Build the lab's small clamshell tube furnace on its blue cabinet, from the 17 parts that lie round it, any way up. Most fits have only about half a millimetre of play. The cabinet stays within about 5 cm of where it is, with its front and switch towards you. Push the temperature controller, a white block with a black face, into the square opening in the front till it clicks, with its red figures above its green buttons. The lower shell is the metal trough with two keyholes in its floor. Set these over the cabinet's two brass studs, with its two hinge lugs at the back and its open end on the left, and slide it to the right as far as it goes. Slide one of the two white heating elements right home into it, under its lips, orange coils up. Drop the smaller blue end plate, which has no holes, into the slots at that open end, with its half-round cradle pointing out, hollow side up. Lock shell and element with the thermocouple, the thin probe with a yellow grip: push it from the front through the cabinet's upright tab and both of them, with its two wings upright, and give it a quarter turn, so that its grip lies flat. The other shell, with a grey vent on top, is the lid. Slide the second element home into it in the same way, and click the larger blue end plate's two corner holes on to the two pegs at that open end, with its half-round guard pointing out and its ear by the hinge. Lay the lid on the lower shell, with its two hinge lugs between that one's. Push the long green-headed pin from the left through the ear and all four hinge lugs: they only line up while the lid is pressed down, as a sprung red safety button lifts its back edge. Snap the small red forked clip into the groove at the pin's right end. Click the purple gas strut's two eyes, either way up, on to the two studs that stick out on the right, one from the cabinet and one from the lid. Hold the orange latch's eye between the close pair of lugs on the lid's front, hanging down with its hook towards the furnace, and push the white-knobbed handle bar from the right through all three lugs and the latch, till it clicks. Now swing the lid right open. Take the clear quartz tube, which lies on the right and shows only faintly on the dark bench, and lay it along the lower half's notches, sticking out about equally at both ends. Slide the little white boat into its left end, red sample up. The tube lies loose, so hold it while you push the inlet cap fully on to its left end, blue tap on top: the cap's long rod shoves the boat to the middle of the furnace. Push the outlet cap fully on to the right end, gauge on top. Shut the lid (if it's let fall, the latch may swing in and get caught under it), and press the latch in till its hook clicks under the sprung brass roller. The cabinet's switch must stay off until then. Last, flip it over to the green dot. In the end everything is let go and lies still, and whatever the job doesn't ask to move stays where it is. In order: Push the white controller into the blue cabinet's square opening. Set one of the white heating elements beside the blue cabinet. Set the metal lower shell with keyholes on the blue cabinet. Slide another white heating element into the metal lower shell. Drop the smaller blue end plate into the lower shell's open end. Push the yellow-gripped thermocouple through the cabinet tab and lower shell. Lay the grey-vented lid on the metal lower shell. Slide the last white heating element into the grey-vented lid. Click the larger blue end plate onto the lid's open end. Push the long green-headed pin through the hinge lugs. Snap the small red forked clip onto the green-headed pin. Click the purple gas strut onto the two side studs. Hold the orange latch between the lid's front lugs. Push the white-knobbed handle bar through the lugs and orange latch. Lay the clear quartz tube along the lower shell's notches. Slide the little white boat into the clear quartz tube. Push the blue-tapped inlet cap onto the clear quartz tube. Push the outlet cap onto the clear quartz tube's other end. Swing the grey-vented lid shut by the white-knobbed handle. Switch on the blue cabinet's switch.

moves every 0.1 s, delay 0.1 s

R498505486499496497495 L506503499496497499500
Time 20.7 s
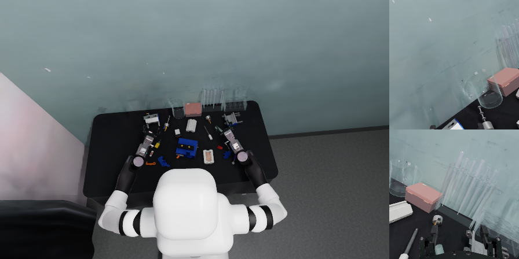C561 R540796424460507592586467539070e593773289 L431795420524507597588539475069e399770281

R496510472498493495495 L511505497491494497500
R496515464497492493500 L518503496490494496500
R494516463496491493495 L517503496490494496500
R495515463496491493500 L517503496490494496500
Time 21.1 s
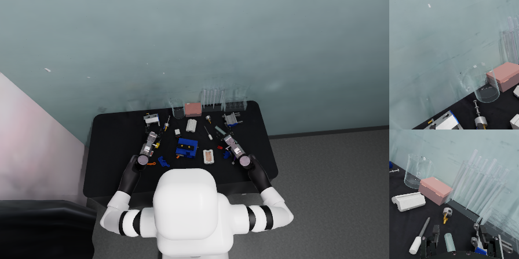C561 R538799413453512587579462548064e598770284 L435798419516519597592533478069e401772281

R495514464497491493500 L517503497491494496500
R495515464497491494495 L517502497491494495494
R495515463496491494500 L517502497491494496494
R495515463496492493500 L516502498491494496495
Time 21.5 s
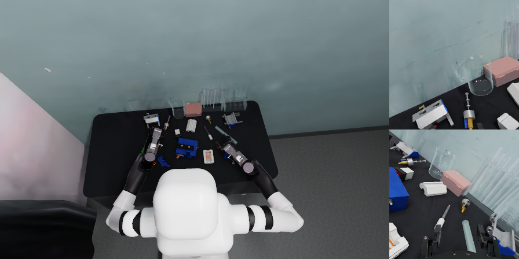C561 R536804399444520580569457559058e605764278 L441801417508533594595525483066e406775282

R495514463497492493495 L517502498490494496500
R495515463497491493500 L517501498490494496500
R495515464496491493500 L517501499491494495500
R495514464496491494500 L517502498491493496500
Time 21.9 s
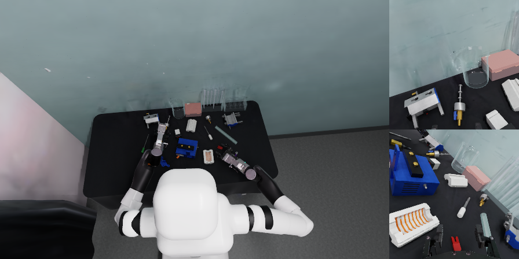C561 R534810383436530571555453569053e612756273 L447804416501549587598517490063e416778286

R495514463497491494500 L517502498491493496500
R495515463497491493500 L518503498491494495500
R495514463496491493492 L516504498490494496493
R495513463496491494492 L516504498490494496493
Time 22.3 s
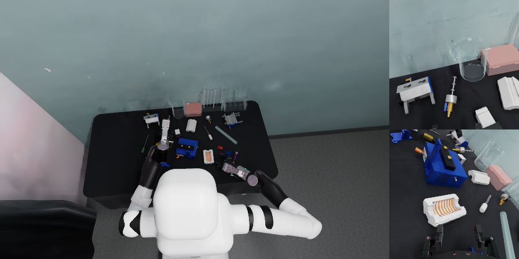C561 R533815371431537562543452576051e616750271 L453806415495559580599512497062e426781290

R496514463496492494495 L517502499490493495500
R497509477498495496500 L511501500494496497500
R499504492 L515502499493495496500e515496514
L517507495487491496500e529492519
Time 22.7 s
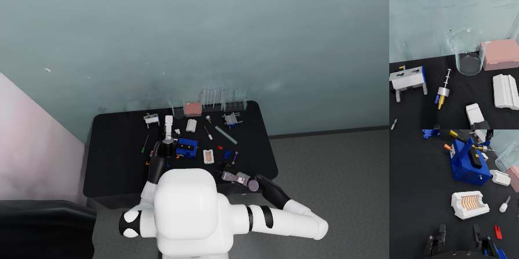C561 R532819360429544555533452581045e618745270 L458807414492569572600507504057e439780295

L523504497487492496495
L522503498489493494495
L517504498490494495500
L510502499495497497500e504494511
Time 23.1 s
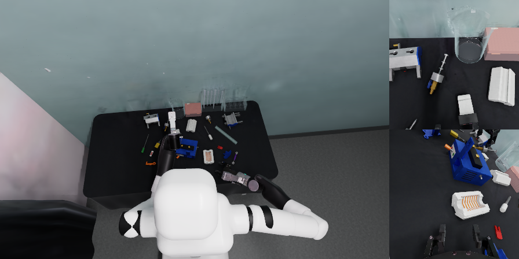C561 R531819360429544555532452581045e618745270 L466811411489583555599502516053e452777302

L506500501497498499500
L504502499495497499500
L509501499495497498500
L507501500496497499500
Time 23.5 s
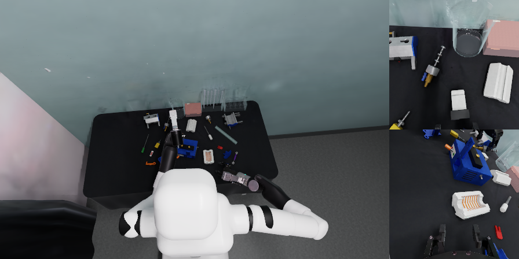C561 R532819360429544555532452581045e618745270 L468811411489586549598501520053e453774307

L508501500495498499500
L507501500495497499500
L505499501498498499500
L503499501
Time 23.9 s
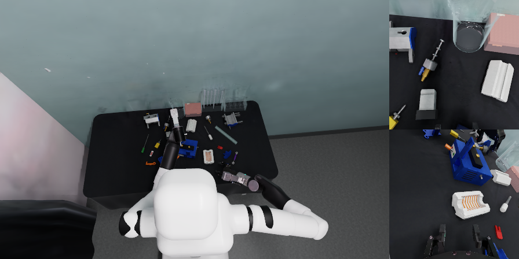C561 R532819360429544555532452581045e618745270 L470812411489589544597500524053e453772310

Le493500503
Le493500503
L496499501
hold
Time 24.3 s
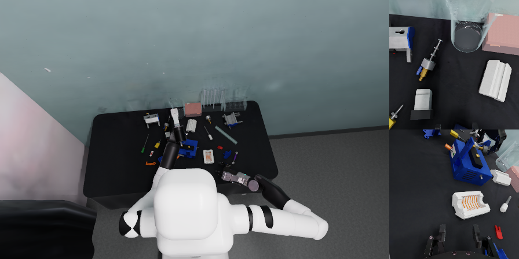C561 R532819360429544555532452581045e618745270 L471812411490589544597500524053e452772311

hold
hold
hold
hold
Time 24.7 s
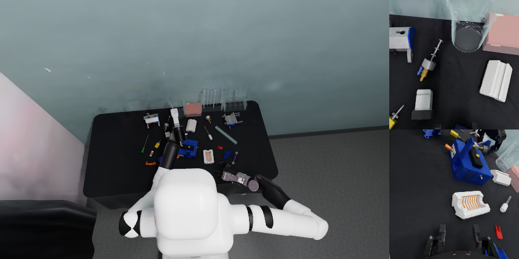C561 R532819360429544555532452581045e618745270 L471812411490589544597500523053e452772311

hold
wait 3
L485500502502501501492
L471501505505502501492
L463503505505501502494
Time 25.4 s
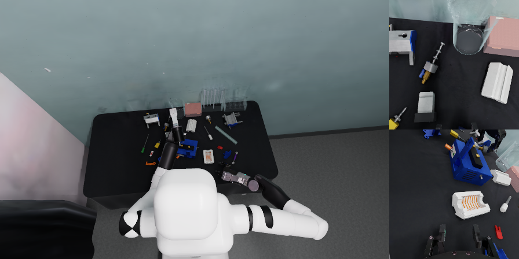C561 R532819360429544555532452581045e618745270 L467811412490588546597499522048e448772310

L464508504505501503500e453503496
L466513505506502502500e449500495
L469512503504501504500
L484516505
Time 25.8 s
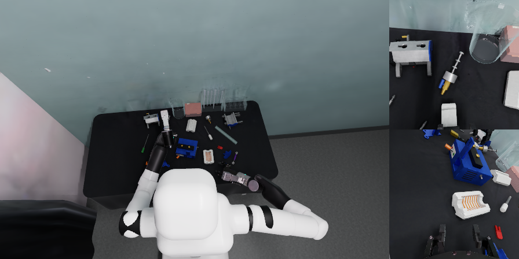C561 R532819360429544555532452581045e618745270 L454814414489584554598500521044e432774308

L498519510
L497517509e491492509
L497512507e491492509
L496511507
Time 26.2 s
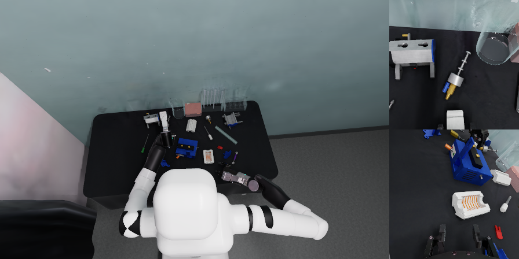C561 R532819360429544555532452581045e618745270 L452821417488583554598500521044e428772310

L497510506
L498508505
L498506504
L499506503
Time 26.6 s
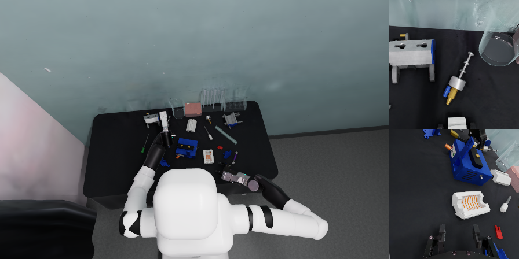C561 R532819360429544555532452581045e618745270 L451825420488583554598501521044e427770312

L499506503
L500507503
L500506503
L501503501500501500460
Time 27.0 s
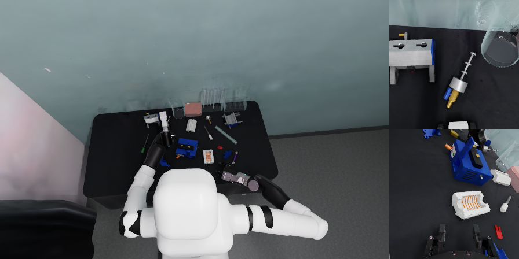C561 R532819360429544555532452581045e618745270 L450827421488583554598501521044e427770313

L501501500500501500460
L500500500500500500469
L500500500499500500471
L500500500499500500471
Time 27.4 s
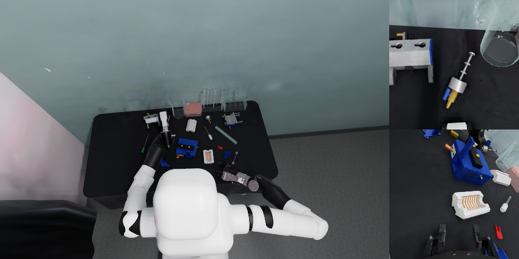C561 R532819360429544555532452581045e618745271 L450827421488583554598501520030e427770313

L501500500500500500471
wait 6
R489485503497494504500 L500490500
R479470506494487507500 L500480500
R479463513496486507500 L504480500503503498490
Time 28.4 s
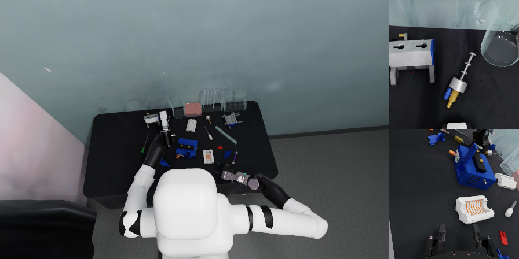C561 R527814358421543544526459587045e618746273 L450823421488584553598502520030e427770313

R482464516497487507500 L506484499506505497490
R486473513498491506500 L501492496504504498490
R485473512498491506500 L503491495506506497490
R481472508495489507500 L507488494509509495490
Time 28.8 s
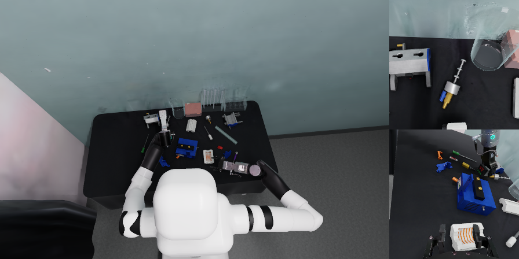C561 R520803361412538527514467593045e616749280 L454817420497579561599495512030e422771309

R485474511497491506500 L504491494508508497490
R484474511498491506500 L504493494508507497490
R481471510496489506500 L507491493509509496490
R484473510497491506500 L504494493507507497490
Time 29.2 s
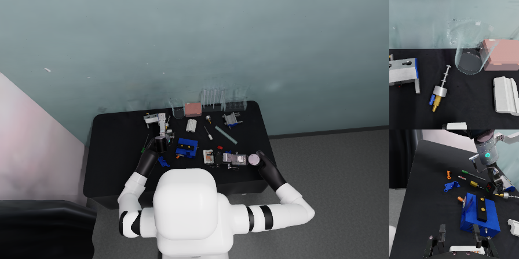C561 R514794363406533512504474596045e612754287 L457813419508571570599489500030e415771304

R484472511498491506500 L503494494507507497490
R481472509496489507500 L507491493508509496490
R483474510497491506500 L503494493506507498490
R483474510497491506504 L504494493507506498490
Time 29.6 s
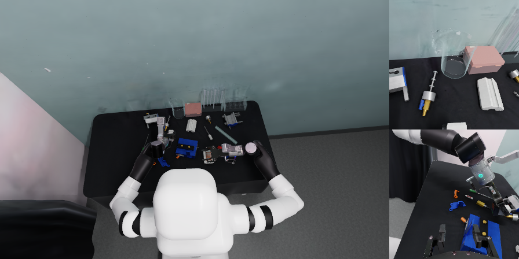C561 R506783366403524495490480597045e604758299 L460809416521562576598484486030e407770297

R481470509495488507500e482497537 L507491492509508496490
R483474509497490506500e487492534 L505494492506507497490
R485474510498491505500 L503493492506507498490
R482471508495489506500 L507489492509508496490
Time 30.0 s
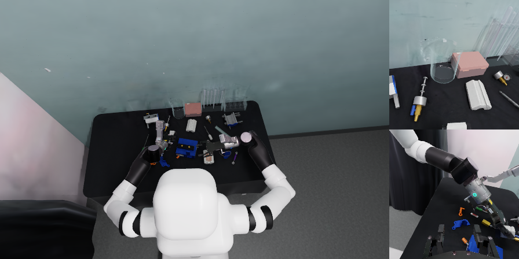C561 R500773369403514479477485596048e598757311 L463805413532551580595481474030e401769293

R483474508496490506500 L504493492507506497490
R491486506499496503500e498482521 L505493490507508497490
R499498503 L508487489510510496490
R502500501 L507487487510510496490
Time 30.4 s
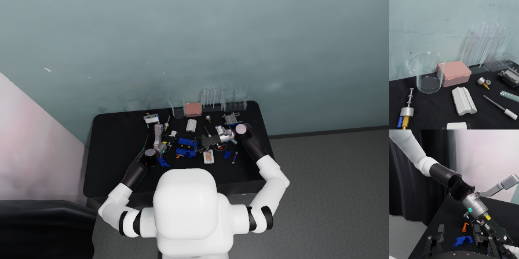C561 R496767370405509471470488594048e593754320 L467800410545537581589480460030e397767289

L509487485510511495490
Re505488505 L509486484511511495490
Re506486506 L508488484510511495490
L508489483510511495490
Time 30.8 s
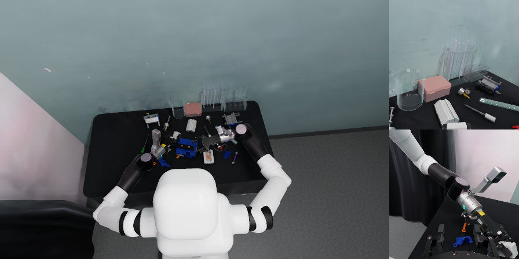C561 R495766370405508470470488594048e595752320 L471793404559522578581481444030e393765286

L508488483511510496490
L508489481510510496490
Re504488505 L509489480510511495490
Re505486506 L508489480511510495490
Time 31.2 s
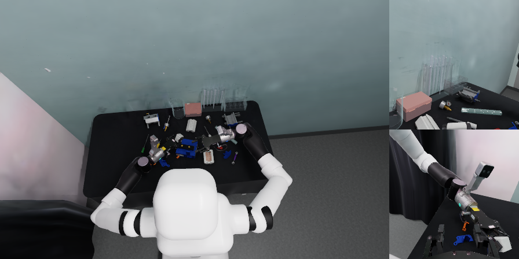C561 R495766370405508470470487594048e595750321 L477786395574502567567487427030e392764283

L508489480510510495490
L510489478510511495490
L509490478511511495490
L509491477511511494490
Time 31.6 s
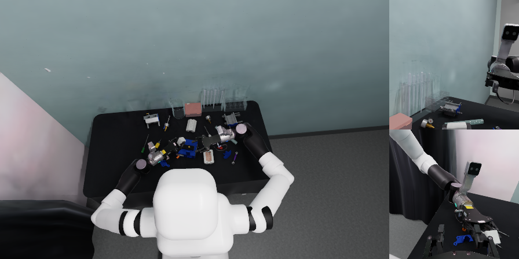C561 R496766370405509470469487594048e596748322 L480781387582488556555495417030e393765283

Re503488505 L509491477510510494490
Re503487506 L508490479509509495490
L506492482508508496490
L505494486507506497490
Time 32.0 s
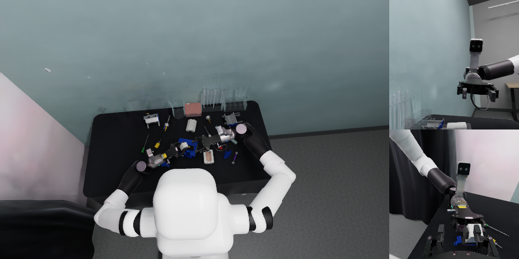C561 R496766370405509470469487594048e597745323 L484777377588475540542504409030e395767284

L503497494504503498490
L502497495503503498490
Re502490505 L502496493503503498490
Re502489505 L503496493503503498490
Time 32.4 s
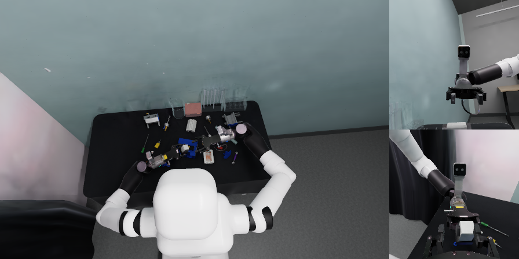C561 R495766370405508470470487594048e597744323 L486775372590469532536510407030e397768285

L502496493503503498490
L502497494503503499490
L502497495503502499490
L502496495503502498490
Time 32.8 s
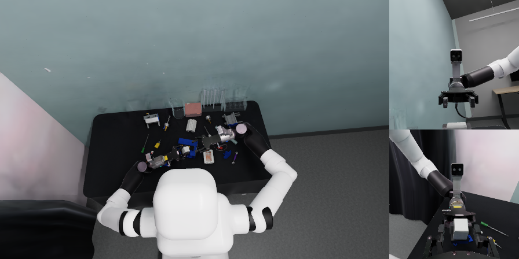C561 R496766370405509470469487594048e598742324 L487774370590467527533513406030e398769285

L501498496
Re501492504
Re500493504
hold
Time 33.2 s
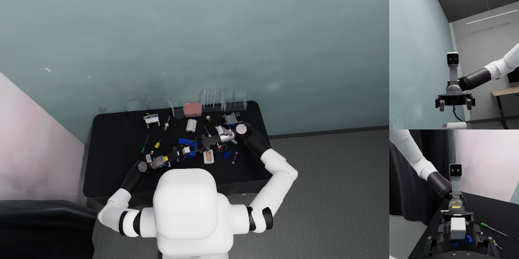C561 R496766370405509470469487594048e598741325 L487774368590465525532514406030e398769285

hold
hold
hold
hold
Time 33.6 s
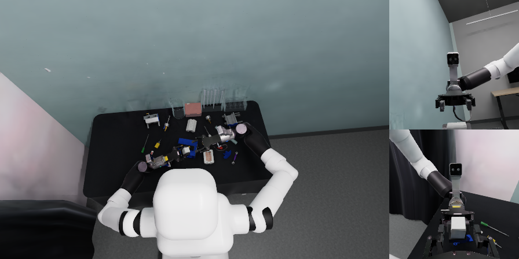C561 R496766370405509470469487594048e598741325 L487774368590465525532514406030e398769285

hold
hold
hold
L496506505496498504490
L492512509492495507490
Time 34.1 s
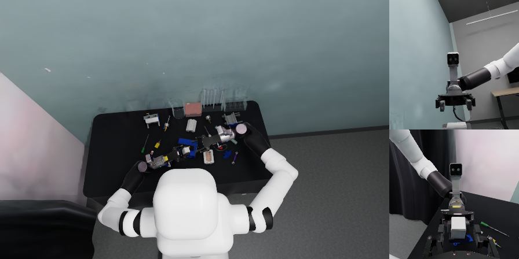C561 R496766370405509470469487594048e598740325 L487774369590467527533513406030e397768285

L490514508492493509490
L490515507492493509490
L490514507491494509490
L490514507491494509490
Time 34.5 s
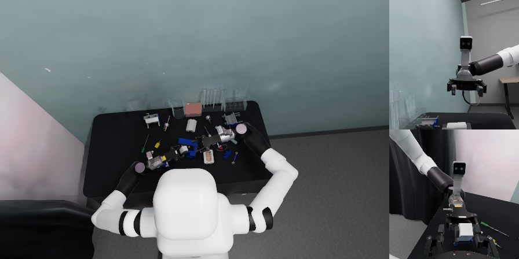C561 R496766370405509470469487594048e598740325 L483780373590481538540506409030e392765282

L490513508492494509490
L490514508492494509490
L490514508492494509490
L490514507492494509490
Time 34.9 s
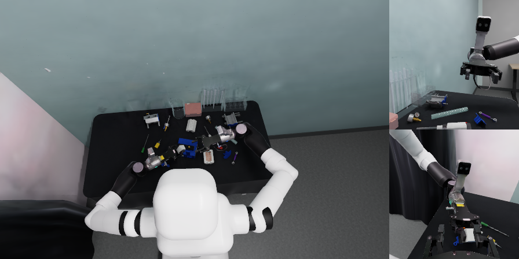C561 R496766370405509470469487594048e598740325 L479787378587500549549499413030e387760280

L490513508492494509490
L490513508492493509490
L490512508492493509490
L490512508492494509490
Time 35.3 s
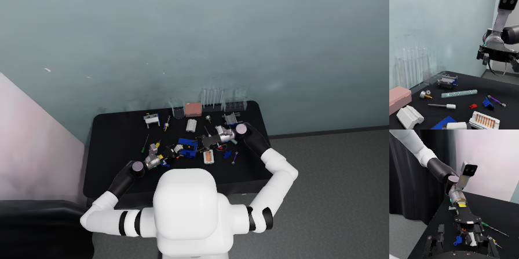C561 R496766370405509470469487594048e598740325 L475793381580518557558495419030e384757279

L490512509492494509490
L490511509492494509490
L491511509492494508490
L491512509492494508490
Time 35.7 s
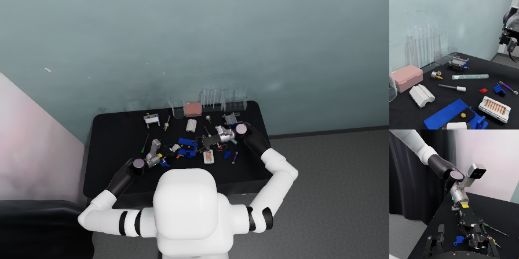C561 R496766370405509470469487594048e598740325 L470799385571536560567492426030e383755281

L491512509492494509490
L492511509492494509490
L492510509493493508490
L492510509493493508490
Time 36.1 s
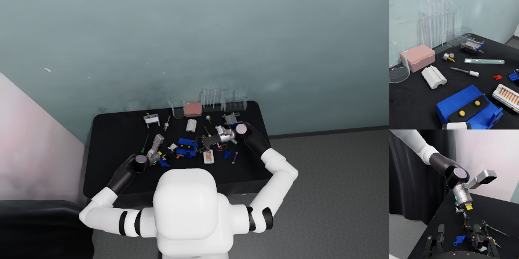C561 R496766370405509470469487594048e598740325 L465805389559552562575493434030e384755284

L492513510491493509490
L491514512490493510490
L489516513490492511490
L489516513490491511490
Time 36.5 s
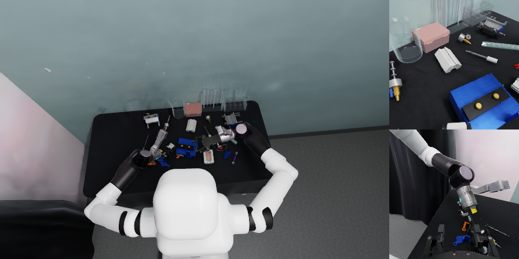C561 R496766370405509470469487594048e598740325 L460813393543569558583496444030e388758289

L495508508494495506490
L497507507495497504490
L492512507494495506490
L496508506496496504490
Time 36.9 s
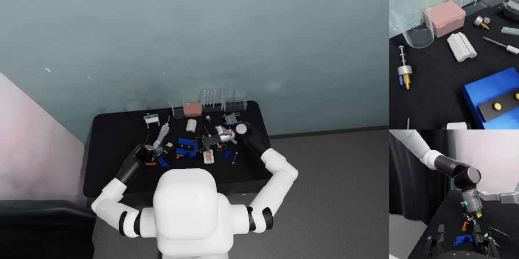C561 R496766370405509470469487594048e598740325 L457818396531578554587498451030e393761295

L499506504497498503490
L496507504497498503490
L498506503498498502490e501496509
L498506502e498494507
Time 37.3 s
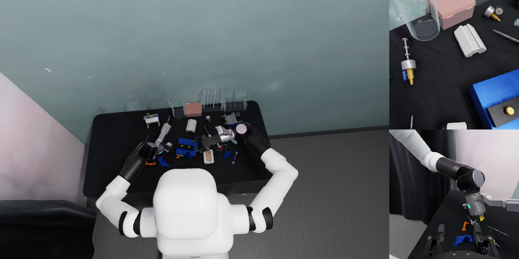C561 R496766370405509470469487594048e598740325 L457820397528581551589499454030e396762298

L497506502
L497507501
L498508500499500501490
L499506500
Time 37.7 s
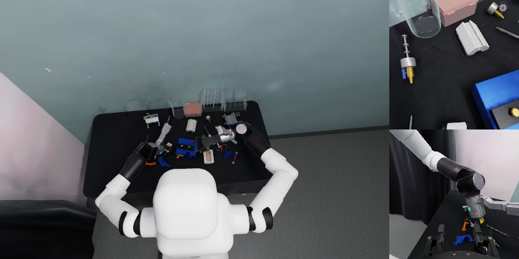C561 R496766370405509470469487594048e598740325 L456823398527582551589499454030e395761299

L500503501
Le498496503
Le497496502
L497499500
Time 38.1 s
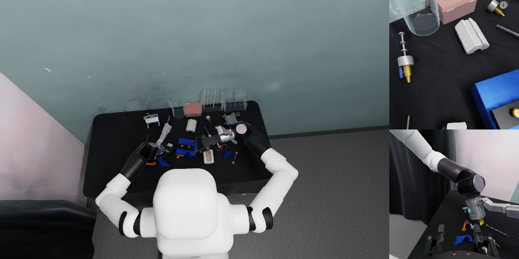C561 R496766370405509470469487594048e598740325 L456824398527582550589499454030e395760300

L497499500
hold
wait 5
L500504500
L500507501
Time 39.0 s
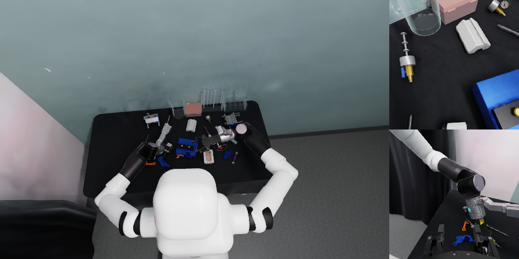C561 R496766370405509470469487594048e598740325 L456824398526582551589500454030e395760300

L500507500
L502506500
L502506500
L502504500
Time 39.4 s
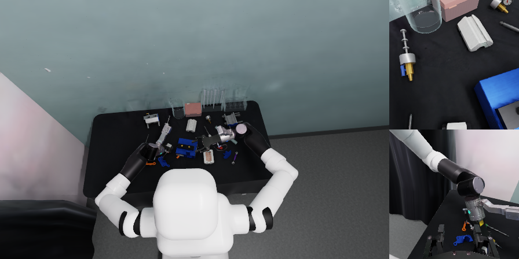C561 R496766370405509470469487594048e598740325 L455827398526582551589500454030e395760300

L502501500
L502501500
L502501500
L502501500
L502501499
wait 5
L500500500
hold
L500500500500500500514
L500500500500500500512
L499499500500500500510
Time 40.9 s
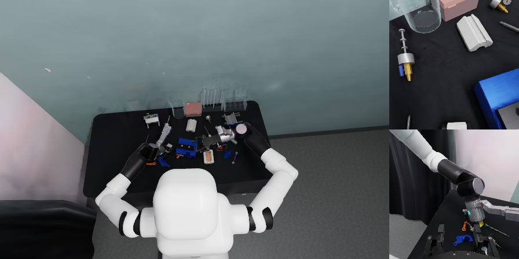C561 R496766370405509470469487594048e598740325 L456827398526582550589500454039e395760300

L498498502
L498498502
L498498502
L498499502
R503509497494503497500 L495489495
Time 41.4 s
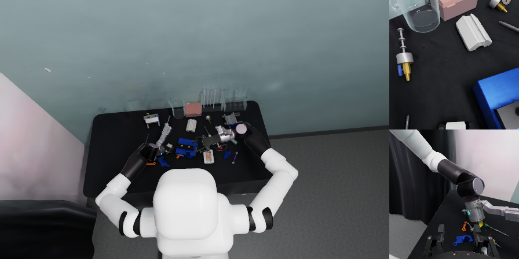C561 R496766370405509470469487594048e599740324 L456827398526582550589499454040e394760300

R507518495487506494500 L493479488
R510524491484507493500 L491476483499500501505
R509524491484508493500 L490477480497500502505
R509523490484508494500 L487483475494500504508e484485495
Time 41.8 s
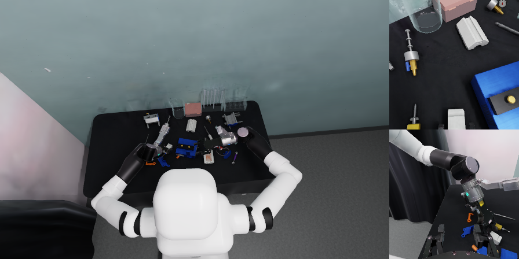C561 R498773369403512478478506597048e602740321 L453819392525584549589500455043e391758297

R509522490485507494500 L485489470491500505506e484483497
R506516493490504496500e507494495 L488494480494500505500
R505515493490504496500e507494495 L496497495
R507519493487506493500 Le494488505
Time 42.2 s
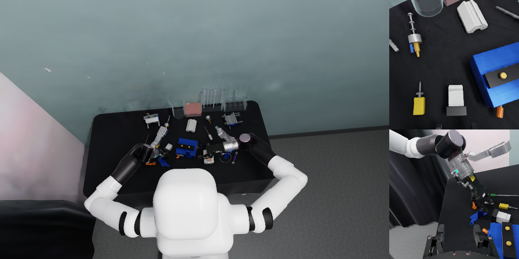C561 R501781367403516484489526596048e607739317 L448815384520589541589501455049e387753295

R509522491485508493500 Le492485506
R509523490484508493500 L497500501
R509523490484507493500
R509522491484507494500
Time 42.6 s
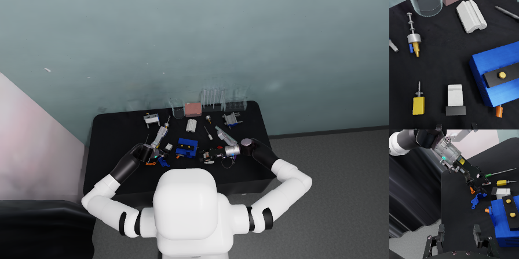C561 R505790364404525492505549587048e610737313 L448815384520589541589501455049e385749297

R509523490484508494500 Le495487506
R509524490484508493500 Le494485507
R509523489484507493500 L496499501
R508522490484507493500
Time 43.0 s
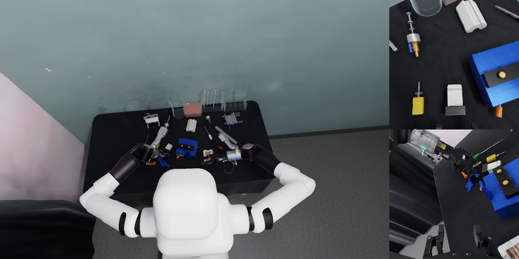C561 R509799362406534497521566572048e612737310 L448815384520589541589501455049e384747298

R508523490484507493500
R508523490484507494500 Le495487506
R508521491486507494500 Le495486506
R507518492488506495500 L498499501
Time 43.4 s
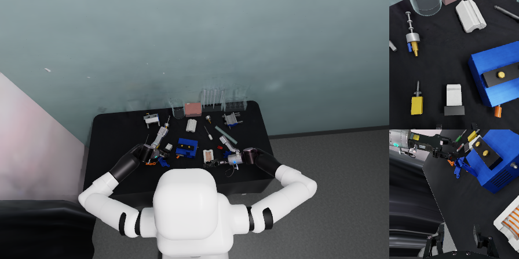C561 R513809359410543499536577552048e613737308 L448815383520589541589501455049e383745299

R505513493490505496500
R502508495495502498500
R501506495496501499500
R502508495494502498500 Le497490504
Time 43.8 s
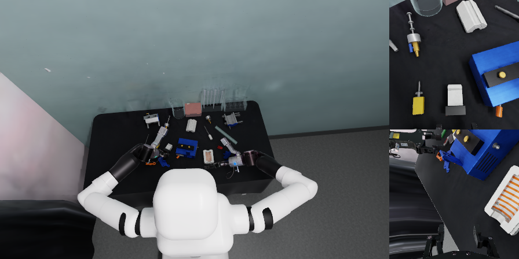C561 R514812358411546499541580544048e614737307 L448815383520589541589501455049e383744299

R503509496494503497500 Le497489505
R502508496495502498500 L498499501
R502507495495502498500
R502508496495502498500
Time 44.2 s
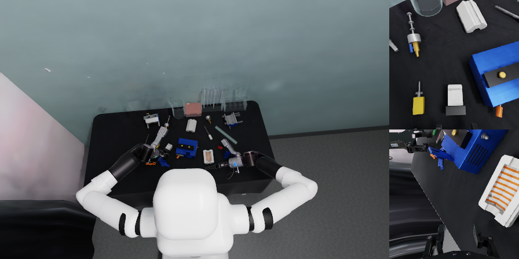C561 R515815357413549499545582536048e614737307 L448815383520589541589501455049e382742300

R501505496496501499500e500505496
R500503497e500505497
R499501499
hold
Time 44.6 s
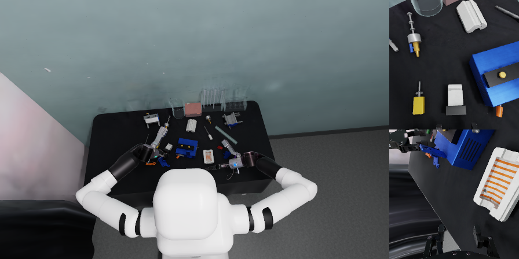C561 R516816356414550498547582532048e614738306 L448815383520589541589501455049e382742301

hold
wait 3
L503510505
L505518508
L506517506
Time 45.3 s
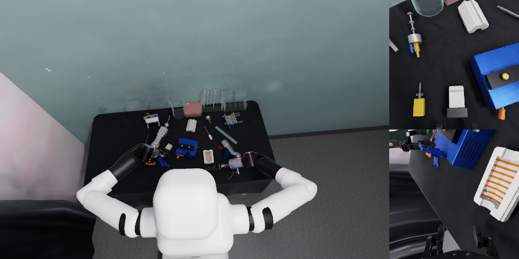C561 R516817356413550498547582532048e613738306 L448818385520589542589501455049e383743302

L504514505
L504513505
L504512504499501500500
L504509502e504499507
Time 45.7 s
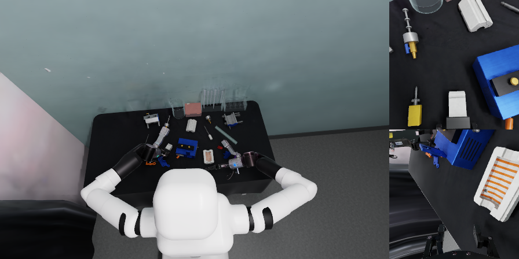C561 R516817356414550498547582532048e613738306 L449823387520589541589501455049e385745304

L502506503
L502505503
L503506503
L503507503
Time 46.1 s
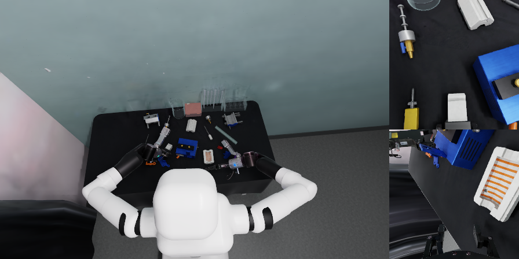C561 R516817356414550498547582532048e613738306 L450826388520589540589500455049e386745306

L503506502
L502503501500500500460
L502501500500500500460
L501501500500500500461
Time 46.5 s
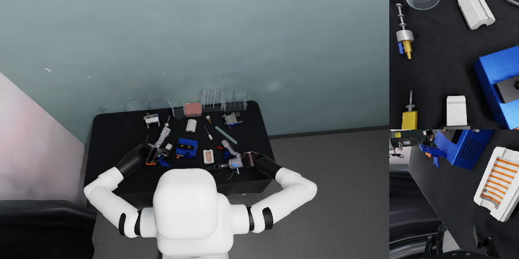C561 R516817356414550498547582532048e613738306 L451827389520589541589500455039e387745306

L501501500500500500461
L501501500500500500461
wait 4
L500492499
L500482499
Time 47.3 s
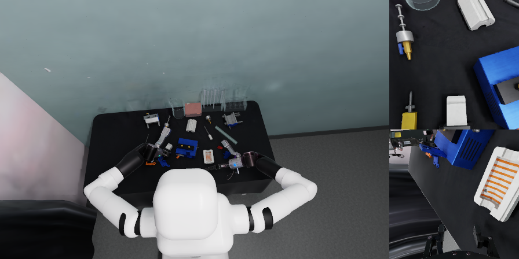C561 R516817356414550498547582532048e613738306 L451827388520589540589500455039e387745306

L504476498
L506475498502499500490
L513472491502497500490
L517467487501496499490
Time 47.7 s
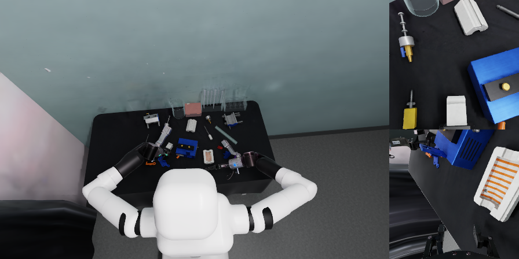C561 R516817356414550498547582532048e613738306 L453819387519589541590501457039e386744306

L526461481502496498490
L528456479503494499490
L531459478502495499490e505496511
L530464481502496499490e507493516
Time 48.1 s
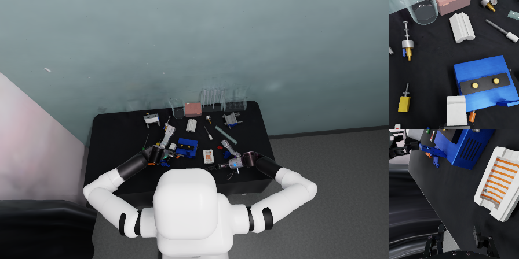C561 R516817356414550498547582532048e613738306 L462805378515589543594501465039e387745306

L525473484503496499490
L524479484503497499490
L522489484501497499490
L521495486501497499490e509491516
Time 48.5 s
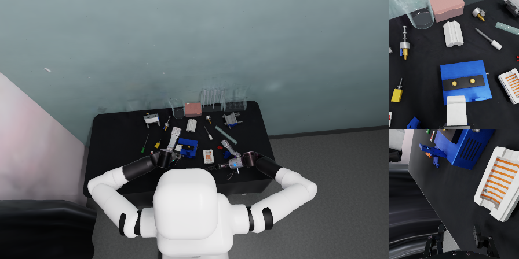C561 R516817356414550498547582532048e613738306 L472795372513588547596501472040e390744311

L518505487501498499490e507489515
L514509490502499500490
L512519490501498500490
L512526489e510504507
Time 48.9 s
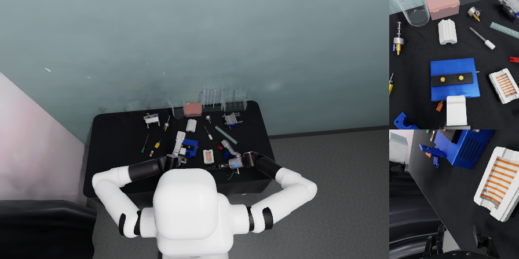C561 R516817356414550498547582532048e613738306 L479799367511586549597500477040e394744316

L510532490500498500490e509502507
L507532495
L507531494500499500490
L506526494
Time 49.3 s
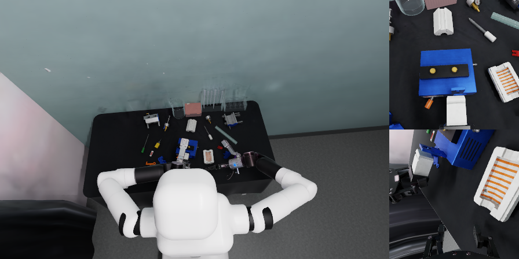C561 R516817356414550498547582532048e613738306 L483812364510586550598500479040e398747317

L505520496
L504517498500499500490e507500506
L503514499e507498508
L503510501
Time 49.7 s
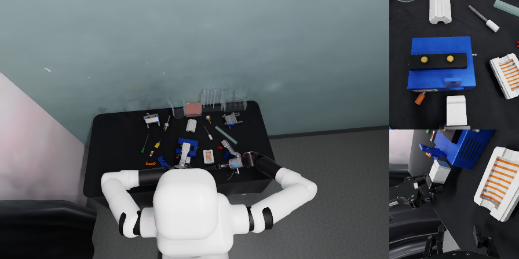C561 R516817356414550498547582532048e613738306 L484820362510587549598500480040e400750318

L503507502
L502505501
L501503503
L502503505501499500490e504494508
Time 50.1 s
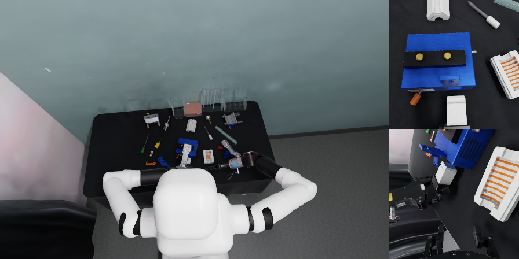C561 R516817356414550498547582532048e613738306 L485823363510586549598500480040e402750319

L502503506e505493509
L502502507
L501501506
L501500503
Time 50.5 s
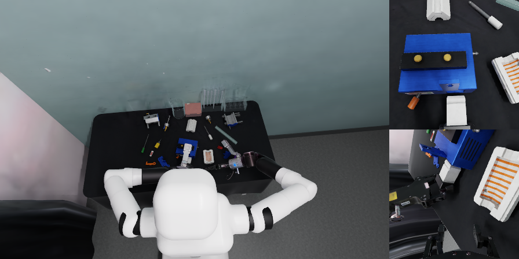C561 R516817356414550498547582532048e613738306 L486825364509586550598501481040e403749321

L501499502
L501499501
L500498501
L500498501
hold
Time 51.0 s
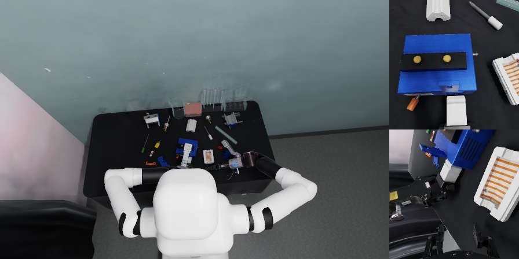C561 R516817356414550498547582532048e613738306 L486825365509586550598501481040e403749321

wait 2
L500500502
L500500503501499499490
L500500504
L500501504
L500501504
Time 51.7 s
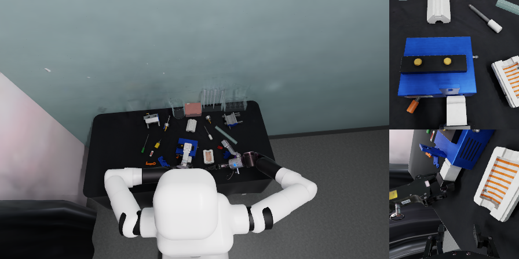C561 R516817356414550498547582532048e613738306 L486825366510585551598500481040e403749321

L501500503e503493507
L502500503e503491508
L501499505
L501500506
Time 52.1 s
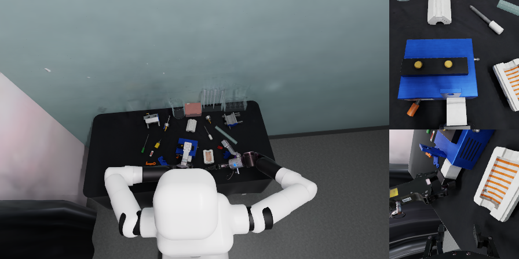C561 R516817356414550498547582532048e613738306 L486825367510585551598500482040e404747323

L501501507
L501500508
L501500506
L501500503e503495505
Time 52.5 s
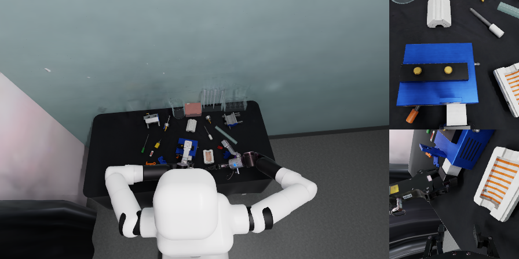C561 R516817356414550498547582532048e613738306 L487825370510585551598500481040e405746324

Le502495504
hold
hold
hold
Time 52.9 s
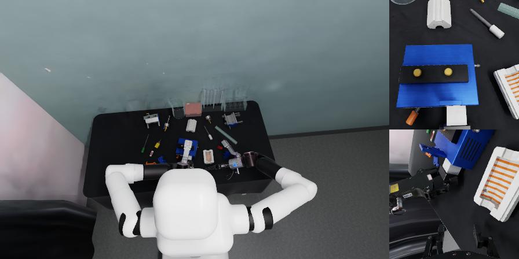C561 R516817356414550498547582532048e613738306 L487825370510585551598500481040e405745325

L501501506
L502501511
L501500508
L501500506
L501500507501500500490
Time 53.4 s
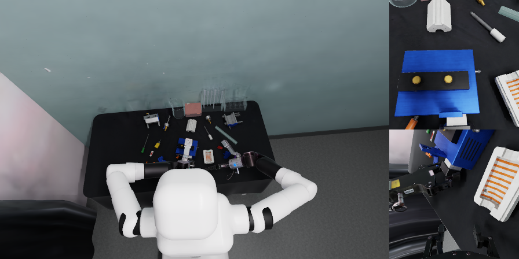C561 R516817356414550498547582532049e613738306 L487825373510585551598500482040e406745326

L502500508
L501500506e503494505
L501500506e503493506
L501500506
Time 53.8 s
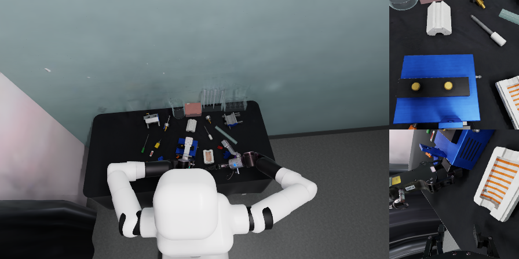C561 R516817356414550498547582532049e613738306 L488825376510585552598500481040e407744327

L501500506
L501500507
L501500505
L500500504
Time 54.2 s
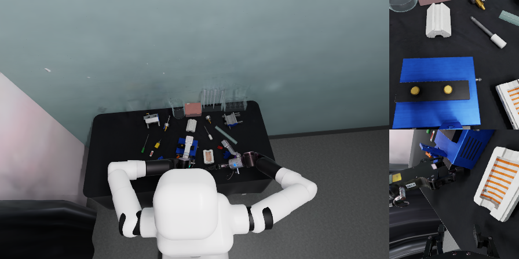C561 R516817356414550498547582532049e613738306 L488825377510585551598500481040e408743328

L499500502
L499500502
L499500502
L499500502
L499500502
L500500502
L500500502
L499500502
L499500502
L499500502
L499500502
L500500501
L500500500
L500500500500500500514
L500500500500500500509
L500500500500500500507
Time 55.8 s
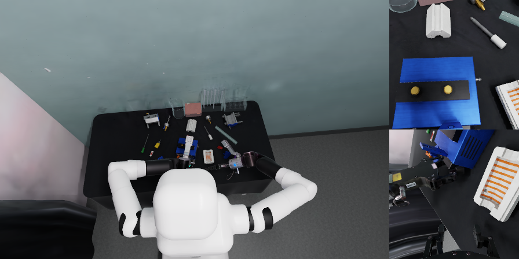C561 R516817356414550498547582532049e613738306 L488825377510585552598500481048e408743328

hold
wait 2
L498487493
L497475486
L498470497
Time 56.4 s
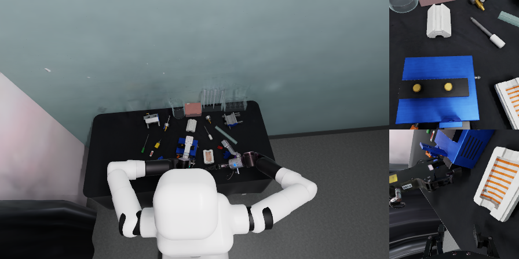C561 R516817356414550498547582532049e613738306 L488820374509585551598500482048e407741328

L499472509
L499476523500499500512e501480509
L500480530500500500512e505479511
L500480535501500501508
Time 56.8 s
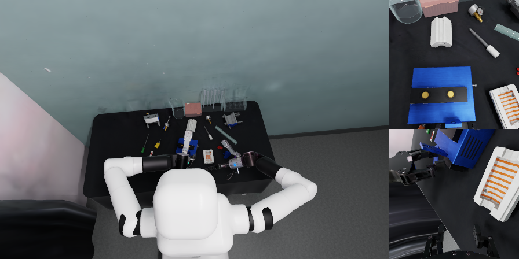C561 R516817356414550498547582532049e613738306 L488811381510586551598499481058e406735330

L500487521
L502490523501500500508
L502492529500500500508
L501490532500499500505
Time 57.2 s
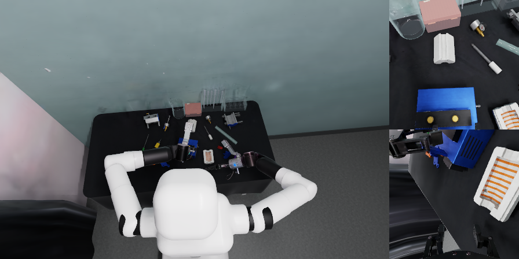C561 R516817356414550498547582532049e613738306 L488807390509586551598500482064e409732333

L501496532
L501502535
L500503531
L501507530
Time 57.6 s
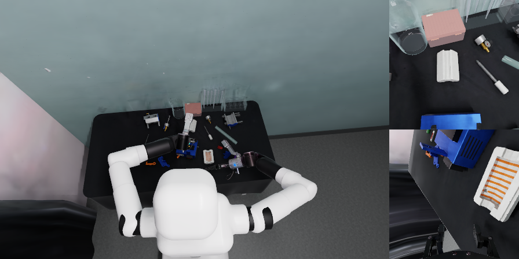C561 R516817356414550498547582532049e613738306 L488806405509586550598500482066e415730336

L502512531500499501500
L500514529
L500510516
L499509513
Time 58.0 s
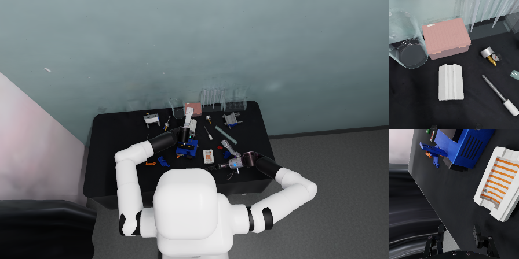C561 R516817356414550498547582532049e613738306 L489810415509586551599500483066e421731338

L501510514
L500509513
L500508510
L500507508
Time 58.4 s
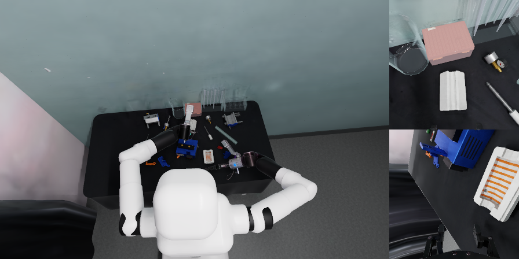C561 R516817356414550498547582532049e613738306 L489813421509586551599500483066e426732339

L500506506
L500505506
L500505506
L499505505
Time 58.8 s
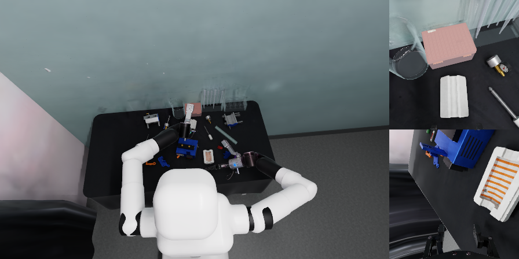C561 R516817356414550498547582532049e613738306 L489814424508586551599500483066e429732339

L499505504
L500503502
L500502500
hold
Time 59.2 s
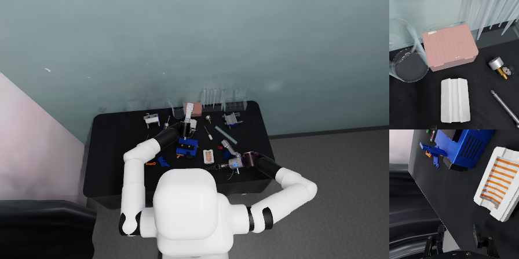C561 R516817356414550498547582532049e613738306 L489815426508586551599500483066e431732340

hold
L500502499
L500502499
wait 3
L501510505
L501517509
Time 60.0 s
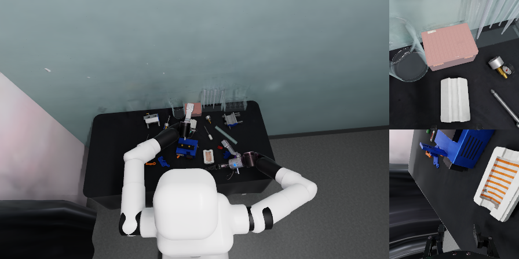C561 R516817356414550498547582532049e613738306 L489816426508586551599500483066e431733340

L500517507
L500513507
L501511506
L501510505
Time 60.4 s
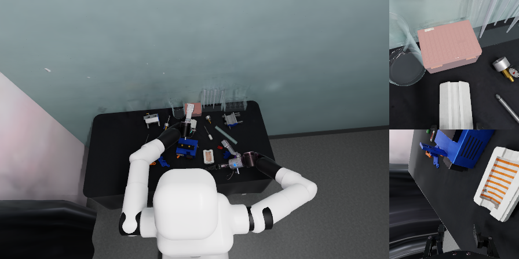C561 R516817356414550498547582532049e613738306 L490822429509586551598500483066e437735339

L501509504
L500506503
L500506503
L500506503
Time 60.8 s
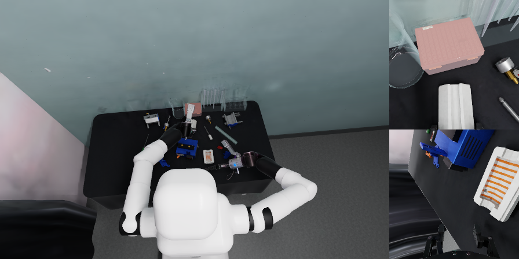C561 R516817356414550498547582532049e613738306 L490825431508586551599500483066e442737339

L500507503
L500505502
L500502501499500500460
L500500500499500500460
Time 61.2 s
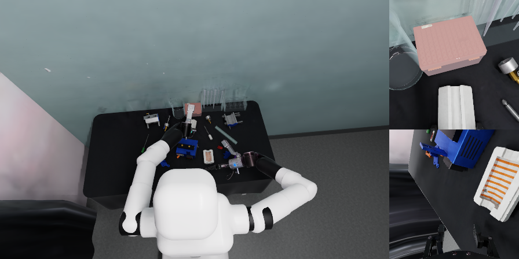C561 R516817356414550498547582532049e613738306 L490828432508586550599500483064e445738339

L500500501500500500460
L500500501500500500460
L500500500500500500460
hold
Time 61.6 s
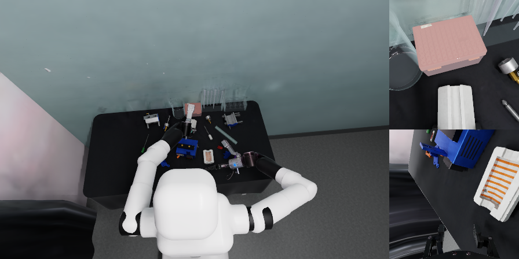C561 R516817356414550498547582532049e613738306 L490828432508586550598500483061e446738339

hold
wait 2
L498487500
L497475500501501500490
L487474502504507500490
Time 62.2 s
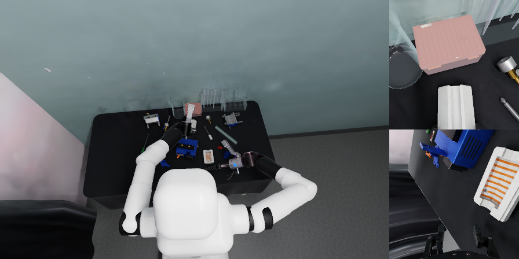C561 R516817356414550498547582532049e613738306 L490825431508586550598501482061e442737339

L479482500506512500490
L468490498506515501490
L468493495506517500490
L466496493504516501490
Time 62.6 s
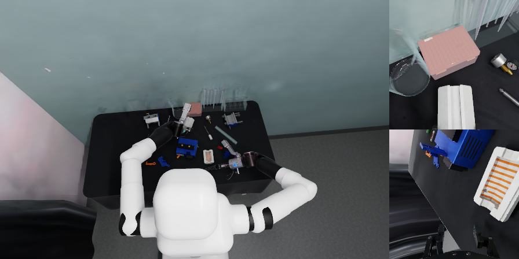C561 R516817356414550498547582532049e613738306 L480818430521582554592503461061e424730338

L466497490502517502490
L467498489501517502490e467491489
L465499487500517502490e470492489
L467501484498516501490
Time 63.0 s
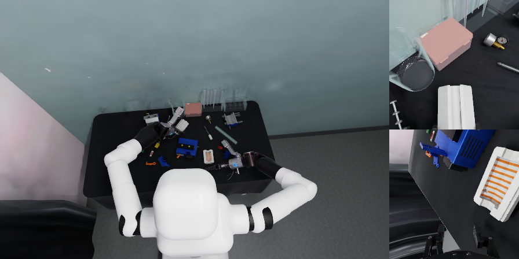C561 R516817356414550498547582532049e613738306 L469818425531582549580505440061e411726335

L467500484497516502490
L478499491498509501490
L480500494499506501490
L483502489497509501490
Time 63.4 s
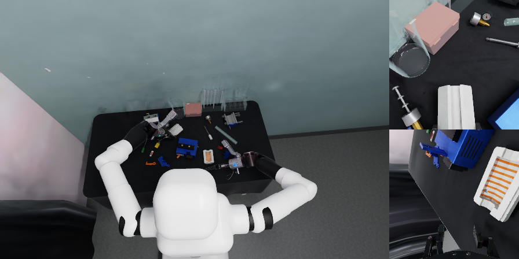C561 R516817356414550498547582532049e613738306 L459819418539584539567503426061e404723332

L479502491497508502490
L484500494499506501490
L489500496499504501490
L493503498
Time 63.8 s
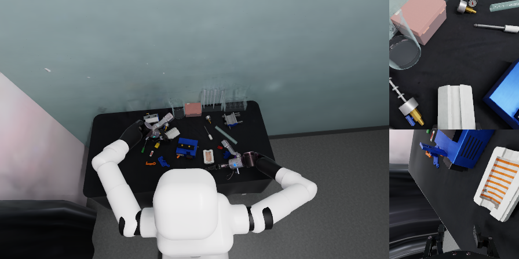C561 R516817356414550498547582532049e613738306 L453820414541586531558501419061e402721332

L496505500500501500490
L497507499
L498508499500502500490
L498507499
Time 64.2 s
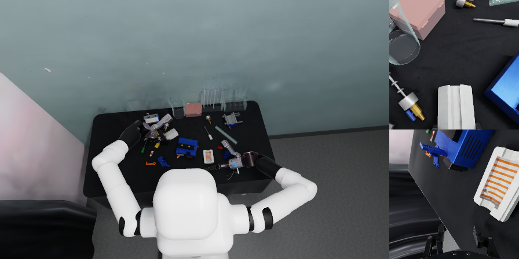C561 R516817356414550498547582532049e613738306 L451822413542586529556501417061e403722331

L498507498500502501490
L499505499
L501502500
hold
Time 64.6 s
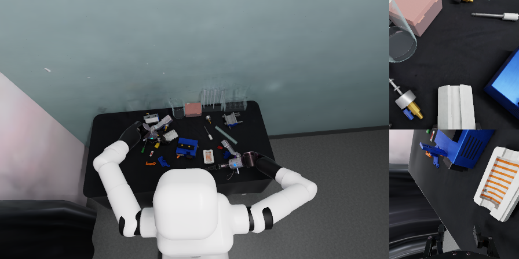C561 R516817356414550498547582532049e613738306 L450824412542586528555501417061e403723332

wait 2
L501503500
L500505500
L499506500499500500490
L500506500
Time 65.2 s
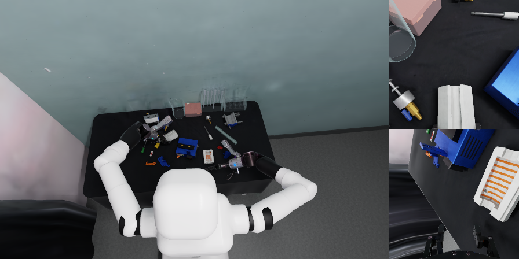C561 R516817356414550498547582532049e613738306 L450826412542587528555500416061e404724332

L501506500
L500506500
L500503500
hold
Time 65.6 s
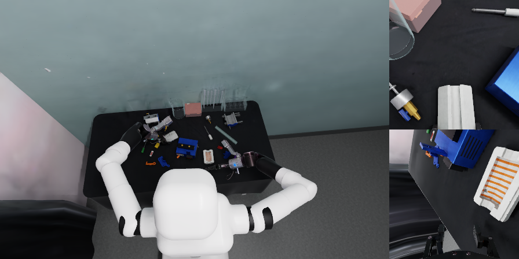C561 R516817356414550498547582532049e613738306 L450828412542586528555500416061e405725332

hold
hold
L500501500500500500514
L500501500500500500509
L500501500500500500507
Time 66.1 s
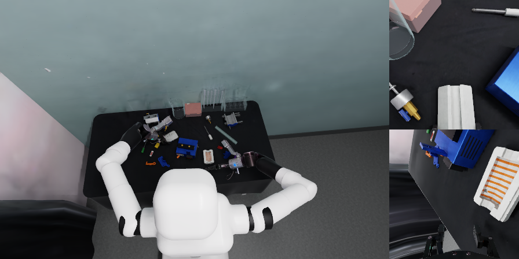C561 R516817356414550498547582532049e613738306 L450828412542587528555500416064e405725332

hold
hold
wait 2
R493485499507496498492 L495488496
R486470499513491497492 L489476493
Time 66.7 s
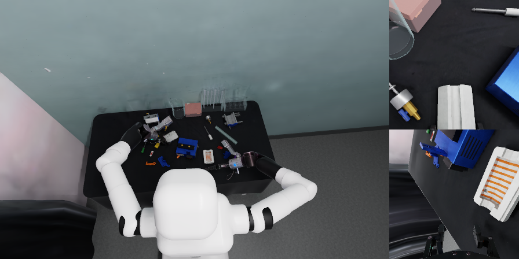C561 R516816355414551498548581533047e614738306 L450827412542587527555500416068e404725332

R482460501515489498492 L485477498501497499494
R484463502515490497500 L487486502503494499494
R489473502510494498500 L492493500502495499500
R489473501510494499495 L491494503503491498489
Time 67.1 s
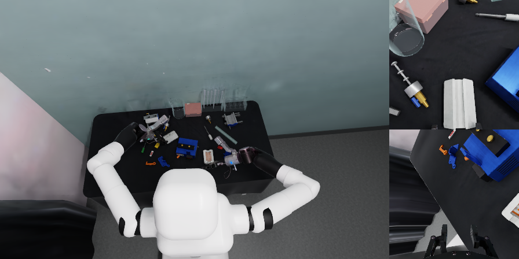C561 R509802355417555496544571555038e615733307 L445821411541585532559501419063e397720328

R488470500513491498500 L487494508505485498489
R489474501510493498500 L489497503503489498493
R489474502510494498500 L490499503503490498489
R487470500512491497500 L487499508505486498490
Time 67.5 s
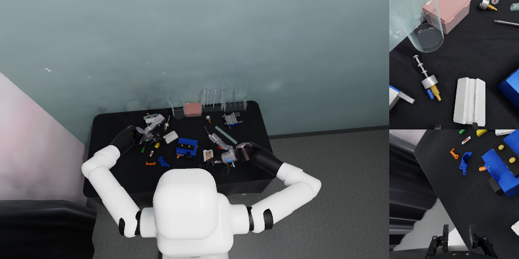C561 R505793354419558496540560569034e615731308 L440819414536582545573505432049e393721324

R488473501510493499500 L491500504504489498493
R488473502511493499493 L492501503503490498488
R487470500513491497493 L490500506504487497489
R487473500510493498495 L492500504503490498494e493509491
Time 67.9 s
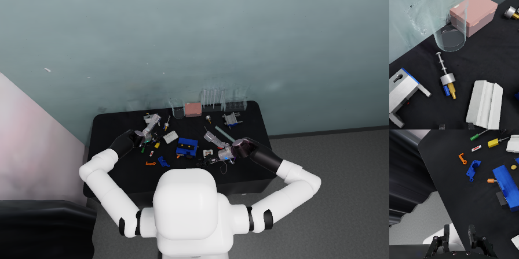C561 R500782354421562496533546582028e614728310 L436819417529578556585507447034e390723321

R487474501511493498495 L491500504504490498489e494510491
R485471500515491497500e494499510 L488499507506485497490
R488477501510494499500e496500507 L492501502503491498493
R487481500510494499500 L493501503503491498500
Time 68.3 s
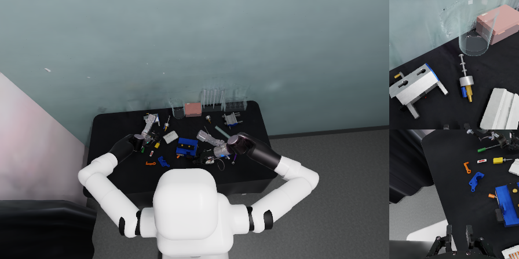C561 R495773354423564498526533591024e613727314 L432819419522574564591508460025e388726318

R486479500514492497500 L488499508505486498500
R482475499517491498495 L487501507505484497500
R482477500517492498495 L487501507505484497500
R482481500517492498500 L488501507506484497500
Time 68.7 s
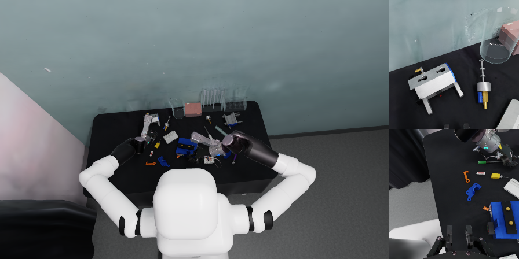C561 R489765354426567505516511598019e609725319 L426819423507568573598507484024e389730317

R482484500518492498500 L490501508506485497500
R482488500518493498500 L490502507505485497500
R482492499518493498500 L488501508506484497500
R483495499518493498500 L488501509506484497500
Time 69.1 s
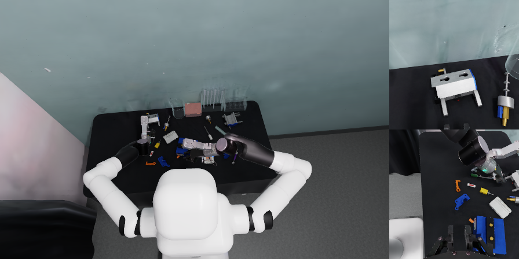C561 R483760355427567514507487599019e606723323 L421818426493561579600504505024e391734318

R483496499518493498500 L488502508505484497500
R483496499517494498500 L494501505503491499500
R483496499517494498500 Le502507498
R484497499518494498500 Le499505497
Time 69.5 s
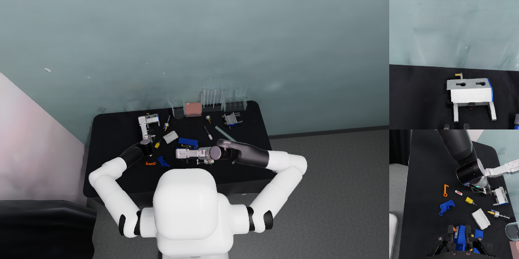C561 R476759356427563525498461592019e602722327 L417819429481557580598501522024e394738319

R485497500518494498500
R487498502517495497500
R489499504517497497500
R491500505518497497500
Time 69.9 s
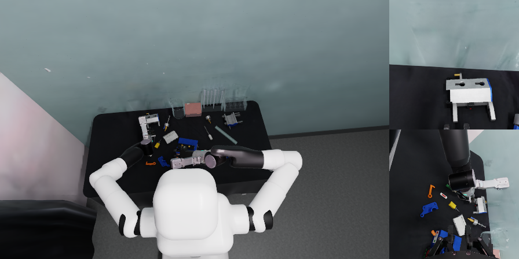C561 R470758359427556539491436576019e598721331 L417819429481557580597501522024e394740319

R492501505518498497500
R494501507517499496500
R495502507517499496500
R497502511518501497500
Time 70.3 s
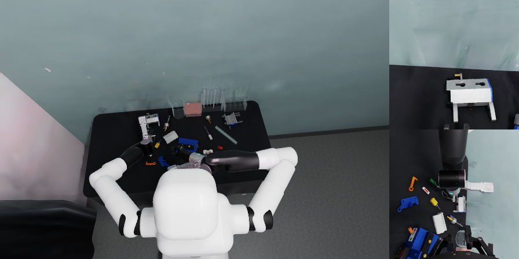C561 R468758362428549550487420559019e594720334 L417819429481557580597501522024e394740319

R499504511518501496500
R500505511517501496500
R501505514517502496500
R502506515518503496500
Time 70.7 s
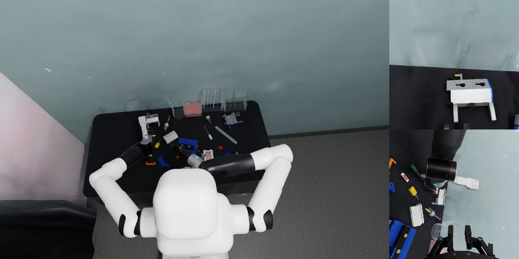C561 R468758368432536564485408536019e590720337 L417819429481557580597501522024e394740319

R502506514518503495500
R503509511516502494500
R504510511516502494500
R506510511516502493500
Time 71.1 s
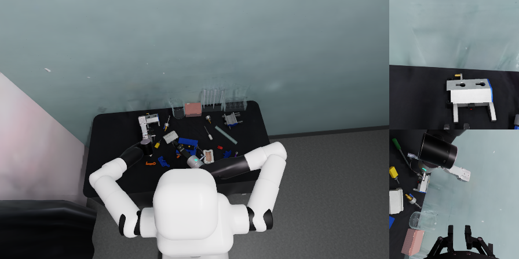C561 R469760374436522574480403511019e584721340 L417819429481557580597501522024e394740319

R507513509516502492500
R508513508516503491500
R510516507515503490500
R517521509516506489500e515553479
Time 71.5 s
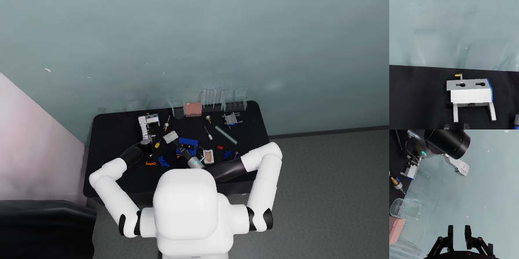C561 R471762377439509579469406487019e582727339 L417819429481557580597501522024e394740319

R521525510517506487500e511544480
R523528509517506486500e509535483
R523529507516506485500e506526486
R520528505514505486500
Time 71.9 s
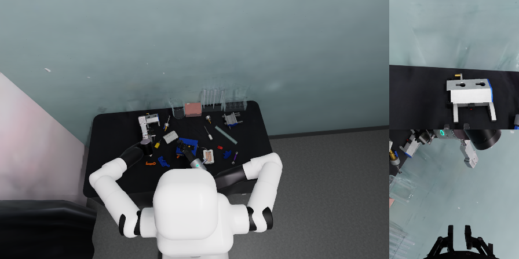C561 R477768381444499583455416469019e585739334 L417819429481557580597501522024e394740319

R517524504513504487500
R509514502507502493500e503513491
R508513502506502494500e506516488
R511512503508503493500
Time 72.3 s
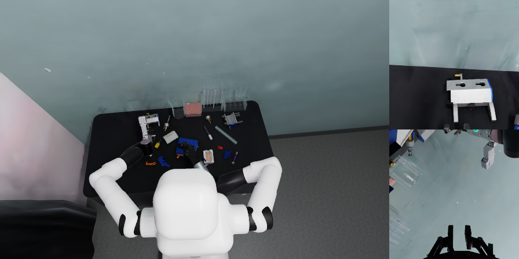C561 R482775382447493585442430458019e586744332 L417819429481557580597501522024e394740319

R512515504507503492500
R506509502504501495500e507514486
R505508502504501496500e509518482
R509508502504502497500
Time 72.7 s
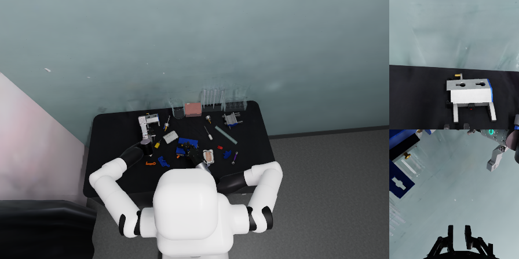C561 R485779383448489585436440453019e588749328 L417819429481557580597501522024e394740319

R509510502503502496500
R506507502504502496500e505513486
R506507502504502496500e505516483
R508510502503502497500
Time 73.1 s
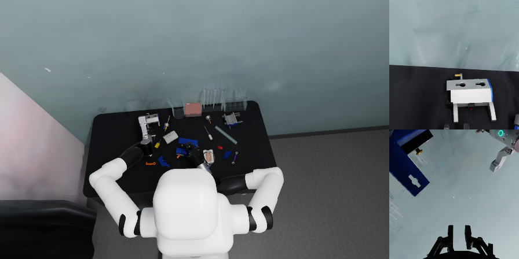C561 R487781383450486585431447451019e589754323 L417819429481557580597501522024e394740319

R505506501502501498500
R503502501
Re502505494
Re502505494
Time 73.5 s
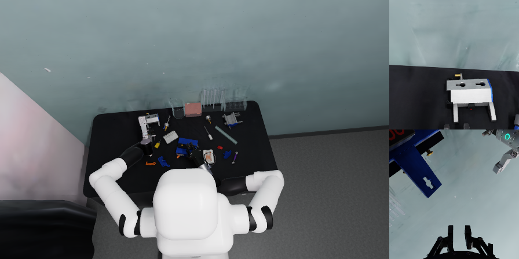C561 R488783384450485585430449450019e590756321 L417819429481557580597501522024e394740319

R502501500
hold
hold
hold
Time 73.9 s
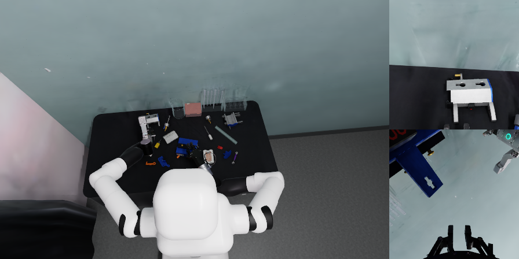C561 R489783384450485585430449450019e591757319 L417819429481557580597501522024e394740319

hold
hold
hold
L498506509
L497511515
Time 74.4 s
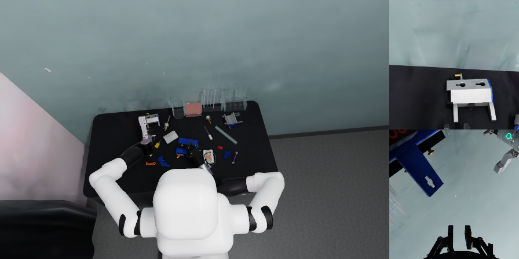C561 R489783384450485585430449450019e591757319 L416820430481557580597501522024e395740319

L500511514
L501510512
L500508511
L500507509
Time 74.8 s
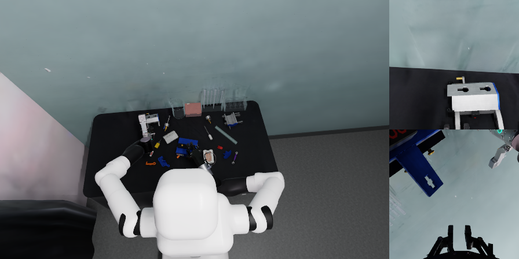C561 R489783384450485585430449450019e591757319 L415823435481556580597502522024e399742322

L501505507
L502504505
L502504505
L502505505
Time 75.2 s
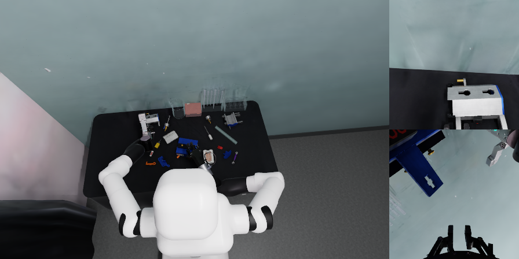C561 R489783384450485585430449450019e591757319 L414825438481556580597502523024e403744324

L502505506
L502504505
L503502502500500499476
L503501500500500499476
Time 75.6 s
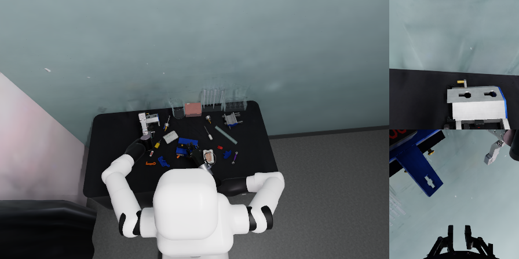C561 R489783384450485585430449450019e591757319 L414826440481556580597502523018e405745325

L503500500500500499488
L503500500500500499491
L503500500500500500491
L502500500500501500491
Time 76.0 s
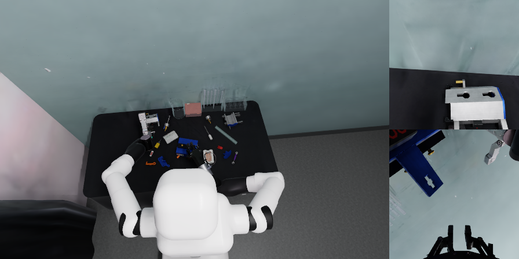C561 R489783384450485585430449450019e591757319 L414827440481557580597501523010e405745325

L502500500
hold
hold
hold
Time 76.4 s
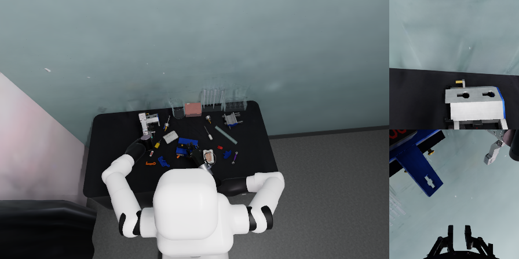C561 R489783384450485585430449450019e591757319 L414827440481557580597501522010e405745325

L500491500
L500482500
L503480499500501498491
L505482498499502497491
L510483493496504496491
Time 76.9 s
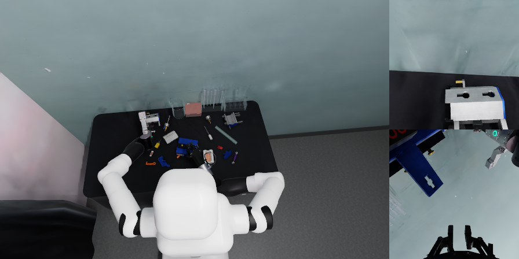C561 R489783384450485585430449450019e591757319 L416822438484559579598500520010e401741324

L514481490495506495491
L519478487494508493491
L523478485493509491491
L515482492496506494491
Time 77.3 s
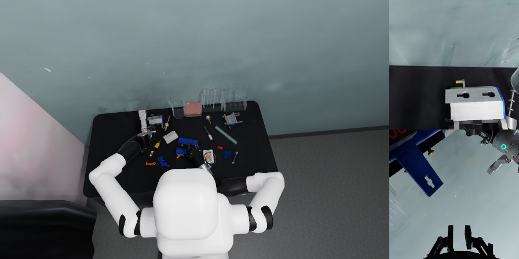C561 R489783384450485585430449450019e591757319 L424817432497567574599493510010e394736321

L514483491496506495491
L521483485493509492491
L519482489495508493491
L516482491496507494491
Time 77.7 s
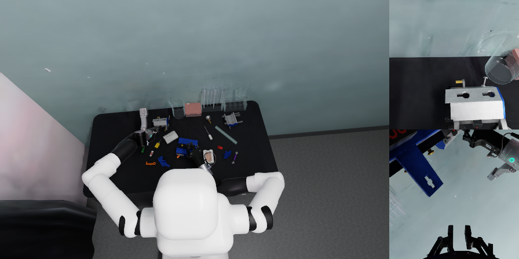C561 R489783384450485585430449450019e591757319 L432812426512574566599484499010e390731318

L520484487494508493491
L522481486493508492491
L522481486493508492491e496496496
L521481486494509492491e497498497
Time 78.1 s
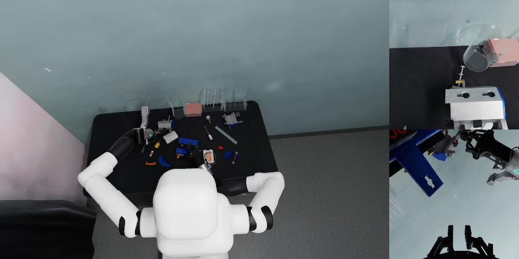C561 R489783384450485585430449450019e591757319 L441807419527579556596474490010e387728317

L522482485493509492491
L522483485493509492491
L522481488494508492491
L522482487493508492491
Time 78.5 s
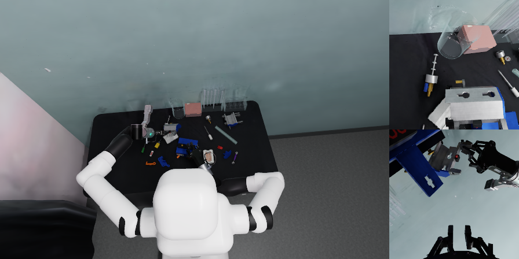C561 R489783384450485585430449450019e591757319 L450801411543580541590461480010e387726317

L524482486493509492491
L524482486493509492491
L524482486493509492491
L514487494497505495491
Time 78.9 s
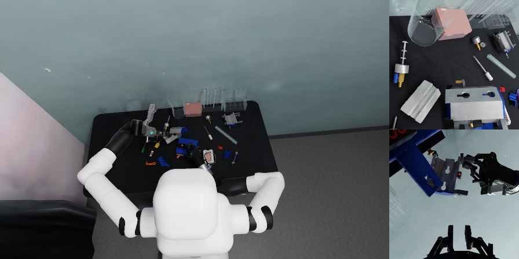C561 R489783384450485585430449450019e591757319 L461795402558578522581447473010e389725319

L512489496497504496491
L514489492495505495491
L516488492496505495491
L509492497499503497491e504490505
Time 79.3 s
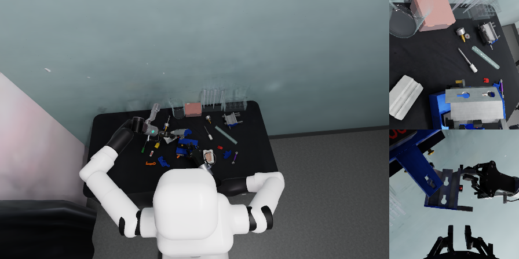C561 R489783384450485585430449450019e591757319 L466792399563576514576442471010e390724321

L508492498499503497491e504488506
L507492498498503498491
L508493498498502498491
L507494498499502498491
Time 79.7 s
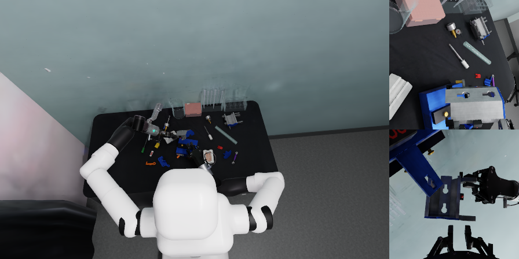C561 R489783384450485585430449450019e591757319 L469790396567574509573438470010e392721323

L507494497498502497491
L506494498498502497491e504489505
L506494498499502498491e504487506
L504495500
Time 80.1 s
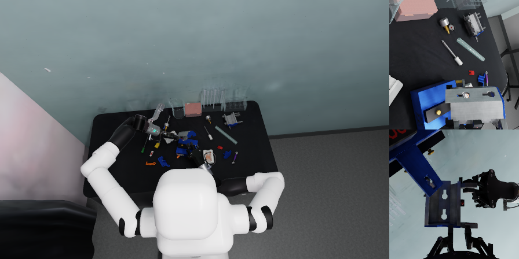C561 R489783384450485585430449450019e591757319 L471789394569572504570435470010e393719325

L504495501
L503496501
L502496502
L502497502
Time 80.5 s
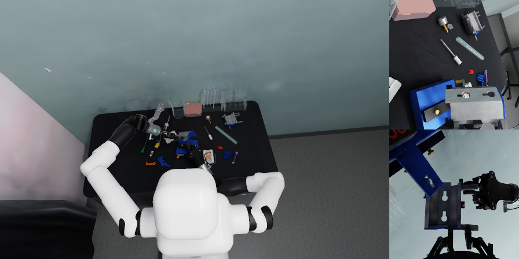C561 R489783384450485585430449450019e591757319 L472788394569572504570435469010e393718325

L501497502
L501497502
L501498502
hold
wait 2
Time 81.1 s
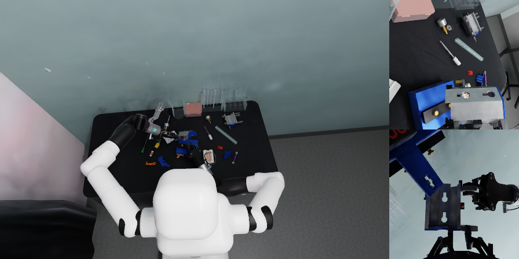C561 R489783384450485585430449450019e590757319 L472788395569572504569435469010e393718325

hold
R494499509
R490497516
R490494516
R492495513e494509496
R494497512e496511493
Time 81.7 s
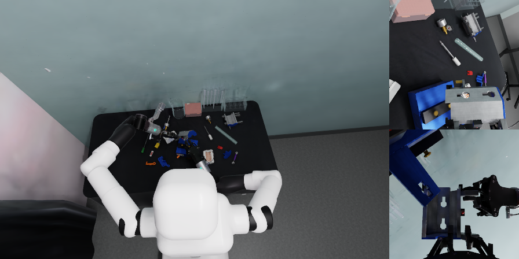C561 R484781389449485585430450449019e588757321 L472788395569572504569435469010e393718325

R498500509
R497500507
R496499505
R497498506
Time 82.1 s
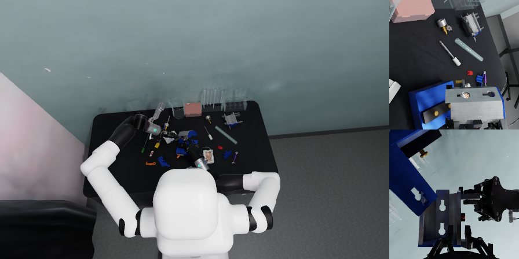C561 R483781392450485585430449450019e587760320 L472788395569572504569435469010e393718325

R497498507e496507496
R496498508e496508495
R498500505
R499501502500500501481
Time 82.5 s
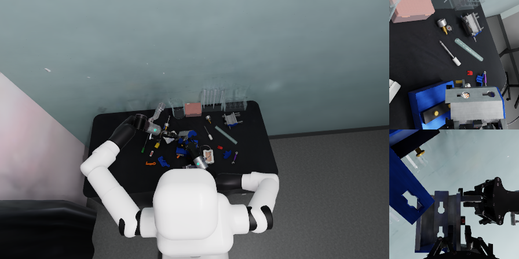C561 R482780394450485585430449450019e586761319 L472788395569572504569435469010e393718325

R500501501501500500481
R500501501500501500491
R499500500500500500493
R499500500500500500493
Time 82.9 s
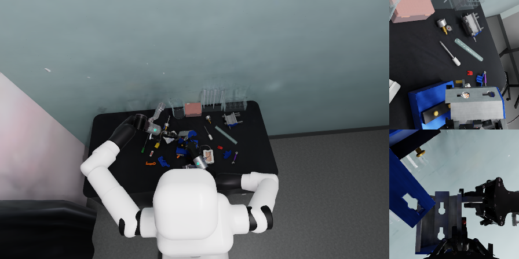C561 R482781395450485585430449450007e585761319 L472788395569572504569435469010e393718325

R500500500500500500493
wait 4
L500500499499500499514
L500500499499500499512
L500500500500500500509
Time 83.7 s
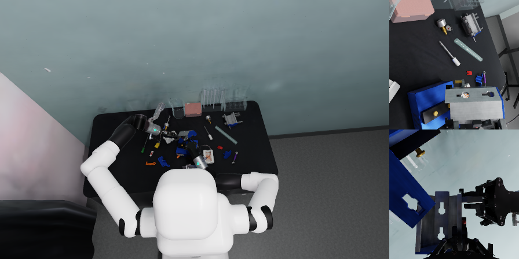C561 R482781394450485585430449450007e585761319 L472787395570571504569434469019e393718325

hold
hold
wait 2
L489490499
L479479499
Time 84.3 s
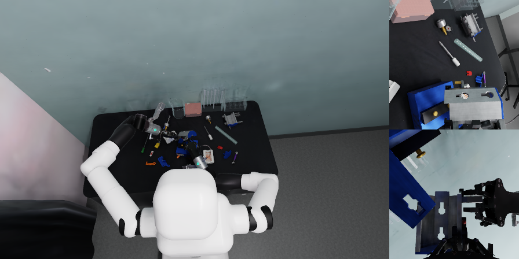C561 R482781394450485585430449450007e585761319 L471786394570571503568434469020e392717324

L479480502
R501499501494502503493 L483493494501499498515
R501498502488505506493 L484505484500499495515e484493484
R499495501488504507493e500504495 L485517479499497494519e483497482
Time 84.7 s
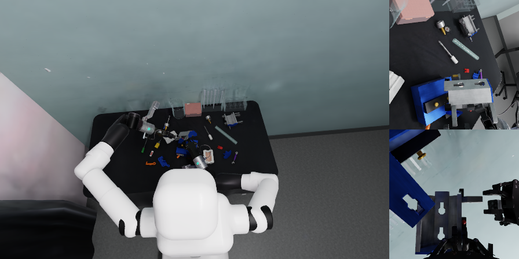C561 R483781395454491589430442458007e585762319 L464782391573568505566431469033e388716320

R498495500489503506493e499504496 L488524476499497495512
R500497500490503505493 L492525475499497494507
R499496500491503506493 L492526474499497494500
R500496501491503506493 L492526473499497493500
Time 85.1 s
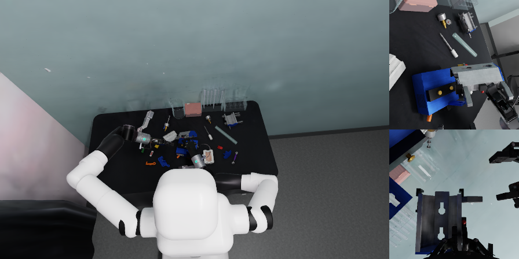C561 R483780396459502591433431472007e585763318 L461791382579561508561426472044e382718312

R499496500491503505493 L492525474499497494500
R499496500491503505493 L492525473500497494500
R498495501490503506493 L492524472500496493500
R499495501491503505493 L491525472499496494500
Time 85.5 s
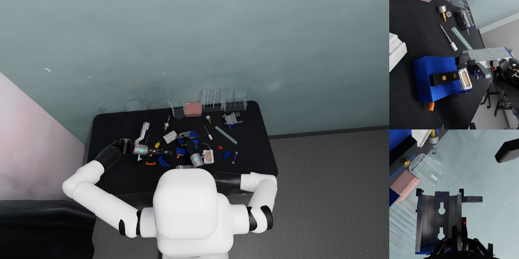C561 R484781396464513592437423487007e584763318 L459800372584553512554420474044e378721305

R499493501490504506493 L494515483499498498500
R499495502487504507493 L498506494
R498493502487504508493
R500493503487505508493
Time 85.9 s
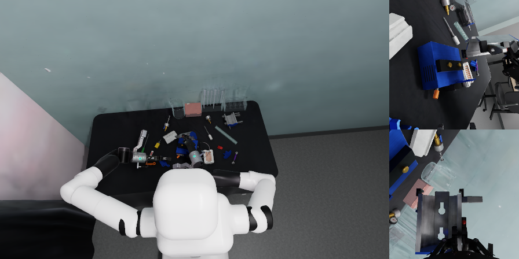C561 R484781396468526591443418503007e582763319 L457804368585551513553419475044e376723302

R499493502486505508493
R499493503487505508493
R498493503487505508493
R499495503486505508493
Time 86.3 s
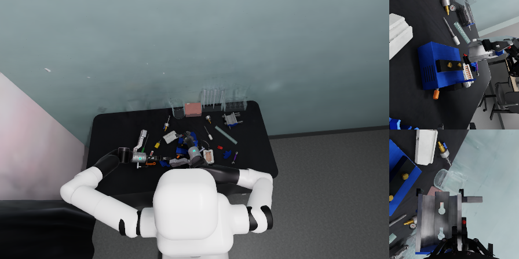C561 R484780397472545585455416529007e578763322 L457804368585551513553419475044e376723302

R499494503487505508493
R500496504487505508493
R500497504487505508493
R501496504487506507493
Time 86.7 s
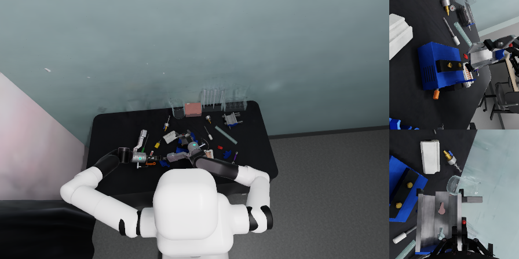C561 R484780397472557577465419548007e575763324 L457804368585551513553419475044e376723302

R500497503486505507493e495489513
R500496504486505508493e497486514
R503494507488506507493
R501496506487506507493
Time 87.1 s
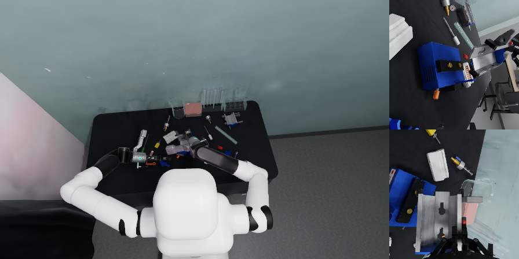C561 R485780398471571564480430569007e572759328 L457804368585551513553419475044e376723302

R500498504485505508493
R501499504484506508493e500484513
R501501504485507508493e503482513
R504501507487506507493
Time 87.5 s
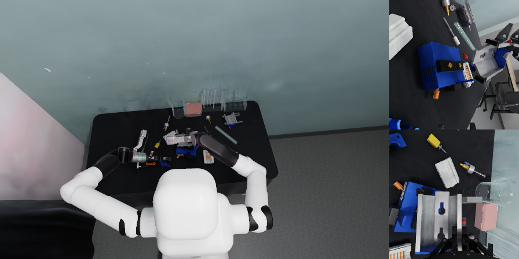C561 R484781398467581548494448585007e570756331 L457804368585551513553419475044e376723302

R503507505486505507493
R501509504486505507493
R500513502486505507493e501492505
R500516502486505507493e504491505
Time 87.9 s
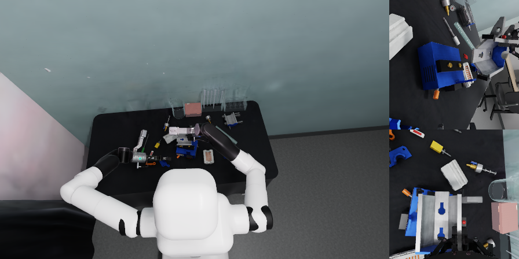C561 R484784398462586534503464593007e569755332 L457804368585551513553419475044e376723302

R506521506487506505493
R504524505486506507493
R500517501490504505493
R500515500492503503493e502495503
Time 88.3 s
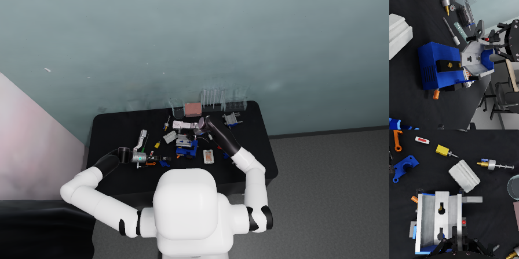C561 R485792400456588521513484598007e568754333 L457804368585551513553419475044e376723302

R499515500492502504493e504493504
R505516504494503502493
R503512502494503503493
R499507500496501502493
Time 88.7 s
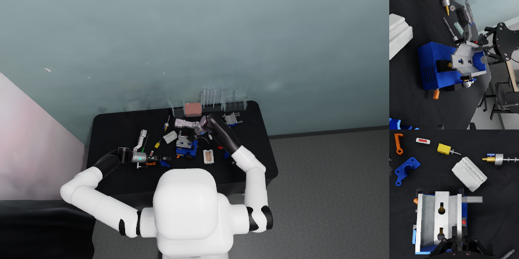C561 R485799400452587512518496598007e568753334 L457804368585551513553419475044e376723302

R499506500498500501493e504494503
R499506500e505494503
R504507502499500500493
R502507501
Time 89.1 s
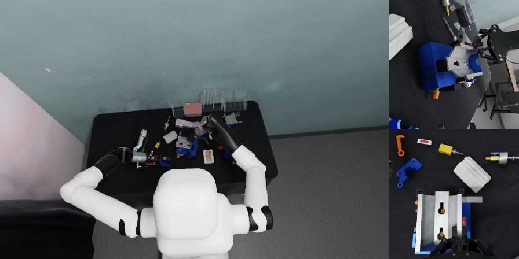C561 R485801400451587510519499598007e568752334 L457804368585551513553419475044e376723302

R500508500
R499506499499501501493
R499502499e503496502
Re503494503
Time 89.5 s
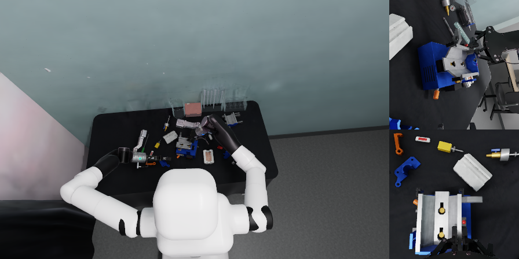C561 R485804399450586509520501598007e568753334 L457804368585551513553419475044e376723302

R502500502
hold
hold
hold
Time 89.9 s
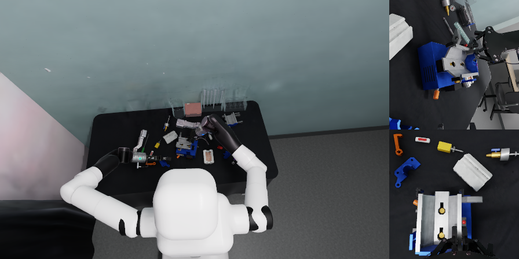C561 R485804400450586510520500598007e569752334 L457804368585551513553419475044e376723302

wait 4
R501501500
R502502500
R502504500
R500505499
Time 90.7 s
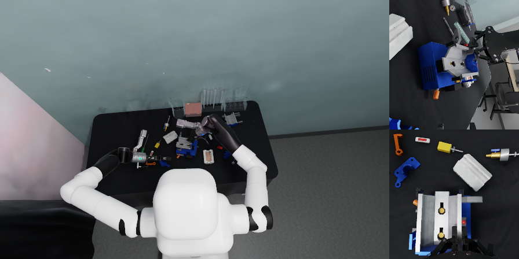C561 R485804400450586510520500598007e569752334 L457804368585551513553419475044e376723302

R500505499
R499505498e502496502
R499505498e502496502
R502504500
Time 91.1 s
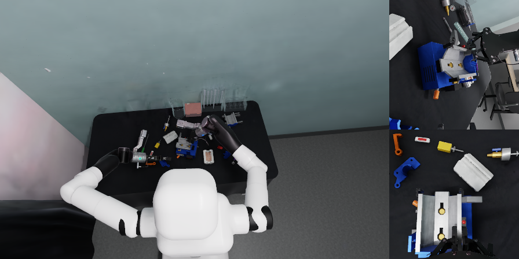C561 R485805400450586510520500598007e570751334 L457804368585551513553419475044e376723302

R501504500
R500505500
R500504500
R500503500
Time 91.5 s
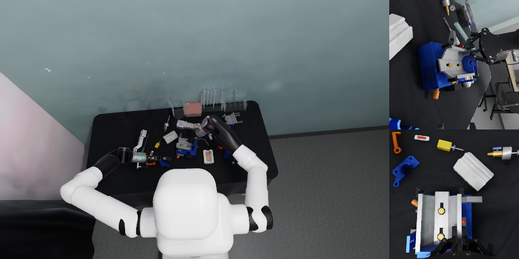C561 R485807400450586510520500598007e570751334 L457804368585551513553419475044e376723302

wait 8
R502501499
R503501499
R504501498500499501493
R505501499
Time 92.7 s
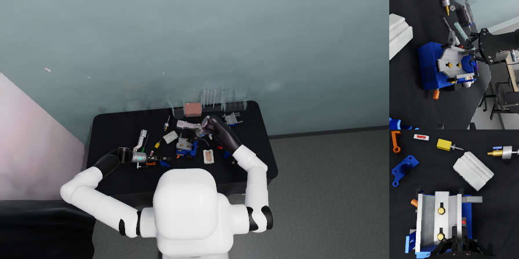C561 R485807400449586510519500598007e570751334 L457804368585551513553419475044e376723302

R507502499
R509501498
R510501498
R510501499
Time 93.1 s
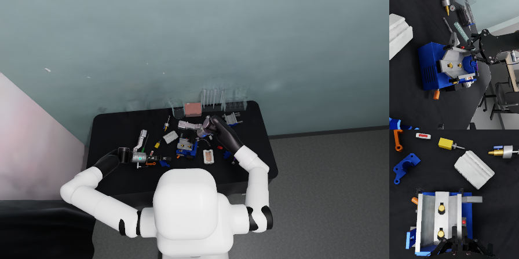C561 R487807399449585509518500598007e572752333 L457804368585551513553419475044e376723302

R506501499
R504501499
R503501500
R503501500
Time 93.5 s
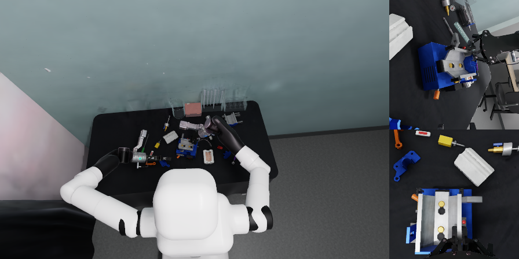C561 R489807399449585509518500598007e573752333 L457804368585551513553419475044e376723302

R503501500
R503501500
R503501500
R503501500
R502501500
R502501500
R502501500
R502501500
R502501500
R501500500
R499500500
R499500500500500500514
R499500500500499500509
R499500500500499500506
R498498501
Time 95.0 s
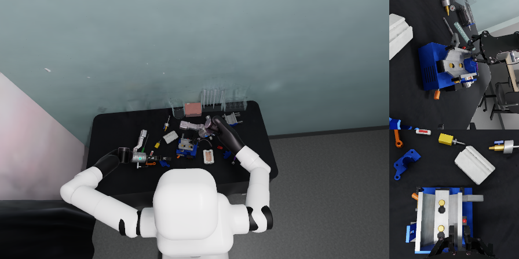C561 R489807399449586509518501598016e573752333 L457804368585551513553419475044e376723302

R498498501
R497498501
R505486499 L514502499502497506500
R513473497 L529505499503494512500
R512476500 L528498496502497507500
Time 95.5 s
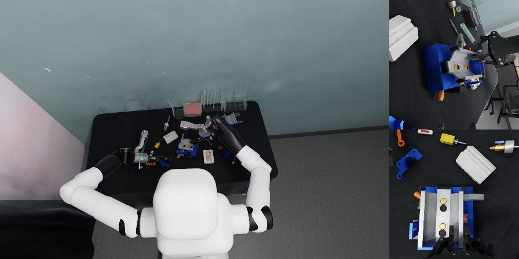C561 R491805398450586508518501598015e575751333 L460806368580557518560424477044e376723302

R515483502505498503513 L528498496502497507507
R520485501507496506513 L532503499503494512506
R518491501504498504508e523495491 L530498495503498508500
R520496501506496506518e525496487 L530498495503497508500
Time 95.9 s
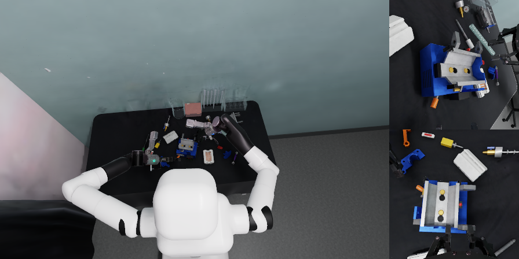C561 R497798399445583511515496599027e583749330 L471807368569568525572434479049e377723304

R525496501511493508517 L532503499503494512500
R524501501507497505510 L531499494501498507500
R522501498506496506500 L530499495502497507507e516513519
R524496497510493510500 L532503499503494512507e525518527
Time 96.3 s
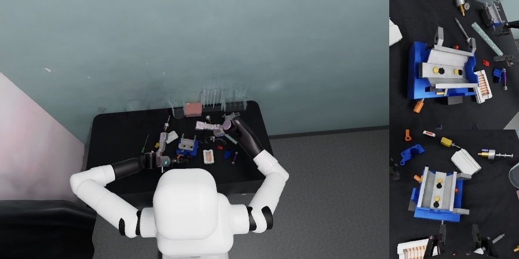C561 R505796399436575516508486599044e593749324 L480809368556576533583447483051e382725311

R524500499507496506500 L533501492501498507505
R523501496507496506500 L532501494502498508505
R525496495510493509500 L532504497503494512500
R524500496506496505500 L531501494502498507500
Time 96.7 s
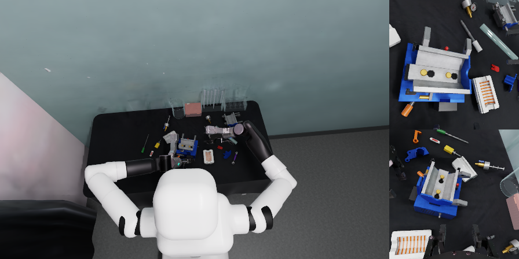C561 R514794398426564519501473596044e600750316 L491811368539583540592462490058e392730321

R525501495506497505500 L531502494502497508500e537519520
R526496492510493509500 L531505498503493513500e553522524
R525501495507497506500 L533502493501498507500
R523501494506497505500 L529502496501498507506
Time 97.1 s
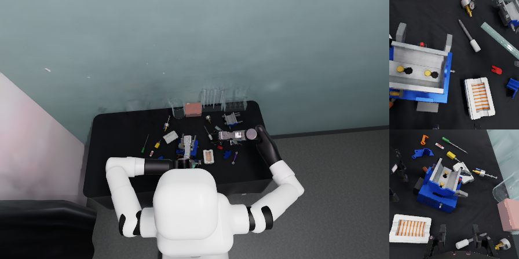C561 R524794396419554520497461592044e606749310 L502812367523586545597476495059e410737331

R521497491508495507500 L525503500502495510506
R524500493507496506500 L530502496502497508500
R514501496503498503500 L517502497501498505500
R505501499 L513502497501498504500e526493507
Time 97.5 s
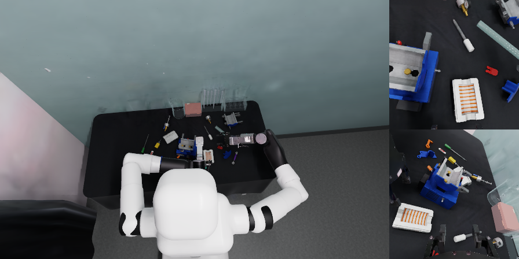C561 R532793393413546519494452588044e609749305 L512813367510587548599489501065e428739337

L513503498501498505500e529491507
L514500500502499505500
L511500500501499504500
L510501499501499503500
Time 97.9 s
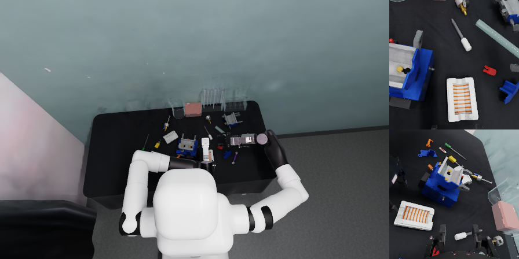C561 R532793393413545519495452588044e609749305 L515814367503587549600494504065e437737339

L509501499501499503500
L509501499501499503500
L508500499501499503500
L506499500
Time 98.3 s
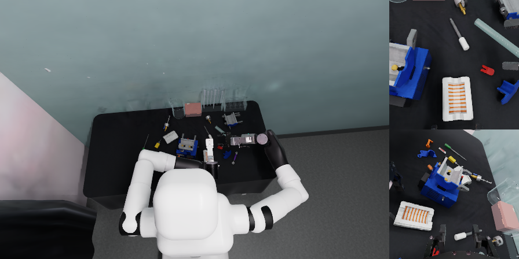C561 R532793393413545519495452588044e609749305 L519814366498586550600499506065e444736339

L504499501
hold
hold
hold
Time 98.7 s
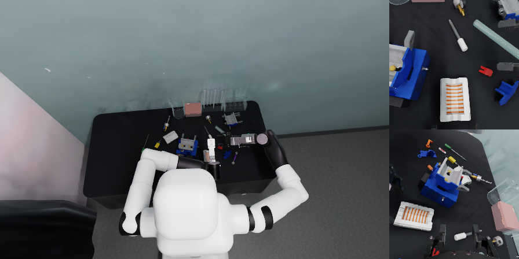C561 R532793393413545519495452588044e609749305 L520814366497586551600500506065e446736339

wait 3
L499510505
L499517510
L497517509
L499514507500500501500
L499512505
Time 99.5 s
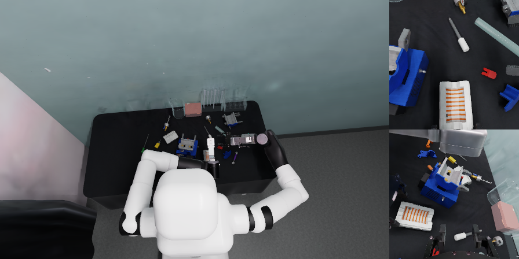C561 R532793393413545519495452588044e609749305 L519820370497586551600500506065e446738339

L500510504e500512495
L500508504e499512495
L498508502
L498507504
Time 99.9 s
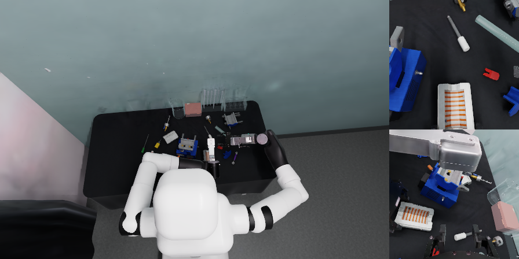C561 R532793393413545519495452588044e609749305 L519823372497586551600501506065e447741337

L499507504
L499507504
L500505502
L500502501500500500460
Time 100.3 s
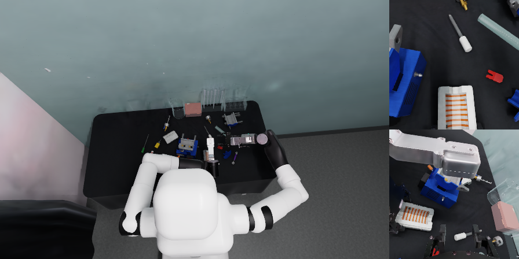C561 R532793393413545519495452588044e609749305 L519826373496586551600501506065e447742337

L500501500500500500460
L500501499500500500460
L500501499500500500460
L500501499500500500460
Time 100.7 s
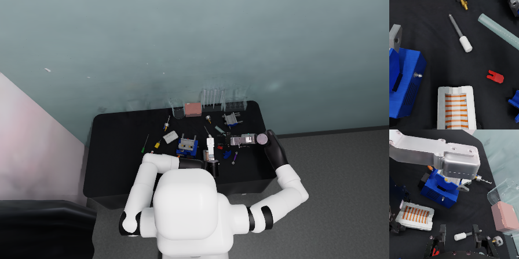C561 R532793393413545519495452588044e609749305 L519826374496586551600501506061e447742337

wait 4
L500491500
L499481500
L496473504500504500490
L491472506500507500490
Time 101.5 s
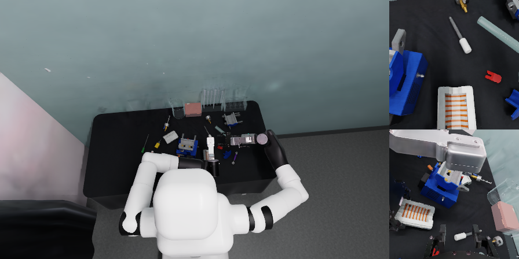C561 R532793393413545519495452588044e609749305 L519820373497586550600501503061e443738338

L483467510501511500490
L478461511501515499490
L474458513501517499490e450472502
L473458514501517500490e450471498
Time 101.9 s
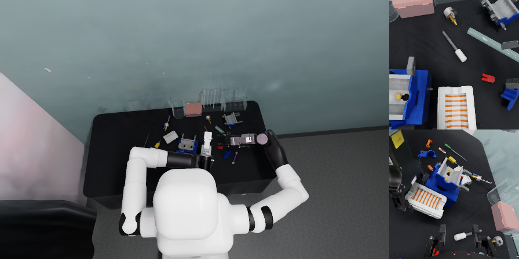C561 R532793393413545519495452588044e609749305 L512809375507587550599501485061e432730340

L475465513501515500490
L477470512501514499490
L477475511501514499490
L477477513501514500490
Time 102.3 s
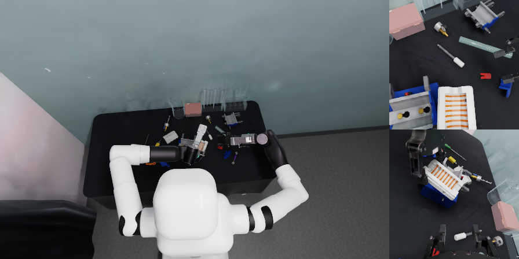C561 R532793393413545519495452588044e609749305 L502795379520587546591500459061e413719337

L476481512501514500490
L475484512501515500490e468492483
L473488511501515500490e470495482
L474490512500515500490
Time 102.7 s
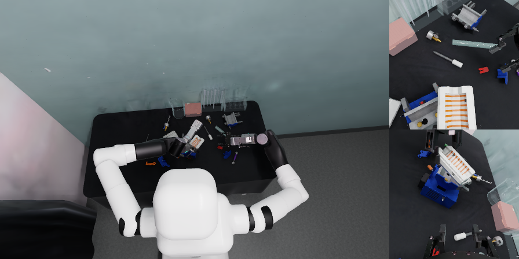C561 R532793393413545519495452588044e609749305 L493789382531586540579500438061e401714331

L473493513500515500490
L472495514501515500490
L472498512501515500490
L474498512500514500490
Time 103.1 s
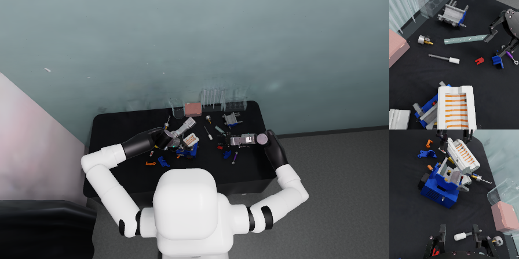C561 R532793393413545519495452588044e609749305 L484788386541586531560500420061e393711325

L472499512500515501490
L471498514501516500490
L470500514501516500490
L470503514501517501490
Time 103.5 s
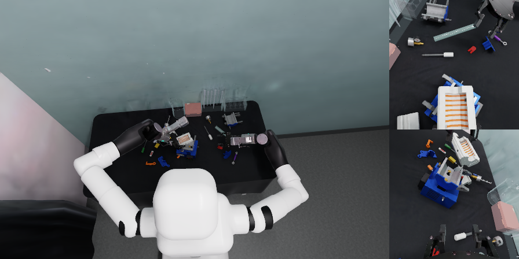C561 R532793393413545519495452588044e609749305 L474788388547586521541500409061e391708323

L472506513500516501490
L475508512500515500490
L478511511501514500490
L479514510501513501490
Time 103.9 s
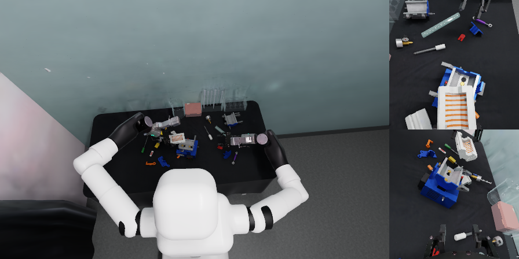C561 R532793393413545519495452588044e609749305 L464791392550586509517500401061e393706324

L480519508500513501490
L481521509500512500490
L489514505500507500490
L491514504500505500490
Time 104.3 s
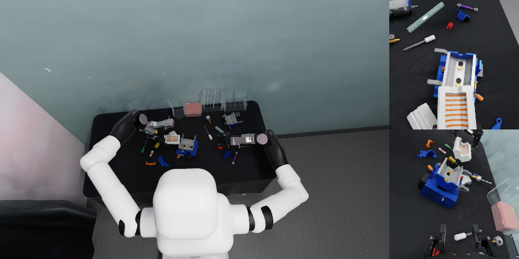C561 R532793393413545519495452588044e609749305 L455799395551586500498501400061e398710329

L492514504500508500490
L491516504499507501490
L494512504500505500490
L494510503500504500490
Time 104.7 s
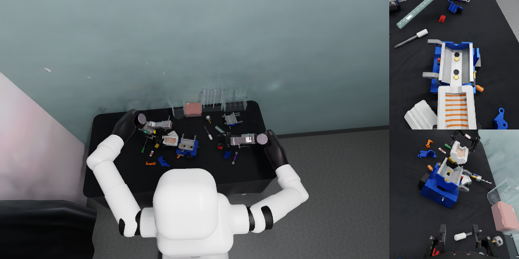C561 R532793393413545519495452588044e609749305 L452804397551586494488500401061e401714331

L495508502500504500490
L498505502
L501504501
L504505500500501500490
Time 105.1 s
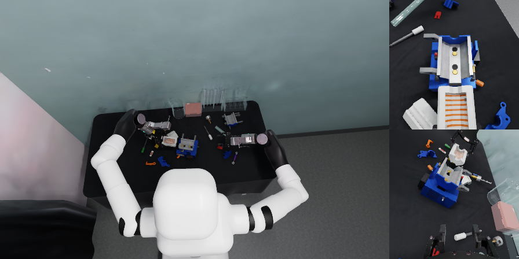C561 R532793393413545519495452588044e609749305 L451806397550586492485500401061e404717333

L505506500500502500490
L505506500500503500490
L503503500
hold
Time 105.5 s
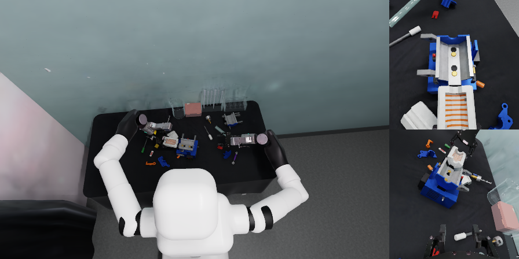C561 R532793393413545519495452588044e609749305 L452809397550586491482500402061e406718334

hold
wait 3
L501499500499499501490
L502499500498499501490
L503499500498500501490
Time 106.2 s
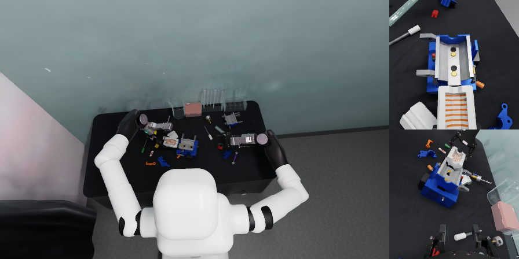C561 R532793393413545519495452588044e609749305 L453809397549586490482499402061e406718334

L503500500
L504500499
L504500499
L505500499
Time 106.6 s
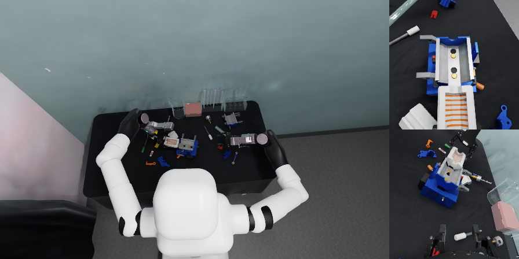C561 R532793393413545519495452588044e609749305 L454808397549587489482497402061e408718335

L505500499e504493503
L505500499e504492503
L503500499
L504500499
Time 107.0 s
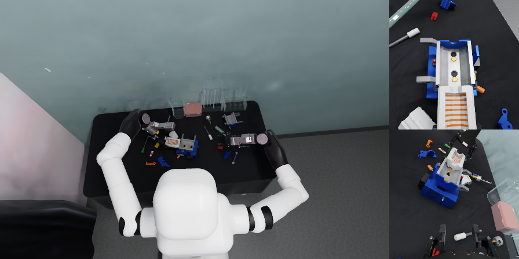C561 R532793393413545519495452588044e609749305 L456808396549586489482497402061e409716336

L505500499
L505500499
L508500498
L510500498
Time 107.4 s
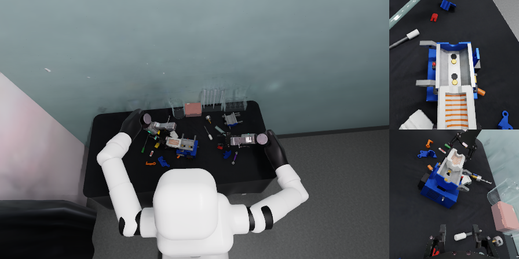C561 R532793393413545519495452588044e609749305 L458809396549587489482498402061e409716336

L512500497
L512500497
L512499497
L512499497
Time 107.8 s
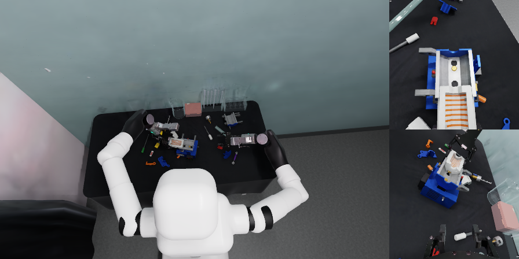C561 R532793393413545519495452588044e609749305 L462809395549587489482497402061e410715336

L512500498
L510500498
L508499498
L509500498
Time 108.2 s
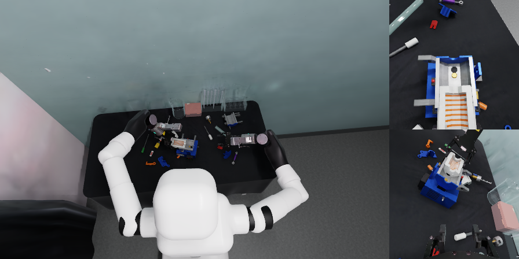C561 R532793393413545519495452588044e609749305 L465809395549587489482497402061e411715337

L509500498
L509500498e505495502
L507500499e504495502
L503500499
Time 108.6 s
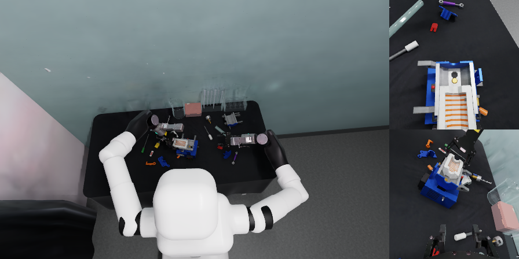C561 R532793393413545519495452588044e609749305 L468809394549587489482497402061e412714337

L502500500
hold
hold
L501499500500499500514
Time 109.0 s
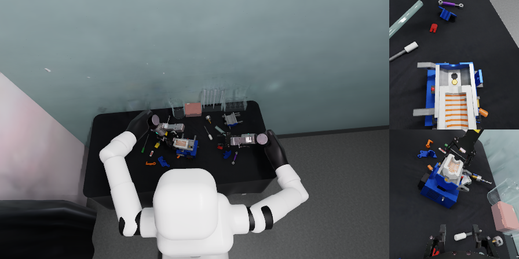C561 R532793393413545519495452588044e609749305 L468809394549587489482497402061e412714337

L501499500500499500509
L500500500500500500507
hold
hold
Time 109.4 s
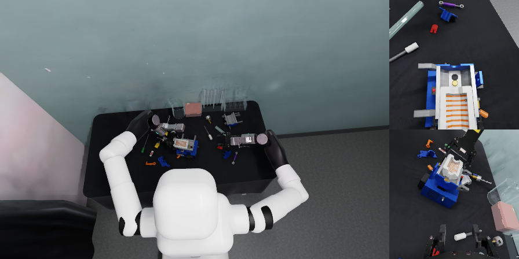C561 R532793393413545519495452588044e609749305 L469808394549587489483497402068e412714337

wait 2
L485500502
L471500505
L473501507
L489499503500499500473
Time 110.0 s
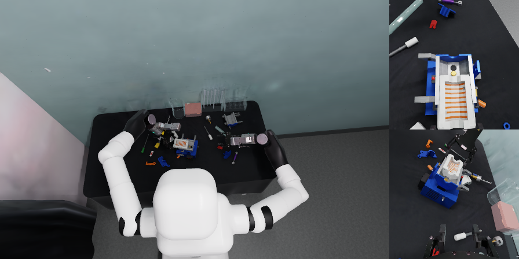C561 R532793393413545519495452588044e609749305 L462808395549586489482497402068e411714337

L499496500500500500473
L500497500500500500471
L500498500500500500485
L499499500500500500492
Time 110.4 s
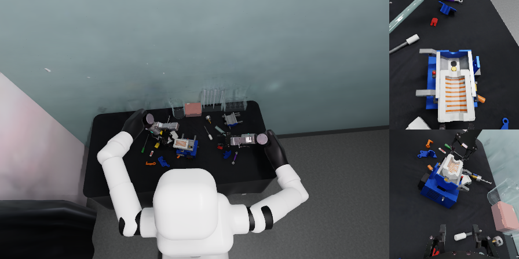C561 R532793393413545519495452588044e609749305 L461808395549586489482497402032e410714336

hold
hold
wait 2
L506500499
L513500498
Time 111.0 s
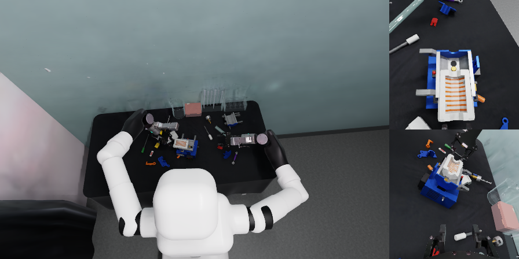C561 R532793393413545519495452588044e609749305 L461807395549587489483497402031e410714336

L517500497
L517499497
L512499498
L510499498
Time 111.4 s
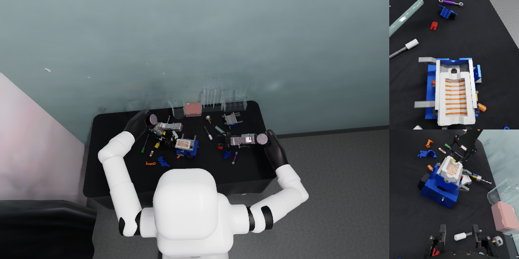C561 R532793393413545519495452588044e609749305 L466808394549587489483497402031e411713337

L510499499
L511499498
L510499499
L508500499
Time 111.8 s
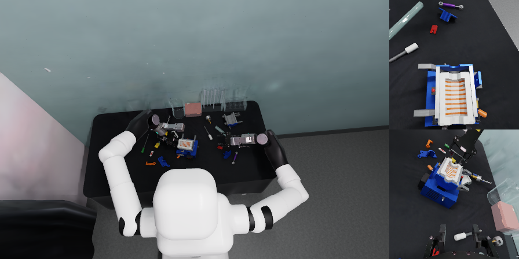C561 R532793393413545519495452588044e609749305 L469807394549587489483497402031e412713337

L507500499
L507500499
L508499499
L506499499
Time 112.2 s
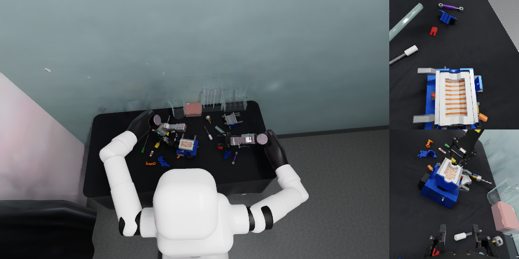C561 R532793393413545519495452588044e609749305 L471807393549587489483497402031e413713337

L504499499
L503500500
L503500500
L503500500
L503500499
L503500499
L503500499
L502500499
L502500499
L502500499
L502500499
L502499499
R503504499496506497500 L487500502
R505508497491511494500 L472500504
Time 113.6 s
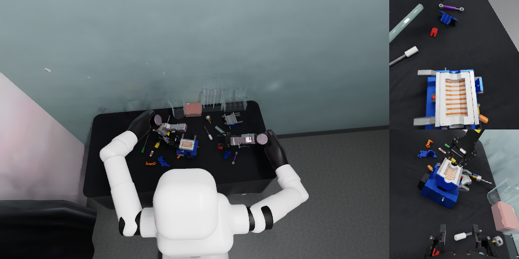C561 R533793394414546521496453588044e609749305 L471807393549586489482497402031e412713337

R504506495494507495500 L473501505500498500500
R503506495494507495500 L474504498500491498510
R506510495491511493500 L474505490499487494510
R506510494490512492500 L470504486499484492511
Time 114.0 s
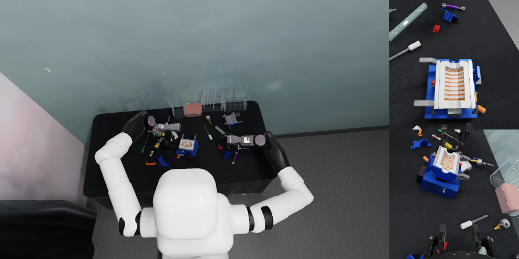C561 R535796393422556527506463593044e612746301 L464808393554584492488498401036e406713334

R506510494490513492500 L472504485500483492506
R505509494490513492500 L473504482500483492500
R505510493490512492500 L473503482500482493500
R504509494490512493500 L472502482500482493500
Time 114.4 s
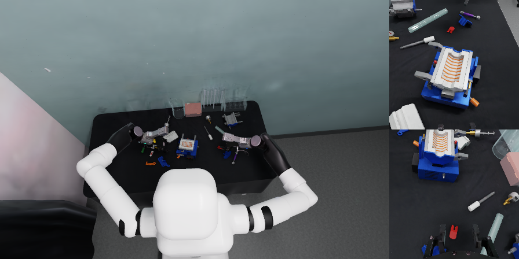C561 R538801391436570532521476595044e614743299 L455808388564576508512500401044e390713322

R504507495490512493500 L473501482501482494500
R504507496490512492500 L472501481502482495500
R502507496491512493500 L473499481502483495500
R499503498496507496500 L481501488501489497500
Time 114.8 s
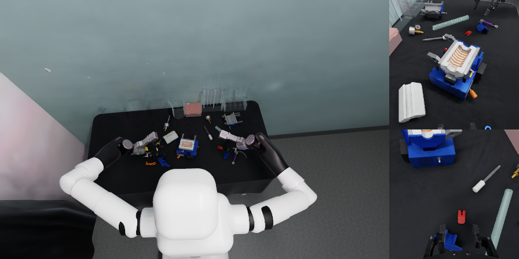C561 R541805389451582531538488592044e614744301 L446808381567569527537501407044e379713308

R500504498495507496500 L491502494499496500500
R504507497491511493500 L496501498
R502507496490512493500 L495501499e498504496
R502506497491512493500 L495501499e498504496
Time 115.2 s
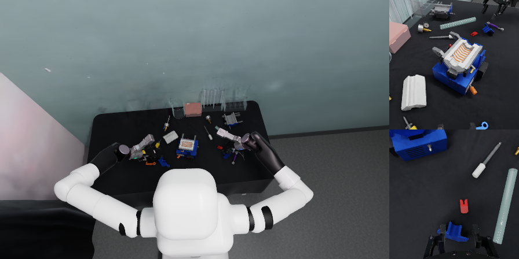C561 R544809387466590527552494585044e611746304 L444807379566568531542500409044e376714302

R500503499495507496500 L496502499
R499503500496506497500 L497502499
R503506499494508495500 L498501500
R501505499494508496500
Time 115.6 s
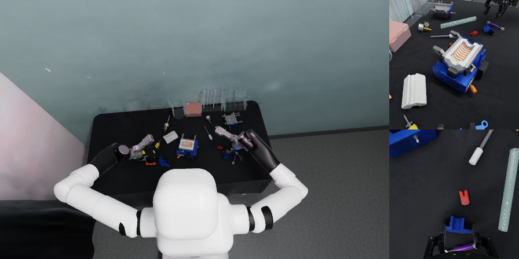C561 R545811385474594523561498579044e609746308 L443808379566569531543500410044e375714301

R507502501495508494500
R511501504495508493500
R509500504495507493500
R506499504497505495500
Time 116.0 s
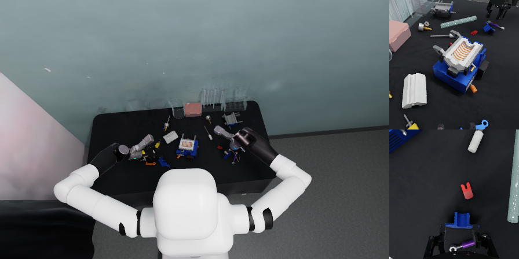C561 R546815383484598515571501570044e609734317 L443808379566569531543500410044e375714301

R503498505
R501499503
hold
hold
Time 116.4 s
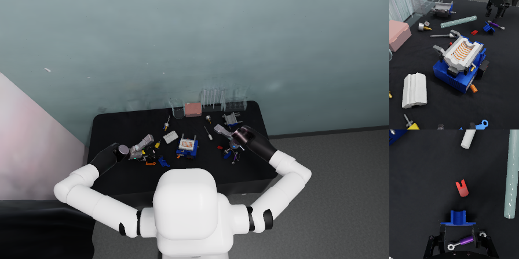C561 R547814384486598514572500569044e607731320 L443808379566569531543500410044e375714301

hold
R498510502
R497519503
R498520500
R498517500e496495507
R498514501e496491508
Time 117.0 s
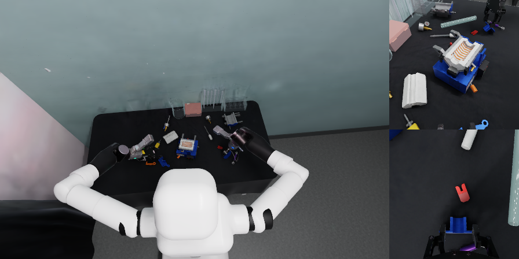C561 R546820385485598514572501569044e606732321 L443808379566569531543500410044e375714301

R501509504
R500507503
R500506501
R500507500
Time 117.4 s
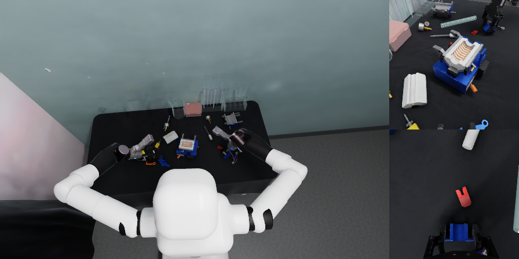C561 R545824386486598515572500569044e604730323 L443808379566569531543500410044e375714301

R499508501e496492506
R499509500e496491507
R502504503
R501501502501500500460
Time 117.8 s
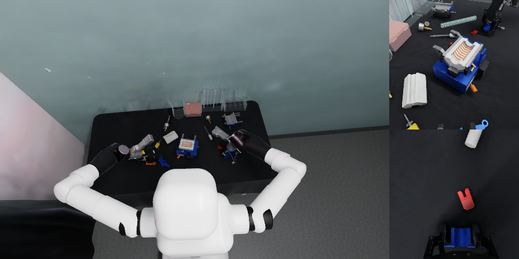C561 R545827386486598514572500569044e603729325 L443808379566569531543500410044e375714301

R500500501500500500460
R500500500500500500470
R500500500500500500471
R500500500500500500471
R500500500500500500471
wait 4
R500491500
R500481500
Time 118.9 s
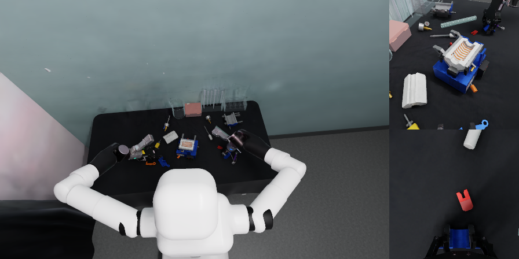C561 R545827386486598514572501569030e603728325 L443808379566569531543500410044e375714301

R493475505502499501490
R487476508503499502490
R476472509503498503490e495484509
R469468512504497503490e492481512
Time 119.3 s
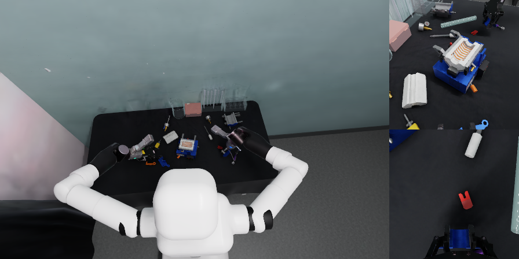C561 R541819387484598515572501570030e603726325 L443808379566569531543500410044e375714301

R462461517506495504490
R457460516506494505490
R456463516506495505490
R457468515506495505490
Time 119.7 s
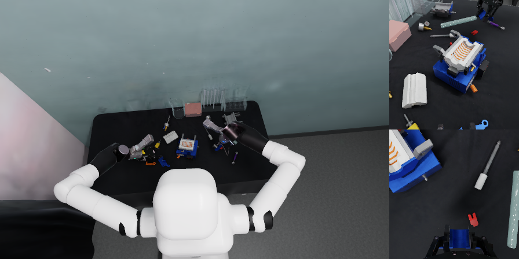C561 R524803393476595521567500575030e598719331 L443808379566569531543500410044e375714301

R462476513505495505490e483483514
R465481512504496505490e483481513
R478486510503497502490
R476489509503497502490
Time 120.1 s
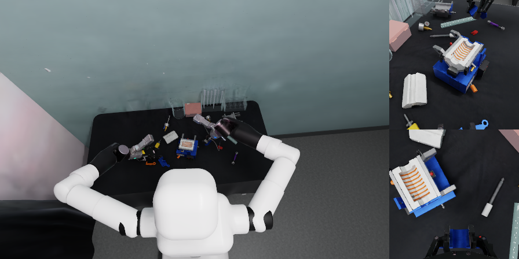C561 R511796397469592525563500578030e593716335 L443808379566569531543500410044e375714301

R470491510504497504490
R477492507503497503490
R477497506502497503490e486494508
R470498510503496504490e481495510
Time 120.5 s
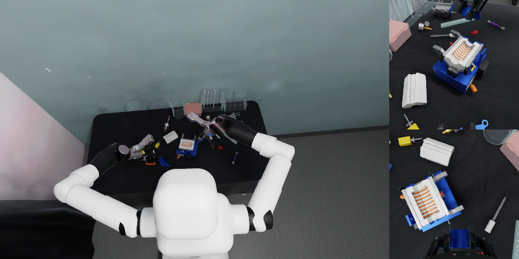C561 R500793400463589527559500581030e587715339 L443808379566569531543500410044e375714301

R473497508503496503490
R473497508503496504490
R468497509503495505490
R471498507502495504490
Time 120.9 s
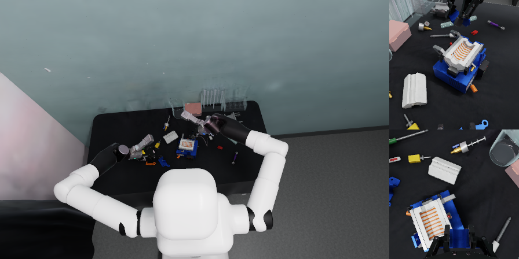C561 R488791403456585528554499584030e580714342 L443808379566569531543500410044e375714301

R470496507502495504490
R467495509503494505490
R475496505502495504490
R476498503501494505490
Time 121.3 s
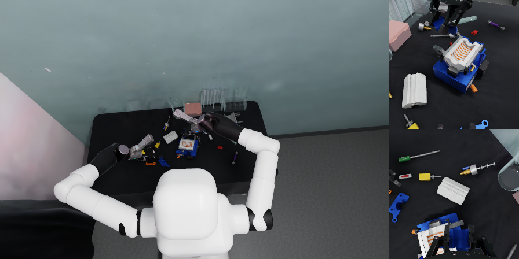C561 R478789406449582528548500588030e574715344 L443808379566569531543500410044e375714301

R470499503502491506490
R474505494503489506490
R481510486502489506490
R492515482501490505490
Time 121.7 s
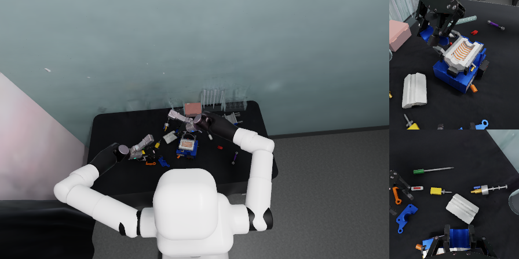C561 R466790404437575521533500594030e569717345 L443808379566569531543500410044e375714301

R498515483501491504490
R501514484500493503490
R501511487500495502490
R500508490500496501490
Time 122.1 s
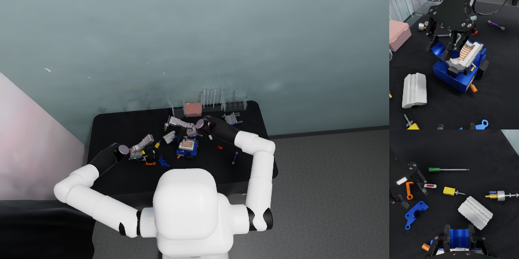C561 R466794399432572516523500597030e571720345 L443808379566569531543500410044e375714301

R500508494e503509498
R500508496500498501490e502510498
R499508496
R500507498
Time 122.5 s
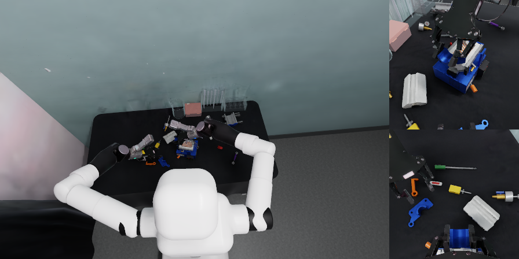C561 R465797396431571513519500598030e572722344 L443808379566569531543500410044e375714301

R500508498500499501490
R500507498
R501505499
hold
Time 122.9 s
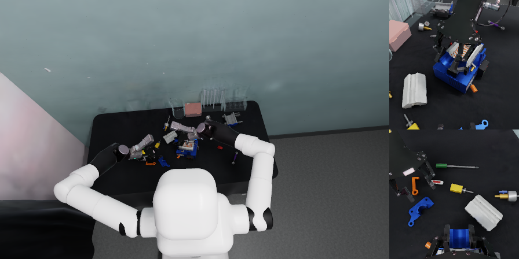C561 R466800395430570513518501598030e572724344 L443808379566569531543500410044e375714301

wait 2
R500502499
R501503499501500499490
R502503499
R501503498
R502503499
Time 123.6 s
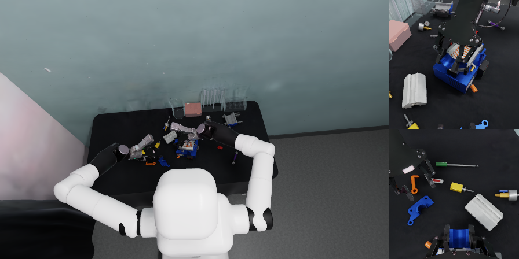C561 R466801395430571513518500598030e572724344 L443808379566569531543500410044e375714301

R502503499
R502504499
R501504499
R501504500
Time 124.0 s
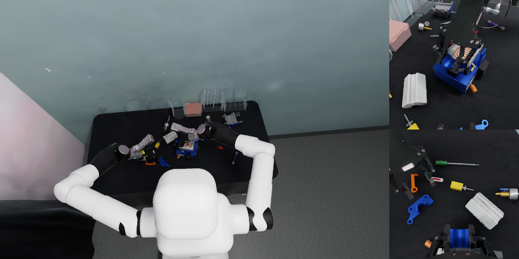C561 R466802395430571513518500598030e572725344 L443808379566569531543500410044e375714301

R500504500
R500506500
R500508500
R500506500
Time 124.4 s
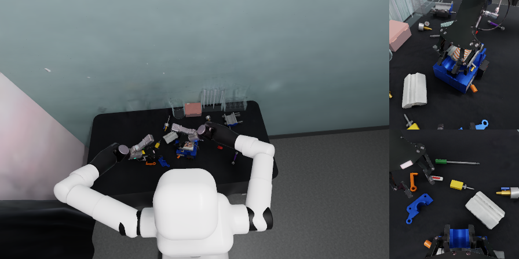C561 R466804395430570513518500598030e572726344 L443808379566569531543500410044e375714301

R500505499
R500506500
R500506500
R500503499
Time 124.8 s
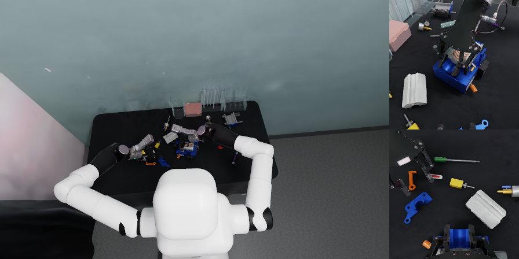C561 R466806395430570513519500598030e571727344 L443808379566569531543500410044e375714301

hold
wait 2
R500501499500500499514
R500501499500500499509
R500500500500499500507
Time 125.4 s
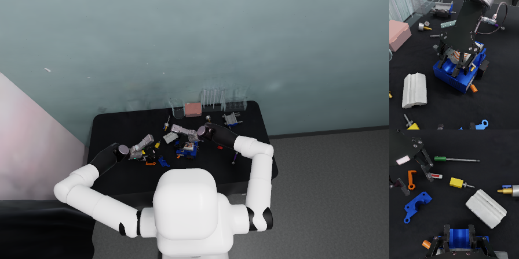C561 R467806395431571513519500598034e571727344 L443808379566569531543500410044e375714301

hold
hold
hold
R510489498 L496504504502494498500
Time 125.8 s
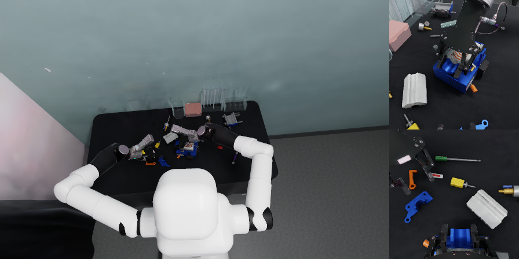C561 R466806395430571513518500598038e572726343 L443808379566569531543500410044e375715301

R521478496 L492508508504487496500
R517482499 L494507503502491497500
R519487495498502502500 L496506502501493498500
R526489487495503504500 L495506507502489497500
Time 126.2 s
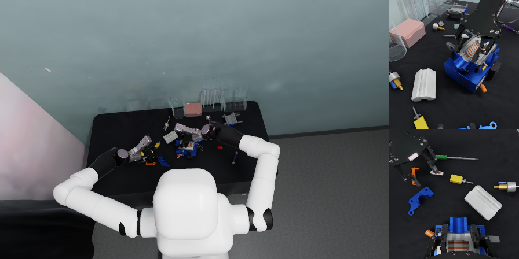C561 R473801393431571513518500598038e578723342 L440810382563565542554502416044e374716299

R525491492496503504500 L495507503502491497500
R525495490495504505505 L496506502502492498495
R527497484493505507505 L495506505502490498495
R533500483492506507500 L496506505502490497500
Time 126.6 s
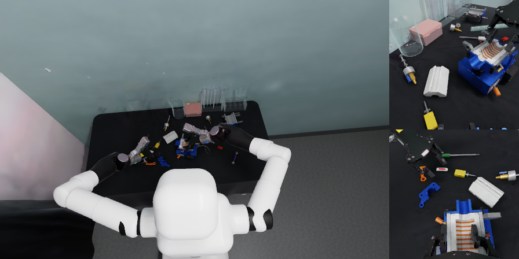C561 R484798387426566511524510597042e590723336 L437813385557561555568503426040e374718298

R521500490495504505500 L498504502501495498500
R520501489495504505500e520508483 L498505502501495498500
R525500483493504507500 L495505506502491497500
R533504482492505507500 L495508505502490497500
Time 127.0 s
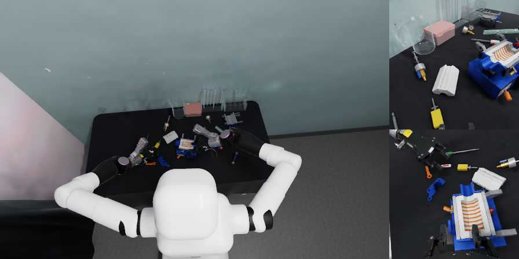C561 R494798382421561510528521594043e600724329 L435815387552558563576503435040e374720297

R521502490496504504500 L499505502501495498500
R518502491496503503500 L500504501501496499495
R518501488495503505500 L498503504502494498495
R520503490495504504500 L499504503501494498500
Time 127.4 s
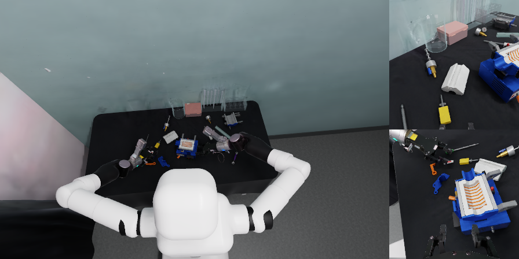C561 R503799378418557510532529590043e607725322 L433817389547555569582502442036e374722298

R516503490496503503500 L500504502501495499500
R513502492497502503500 L501502502501497498500
R511502493497502503500 L502502501501498498500
R507501495498501502500 L500501502
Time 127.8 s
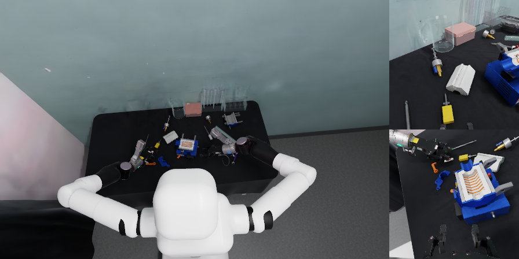C561 R508800375417554511534535588043e610725318 L432818389544553573585502447036e375723298

R503501497 L499502503501496499500
L497503505501494498500
L499505503501494498500
L498505504502493498500
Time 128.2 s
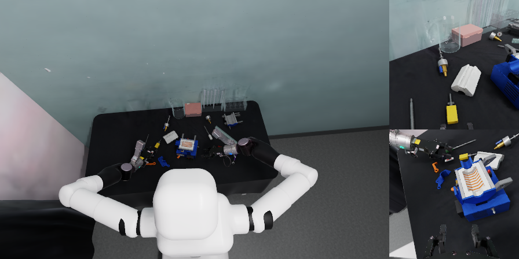C561 R509800375416554510534535587043e611725317 L430819391539551577589501454036e375724299

L499504503501495498500
L500503501
hold
hold
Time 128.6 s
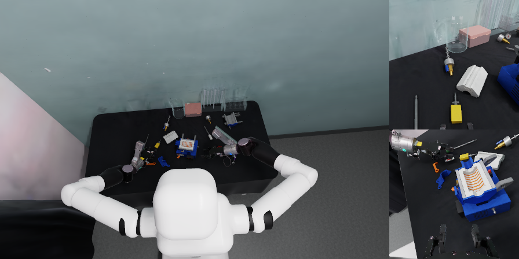C561 R509800374416553510533536587043e611725317 L429820392537550579591500458036e376726300

L502499501
L502499501
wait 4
L505505508
L508510515
L508510514
L506508511
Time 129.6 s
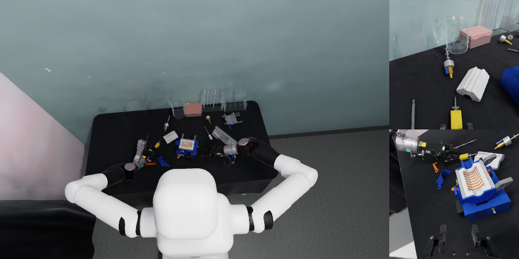C561 R509800374416553510533536587043e611725317 L432823396537549579591500458036e379728304

L505507510
L504506508
L503506506
L502505505
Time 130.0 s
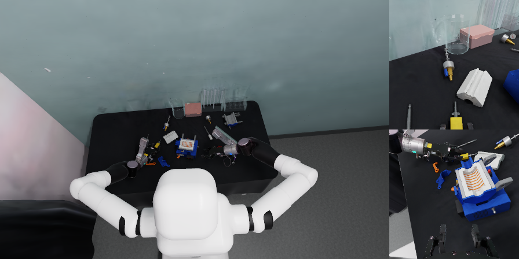C561 R509800374416553510533536587043e611725317 L434825400537549579591500458036e381730307

L502504505
L502504505
L503504505
L502504504
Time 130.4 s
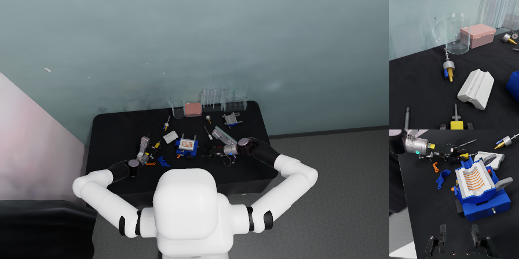C561 R509800374416553510533536587043e611725317 L435826402537549579591500458036e382732309

L501502502500500500464
L500501500500500500464
L499501500500500500478
L499501500500500501480
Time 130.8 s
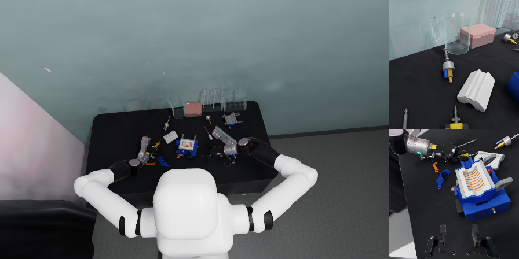C561 R509800374416553510533536587043e611725317 L435827403537549579591500458021e383732310

L500501499500500501480
L500501499500500500480
hold
hold
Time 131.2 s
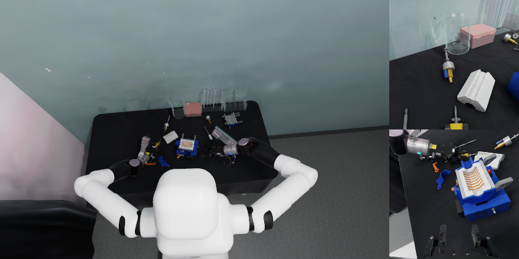C561 R509800374416553510533536587043e611725317 L435827403537549579591500458021e383732309

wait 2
L500489499
L501478499
L507470496499500495490
L513469492497499490490
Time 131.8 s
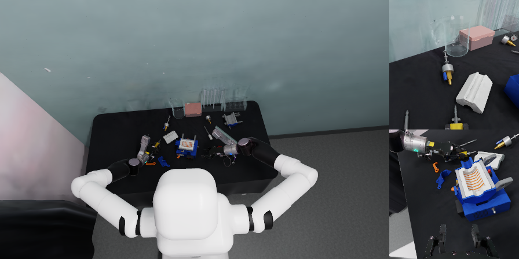C561 R509800374416553510533536587043e611725317 L436822401537550578591499458021e381730307

L520467486495499485490
L525464482494499482490
L524469482494498483490
L523474483495498484490
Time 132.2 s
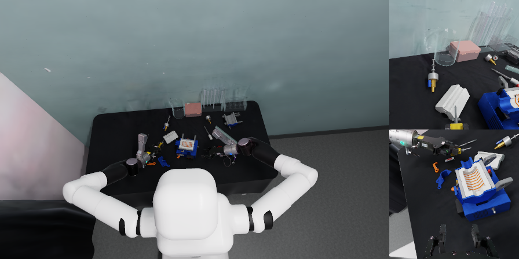C561 R509800374416553510533536587043e611725317 L445810395546547575589475461021e377725302

L523480483495499484490
L522484483495499483490
L521490483494498484490
L520494483494498484490
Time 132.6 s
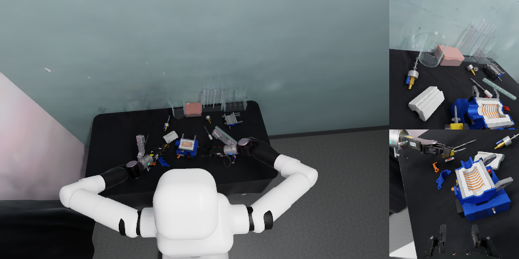C561 R509800374416553510533536587043e611725317 L455802387556540573579449467021e375725297

L521495483495498484490e500511494
L520498483495498484490e501513495
L520499483494498483490
L519500484494498484490
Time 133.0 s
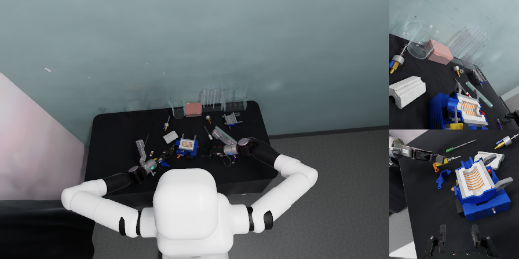C561 R509800374416553510533536587043e611725317 L463801381562531572565429474021e375729296

L520499484495498484490
L520500484495498484490
L519502484494498484490
L517502485494497484490
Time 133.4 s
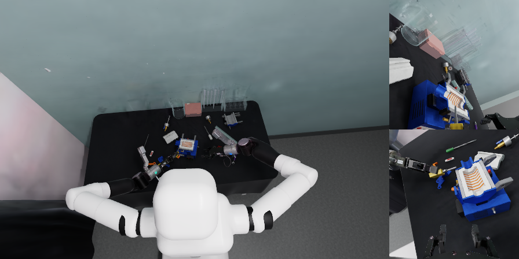C561 R509800374416553510533536587043e611725317 L470800375566523572549415481021e377734297

L516503486495497484490
L516504486495497484490
L515506486494497484490
L514506487494497484490e508526488
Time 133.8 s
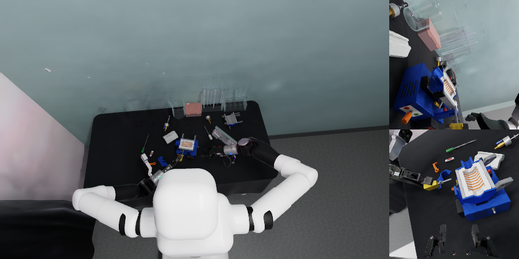C561 R509800374416553510533536587043e611725317 L476801370567512573528405490021e380741296

L509504492497498491490e505520486
L506505494497497492490
L507504494497497490490
L509505493497498491490
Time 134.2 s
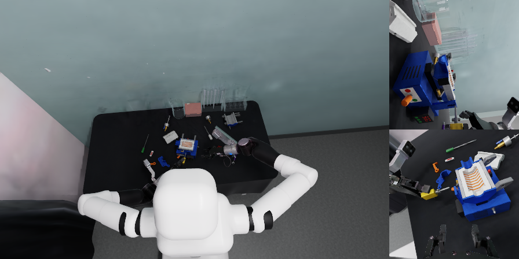C561 R509800374416553510533536587043e611725317 L480803367565505576513401496021e382749293

L507503495497499493490e506517486
L504501498499499495490e503513484
L500503503499498497490
L503503505
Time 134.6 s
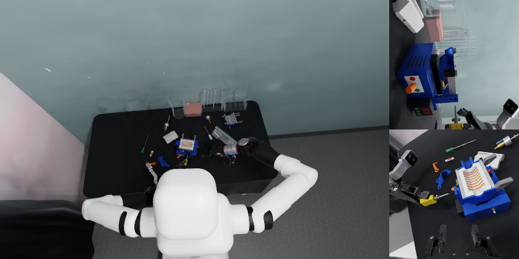C561 R509800374416553510533536587043e611725317 L482805365564502577504400499021e385754289

L503501507500500498490
L503501506500500497490e505511490
L501500505e504509489
L499501502
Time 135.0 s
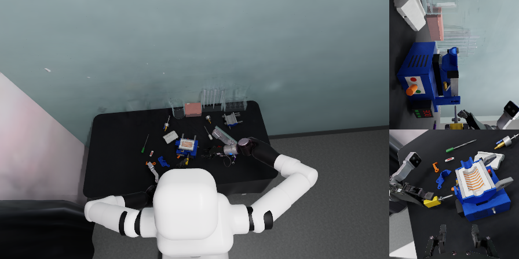C561 R509800374416553510533536587043e611725317 L483806367564500577500400500021e386757288

hold
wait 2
L500499503
L501499505
L501499506
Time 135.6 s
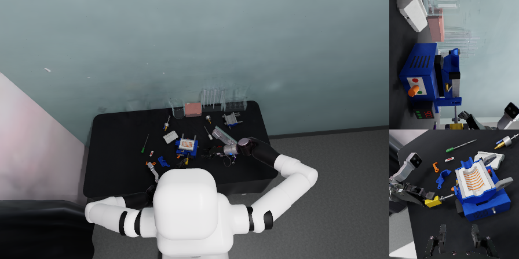C561 R509800374416553510533536587043e611725317 L484806368564500577500400500021e387758286

L501499507e503505493
L500499507e503507491
L499500506
L500500505
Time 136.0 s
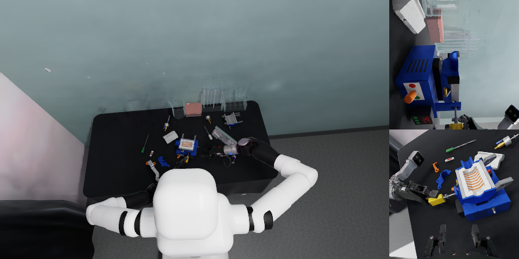C561 R509800374416553510533536587043e611725317 L484806370564500577500400500021e388759285

L501500505
L501499506
L501499506e503506493
L500499506e503506491
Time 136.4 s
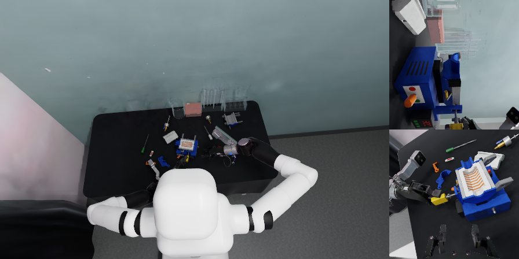C561 R509800374416553510533536587043e611725317 L484806372564500576501400500021e389760286

L499500504
L500500504
L501500505
L501499506
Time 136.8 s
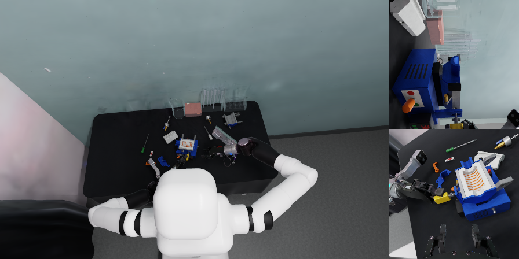C561 R509800374416553510533536587043e611725317 L484806373564500577500400500021e390762284

L501499505
L501499505e504505494
L500500506e504506494
L500500505
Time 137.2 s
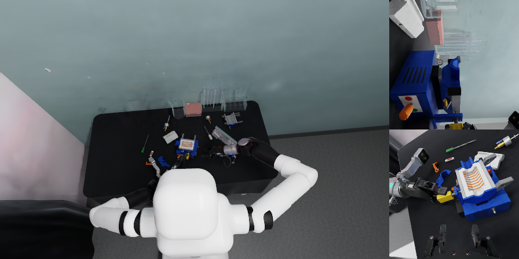C561 R509800374416553510533536587043e611725317 L485806376564500577500400500021e391763284

L501500505
L501500505
L501500505
L500500503
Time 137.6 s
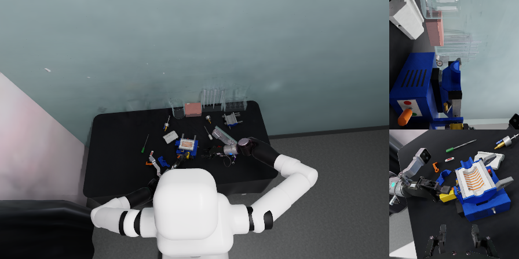C561 R509800374416553510533536587043e611725317 L485806377564500577500400500021e392764283

Le501502496
Le501502496
hold
hold
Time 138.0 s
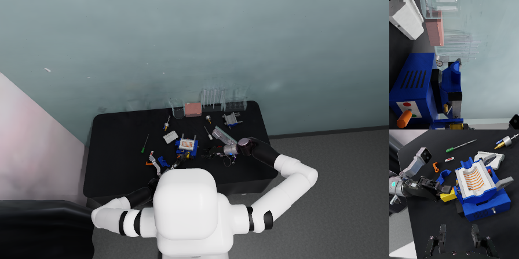C561 R509800374416553510533536587043e611725317 L485806377564500577500400500021e392764283

hold
L500499501501499508490
L500499500503499516490
L499499500503500519490
L499499500503500519490
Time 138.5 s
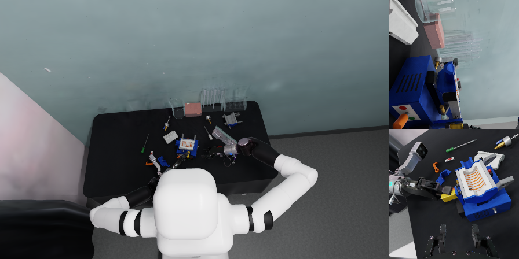C561 R509800374416553510533536587043e611725317 L486806378563510577519402497021e390762284

L499499500504500519490
L499499499504500519490
L499499500503500519490
L499499500503500518490
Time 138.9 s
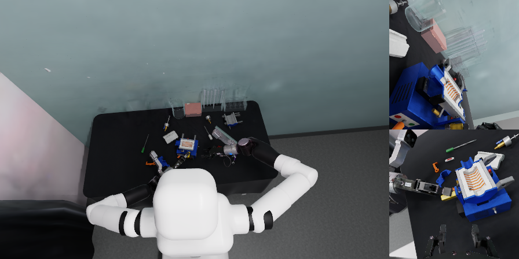C561 R509800374416553510533536587043e611725317 L486805378558523578546412492021e387758287

L499499499503500518490
L499499499504500519490
L500499500504500519490
L500499500503500518490
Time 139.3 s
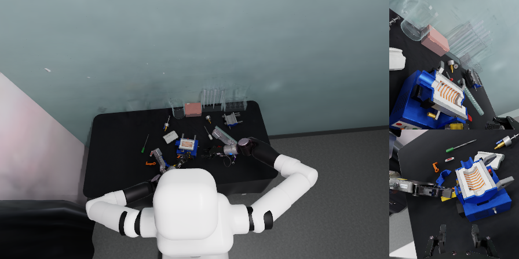C561 R509800374416553510533536587043e611725317 L486805377551533580566426488021e387757290

L500499500503500518490e505503507
L500499500504500519490e507505507
L500500500503499519490
L500500500503500518490
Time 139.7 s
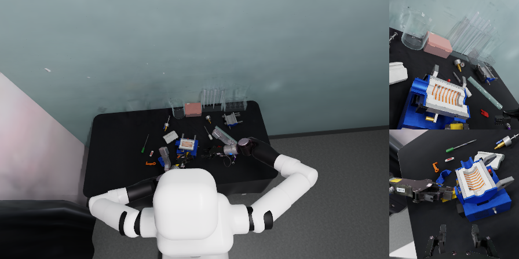C561 R509800374416553510533536587043e611725317 L487805377538543582586451485021e390757295

L500500500504500518490
L500500500504500519490
L501500500503500519490
L501500500503500519490
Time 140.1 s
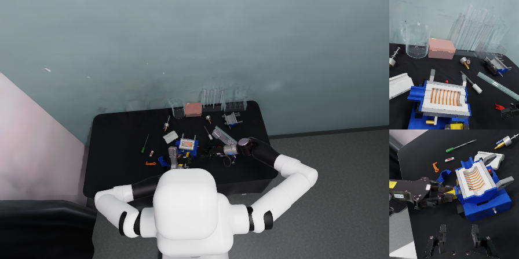C561 R509800374416553510533536587043e611725317 L487805377526548584596477483021e395759301

L500500500504500519490
L500500500504500519490
L500500500502500511490e512509502
Le504506496
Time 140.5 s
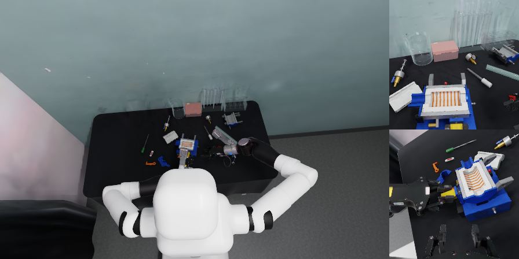C561 R509800374416553510533536587043e611725317 L487805377515549586598500483021e400761305

hold
hold
hold
L500500500500500500514
L500500500500500500509
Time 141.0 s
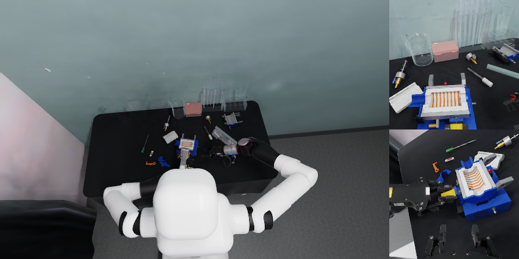C561 R509800374416553510533536587043e611725317 L487805377514549586599501483022e401762304

L500500500500500500507
hold
hold
hold
R509502512502505499488 L499494490
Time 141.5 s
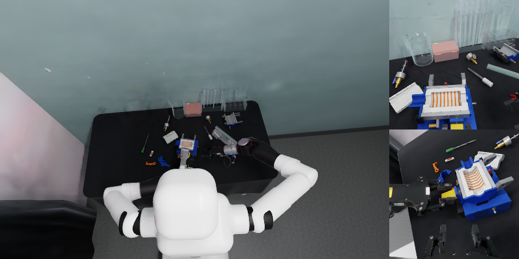C561 R509800374416553510533536587043e611725316 L487805377514549586599501483029e400762304

R518505524504510498488 L497488480
R522505527504511498493 L497487476
R522505527504511498486 L501488492497502501530e498504492
R500500500500500500487 L500500500500500500530
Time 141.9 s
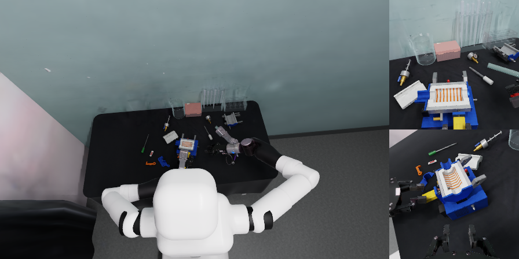C561 R516802383420555524545530584029e612725315 L485803373513550585599503483035e399762302

R500500500500500500492 L500500500500500500519
R502500506 L499507493497501502500
R503500505 L500499497
hold
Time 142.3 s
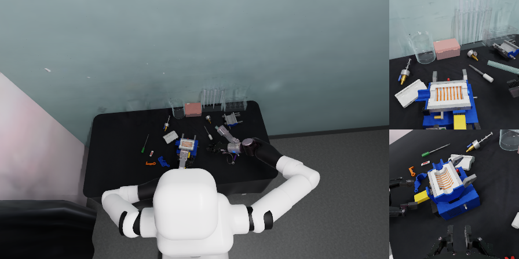C561 R517802385420555526547529583019e613726314 L485803373513551585598504483058e399763301

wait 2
R510501512502505499505 L506495511495502500510
R520504522504510498505 L512489523489504500510
R523505524504511498500 L512480533491503499507
R523506523503511498496 L513479532491503498500
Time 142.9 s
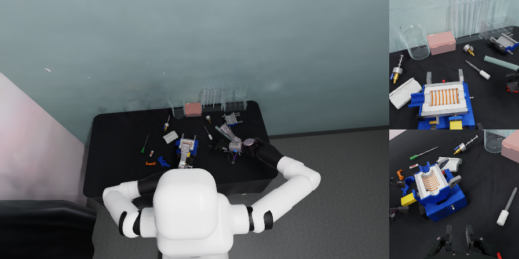C561 R522803391424555535555525580023e613726314 L488802377516561578598502479067e401762305

R524506525504512498495 L514480530489504497500e514494521
R523505523503510498500 L513478529491504496500e513493519
R523505522503510498500 L513479525492504495500
R525504526504512498500 L514478523491505494500
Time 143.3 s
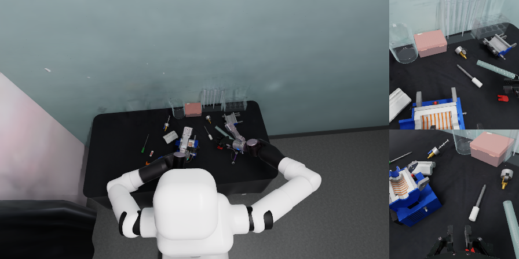C561 R531805401432555549568520571019e614727313 L493795387524572565596494472068e406759314

R523506521503511498500 L513478522492504495500
R523505521503511498500 L513477522492504494500
R524505523503511498500 L517477519491506492500
R522505521503510498500 L513477519493505493500
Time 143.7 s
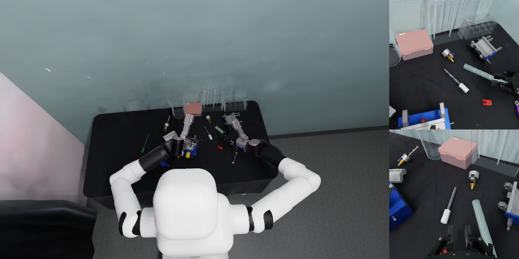C561 R543807413445554564581513558019e613728313 L500787395537578550591479466068e410753322

R523505520503511497500 L506486512497502497500e503487511
R525505522503512497500 L501494505e499492505
R522504520503510498500e497510501
R523504519503510498500e496511501
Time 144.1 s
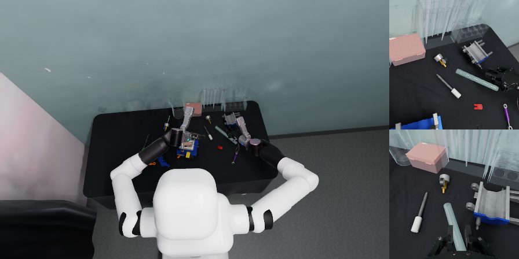C561 R551808421457552574588508546019e612730314 L502783398540578548590475464068e411750325

R524506518502511498500
R521505517502510498500
R511502510501505499500
R509502508501504499500
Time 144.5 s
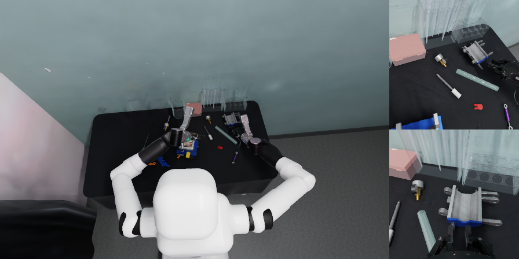C561 R561810428470551581594504533019e610733315 L502783398540578548590475464068e411749325

R511502509501506499500
R510502508501505499500
R508502507501504499500
R507501506501503499500
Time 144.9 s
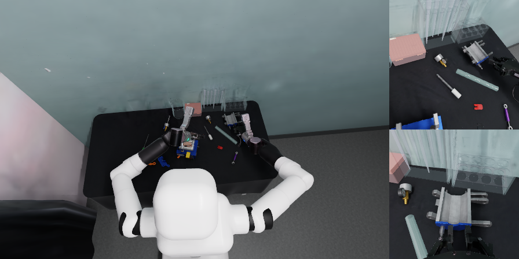C561 R565811431476550583596502526019e609734316 L502783398540578548590475464068e411749325

R505501505501502500500
R505501505501503500500
R505501505500503499500 Le497495502
R504501504500502499500 Le497495502
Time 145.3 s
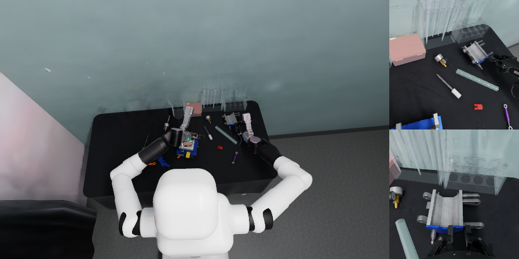C561 R568812434481550585598501522019e608735317 L502783398541578547590475465068e411749325

R504500504
R501499502
hold
hold
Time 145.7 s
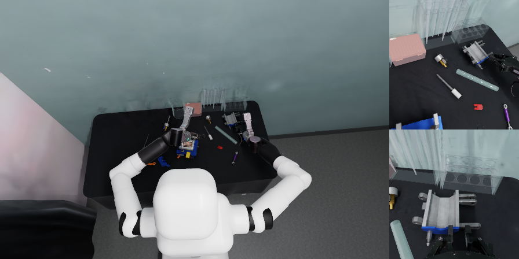C561 R569812434482550585598500521019e608735317 L502783398540578548590475464068e410748326

hold
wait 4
R498505510
R496509518501501501500
R496509516
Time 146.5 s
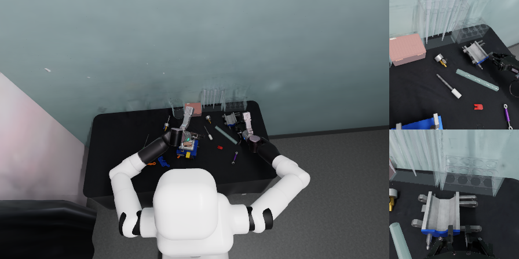C561 R568812437482549585598501521019e606736319 L502783398540578548590475464068e410748326

R497510511
R499508511
R499507509
R499507507
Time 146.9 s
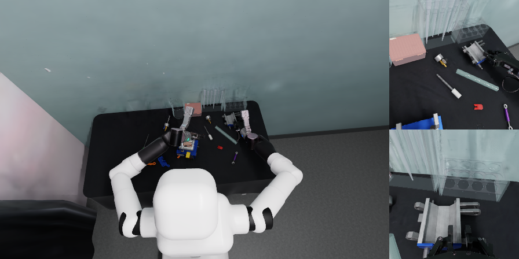C561 R567815443482548586598501520019e601739323 L502783398540578548590475464068e410748326

R500506505
R500505505
R500505505
R499506505
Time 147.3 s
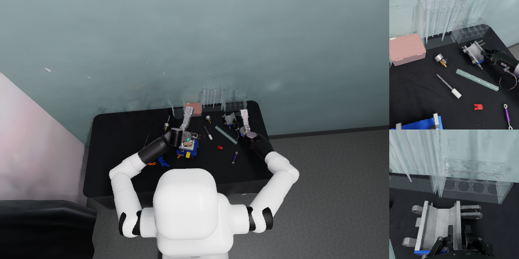C561 R566817445482548586598501520019e598740325 L502783398540578548590475464068e410748326

R499505504
R500503501499500500480
R501502500499500500480
R502501500500500500491
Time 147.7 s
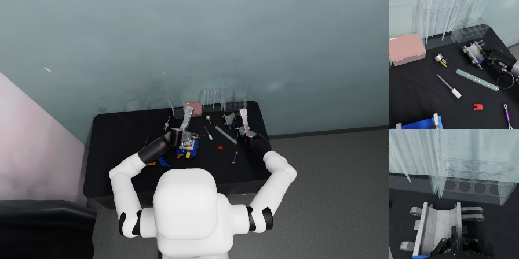C561 R566818446482549585598501520008e596741326 L502783398540578548590475464068e410748326

R501501500500500500493
R501501500500500500493
R501501499500500500493
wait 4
R501492499
R501483499
R498480500502499498493
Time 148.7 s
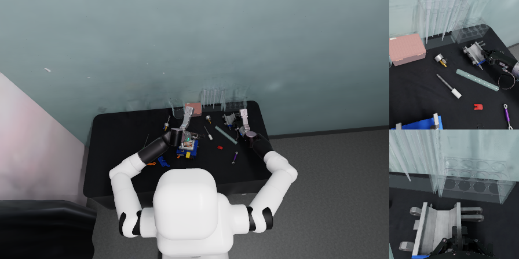C561 R566817445482550585598501520007e598741325 L502783398540578548590475464068e410748326

R495481501504498496493
R490486497506496494493
R488487494507496492493
R484488490509495489493
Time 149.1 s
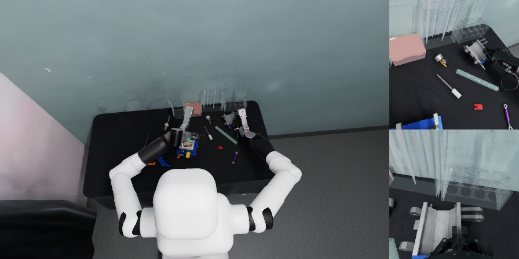C561 R564812443483546587597490523007e601738324 L502783398540578548590475464068e410748326

R481487488511493487493
R479489487511493487493
R480490487510493486493
R481492488509493487493
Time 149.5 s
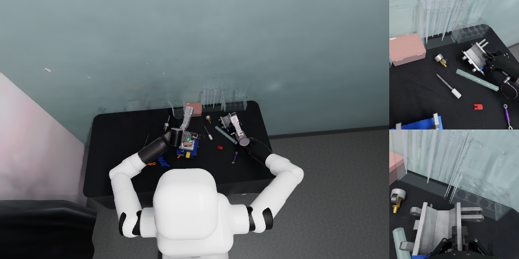C561 R558809438483536592591470529007e602737323 L502783398540578548590475464068e410748326

R483492489509494489493
R484492490509495490493
R483492489509495490493
R482493489509494489493
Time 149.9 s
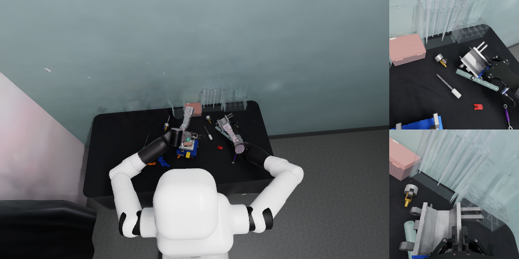C561 R551806432481526595580448530007e602737323 L502783398540578548590475464068e410748326

R482494489508494489493
R483493489508495489493e499505499
R483492490509495489493e499505499
R484494489509495490493
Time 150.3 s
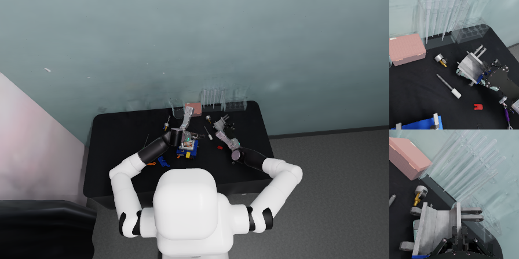C561 R546805428478519596569433529007e602738323 L502783398540578548590475464068e410748326

R483495488508494489493
R482495488508494489493
R483492490509494490493
R483492490509494490493
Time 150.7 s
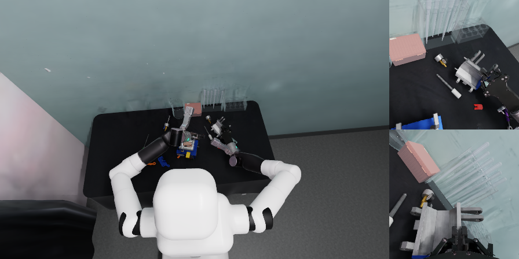C561 R539803422472510595553419524007e601739323 L502783398540578548590475464068e410748326

R483492490508495489493
R482492489508495489493
R482491489509494489493
R483492489509494489493
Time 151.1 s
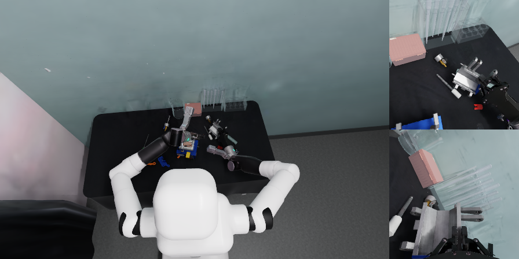C561 R533802417466504594536408517007e600739324 L502783398540578548590475464068e410748326

R483492490509495489493
R483491490509495489493
R482491489509494490493
R483491490509494490493e499502500
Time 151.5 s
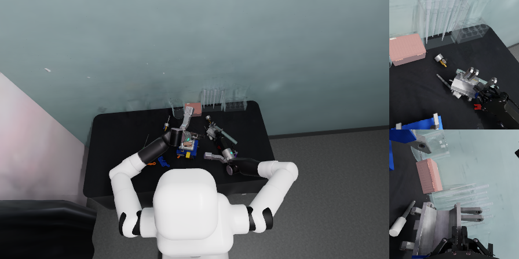C561 R528800412459499591519402507007e598739325 L502783398540578548590475464068e410748326

R483492490509494489493e500502499
R485493489509495489493
R485494488509495489493
R483492488509494490493
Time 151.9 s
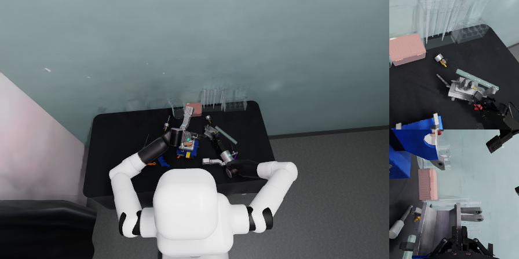C561 R523798408453495588504400497007e598739325 L502783398540578548590475464068e410748326

R482491489509494490493
R483491490509494489493
R483491489509494489493
R483491489509495489493e500497501
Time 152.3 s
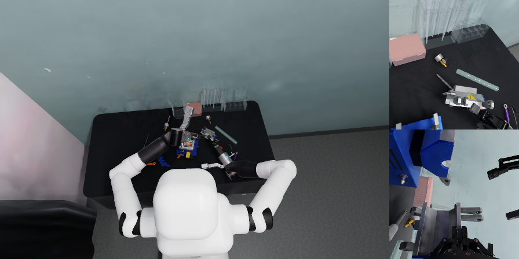C561 R516796402444493583486402483007e597738327 L502783398540578548590475464068e410748326

R482492489509494489493e500498501
R485492490509495490493
R486493490509495489493
R488493494505496494493
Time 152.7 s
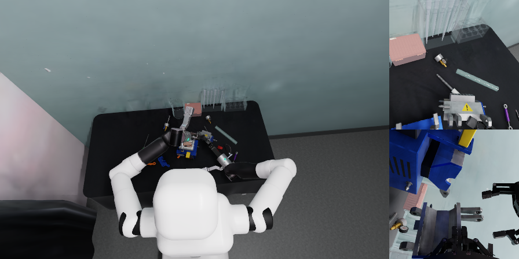C561 R510795397437493577472409469007e596736328 L502783398540578548590475464068e410748326

R489493495505497495493
R489493493506496493493e502499499
R488493492505496494493e504499497
R496494498504499497493
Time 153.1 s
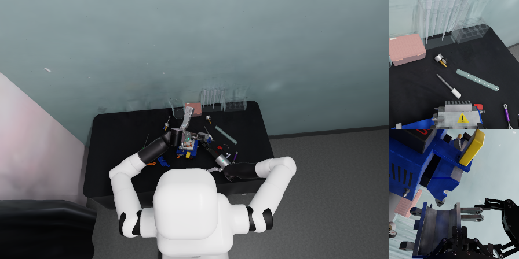C561 R506794394433495574466414462007e596735329 L502783398540578548590475464068e410748326

R495496498503498497493
R494496497504498496493
R492493496504498496493e502500498
R491494496504497496493e504501496
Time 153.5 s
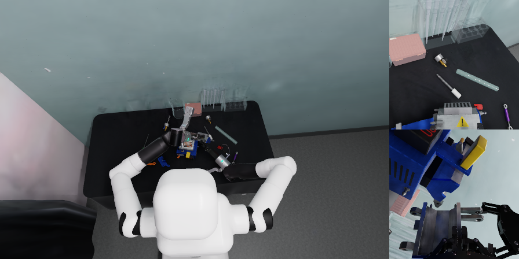C561 R505793393431495572462417459007e596734329 L502783398540578548590475464068e410748326

R494494497504498497493
R495495497503499498493
R496495498
R496496499
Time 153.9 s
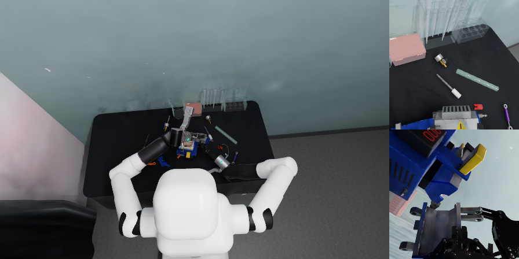C561 R504793392430496571459420456007e597734329 L502783398540578548590475464068e410748326

R496496500
R496495500
R497496500
R497496500
R497497500
R498497499
R498498499
R499498499
R499498499
R499498500
R499498500
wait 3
L505509506499501500500
L509516510
L508515508499501500500
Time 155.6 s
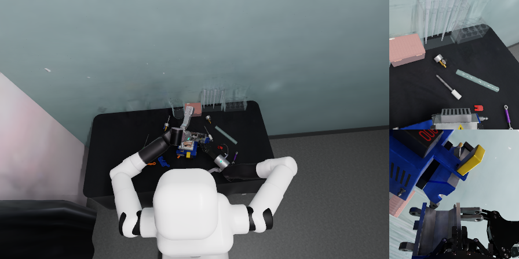C561 R503792392430495571459421455007e597734329 L503785400541578547590475464068e411748326

L508512506
L506512506499501500500
L506510504
L505508504
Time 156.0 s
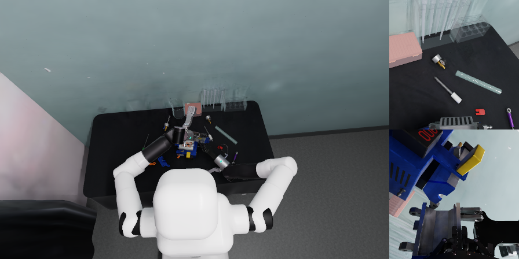C561 R503792392430495571460421455007e597734329 L505790403541579546589474463068e415749327

L505506502
L504505502
L504506503
L504506503
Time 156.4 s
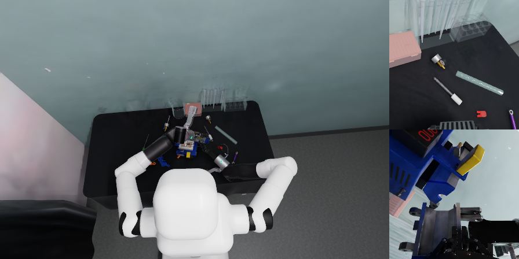C561 R503792392430495571460421455007e597734329 L507792404542579546589474463068e416749328

L504505502
L503502500499500500460
L502501499499500499460
L500500500500500500460
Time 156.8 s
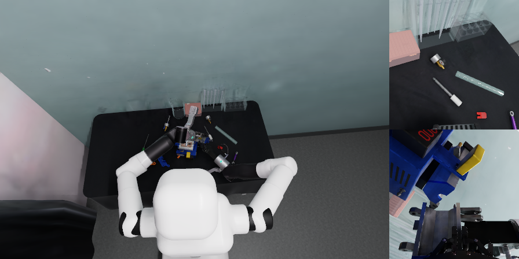C561 R503792392430495571460421455007e597734329 L508794405542579545589474463060e417750328

L500500500500500500460
L500501500500500500460
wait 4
R500500500500500500514
R500500500500500500511
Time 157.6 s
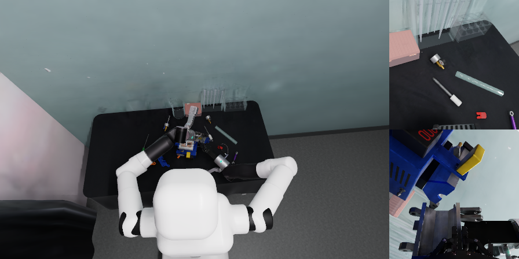C561 R503792392429495571460421454009e597734329 L508794405542579545589474463060e417750328

R500501500500500500508
R502504501
R502504501
R502504501
R513504490
R523505478
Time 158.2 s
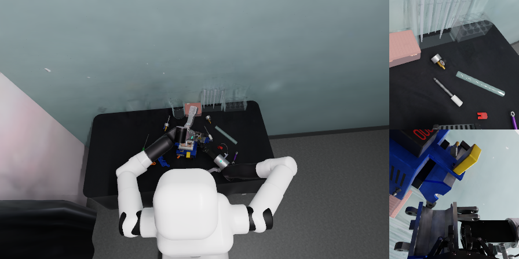C561 R504791391429494570461421453018e598734328 L508794404542579545589473463060e417750328

R521506480
R516507490495502500505e517503482 L497484503502499500490
R515507496493504499505e517502481 L497469502
R518508499493506499500 L499462503504499500490
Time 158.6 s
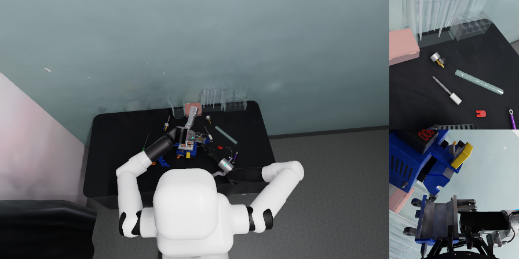C561 R509791386430495571460420455021e603733323 L507792403541580544589474464060e417749328

R515507505491507500509 L500458504505499499490
R514507511488509500509 L500462499503500499490
R512503512489509499506 L499464501503500499490
R513503514487509500510 L499464500504500499490
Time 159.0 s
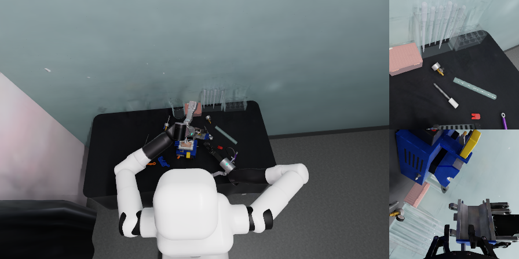C561 R514792389439507579456415473031e607731320 L507776404541577549590476464060e416745330

R514504517485510500509e507492494 L498463499505499500490
R514502518485511500509e507492494 L497464499507499500490
R513502516484510501505 L496467499508499499490
R512501515484508501500 L494473497509498499490e485486500
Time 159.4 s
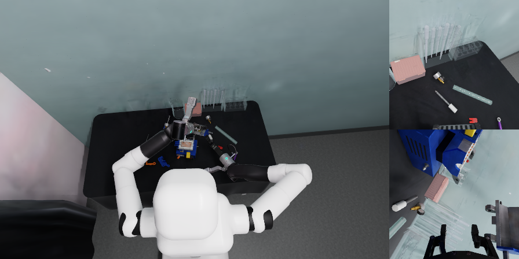C561 R519793396450525583455411499043e609727319 L505763403539573556591479463060e413741331

R512500515485508501500 L493475497510497500490e483486499
R511499514484507502500 L490480496513497501490
R510500513483506502500 L490484495514497500490
R511497513483505502500 L489492491514496500490
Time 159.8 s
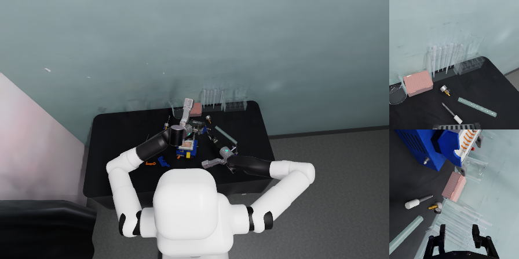C561 R522793401457544579458413525044e610722319 L501754402536562570593486465060e408739329

R510497513483504503500 L488495491516496500490e483503488
R511495513484503503500 L489499490515496500490e483503488
R510495512484501503500 L488501492514496501490
R510494511483500503500 L489503491515496501490
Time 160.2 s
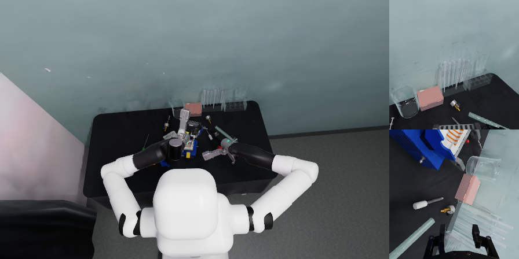C561 R523792405456558568462419545044e610718319 L496752400530546584595493469060e402741325

R509493510483499503500 L488504490517496501490
R507491509484497503500 L488509489515496500490
R507491508485496503500 L489512491513496500490
R506490508485495504500 L490516492512497501490
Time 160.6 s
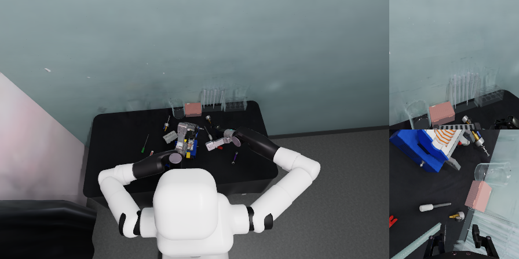C561 R525788407449572547463432564044e609714321 L491753397523521595597502477060e399747318

R506490507484494504500 L492519493510497501490e497519483
R506494506491497502500 L492525495508497501490e500521482
R505499505 L494528495506498500490
R503505498 L497533496504499500490
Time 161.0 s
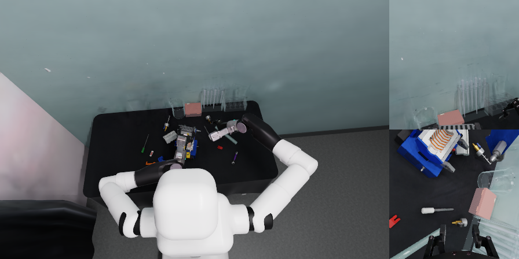C561 R525784410444575535462439570044e606712324 L487761395518507598598506481060e398753312

R503505498 L497536497504499500490
R503505498 L499527498e505517486
R503505498 L500526498501500500490e505518485
R503505498 L498524499502499499490
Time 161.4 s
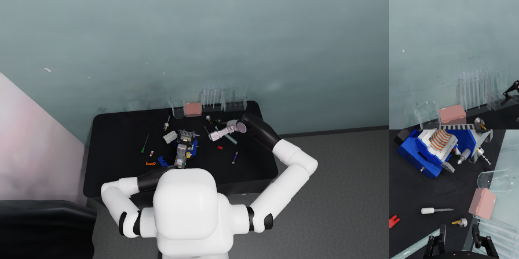C561 R525784410444575535462439570044e606712324 L486773394518502598598507482060e399759308

R502503498 L498526498501499500490
R501502499 L501520499502500500490
L501516499
L501509499e504510490
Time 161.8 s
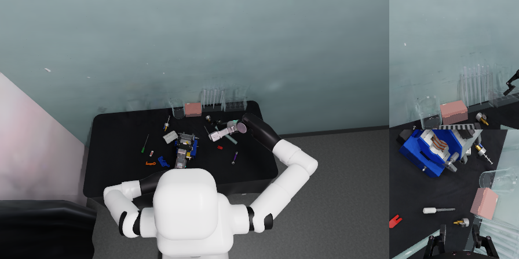C561 R526785409444576534462440570044e606712324 L485782394516501599598508484060e401763304

L502506499e504510490
L500507500
L500507500
L501505500501500500490
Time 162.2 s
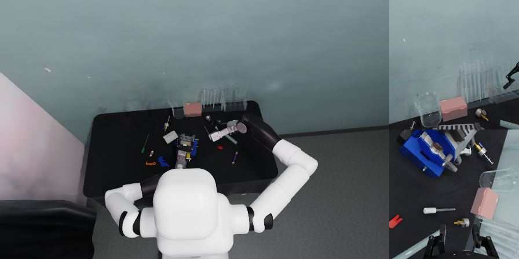C561 R526785409444576534462440570044e606712324 L485785393516501599598508484060e402765302

L502506500
L502506500
L502504500e504506494
L502501500e503506494
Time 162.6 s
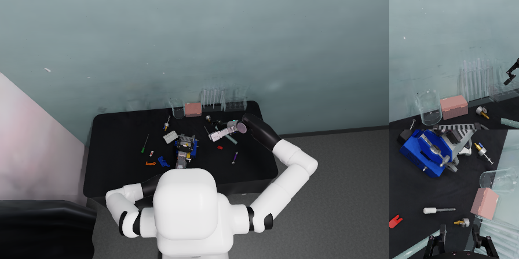C561 R526785409444576534462440571044e606712324 L485788394516500599598508484060e403766302

hold
hold
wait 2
L498499500501497500490
L496499499502494499490
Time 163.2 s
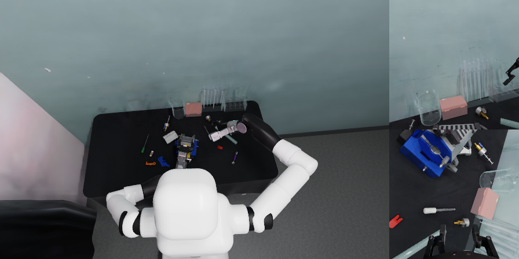C561 R526785409444576534462440571044e606712324 L485788394515500599599508486060e404767300

L499499499501496499490
L501498500
L500498501
L500498501
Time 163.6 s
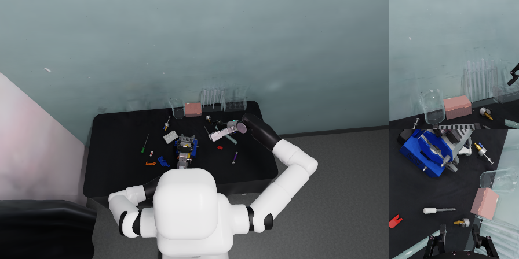C561 R526785409444576534462440571044e606712324 L485788393511499599599508489060e406769300

L500498501
L500498501
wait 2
L500500500
L500502500
L500504500
L500505499
L502504498e503506492
L504503498e504507491
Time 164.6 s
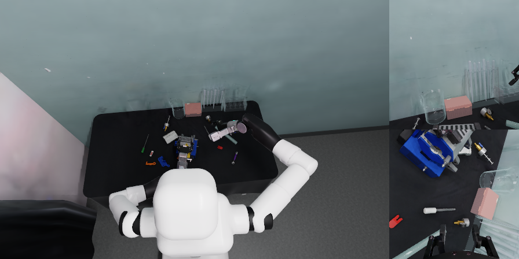C561 R526785409444576534462440571044e606712324 L484789394511498599599508489060e406769300

L500504499500500498490
L499503499500500496490
L498503499499500495490
L498504500499500495490
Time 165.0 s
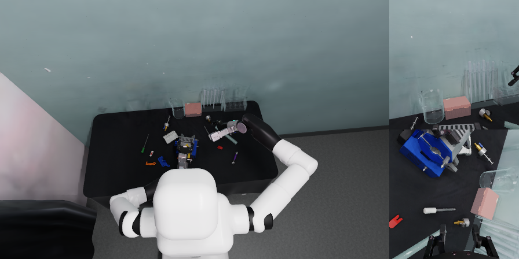C561 R526785409444576534462440571044e606712324 L484789394510498599599503490060e407771297

L499505499
L499507499
L500507499
L500507499e502504493
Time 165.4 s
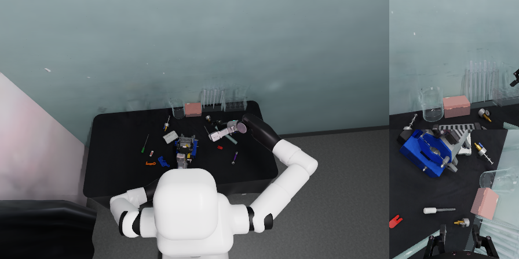C561 R526785409444576534462440571044e606712324 L484791394510498599599500490060e407771296

L500505499e501504493
L500505499
L500504499
L500504499
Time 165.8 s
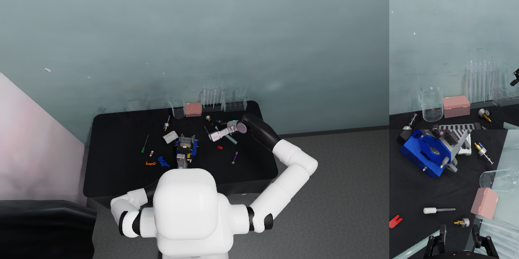C561 R526785409444576534462440571044e606712324 L484791394510497599599500489060e408772295

L500504498
L500504498
L500503499
L500503499
L500502499
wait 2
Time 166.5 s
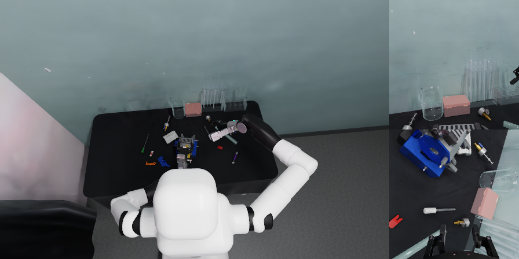C561 R526785409444576534462440571044e606712324 L484792394511497599599500489060e408772295

hold
L500501500499501500514
L500501500499501500509
L500500500500500500507
hold
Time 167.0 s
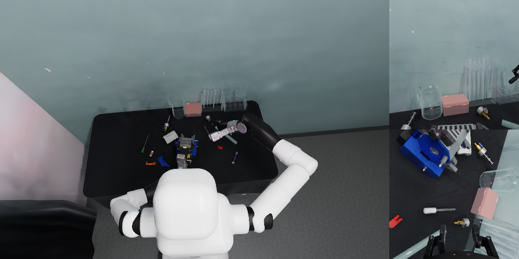C561 R526785409444576534462440571044e606712324 L484792393511498599599500489066e408772295

hold
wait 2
R489499494494504503500 L498500486
R478499488487508506500 L496500472
R469497485486508507500 L494498475498503501500
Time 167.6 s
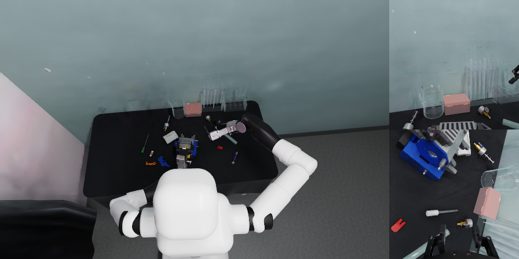C561 R522785407444577531470446579044e605713325 L483792388511498599599500489067e405771293

R469497485486509508500 L491494487496505502500
R469497484486508508500 L483487501493509505500
R471498484486508508500 L478481510490513507500
R470497484486509508500 L473476517491513508500e457457498
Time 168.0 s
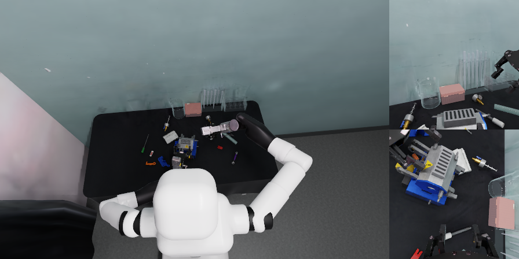C561 R512785402440576524485460591044e602714328 L479792385522510597598503478067e395764291

R470498484486509507500 L474475518492513507500e464457498
R470497484486508507500 L474482519492513507500
R470497485486508508500 L475486519492512508500
R470498485486509508500 L475495519492512508500
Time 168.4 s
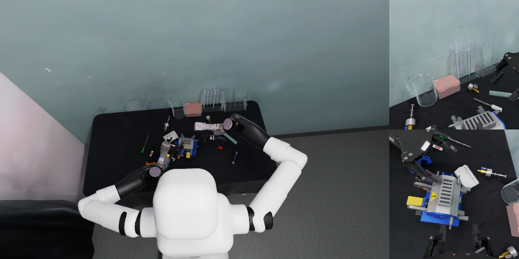C561 R499783394434573515504483599044e599717331 L469787392541531586589507455067e381747291

R470499484486509508500 L475501520492512507500
R482499490492504505500e496512502 L473511521491511507500
R494499496e499508500 L474515520492511507500
L476521519492510507500
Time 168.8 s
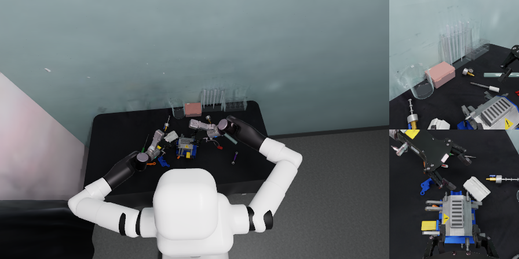C561 R492783390430570511512497599044e597720332 L460792398553547571578507438067e377739293

L479525517492510507500
L486520513495508505500
L486521513495507504500
L487525512494508504500
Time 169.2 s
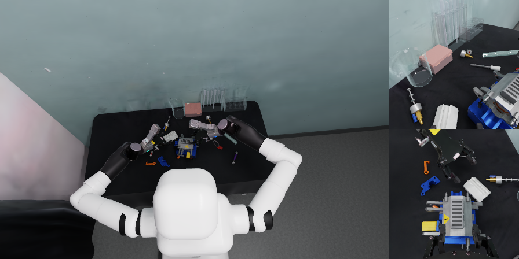C561 R492783390430570511513497599044e597721332 L453801402557557560569506428067e379738298

L486523513494507505500
L493513508497504503500
L495509507498503502500
L495512505497505502500
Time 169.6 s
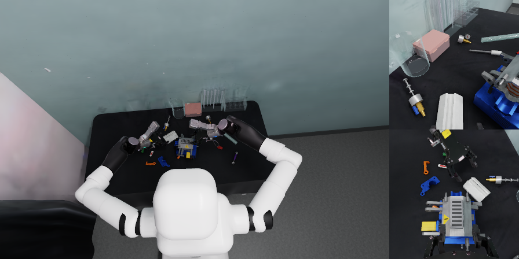C561 R492783390430570511513496599044e597721332 L449810405558564550563503422067e383740304

L494511507497504502500
L496508506498503502500
L498506505499503502500
L498505504499503501500
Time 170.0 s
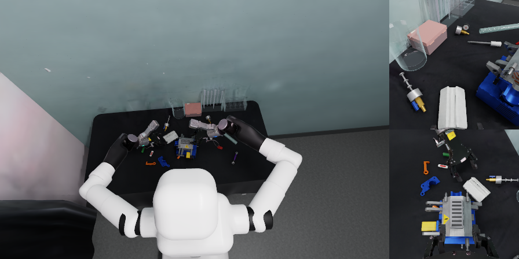C561 R492783390430570511513496599044e597721332 L446815407559568543559501419067e386740309

L498505504499503501500
L498505504
L499505503499502501500
L499504502
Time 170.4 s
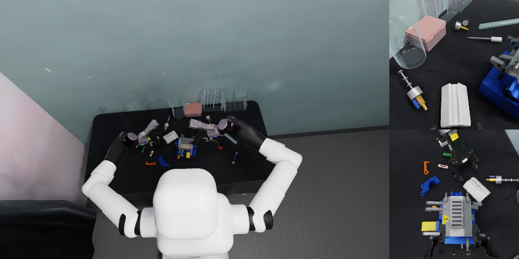C561 R492783390430570511513496599044e597721332 L445817408559569541557500418067e388741311

L500500502
hold
L502499500
L502499500
L502499500
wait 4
R492509501501500500500 L507508505
R485516502 L513515508
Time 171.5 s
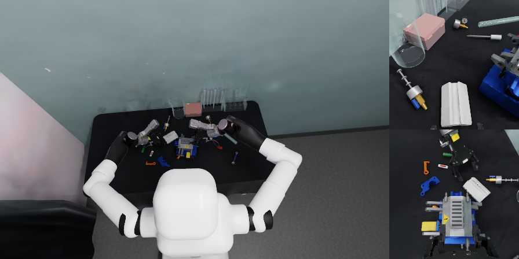C561 R491784391430570512513495599044e596722332 L445818409559570540556500417067e390742313

R486515500501500499500 L512514506499499501500
R489512500 L508512504
R490511501 L507511504
R491511501 L507511504
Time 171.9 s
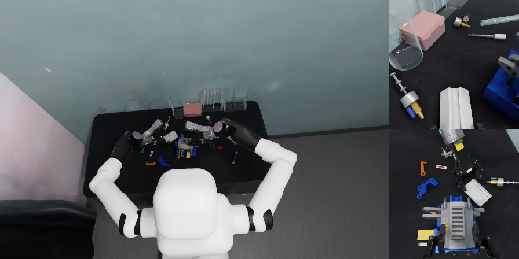C561 R486788391430570513513494599044e593724334 L450823412559570540556500417067e394744316

R493509501 L505509503
R494507501501500500493 L503508503
R495507501501500500493 L503507502
R495507501500500500495 L504507502
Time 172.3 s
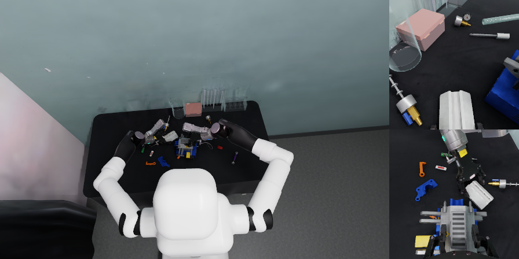C561 R483791391430570514513494599040e591725335 L452826413559570540556500417067e397746318

R496506501 L503506501
R498503501500500500462 L500504500500499500460
R500502501500500500463 L499502500500499500460
R501501501500500500474 L499501499500499500460
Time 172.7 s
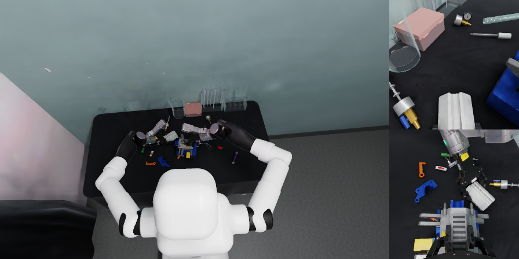C561 R482792391430570513513494599026e590726336 L453827414559570540556501417061e398746318

R501501501500500500474 L498502499500500500460
R500501501500500499474 L498502499499500500460
R500502502496500500490 L498502500
R501503502492501501490
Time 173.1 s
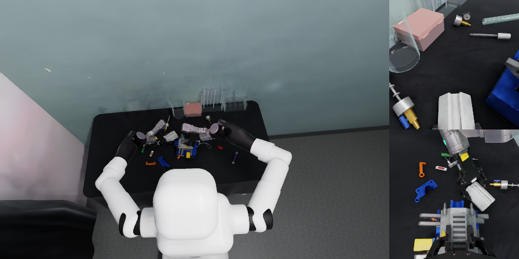C561 R482793392430570512512496599026e589726336 L453827414559570540556500417061e398746318

R501503502494501500490
hold
hold
hold
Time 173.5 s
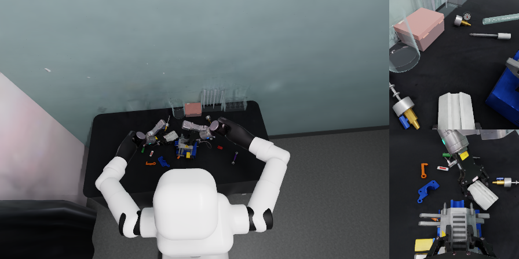C561 R482793392430570509513501599026e587726337 L453827414559570540556500417061e398746318

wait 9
L499490499
L499479499
L499467498501505499490
L501461496502509499490
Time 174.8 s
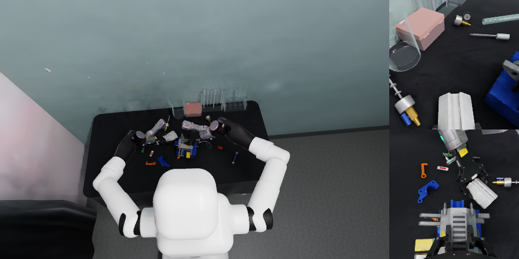C561 R482793392430570509513501599026e587726337 L453821412559571538554499416061e395743317

L499455492502513500490
L499450487501517499490
L498454489502517499490
L497463490502516500490
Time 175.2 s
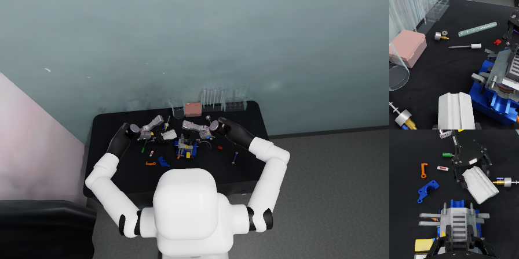C561 R482793392430570509513501599026e587726337 L452806407566571526538499407061e391736318

L498474489501516500490
L497480490501515499490
L499491488501516499490
L500499487501517500490
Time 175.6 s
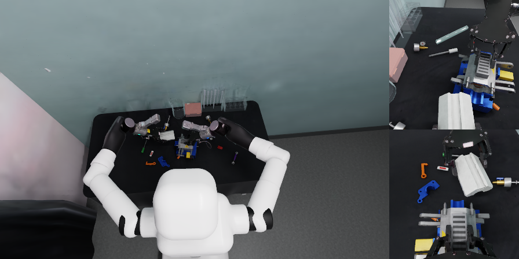C561 R482793392430571509513501599026e587726337 L451797401571570509512500401061e392732320

L501504488501516500490
L502505492501513500490
L502505493500509500490
L502502495500507499490
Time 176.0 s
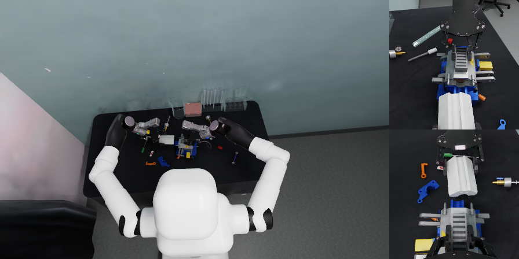C561 R482793392430571509513501599026e587726337 L451800396571570496494500400061e396732324

L504501497501504499490e504492506
L507500498501502500490e502491505
L506501496500503501490
L506500498500503500490
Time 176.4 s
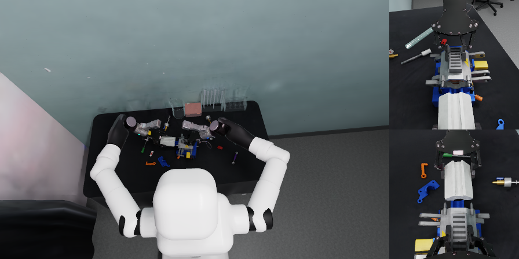C561 R482793392430571509513501599026e587726337 L452801395571570493490500400061e398731326

L506500499
L504499499
L502498499
L501498499
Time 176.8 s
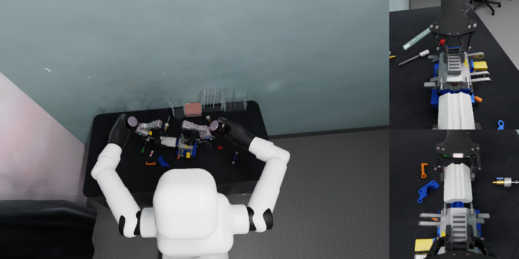C561 R482793392430571509513501599026e587726337 L453802395571570492489500401061e398731327

L501498500
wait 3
L503499500
L505500500
L507500499
L507501499500501500490
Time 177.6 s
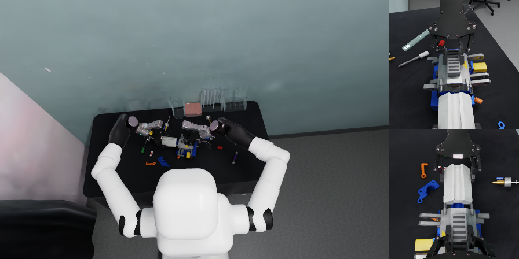C561 R482793392430571509513501599026e587726337 L455801395571570492488500401061e399730327

L506501499e504493505
L506502500e504492506
L504502500
L505500499
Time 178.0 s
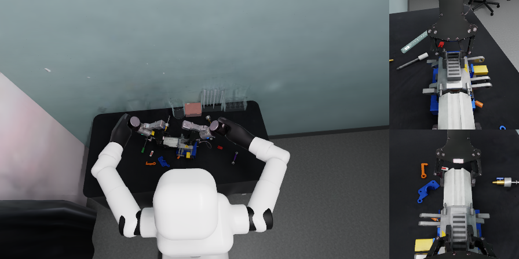C561 R482793392430571509513501599026e587726337 L457802394571570491488500401061e399729328

L505499499
L504499499
L504500500
L503500500e503493504
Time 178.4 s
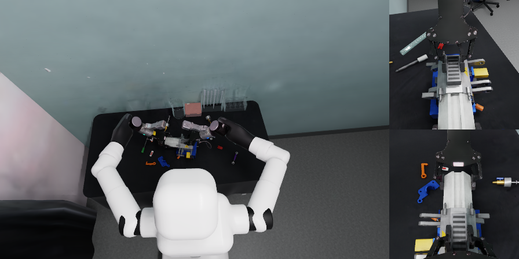C561 R482793392430571509513501599026e587726337 L459802394571570491487501401061e400728328

L504500499e503492504
L504500499
L508499499
L512499498
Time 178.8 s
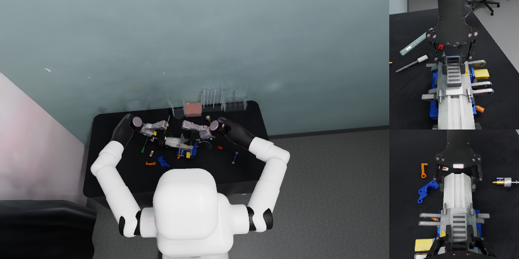C561 R482793392430571509513501599026e587726337 L460802394571570491488501401061e400726329

L513499498
L513499498
L508500499
L508500499e505494504
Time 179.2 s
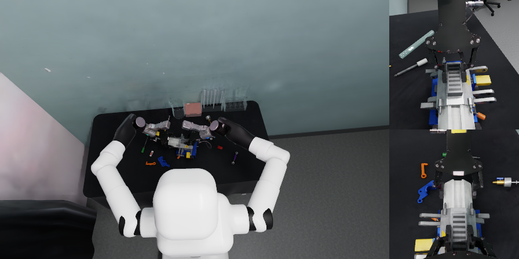C561 R482793392430571509513501599026e587726337 L465802393571570491488500401061e400726329

L508499499e505493505
L508499499
L508499499
L509499499
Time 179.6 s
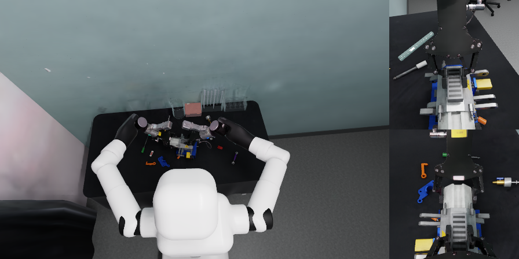C561 R482793392430571509513501599026e587726337 L467802393571570491487501401061e401724330

L509499499
L506499499
L503499499
hold
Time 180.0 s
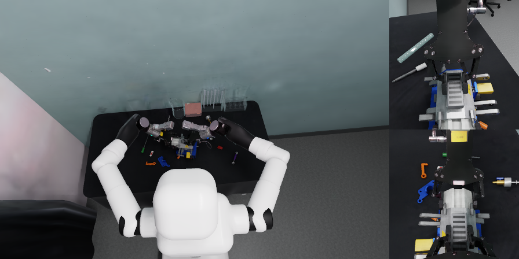C561 R482793392430571509513501599026e587726337 L469802393571570491487501401061e401724330

hold
hold
L501499500500501500514
L501499500500501500509
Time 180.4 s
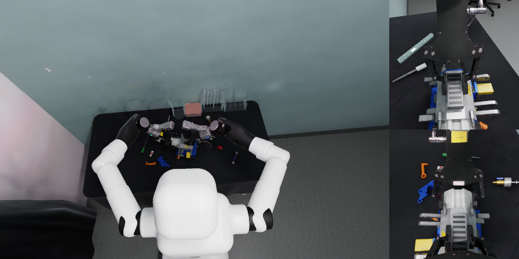C561 R482793392430571508513501599026e587726337 L469802393571570491487500401061e402724330

L501500500500500500507
hold
hold
hold
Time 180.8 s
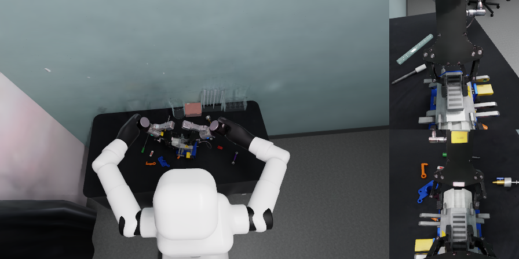C561 R482793392430571508513501599026e587726337 L470801393571570491487501401068e401724330

hold
L488501502
L477501503
L472500505
L473500504
L487503503500500500460
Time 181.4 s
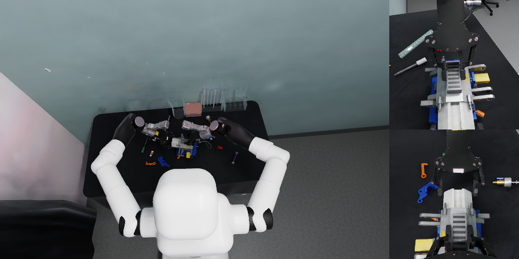C561 R482793392430571508513501599026e587726337 L460801394571570491487500401068e401724330

L500506501500500500460
L506504499500500499460
L503501499501500500463
L501500499500500500475e500495501
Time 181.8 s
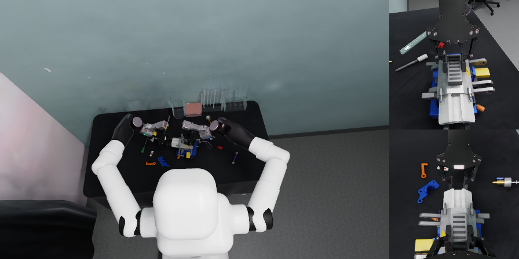C561 R482793392430571508513501599026e587726337 L460803394571570492488501401009e401725330

L500499500500500500492
hold
hold
hold
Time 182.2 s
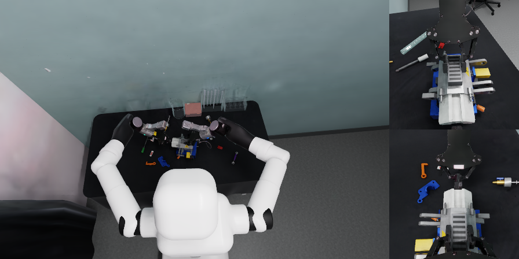C561 R482793392430571508513501599026e587726337 L460803394571570492488501401000e401724330

L508501498
L515500497
L518499497
L516499498
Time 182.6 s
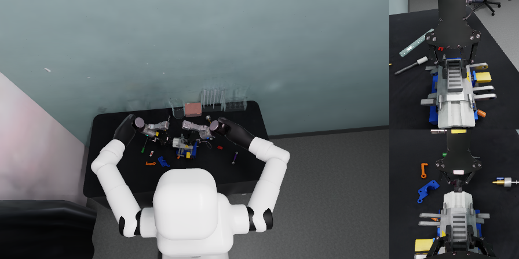C561 R482793392430571508513501599026e587726337 L464803394571570492488501401000e401724330

L510500498
L508500498
L508500499
L509500498
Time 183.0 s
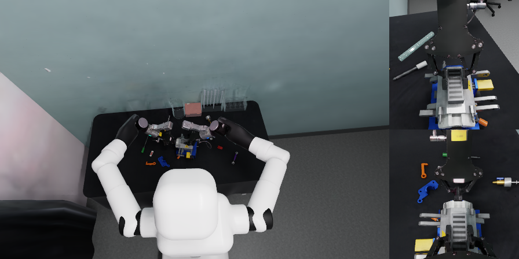C561 R482793392430571508513501599026e587726337 L469803393571570492488501401000e402723331

L508500499
L504500499e504494503
L503500499e504494503
L503500499
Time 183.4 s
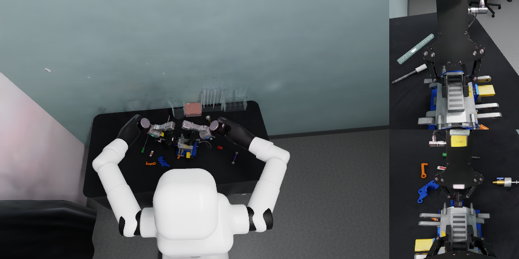C561 R482793392430571508513501599026e587726337 L471803393571570492488501401000e403722331

L506499499
L506500500
L503500500
L503499500
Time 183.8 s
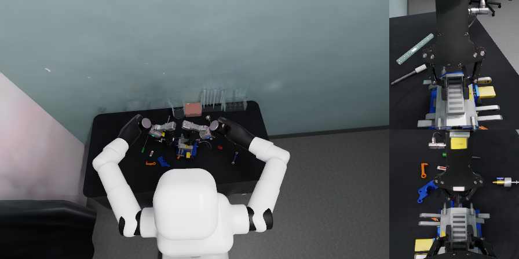C561 R482793392430571508513501599026e587726337 L472803393571570492488501401000e403722332

L503499499
L503499499
L503499499
L503499499
L503499499
L503499499
L503499499
L503499499
L503499499
L503499499
L503499499
L488500501
L473500502
L465507496500493497527
L467513488500487495527
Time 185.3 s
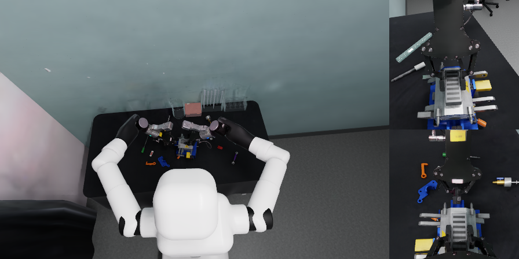C561 R482793392430571508513501599026e587726337 L465803393573569495490502400006e400722329

L479511487499492497520
L482510485499492496519
L481512481500487494516
L481512483499490496510
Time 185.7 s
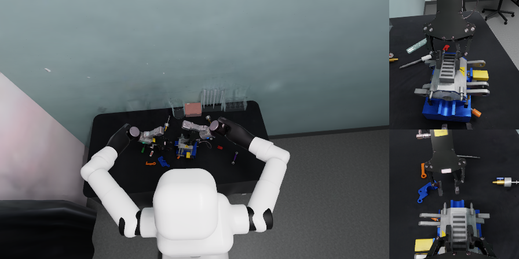C561 R482793392430571508513501599026e587726337 L458807388577564504503503400035e391723322

L482510482499490496500
L480510481501485495500
L473514475500483495500
L476512474500484494500
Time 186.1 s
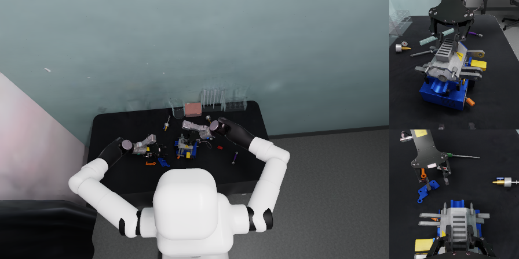C561 R482793392430571508513501599026e587726337 L450812380579558522525503403041e381724309

L485508483499490496500
L486507485499491498500
L486504488501489497500
L484507484500490497500
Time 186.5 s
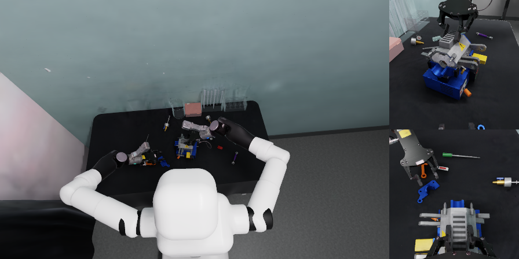C561 R482793392430571508513501599026e587726337 L445813375577554534538503408041e376724300

L490505489499494499500
L492504492499495499500
L492503493500494499500
L491504492500494499500
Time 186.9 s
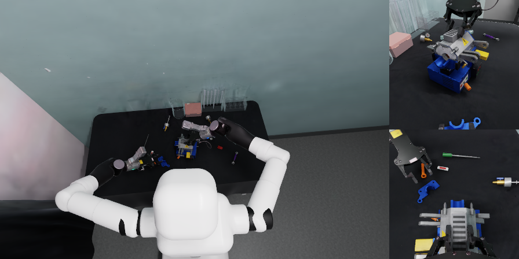C561 R482793392430571508513501599026e587726337 L441815371575551542548502412041e373723294

L492503492500495499500
L492503493500496499500
L493503493500496499500
L493503494500495499500
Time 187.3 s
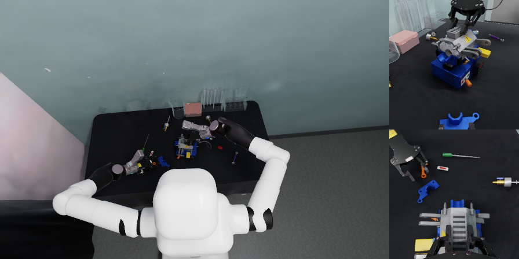C561 R482793392430571508513501599026e587726337 L439816369573550546553502415041e372723291

L494502495499496499500
L496502497
L498501499
L498501499
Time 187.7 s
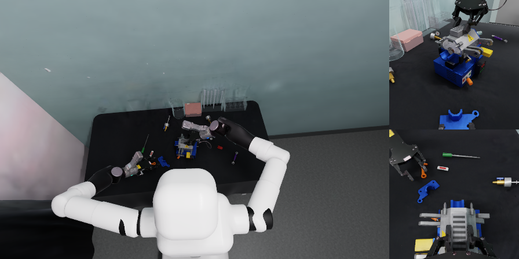C561 R482793392430571508513501599026e587726337 L438816368572549549556501417041e372723290

L498501499
L497501499
L498501499
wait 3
L508506505
L514510510
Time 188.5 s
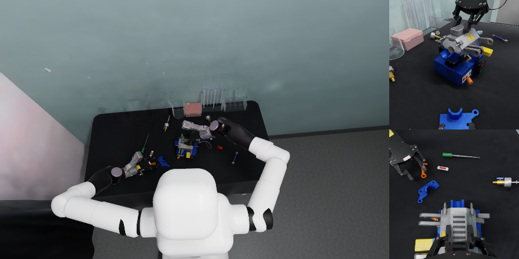C561 R482793392430571508513501599026e587726337 L438817369571550550557501418041e372723291

L516509508
L512508507
L511507506
L510505506
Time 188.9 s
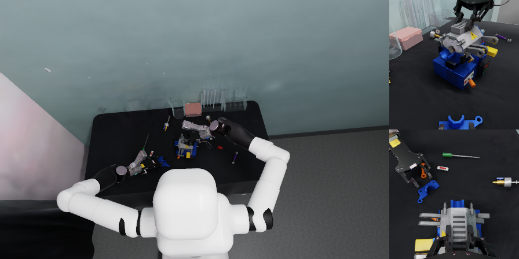C561 R482793392430571508513501599026e587726337 L443821372571550549556501417041e374726295

L508504505
L506503504
L506503503
L506504504
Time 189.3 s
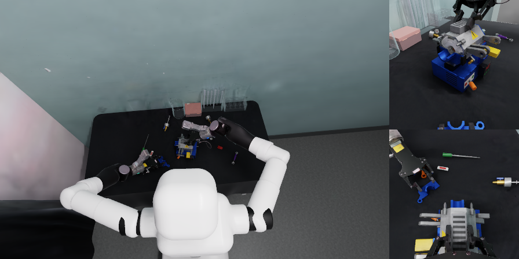C561 R482793392430571508513501599026e587726337 L446822373572550549556501417041e375728298

L506504504
L505503504
L503501502501501500460
L502500501501501500460
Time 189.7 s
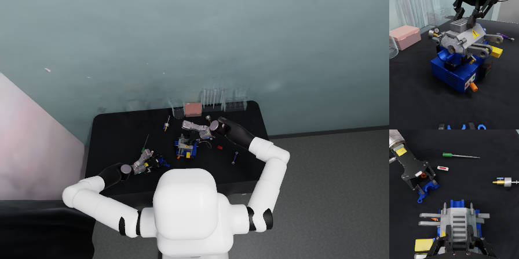C561 R482793392430571508513501599026e587726337 L447823374572550549556501417029e376729299

L501499501500500500471
L501500501500500500471
L501500501500500500471
L501499501
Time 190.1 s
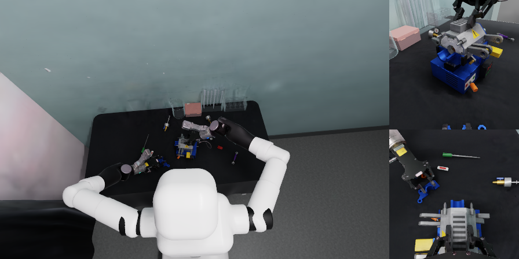C561 R482793392430571508513501599026e587726337 L447823374572550549556501417029e376728299

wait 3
L501491500
L501483500
L499482502502502500490
L499485502503503501490
L499485503505503502490
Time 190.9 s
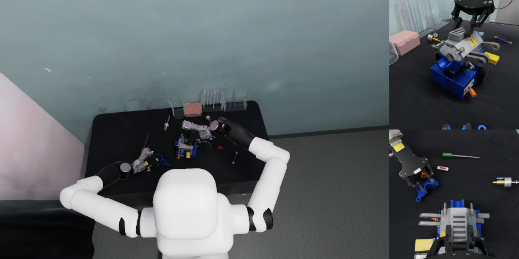C561 R482793392430571508513501599026e587726337 L448818374572549548554503416029e375726297

L499483504507505503490
L499481506509507504490
L500479507510508504490
L500477508512509504490
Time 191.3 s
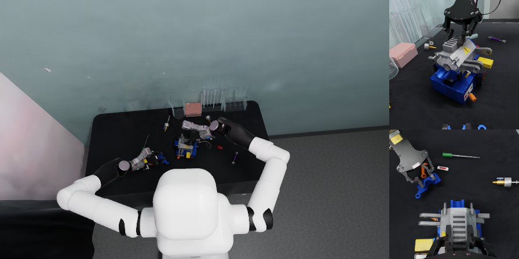C561 R482793392430571508513501599026e587726337 L448812376574549547546514413029e374724296

L499476508514511505490
L499478508512510506490
L498481508511508505490
L499482507510508504490
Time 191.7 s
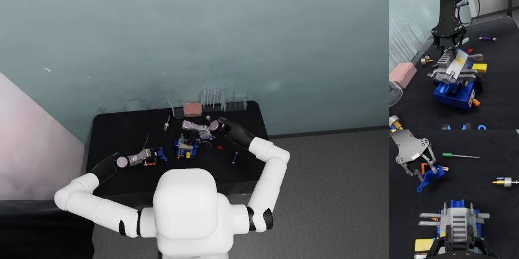C561 R482793392430571508513501599026e587726337 L448803379577546543529535411029e373721295

L499484507510508504490
L498484508510507504490
L499485507510507504490
L499486506510508504490
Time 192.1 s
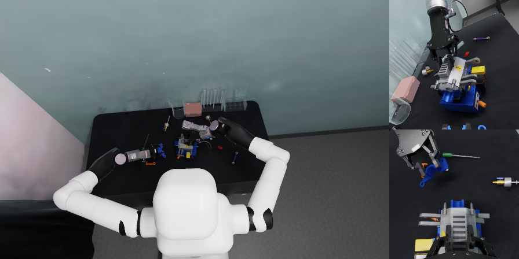C561 R482793392430571508513501599026e587726337 L448797381579545541516549414029e373719296

L499487507510508504490
L501488507510508504490
L502488507510508504490
L501490506510508504490
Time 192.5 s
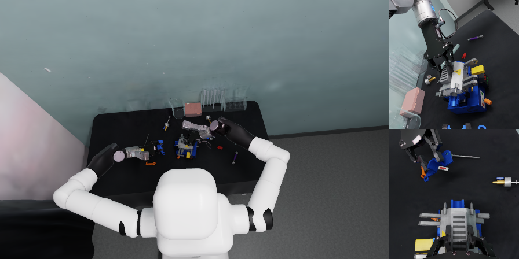C561 R482793392430571508513501599026e587726337 L448793383581545538504560420029e374719297

L501491506510508504490e501504502
L502492506510508503490
L502494506509508503490
L502496505509508504490
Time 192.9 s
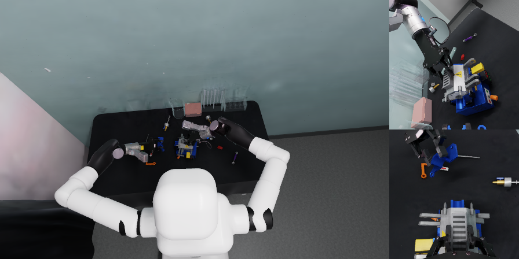C561 R482793392430571508513501599026e587726337 L449789385583545534489572431029e375720299

L502495506510508503490
L503496506510508503490
L503498505509508503490
L503498505509508503490
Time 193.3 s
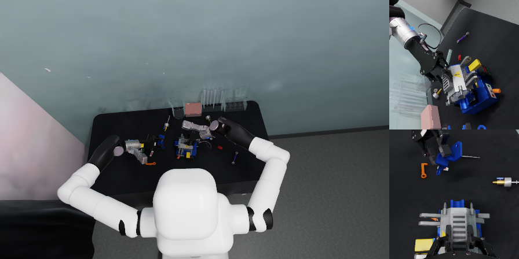C561 R482793392430571508513501599026e587726337 L450788387584545530479579443029e376720302

L502499505510508504490
L503499505510508503490
L503499505509508503490
L503499505509508503490
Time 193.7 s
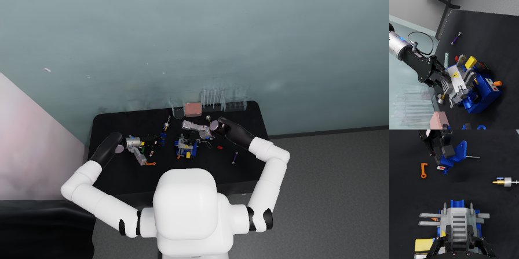C561 R482793392430571508513501599026e587726337 L451788389585545527468585458029e378721305

L503498505509509503490
L503500504509509503490
L504500504509508503490
L504500503509508503490
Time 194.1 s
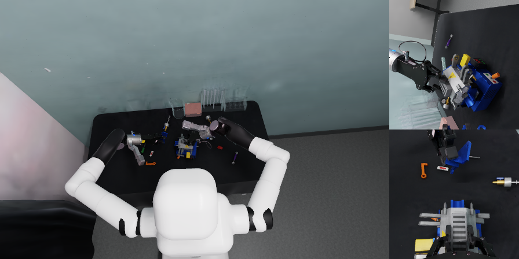C561 R482793392430571508513501599026e587726337 L452787391586546521458588477029e380723309

L504499504509509503490
L503500504509509503490
L504500503509508503490
L504500502508508503490
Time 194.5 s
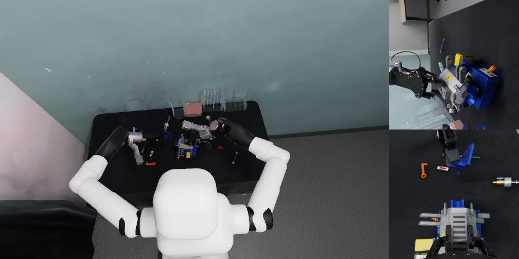C561 R482793392430571508513501599026e587726337 L453787393586548516452587496029e383724312

L504500503509509503490
L503500503509509503490
L504500503509508502490e507493510
L504500503509508503490e507491511
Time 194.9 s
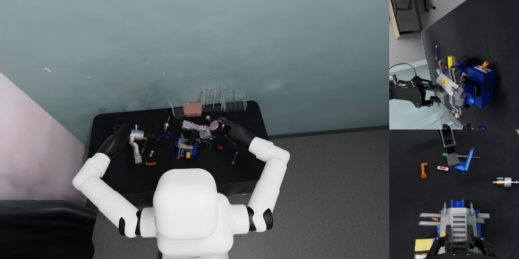C561 R482793392430571508513501599026e587726337 L455787394586549512449585514029e385724315

L503502501508509504490
L504500502509509503490
L503502501509509504490
L503502501509509503490
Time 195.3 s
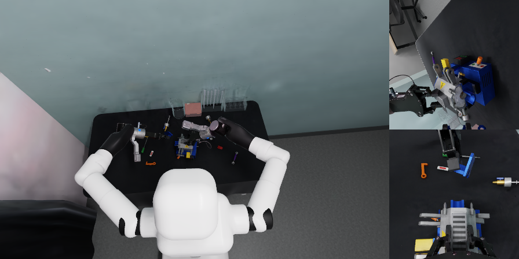C561 R482793392430571508513501599026e587726337 L456788394584553507447579532029e388722319

L504501502509509503490
L504502501508509504490
L504501501508510503490
L503501502509510503490
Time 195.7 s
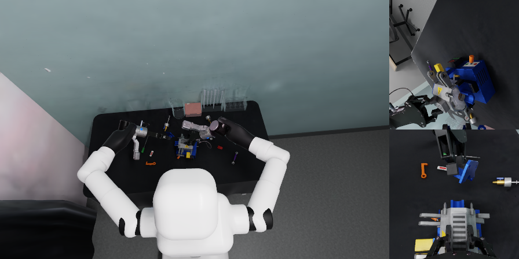C561 R482793392430571508513501599026e587726337 L458789394583556502449572547029e390721321

L503502502509509504490
L503502501509509504490
L502503501508509503490
L501503501508509503490
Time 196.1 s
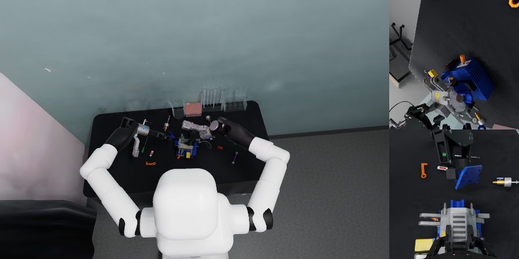C561 R482793392430571508513501599026e587726337 L459790395579561498455561565029e393720324

L501504501508509504490
L502504501508509504490
L501504501508510504490
L500505501508510504490
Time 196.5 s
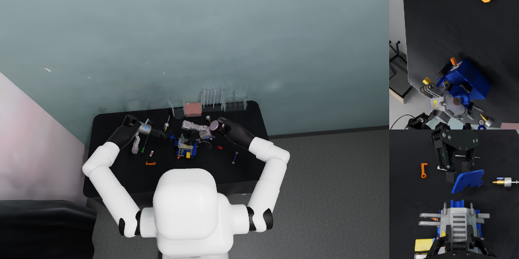C561 R482793392430571508513501599026e587726337 L460791395576565495461552576029e395719326

L500505501508509504490
L500505500508509504490
L500505500508510504490
L500506500508510504490
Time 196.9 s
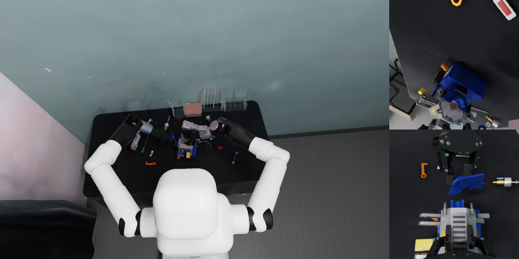C561 R482793392430571508513501599026e587726337 L460793396571570493470539587029e397718328

L498507500508509504490
L498507500508510504490
L499507500508510505490e506492505
L499507500508510505490e506491505
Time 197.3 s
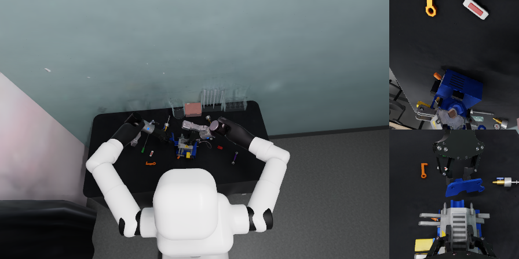C561 R482793392430571508513501599026e587726337 L459796396564576491483525595029e399717330

L498507500508510505490
L499505500505507504490
L500505500506508503490
L499507500508510504490
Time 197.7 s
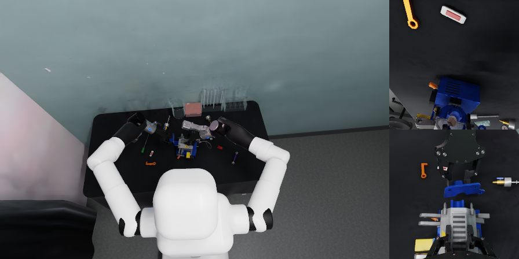C561 R482793392430571508513501599026e587726337 L459798396559580491492516598029e401715331

L499507499507509504490
L500503499503505502490
hold
hold
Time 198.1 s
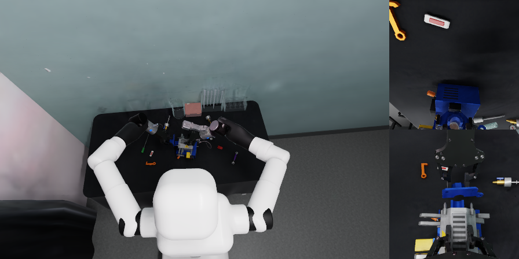C561 R482793392430571508513501599026e587726337 L459800396555583491502509600029e401714331

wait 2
L500503501504504502490
L500506501507508504490
L503506499506507503490
L503505498504506502490
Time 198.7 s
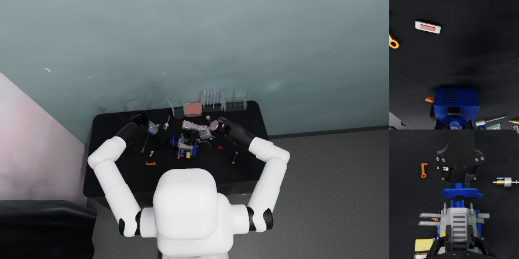C561 R482793392430571508513501599026e587726337 L459802396551586494509502600029e402713332

L504504498502504501490
L507503499
L508503498e505495503
L505503498e504494503
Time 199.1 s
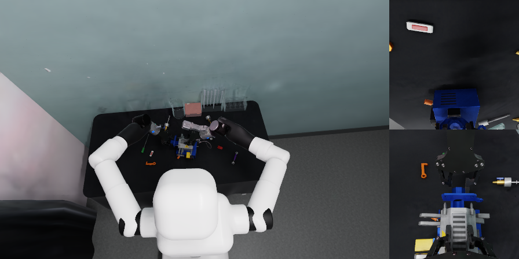C561 R482793392430571508513501599026e587726337 L461803396550586494512500599029e403713332

hold
hold
hold
hold
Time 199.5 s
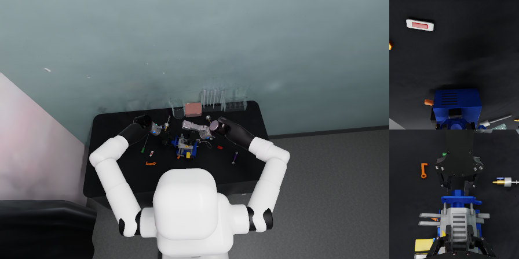C561 R482793392430571508513501599026e587726337 L461804396550586493513500599029e404712333

L502499500501500501490
L503498500
L503499499
L503500499
L504500499
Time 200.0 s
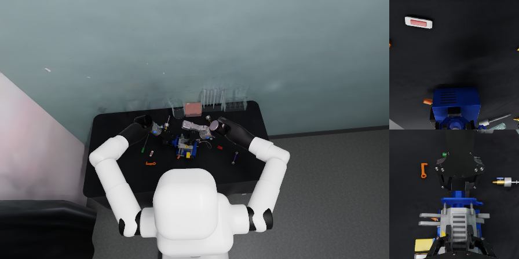C561 R482793392430571508513501599026e587726337 L462803396549587494513499599029e404711333

L504500499
L504500499
L504500499
L506499499
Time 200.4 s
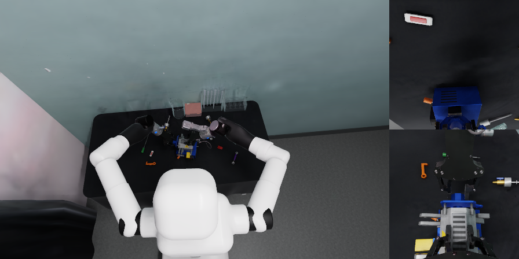C561 R482793392430571508513501599026e587726337 L464803395549587494513500599029e404711333

L507499499
L508499499
L510499499
L509499499
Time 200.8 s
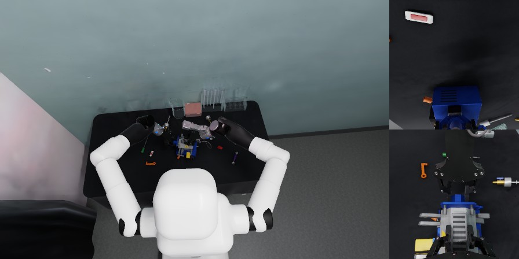C561 R482793392430571508513501599026e587726337 L465803395548587494513500599029e405711333

L505499499
L503499499
L503499499
L503499499
L503499499
L503499500
L502499500
L502499500
L502499500
L502499500
L502499500
L502499500
L501500500
L500500500
L500500500500500500514
L500500500500500500509
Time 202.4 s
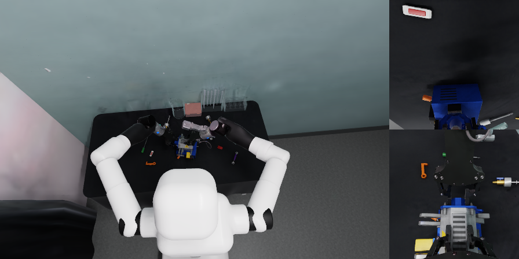C561 R482793392430571508513501599026e587726337 L466803395549587494513500599030e405711334

L500500500500500500507
L497501501
L497501501
L497501501
L490488501
L483474502
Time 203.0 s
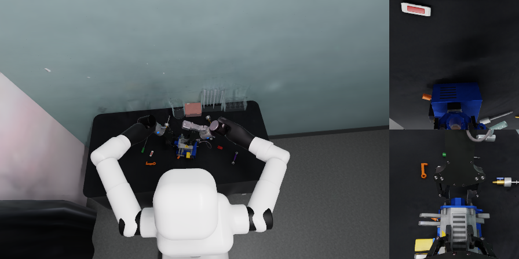C561 R482793392430571508513501599026e587726337 L466802394549587493514500599038e404710333

L479476505501495500500
L481485504501490499500
L480497501501485498492
L479504501501481498492
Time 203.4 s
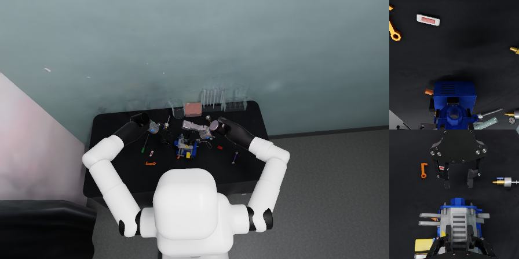C561 R482793392430571508513501599026e587726337 L459795396550587500503499600036e398707329

L479508499500481498490
L480508499500481498494
L479509498500481498500
L478509497499482499500
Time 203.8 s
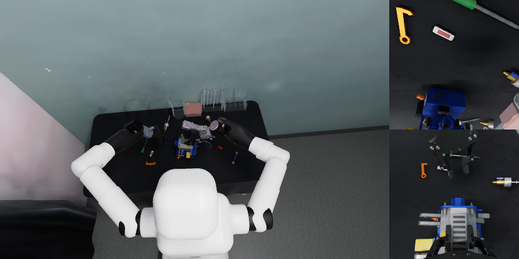C561 R482793392430571508513501599026e587726337 L451798397550585515475498597026e389707321

L477509497499481499500
L477509497500481499500
L475511495499482499500
L475511495499481499500
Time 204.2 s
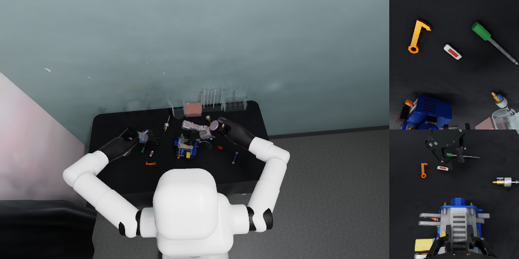C561 R482793392430571508513501599026e587726337 L441802396545585528449498586026e382709313

L474511494499481500500
L475511492498482500500
L474512492498481500500
L473512492498481500500
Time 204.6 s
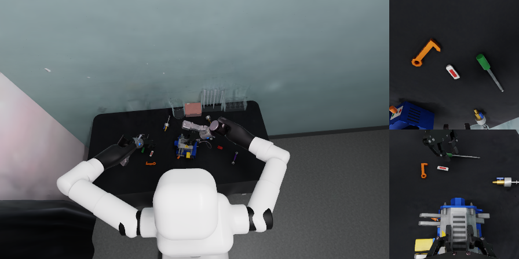C561 R482793392430571508513501599026e587726337 L430806394536585539427499568026e378712306

L473513490498482501500
L472513489498482501500
L475512488497483500500
L479510489498486501500
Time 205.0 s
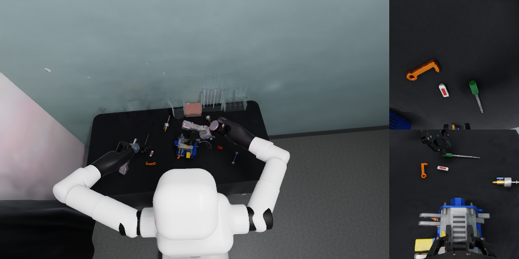C561 R482793392430571508513501599026e587726337 L419811391523586545411500546026e375713300

L483508491498489501500
L491505494499494500500
L492504496499495500500
L491504496499494500500
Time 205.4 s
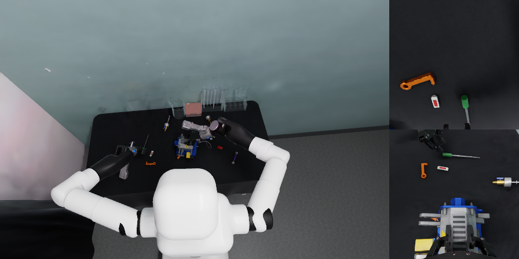C561 R482793392430571508513501599026e587726337 L413814387516588546405500533026e374714297

L491504496499494501500
L493503496500495500500
L494503496500496500500
L492503496499496500500
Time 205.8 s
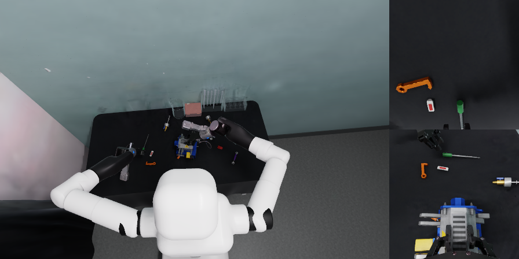C561 R482793392430571508513501599026e587726337 L410815386512588546404500526026e373715296

L493503496499496500500
L493503497499496501500
L497501498
hold
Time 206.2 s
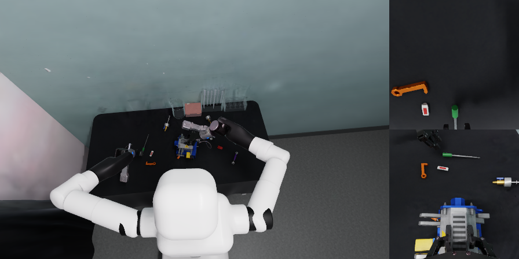C561 R482793392430571508513501599026e587726337 L408816385509588546402499521026e373715296

hold
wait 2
L501510505
L502518509
L503518507
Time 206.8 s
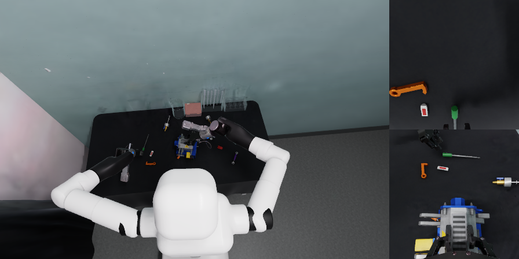C561 R482793392430571508513501599026e587726337 L408818386509588546402499521026e374716297

L502515505
L502513505
L501511505
L501509504
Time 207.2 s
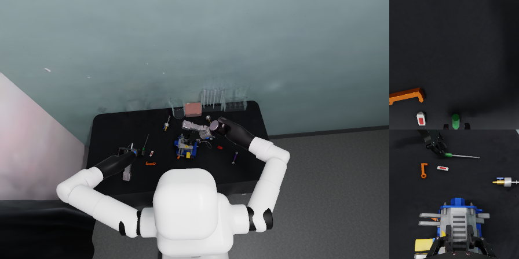C561 R482793392430571508513501599026e587726337 L409824389509588546402499521026e376718302

L501507503
L501507502
L501508502
L501508503
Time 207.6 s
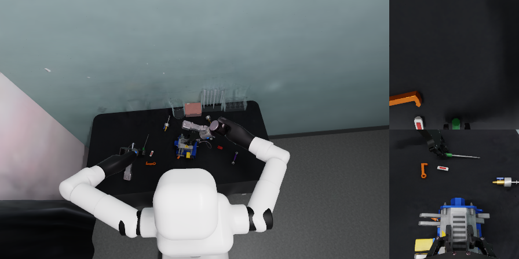C561 R482793392430571508513501599026e587726337 L409826390509588546402499521026e377719304

L501506502
L501503501500500500474
L501502500500500500474
L500501500500500500486
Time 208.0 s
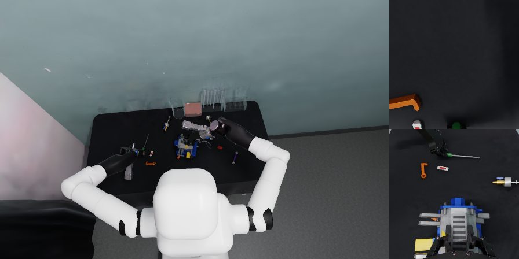C561 R482793392430571508513501599026e587726337 L410828391509588546402499521013e378720305

L500501500500500500489
L500501500500500500489
L500501499500500500489
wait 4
L500490500
L500480500
L503476508503505500490
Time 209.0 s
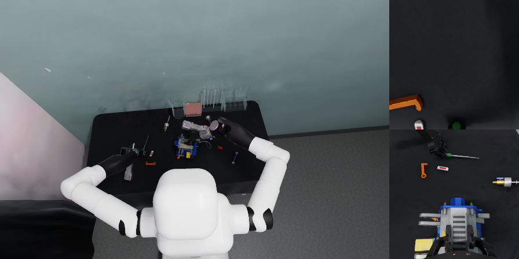C561 R482793392430571508513501599026e587726337 L410825390509589545402499521012e377719305

L507478513505509499490
L510482516505513500490
L512485518506516501490
L512487519506516501490
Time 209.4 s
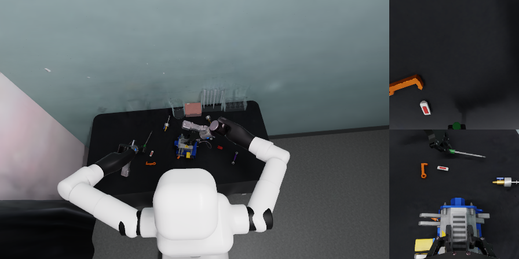C561 R482793392430571508513501599026e587726337 L414819395518586548408497540012e377716305

L512488517505515500490
L511488516505515500490
L511488516506516501490
L511489514506516502490
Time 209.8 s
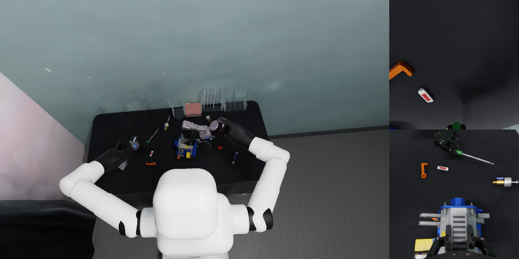C561 R482793392430571508513501599026e587726337 L419816400528583548418495558012e379716307

L512489513505515501490
L512489512504515501490
L511489512504516502490
L511489511505516502490
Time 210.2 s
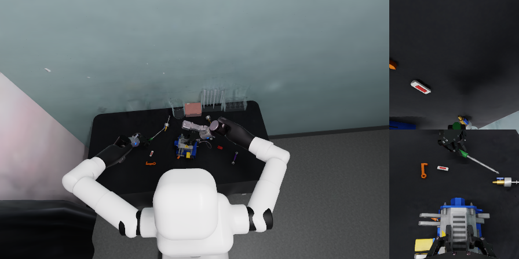C561 R482793392430571508513501599026e587726337 L424812404538581545434489575012e381715311

L510490511505516502490
L510491509504516502490
L510490509504516503490
L509490508503516503490
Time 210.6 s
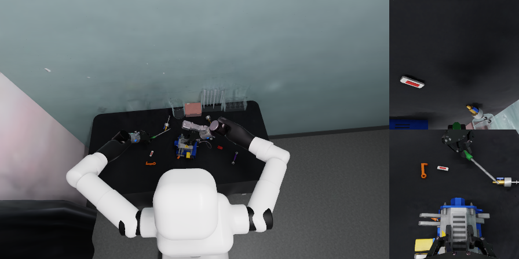C561 R482793392430571508513501599026e587726337 L429809407546580538458483589012e385714316

L509491508503515503490
L507492508504515503490e510502510
L507492506503516503490
L507492506503516503490
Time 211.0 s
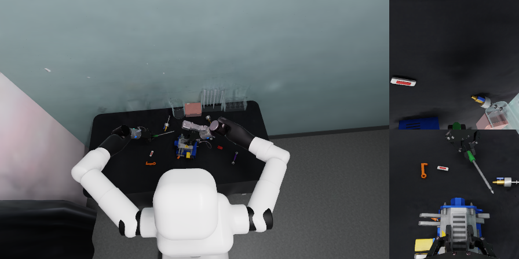C561 R482793392430571508513501599026e587726337 L432807408550581530478479595012e388714321

L507492506503518504490
L507493505502518504490
L508494505502516504490
L505496504502509503490
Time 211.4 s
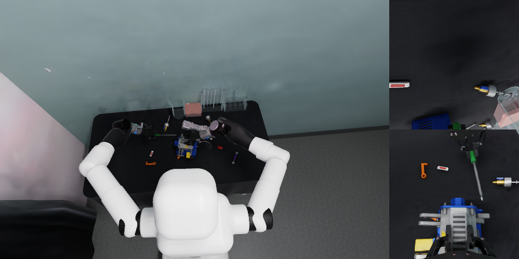C561 R482793392430571508513501599026e587726337 L435805409552583518504476597012e394714326

L505498503502503501490
L506499502501502500490e506494505
L508499501e507494505
L506499502501502502490
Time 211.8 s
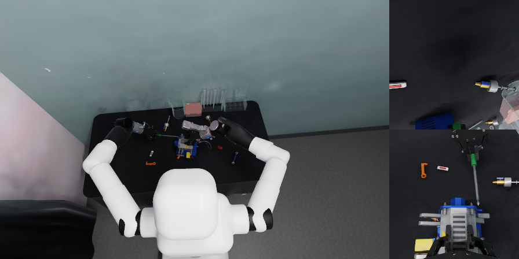C561 R482793392430571508513501599026e587726337 L437805410552584516510475596012e397714328

L505498502
L504497502
L501498502
L501498502
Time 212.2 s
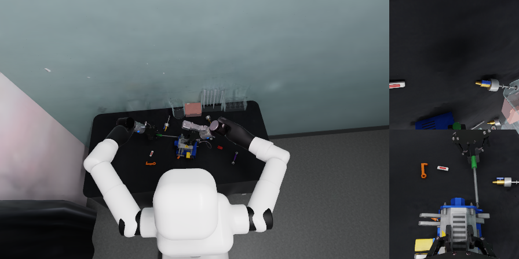C561 R482793392430571508513501599026e587726337 L439805410551584516512475596012e398713329

L501498502
L501498502
L501498502
L501498501
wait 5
L500499499
L502499499
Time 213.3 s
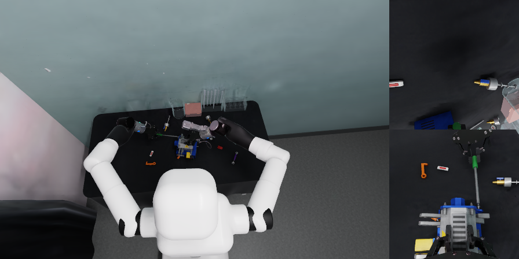C561 R482793392430571508513501599026e587726337 L439805410551584516512474596012e398713329

L503499499
L504500499
L505500499
L505500499
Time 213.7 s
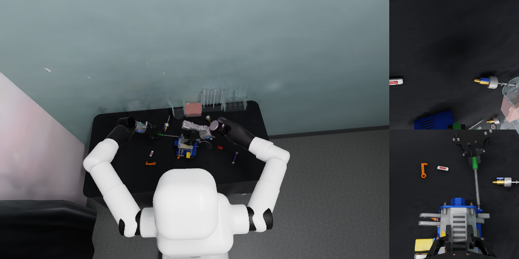C561 R482793392430571508513501599026e587726337 L441804410551584516512474596012e398712329

L505500499
L506500499
L507500499
L506500499
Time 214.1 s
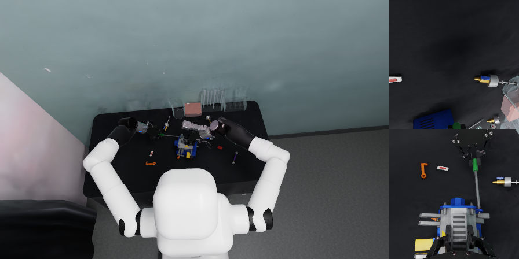C561 R482793392430571508513501599026e587726337 L442804410551584516512474596012e398712329

L506500499
L506500499
L507500499
L507500499
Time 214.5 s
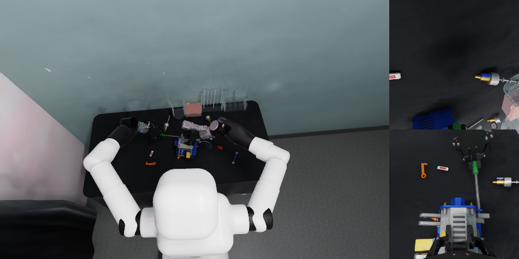C561 R482793392430571508513501599026e587726337 L444804409551584516512474596012e398712329

L507500499
L511500498
L515500498
L519499497
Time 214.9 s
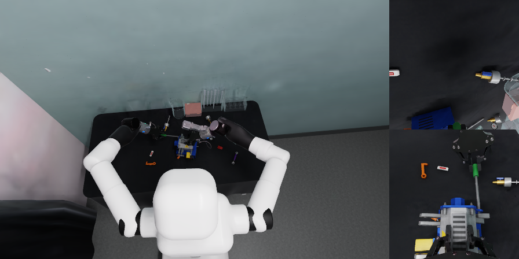C561 R482793392430571508513501599026e587726337 L446805409550585517511475596012e399711330

L525498496
L521498497
L519499497
L519499497
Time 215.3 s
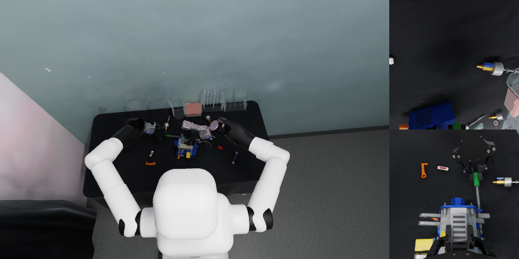C561 R482793392430571508513501599026e587726337 L453805408551585516512474596012e400711331

L519499497
L519499497
L519499497
L516499497
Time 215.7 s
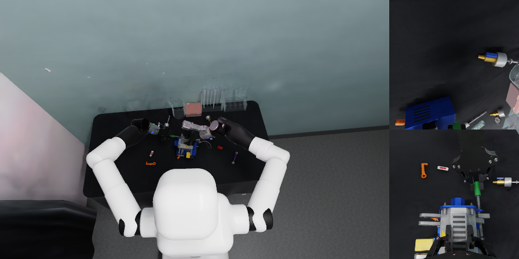C561 R482793392430571508513501599026e587726337 L460805407551585516512474596012e402710332

L513499498
L511500498
L510500498
L510499498
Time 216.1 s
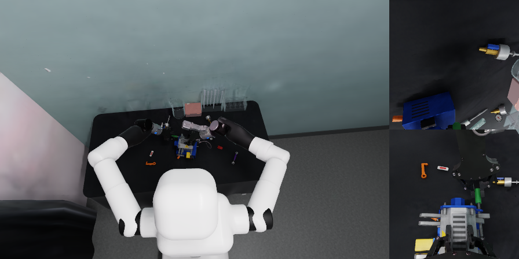C561 R482793392430571508513501599026e587726337 L463805407551584516512474596012e403710332

L511499498
L509500498
L508500498
L508499498
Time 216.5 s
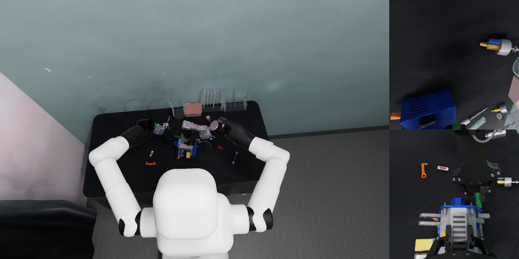C561 R482793392430571508513501599026e587726337 L466805407551584516512474596012e404710333

L507499498
L505500499
L505500499
L504499499
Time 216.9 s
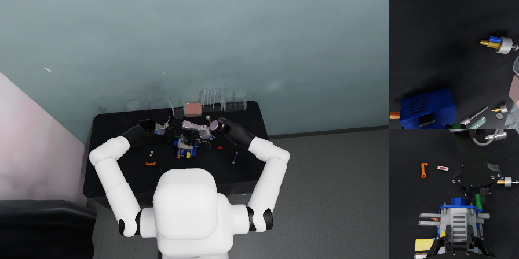C561 R482793392430571508513501599026e587726337 L467805407551585516512474596012e404710333

L504499499
L504500499
L504500499
L504499499
L504499499
L504499499
L504500499
L504500499
L504499499
L504499499
L502500499
L500500500
R500501500500500500516 L501500500500500500514
R500501500500500500516 L501500500500500500509
R500500500500500500513 L501500500500500500507
R498495501
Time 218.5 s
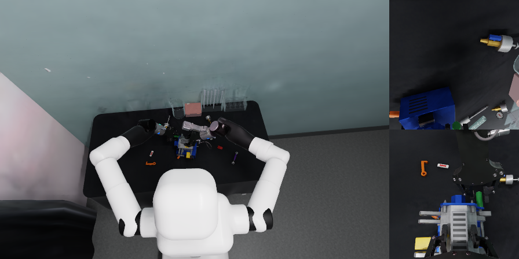C561 R483795392430571508513502599039e587726337 L468805407551584516512474596020e404710333

R498495501 L498500500
R498496500 L498500500
R498497500 L498500500
R510488499 L491488497
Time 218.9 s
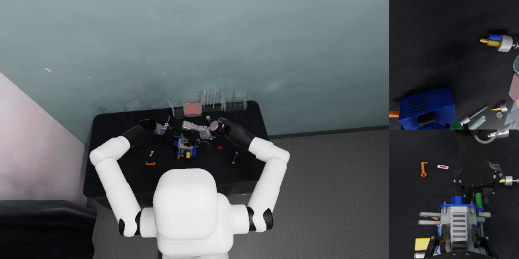C561 R482794392430571508513501599040e588726337 L468804407551584516512474596020e404709333

R521478498 L483476495
R529484501500501497500 L485472498500498498500
R529495501498502494500 L492476498499496495500
R530510501496503489490 L499476498498493491500
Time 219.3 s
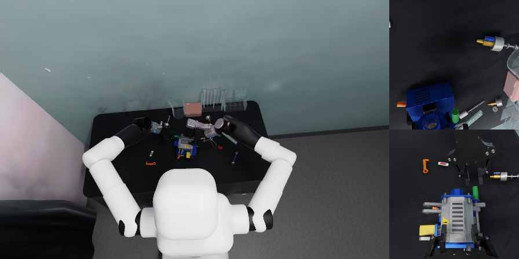C561 R491788391432573508514502599040e592723335 L464796405553583516510475596020e399705330

R530519503495504487490 L503474498497490488500
R520515503496502491493 L502481499497492491500
R520515503497502490500 L503484499498493492500
R526520504496504487500 L506482499497492490500
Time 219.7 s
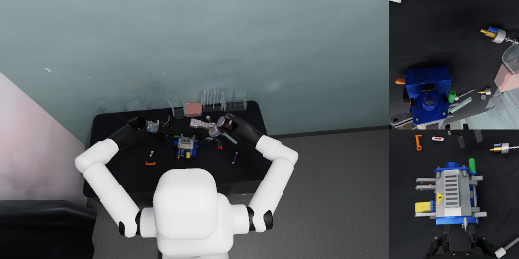C561 R501794392444583506519505598031e593720335 L465787404562576520495478597020e394704325

R519515503497503490500 L504487499498494492500
R520515503497503490500 L503489500498493492500
R527518503496504487500 L505488498496492490500
R522514503497503490500 L503492498497494493500
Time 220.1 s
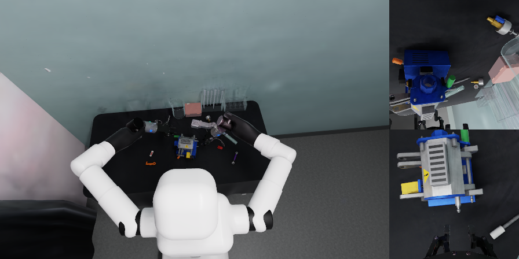C561 R511801394459591504525507597030e590718337 L467781404569568525482483597020e390705322

R521513503498503490500e495502503 L503493498498494492495
R528517504498504487500e493502504 L505491498497491489495
R519513501498503491500 L503495498497493492500
R521513501498504490500 L504496498497494492500
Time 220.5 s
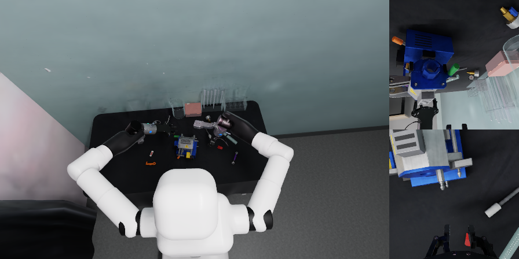C561 R522808395476597503531505595030e587718338 L469777404575559530469491595016e387707318

R529515504497505487500 L506494499497491489500
R522511503498504491500 L504497498497494492500
R522510503499504490500 L504499496497493491500
R529514504499505486500 L506497499497490487500
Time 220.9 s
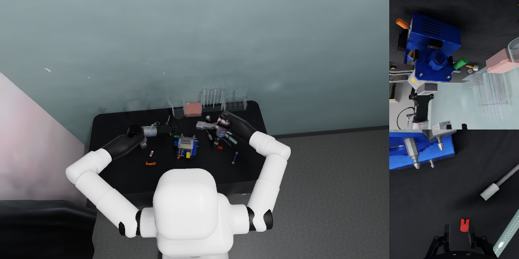C561 R530812396489599501537503593030e585718340 L471775404579550536460498591016e385710316

R521511503499504490500 L504501496497494491500
R506504501499501497500 L505502497497493492500
R501502499e496493502 L507499499496490488500
R501501500e497492502 L508502495495490486500
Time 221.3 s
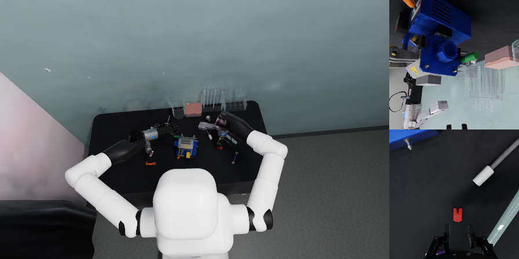C561 R536815397499600500541501591030e582717341 L474774403581537545448511584016e383714314

R502499502 L506502497495489486500
L507502496495490487500
L507502496496490487500
L507502496496490486500
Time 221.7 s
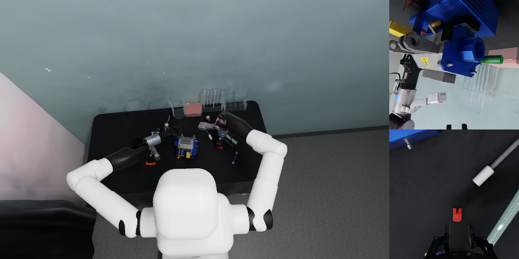C561 R537815397500600501541500591030e581716342 L477774403579526555439525576016e382718312

L508503496495490486500
Re497492501 L508503497495489487500
Re497491501 L510502496495490487500
R502498502 L510502495495490486500
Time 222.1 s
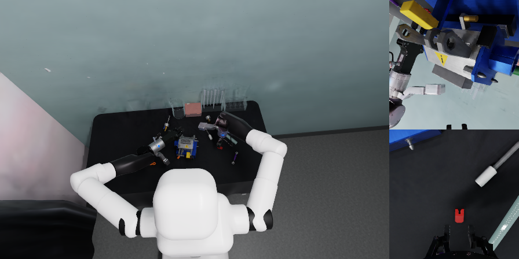C561 R537815397500600500541500591030e580715342 L480774403572512568434544562016e383725312

L510502495496490486500e505521500
L510502495495491486500
L509502496495490486500
L510502496496490487500
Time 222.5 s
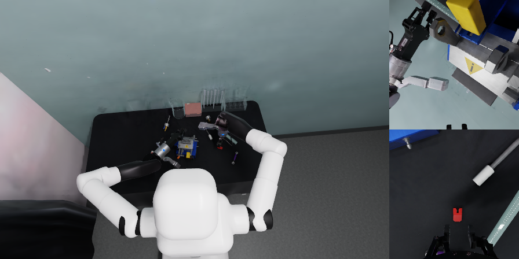C561 R537815397500600500541500591030e580714342 L482774402563503577436558550016e385732312

Re496491501 L511503495495490486500
Re496491502 L510502496495490486500
R502498502 L510502496496491487500
R500500500 L507502497497495492500
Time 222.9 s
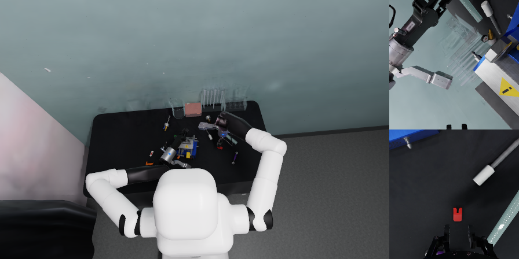C561 R537815397500600500541500591030e579712342 L485774401550496586442573537016e390739314

L507502497497495492500
L506500499497491489500
L508502497497494491500e511523494
Re496493501 L504502498498498497500e503515492
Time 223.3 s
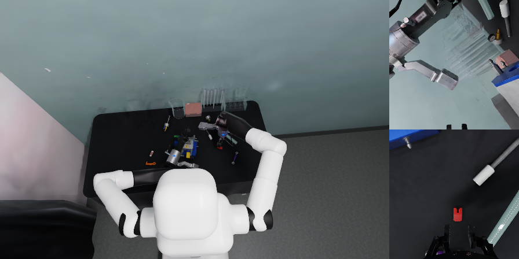C561 R537815397500600500541500591030e579712342 L488773400541493591450582529016e394746315

Re497493501 L498503500
R501499501
hold
hold
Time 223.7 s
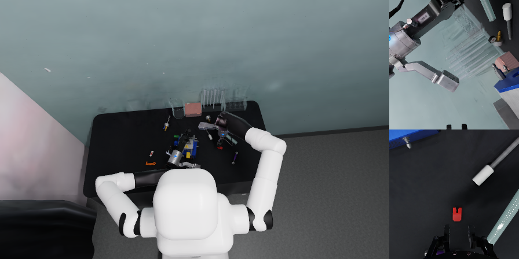C561 R537815397500600501541499591030e578711343 L488774401539494592450583527016e395749313

hold
hold
hold
hold
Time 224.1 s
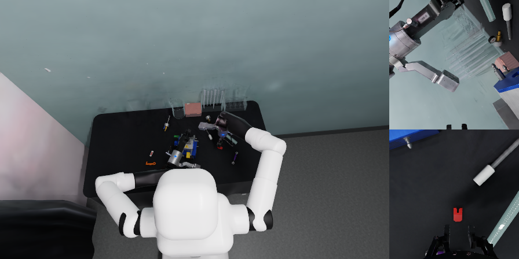C561 R537815397500600500541500591030e578711343 L488774401540494592450582527016e395749313

R500511501
R500520501
R501521498
R501517498
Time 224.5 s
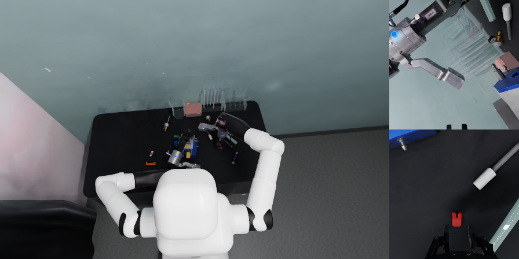C561 R537821397500600501541500591030e577713343 L488774400540494592450582527016e395749313

R501514499
R501513499
R501511499
R501509499
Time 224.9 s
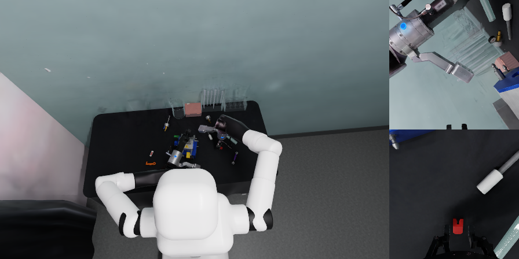C561 R537825397500600500541500591030e576716343 L488774400540494592450582527016e395749313

R501508500
R501508500
R501509499
R501507499
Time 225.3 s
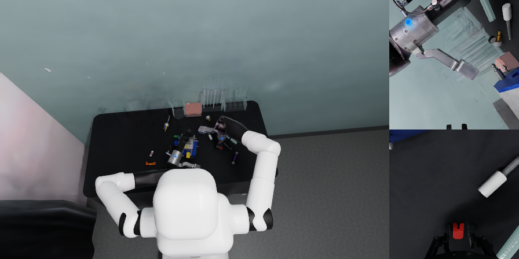C561 R537828397499600500541500591030e575718344 L488774400540494592450582527016e395749313

R501504500500501500469
R501502500500501500469
R501501500500500500482
hold
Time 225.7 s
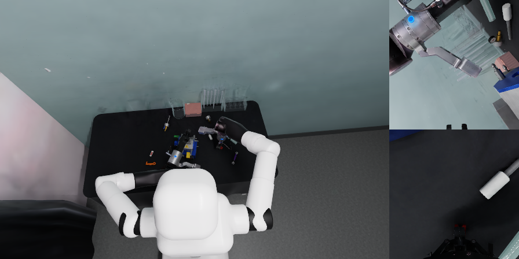C561 R537829397500600501541500591000e575719344 L488774400540494592450582527016e395749313

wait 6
R500500500500500500530
R500500500500500500530
R500500500500500500522
R499501498500500500506
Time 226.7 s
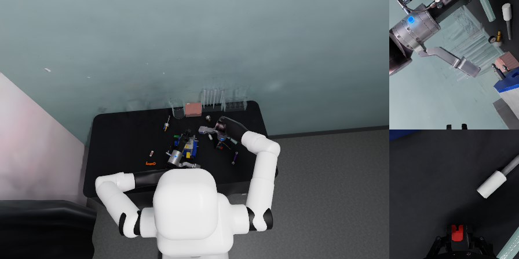C561 R537829398500600501541499591026e575719344 L488774400540494592450582527016e395749313

hold
hold
hold
R500486500
R500472500
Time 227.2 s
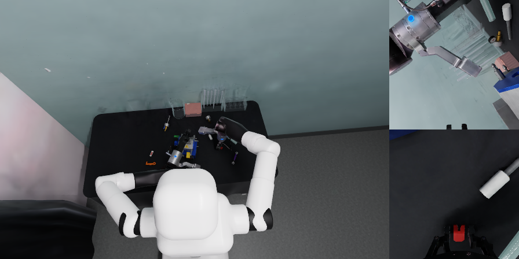C561 R537828397500600500541500591029e575718343 L488774400540494592450582527016e395749313

R499464503
R499463503
R499477503
R500491503
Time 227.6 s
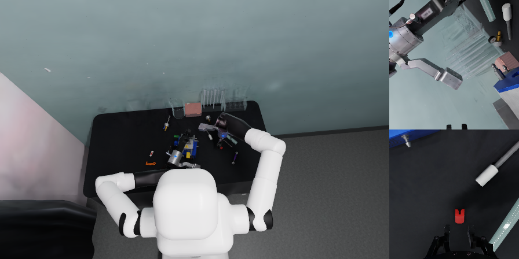C561 R537815397500600501541499591029e578712343 L488774400540494592450582527016e395749313

hold
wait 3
R499510501
R498519502
R498521499
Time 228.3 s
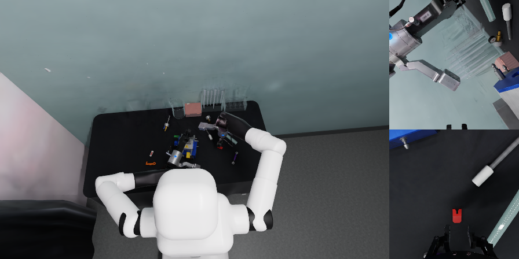C561 R537819398500600501541499591029e578712343 L488774400540494592450582527016e395749313

R498517499
R498514500499499500500
R498513500
R500511500
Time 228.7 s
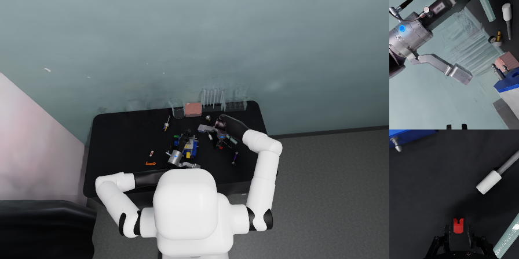C561 R536824398499600501541500591029e576716343 L488774400540494592450582527016e395749313

R500509500
R500508501
R501508500
R501509500
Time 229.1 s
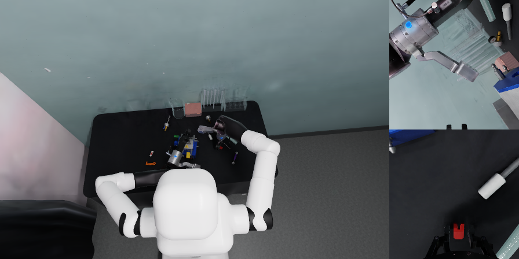C561 R536827398499600500540500591029e574718344 L488774400540494592450582527016e395749313

R501507500
R500504499500500499470
R500502500500500500470
R500501500500500500483
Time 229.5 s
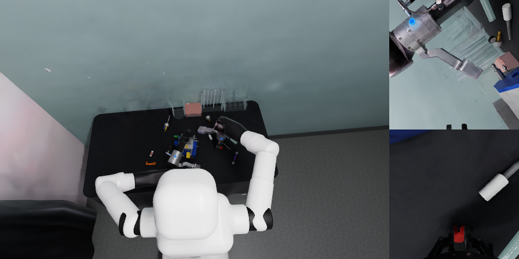C561 R536829398500600500541500591008e574719344 L488774400540494592450582527016e395749313

hold
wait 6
R500500500500500500530
R500500500500500500530
R500500500500500500522
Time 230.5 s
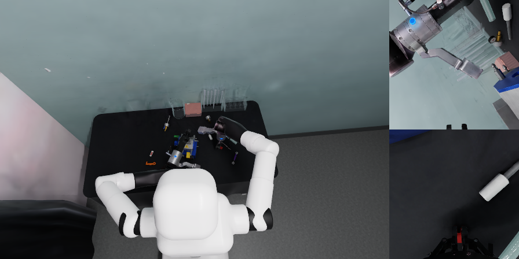C561 R536828398500600501541499591024e574719344 L488774400540494592450582527016e395749313

R499502498500499500506
R499501498
hold
hold
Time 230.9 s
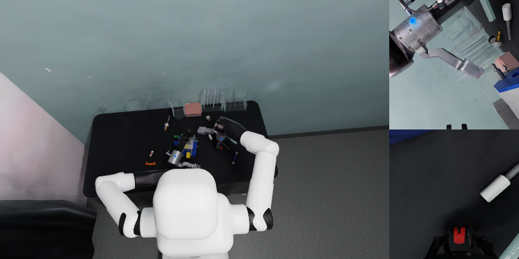C561 R536829397500600501540499592029e574719344 L488774400540494592450582527016e395749313

R501486501
R500472501
R500464503
R499463503
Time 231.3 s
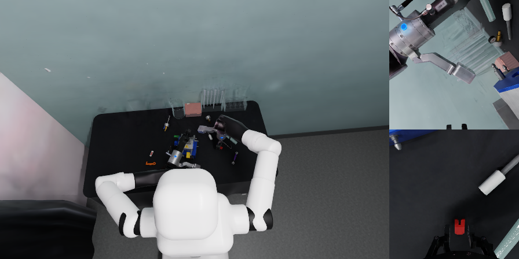C561 R536823397500600500540500592029e575715344 L488774400540494592450582527016e395749313

R499477503
R499491503
hold
hold
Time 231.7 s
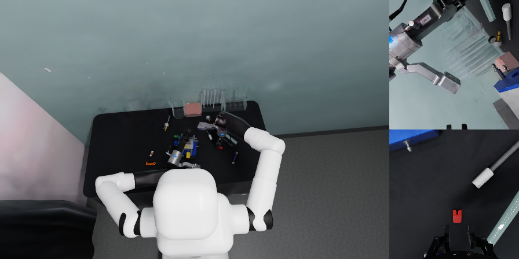C561 R536815398500600501540499592029e577711343 L488774400540494592450582527016e395749313

R499511500
R498519500
R498520499
R497517500
R498514501
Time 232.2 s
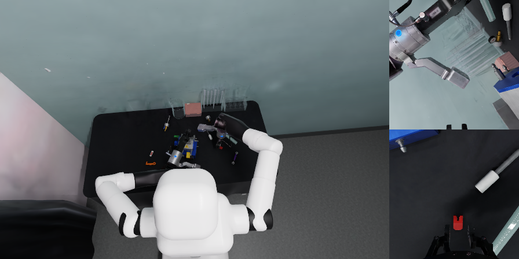C561 R536822398500600501540499592029e575715344 L488774400540494592450582527016e395749313

R498512500
R498510500
R498508500
R499507500
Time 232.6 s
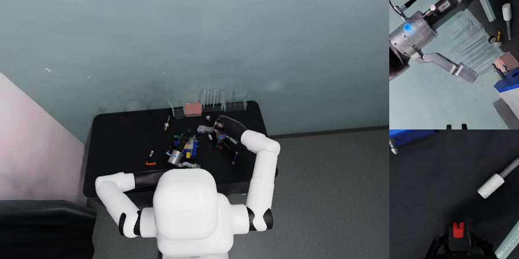C561 R535826398500600501540499592029e574717344 L488774400540494592450582527016e395749313

R499507501
R499508501
R499507500
R499504500500500500470
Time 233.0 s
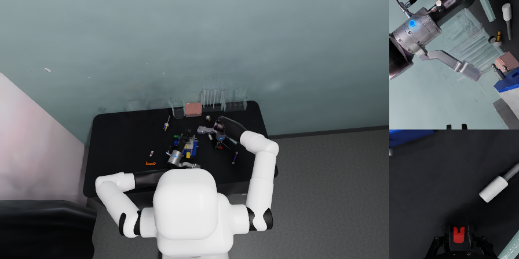C561 R535828398500600501540499592029e573719344 L488774400540494592450582527016e395749313

R499501501500500500470
R499500501500499500483
R499500501500499500483
R500500501500500500483
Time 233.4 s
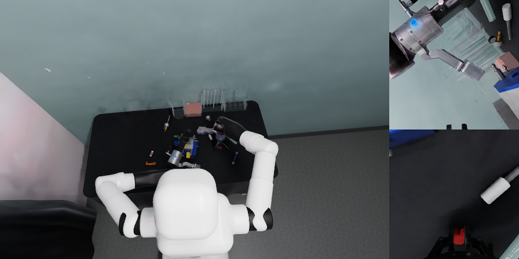C561 R535829398500600500540500592017e573719344 L488774400540494592450582527016e395749313

hold
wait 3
R499489500 L515495497499500498500
R498477501500501501490 L529491494498500497500
R499476503 L532488493498501496500
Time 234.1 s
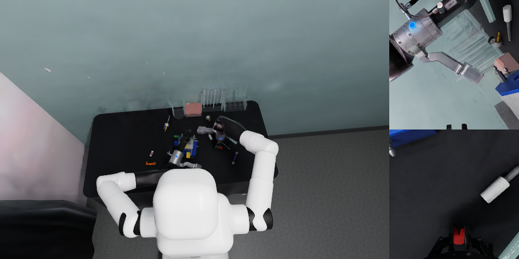C561 R535825398500600500540500592017e574717344 L493773400539495592451584525016e398750315

R493473506502505505490 L530491494498501496500e518515503
R487469508502508508490 L533493494498501497500e522520500
R488472509502507507490 L527498494497500497500
R488473509502508507490 L522505495498500497500
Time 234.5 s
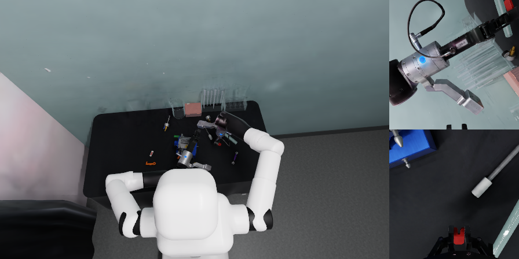C561 R532816400493600502547502588017e578713343 L503771398539496592455586523016e405755317

R485470509502510509490 L521512496498500497500
R487472510503509509490 L519514496e518522490
R487471509503509509490 L516520497498500498500e517526483
R485469508502510509490e508488495 L513530498497499498500
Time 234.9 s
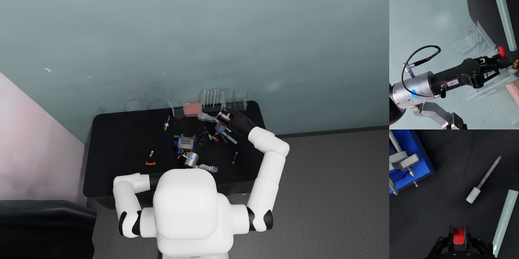C561 R525804403480598507559506580017e582711341 L512776396539496592458588521016e412761316

R487471508502508508490e505486497 L512529497
R490470510503508508490 L506515498
R488470508502509509490 L502504499e504510488
R489472507502508508490 Le502510487
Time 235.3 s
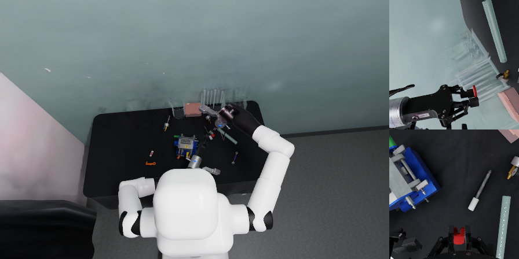C561 R520792407469594513568513572017e585708339 L515782396539497592458588521016e417767312

R493483504501504504490e502489498 L500502500
R495486503501503504490e501486498
R495485504502504503490
R496485503502504503490
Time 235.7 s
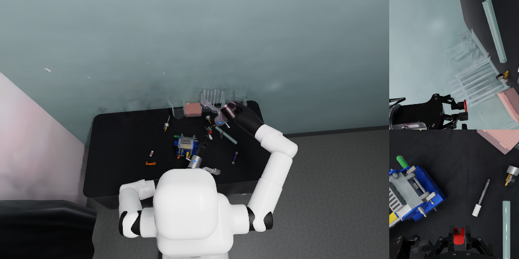C561 R517786409464592517572516567017e587705338 L515783396539498592458589519016e417769309

R495487502501503503490 Le502507491
R497489502500503503490e500489498 Le502508489
R497491501500502503490e499487498 L499503500
R499492502501502501490
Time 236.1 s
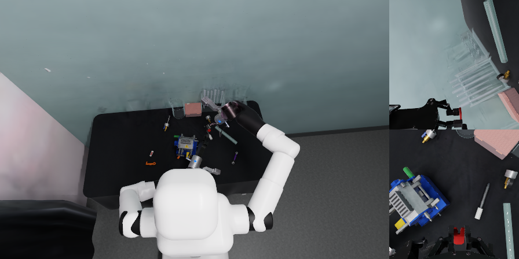C561 R515782409461590518574519564017e588703337 L515783396539498592458589520016e417770308

R497492501501502501490
R496492501501502502490
R497493501
R499496501e498492499 Le501505493
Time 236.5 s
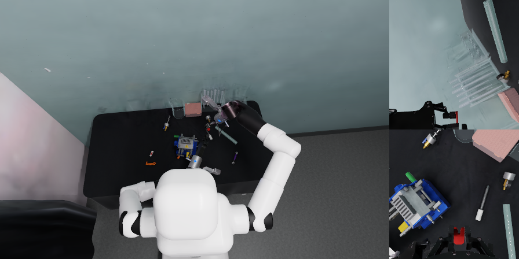C561 R514779410460589520576520562017e588701337 L515783396539498592458589520016e418771307

R499498500e498492500 Le501504494
hold
hold
hold
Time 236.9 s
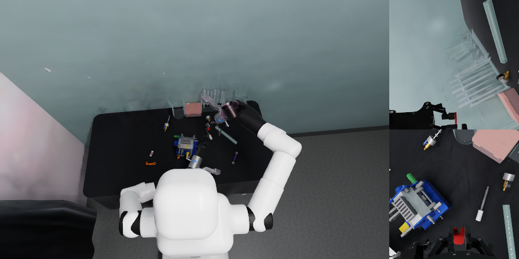C561 R514779410460589521576520562017e588700337 L515783396539498592458589520016e418771306

hold
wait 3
L504499509
L507499517500501499500
L506497518
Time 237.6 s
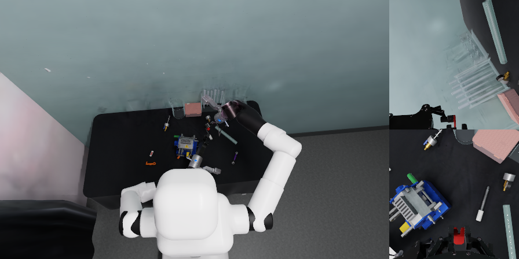C561 R514779410460589520576520562017e588699337 L516783398539498592459589519016e419772307

L504498515
L504498512
L504498510
L503498509
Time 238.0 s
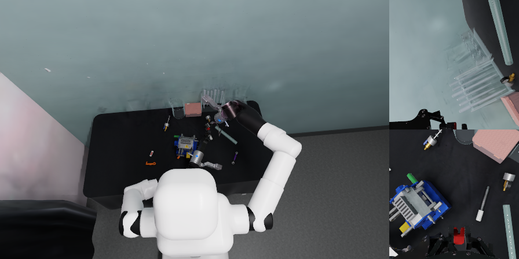C561 R514779410460589520576520562017e588699337 L518783403539498592459589520016e422771309

L503498506
L502498506
L503499506
L503498507
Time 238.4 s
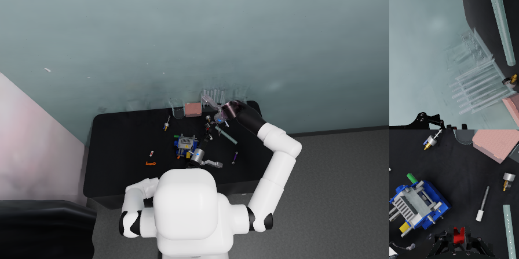C561 R514779410460589520576520562017e588699337 L519783406539498592459589520016e424771310

L502498505
L501498503501501500484
L500499501501501500484
L499500501500500500493
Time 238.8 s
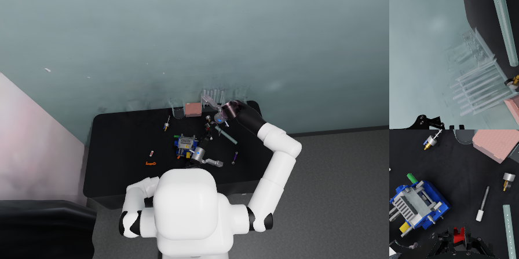C561 R514779410460589520576520562017e588699337 L520783407540497592459589521005e425771311

hold
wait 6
R501500500500500500514
R501500500500500500512
R501500500500500500510
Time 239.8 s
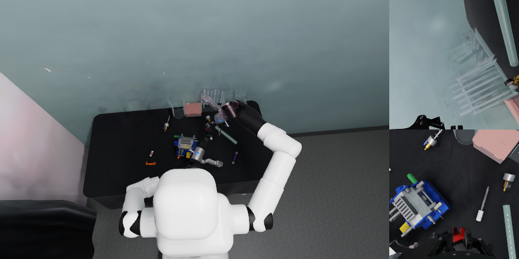C561 R514779410459589521576520562023e588699337 L519783408540497592459589521003e425771311

hold
hold
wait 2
R506486497
R512473494
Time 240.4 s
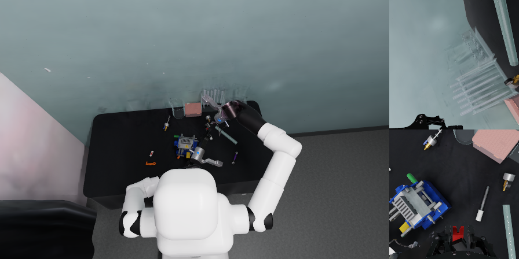C561 R514778409460589520575520563028e588699336 L519782408540497592459589521003e425771311

R509475498
R506482494502500504500 L497498499500500494498
R506485487502500507500e521492482 L494496498500500489498
R509488480504500513507e534499471 L492498497499500487498
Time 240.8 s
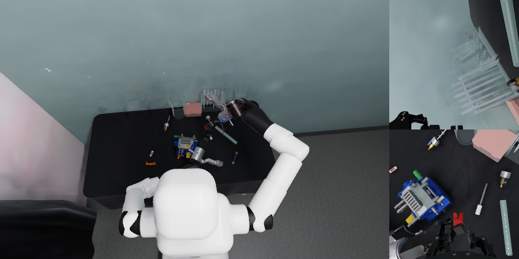C561 R518770406457588521575522563028e594696331 L519781408540494591465591521003e425772309

R510492473505500517507 L492499497498500487498
R511500471504501517509 L491499497498500487498
R509503473504501516505 L492497496499501487498
R507511475503500515507 L492497496499501486498
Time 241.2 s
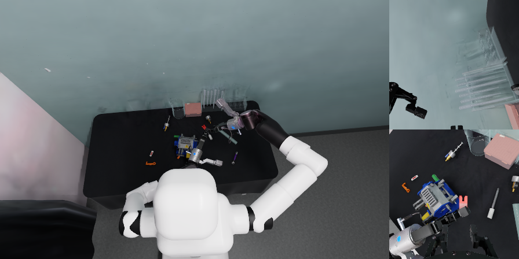C561 R521767397438574527568533565038e609700319 L515780407539488591483596520003e425775304

R507517478503501514505 L492497496499500486498
R506527480502501511500 L492497496499499486498
R506533481501500510500 L492498497498499486498
R504537484500500508500 L493498497498499488498
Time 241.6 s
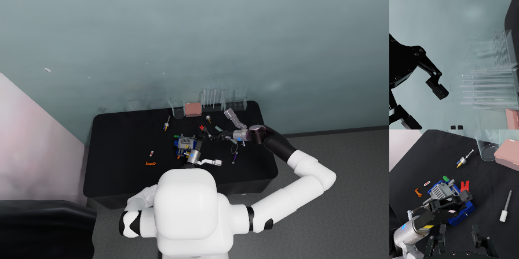C561 R523775388424557531559543568043e617708309 L512778405535480592506598519003e427778297

R504539487500501506500 L494497497498499490498
R503533490500501504500 L496497497498500492498
R504534492499500503500 L497496497499499492498
R503536494500500503500 L496495498499498491498
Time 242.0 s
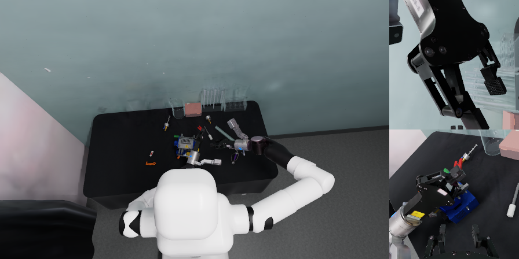C561 R524787384420550532556546569043e617713308 L509776404530478593518597517003e428780294

R503540493500500503500e496519506 L497496497498499491498
R502540491499500503500e495521507 L496496497498499492498
R502540492499501503500 L496495497498498492498
R501539492500500503500 L497495498497498492498
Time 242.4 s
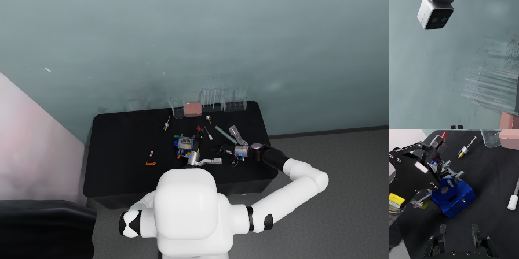C561 R525801382417546533554548569043e616719311 L507775403525477594529595515003e431781291

R501525494 L496494497497497491498
R500511496 L494493497496496490498
L495493497495496489498e506502495
L495492497495496489498e506501497
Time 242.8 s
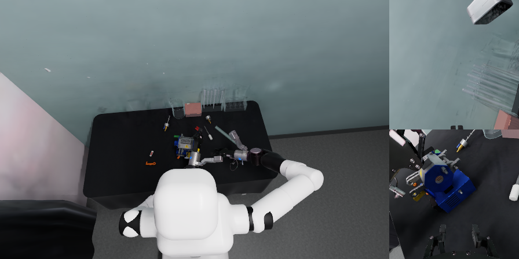C561 R525808380417545532553549569043e614723313 L505773403518480596539591512003e434782288

L496492496495496490498
L495493497494495490498
L495495499494495490498
L495496499494495489498
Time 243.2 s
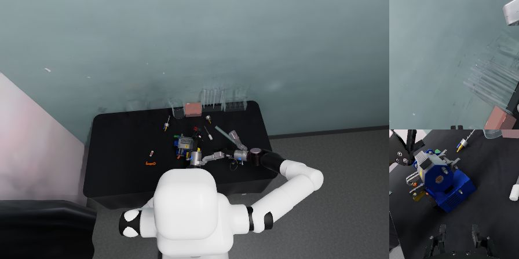C561 R525808380417545532553549569043e614723313 L503770402508486599553584507003e437783286

L494499500492495490498e509500501
L494499500492495490498e507499504
L496497502493495491498
L496499502492495491498
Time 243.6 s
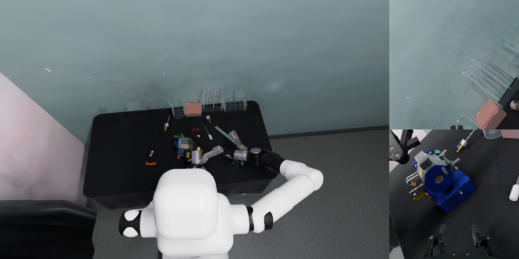C561 R525808380417545532553549569043e614723313 L500771402499498600564577502003e442783286

L495502503491495491498
L494504504491495491498e510499504
L494505504491495492498e508498507
L495503505492496493498
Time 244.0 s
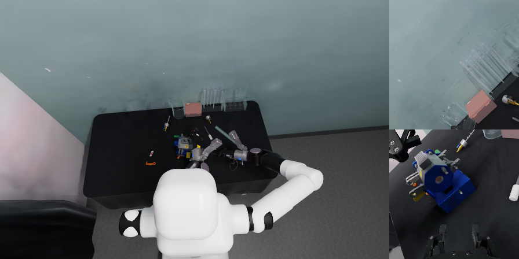C561 R525808380417545532553549569043e614723313 L498774403493511599572569497003e447783286

L496504505492496492498
L496505505491496492498
L497506504491496492498
L497505504491497491498e508497509
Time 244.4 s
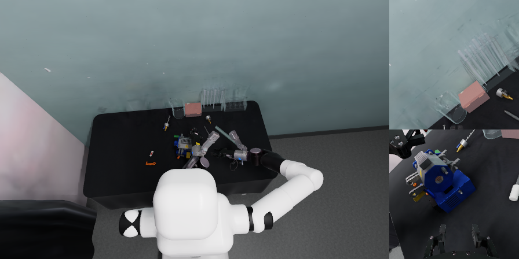C561 R525808380417545532553549569043e614723313 L496777405489525596579560493003e452782287

L502502503491497490498e507496511
L500500500500500500498
L500500500500500500498
L505488498
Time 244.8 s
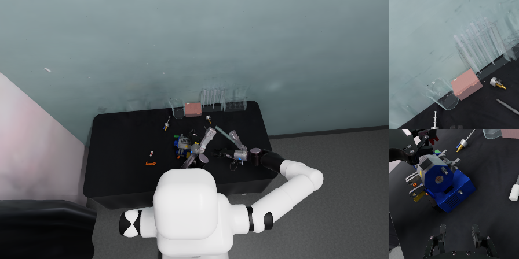C561 R525808380417545532553549569043e614723313 L495783405488536592583555489003e453782288

L503490498
L503487497
L504482496
L506481498502501498498
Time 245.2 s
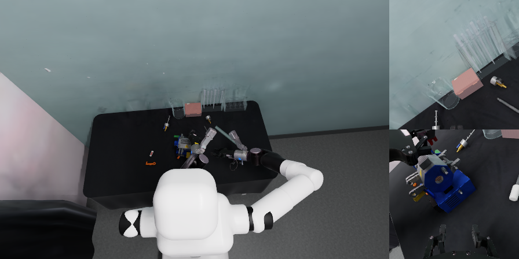C561 R525808380417545532553549569043e614723313 L494783405487537592582556489003e453782288

L507481499502501498498
L507481500502501498498
L507481501502501498498
L507481502502501498498
L507481503502501498498
L507481504502501498498
L508481505502501498498
L500483517500500495498
L500500500500500500498
L500500500500500500498
L506512496496502499498
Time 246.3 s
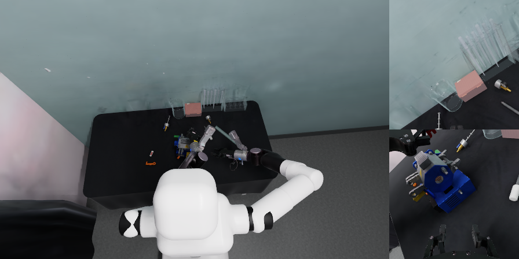C561 R525808380417545532553549569043e614723313 L495784405489539591583554487003e454781290

L499498503
hold
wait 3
L498500505503500500498
L496500510506500500498
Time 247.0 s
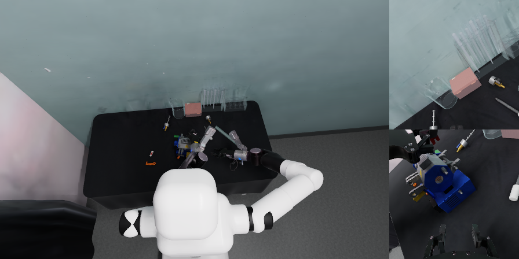C561 R525808380417545532553549569043e614723313 L495783407489538592584554488003e453781290

L494501512506500501498
L494501510504500502498e487499510
L494499508504499501498e487499511
L496497508504500501498
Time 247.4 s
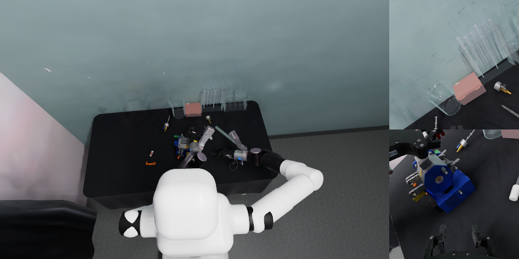C561 R525808380417545532553549569043e614723313 L493783411488531594583555492003e450781292

L497499507503500501498
L497499507504500501498
L497499506504500501498e489498508
L497500503e490498508
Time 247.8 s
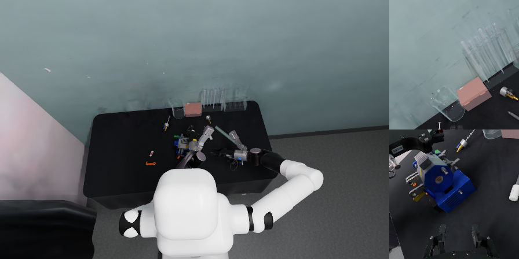C561 R525808380417545532553549569043e614723313 L492783413488527595583555494003e448781294

L498499502
hold
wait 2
L498502507495499495498
L496504513490498491498
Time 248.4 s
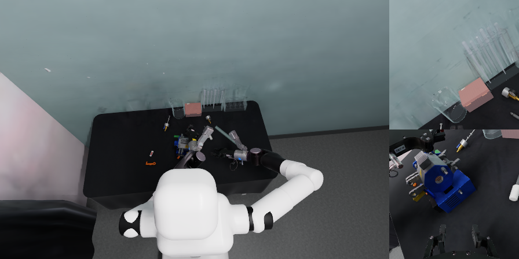C561 R525808380417545532553549569043e614723313 L491784414488528595583555494003e446780296

L495501516488497489498
L496502516488497489498e505490521
L498500512489497489498e504490520
L498498508490498490498
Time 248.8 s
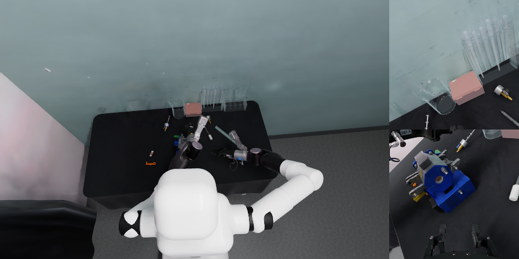C561 R525808380417545532553549569043e614723313 L490786419491546588591539488003e450777302

L504499500489498489498
L507500494488497489498
L513501487487497488498e504493511
L514500483487497488498
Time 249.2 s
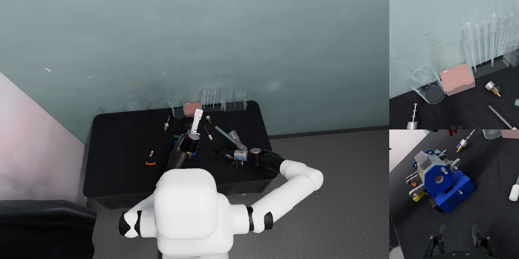C561 R525808380417545532553549569043e614723313 L493788417498564577597518487003e454774306

L512503484489498490498
L510505487492498492498
L506504493496499495498
L503506496498500497498
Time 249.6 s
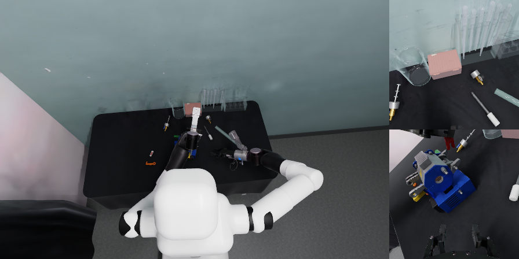C561 R525808380417545532553549569043e614723313 L497789412504573568599506487003e454773309

L502509495
L501510495498499499498e484500505
L501508496e481498508
L497506500500500501498
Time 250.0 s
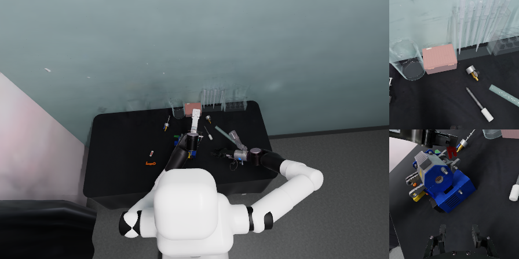C561 R525808380417545532553549569044e614723313 L498793410506575566599502488003e451773309

L500507498499500499498
L500507497
L501507496498500499498e485497506
L500505497e486497507
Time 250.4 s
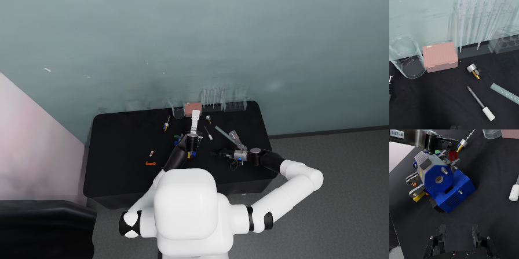C561 R525808380417545532553549569044e614723313 L500796408509576564599499488003e448773310

L496500502
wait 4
L500501500
L500502500501500500498e486496507
L499503500e482494509
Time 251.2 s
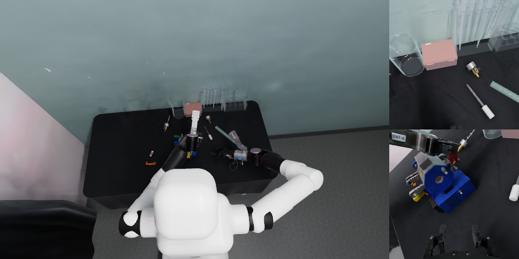C561 R525808380417545532553549569044e614723313 L499796408508576565599500488003e445772311

L496502501
hold
L500502499
L500502499e488495507
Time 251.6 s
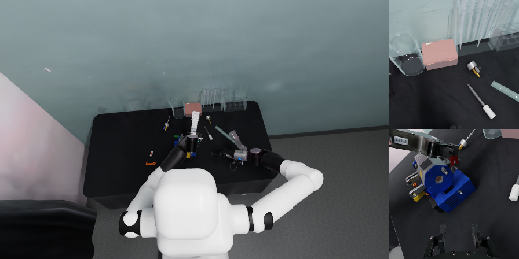C561 R525808380417545532553549569044e614723313 L499797408507575565599501488003e440771314

L500503499e485493508
L496501501
L498502499
L500503499
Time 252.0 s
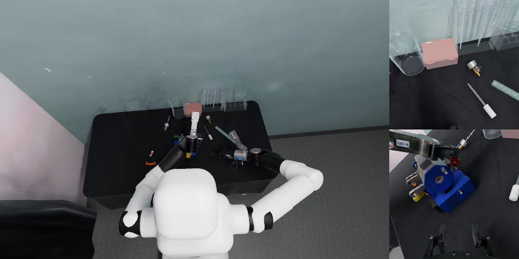C561 R525808380417545532553549569044e614723313 L498798408507575565599501488003e437769315

L500504499
L500504498e492497503
L499505498e491497503
L498505499
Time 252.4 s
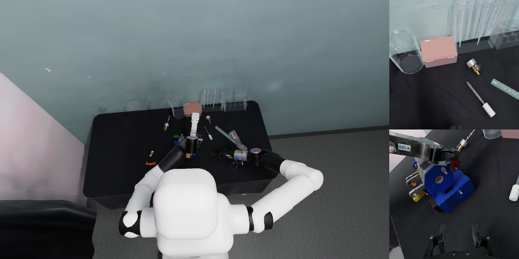C561 R525808380417545532553549569044e614723313 L498799408507575565599501488003e435769316

L499506498
L499507497
L499505498
L499502499
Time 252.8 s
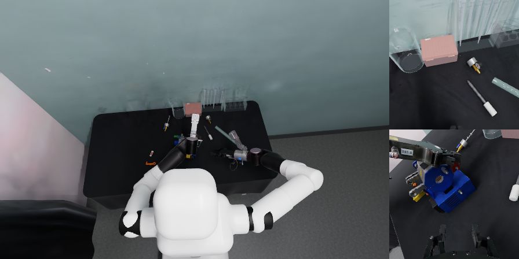C561 R525808380417545532553549569044e614723313 L498801407508575565599501488003e434769316

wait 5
L500500500
L499499501
L499499501501500500514
L500499501501500500510
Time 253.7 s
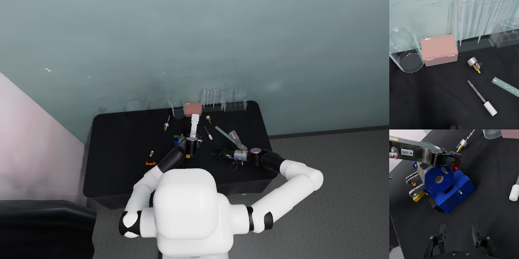C561 R525808380417545532553549569044e614723313 L498801407508575566599501488004e434769315

L500500500500500500506
hold
hold
hold
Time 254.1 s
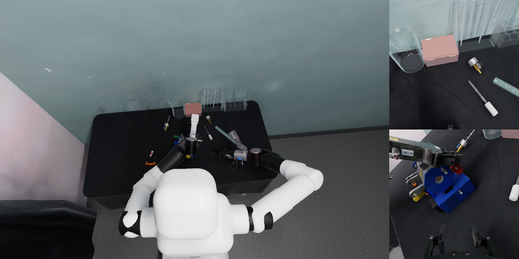C561 R525808380417545532553549569044e614723313 L498801407507575566599501488012e433769315

L498487492
L496476483501502500500
L489471487503507498520
L480472492504511497520
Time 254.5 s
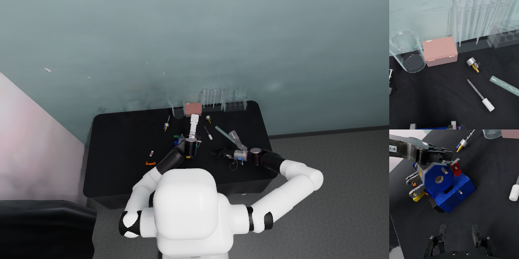C561 R525808380417545532553549569044e614723313 L497795403510574566599501485015e431769314

L476476497505509498513e456488499
L476478496505511498516e448482498
L472477495506515498514
L477485498504509499508
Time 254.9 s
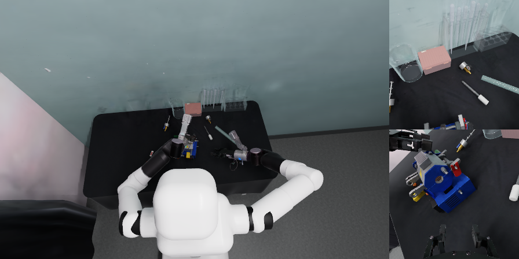C561 R525808380417545532553549569044e614723313 L488784399529569567593497464043e411764311

L476491495503509500500
L476492488504516499500e446465484
L464495487505516500500e439456477
L463498485504516501500
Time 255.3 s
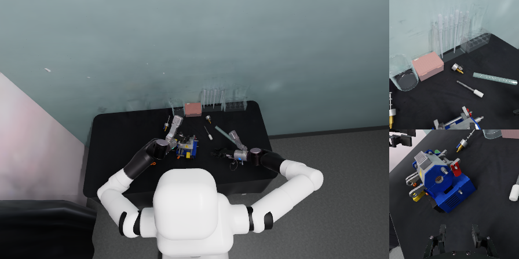C561 R525808380417545532553549569044e614723313 L481781396542565564585496448044e395755306

L467504482503515501500
L469507481503514501500
L473517480501513502500
L475524482500512502500
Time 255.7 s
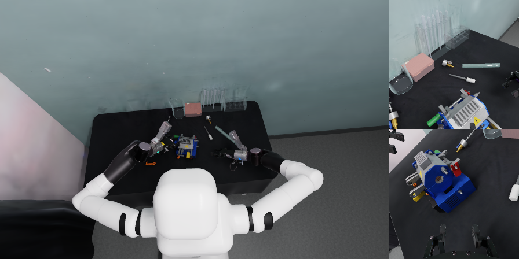C561 R525808380417545532553549569044e614723313 L469783387557561554569500428044e378740294

L483519489499507501500
L485522491499504501500
L487527488500507500500
L483535485499508501500
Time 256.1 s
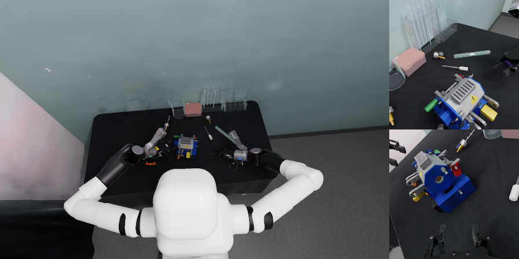C561 R525808380417545532553549569044e614723313 L464790382562561548561500421044e375736289

L488523490499504501500
L490523491499504500500
L489528489500506500500
L485536487499506501500
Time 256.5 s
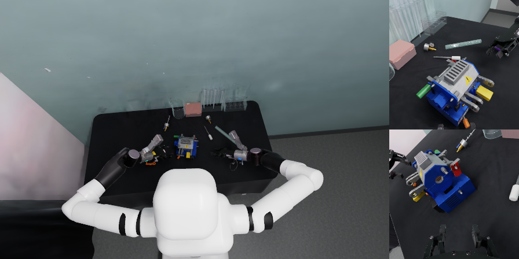C561 R525808380417545532553549569044e614723313 L459800378566562543554500416044e374736287

L490525490499504501500
L491526491499504501500
L492529489500506500500
L489535487499506500500
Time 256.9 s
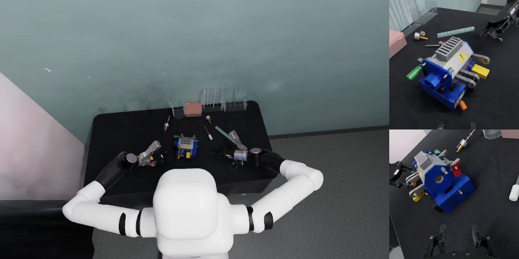C561 R525808380417545532553549569044e614723313 L455812373569562537547501412044e375737287

L493523491499504500500
L497509496
hold
hold
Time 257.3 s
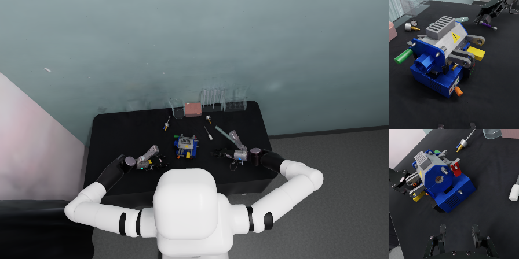C561 R525808380417545532553549569044e614722314 L452819370570563534543500410044e376739287

hold
R504501499503494495500
R508502498506488491500
R510500501507486490500
R510500501507486489500
R509500501507486489500
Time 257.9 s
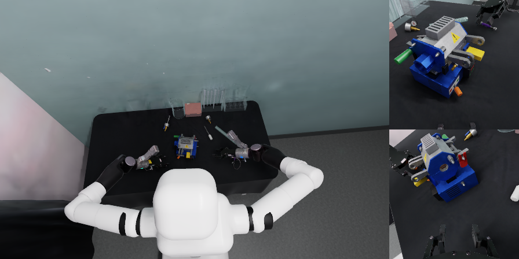C561 R528809379418553522545537581044e613720315 L453819370570563533543500410044e376739287

R509499501507486490500
R509500501508486490496
R510500501508486490500
R509500500507486490500
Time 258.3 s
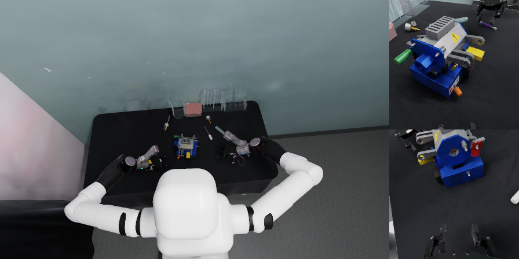C561 R532810378424564511531522593041e612717317 L453819370570563533543500410044e376739287

R509500501507486489500
R509500500507486489500
R509500500507486490500e498497503
R509500500507486490495e498498502
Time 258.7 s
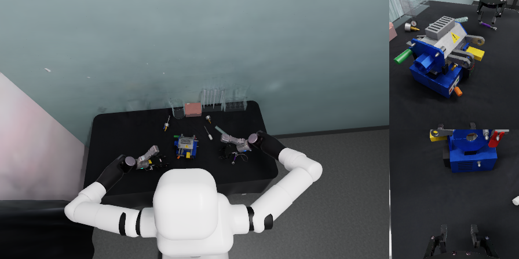C561 R536811377433574502513508599040e610714320 L453819370570563533543500410044e376739287

R509500500507486490495
R508500500507486490500
R507499499507485490500
R508500498507485489500
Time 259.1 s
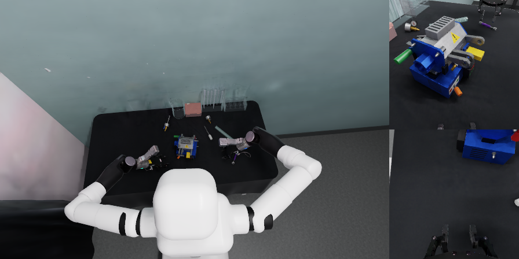C561 R541812377447585497489496599036e608712321 L453819370570563533543500410044e376739287

R508500499507486490500
R508500498506486490500e499498501
R508500498506485489500e500500500
R506500498507485490495
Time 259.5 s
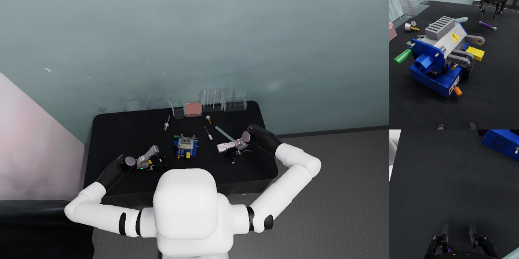C561 R545813377461592497470491595036e607709322 L453819370570563533543500410044e376739287

R507501497507486490495
R508500498507486490495
R508500498506485490500
R508500498506485490500
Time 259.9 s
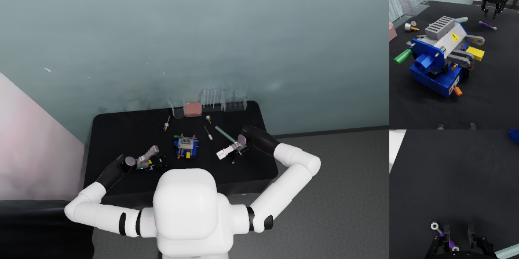C561 R549814376475597500449487585030e607708323 L453819370570563533543500410044e376739287

R508500498507485490500e502501498
R508501498507486490500e503504497
R507502497506487491500
R508502496506486490500
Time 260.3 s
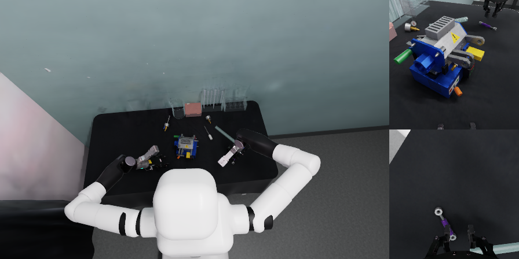C561 R554814376492599507428489569029e607707323 L453819370570563533543500410044e376739287

R509501497506485489500
R507500497506486490495
R506500498505488492495e504507496
R505500498504491494500e506510495
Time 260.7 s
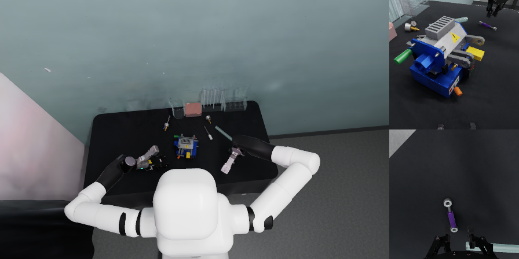C561 R557815376503599515416494553026e606706323 L453819370570563533543500410044e376739287

R505503496504492494500
R506502496504490493500
R505502496503491494500
R502500499502496497500e503505498
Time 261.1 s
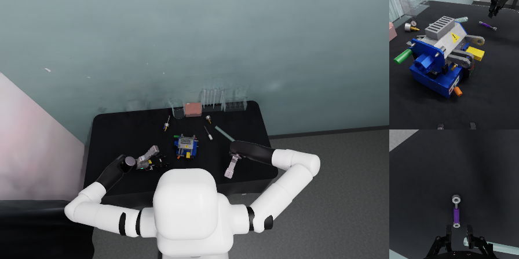C561 R560815375510597523408500540025e608708322 L453819370570563533543500410044e376739287

Re503506498
hold
hold
hold
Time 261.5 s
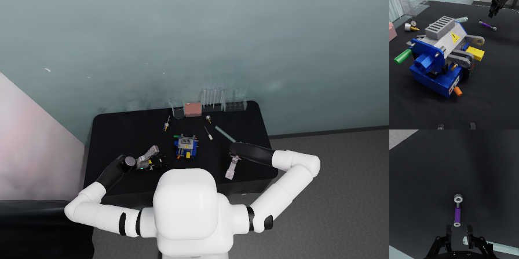C561 R560815375511596524408501539025e608709322 L453819370570563533543500410044e376739287

hold
R502510502
R503519504
R504519503
R503516502
R502513503e498512502
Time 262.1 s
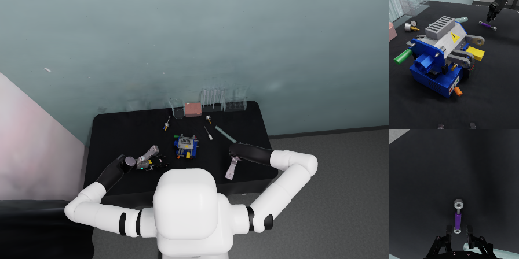C561 R560821376510597524408500539025e607711323 L453819370570563533543500410044e376739287

R502512502e499512501
R502510501
R502507501
R500506502
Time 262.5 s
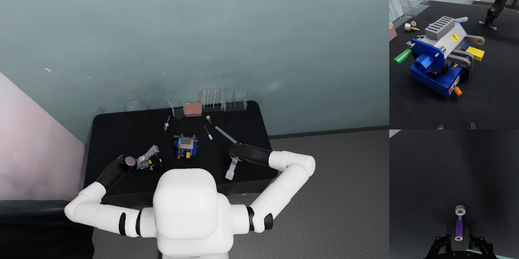C561 R561825377511597524408501539025e606714324 L453819370570563533543500410044e376739287

R500507503
R501508503
R502506502
R501503500499500499475
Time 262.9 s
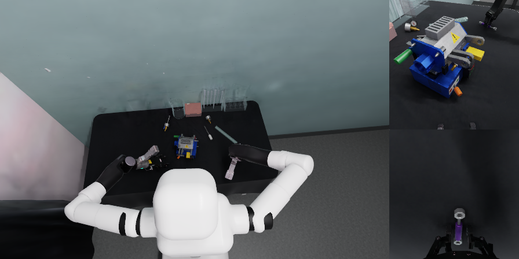C561 R561828378511597524408500539025e605716325 L453819370570563533543500410044e376739287

R501501500499500499475
R500501500500500500487
R501501501500500500490
R501501500500500500490
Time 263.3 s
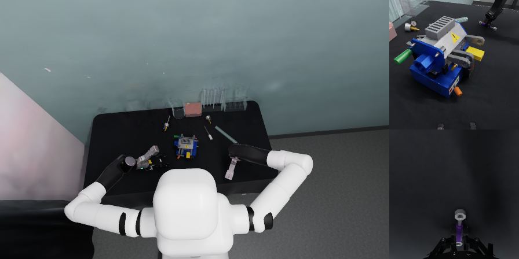C561 R561828378511597523408501539010e605716325 L453819370570563533543500410044e376739287

R501500500500500500490
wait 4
R501491500
R500482500
R495480503499502503490
R492482504499503505490
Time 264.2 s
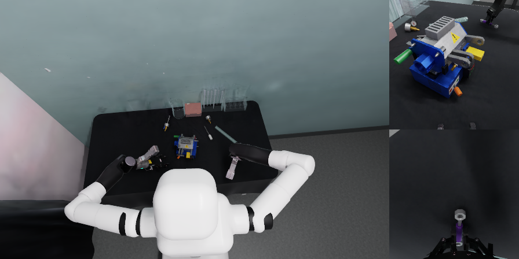C561 R562825377511597522408502540010e606714324 L453819370570563533543500410044e376739287

R490482506498504507490
R487481506496506509490
R484479510495509512490
R481478511493510514490
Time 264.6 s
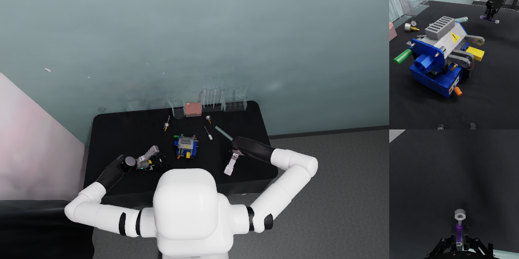C561 R556817378499599513413493549010e607712323 L453819370570563533543500410044e376739287

R483481511494509512490
R486484510496508510490
R486487507496507510490
R486489507495507511490
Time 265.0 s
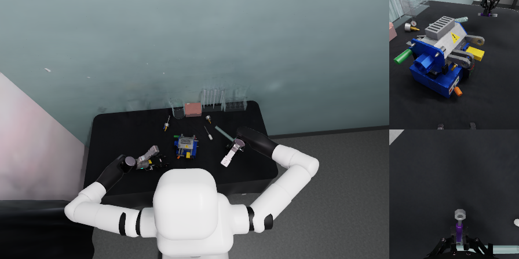C561 R551812380486599506421485559010e607712323 L453819370570563533543500410044e376739287

R486491506495507511490
R485492506495507510490
R484493506494507511490
R484493506494508511490
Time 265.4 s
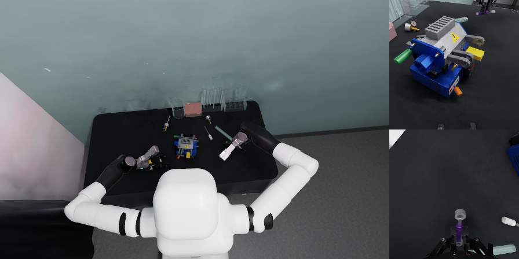C561 R545808382470596500431479569010e607713323 L453819370570563533543500410044e376739287

R485495506494508511490
R484496506494507511490e498512502
R485498506494508511490
R483499505494508512490
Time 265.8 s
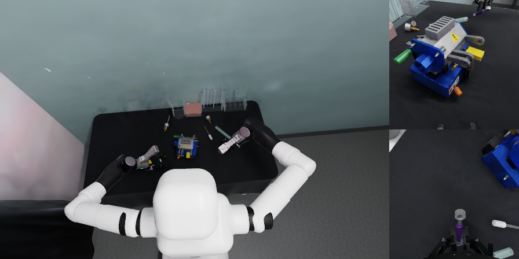C561 R538806384453588495445475580010e606717325 L453819370570563533543500410044e376739287

R484499505494508512490
R484499505494508512490
R485500505494507511490
R484500505494507511490
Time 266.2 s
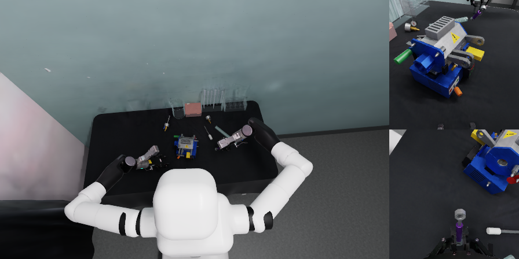C561 R533806386440580494457475587010e604721325 L453819370570563533543500410044e376739287

R483499505493508511490
R483499505493509512490
R482500505493508513490
R482501505493508513490
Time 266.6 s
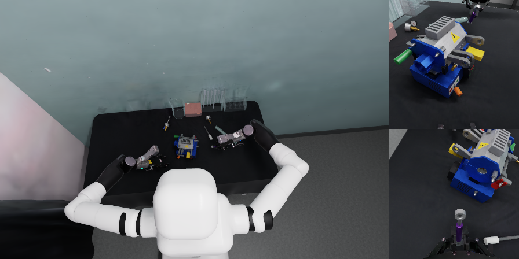C561 R525805388425566495475479594010e602726326 L453819370570563533543500410044e376739287

R483501505493508512490
R484501505494508512490
R484502505494508511490
R485502504494507510490
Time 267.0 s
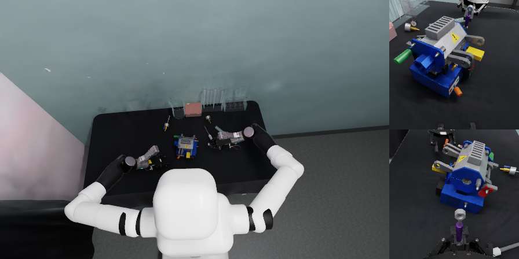C561 R519806390414552499490485598010e600732327 L453819370570563533543500410044e376739287

R485501504494507510490
R486502504495507510490
R485504504495507511490
R484504504493507512490
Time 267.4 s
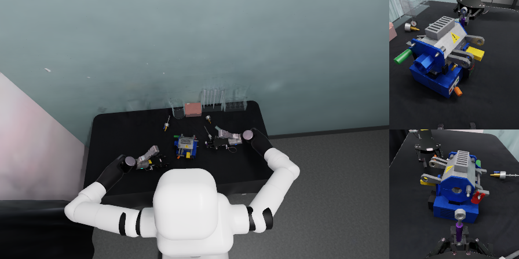C561 R514806392409541504500492600010e598737327 L453819370570563533543500410044e376739287

R484505503494507510490
R485505502496505508490
R488502502496504507490
R492501502498502504490
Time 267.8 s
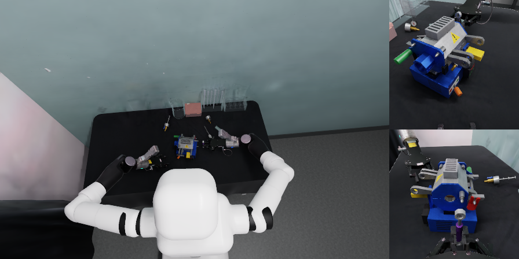C561 R509808393405528510511501599010e594743327 L453819370570563533543500410044e376739287

R493501501
R492500502500501502490
R491500502
R491500502
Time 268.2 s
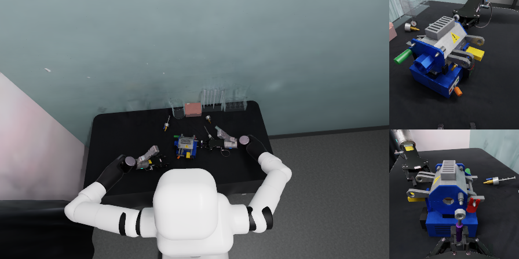C561 R507810394404527511512502599010e592745327 L453819370570563533543500410044e376739287

R492499502499501502490
R495498501
R497499501
R498498501
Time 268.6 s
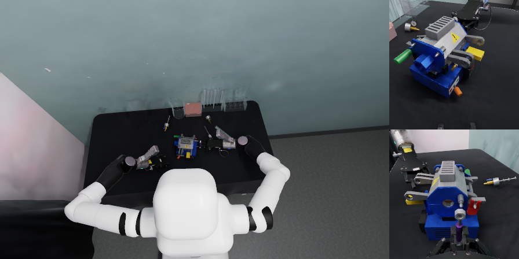C561 R505810394404526511512503599010e591746327 L453819370570563533543500410044e376739287

R498498501
R498497501
R498497501
R499498501
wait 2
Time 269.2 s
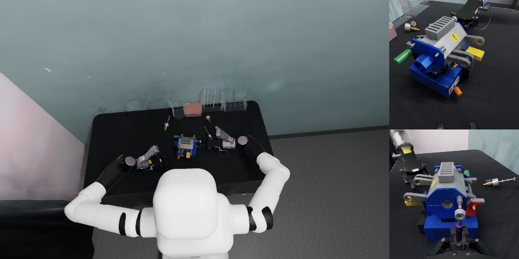C561 R504810394404525511513503599010e591746327 L453819370570563533543500410044e376739287

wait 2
R499500500500499499490
R498500500
R497499501
R497500500
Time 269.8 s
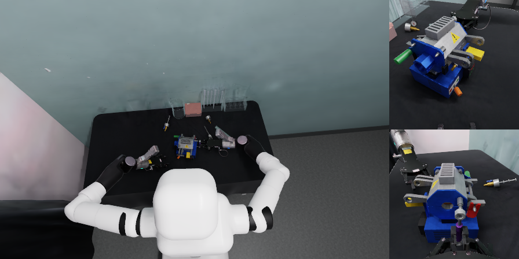C561 R504809394404525511512503599010e591746327 L453819370570563533543500410044e376739287

R496500500
R495501500
R495501500
R496500500
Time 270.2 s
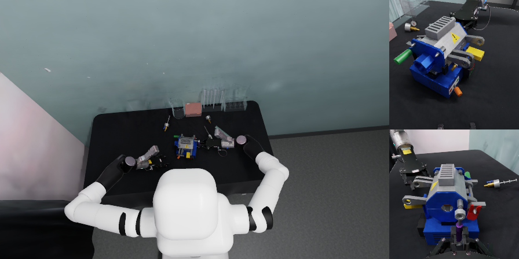C561 R503809394404526511512503599010e590746328 L453819370570563533543500410044e376739287

R495500500
R493500500
R492499501
R493499501
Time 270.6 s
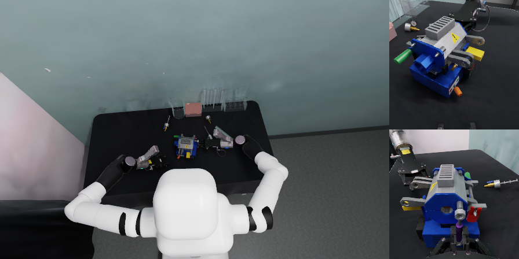C561 R501810395404526511512503599010e589746328 L453819370570563533543500410044e376739287

R495499500
R497499500
R497499500
R497499500
R497499500
R497499500
R497499500
R497500500
R497500500
R497500499
R497500499
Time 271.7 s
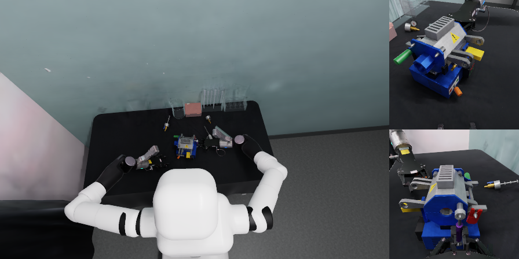C561 R500810395404526511512503599010e589746329 L453819370570563533543500410044e376739287

R498499499
R498499499
R499500499
R500500499
R500500499500499500514
R500500500500500500509
R500500500500500500507
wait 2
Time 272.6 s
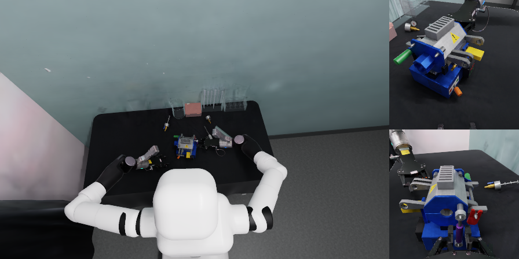C561 R500810395404526510512503599019e589746329 L453819370570563533543500410044e376739287

hold
R514496499 L492499500499503507500
R527493497 L484498499497506514500
R532489495503501500500 L481494502497507516494
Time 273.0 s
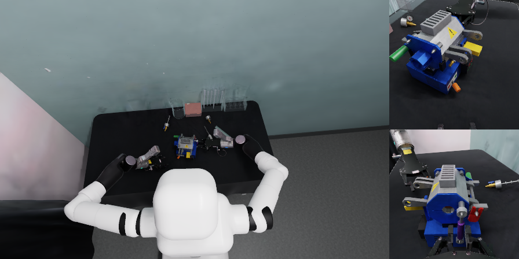C561 R503809394404526510511503599019e591746327 L450820369567569529540501408044e376738288

R529487491505502500500 L481494502497507516494
R528485486506503500510 L484494502498506514492
R527484483508503500510 L487494502499505512495
R526485481508503500506 L488496501498505511500
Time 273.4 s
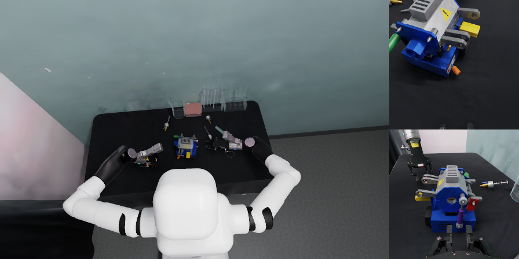C561 R516802390404524516515493599027e603740320 L442819369550584519529504405035e375735292

R526484480508503500509 L488496501498505511495
R526484478509503500508 L487496502498505512500
R523487481508503500505 L490496502498505510500
R522488481507503500509 L491495502498505509500
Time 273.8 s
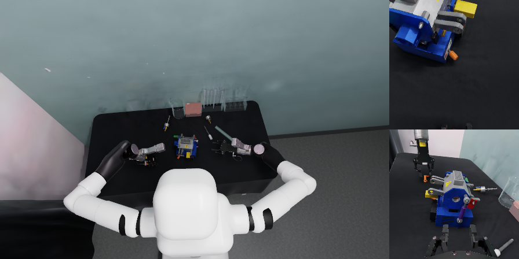C561 R526795383405521523519480596036e613734309 L436818368537592512521504402031e376733295

R521488482507503500509 L489497501498504510500
R520490483506503500505 L490497502499504509500
R514494487504502500500 L494497501499503506500
R506498493 L492497500499503508493
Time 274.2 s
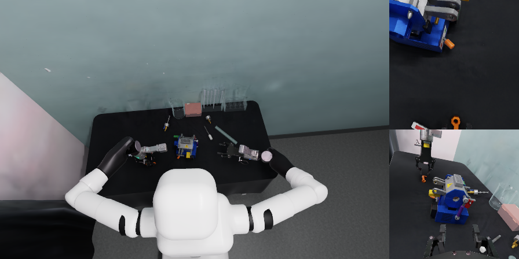C561 R533791377406518529523471593044e618729302 L432817368526596508515504401031e377732299

R501500497 L488497500498505511493
R499501498 L491497501498505510495
L495497502499502505500
R500501499 L496498501499502504500
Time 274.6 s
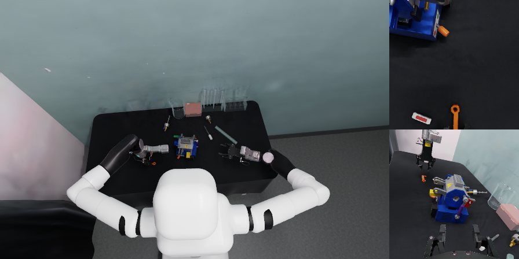C561 R534790377406518529523471593044e619729301 L428816368514599504509502400025e378730303

L493499501499502506500
L493498501499503506500e503488511
L493498501499503506500e503486511
L491497502499503507500
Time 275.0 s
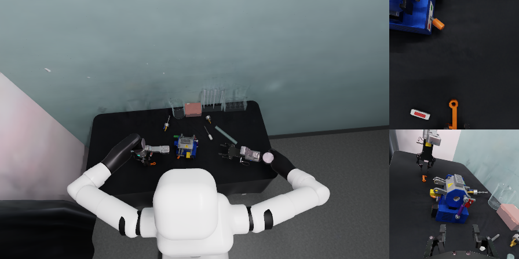C561 R534791376406518529523471593044e619729301 L426816367507600501506501400024e379728305

L495498502500502505500
L498499502
Le500495502
hold
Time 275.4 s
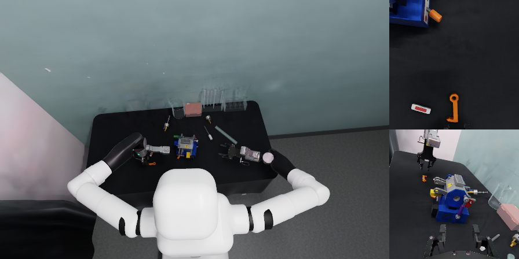C561 R534791376406518529523472593044e619729301 L424816367501600501504501400024e380726307

hold
hold
hold
hold
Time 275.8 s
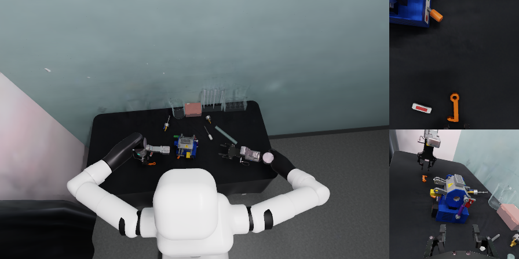C561 R534791376406518529523472593044e619729301 L424816368501600501504501400024e380726307

L501511499
L501519500
L500520497
L500517498
L500514499e504500506
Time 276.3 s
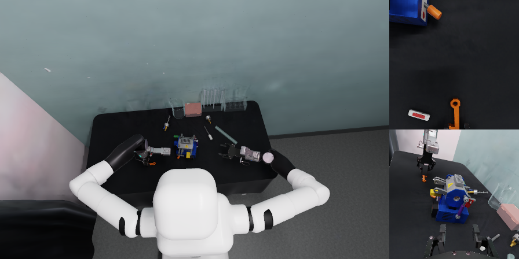C561 R534791376406518529523472593044e619729301 L424822368501600502504502400024e381727308

L500512499e503498506
L498508501
L499507500
L499507499
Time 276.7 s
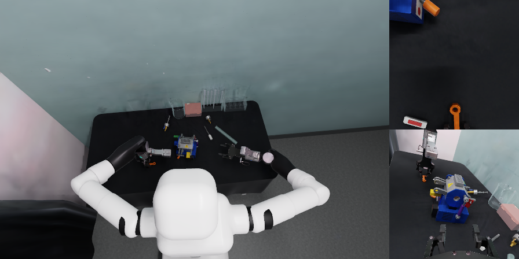C561 R534791376406518529523472593044e619729301 L424826368501600501504501400024e382728310

L500508499
L500508500
L500507499
L499504499499499500475
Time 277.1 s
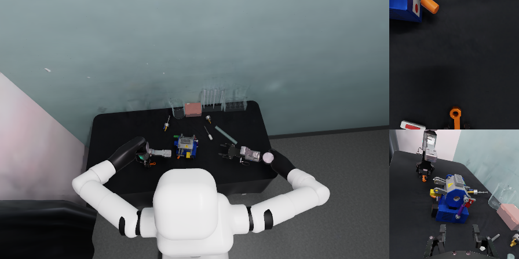C561 R534791376406518529523472593044e619729301 L424829368501600501504501400024e382729310

L499502499499499500475
L499500500499500500487
L499500500500500500493
L499500500500500500493
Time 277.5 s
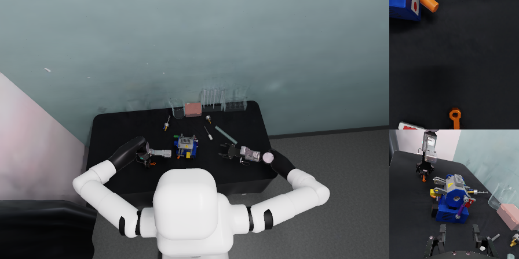C561 R534791376406518529523472593044e619729301 L424829368501600501504500400008e383729310

L499500499500500500492
L499500499
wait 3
R487497497504493497491 L501488500
R475494495509487494491 L502475500500500499492
R468488497511485494485 L513470503501500493493
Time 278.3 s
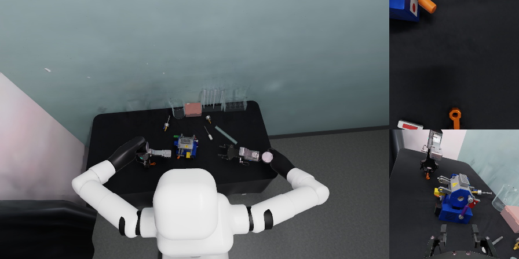C561 R529791375405522521513466593036e618729303 L424825367501600500504500400008e382728309

R469488497510486495489 L522471503501500488492
R479490499507491498494 L515482501501500492492
R481491499507492497493 L517483501501500492492
R478493497509489495494 L526480500500500488492e496493496
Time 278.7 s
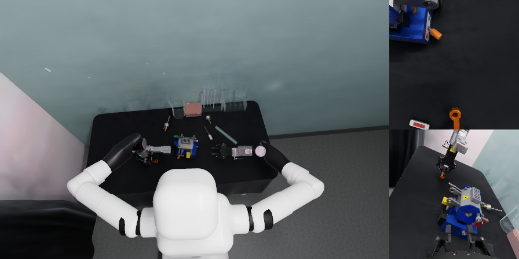C561 R521789373404526510498456590025e616730307 L431817367514599500504500400008e380725307

R479490499508491497500 L520483502501500490492
R480490499508491497500 L518482502501500490492
R477491497510489495500 L525478501501500487492
R480491499509492496500 L519482502501500490492
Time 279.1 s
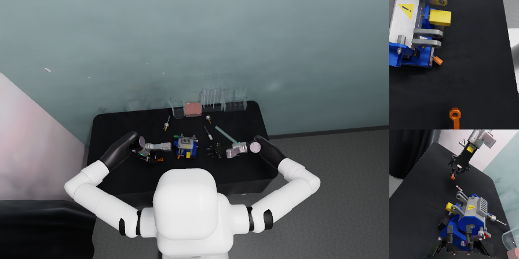C561 R514787372405532500482447583021e613730312 L441809367530595501504499400008e378724305

R480491499509492497500 L519482501500500490492
R479492497510490495500 L524477500500500487493
R481490498509492496500 L519481501501500490493
R481490499509492497500 L518481501501500490492
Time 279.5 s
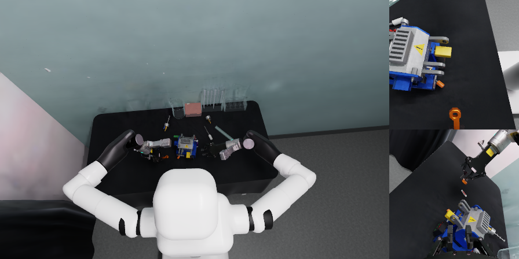C561 R506785371408539493469439573021e610729316 L450801367546589501504499400008e377724304

R479491498511491496500e491503510 L524476501501500487492
R481491499509493496500e493503508 L518480502501499490492
R481492498509493497500 L517480501500500490493
R480493497512491495500 L522475501500500487493
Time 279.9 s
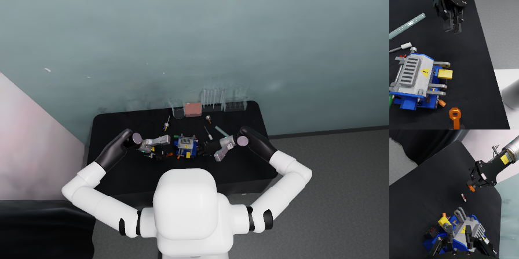C561 R500783370412546489458432560021e607729320 L458792367559581502504499400008e377724302

R482490498510493497500 L517480502501500489492
R480489498511493497500 L506492501501500496492
R477491499514491495500
R472487498516489495500
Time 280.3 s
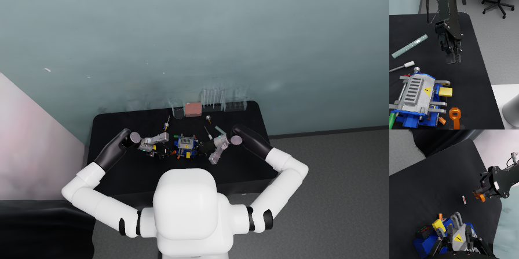C561 R492781369417555488446427541021e604728325 L464786367568573502504499400008e377724302

R473487498517490495500
R483490498510494498500
R485490498509495498500
R485492500511495497500
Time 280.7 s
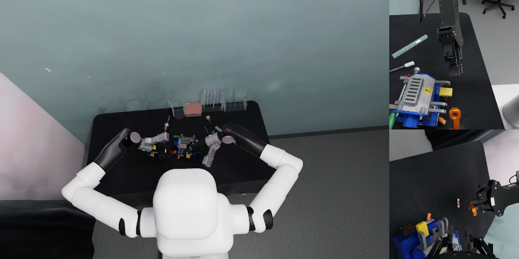C561 R485779369422562490438425522021e599727329 L464786368568573502504499400008e377724302

R483490498511494498500
R490493499506497499500
R491494499505497499500
R491494500506497499500
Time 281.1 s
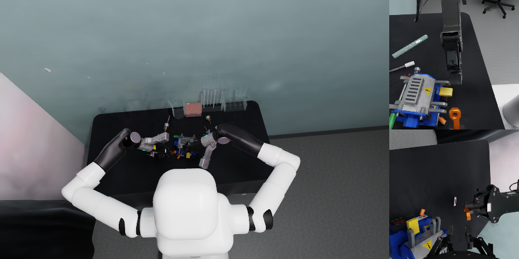C561 R481777369424564493435425512021e597726331 L464786368568573502504499400008e377724302

R490493499506497499500
R491494499505497499500
R491494499505497499500
R491495499506497499500
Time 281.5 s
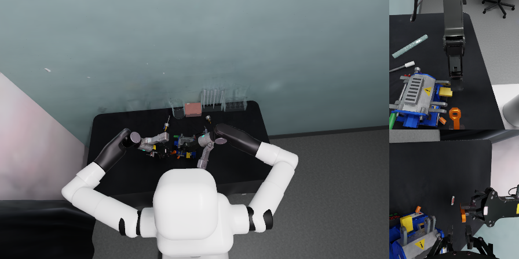C561 R478776369425566494433426504021e595725332 L464786368568573502504499400008e377724302

R493495499505497499500
R495496499
R498497500
R499497500
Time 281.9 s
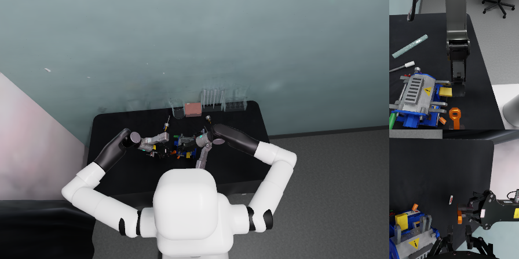C561 R476775368426568496432426499021e594724334 L464786368568573502504499400008e377724302

R499497500
R499498500
hold
hold
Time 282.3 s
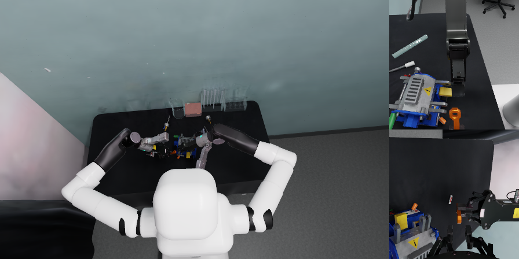C561 R476775369426568496432426498021e594725334 L464786368568573502504499400008e377724302

R492505500
R486511500
R486514498
R489513498498500499500
R491511499
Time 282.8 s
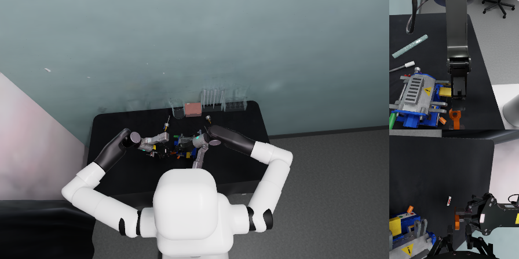C561 R471778368426568496432426498021e590726336 L464786368568573502504499400008e377724302

R493509499
R495508499
R496506500
R496507500
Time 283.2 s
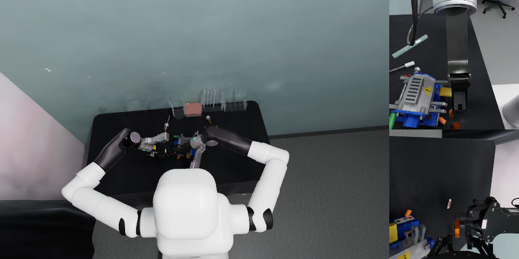C561 R468780368427568495432427498021e587727337 L464786368568573502504499400008e377724302

R496507500
R495508499
R497506499
R499504499499500500479
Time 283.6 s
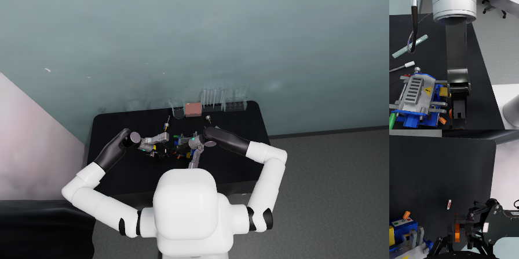C561 R466782368427568495432427498021e586728337 L464786368568573502504499400008e377724302

R500503500499500500479
R500502500500500500490
R500501499500500500492
R500501499500500500492
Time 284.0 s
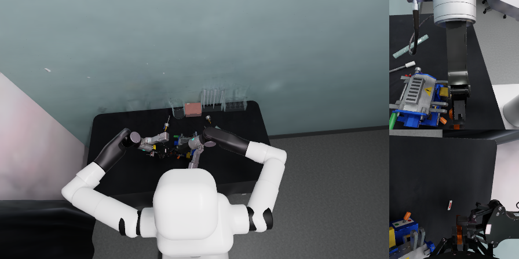C561 R466783368427568495432427499008e586728338 L464786368568573503504499400008e377724302

R500501499500500500492
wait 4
L501500500500500499514
L501500500500500500512
L500500500500500500509
hold
hold
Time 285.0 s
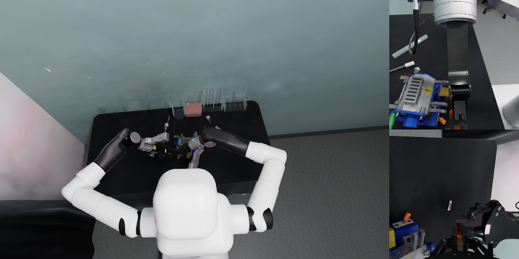C561 R466783368427568495432427498008e586729338 L464786368568573502504499400018e376724301

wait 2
L490489500
L480478500
L480478503
R500500507493506499492 L486487506506498498500
R500500513487511499492 L489494507510496496500
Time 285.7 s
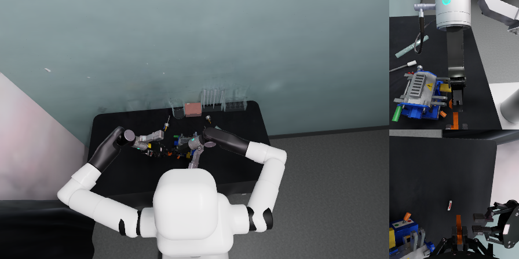C561 R467783368427568494431427504008e585729338 L457779368569572505505503400018e374722297

R499498516486513499492 L493504506512495495500
R499498516486512498492 L498511506514495494500
R499498515486512498492 L500513504514495493500
R499497515487513499492 L499513503513494492500
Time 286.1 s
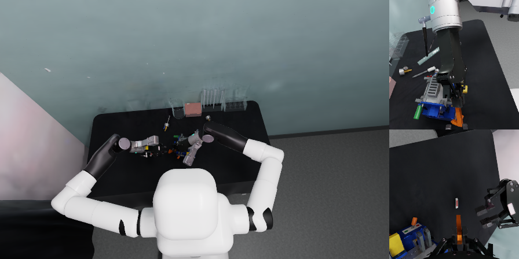C561 R467783374428569493433434533008e582729339 L456781373574562526513524404018e372721289

R499497513487512499492 L499512502512494491500
R500498512486512498492 L499511501511494491500
R499499507492507499492 L499508499506496495500
R499498506493507500492 L499507498505496494500
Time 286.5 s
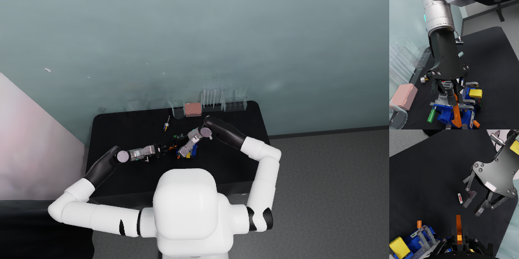C561 R467783378429570492437442552008e580729340 L456784374577549540523537410018e370722284

R499498507490509499492 L500504501508495491500
R500499507492507499492 L498508498504496493500
R499498506491508499492 L497507499504494492500
R499498507488511499492 L497504501507492489500
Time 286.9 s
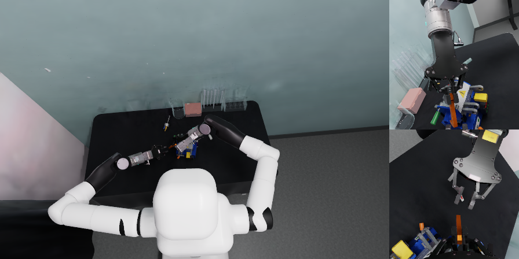C561 R467783381429570491444453568008e578729341 L456784376579533552536543417018e370723283

R499498505492507500492 L498507497503495493500
R499499502497502500492 L499507498503495492500
L498502501507493487500
L499507497503496492500
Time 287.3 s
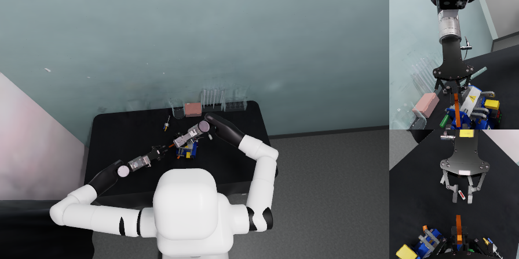C561 R466783382429570490448458575008e577730341 L455784376578518560548544424018e371725282

L500507497
hold
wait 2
L507501506
L513503511500499500500
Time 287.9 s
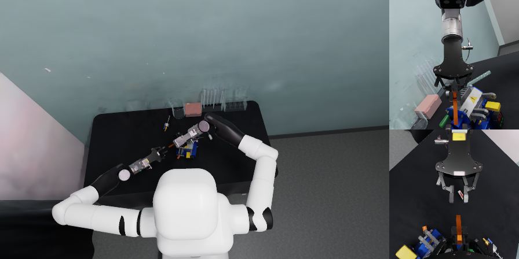C561 R466782382429570490448458575008e577730341 L456786376577514562552543426018e371728283

L515502512
L512501509
L509500508
L505500505
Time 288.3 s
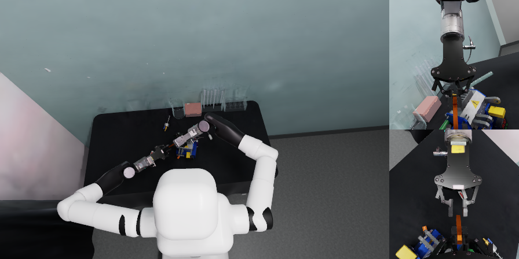C561 R466782382429570490449458575008e577730341 L461787380577514562552543426018e373731287

L504500504
L505501505
L506500506
L506500505
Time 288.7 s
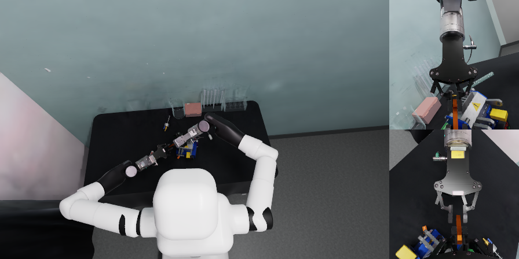C561 R466782382429570490449458575008e577730341 L463788381577514562552543426018e374732289

L505500505
L503500504
L501500503500500501481
L500500501500499501481
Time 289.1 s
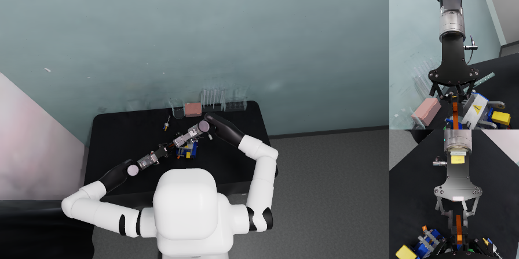C561 R466782382429570490448458575008e577730341 L464788383577515563552543426009e374734290

L500499500500500500491
L500499500500500500493
L500499500500500500493
L501500500500500500493
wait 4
R500501500500500500514
R500501500500500500511
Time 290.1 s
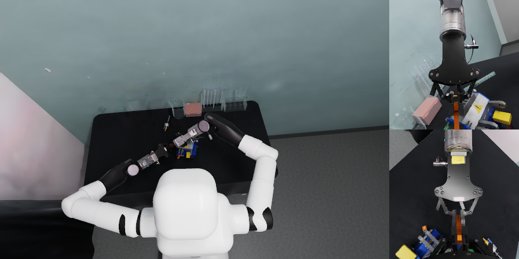C561 R466782382429569490449458575009e577730341 L464788383576515563552543427007e374734290

R501501500500500500509
hold
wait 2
R511490501
R522479502
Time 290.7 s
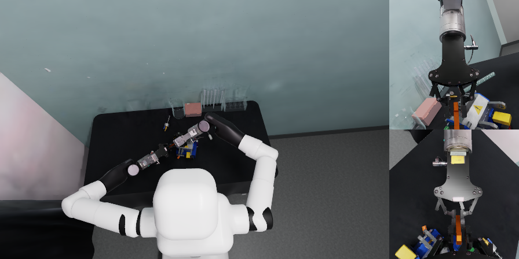C561 R467782382429570490448458575018e577729341 L465788383576514563552543426007e374734290

R518479505
R516485506500504501500 L502496495499494497493
R518488505499507502500 L505493490499488493493
R522490509498513504500 L508495484498488491493
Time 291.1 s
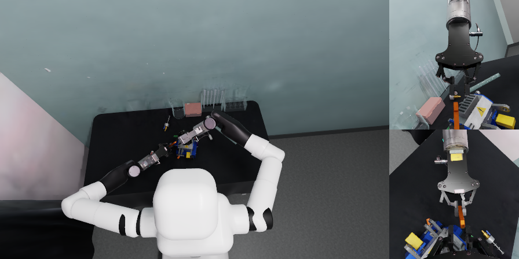C561 R475775383428569493453458578018e585727338 L465785382571511570561541432007e374734289

R523494509496517505500 L507497485497489492493
R522500506496516504507 L506497486498488492493
R518502505497514504507 L507497485498487492493
R516505505496514504507 L510500483497487491493
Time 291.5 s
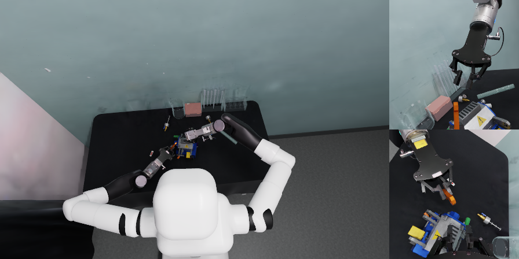C561 R483774387423564507475460588024e595729332 L467784378557505582577531445007e375738287

R518508506496514504500 L511500483497486489493
R519512506496515504500 L511503482497485489493
R520515506496516504500 L512506482497485489493
R520519506496517505500 L511512483497487490493
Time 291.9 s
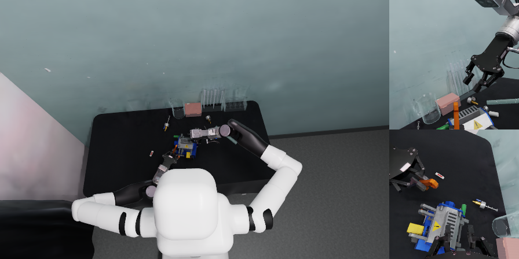C561 R489777390422560520495463593028e601732326 L469783373539500592590520462007e379746287

R521521506495518505500 L510517485498489491493
R522525505494518505500 L507526488498490493493
R522525506495518505500e509517480 L507531489498491493493
R518523504496515504500e506515483 L506535492498492495493e526532483
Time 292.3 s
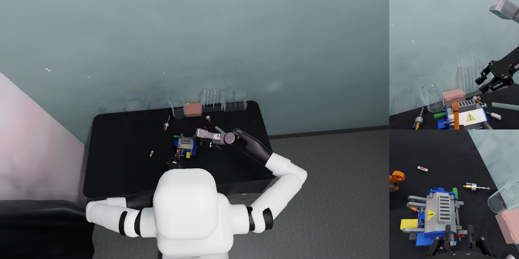C561 R499786395426555539526470592028e606737318 L473792368521497598598506479007e389760286

R513519501496512503500 L505538493498493496493e526530479
R512516502496510503500 L501539494498493495493
R507510502498506502500 L501525496498496497493
R511514504498509503500 L502517504499497499493
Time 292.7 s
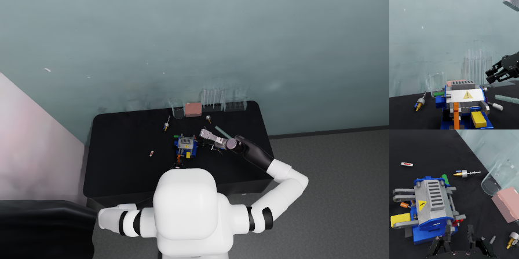C561 R503792396430554547540475588028e608741313 L474805366513498599599501487007e398770281

R517518507497514504500 L502517510500497499493e517513490
R520525505495516504500 L501512507e512510487
R518524505495516505500 L497506501
R518524505496516505500
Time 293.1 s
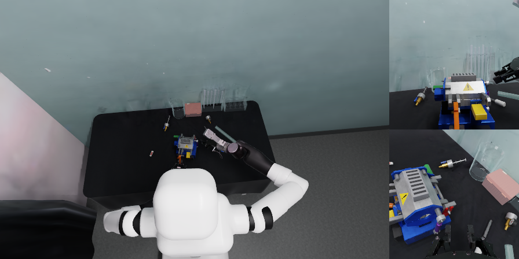C561 R510800400439552559560482578028e609744310 L475809368511498599599500489007e402773279

R519525505496516504500
R518525505495516504500
R518524506495516505500 Le502502490
R510515503497509503500 Le502503489
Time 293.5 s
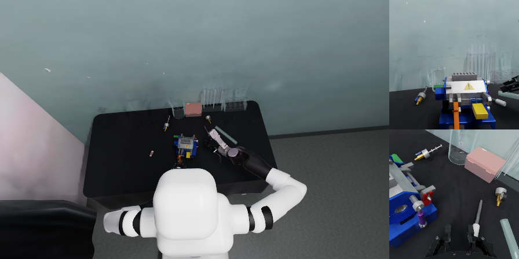C561 R517808402449552568576489564028e608748307 L475809368511498599599500489007e402773278

R509514502498508502500
R511513505498511503500
R511516503497510503500
R505509502498505502500
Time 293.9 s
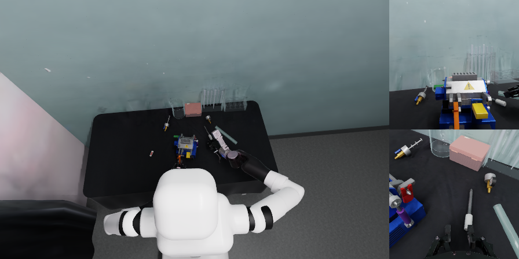C561 R522814404458553574585495552028e606752305 L475809368511498599599500489007e403774276

R505507502498505501500
R506506503499506502500 Le502502492
R505508502499505502500 Le502502492
R505508502499504501500
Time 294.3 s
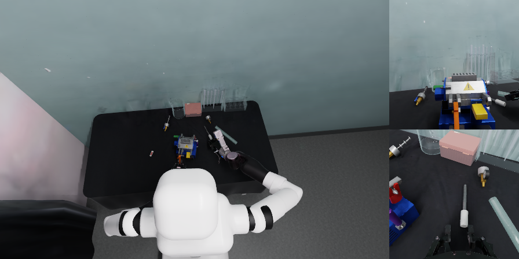C561 R524816405462553576589497546028e605754305 L475809368511498599599500489007e403774275

R505506502499504501500
R505506502499504501500
R505506502499504501500
R503504501499503501500
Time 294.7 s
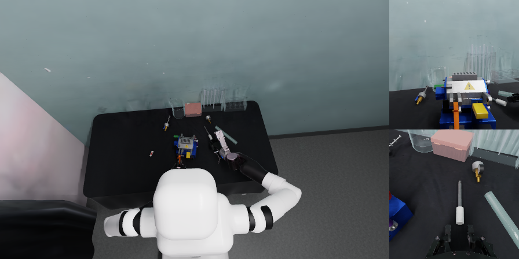C561 R526819406466554577591499541028e604755304 L474810368511498599599500489007e403774274

R501502501
hold
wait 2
R497506509
R494510516
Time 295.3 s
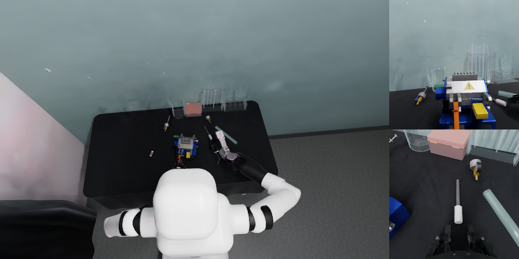C561 R526820406467554577592500540028e604756305 L475810368511498599599500489007e404774274

R493508515
R494507513
R495507511
R495505509
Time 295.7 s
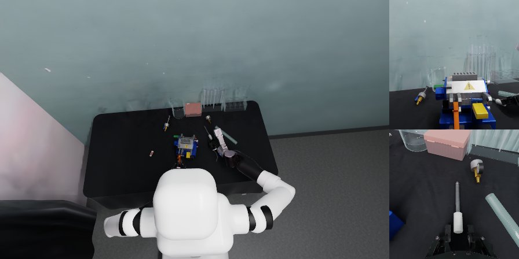C561 R524824412467554577592500539028e599759308 L475810368511498599599500489007e404774274

R496504508
R497503506
R497503506
R497503506
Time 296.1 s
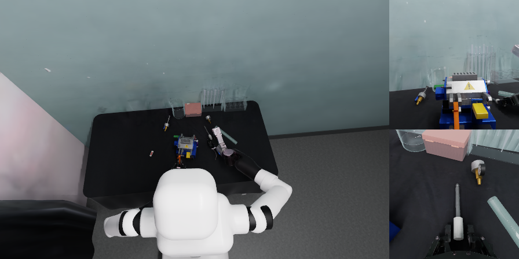C561 R523826415467554577592500539028e596760310 L475810368511498599599500489007e404774274

R497503506
R498502505
R498501503500500500472
R499500501500500500472
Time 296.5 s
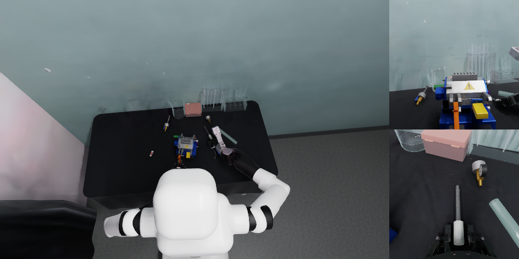C561 R522827416467554577592500539022e595761311 L475810368511498599599500489007e404774274

R499499500500500500484
R500499500500500500485
R500499500500500500485
R500499500
R500499501
R500500501
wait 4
R500489499
R500478499500499500490
R499465496501496501490
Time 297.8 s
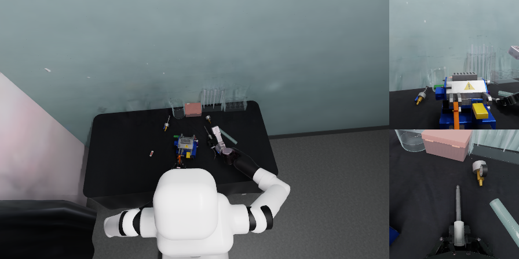C561 R522825416467555577592500540016e596760311 L475810368511498599599500489007e404774274

R500460492501493501490
R501452486502489500490
R502444482502487500490
R502450482502487500490
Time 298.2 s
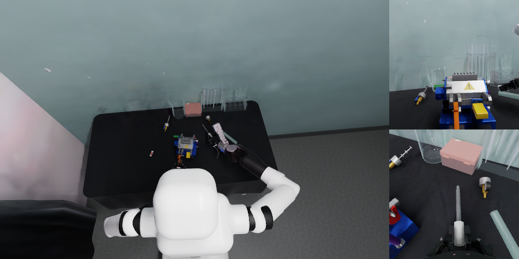C561 R521809410456555572586501551016e604752309 L475810368511498599599500489007e404774274

R502459483502487500490
R502470481501487500490
R502473481502487500490
R502480479501485500490
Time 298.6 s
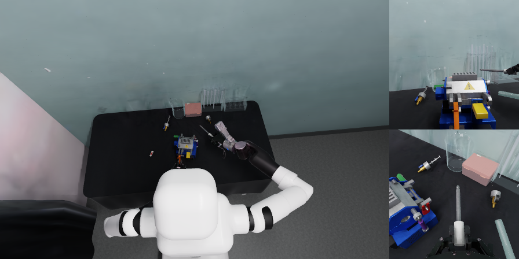C561 R520793400441553560572501569016e613741304 L475810368511498599599500489007e404774274

R501484477501484500490
R502491475502483500490
R501497471501481501490
R503503472500482500490
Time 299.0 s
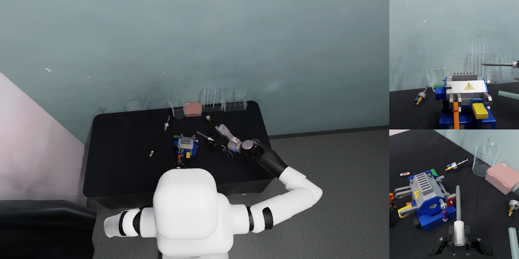C561 R519788390427551545553501585016e617736301 L475810368511498599599500489007e404774274

R503505474501483500490
R502509476501484500490
R502512479501486500490
R501515483500489500490
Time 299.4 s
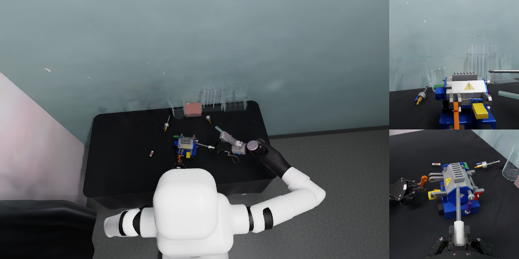C561 R520791379418550526530500595016e618734300 L475810368511498599599500489007e404774274

R499516486500491500490
R499515488500493500490
R499513490500494500490
R500508494500497500490e498507499
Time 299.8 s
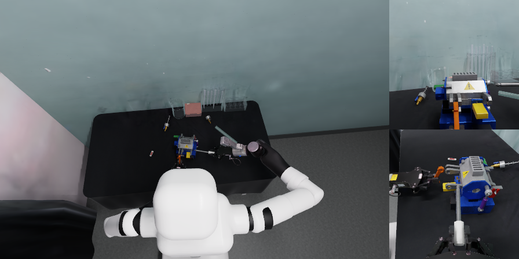C561 R520796373415550515517499598016e617735301 L475810368511498599599500489007e404774274

R497506497499498500490
R495506497
R494506498500498500490
R495506498
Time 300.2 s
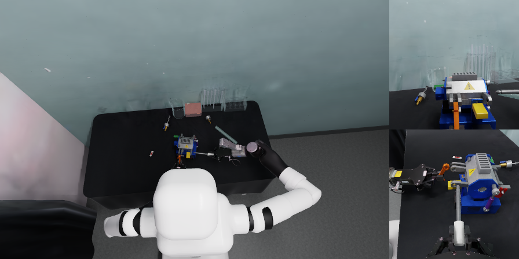C561 R519798372414550512514500599016e616738301 L475810368511498599599500489007e404774274

R495506497
R495506497500498500490
R496504497
R498502499
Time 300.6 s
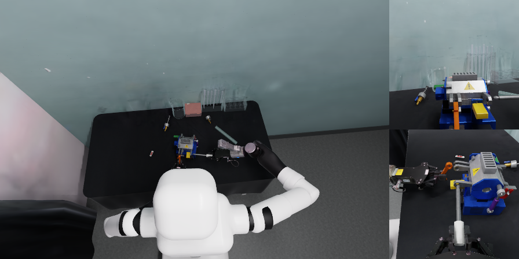C561 R517801371414550510512500599016e615739302 L475810368511498599599500489007e404774274

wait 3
L500499501
L500499502
L500500503
L500500504
L500500503
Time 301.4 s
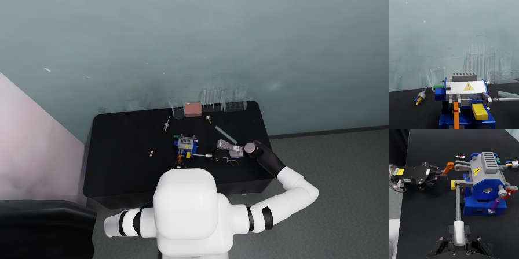C561 R516801371414550510511500599016e615739303 L475809369511498599599500489007e404774274

L500500502
hold
hold
L500500501
L501500501
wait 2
L500500501
L500500502
L500500502
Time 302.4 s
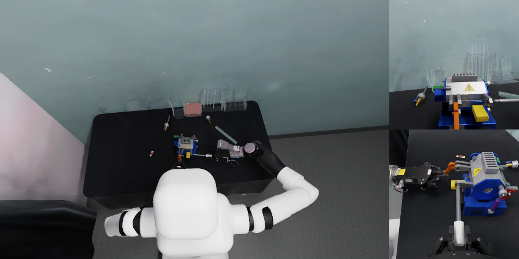C561 R516801371414550510511500599016e615739303 L475809370511498599599500489007e404775275

L500500503e502501496
L500500505
L500501505
L500501506
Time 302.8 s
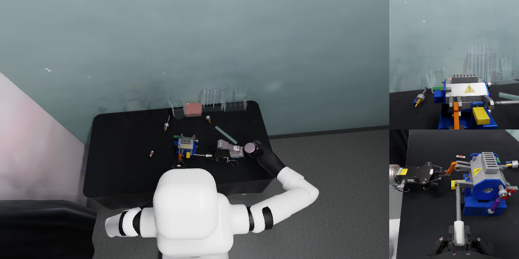C561 R516801371414550510511500599016e615739303 L475809372511498599599500489007e405775274

L500500507
L500500505
hold
hold
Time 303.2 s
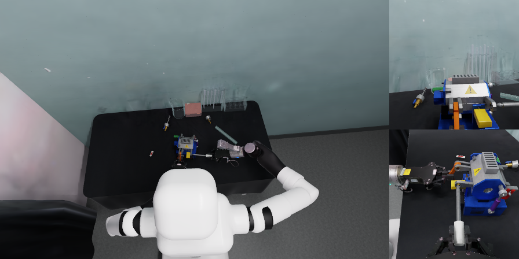C561 R516801371414550510511500599016e615739303 L475809373511498599599500489007e405775275

hold
R501500500
R501500501
hold
R500500501
R498500501
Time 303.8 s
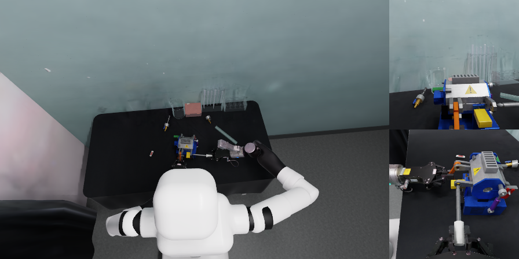C561 R517801371414550510512500599016e615740303 L475809373511498599599500489007e405775275

R497500501
R497500501
R497500501
R496500501
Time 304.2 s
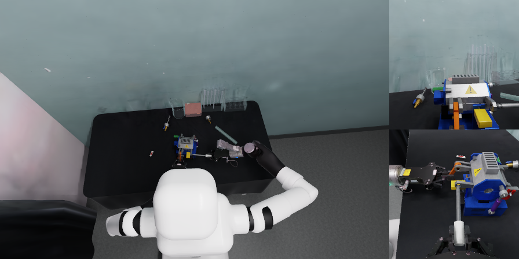C561 R515801371414550510511500599016e614740303 L475809373511498599599500489007e405775275

R495499501
R495499501
R495499501
R493499501
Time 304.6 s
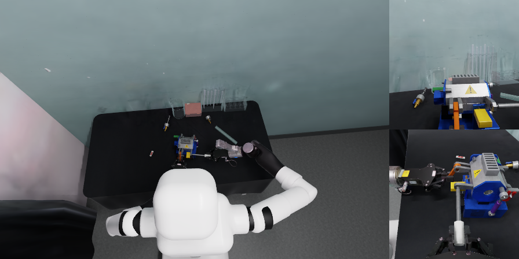C561 R514801371414550510512500599016e614741304 L475809373511498599599500489007e405775275

R490499501
R488499501
R488499501
R488499501
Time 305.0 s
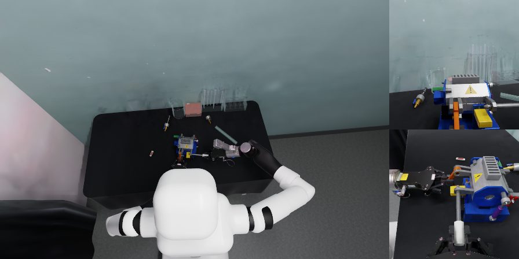C561 R510801372414550510512500599016e613742305 L475809373511498599599500489007e405775275

R488499501
R488499501
R489499501
R489499501
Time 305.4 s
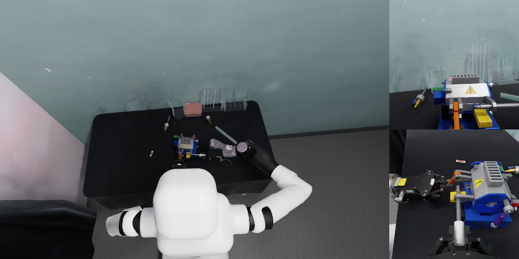C561 R506801372414550510512500599016e611744307 L475809373511498599599500489007e405775275

R488499501
R488499501
R488499501
R488499501
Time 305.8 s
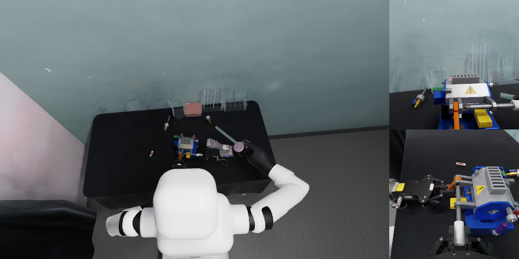C561 R501801373414550510512500599016e609745309 L475809373511498599599500489007e405775275

R488499501
R489499502
R491499501
R493499501
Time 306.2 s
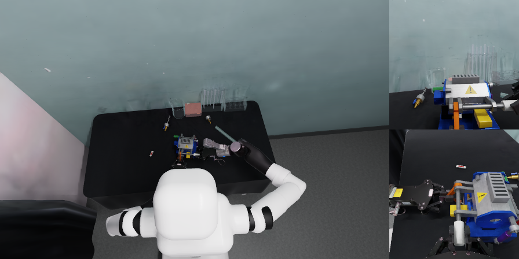C561 R498801373414550510512500599016e607746311 L475809373511498599599500489007e405775275

R493500501
R492500501
R492499501
R495499501
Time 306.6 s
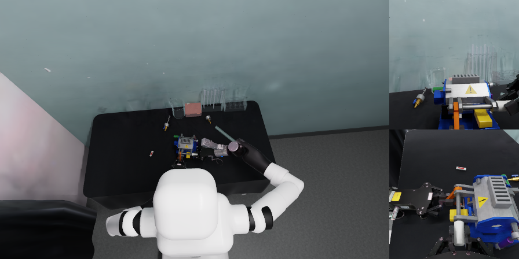C561 R495801373414550510512500599016e606747312 L475809374511498599599500489007e405775275

R498499500
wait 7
L500500499500500500514
L500500499500500500514
L500500500500500500511
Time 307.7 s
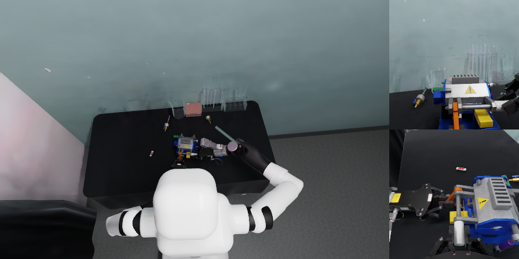C561 R494801373414551510512500599016e605748312 L475809373511498599599500489018e405775275

hold
hold
hold
hold
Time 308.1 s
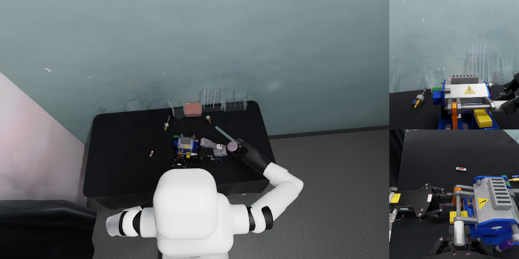C561 R494801373414551510512500599016e605748312 L475809373511498599599500489020e405775275

L497500485
L496500470
L498503475
L496502486496501501500
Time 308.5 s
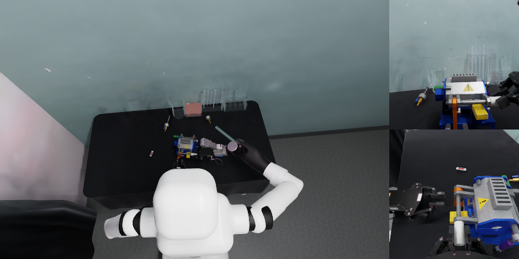C561 R494801373414551510512500599016e605747312 L475810366511498599599500489020e402774272

L493498490493502502500
R501496501 L492496498488503504500
R502492502 L491494507484504506500
R502487503 L489488515484504505500
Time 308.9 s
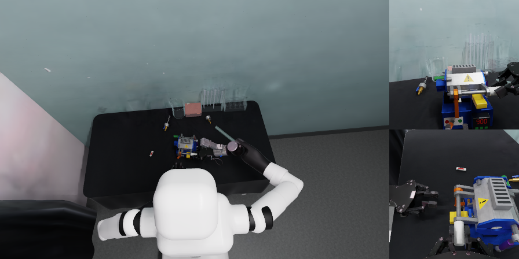C561 R494801374414551510512500599016e605747312 L472810364513514598599503486020e397770271

R502485504 L488487517485504505500
R501483505 L487489516485504506500
R501481506 L485490516485504506500
R502479509 L483490516485504506500
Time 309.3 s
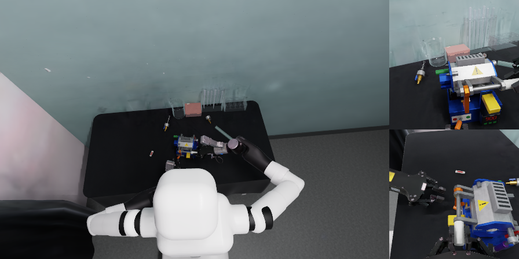C561 R495795375415551510512500599016e606745313 L467809370517544588597506478020e388761276

R502477511 L481491516485503506500e490486511
R503476514 L479492516485502506500e493489512
R503476516 L478493515485502506500
R503477520 L476493515485502506500
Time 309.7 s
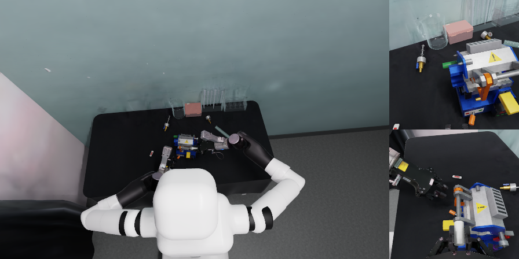C561 R495787379415551509511500599016e605743316 L459808374516566573596507472020e384755282

R503477523 L474495515485501506500
R504478527 L472495516485500507500
R505479529 L471496515485500507500
R505483531 L473497514484500505500
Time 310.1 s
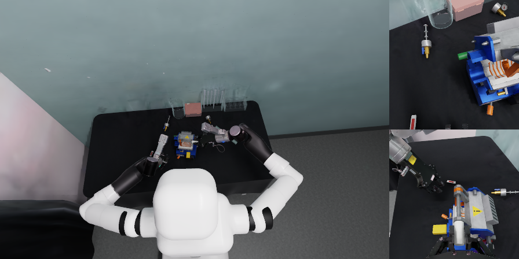C561 R496780387414551509510501599016e602741320 L448809377511584553594508468020e383752290

R505486531 L471499513484499505500
R505490531 L471501513484498504500e501481530
R505493530 L473503511484498504500e501476532
R504496527 L468505511484498506500
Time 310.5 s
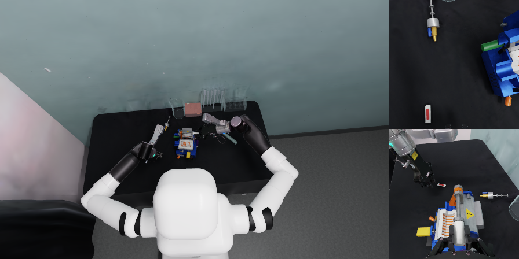C561 R497776397414550509511500599016e598740325 L439810379507595532594504467020e385747299

R504498524 L472507510484498504500
R503499515 L481503509491499503500e499461526
R503500511 L480501509493498504500e503464523
R503501511 L481504505490498503500
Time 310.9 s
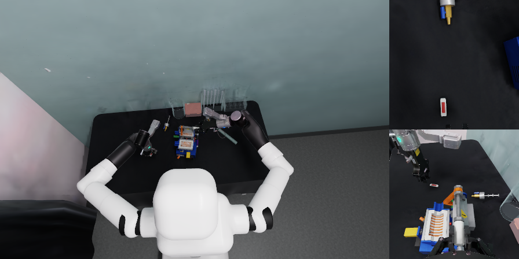C561 R498776405414551510511500599016e593739329 L431814381503599512595501468020e385733311

R503501511 L480503507491499503500
R502500508 L487501506494499502500
R503501509 L491499504498499502500
R503502510 L498499502
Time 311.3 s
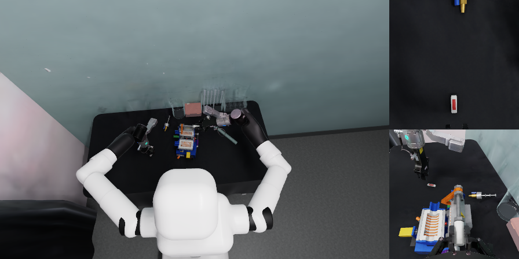C561 R498776408414551510511500599016e591738331 L425815382500600501595500470020e388722319

R503502510 Le503485505
R503501507 Le504482506
R503501506 L497498501
R503502507
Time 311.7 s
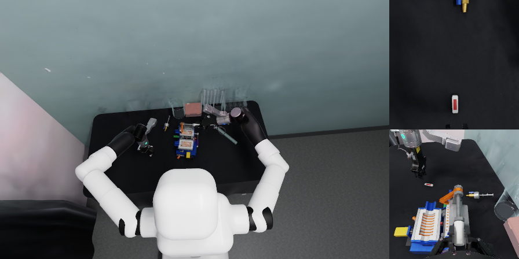C561 R498777411414550510511500599016e588738333 L424815383500600501595501470020e389718321

R503502509 L502499500
R503501506 Le504484506
R502500503 Le504484506
R502500502 L498498502
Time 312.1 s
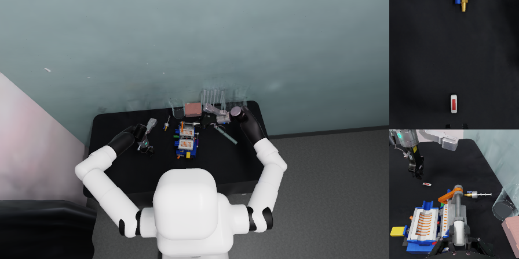C561 R499778412414551510511500599016e587738334 L425815382500600501595500470020e389716321

R502500502
R502500502
R502500502
R502500501
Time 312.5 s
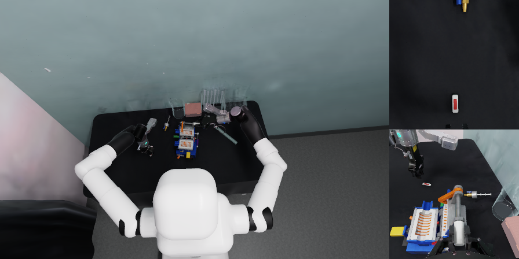C561 R499778413414550510511500599016e587738334 L425815382500600501595500470020e390715322

R502500501
R502500501
hold
hold
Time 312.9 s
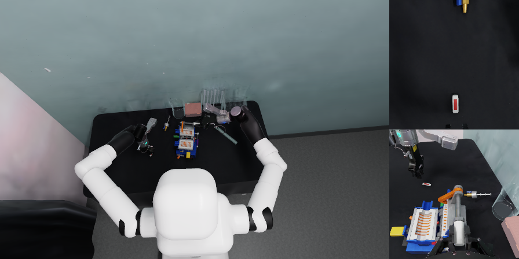C561 R499778413414550510511500599016e587738334 L425815382500600501595500470020e390714322

hold
hold
R501500500500500500514
R500500500500500500514
R500500500500500500511
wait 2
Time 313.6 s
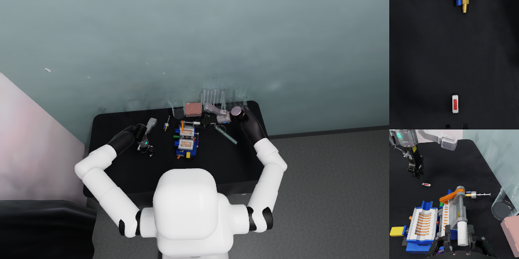C561 R499777413414550510511500599028e587738334 L425815382500600501595500470020e390714322

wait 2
R513494498
R526486497
R522488500
R521498500498503498500
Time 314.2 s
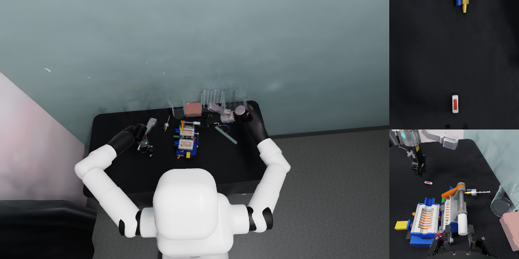C561 R506774413414550510512500599028e591736332 L425815382500600501595500470020e390714322

R526505497496506495500
R532515498495509492500
R529523498494510491500
R520520498495507493500
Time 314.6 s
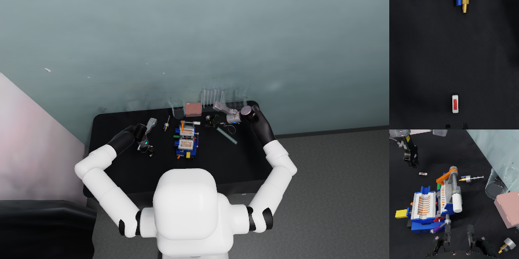C561 R517779412421559516523505597028e597735328 L425815382500600501595500470020e390714322

R521519497495507493500
R525523497494509491500
R521520497495507493500
R521520497496507493500
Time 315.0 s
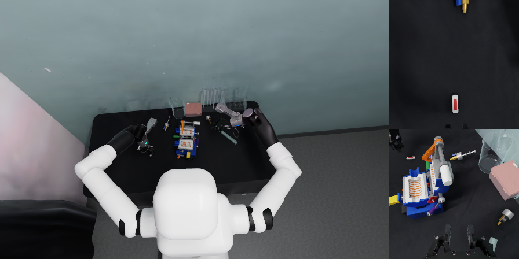C561 R525786412429568519534509593028e600734326 L425815382500600501595500470020e390714322

R526523497495509490500
R522520496495507492500
R521518496496506492500
R526522495495508490500
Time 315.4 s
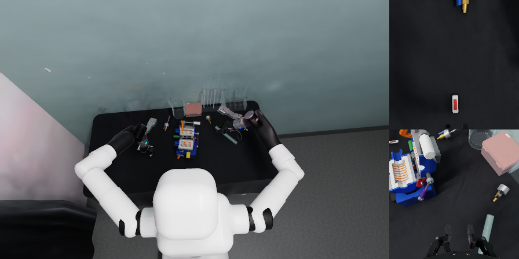C561 R533793411439576522545510589028e602734324 L425815382500600501595500470020e390714322

R522519495496506492500
R522519495496506492500
R527522494495508489500
R522518494496506491500
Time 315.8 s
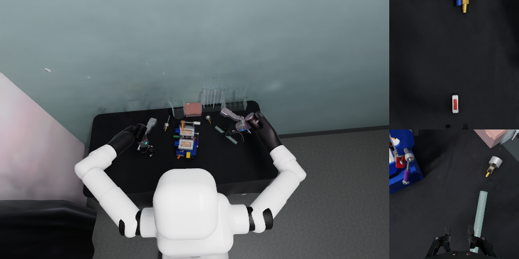C561 R545802410455586523557508582028e604734323 L425815382500600501595500470020e390714322

R521517494496505491500
R524518494496506490500
R522516495496505491500
R512509497498503495500
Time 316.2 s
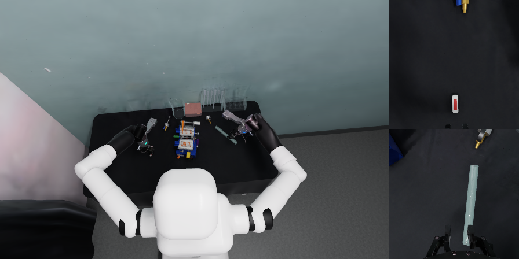C561 R553808408467592521563505577028e604734322 L425815382500600501595500470020e390714322

R510507498499502496500
R511508497498502496500
R512509497498503495500
R510507498498503496500
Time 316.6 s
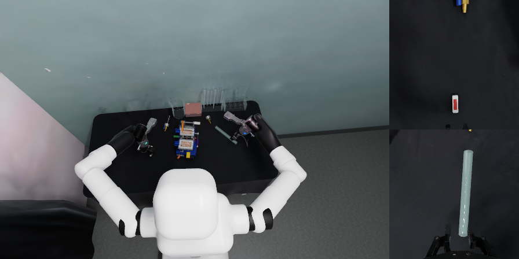C561 R558811407474594520567503574028e604734322 L425815382500600501595500470020e390714322

R506506498498501497500
R506506498499501497500
R506504499499501497500
R506505498499501498500e500495502
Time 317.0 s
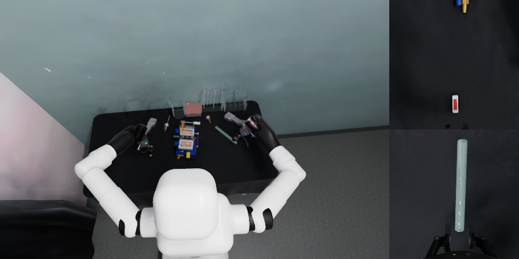C561 R561814407478596519569501573028e603734323 L425815382500600501595500470020e390714322

R506505498499502498500
R506502500
R503500500
hold
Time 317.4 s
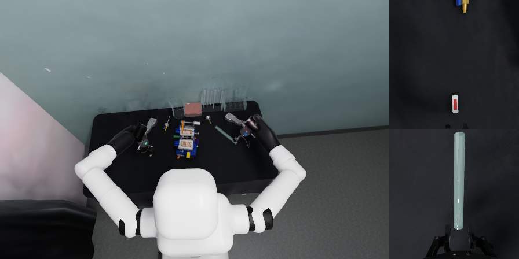C561 R563815406481596518570500572028e603733323 L425815382500600501595500470020e390714322

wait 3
R498511502
R496519504
R495521501
R496517501
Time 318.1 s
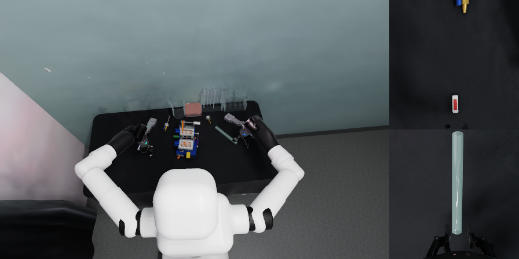C561 R562819408481596519570500571028e602735324 L425815382500600501595500470020e390714322

R497515501
R497513501
R498511500
R498509500
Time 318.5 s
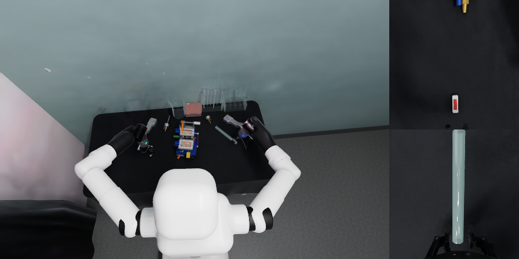C561 R561824408481596519570500571028e599737326 L425815382500600501595500470020e390714322

R499508500
R498509500
R499509500
R499508500
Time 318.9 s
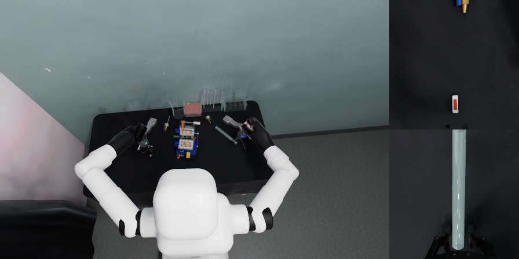C561 R560827409481596519570500571028e598738326 L425815382500600501595500470020e390714322

R500505500500499499471
R499503499500499499471
R499501499500500500481
R499501499500500500481
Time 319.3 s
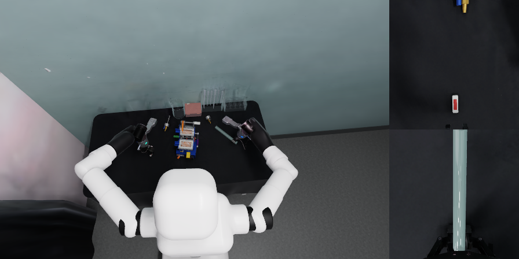C561 R560828409481596519570500572019e597738327 L425815382500600501595500470020e390714322

R499501499500500500481e500496502
hold
hold
hold
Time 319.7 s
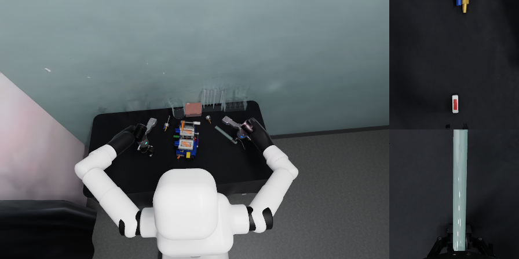C561 R560828409481596519570499572019e597738327 L425815382500600501595500470020e390714322

hold
R500492499
R500483499
R498476502
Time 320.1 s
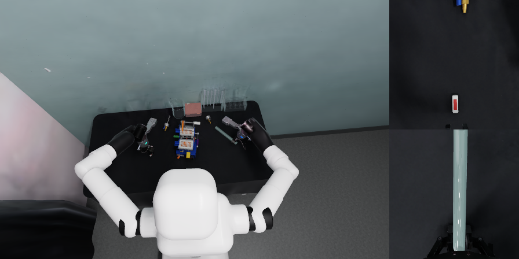C561 R560827408482597518570500572020e598737327 L425815382500600501595500470020e390714322

R496474503501499501490
R492468502501497501490
R491462502501497500490
R486453502501496501490
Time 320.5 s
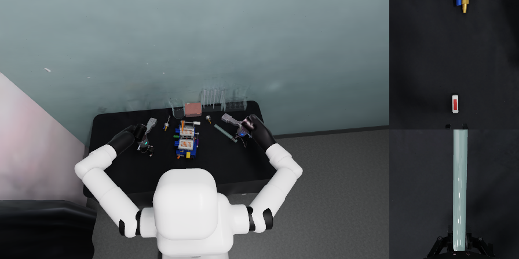C561 R558816407481597517568501573020e600732326 L425815382500600501595500470020e390714322

R484447502501495501490
R482441502502495501490
R480439501502494501490
R480444501502494501490
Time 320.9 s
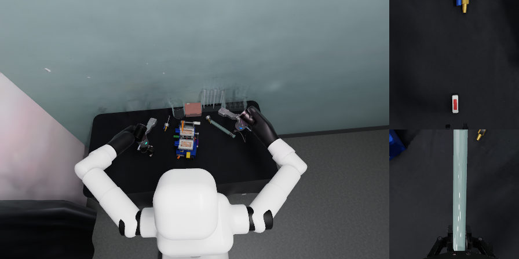C561 R551796406478596515563503578020e602723328 L425815382500600501595500470020e390714322

R481450501502494501490
R479458499502494500490e495471505
R479464499502494500490e494472505
R480472499502494500490
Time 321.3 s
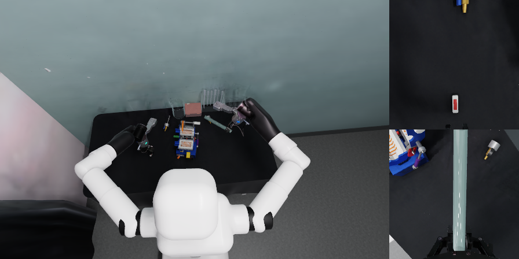C561 R543779404476596513556503583020e600714330 L425815382500600501595500470020e390714322

R480478498501494501490
R473486495500492501490
R468489494501490500490
R478493496501493500490
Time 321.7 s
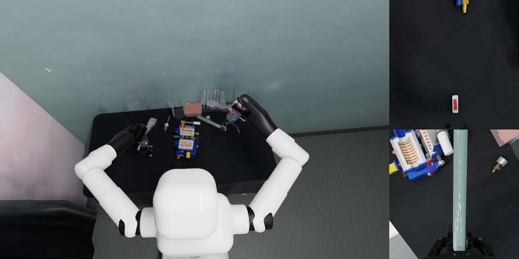C561 R533772402473596511547503588020e597708332 L425815382500600501595500470020e390714322

R478497495501493500490e490488506
R471501493501491500490e486488508
R476499495501493499490
R477504494500493499490
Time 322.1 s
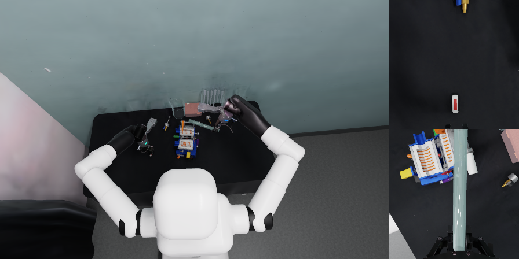C561 R522771399472596508536502593020e592705335 L425815382500600501595500470020e390714322

R474509493500492500490
R471517491500491500490
R473523492500492499490
R482516494500495499490
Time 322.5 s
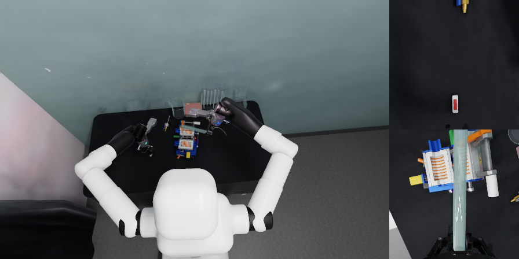C561 R512776396472596506527502596020e587706338 L425815382500600501595500470020e390714322

R485518495500495500490e490500505
R483525495500494500490e488502506
R482528494500494498490
R489516496500497499490
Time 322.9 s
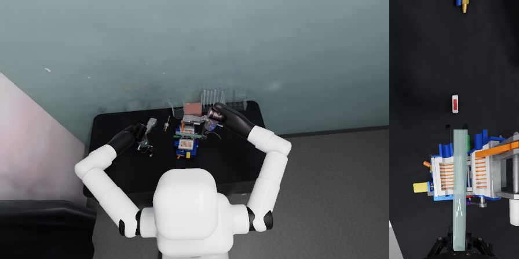C561 R505785393473596503519502598020e582709341 L425815382500600501595500470020e390714322

R491514497500498500490
R490516498501497500490
R489517496500497500490
R492514497500498500490
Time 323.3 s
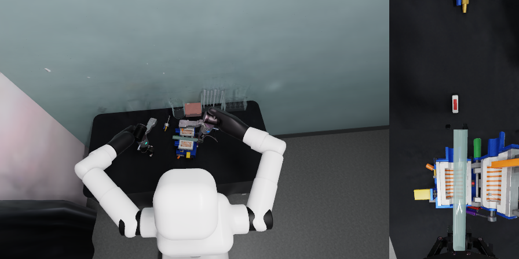C561 R500793391473596502514502599020e578712342 L425815382500600501595500470020e390714322

R494511499500498500490
R497506500e494496502
R499505501e496495502
R500504503
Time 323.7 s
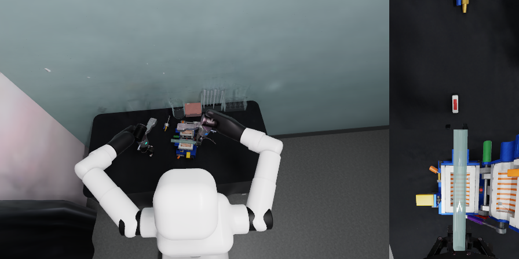C561 R499797390473596501512502599020e576713343 L425815382500600501595500470020e390714322

R499505501
R498507500
R498507500500499500490
R499505501
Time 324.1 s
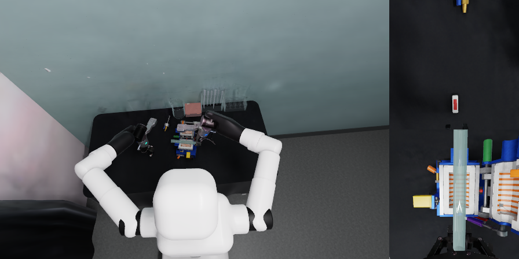C561 R498800390473596501511502599020e576714343 L425815382500600501595500470020e390714322

R500502502
hold
hold
hold
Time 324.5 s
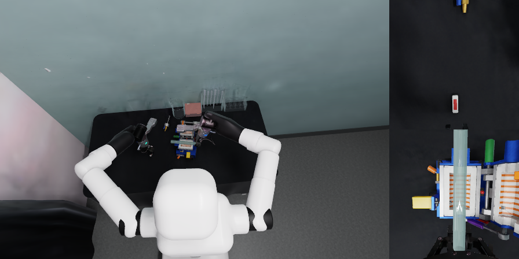C561 R498800390473596501511502599020e575714344 L425815382500600501595500470020e390714322

R501502501
R501504500
R501505500
R501505500
R501505501
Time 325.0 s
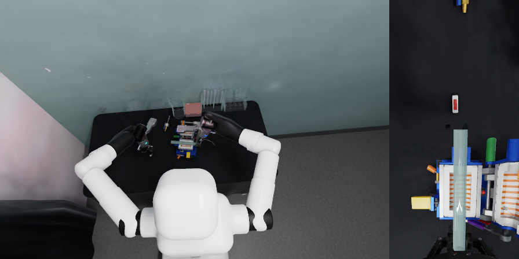C561 R498802390473596501511502599020e575715344 L425815382500600501595500470020e390714322

R501505501
R501505500
R500505500
R500505500
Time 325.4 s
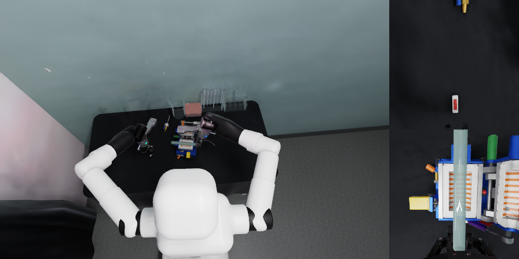C561 R498804390473596501511502599020e575716344 L425815382500600501595500470020e390714322

R500504501
R500504501
R500505500
R500503500
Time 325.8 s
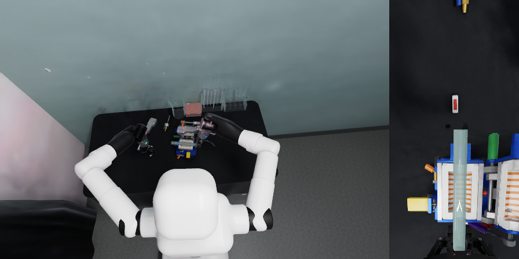C561 R498805390473596501511502599020e575717344 L425815382500600501595500470020e390714322

hold
hold
hold
L500500500500509501500
L499500500500517502500
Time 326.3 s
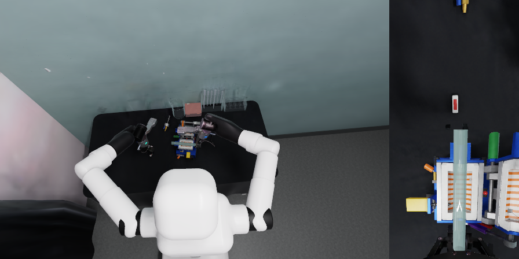C561 R498806390473596501511502599020e575717344 L424815383499600501594501465020e390714322

L502500498500518502500
L501500498501518502500e505485505
L501500498501519502500e508478507
L497498500501519504500
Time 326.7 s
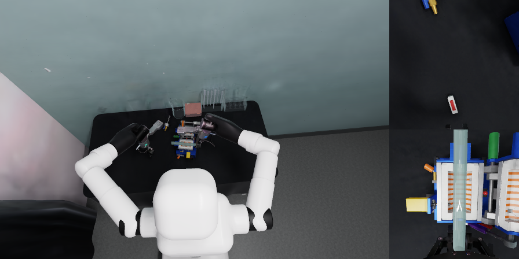C561 R498806390473596501511502599020e575717344 L425816382498600503582503443020e391712323

L499499499501519503500
L500500499501519503500
L499500498500518503500
L499499499500518503500
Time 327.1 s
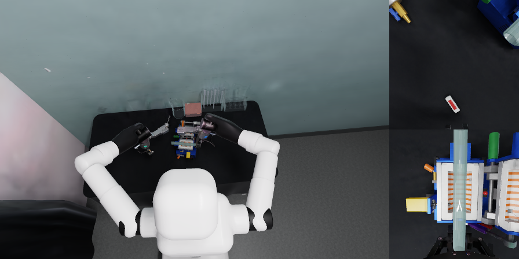C561 R498806390473596501511502599020e575717344 L425816381494600505560508420020e393705325

L498499499501519503500
L499499499501519502500
L499500499500519502500
L499500499501519503500e494503496
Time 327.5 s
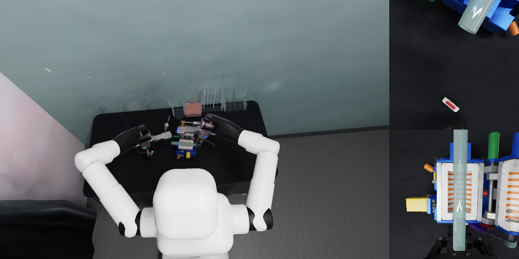C561 R498806390473596501511502599020e575717344 L424815381493599508538510408020e395701325

L499500499501518503500e491507494
L502501496500517501500
L501501498500518502500
L499500498501518502500e493503495
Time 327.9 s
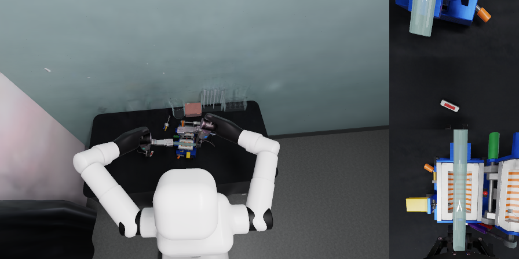C561 R498806390473596501511502599020e575717344 L424815381492599511511512401020e393702324

L499500499501519502500e490507492
L500501497500518501500
L500501497500518502500
L499500498501518503500
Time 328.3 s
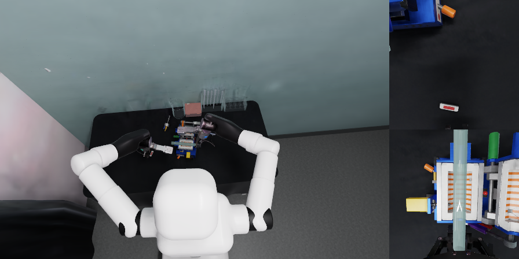C561 R498806390473596501511502599020e575717344 L424815381492599515478513403020e391702322

L499500499501518503500e490509492
L499500499500518502500e487513490
L500502496500517500500
L500501497501518502500
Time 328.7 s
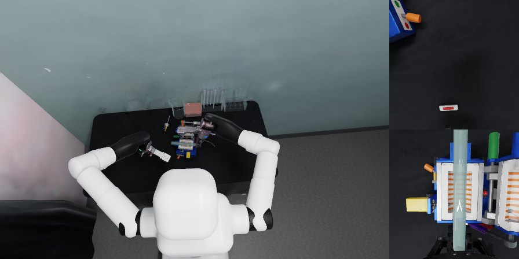C561 R498806390473596501511502599020e575717344 L423815380494598519452513413020e388704320

L499500498501518503500
L499500499500518502500e491509491
L499500499500518502500e489512489
L500502498500517501500
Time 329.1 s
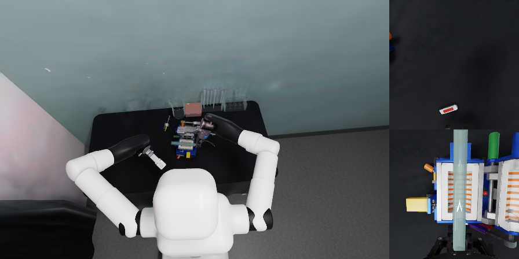C561 R498806390473596501511502599020e575717344 L423815380495598521429512430020e386704317

L500501498501518502500
L498500498501518502500
L498500498500518502500e492507491
L498500499501518502500e491510490
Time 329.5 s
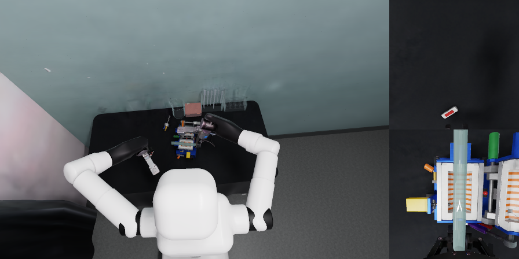C561 R498806390473596501511502599020e575717344 L423815380498597523412509454020e384705315

L500501498501517501500
L500501497500518502500
L499501498500518503500
L498500499501518502500e495505493
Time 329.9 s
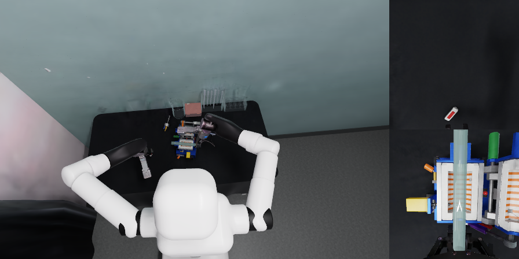C561 R498806390473596501511502599020e575717344 L423815379501597524403507476020e382707313

L498500499501518502500e494507492
L499501499501517502500
L499501499501518502500
L498500498500518502500
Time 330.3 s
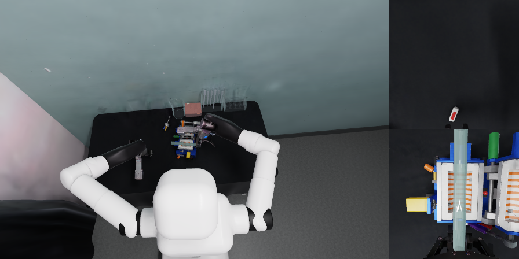C561 R498806390473596501511502599020e575717344 L423815380505597525400504505020e381708311

L497500499500518502500
L497500500501518502500e496505495
L497500499501509502500e496506495
hold
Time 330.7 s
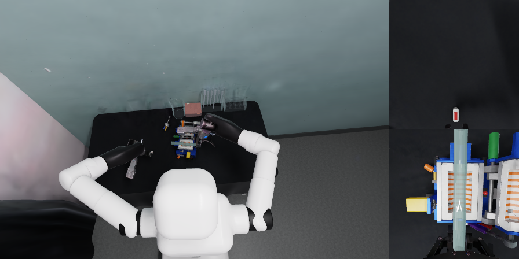C561 R498806390473596501511502599020e575717344 L422815379508597524405500531020e380708310

hold
hold
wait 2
L501511503
L502520505
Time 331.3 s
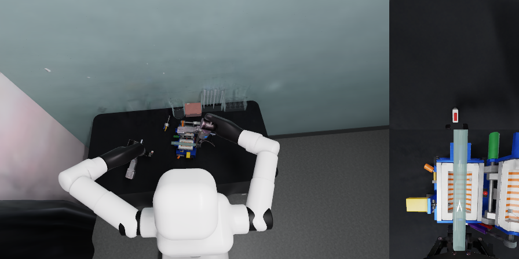C561 R498806390473596501511502599020e575717344 L422817380508597525405500530020e381709310

L501519504
L500516502
L501514503
L501512502
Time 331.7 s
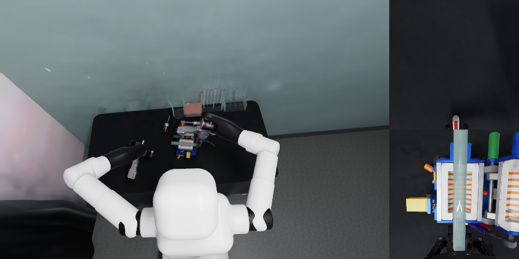C561 R498806390473596501511502599020e575717344 L423823381508597525405500530020e382711313

L501510502
L500508501499501500500
L500507501
L499507502
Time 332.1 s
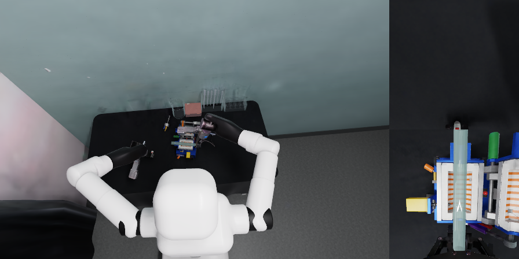C561 R498806390473596501511502599020e575717344 L423826382509597524405501530020e384713315

L500508502
L500506501
L500503500500500501480e500505499
L500501500500500501480e499505499
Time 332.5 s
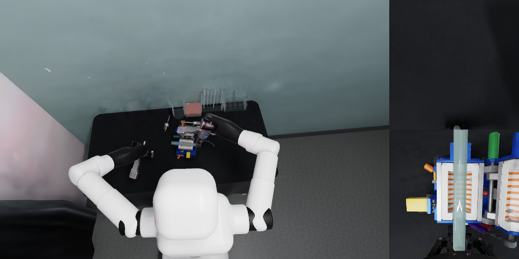C561 R498806390473596501511502599020e575717344 L423828383508597524405501530015e385714317

L500501500500500500490
L499501500500501500490
L499501500500500500490
hold
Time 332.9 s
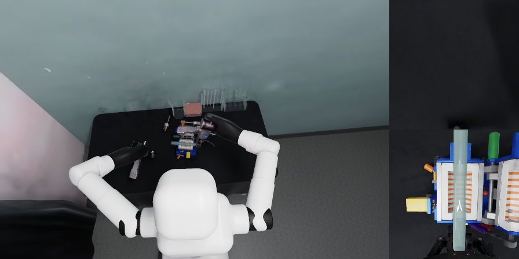C561 R498806390473596501511502599020e575717344 L424829383508597524405501531010e385715316

hold
hold
hold
L500489500
L501478500500501500490
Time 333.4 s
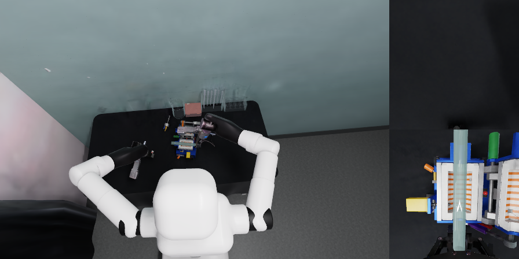C561 R498806390473596501511502599020e575717344 L423828382508597523405500530011e384715316

L507474508504506498490
L512477513507510496490
L515483514509512495490
L516486516509514495490
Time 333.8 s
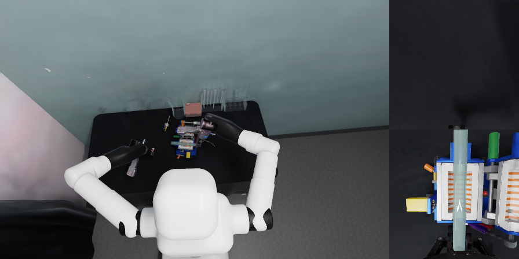C561 R498806390473596501511502599020e575717344 L426820385514595528409501541011e382712313

L515488513508515495490
L514488513507515496490
L513489511506515497490
L514489511506516498490
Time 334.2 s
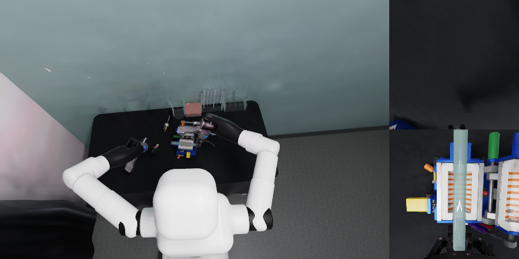C561 R498806390473596501511502599020e575717344 L432816390527590534420501560011e382711313

L514489509505516499490
L513490509504516500490
L513490508503517500490
L512490507502517501490
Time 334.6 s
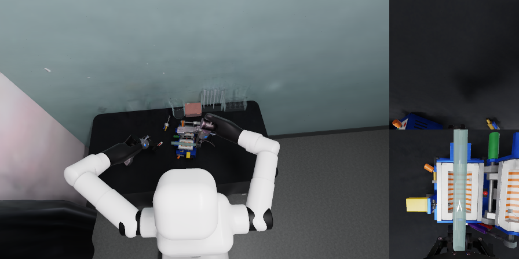C561 R498806390473596501511502599020e575717344 L438812393536588531437498578011e384709315

L510490507501517502490e508500510
L511490506501518503490e509500510
L511491506501517503490
L510492504500516503490
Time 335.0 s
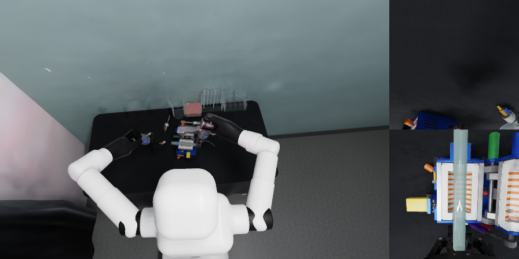C561 R498806390473596501511502599020e575717344 L442809395540589520463496593011e389708320

L507492505499516505490
L507492504498516506490
L507491504498517507490
L505492504498518508490
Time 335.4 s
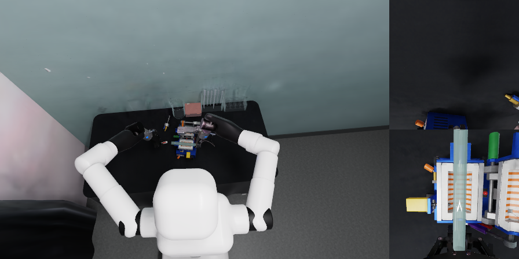C561 R498806390473596501511502599020e575717344 L444807395537592509483497598010e395706326

L506492504497517509490e524497517
L508492504497517509490e526498516
L512495503498511504490
L510499502500504502490
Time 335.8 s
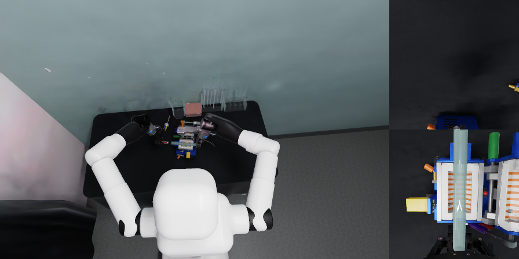C561 R498806390473596501511502599020e575717344 L447804396527596497507502600010e403704332

L508502500500502501490
L509502499
L506500499
L503499500
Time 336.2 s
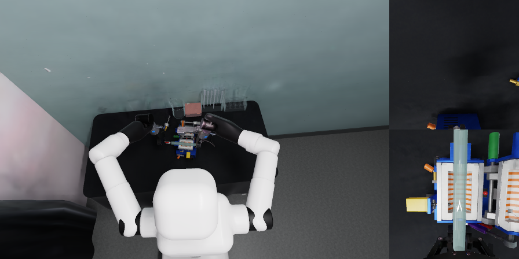C561 R498806390473596501511502599020e575717344 L449805396525597496509502600010e406705334

L502499501
L502499501
L502498501
L502499500
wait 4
L501499500500501501490
hold
L501500500
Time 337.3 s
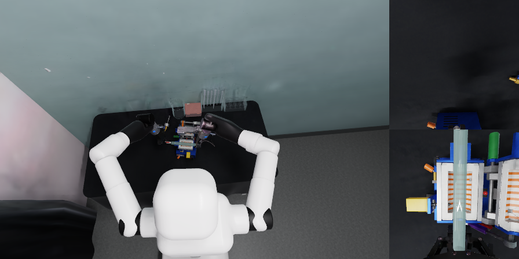C561 R498806390473596501511502599020e575717344 L450805396525597496510502599011e406704334

hold
L502501499
L503501499
L504500499
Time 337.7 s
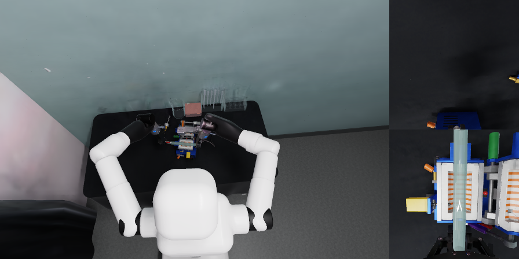C561 R498806390473596501511502599020e575717344 L451805396525597496510502599011e407704334

L504500499
L505500500
L505500500
L506500499
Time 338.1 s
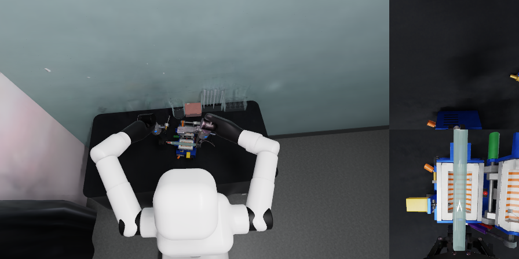C561 R498806390473596501511502599020e575717344 L452805396524597496510502599011e407704334

L507500499
L506500499
L506500499
L507500499
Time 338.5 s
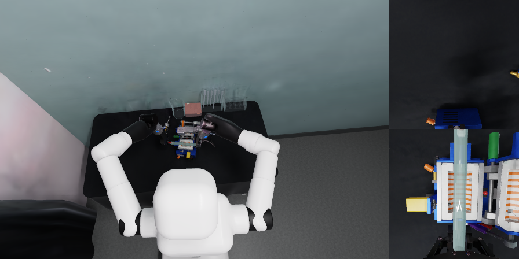C561 R498806390473596501511502599020e575717344 L454805396524597496510502599011e408704335

L507500499
L506500499
L507501499
L506500499
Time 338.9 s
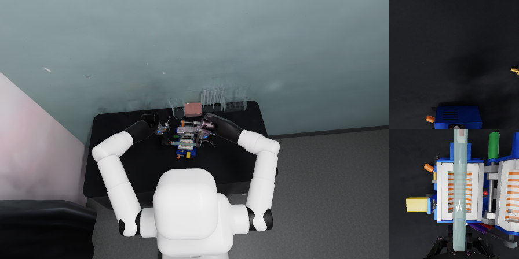C561 R498806390473596501511502599020e575717344 L457805396524597496510502599011e409704335

L503500499
hold
hold
hold
L501500499499500499514
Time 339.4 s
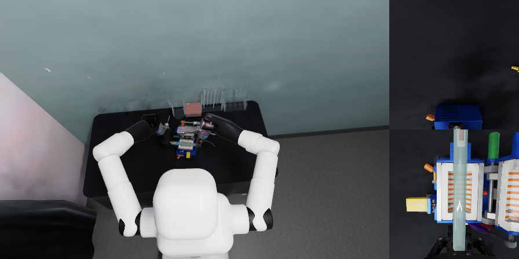C561 R498806390473596501511502599020e575717344 L457805396524597496510502599011e409704336

L501500500499500499511
L500501501500500500508
hold
hold
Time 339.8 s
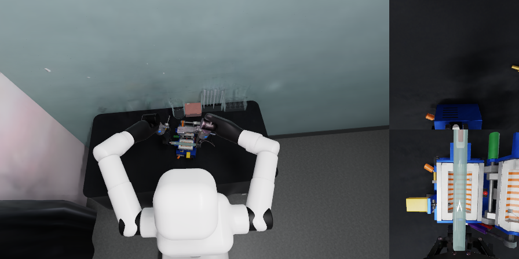C561 R498806390473596501511502599020e575717344 L458805396525597495510502599020e409704336

hold
L496488500
L493476501
L493476504500499500500
L496483503499498499500
L500487503498496497500
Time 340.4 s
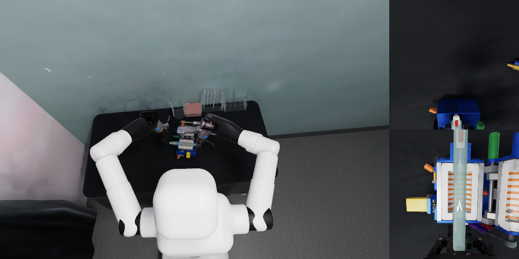C561 R498806390473596501511502599020e575717344 L456797395525596493510504599020e408701334

L501488504497494496500
L502488504495492494505
L504489504493491492505
L506490505491489491506
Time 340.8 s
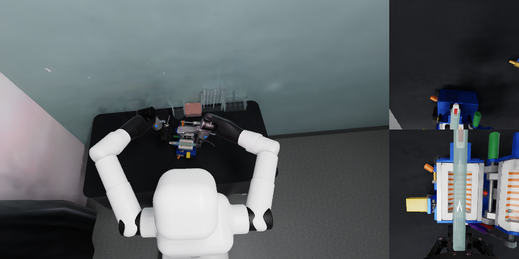C561 R498806390473596501511502599020e575717344 L458793396533594490502510600023e408702334

L508490506490487490500
L509491505491488490500
L507493505492489491500
L507494504492490492505
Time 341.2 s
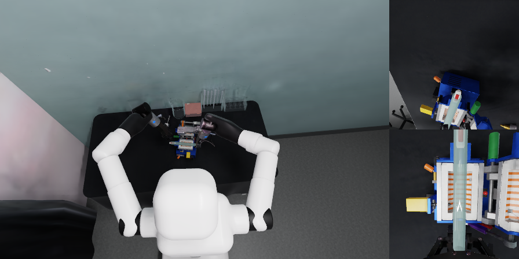C561 R498806390473596501511502599020e575717344 L461788398550585484486526596027e409706336

L507495504493491492505
L507495504493491492506e504505502
L507494503492491492500e504504502
L505495503492491493500
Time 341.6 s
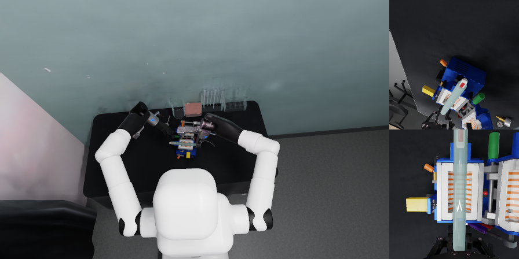C561 R498806390473596501511502599020e575717344 L465786399562577483479537591033e410709336

L505496504493490493500
L505496504493490493505
L503495505492490492505
L502495505492491492505
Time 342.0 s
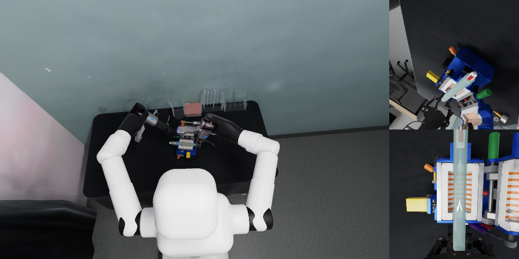C561 R498806390473596501511502599020e575717344 L468783400573566485471551581038e410713336

L502496505492491493500
L503496505492490493500
L503497505492490493500
L500498506492490493500
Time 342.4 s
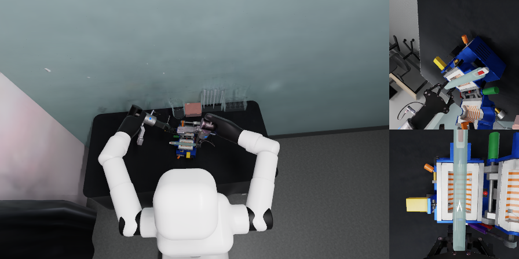C561 R498806390473596501511502599020e575717344 L469781402581557487468562572040e410716336

L499498507492490493500
L498498507492490493500
L497499507492490493500
L496500508492490493500
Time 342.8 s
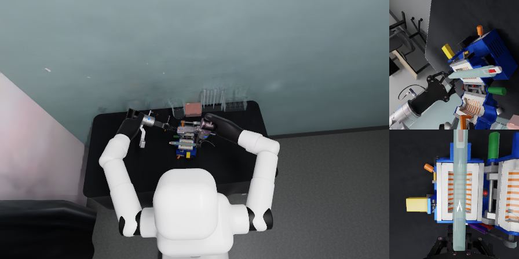C561 R498806390473596501511502599020e575717344 L470780405589545494466574557040e409721335

L496500508492490494500
L496500508492490494500
L495499507492490493500
L495500507492490493500
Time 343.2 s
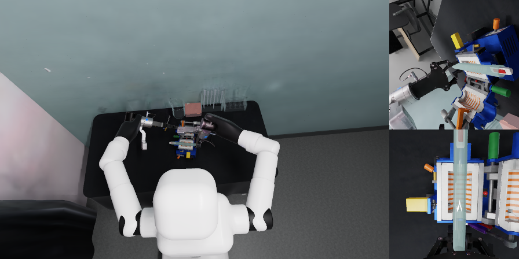C561 R498806390473596501511502599020e575717344 L469779407593537501466583545040e408724334

L496499507491490493500
L497499506491490493500
L496499507492490494500
L495500506492491494500
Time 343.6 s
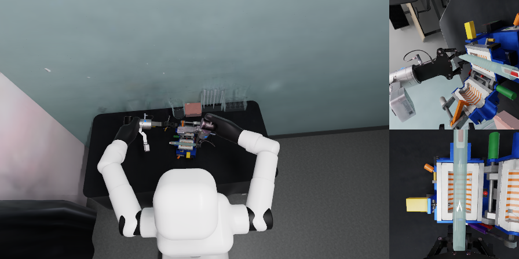C561 R498806390473596501511502599020e575717344 L468779410595528511470591529040e405727332

L496499506492491493500
L496500506491490493500
L495500506491491493500
L495500505491491493500
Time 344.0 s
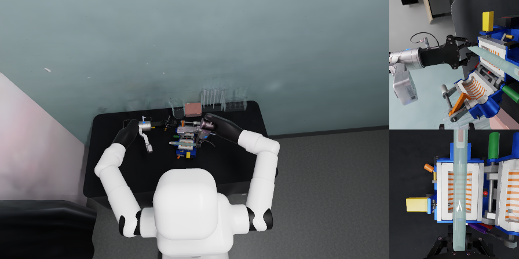C561 R498806390473596501511502599020e575717344 L467778414595519523477597512040e401730329

L495501506491491494500
L494500505491491494500
L494500505492491493500
L494501505492491493500
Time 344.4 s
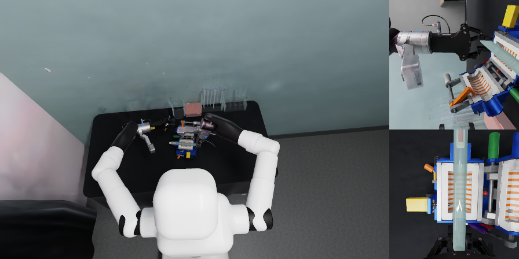C561 R498806390473596501511502599020e575717344 L466777416594514532485599499040e398732326

L493502505491491494500
L493501504491491494500
L493502504491491494500
L493502504491491494500
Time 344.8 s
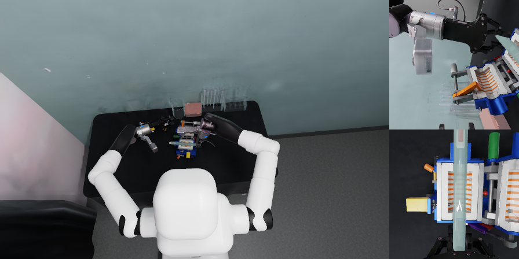C561 R498806390473596501511502599020e575717344 L464778419589510544498598483040e394734322

L492502505491491494500
L492502505491491494500
L492502504491491494500
L492502504491491494500
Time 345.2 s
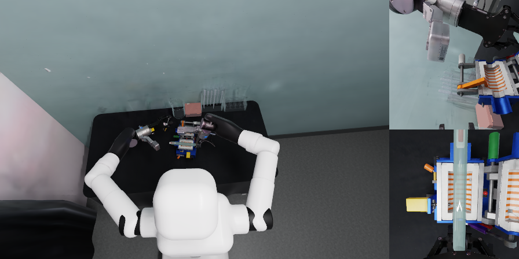C561 R498806390473596501511502599020e575717344 L461778421584508554509595472040e391734319

L492502504491491494500
L493502504491492494500
L492502504491492493500
L492502504491491494500
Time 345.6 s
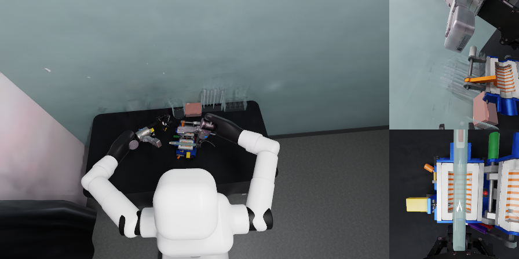C561 R498806390473596501511502599020e575717344 L459778423577508563523589461040e389734316

L492503504491491494500
L493503503491491493500
L493506503491491494500
L494508502491492494500
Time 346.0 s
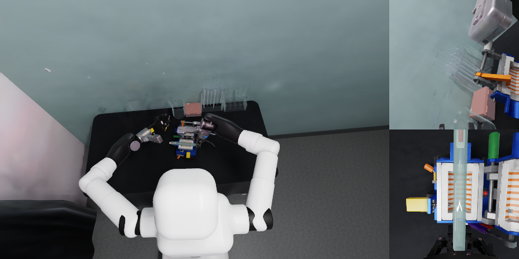C561 R498806390473596501511502599020e575717344 L456779425569510572537580454040e387734314

L494508503491492493500
L494510503490492493500
L494511502490492494500
L494512501491491494500
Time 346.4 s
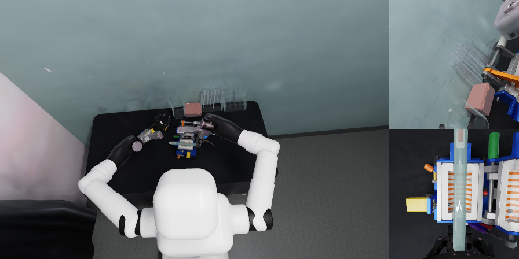C561 R498806390473596501511502599020e575717344 L454783427561513578551569449040e386735312

L494514501491491493500
L495515500491492493500
L496514500493494495500
L499510500495496496500
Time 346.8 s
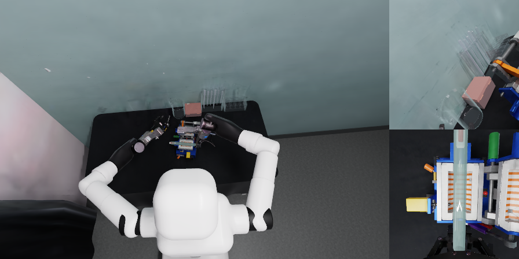C561 R498806390473596501511502599020e575717344 L451789427552519584564556448040e386737311

L498509501496496497500
L499507500496496497500
L499508500496497497500
L499507500497497497500
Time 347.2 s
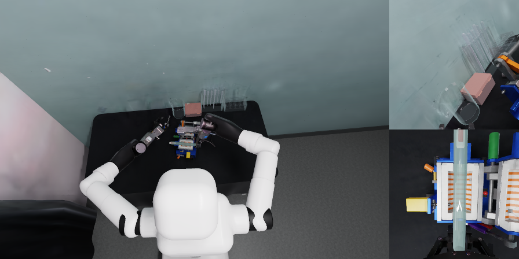C561 R498806390473596501511502599020e575717344 L450792427548521585569550448040e386738311

L498508500497497498500
L499506500497498498500
L500502500
hold
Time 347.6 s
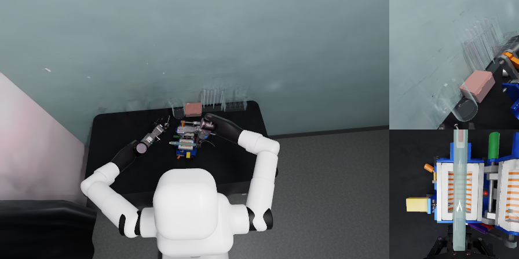C561 R498806390473596501511502599020e575717344 L450794427546523586573546449040e387739311

hold
hold
L498509500496496497500
L497518500492492494500
L498521499491492493500
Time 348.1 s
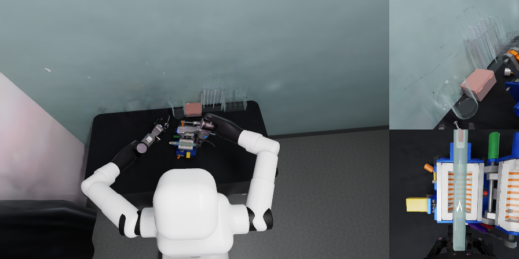C561 R498806390473596501511502599020e575717344 L449796428543525587576541450040e387740311

L498520500491493493500
L496521501491492493500
L496521500491491493500
L496521500491492493500
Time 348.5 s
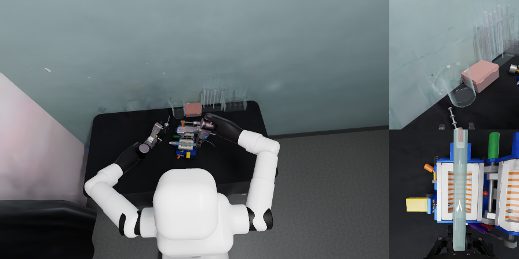C561 R498806390473596501511502599020e575717344 L448805428536532588586526455040e389743312

L496520500491492493500
L496519500492492494500
L498516500494494495500
L498513501495495496500
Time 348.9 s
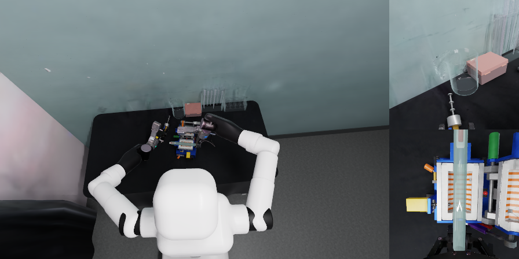C561 R498806390473596501511502599020e575717344 L446813428530540587592512463040e392746312

L498507501497497498500
L498505500498498498500
L497507500497497498500
L498509500496497498500
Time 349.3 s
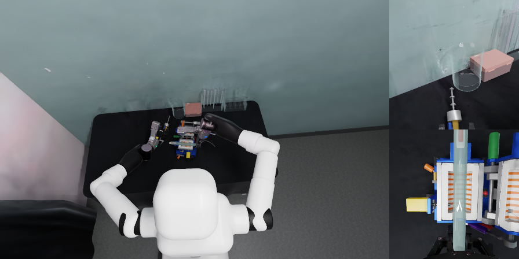C561 R498806390473596501511502599020e575717344 L445817428527543586594505468040e393748312

L499507501497497497500
L498507501497497497500
L499506500497497498500
L499503500
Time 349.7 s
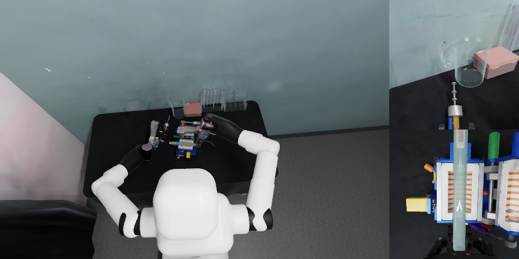C561 R498806390473596501511502599020e575717344 L445819428525546585596500472040e394749313

hold
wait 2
L503505509
L505510517501500500500
L506508517
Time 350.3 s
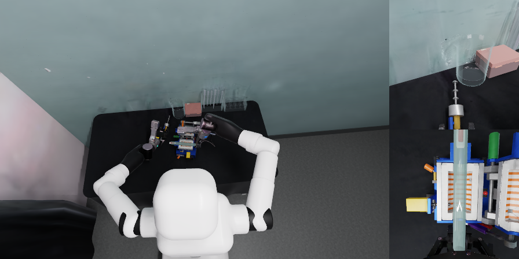C561 R498806390473596501511502599020e575717344 L445821430525546585596500472040e396750314

L504506514
L503504512
L503503511
L502502509
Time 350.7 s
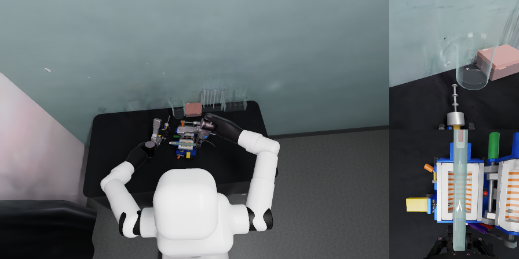C561 R498806390473596501511502599020e575717344 L447825436525546585596500472040e403752318

L502501507
L502501507
L502501507
L502501508
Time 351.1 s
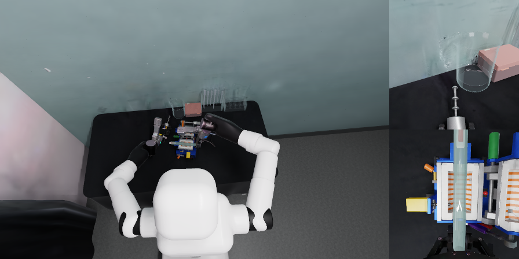C561 R498806390473596501511502599020e575717344 L448826438525546585596500472040e406753319

L501500506
L500499504501501500460
L500498502501501500460
L499499501501500501471
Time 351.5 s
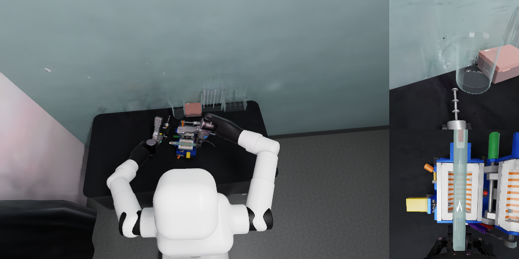C561 R498806390473596501511502599020e575717344 L448827439526546585596500471030e408754321

L500499501501500501471
L501499501500500500471
hold
hold
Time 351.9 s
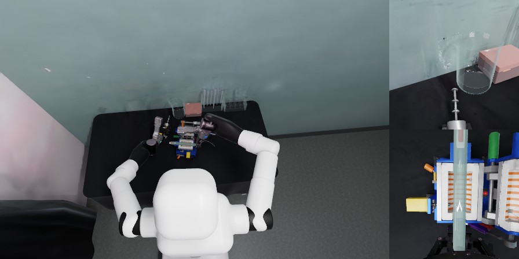C561 R498806390473596501511502599020e575717344 L448826439525546585596500472030e408753321

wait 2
L500489500
L499478499501501501490
L495475498504503503490
L492480495506506506490
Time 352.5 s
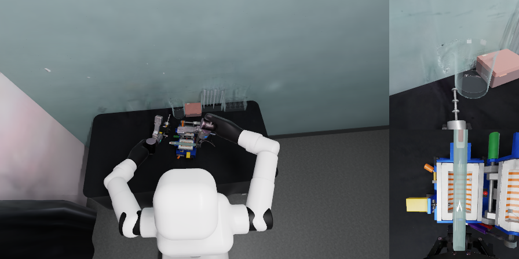C561 R498806390473596501511502599020e575717344 L449821439526545586595502470030e405751320

L491485491508509509490
L489486489510511511490
L488488488510510511490
L488490488509510510490
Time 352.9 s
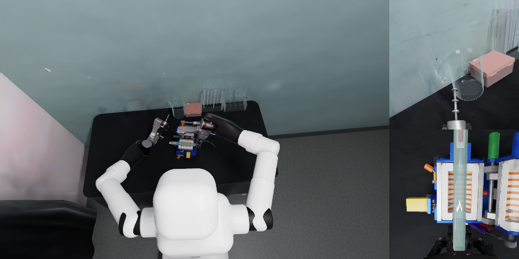C561 R498806390473596501511502599020e575717344 L446814435532538587589519459030e398748317

L491491488509510509490
L491491488509510510490
L492492486508511510490
L492492486508511510490
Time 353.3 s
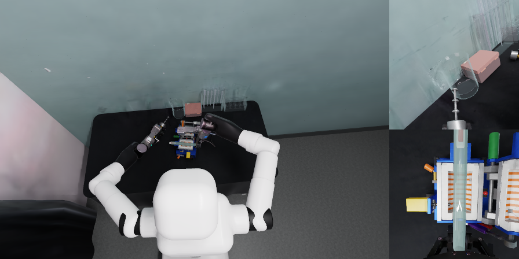C561 R498806390473596501511502599020e575717344 L443810430541531586577537449030e392744314

L492493486508510510490
L493493486508510509490
L493493485508511509490
L493494484508511510490
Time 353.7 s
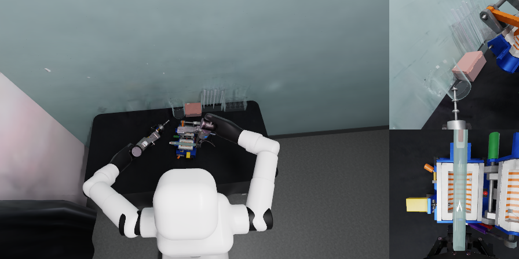C561 R498806390473596501511502599020e575717344 L441807423552528581560556443030e387740311

L493495484507511510490
L494495484507511509490
L494495483507512509490
L493496482507512510490
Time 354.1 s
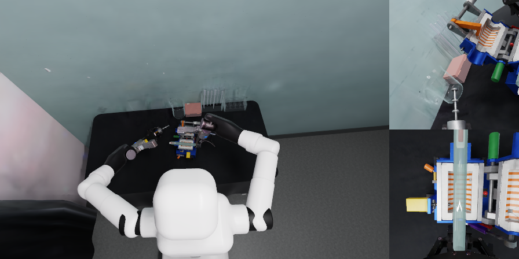C561 R498806390473596501511502599020e575717344 L441805416562527573540569440030e384737308

L492497482507511510490
L493497481507511509490
L493498480507512509490
L492498480506512510490
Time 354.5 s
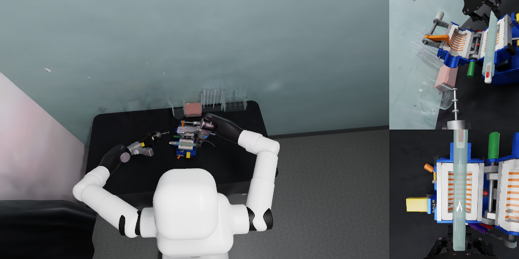C561 R498806390473596501511502599020e575717344 L439805408570530565521579442030e382734306

L493499489503506506490
L496498491503505504490e496500493
L499500487504508505490e496500493
L496500488504506505490
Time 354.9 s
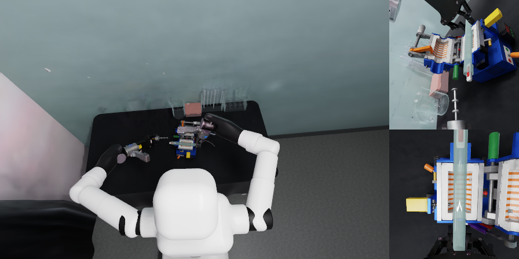C561 R498806390473596501511502599020e575717344 L438805401575534557503584446030e380733304

L496500491503504504490
L498499494501503503490
L501500496
L504501496501502501490
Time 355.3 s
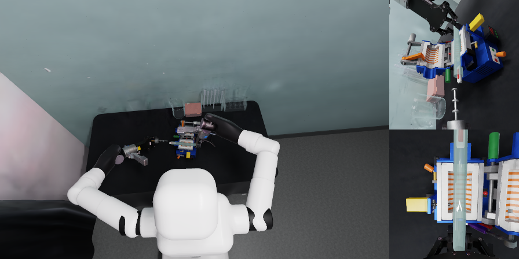C561 R498806390473596501511502599020e575717344 L437805399576536554497585448030e379732303

L505502496
L506503496501501501490
L504503497
L501502498
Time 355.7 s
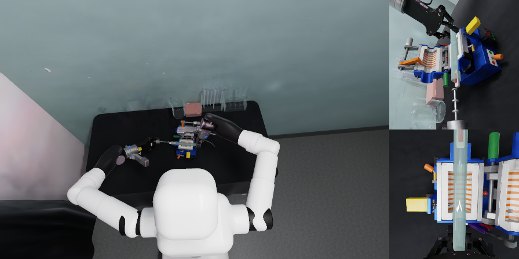C561 R498806390473596501511502599020e575717344 L439805398577536553495586449030e379732303

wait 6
L500500500
L501500500
hold
L501500500500500501490
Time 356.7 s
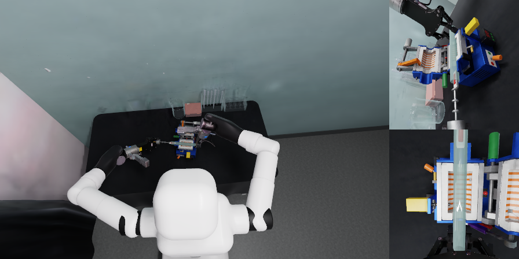C561 R498806390473596501511502599020e575717344 L439806398577536553495586449030e379732303

L502500499
L504499499
L504500500
L504500500
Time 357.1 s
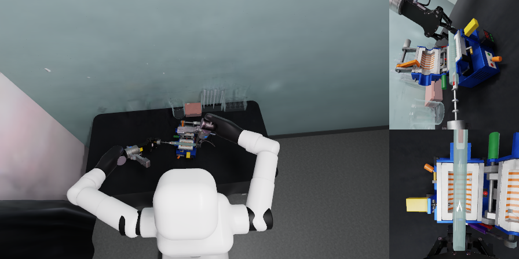C561 R498806390473596501511502599020e575717344 L441806397576537553494586449030e379732302

L505500500
L506499500
L506499500
L506499500
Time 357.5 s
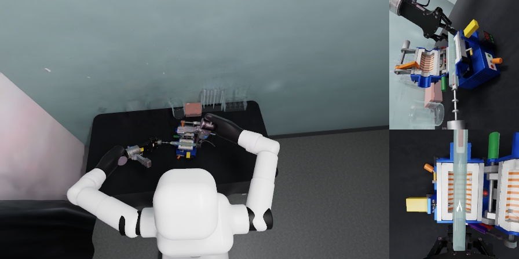C561 R498806390473596501511502599020e575717344 L442806397576537553494586449030e379732302

L506499500
L506499500
L506500500
L506500500
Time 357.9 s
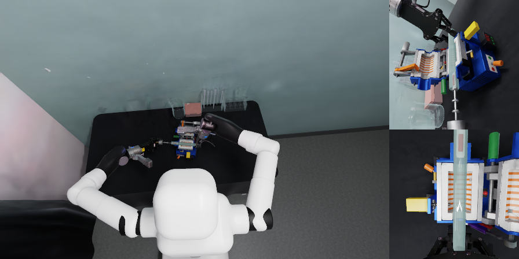C561 R498806390473596501511502599020e575717344 L444806397576537553494586449030e379732302

L510499499
L515499499
L517500498
L517500498
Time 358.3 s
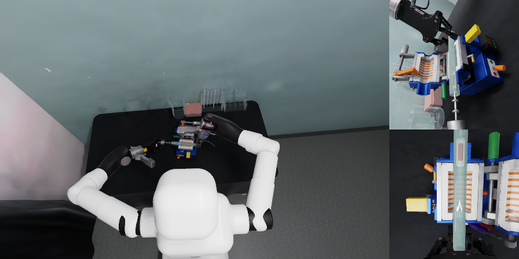C561 R498806390473596501511502599020e575717344 L447806397576537553494586449030e379732303

L515500498
L513499498
L511500499
L508500499
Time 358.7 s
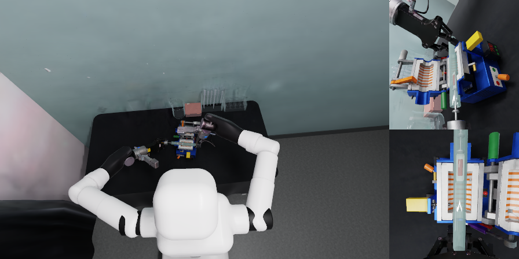C561 R498806390473596501511502599020e575717344 L452806396576537553494586449030e379732303

L507500499
L508500499
L509500499
L509500499
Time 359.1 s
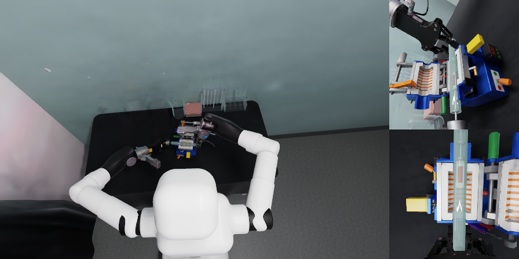C561 R498806390473596501511502599020e575717344 L455806396576537553494586449030e380733304

L506500499
L504500499
hold
hold
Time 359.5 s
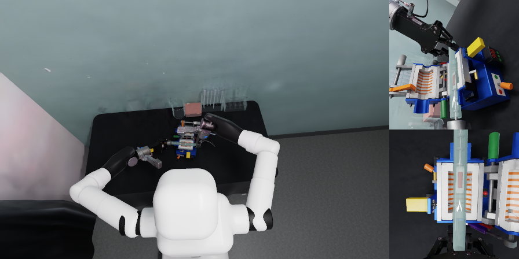C561 R498806390473596501511502599020e575717344 L457806396576537553494586449030e380733304

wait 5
L501499500
L502499499499501499490
L503499499
L504500500
L504500499
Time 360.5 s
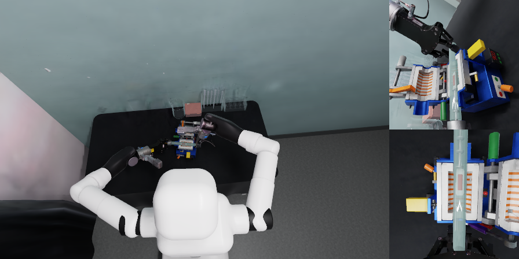C561 R498806390473596501511502599020e575717344 L457806395577537552495585448030e380733304

L504500499
L505500499
L507500498
L509500497
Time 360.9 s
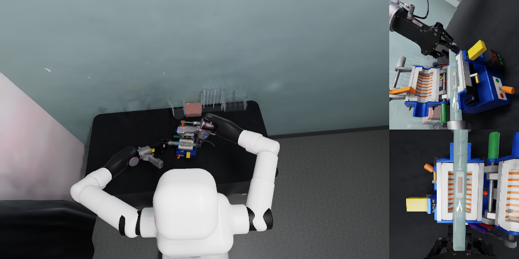C561 R498806390473596501511502599020e575717344 L458806396576537553495586448030e380733305

L511500497
L512500496
L514500495
L514500495
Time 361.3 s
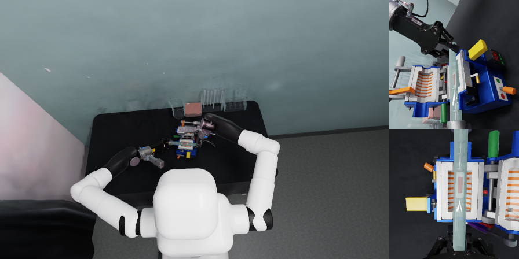C561 R499806390474596501511502599019e575717344 L459806396575537554495586449030e380733305

L513500495
R498500500 L512499495
R498500500 L512499494
R498500500 L512500494
R498500500 L512500495
R498500500 L512499495
R498500500 L512499494
R498500500 L512500494
R498500500 L512500495
R498500500 L512499495
R498500500 L512499494
R498500500 L512500494
R498500500 L509500495
R497500500 L506499496500501499490
R497500500 L504499497
R498500500 L501500498
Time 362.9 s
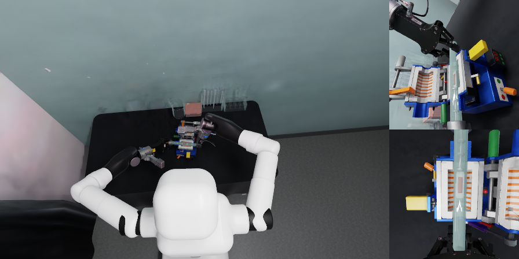C561 R499806390474596501512502599019e575717344 L459806396575537555495586449030e381733305

R498500500 L499500499
R498500500 L497500500500500500490
L498500500
hold
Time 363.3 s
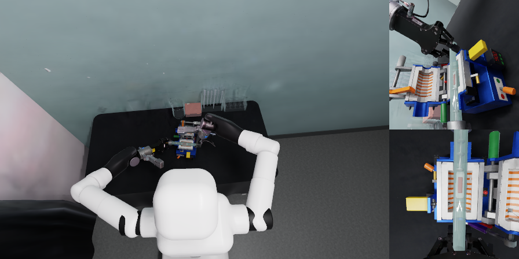C561 R499806390473596501511502599019e575717344 L458806396576537554495586449030e380733305

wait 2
L499499499500500501490
L498499499
L500499499
L502500499
L504500499
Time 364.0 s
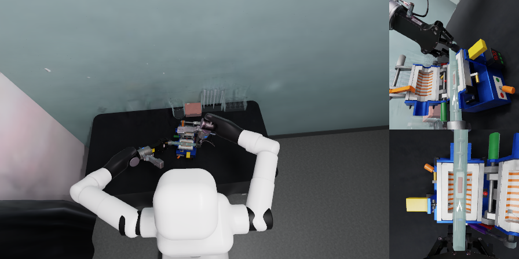C561 R498806391473596501511502599019e575717344 L458806396575537554495586449030e380733304

L505500499
L507500498
L509500497
L511500497
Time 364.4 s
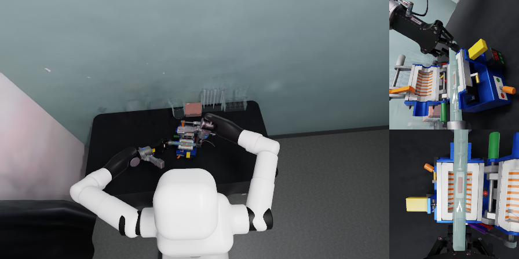C561 R498806390473596501511502599019e575717344 L458806396574538555495586449030e380733304

L513500496
L514500495
L516500495
L516500495
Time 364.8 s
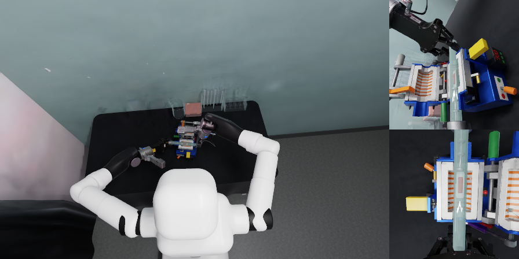C561 R499806390474596501511502599019e575717344 L459806396573538556495586449030e380733304

L515499494499503499490
R498500499 L515499494499503499490
R498500499 L515499494499503499490
R498500499 L515499493499503499490
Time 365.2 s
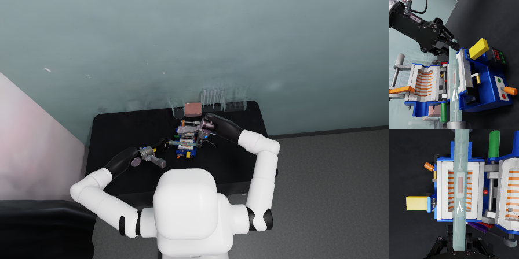C561 R499806391474596501512502599019e575717344 L459806397573538556494586449030e380733304

R498500499 L514499493499503499490
R498500499 L514499493499503499490
R498500499 L514499493499503499490
R498500499 L514499493499503499490
R497500500 L514499493499503499490
R497500500 L514499493499503498490
R497500500 L514499493499503498490
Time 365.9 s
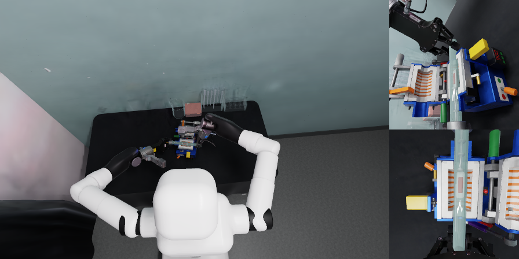C561 R499806390474596501512502599019e575717344 L459806397573539556494586449030e380733304

R497500500 L514499493499503498490
R497500499 L511499494500503499490
R497500499 L508499495
R497500500 L505499496499502499490
R497500500 L502500498499501499490
R497500499 L503500498
R498500499 L500499499500500500490
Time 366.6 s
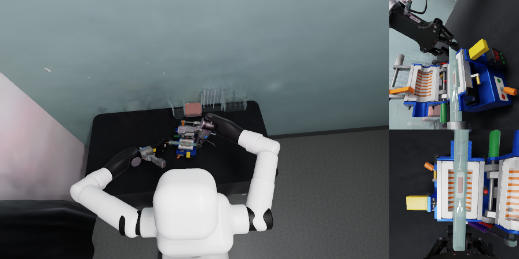C561 R499806391474596501512502599019e575717344 L459806397573539556494586449030e380733304

R498500499 L498499500
R498500499
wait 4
L499500499
hold
L499499499500501501490
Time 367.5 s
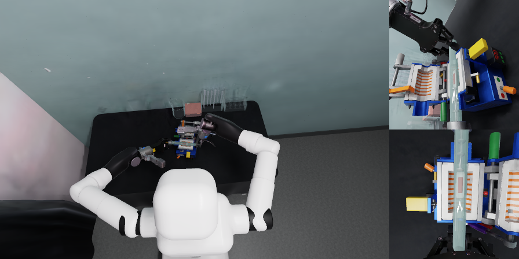C561 R498806391473596502511501599019e575717344 L458806396573539556494585448030e380733304

L499499498
L502499498
L504500498
L505501499
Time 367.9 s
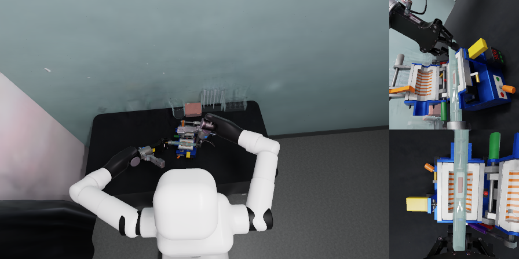C561 R498806391473596502511501599019e575717344 L458806396573539555493585448030e380732304

L505501499
L507501498
L508501498
L509501498
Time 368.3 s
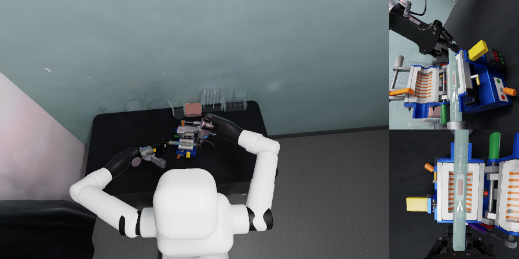C561 R498806391473596502511501599019e575717344 L460806396573540556493585449030e380733304

L510501497
L509501497
L508501497
L507501497
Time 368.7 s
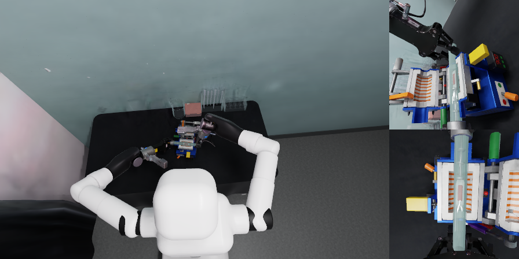C561 R498806391473596502511501599020e575717344 L461806396573539556493586449030e380733305

L507500497
L506500497
L506500497
L506500497
L506500497
L506500497
L506500497
L506500497
L506500497
L506500497
L506500497
L506500497
R500500500500500500514 L505500498
R500500500500500500512 L503500498
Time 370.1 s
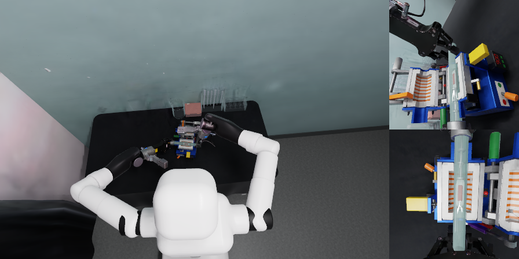C561 R498806390473596501511502599021e575717344 L462806396573540556493586449030e380733305

R500500500500500500509 L501500498
R502500504 L496501499
R506486504 L496502499
R510471504 L496502499
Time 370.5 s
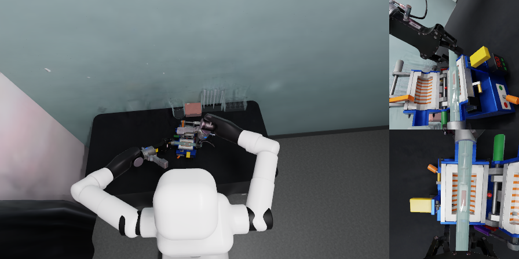C561 R498805389473596500510503599030e576716343 L463805396574539555493586449030e381733305

R508474504 L496502499
R507478514503504504500 L496502499
R509479520504507508500 L496502500
R511481530506511511495 L496502500
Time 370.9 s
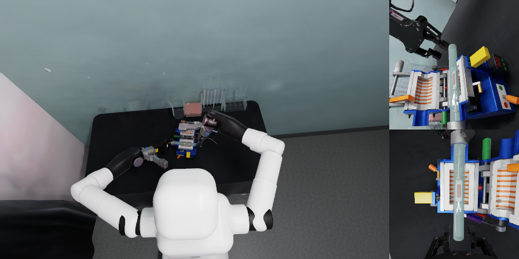C561 R500796392470595503513501599030e579713342 L463805396574539555493586449030e380733305

R510486532506513513495 L497502500
R512493532505514513500 L497502500
R514495533505515512500 L498502500
R516498532505516511500 L498502500
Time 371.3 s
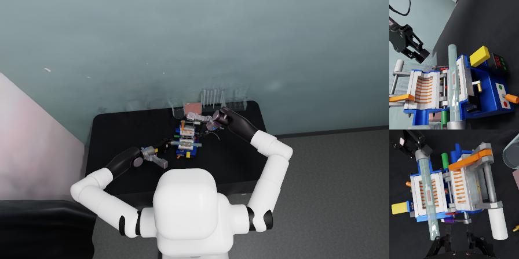C561 R504790406453586519533497594026e588719338 L462805396574539555493586449030e380733305

R516499531505516510500 L498502500
R518501530504517509500 L499502500
R519502530504518508500
R520506528504518507500
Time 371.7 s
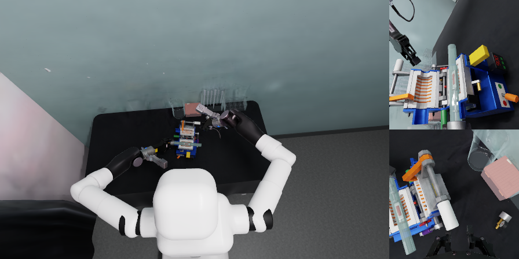C561 R509789419448577537555497583026e592725334 L462805396574539555493586449030e380733305

R520508526504518506500
R520517523503517505500
R519525521502516504500
R515522514501511502500
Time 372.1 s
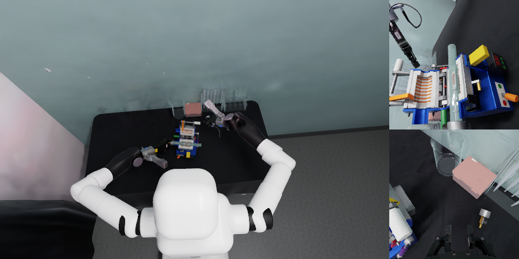C561 R515793429452571552572498569026e593732332 L462806396574539555493586449030e380733305

R511524511501509502500
R513527514501511502500
R515533512500511502500
R510523509500508501500
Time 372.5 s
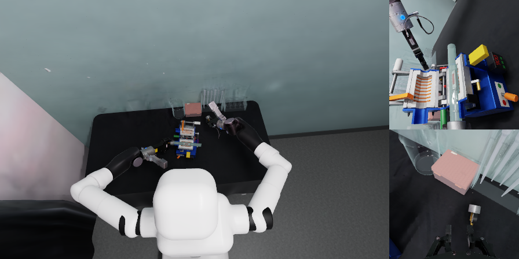C561 R520803434458568560582499558026e591738331 L462806396574539555493586449030e380733305

R509520507500507500500
R508517508501506501500e492515497
R509518506500506501500e493514497
R507516504500505501500
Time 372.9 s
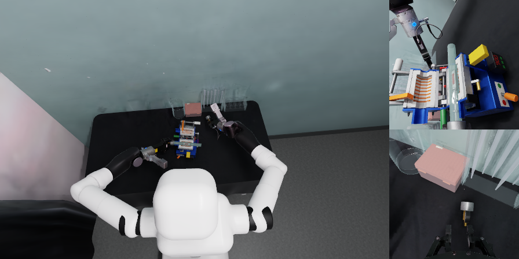C561 R523812438464567565587501549026e588744331 L462806396573539555493586449030e380733305

R506512504501504500500
R506509504500503500500
R505508504500503500500
R505506505501503500500
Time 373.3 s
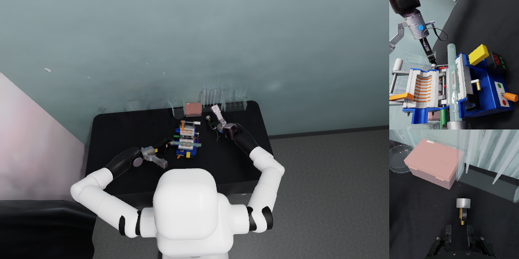C561 R524816439466566567589501545026e586746331 L462806396573539555493586449030e380733305

R505507503500503500500
R506507503
R504505503500502500500
R503502502
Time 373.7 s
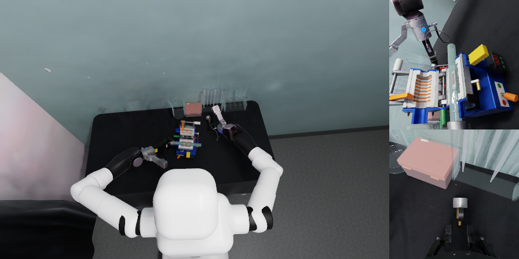C561 R525818440467566567590501543026e585747331 L462806396573539555493586449030e380733305

R503500501
R503500502
R503500502
R503500501
R502499501
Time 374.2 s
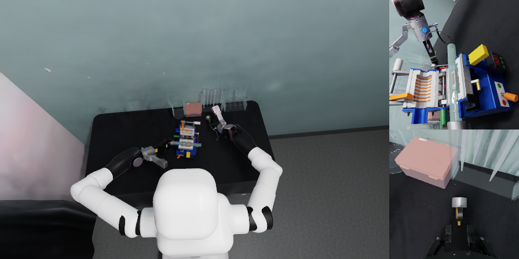C561 R525818440468566568591501542026e584748331 L462806396573539555493586449030e380733305

R502500501
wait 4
R497507508
R494513513
R492512512
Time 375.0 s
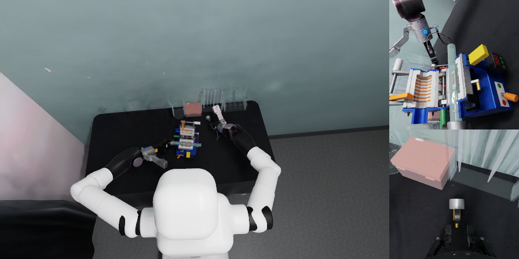C561 R525820442468566568591501542026e582748332 L462806396573539555493586449030e380733305

R493510510
R495508509
R495507507
R496505507
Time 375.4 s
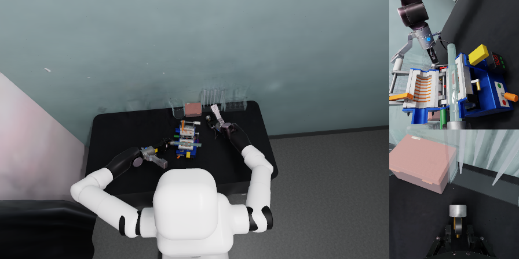C561 R523825447468566568591501542026e573749335 L462806396573539555493586449030e380733305

R497504505
R497504505
R497504505
R496504505
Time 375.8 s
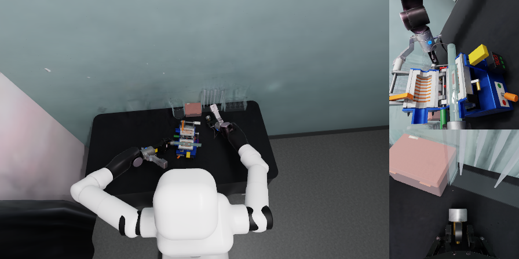C561 R522826448468566568591501542026e569749336 L462806396573539555493586449030e380733305

R497503504
R498501502500501500474
R499500501500501500474
R499500500500500500486
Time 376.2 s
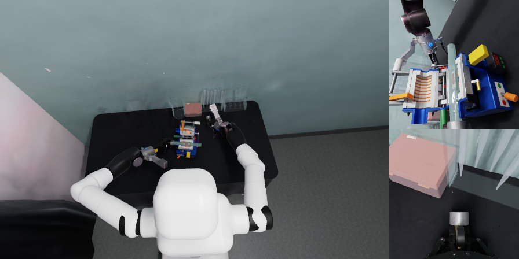C561 R522828450468566568591501541014e565749337 L462806396573539555493586449030e380733305

R498500500500500500487
R499500500500500500487
hold
hold
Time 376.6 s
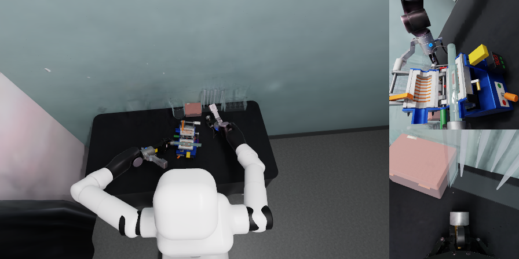C561 R521828450468566568591501541014e567749336 L462806396573539555493586449030e380733305

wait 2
R500488499500499500490
R499476498
R499470492502493499490
R497473484502488498490
R499480476502485496490
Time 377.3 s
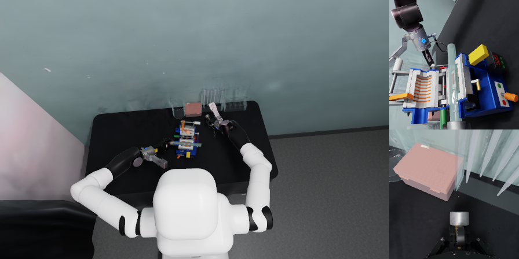C561 R520818445463567565587499550014e576746335 L462806396573539555493586449030e380733305

R497481473502483496490
R497484470501483495490
R498485471500483495490
R497487469499483495490
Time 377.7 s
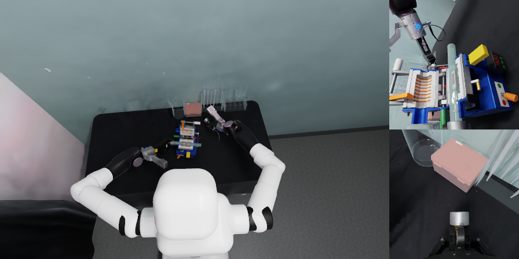C561 R518813434453568556574494568014e587741333 L462806396573539555493586449030e380733305

R499487469499484495490
R499488467498484495490
R499490466497484494490
R500493481499491496490
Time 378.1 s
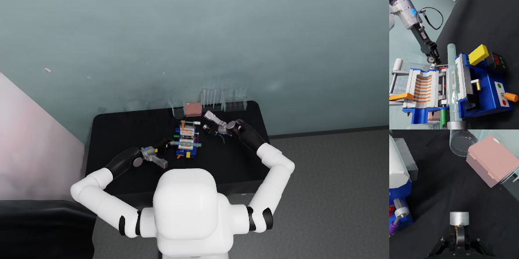C561 R517809420446573542554492584014e594735330 L462806396573539555493586449030e380733305

R500494481498491497490e507495496
R500495469496487495490
R499494479498491497490
R500494480498491497490
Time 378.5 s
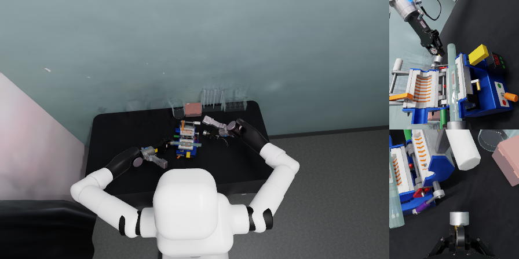C561 R517807410445578530540493591014e598731329 L462806396573539555493586449030e380733305

R501495470496488495490
R501495478497491496490
R501496482497493497490
R502497479496492497490
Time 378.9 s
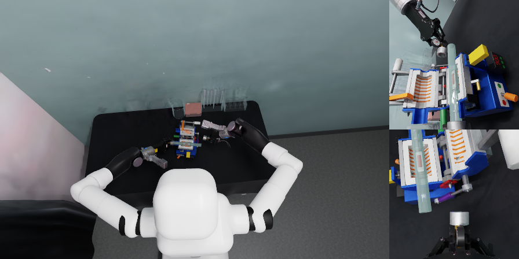C561 R517806399446583517526497597014e599727329 L462806396573539555493586449030e380733305

R501497481497492497490
R501497486498494497490
R500498488498496498490
R500498491499497499490
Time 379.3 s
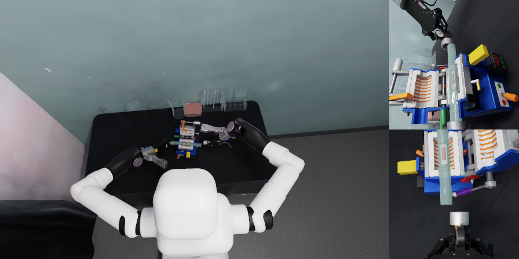C561 R517805393448585509518500598014e600725329 L462806396573539555493586449030e380733305

R498500494499498499490
R496501495499498499490
R494501495499497499490
R494501495
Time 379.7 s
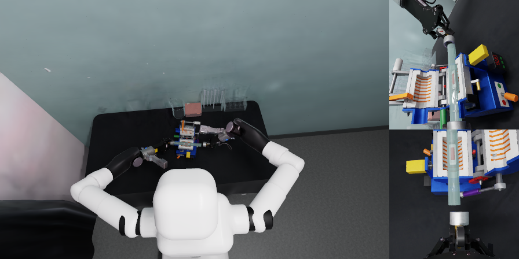C561 R516805390449586506514501599014e600725329 L462806396573539555493586449030e380733305

R494501496500498499490
R496501497
R498501498
hold
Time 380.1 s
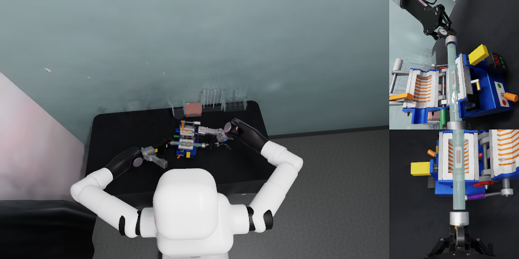C561 R515805389450586505512502599014e599725330 L462806396573539555493586449030e380733305

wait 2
R499500500
R499499501501498500490
R497499501
R497500502
R497500501
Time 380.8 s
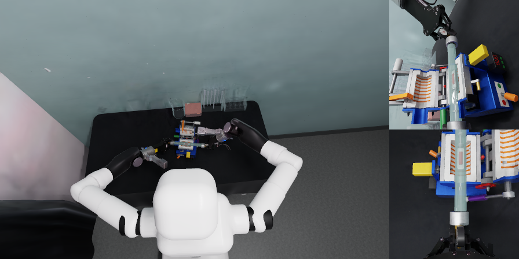C561 R514805389450586504510501599014e598725330 L462806396573539555493586449030e380733305

R496500501
R495500501
R493500501
R491500500
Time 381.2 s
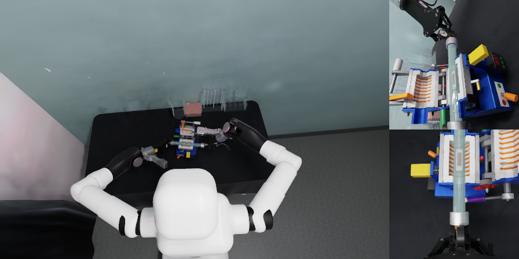C561 R513806389450587505511501599014e597725331 L462806396573539555493585449030e380733305

R490499500
R488499500
R487499500 L502499499
R494499500
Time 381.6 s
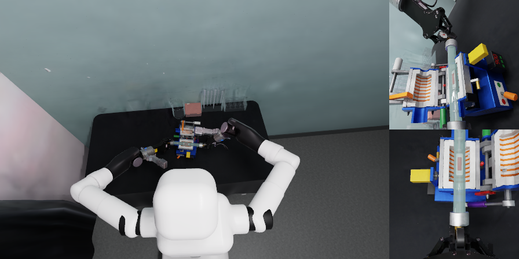C561 R511806389450587505511500599014e596725332 L461806396573539555493585449030e380733305

R496499499
R496499499
R496499499
R496499499
R497499499
R497499499
R497499499
R497499499
R497499500
R497499500
R497499499
R498499499
R498499499
R496498500
R494498500
R494498500
R495498500
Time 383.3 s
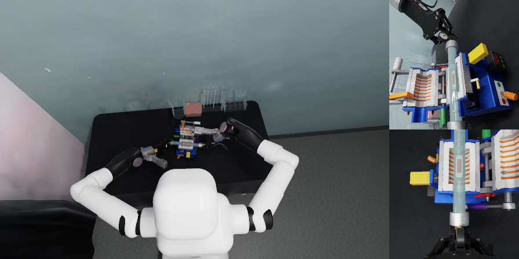C561 R510806389450587505511501599014e595725332 L461806396573539556493585449030e380733305

R496498500 L502499499
R496498500 L502499499
R496498500 L502499499
R496498500 L502499499
R496498500 L502499499
R496498500 L502499499
R496498500 L502499499
R496498500 L502499499
R496498500 L502499499
R496498500 L502499499
R496498500 L502499499
R499499499 L502499499
R503499499 L502499499
R503499499500500501514 L502499499499501500514
R502499499500500500512 L502499499499501500512
R502500500500500500509 L501499500500501500510
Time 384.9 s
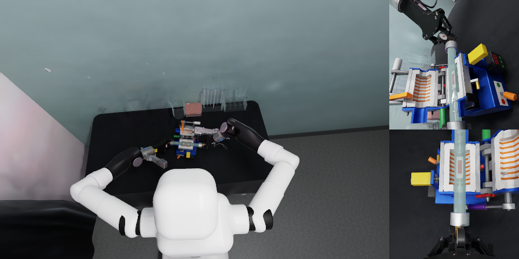C561 R509805389449586505511501599020e596725332 L462806395574540554492585448035e380733305

R503501501 L496498505
R504501501 L496498505
R504501501 L498498503
R503501501 L499499503
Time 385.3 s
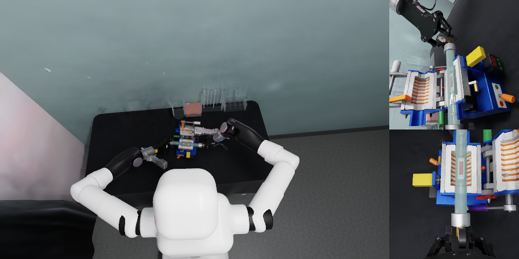C561 R509805389449586505510501599025e596725332 L462806395574540554492585448040e380732304

R509489500 L488494494
R515477499 L477488484
R512480502 L480491487
R507478509501501502500 L493498487501495497481
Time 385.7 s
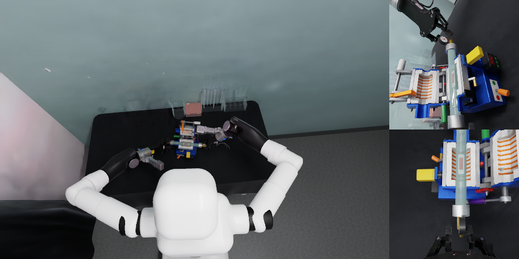C561 R513801389449586504511501599025e598723331 L457803392574540554492585448040e377730300

R505473512500501503500 L503502482501492493481
R501469523500501505505 L509512478500491493466
R496472528500501507505 L514515481500490493475
R494476527501501507500 L517514482500491493489
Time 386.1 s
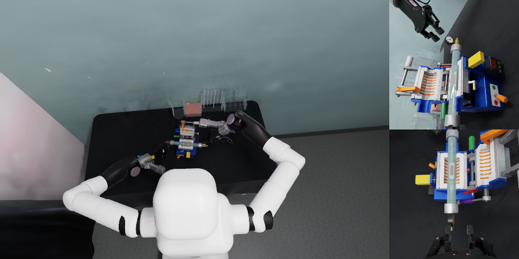C561 R514789396443582504511503599029e598720331 L459804386568530566508587451000e376732296

R494476526501501507500 L517513481501491493500
R494474526501501507500 L516513481502490494500
R494475525502501506500 L516513481501491494500
R494475525502500507500 L515511481501490494500
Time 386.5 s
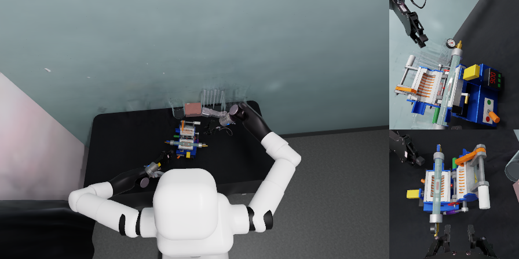C561 R512781404437577505512504599029e594719334 L464808381561523576521588457000e378738296

R493474525502500507500 L514511481502489495500
R494475524502501507500 L515510481501491495500
R495485513501500504500 L510507488500495497500
R499495505 L509505487501493498500
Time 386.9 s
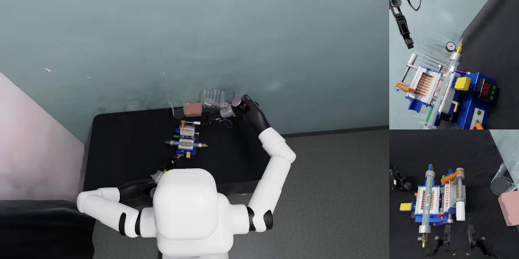C561 R509772413430571506512503599029e589718337 L469811375551516584533587463000e382747295

L508505486503490497500
L513507482502491496500
L507506489501494498500
L506505491500496499500
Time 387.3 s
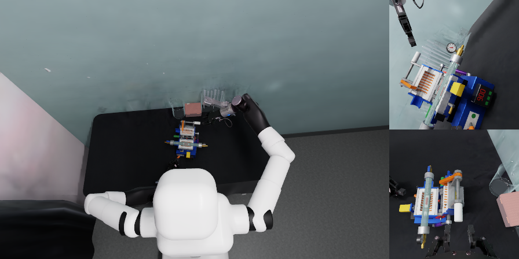C561 R509771414429570506512503599029e588718338 L472812371541511591540587471000e386754294

L503504493501494500500
L505503492501495499500e509515491
L505503492501496499500
L503504492501495499500
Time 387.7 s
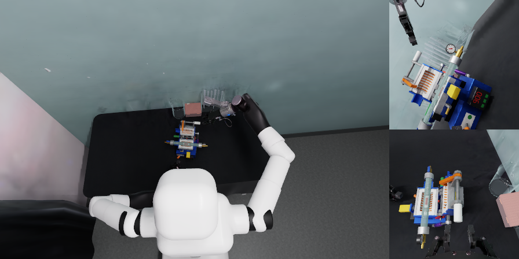C561 R509771414429570506512503599029e588718338 L473813368533509594543587477000e390759292

L504503492501495499500
L504503493501496499500
L502503496
Re501495500 L500502498
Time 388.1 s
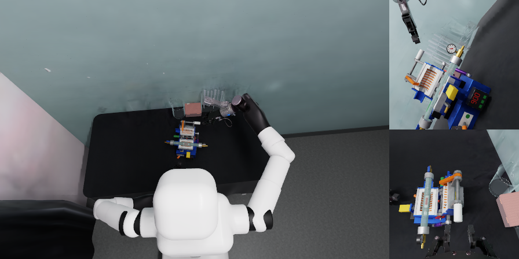C561 R509771414429570506512503599029e588718338 L475814366529507596545587481000e393763290

Re501495500
hold
hold
hold
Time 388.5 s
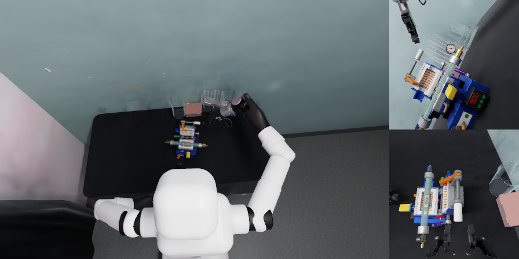C561 R509771414429571506512503599029e588717338 L475814365528507596545587481000e393763290

hold
R493508500
R487513501
R486515499
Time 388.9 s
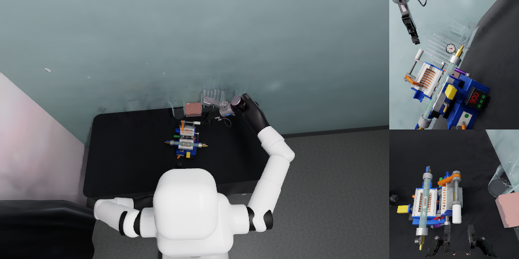C561 R507773414429570507512502599029e587717339 L475814365528507596545587481000e393763290

R490512499
R492510500
R493509500
R494508500
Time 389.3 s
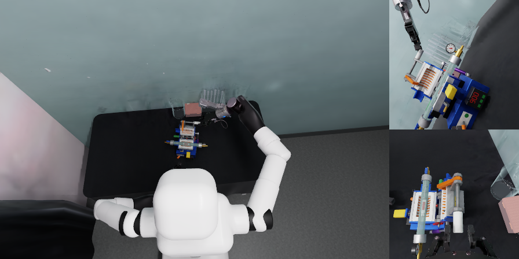C561 R503777415429570507512502599029e584719340 L475814365528507596545587481000e393763290

R496505499
R496505499
R495506499
R494507499
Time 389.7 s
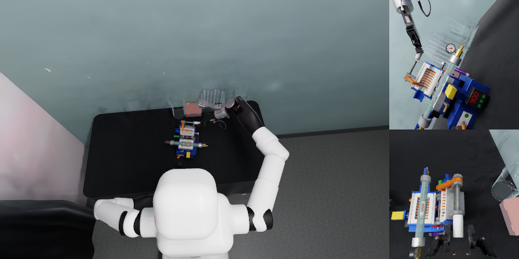C561 R501779415429570507512502599029e583720340 L475814365528507596545587481000e393763290

R496505500
R498503500500500500470
R500501499501500500470
R500501499500500500483
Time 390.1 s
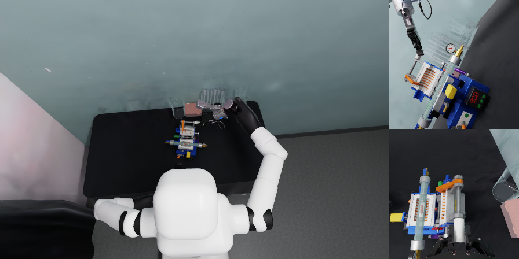C561 R500780415429570507512502599017e582721341 L475814365528507596545587481000e393763290

R500501500500500500484
R500501500500500500484
hold
hold
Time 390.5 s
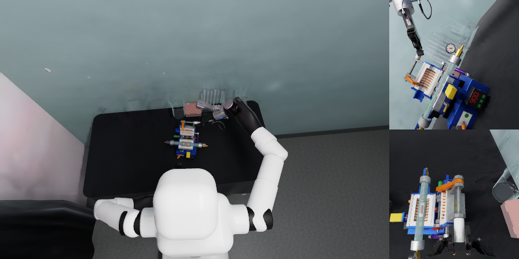C561 R500780415429570507512502599017e583721340 L475814365528507596545587481000e393763290

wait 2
R500499495
R499498491
R499496488
R499496487
R499496485
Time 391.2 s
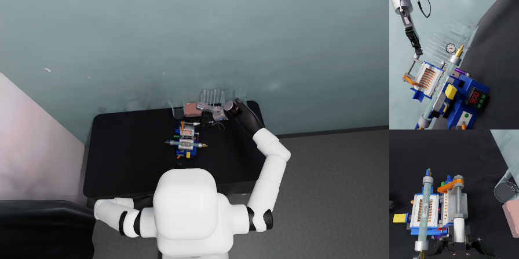C561 R500779411429570508512502599017e586720339 L475814365528507596545587481000e393763290

R498496484
R498497481
R498498480
R497499477
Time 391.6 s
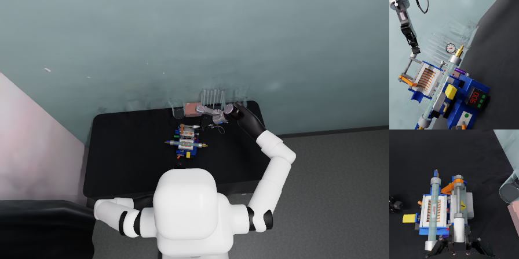C561 R499777405429570508512501599017e592720336 L475814365528507596545587481000e393763290

R497501476
R497503473
R497505473
R498509473
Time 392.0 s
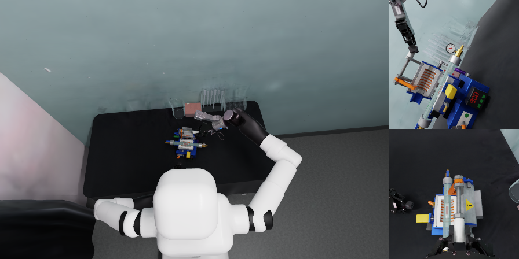C561 R498778396429570508512501599017e596720332 L475814365528507596545587481000e393763290

R498511474
R498514475
R498516476
R499518479
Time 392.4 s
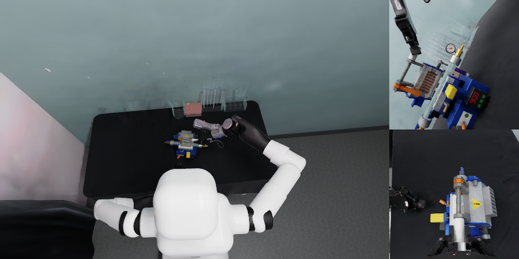C561 R497782386429570507512501599017e601723328 L475814365528507596545587481000e393763290

R500520480
R500521484e505513492
R500521486e503514493
R500520489
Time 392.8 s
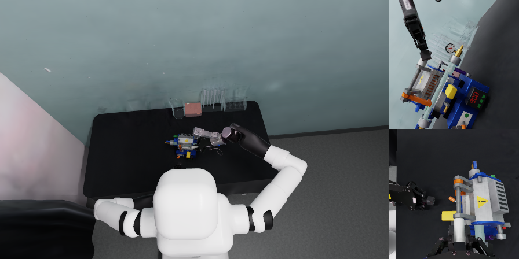C561 R496790378429570507511502599017e603726325 L475814365528507596545587481000e393763290

R501518492
R501516494
R501514495
R501509497
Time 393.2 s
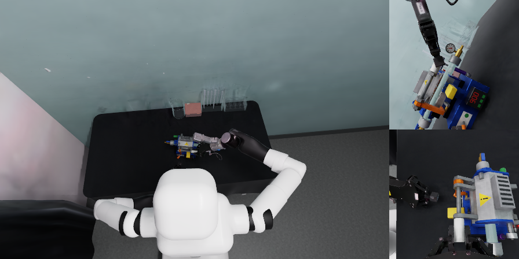C561 R496797375429570507512502599017e604730324 L475814365528507596545587481000e393763290

R501508499
R500508499
R500508499
R500505500
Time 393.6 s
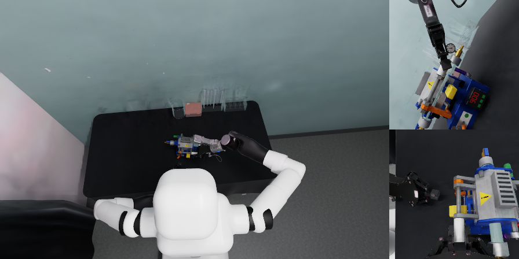C561 R496800374429570507512502599017e604731324 L475814365528507596545587481000e393763290

R501505500
R501506500
R500508499
R500505500
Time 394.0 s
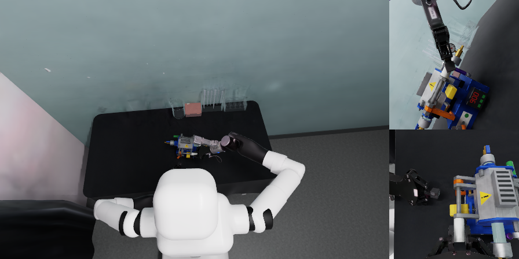C561 R496802373429570507512502599017e603732324 L475814365528507596545587481000e393763290

R501502500
hold
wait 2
L500504510500492500500
L499508519500485499500
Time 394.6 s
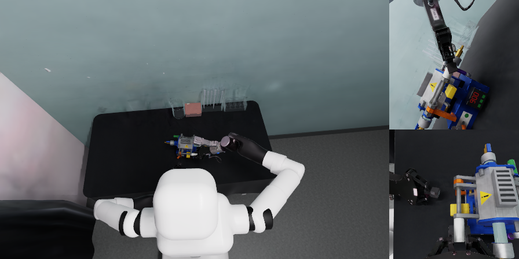C561 R496803373429570507512502599017e603732324 L473815367523507597545588483000e395765290

L504505517500489498500
L503503513499493499500e515514491
L501500512500496500500e509509491
L501499511
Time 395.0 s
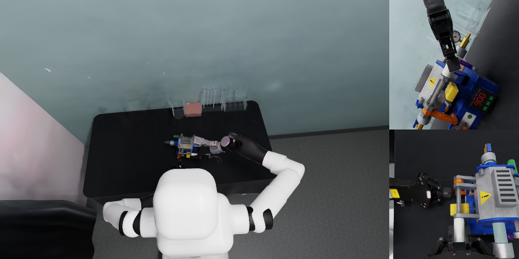C561 R496803373429570507512502599017e603732324 L474816373511507599548587488000e401770289

L502498511
L503496511
L502497510e504503498
L502497509e503503496
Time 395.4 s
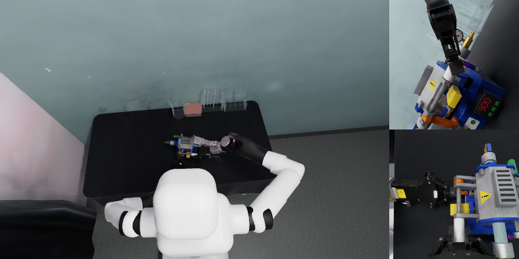C561 R496803373429570507512502599017e603732324 L475815378511507599548587489000e402771289

L501499506
L502498506
L502497507
L501496508
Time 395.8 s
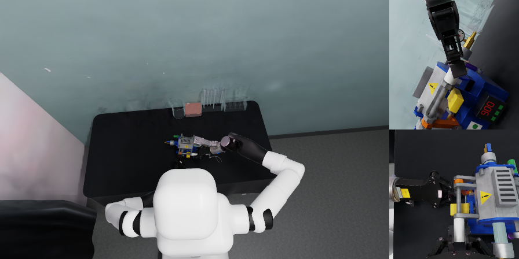C561 R496803373429570507512502599017e603732324 L475815379511507599548587488000e403772288

L501497505
L501499502
L501499502
L501499502
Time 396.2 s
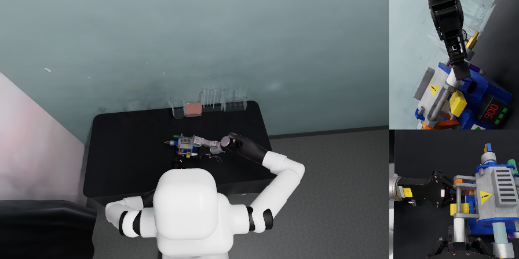C561 R496803373429570507512502599017e603732324 L475814381511507599548587488000e403771289

L501499502
L501499501
L501498501
L501498501
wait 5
R500500500500499501514
R500500500500499501514
R499500500500500500511
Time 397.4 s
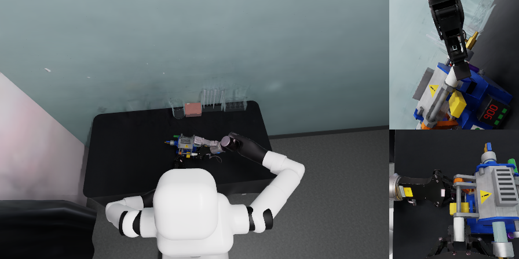C561 R497804374430571507512502599027e603732324 L475815381511507599548587488000e403772289

R496497499
R495496498
R497497499
R498498500
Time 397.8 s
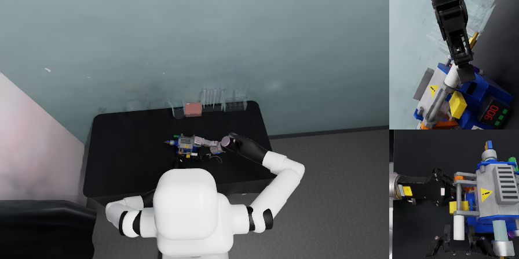C561 R496804373429570507512502599029e604731323 L475814381511507599548587488000e403772289

R509488499 L499502490
R520477498 L497505480499501499500
R519481502 L497508482
R515479502 L497507489494505501500
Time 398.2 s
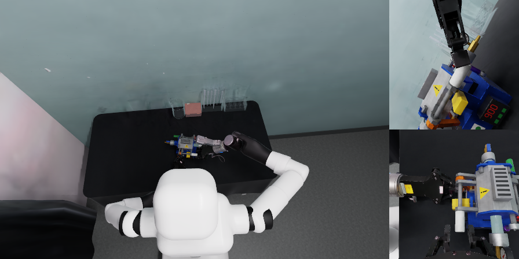C561 R501798373429570507511502599029e607729321 L475814377512506599549586489000e401770288

R514472499 L498502495492509500500
R514471501 L495500498492508500500
R518473501 L494500500492509501500
R522472499 L496499501491511500500
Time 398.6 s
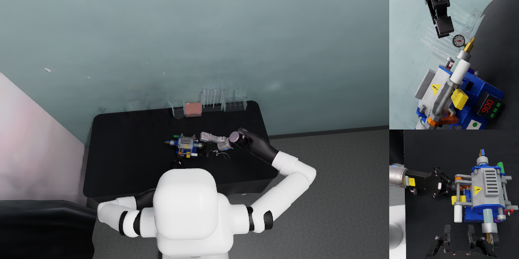C561 R507787372429570506511503599029e611724317 L475813376525517595548584473000e394764289

R520476501 L494499502492509500500
R511488502 L494500501491510500500
R503497501 L494502501489513500500
L491501503489514501500
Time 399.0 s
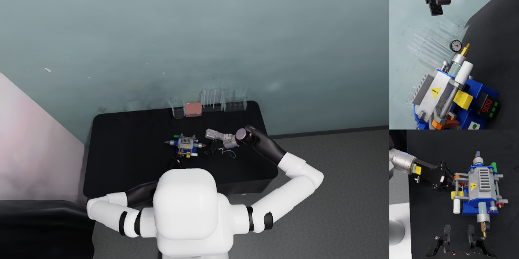C561 R512781372429570507511502599029e614721313 L475811377541528587543578454000e385754291

L491502502489514501500
L490503501489514501500
L488504502489514501500
L486508502490514501500
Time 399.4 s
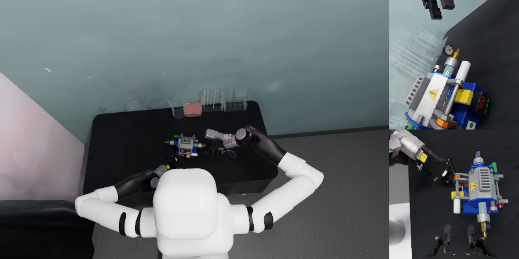C561 R512781372429570506511502599029e614721313 L474811377558539572532570436000e380745292

L486511502490514501500e496491501
L485519501490513501500
L485522502491511501500
L489520500493507501500
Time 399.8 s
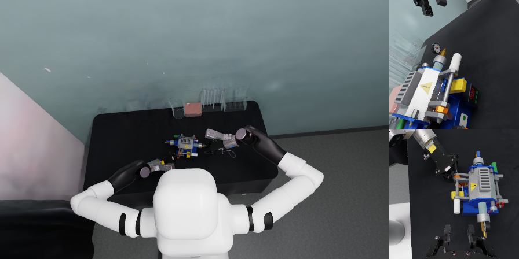C561 R512781372429570507511502599029e614721313 L470815377572547551517560422000e379741294

L492516499495505501500
L494516497495505501500
L494515498496504501500
L495513497496503500500
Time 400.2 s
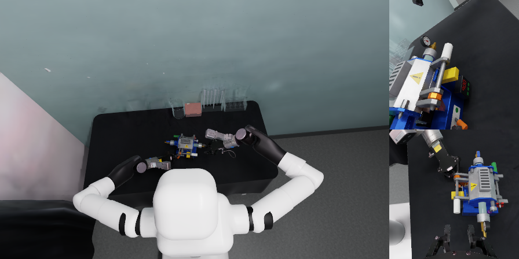C561 R512781372429570507511502599029e614721313 L468820377576550542509555417000e380742297

L495513497496503500500
L495513497497503501500
L495512497497503501500
L495511496496503501500
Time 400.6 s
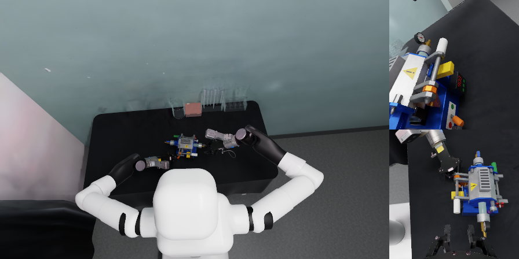C561 R512781372429570507511502599029e614721313 L467823377578551536504553415000e382744299

L496508498
L497506498
L498505496
L497505496
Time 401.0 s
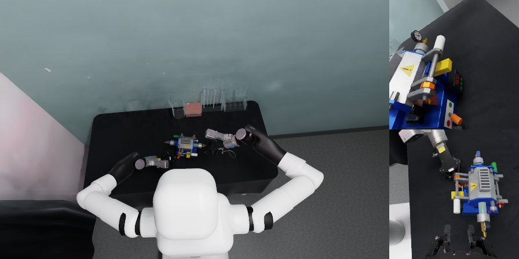C561 R512781372429570507511502599029e614721313 L467824377578552534503551414000e383744300

L497505496
L497505496
L497504497
L498503498
L498502499
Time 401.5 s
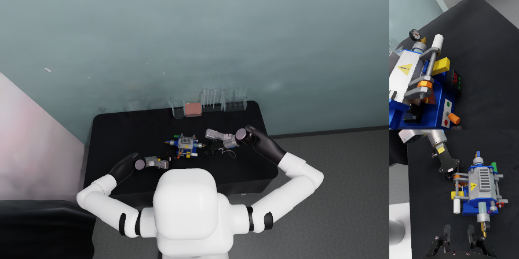C561 R512781372429570507511502599029e614721313 L467825377578553533503550414000e383744300

hold
hold
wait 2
L506500500
L511500500
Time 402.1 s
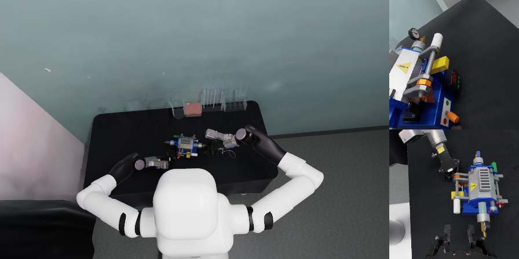C561 R512781372429570507511502599029e614721313 L466825377578553533503550414000e383744300

L510499500
L509499500
L511499500
L513499499
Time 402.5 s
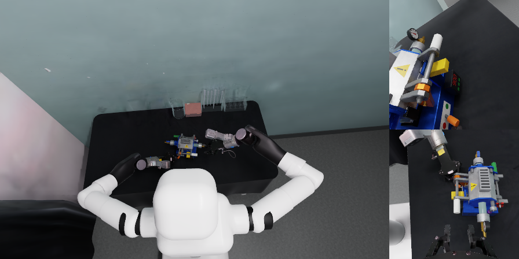C561 R512781372429570507511502599029e614721313 L468826377577554534503550413000e383745300

L513497500
L512498500
L512498500
L511497500
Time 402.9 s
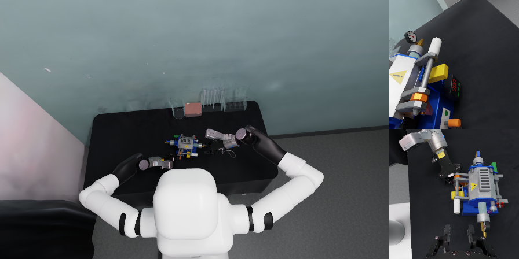C561 R512781372429570507511502599029e614721313 L472826377577554534503550413000e384746301

L508497500
L505498500
L504498500
L504498500
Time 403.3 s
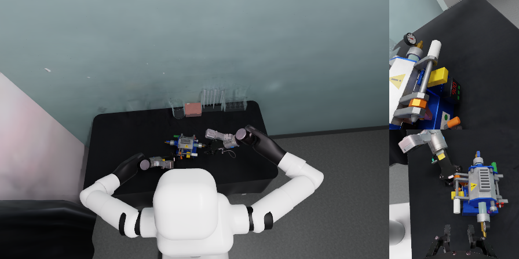C561 R512781372429570507511502599029e614721313 L473826377578553533503550413000e385746301

L503498500
L502499500
L502499500
L502499500
hold
L502499500
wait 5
L493496498
L484493496
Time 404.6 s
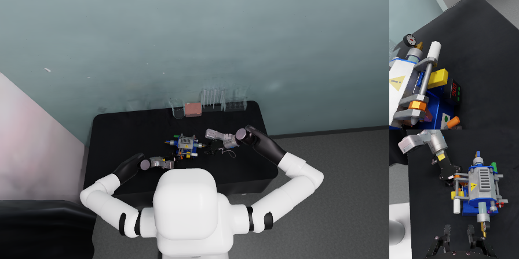C561 R512781372429570507511502599029e614721313 L474825376578553533503550413000e384745301

L471489494500499500522
L468487493500499501522
L473489494500499501517
L469484492500499501532
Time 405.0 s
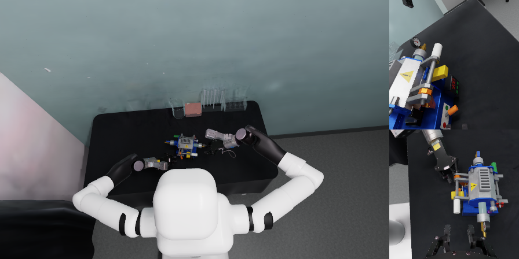C561 R512781372429570507511502599029e614721313 L466820373579552533503550414019e380741296

L462479487500499501529
L472487493500499501518
L487497499
L496500501
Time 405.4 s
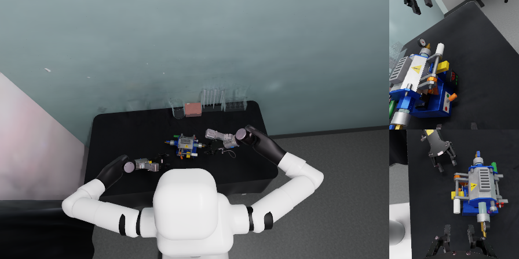C561 R512781372429570507511502599029e614721313 L456814369579552533503550414049e375734291

L496501501
L496501501
L495501501
L496501501
L497501500
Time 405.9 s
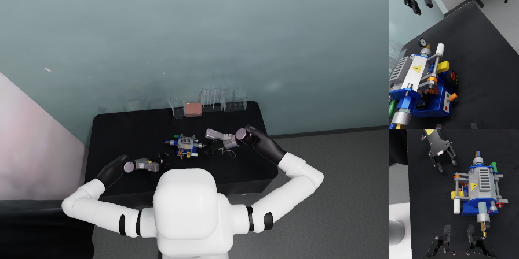C561 R512781372429570507511502599029e614721313 L456814369578552533503550414049e375734291

hold
hold
hold
hold
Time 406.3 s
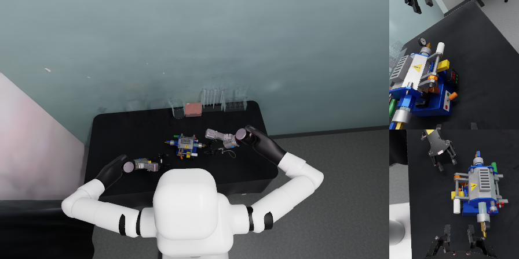C561 R512781372429570507511502599029e614721313 L455814370578553533503550414049e375734290

hold
hold
hold
hold
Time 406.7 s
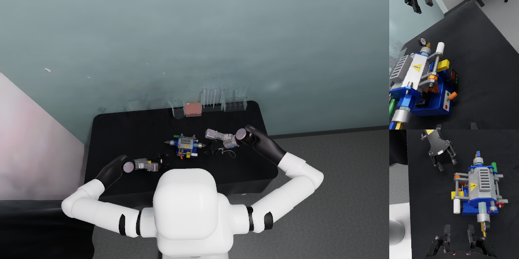C561 R512781372429570507511502599029e614721313 L455814369578553533503550414049e375734290

hold
hold
hold
hold
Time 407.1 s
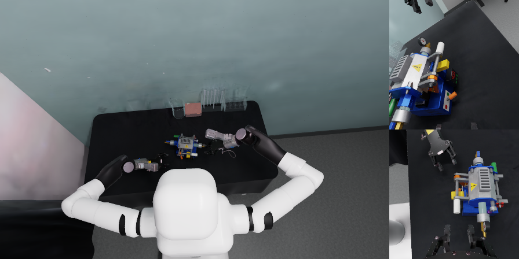C561 R512781372429570507511502599029e614721313 L455814369578553533503550414049e375734290

hold
hold
hold
hold
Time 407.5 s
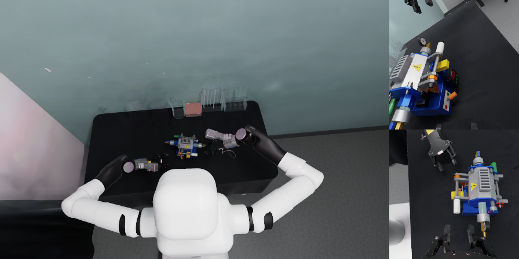C561 R512781372429570507511502599029e614721313 L455814369578553533503550414049e375734290

done
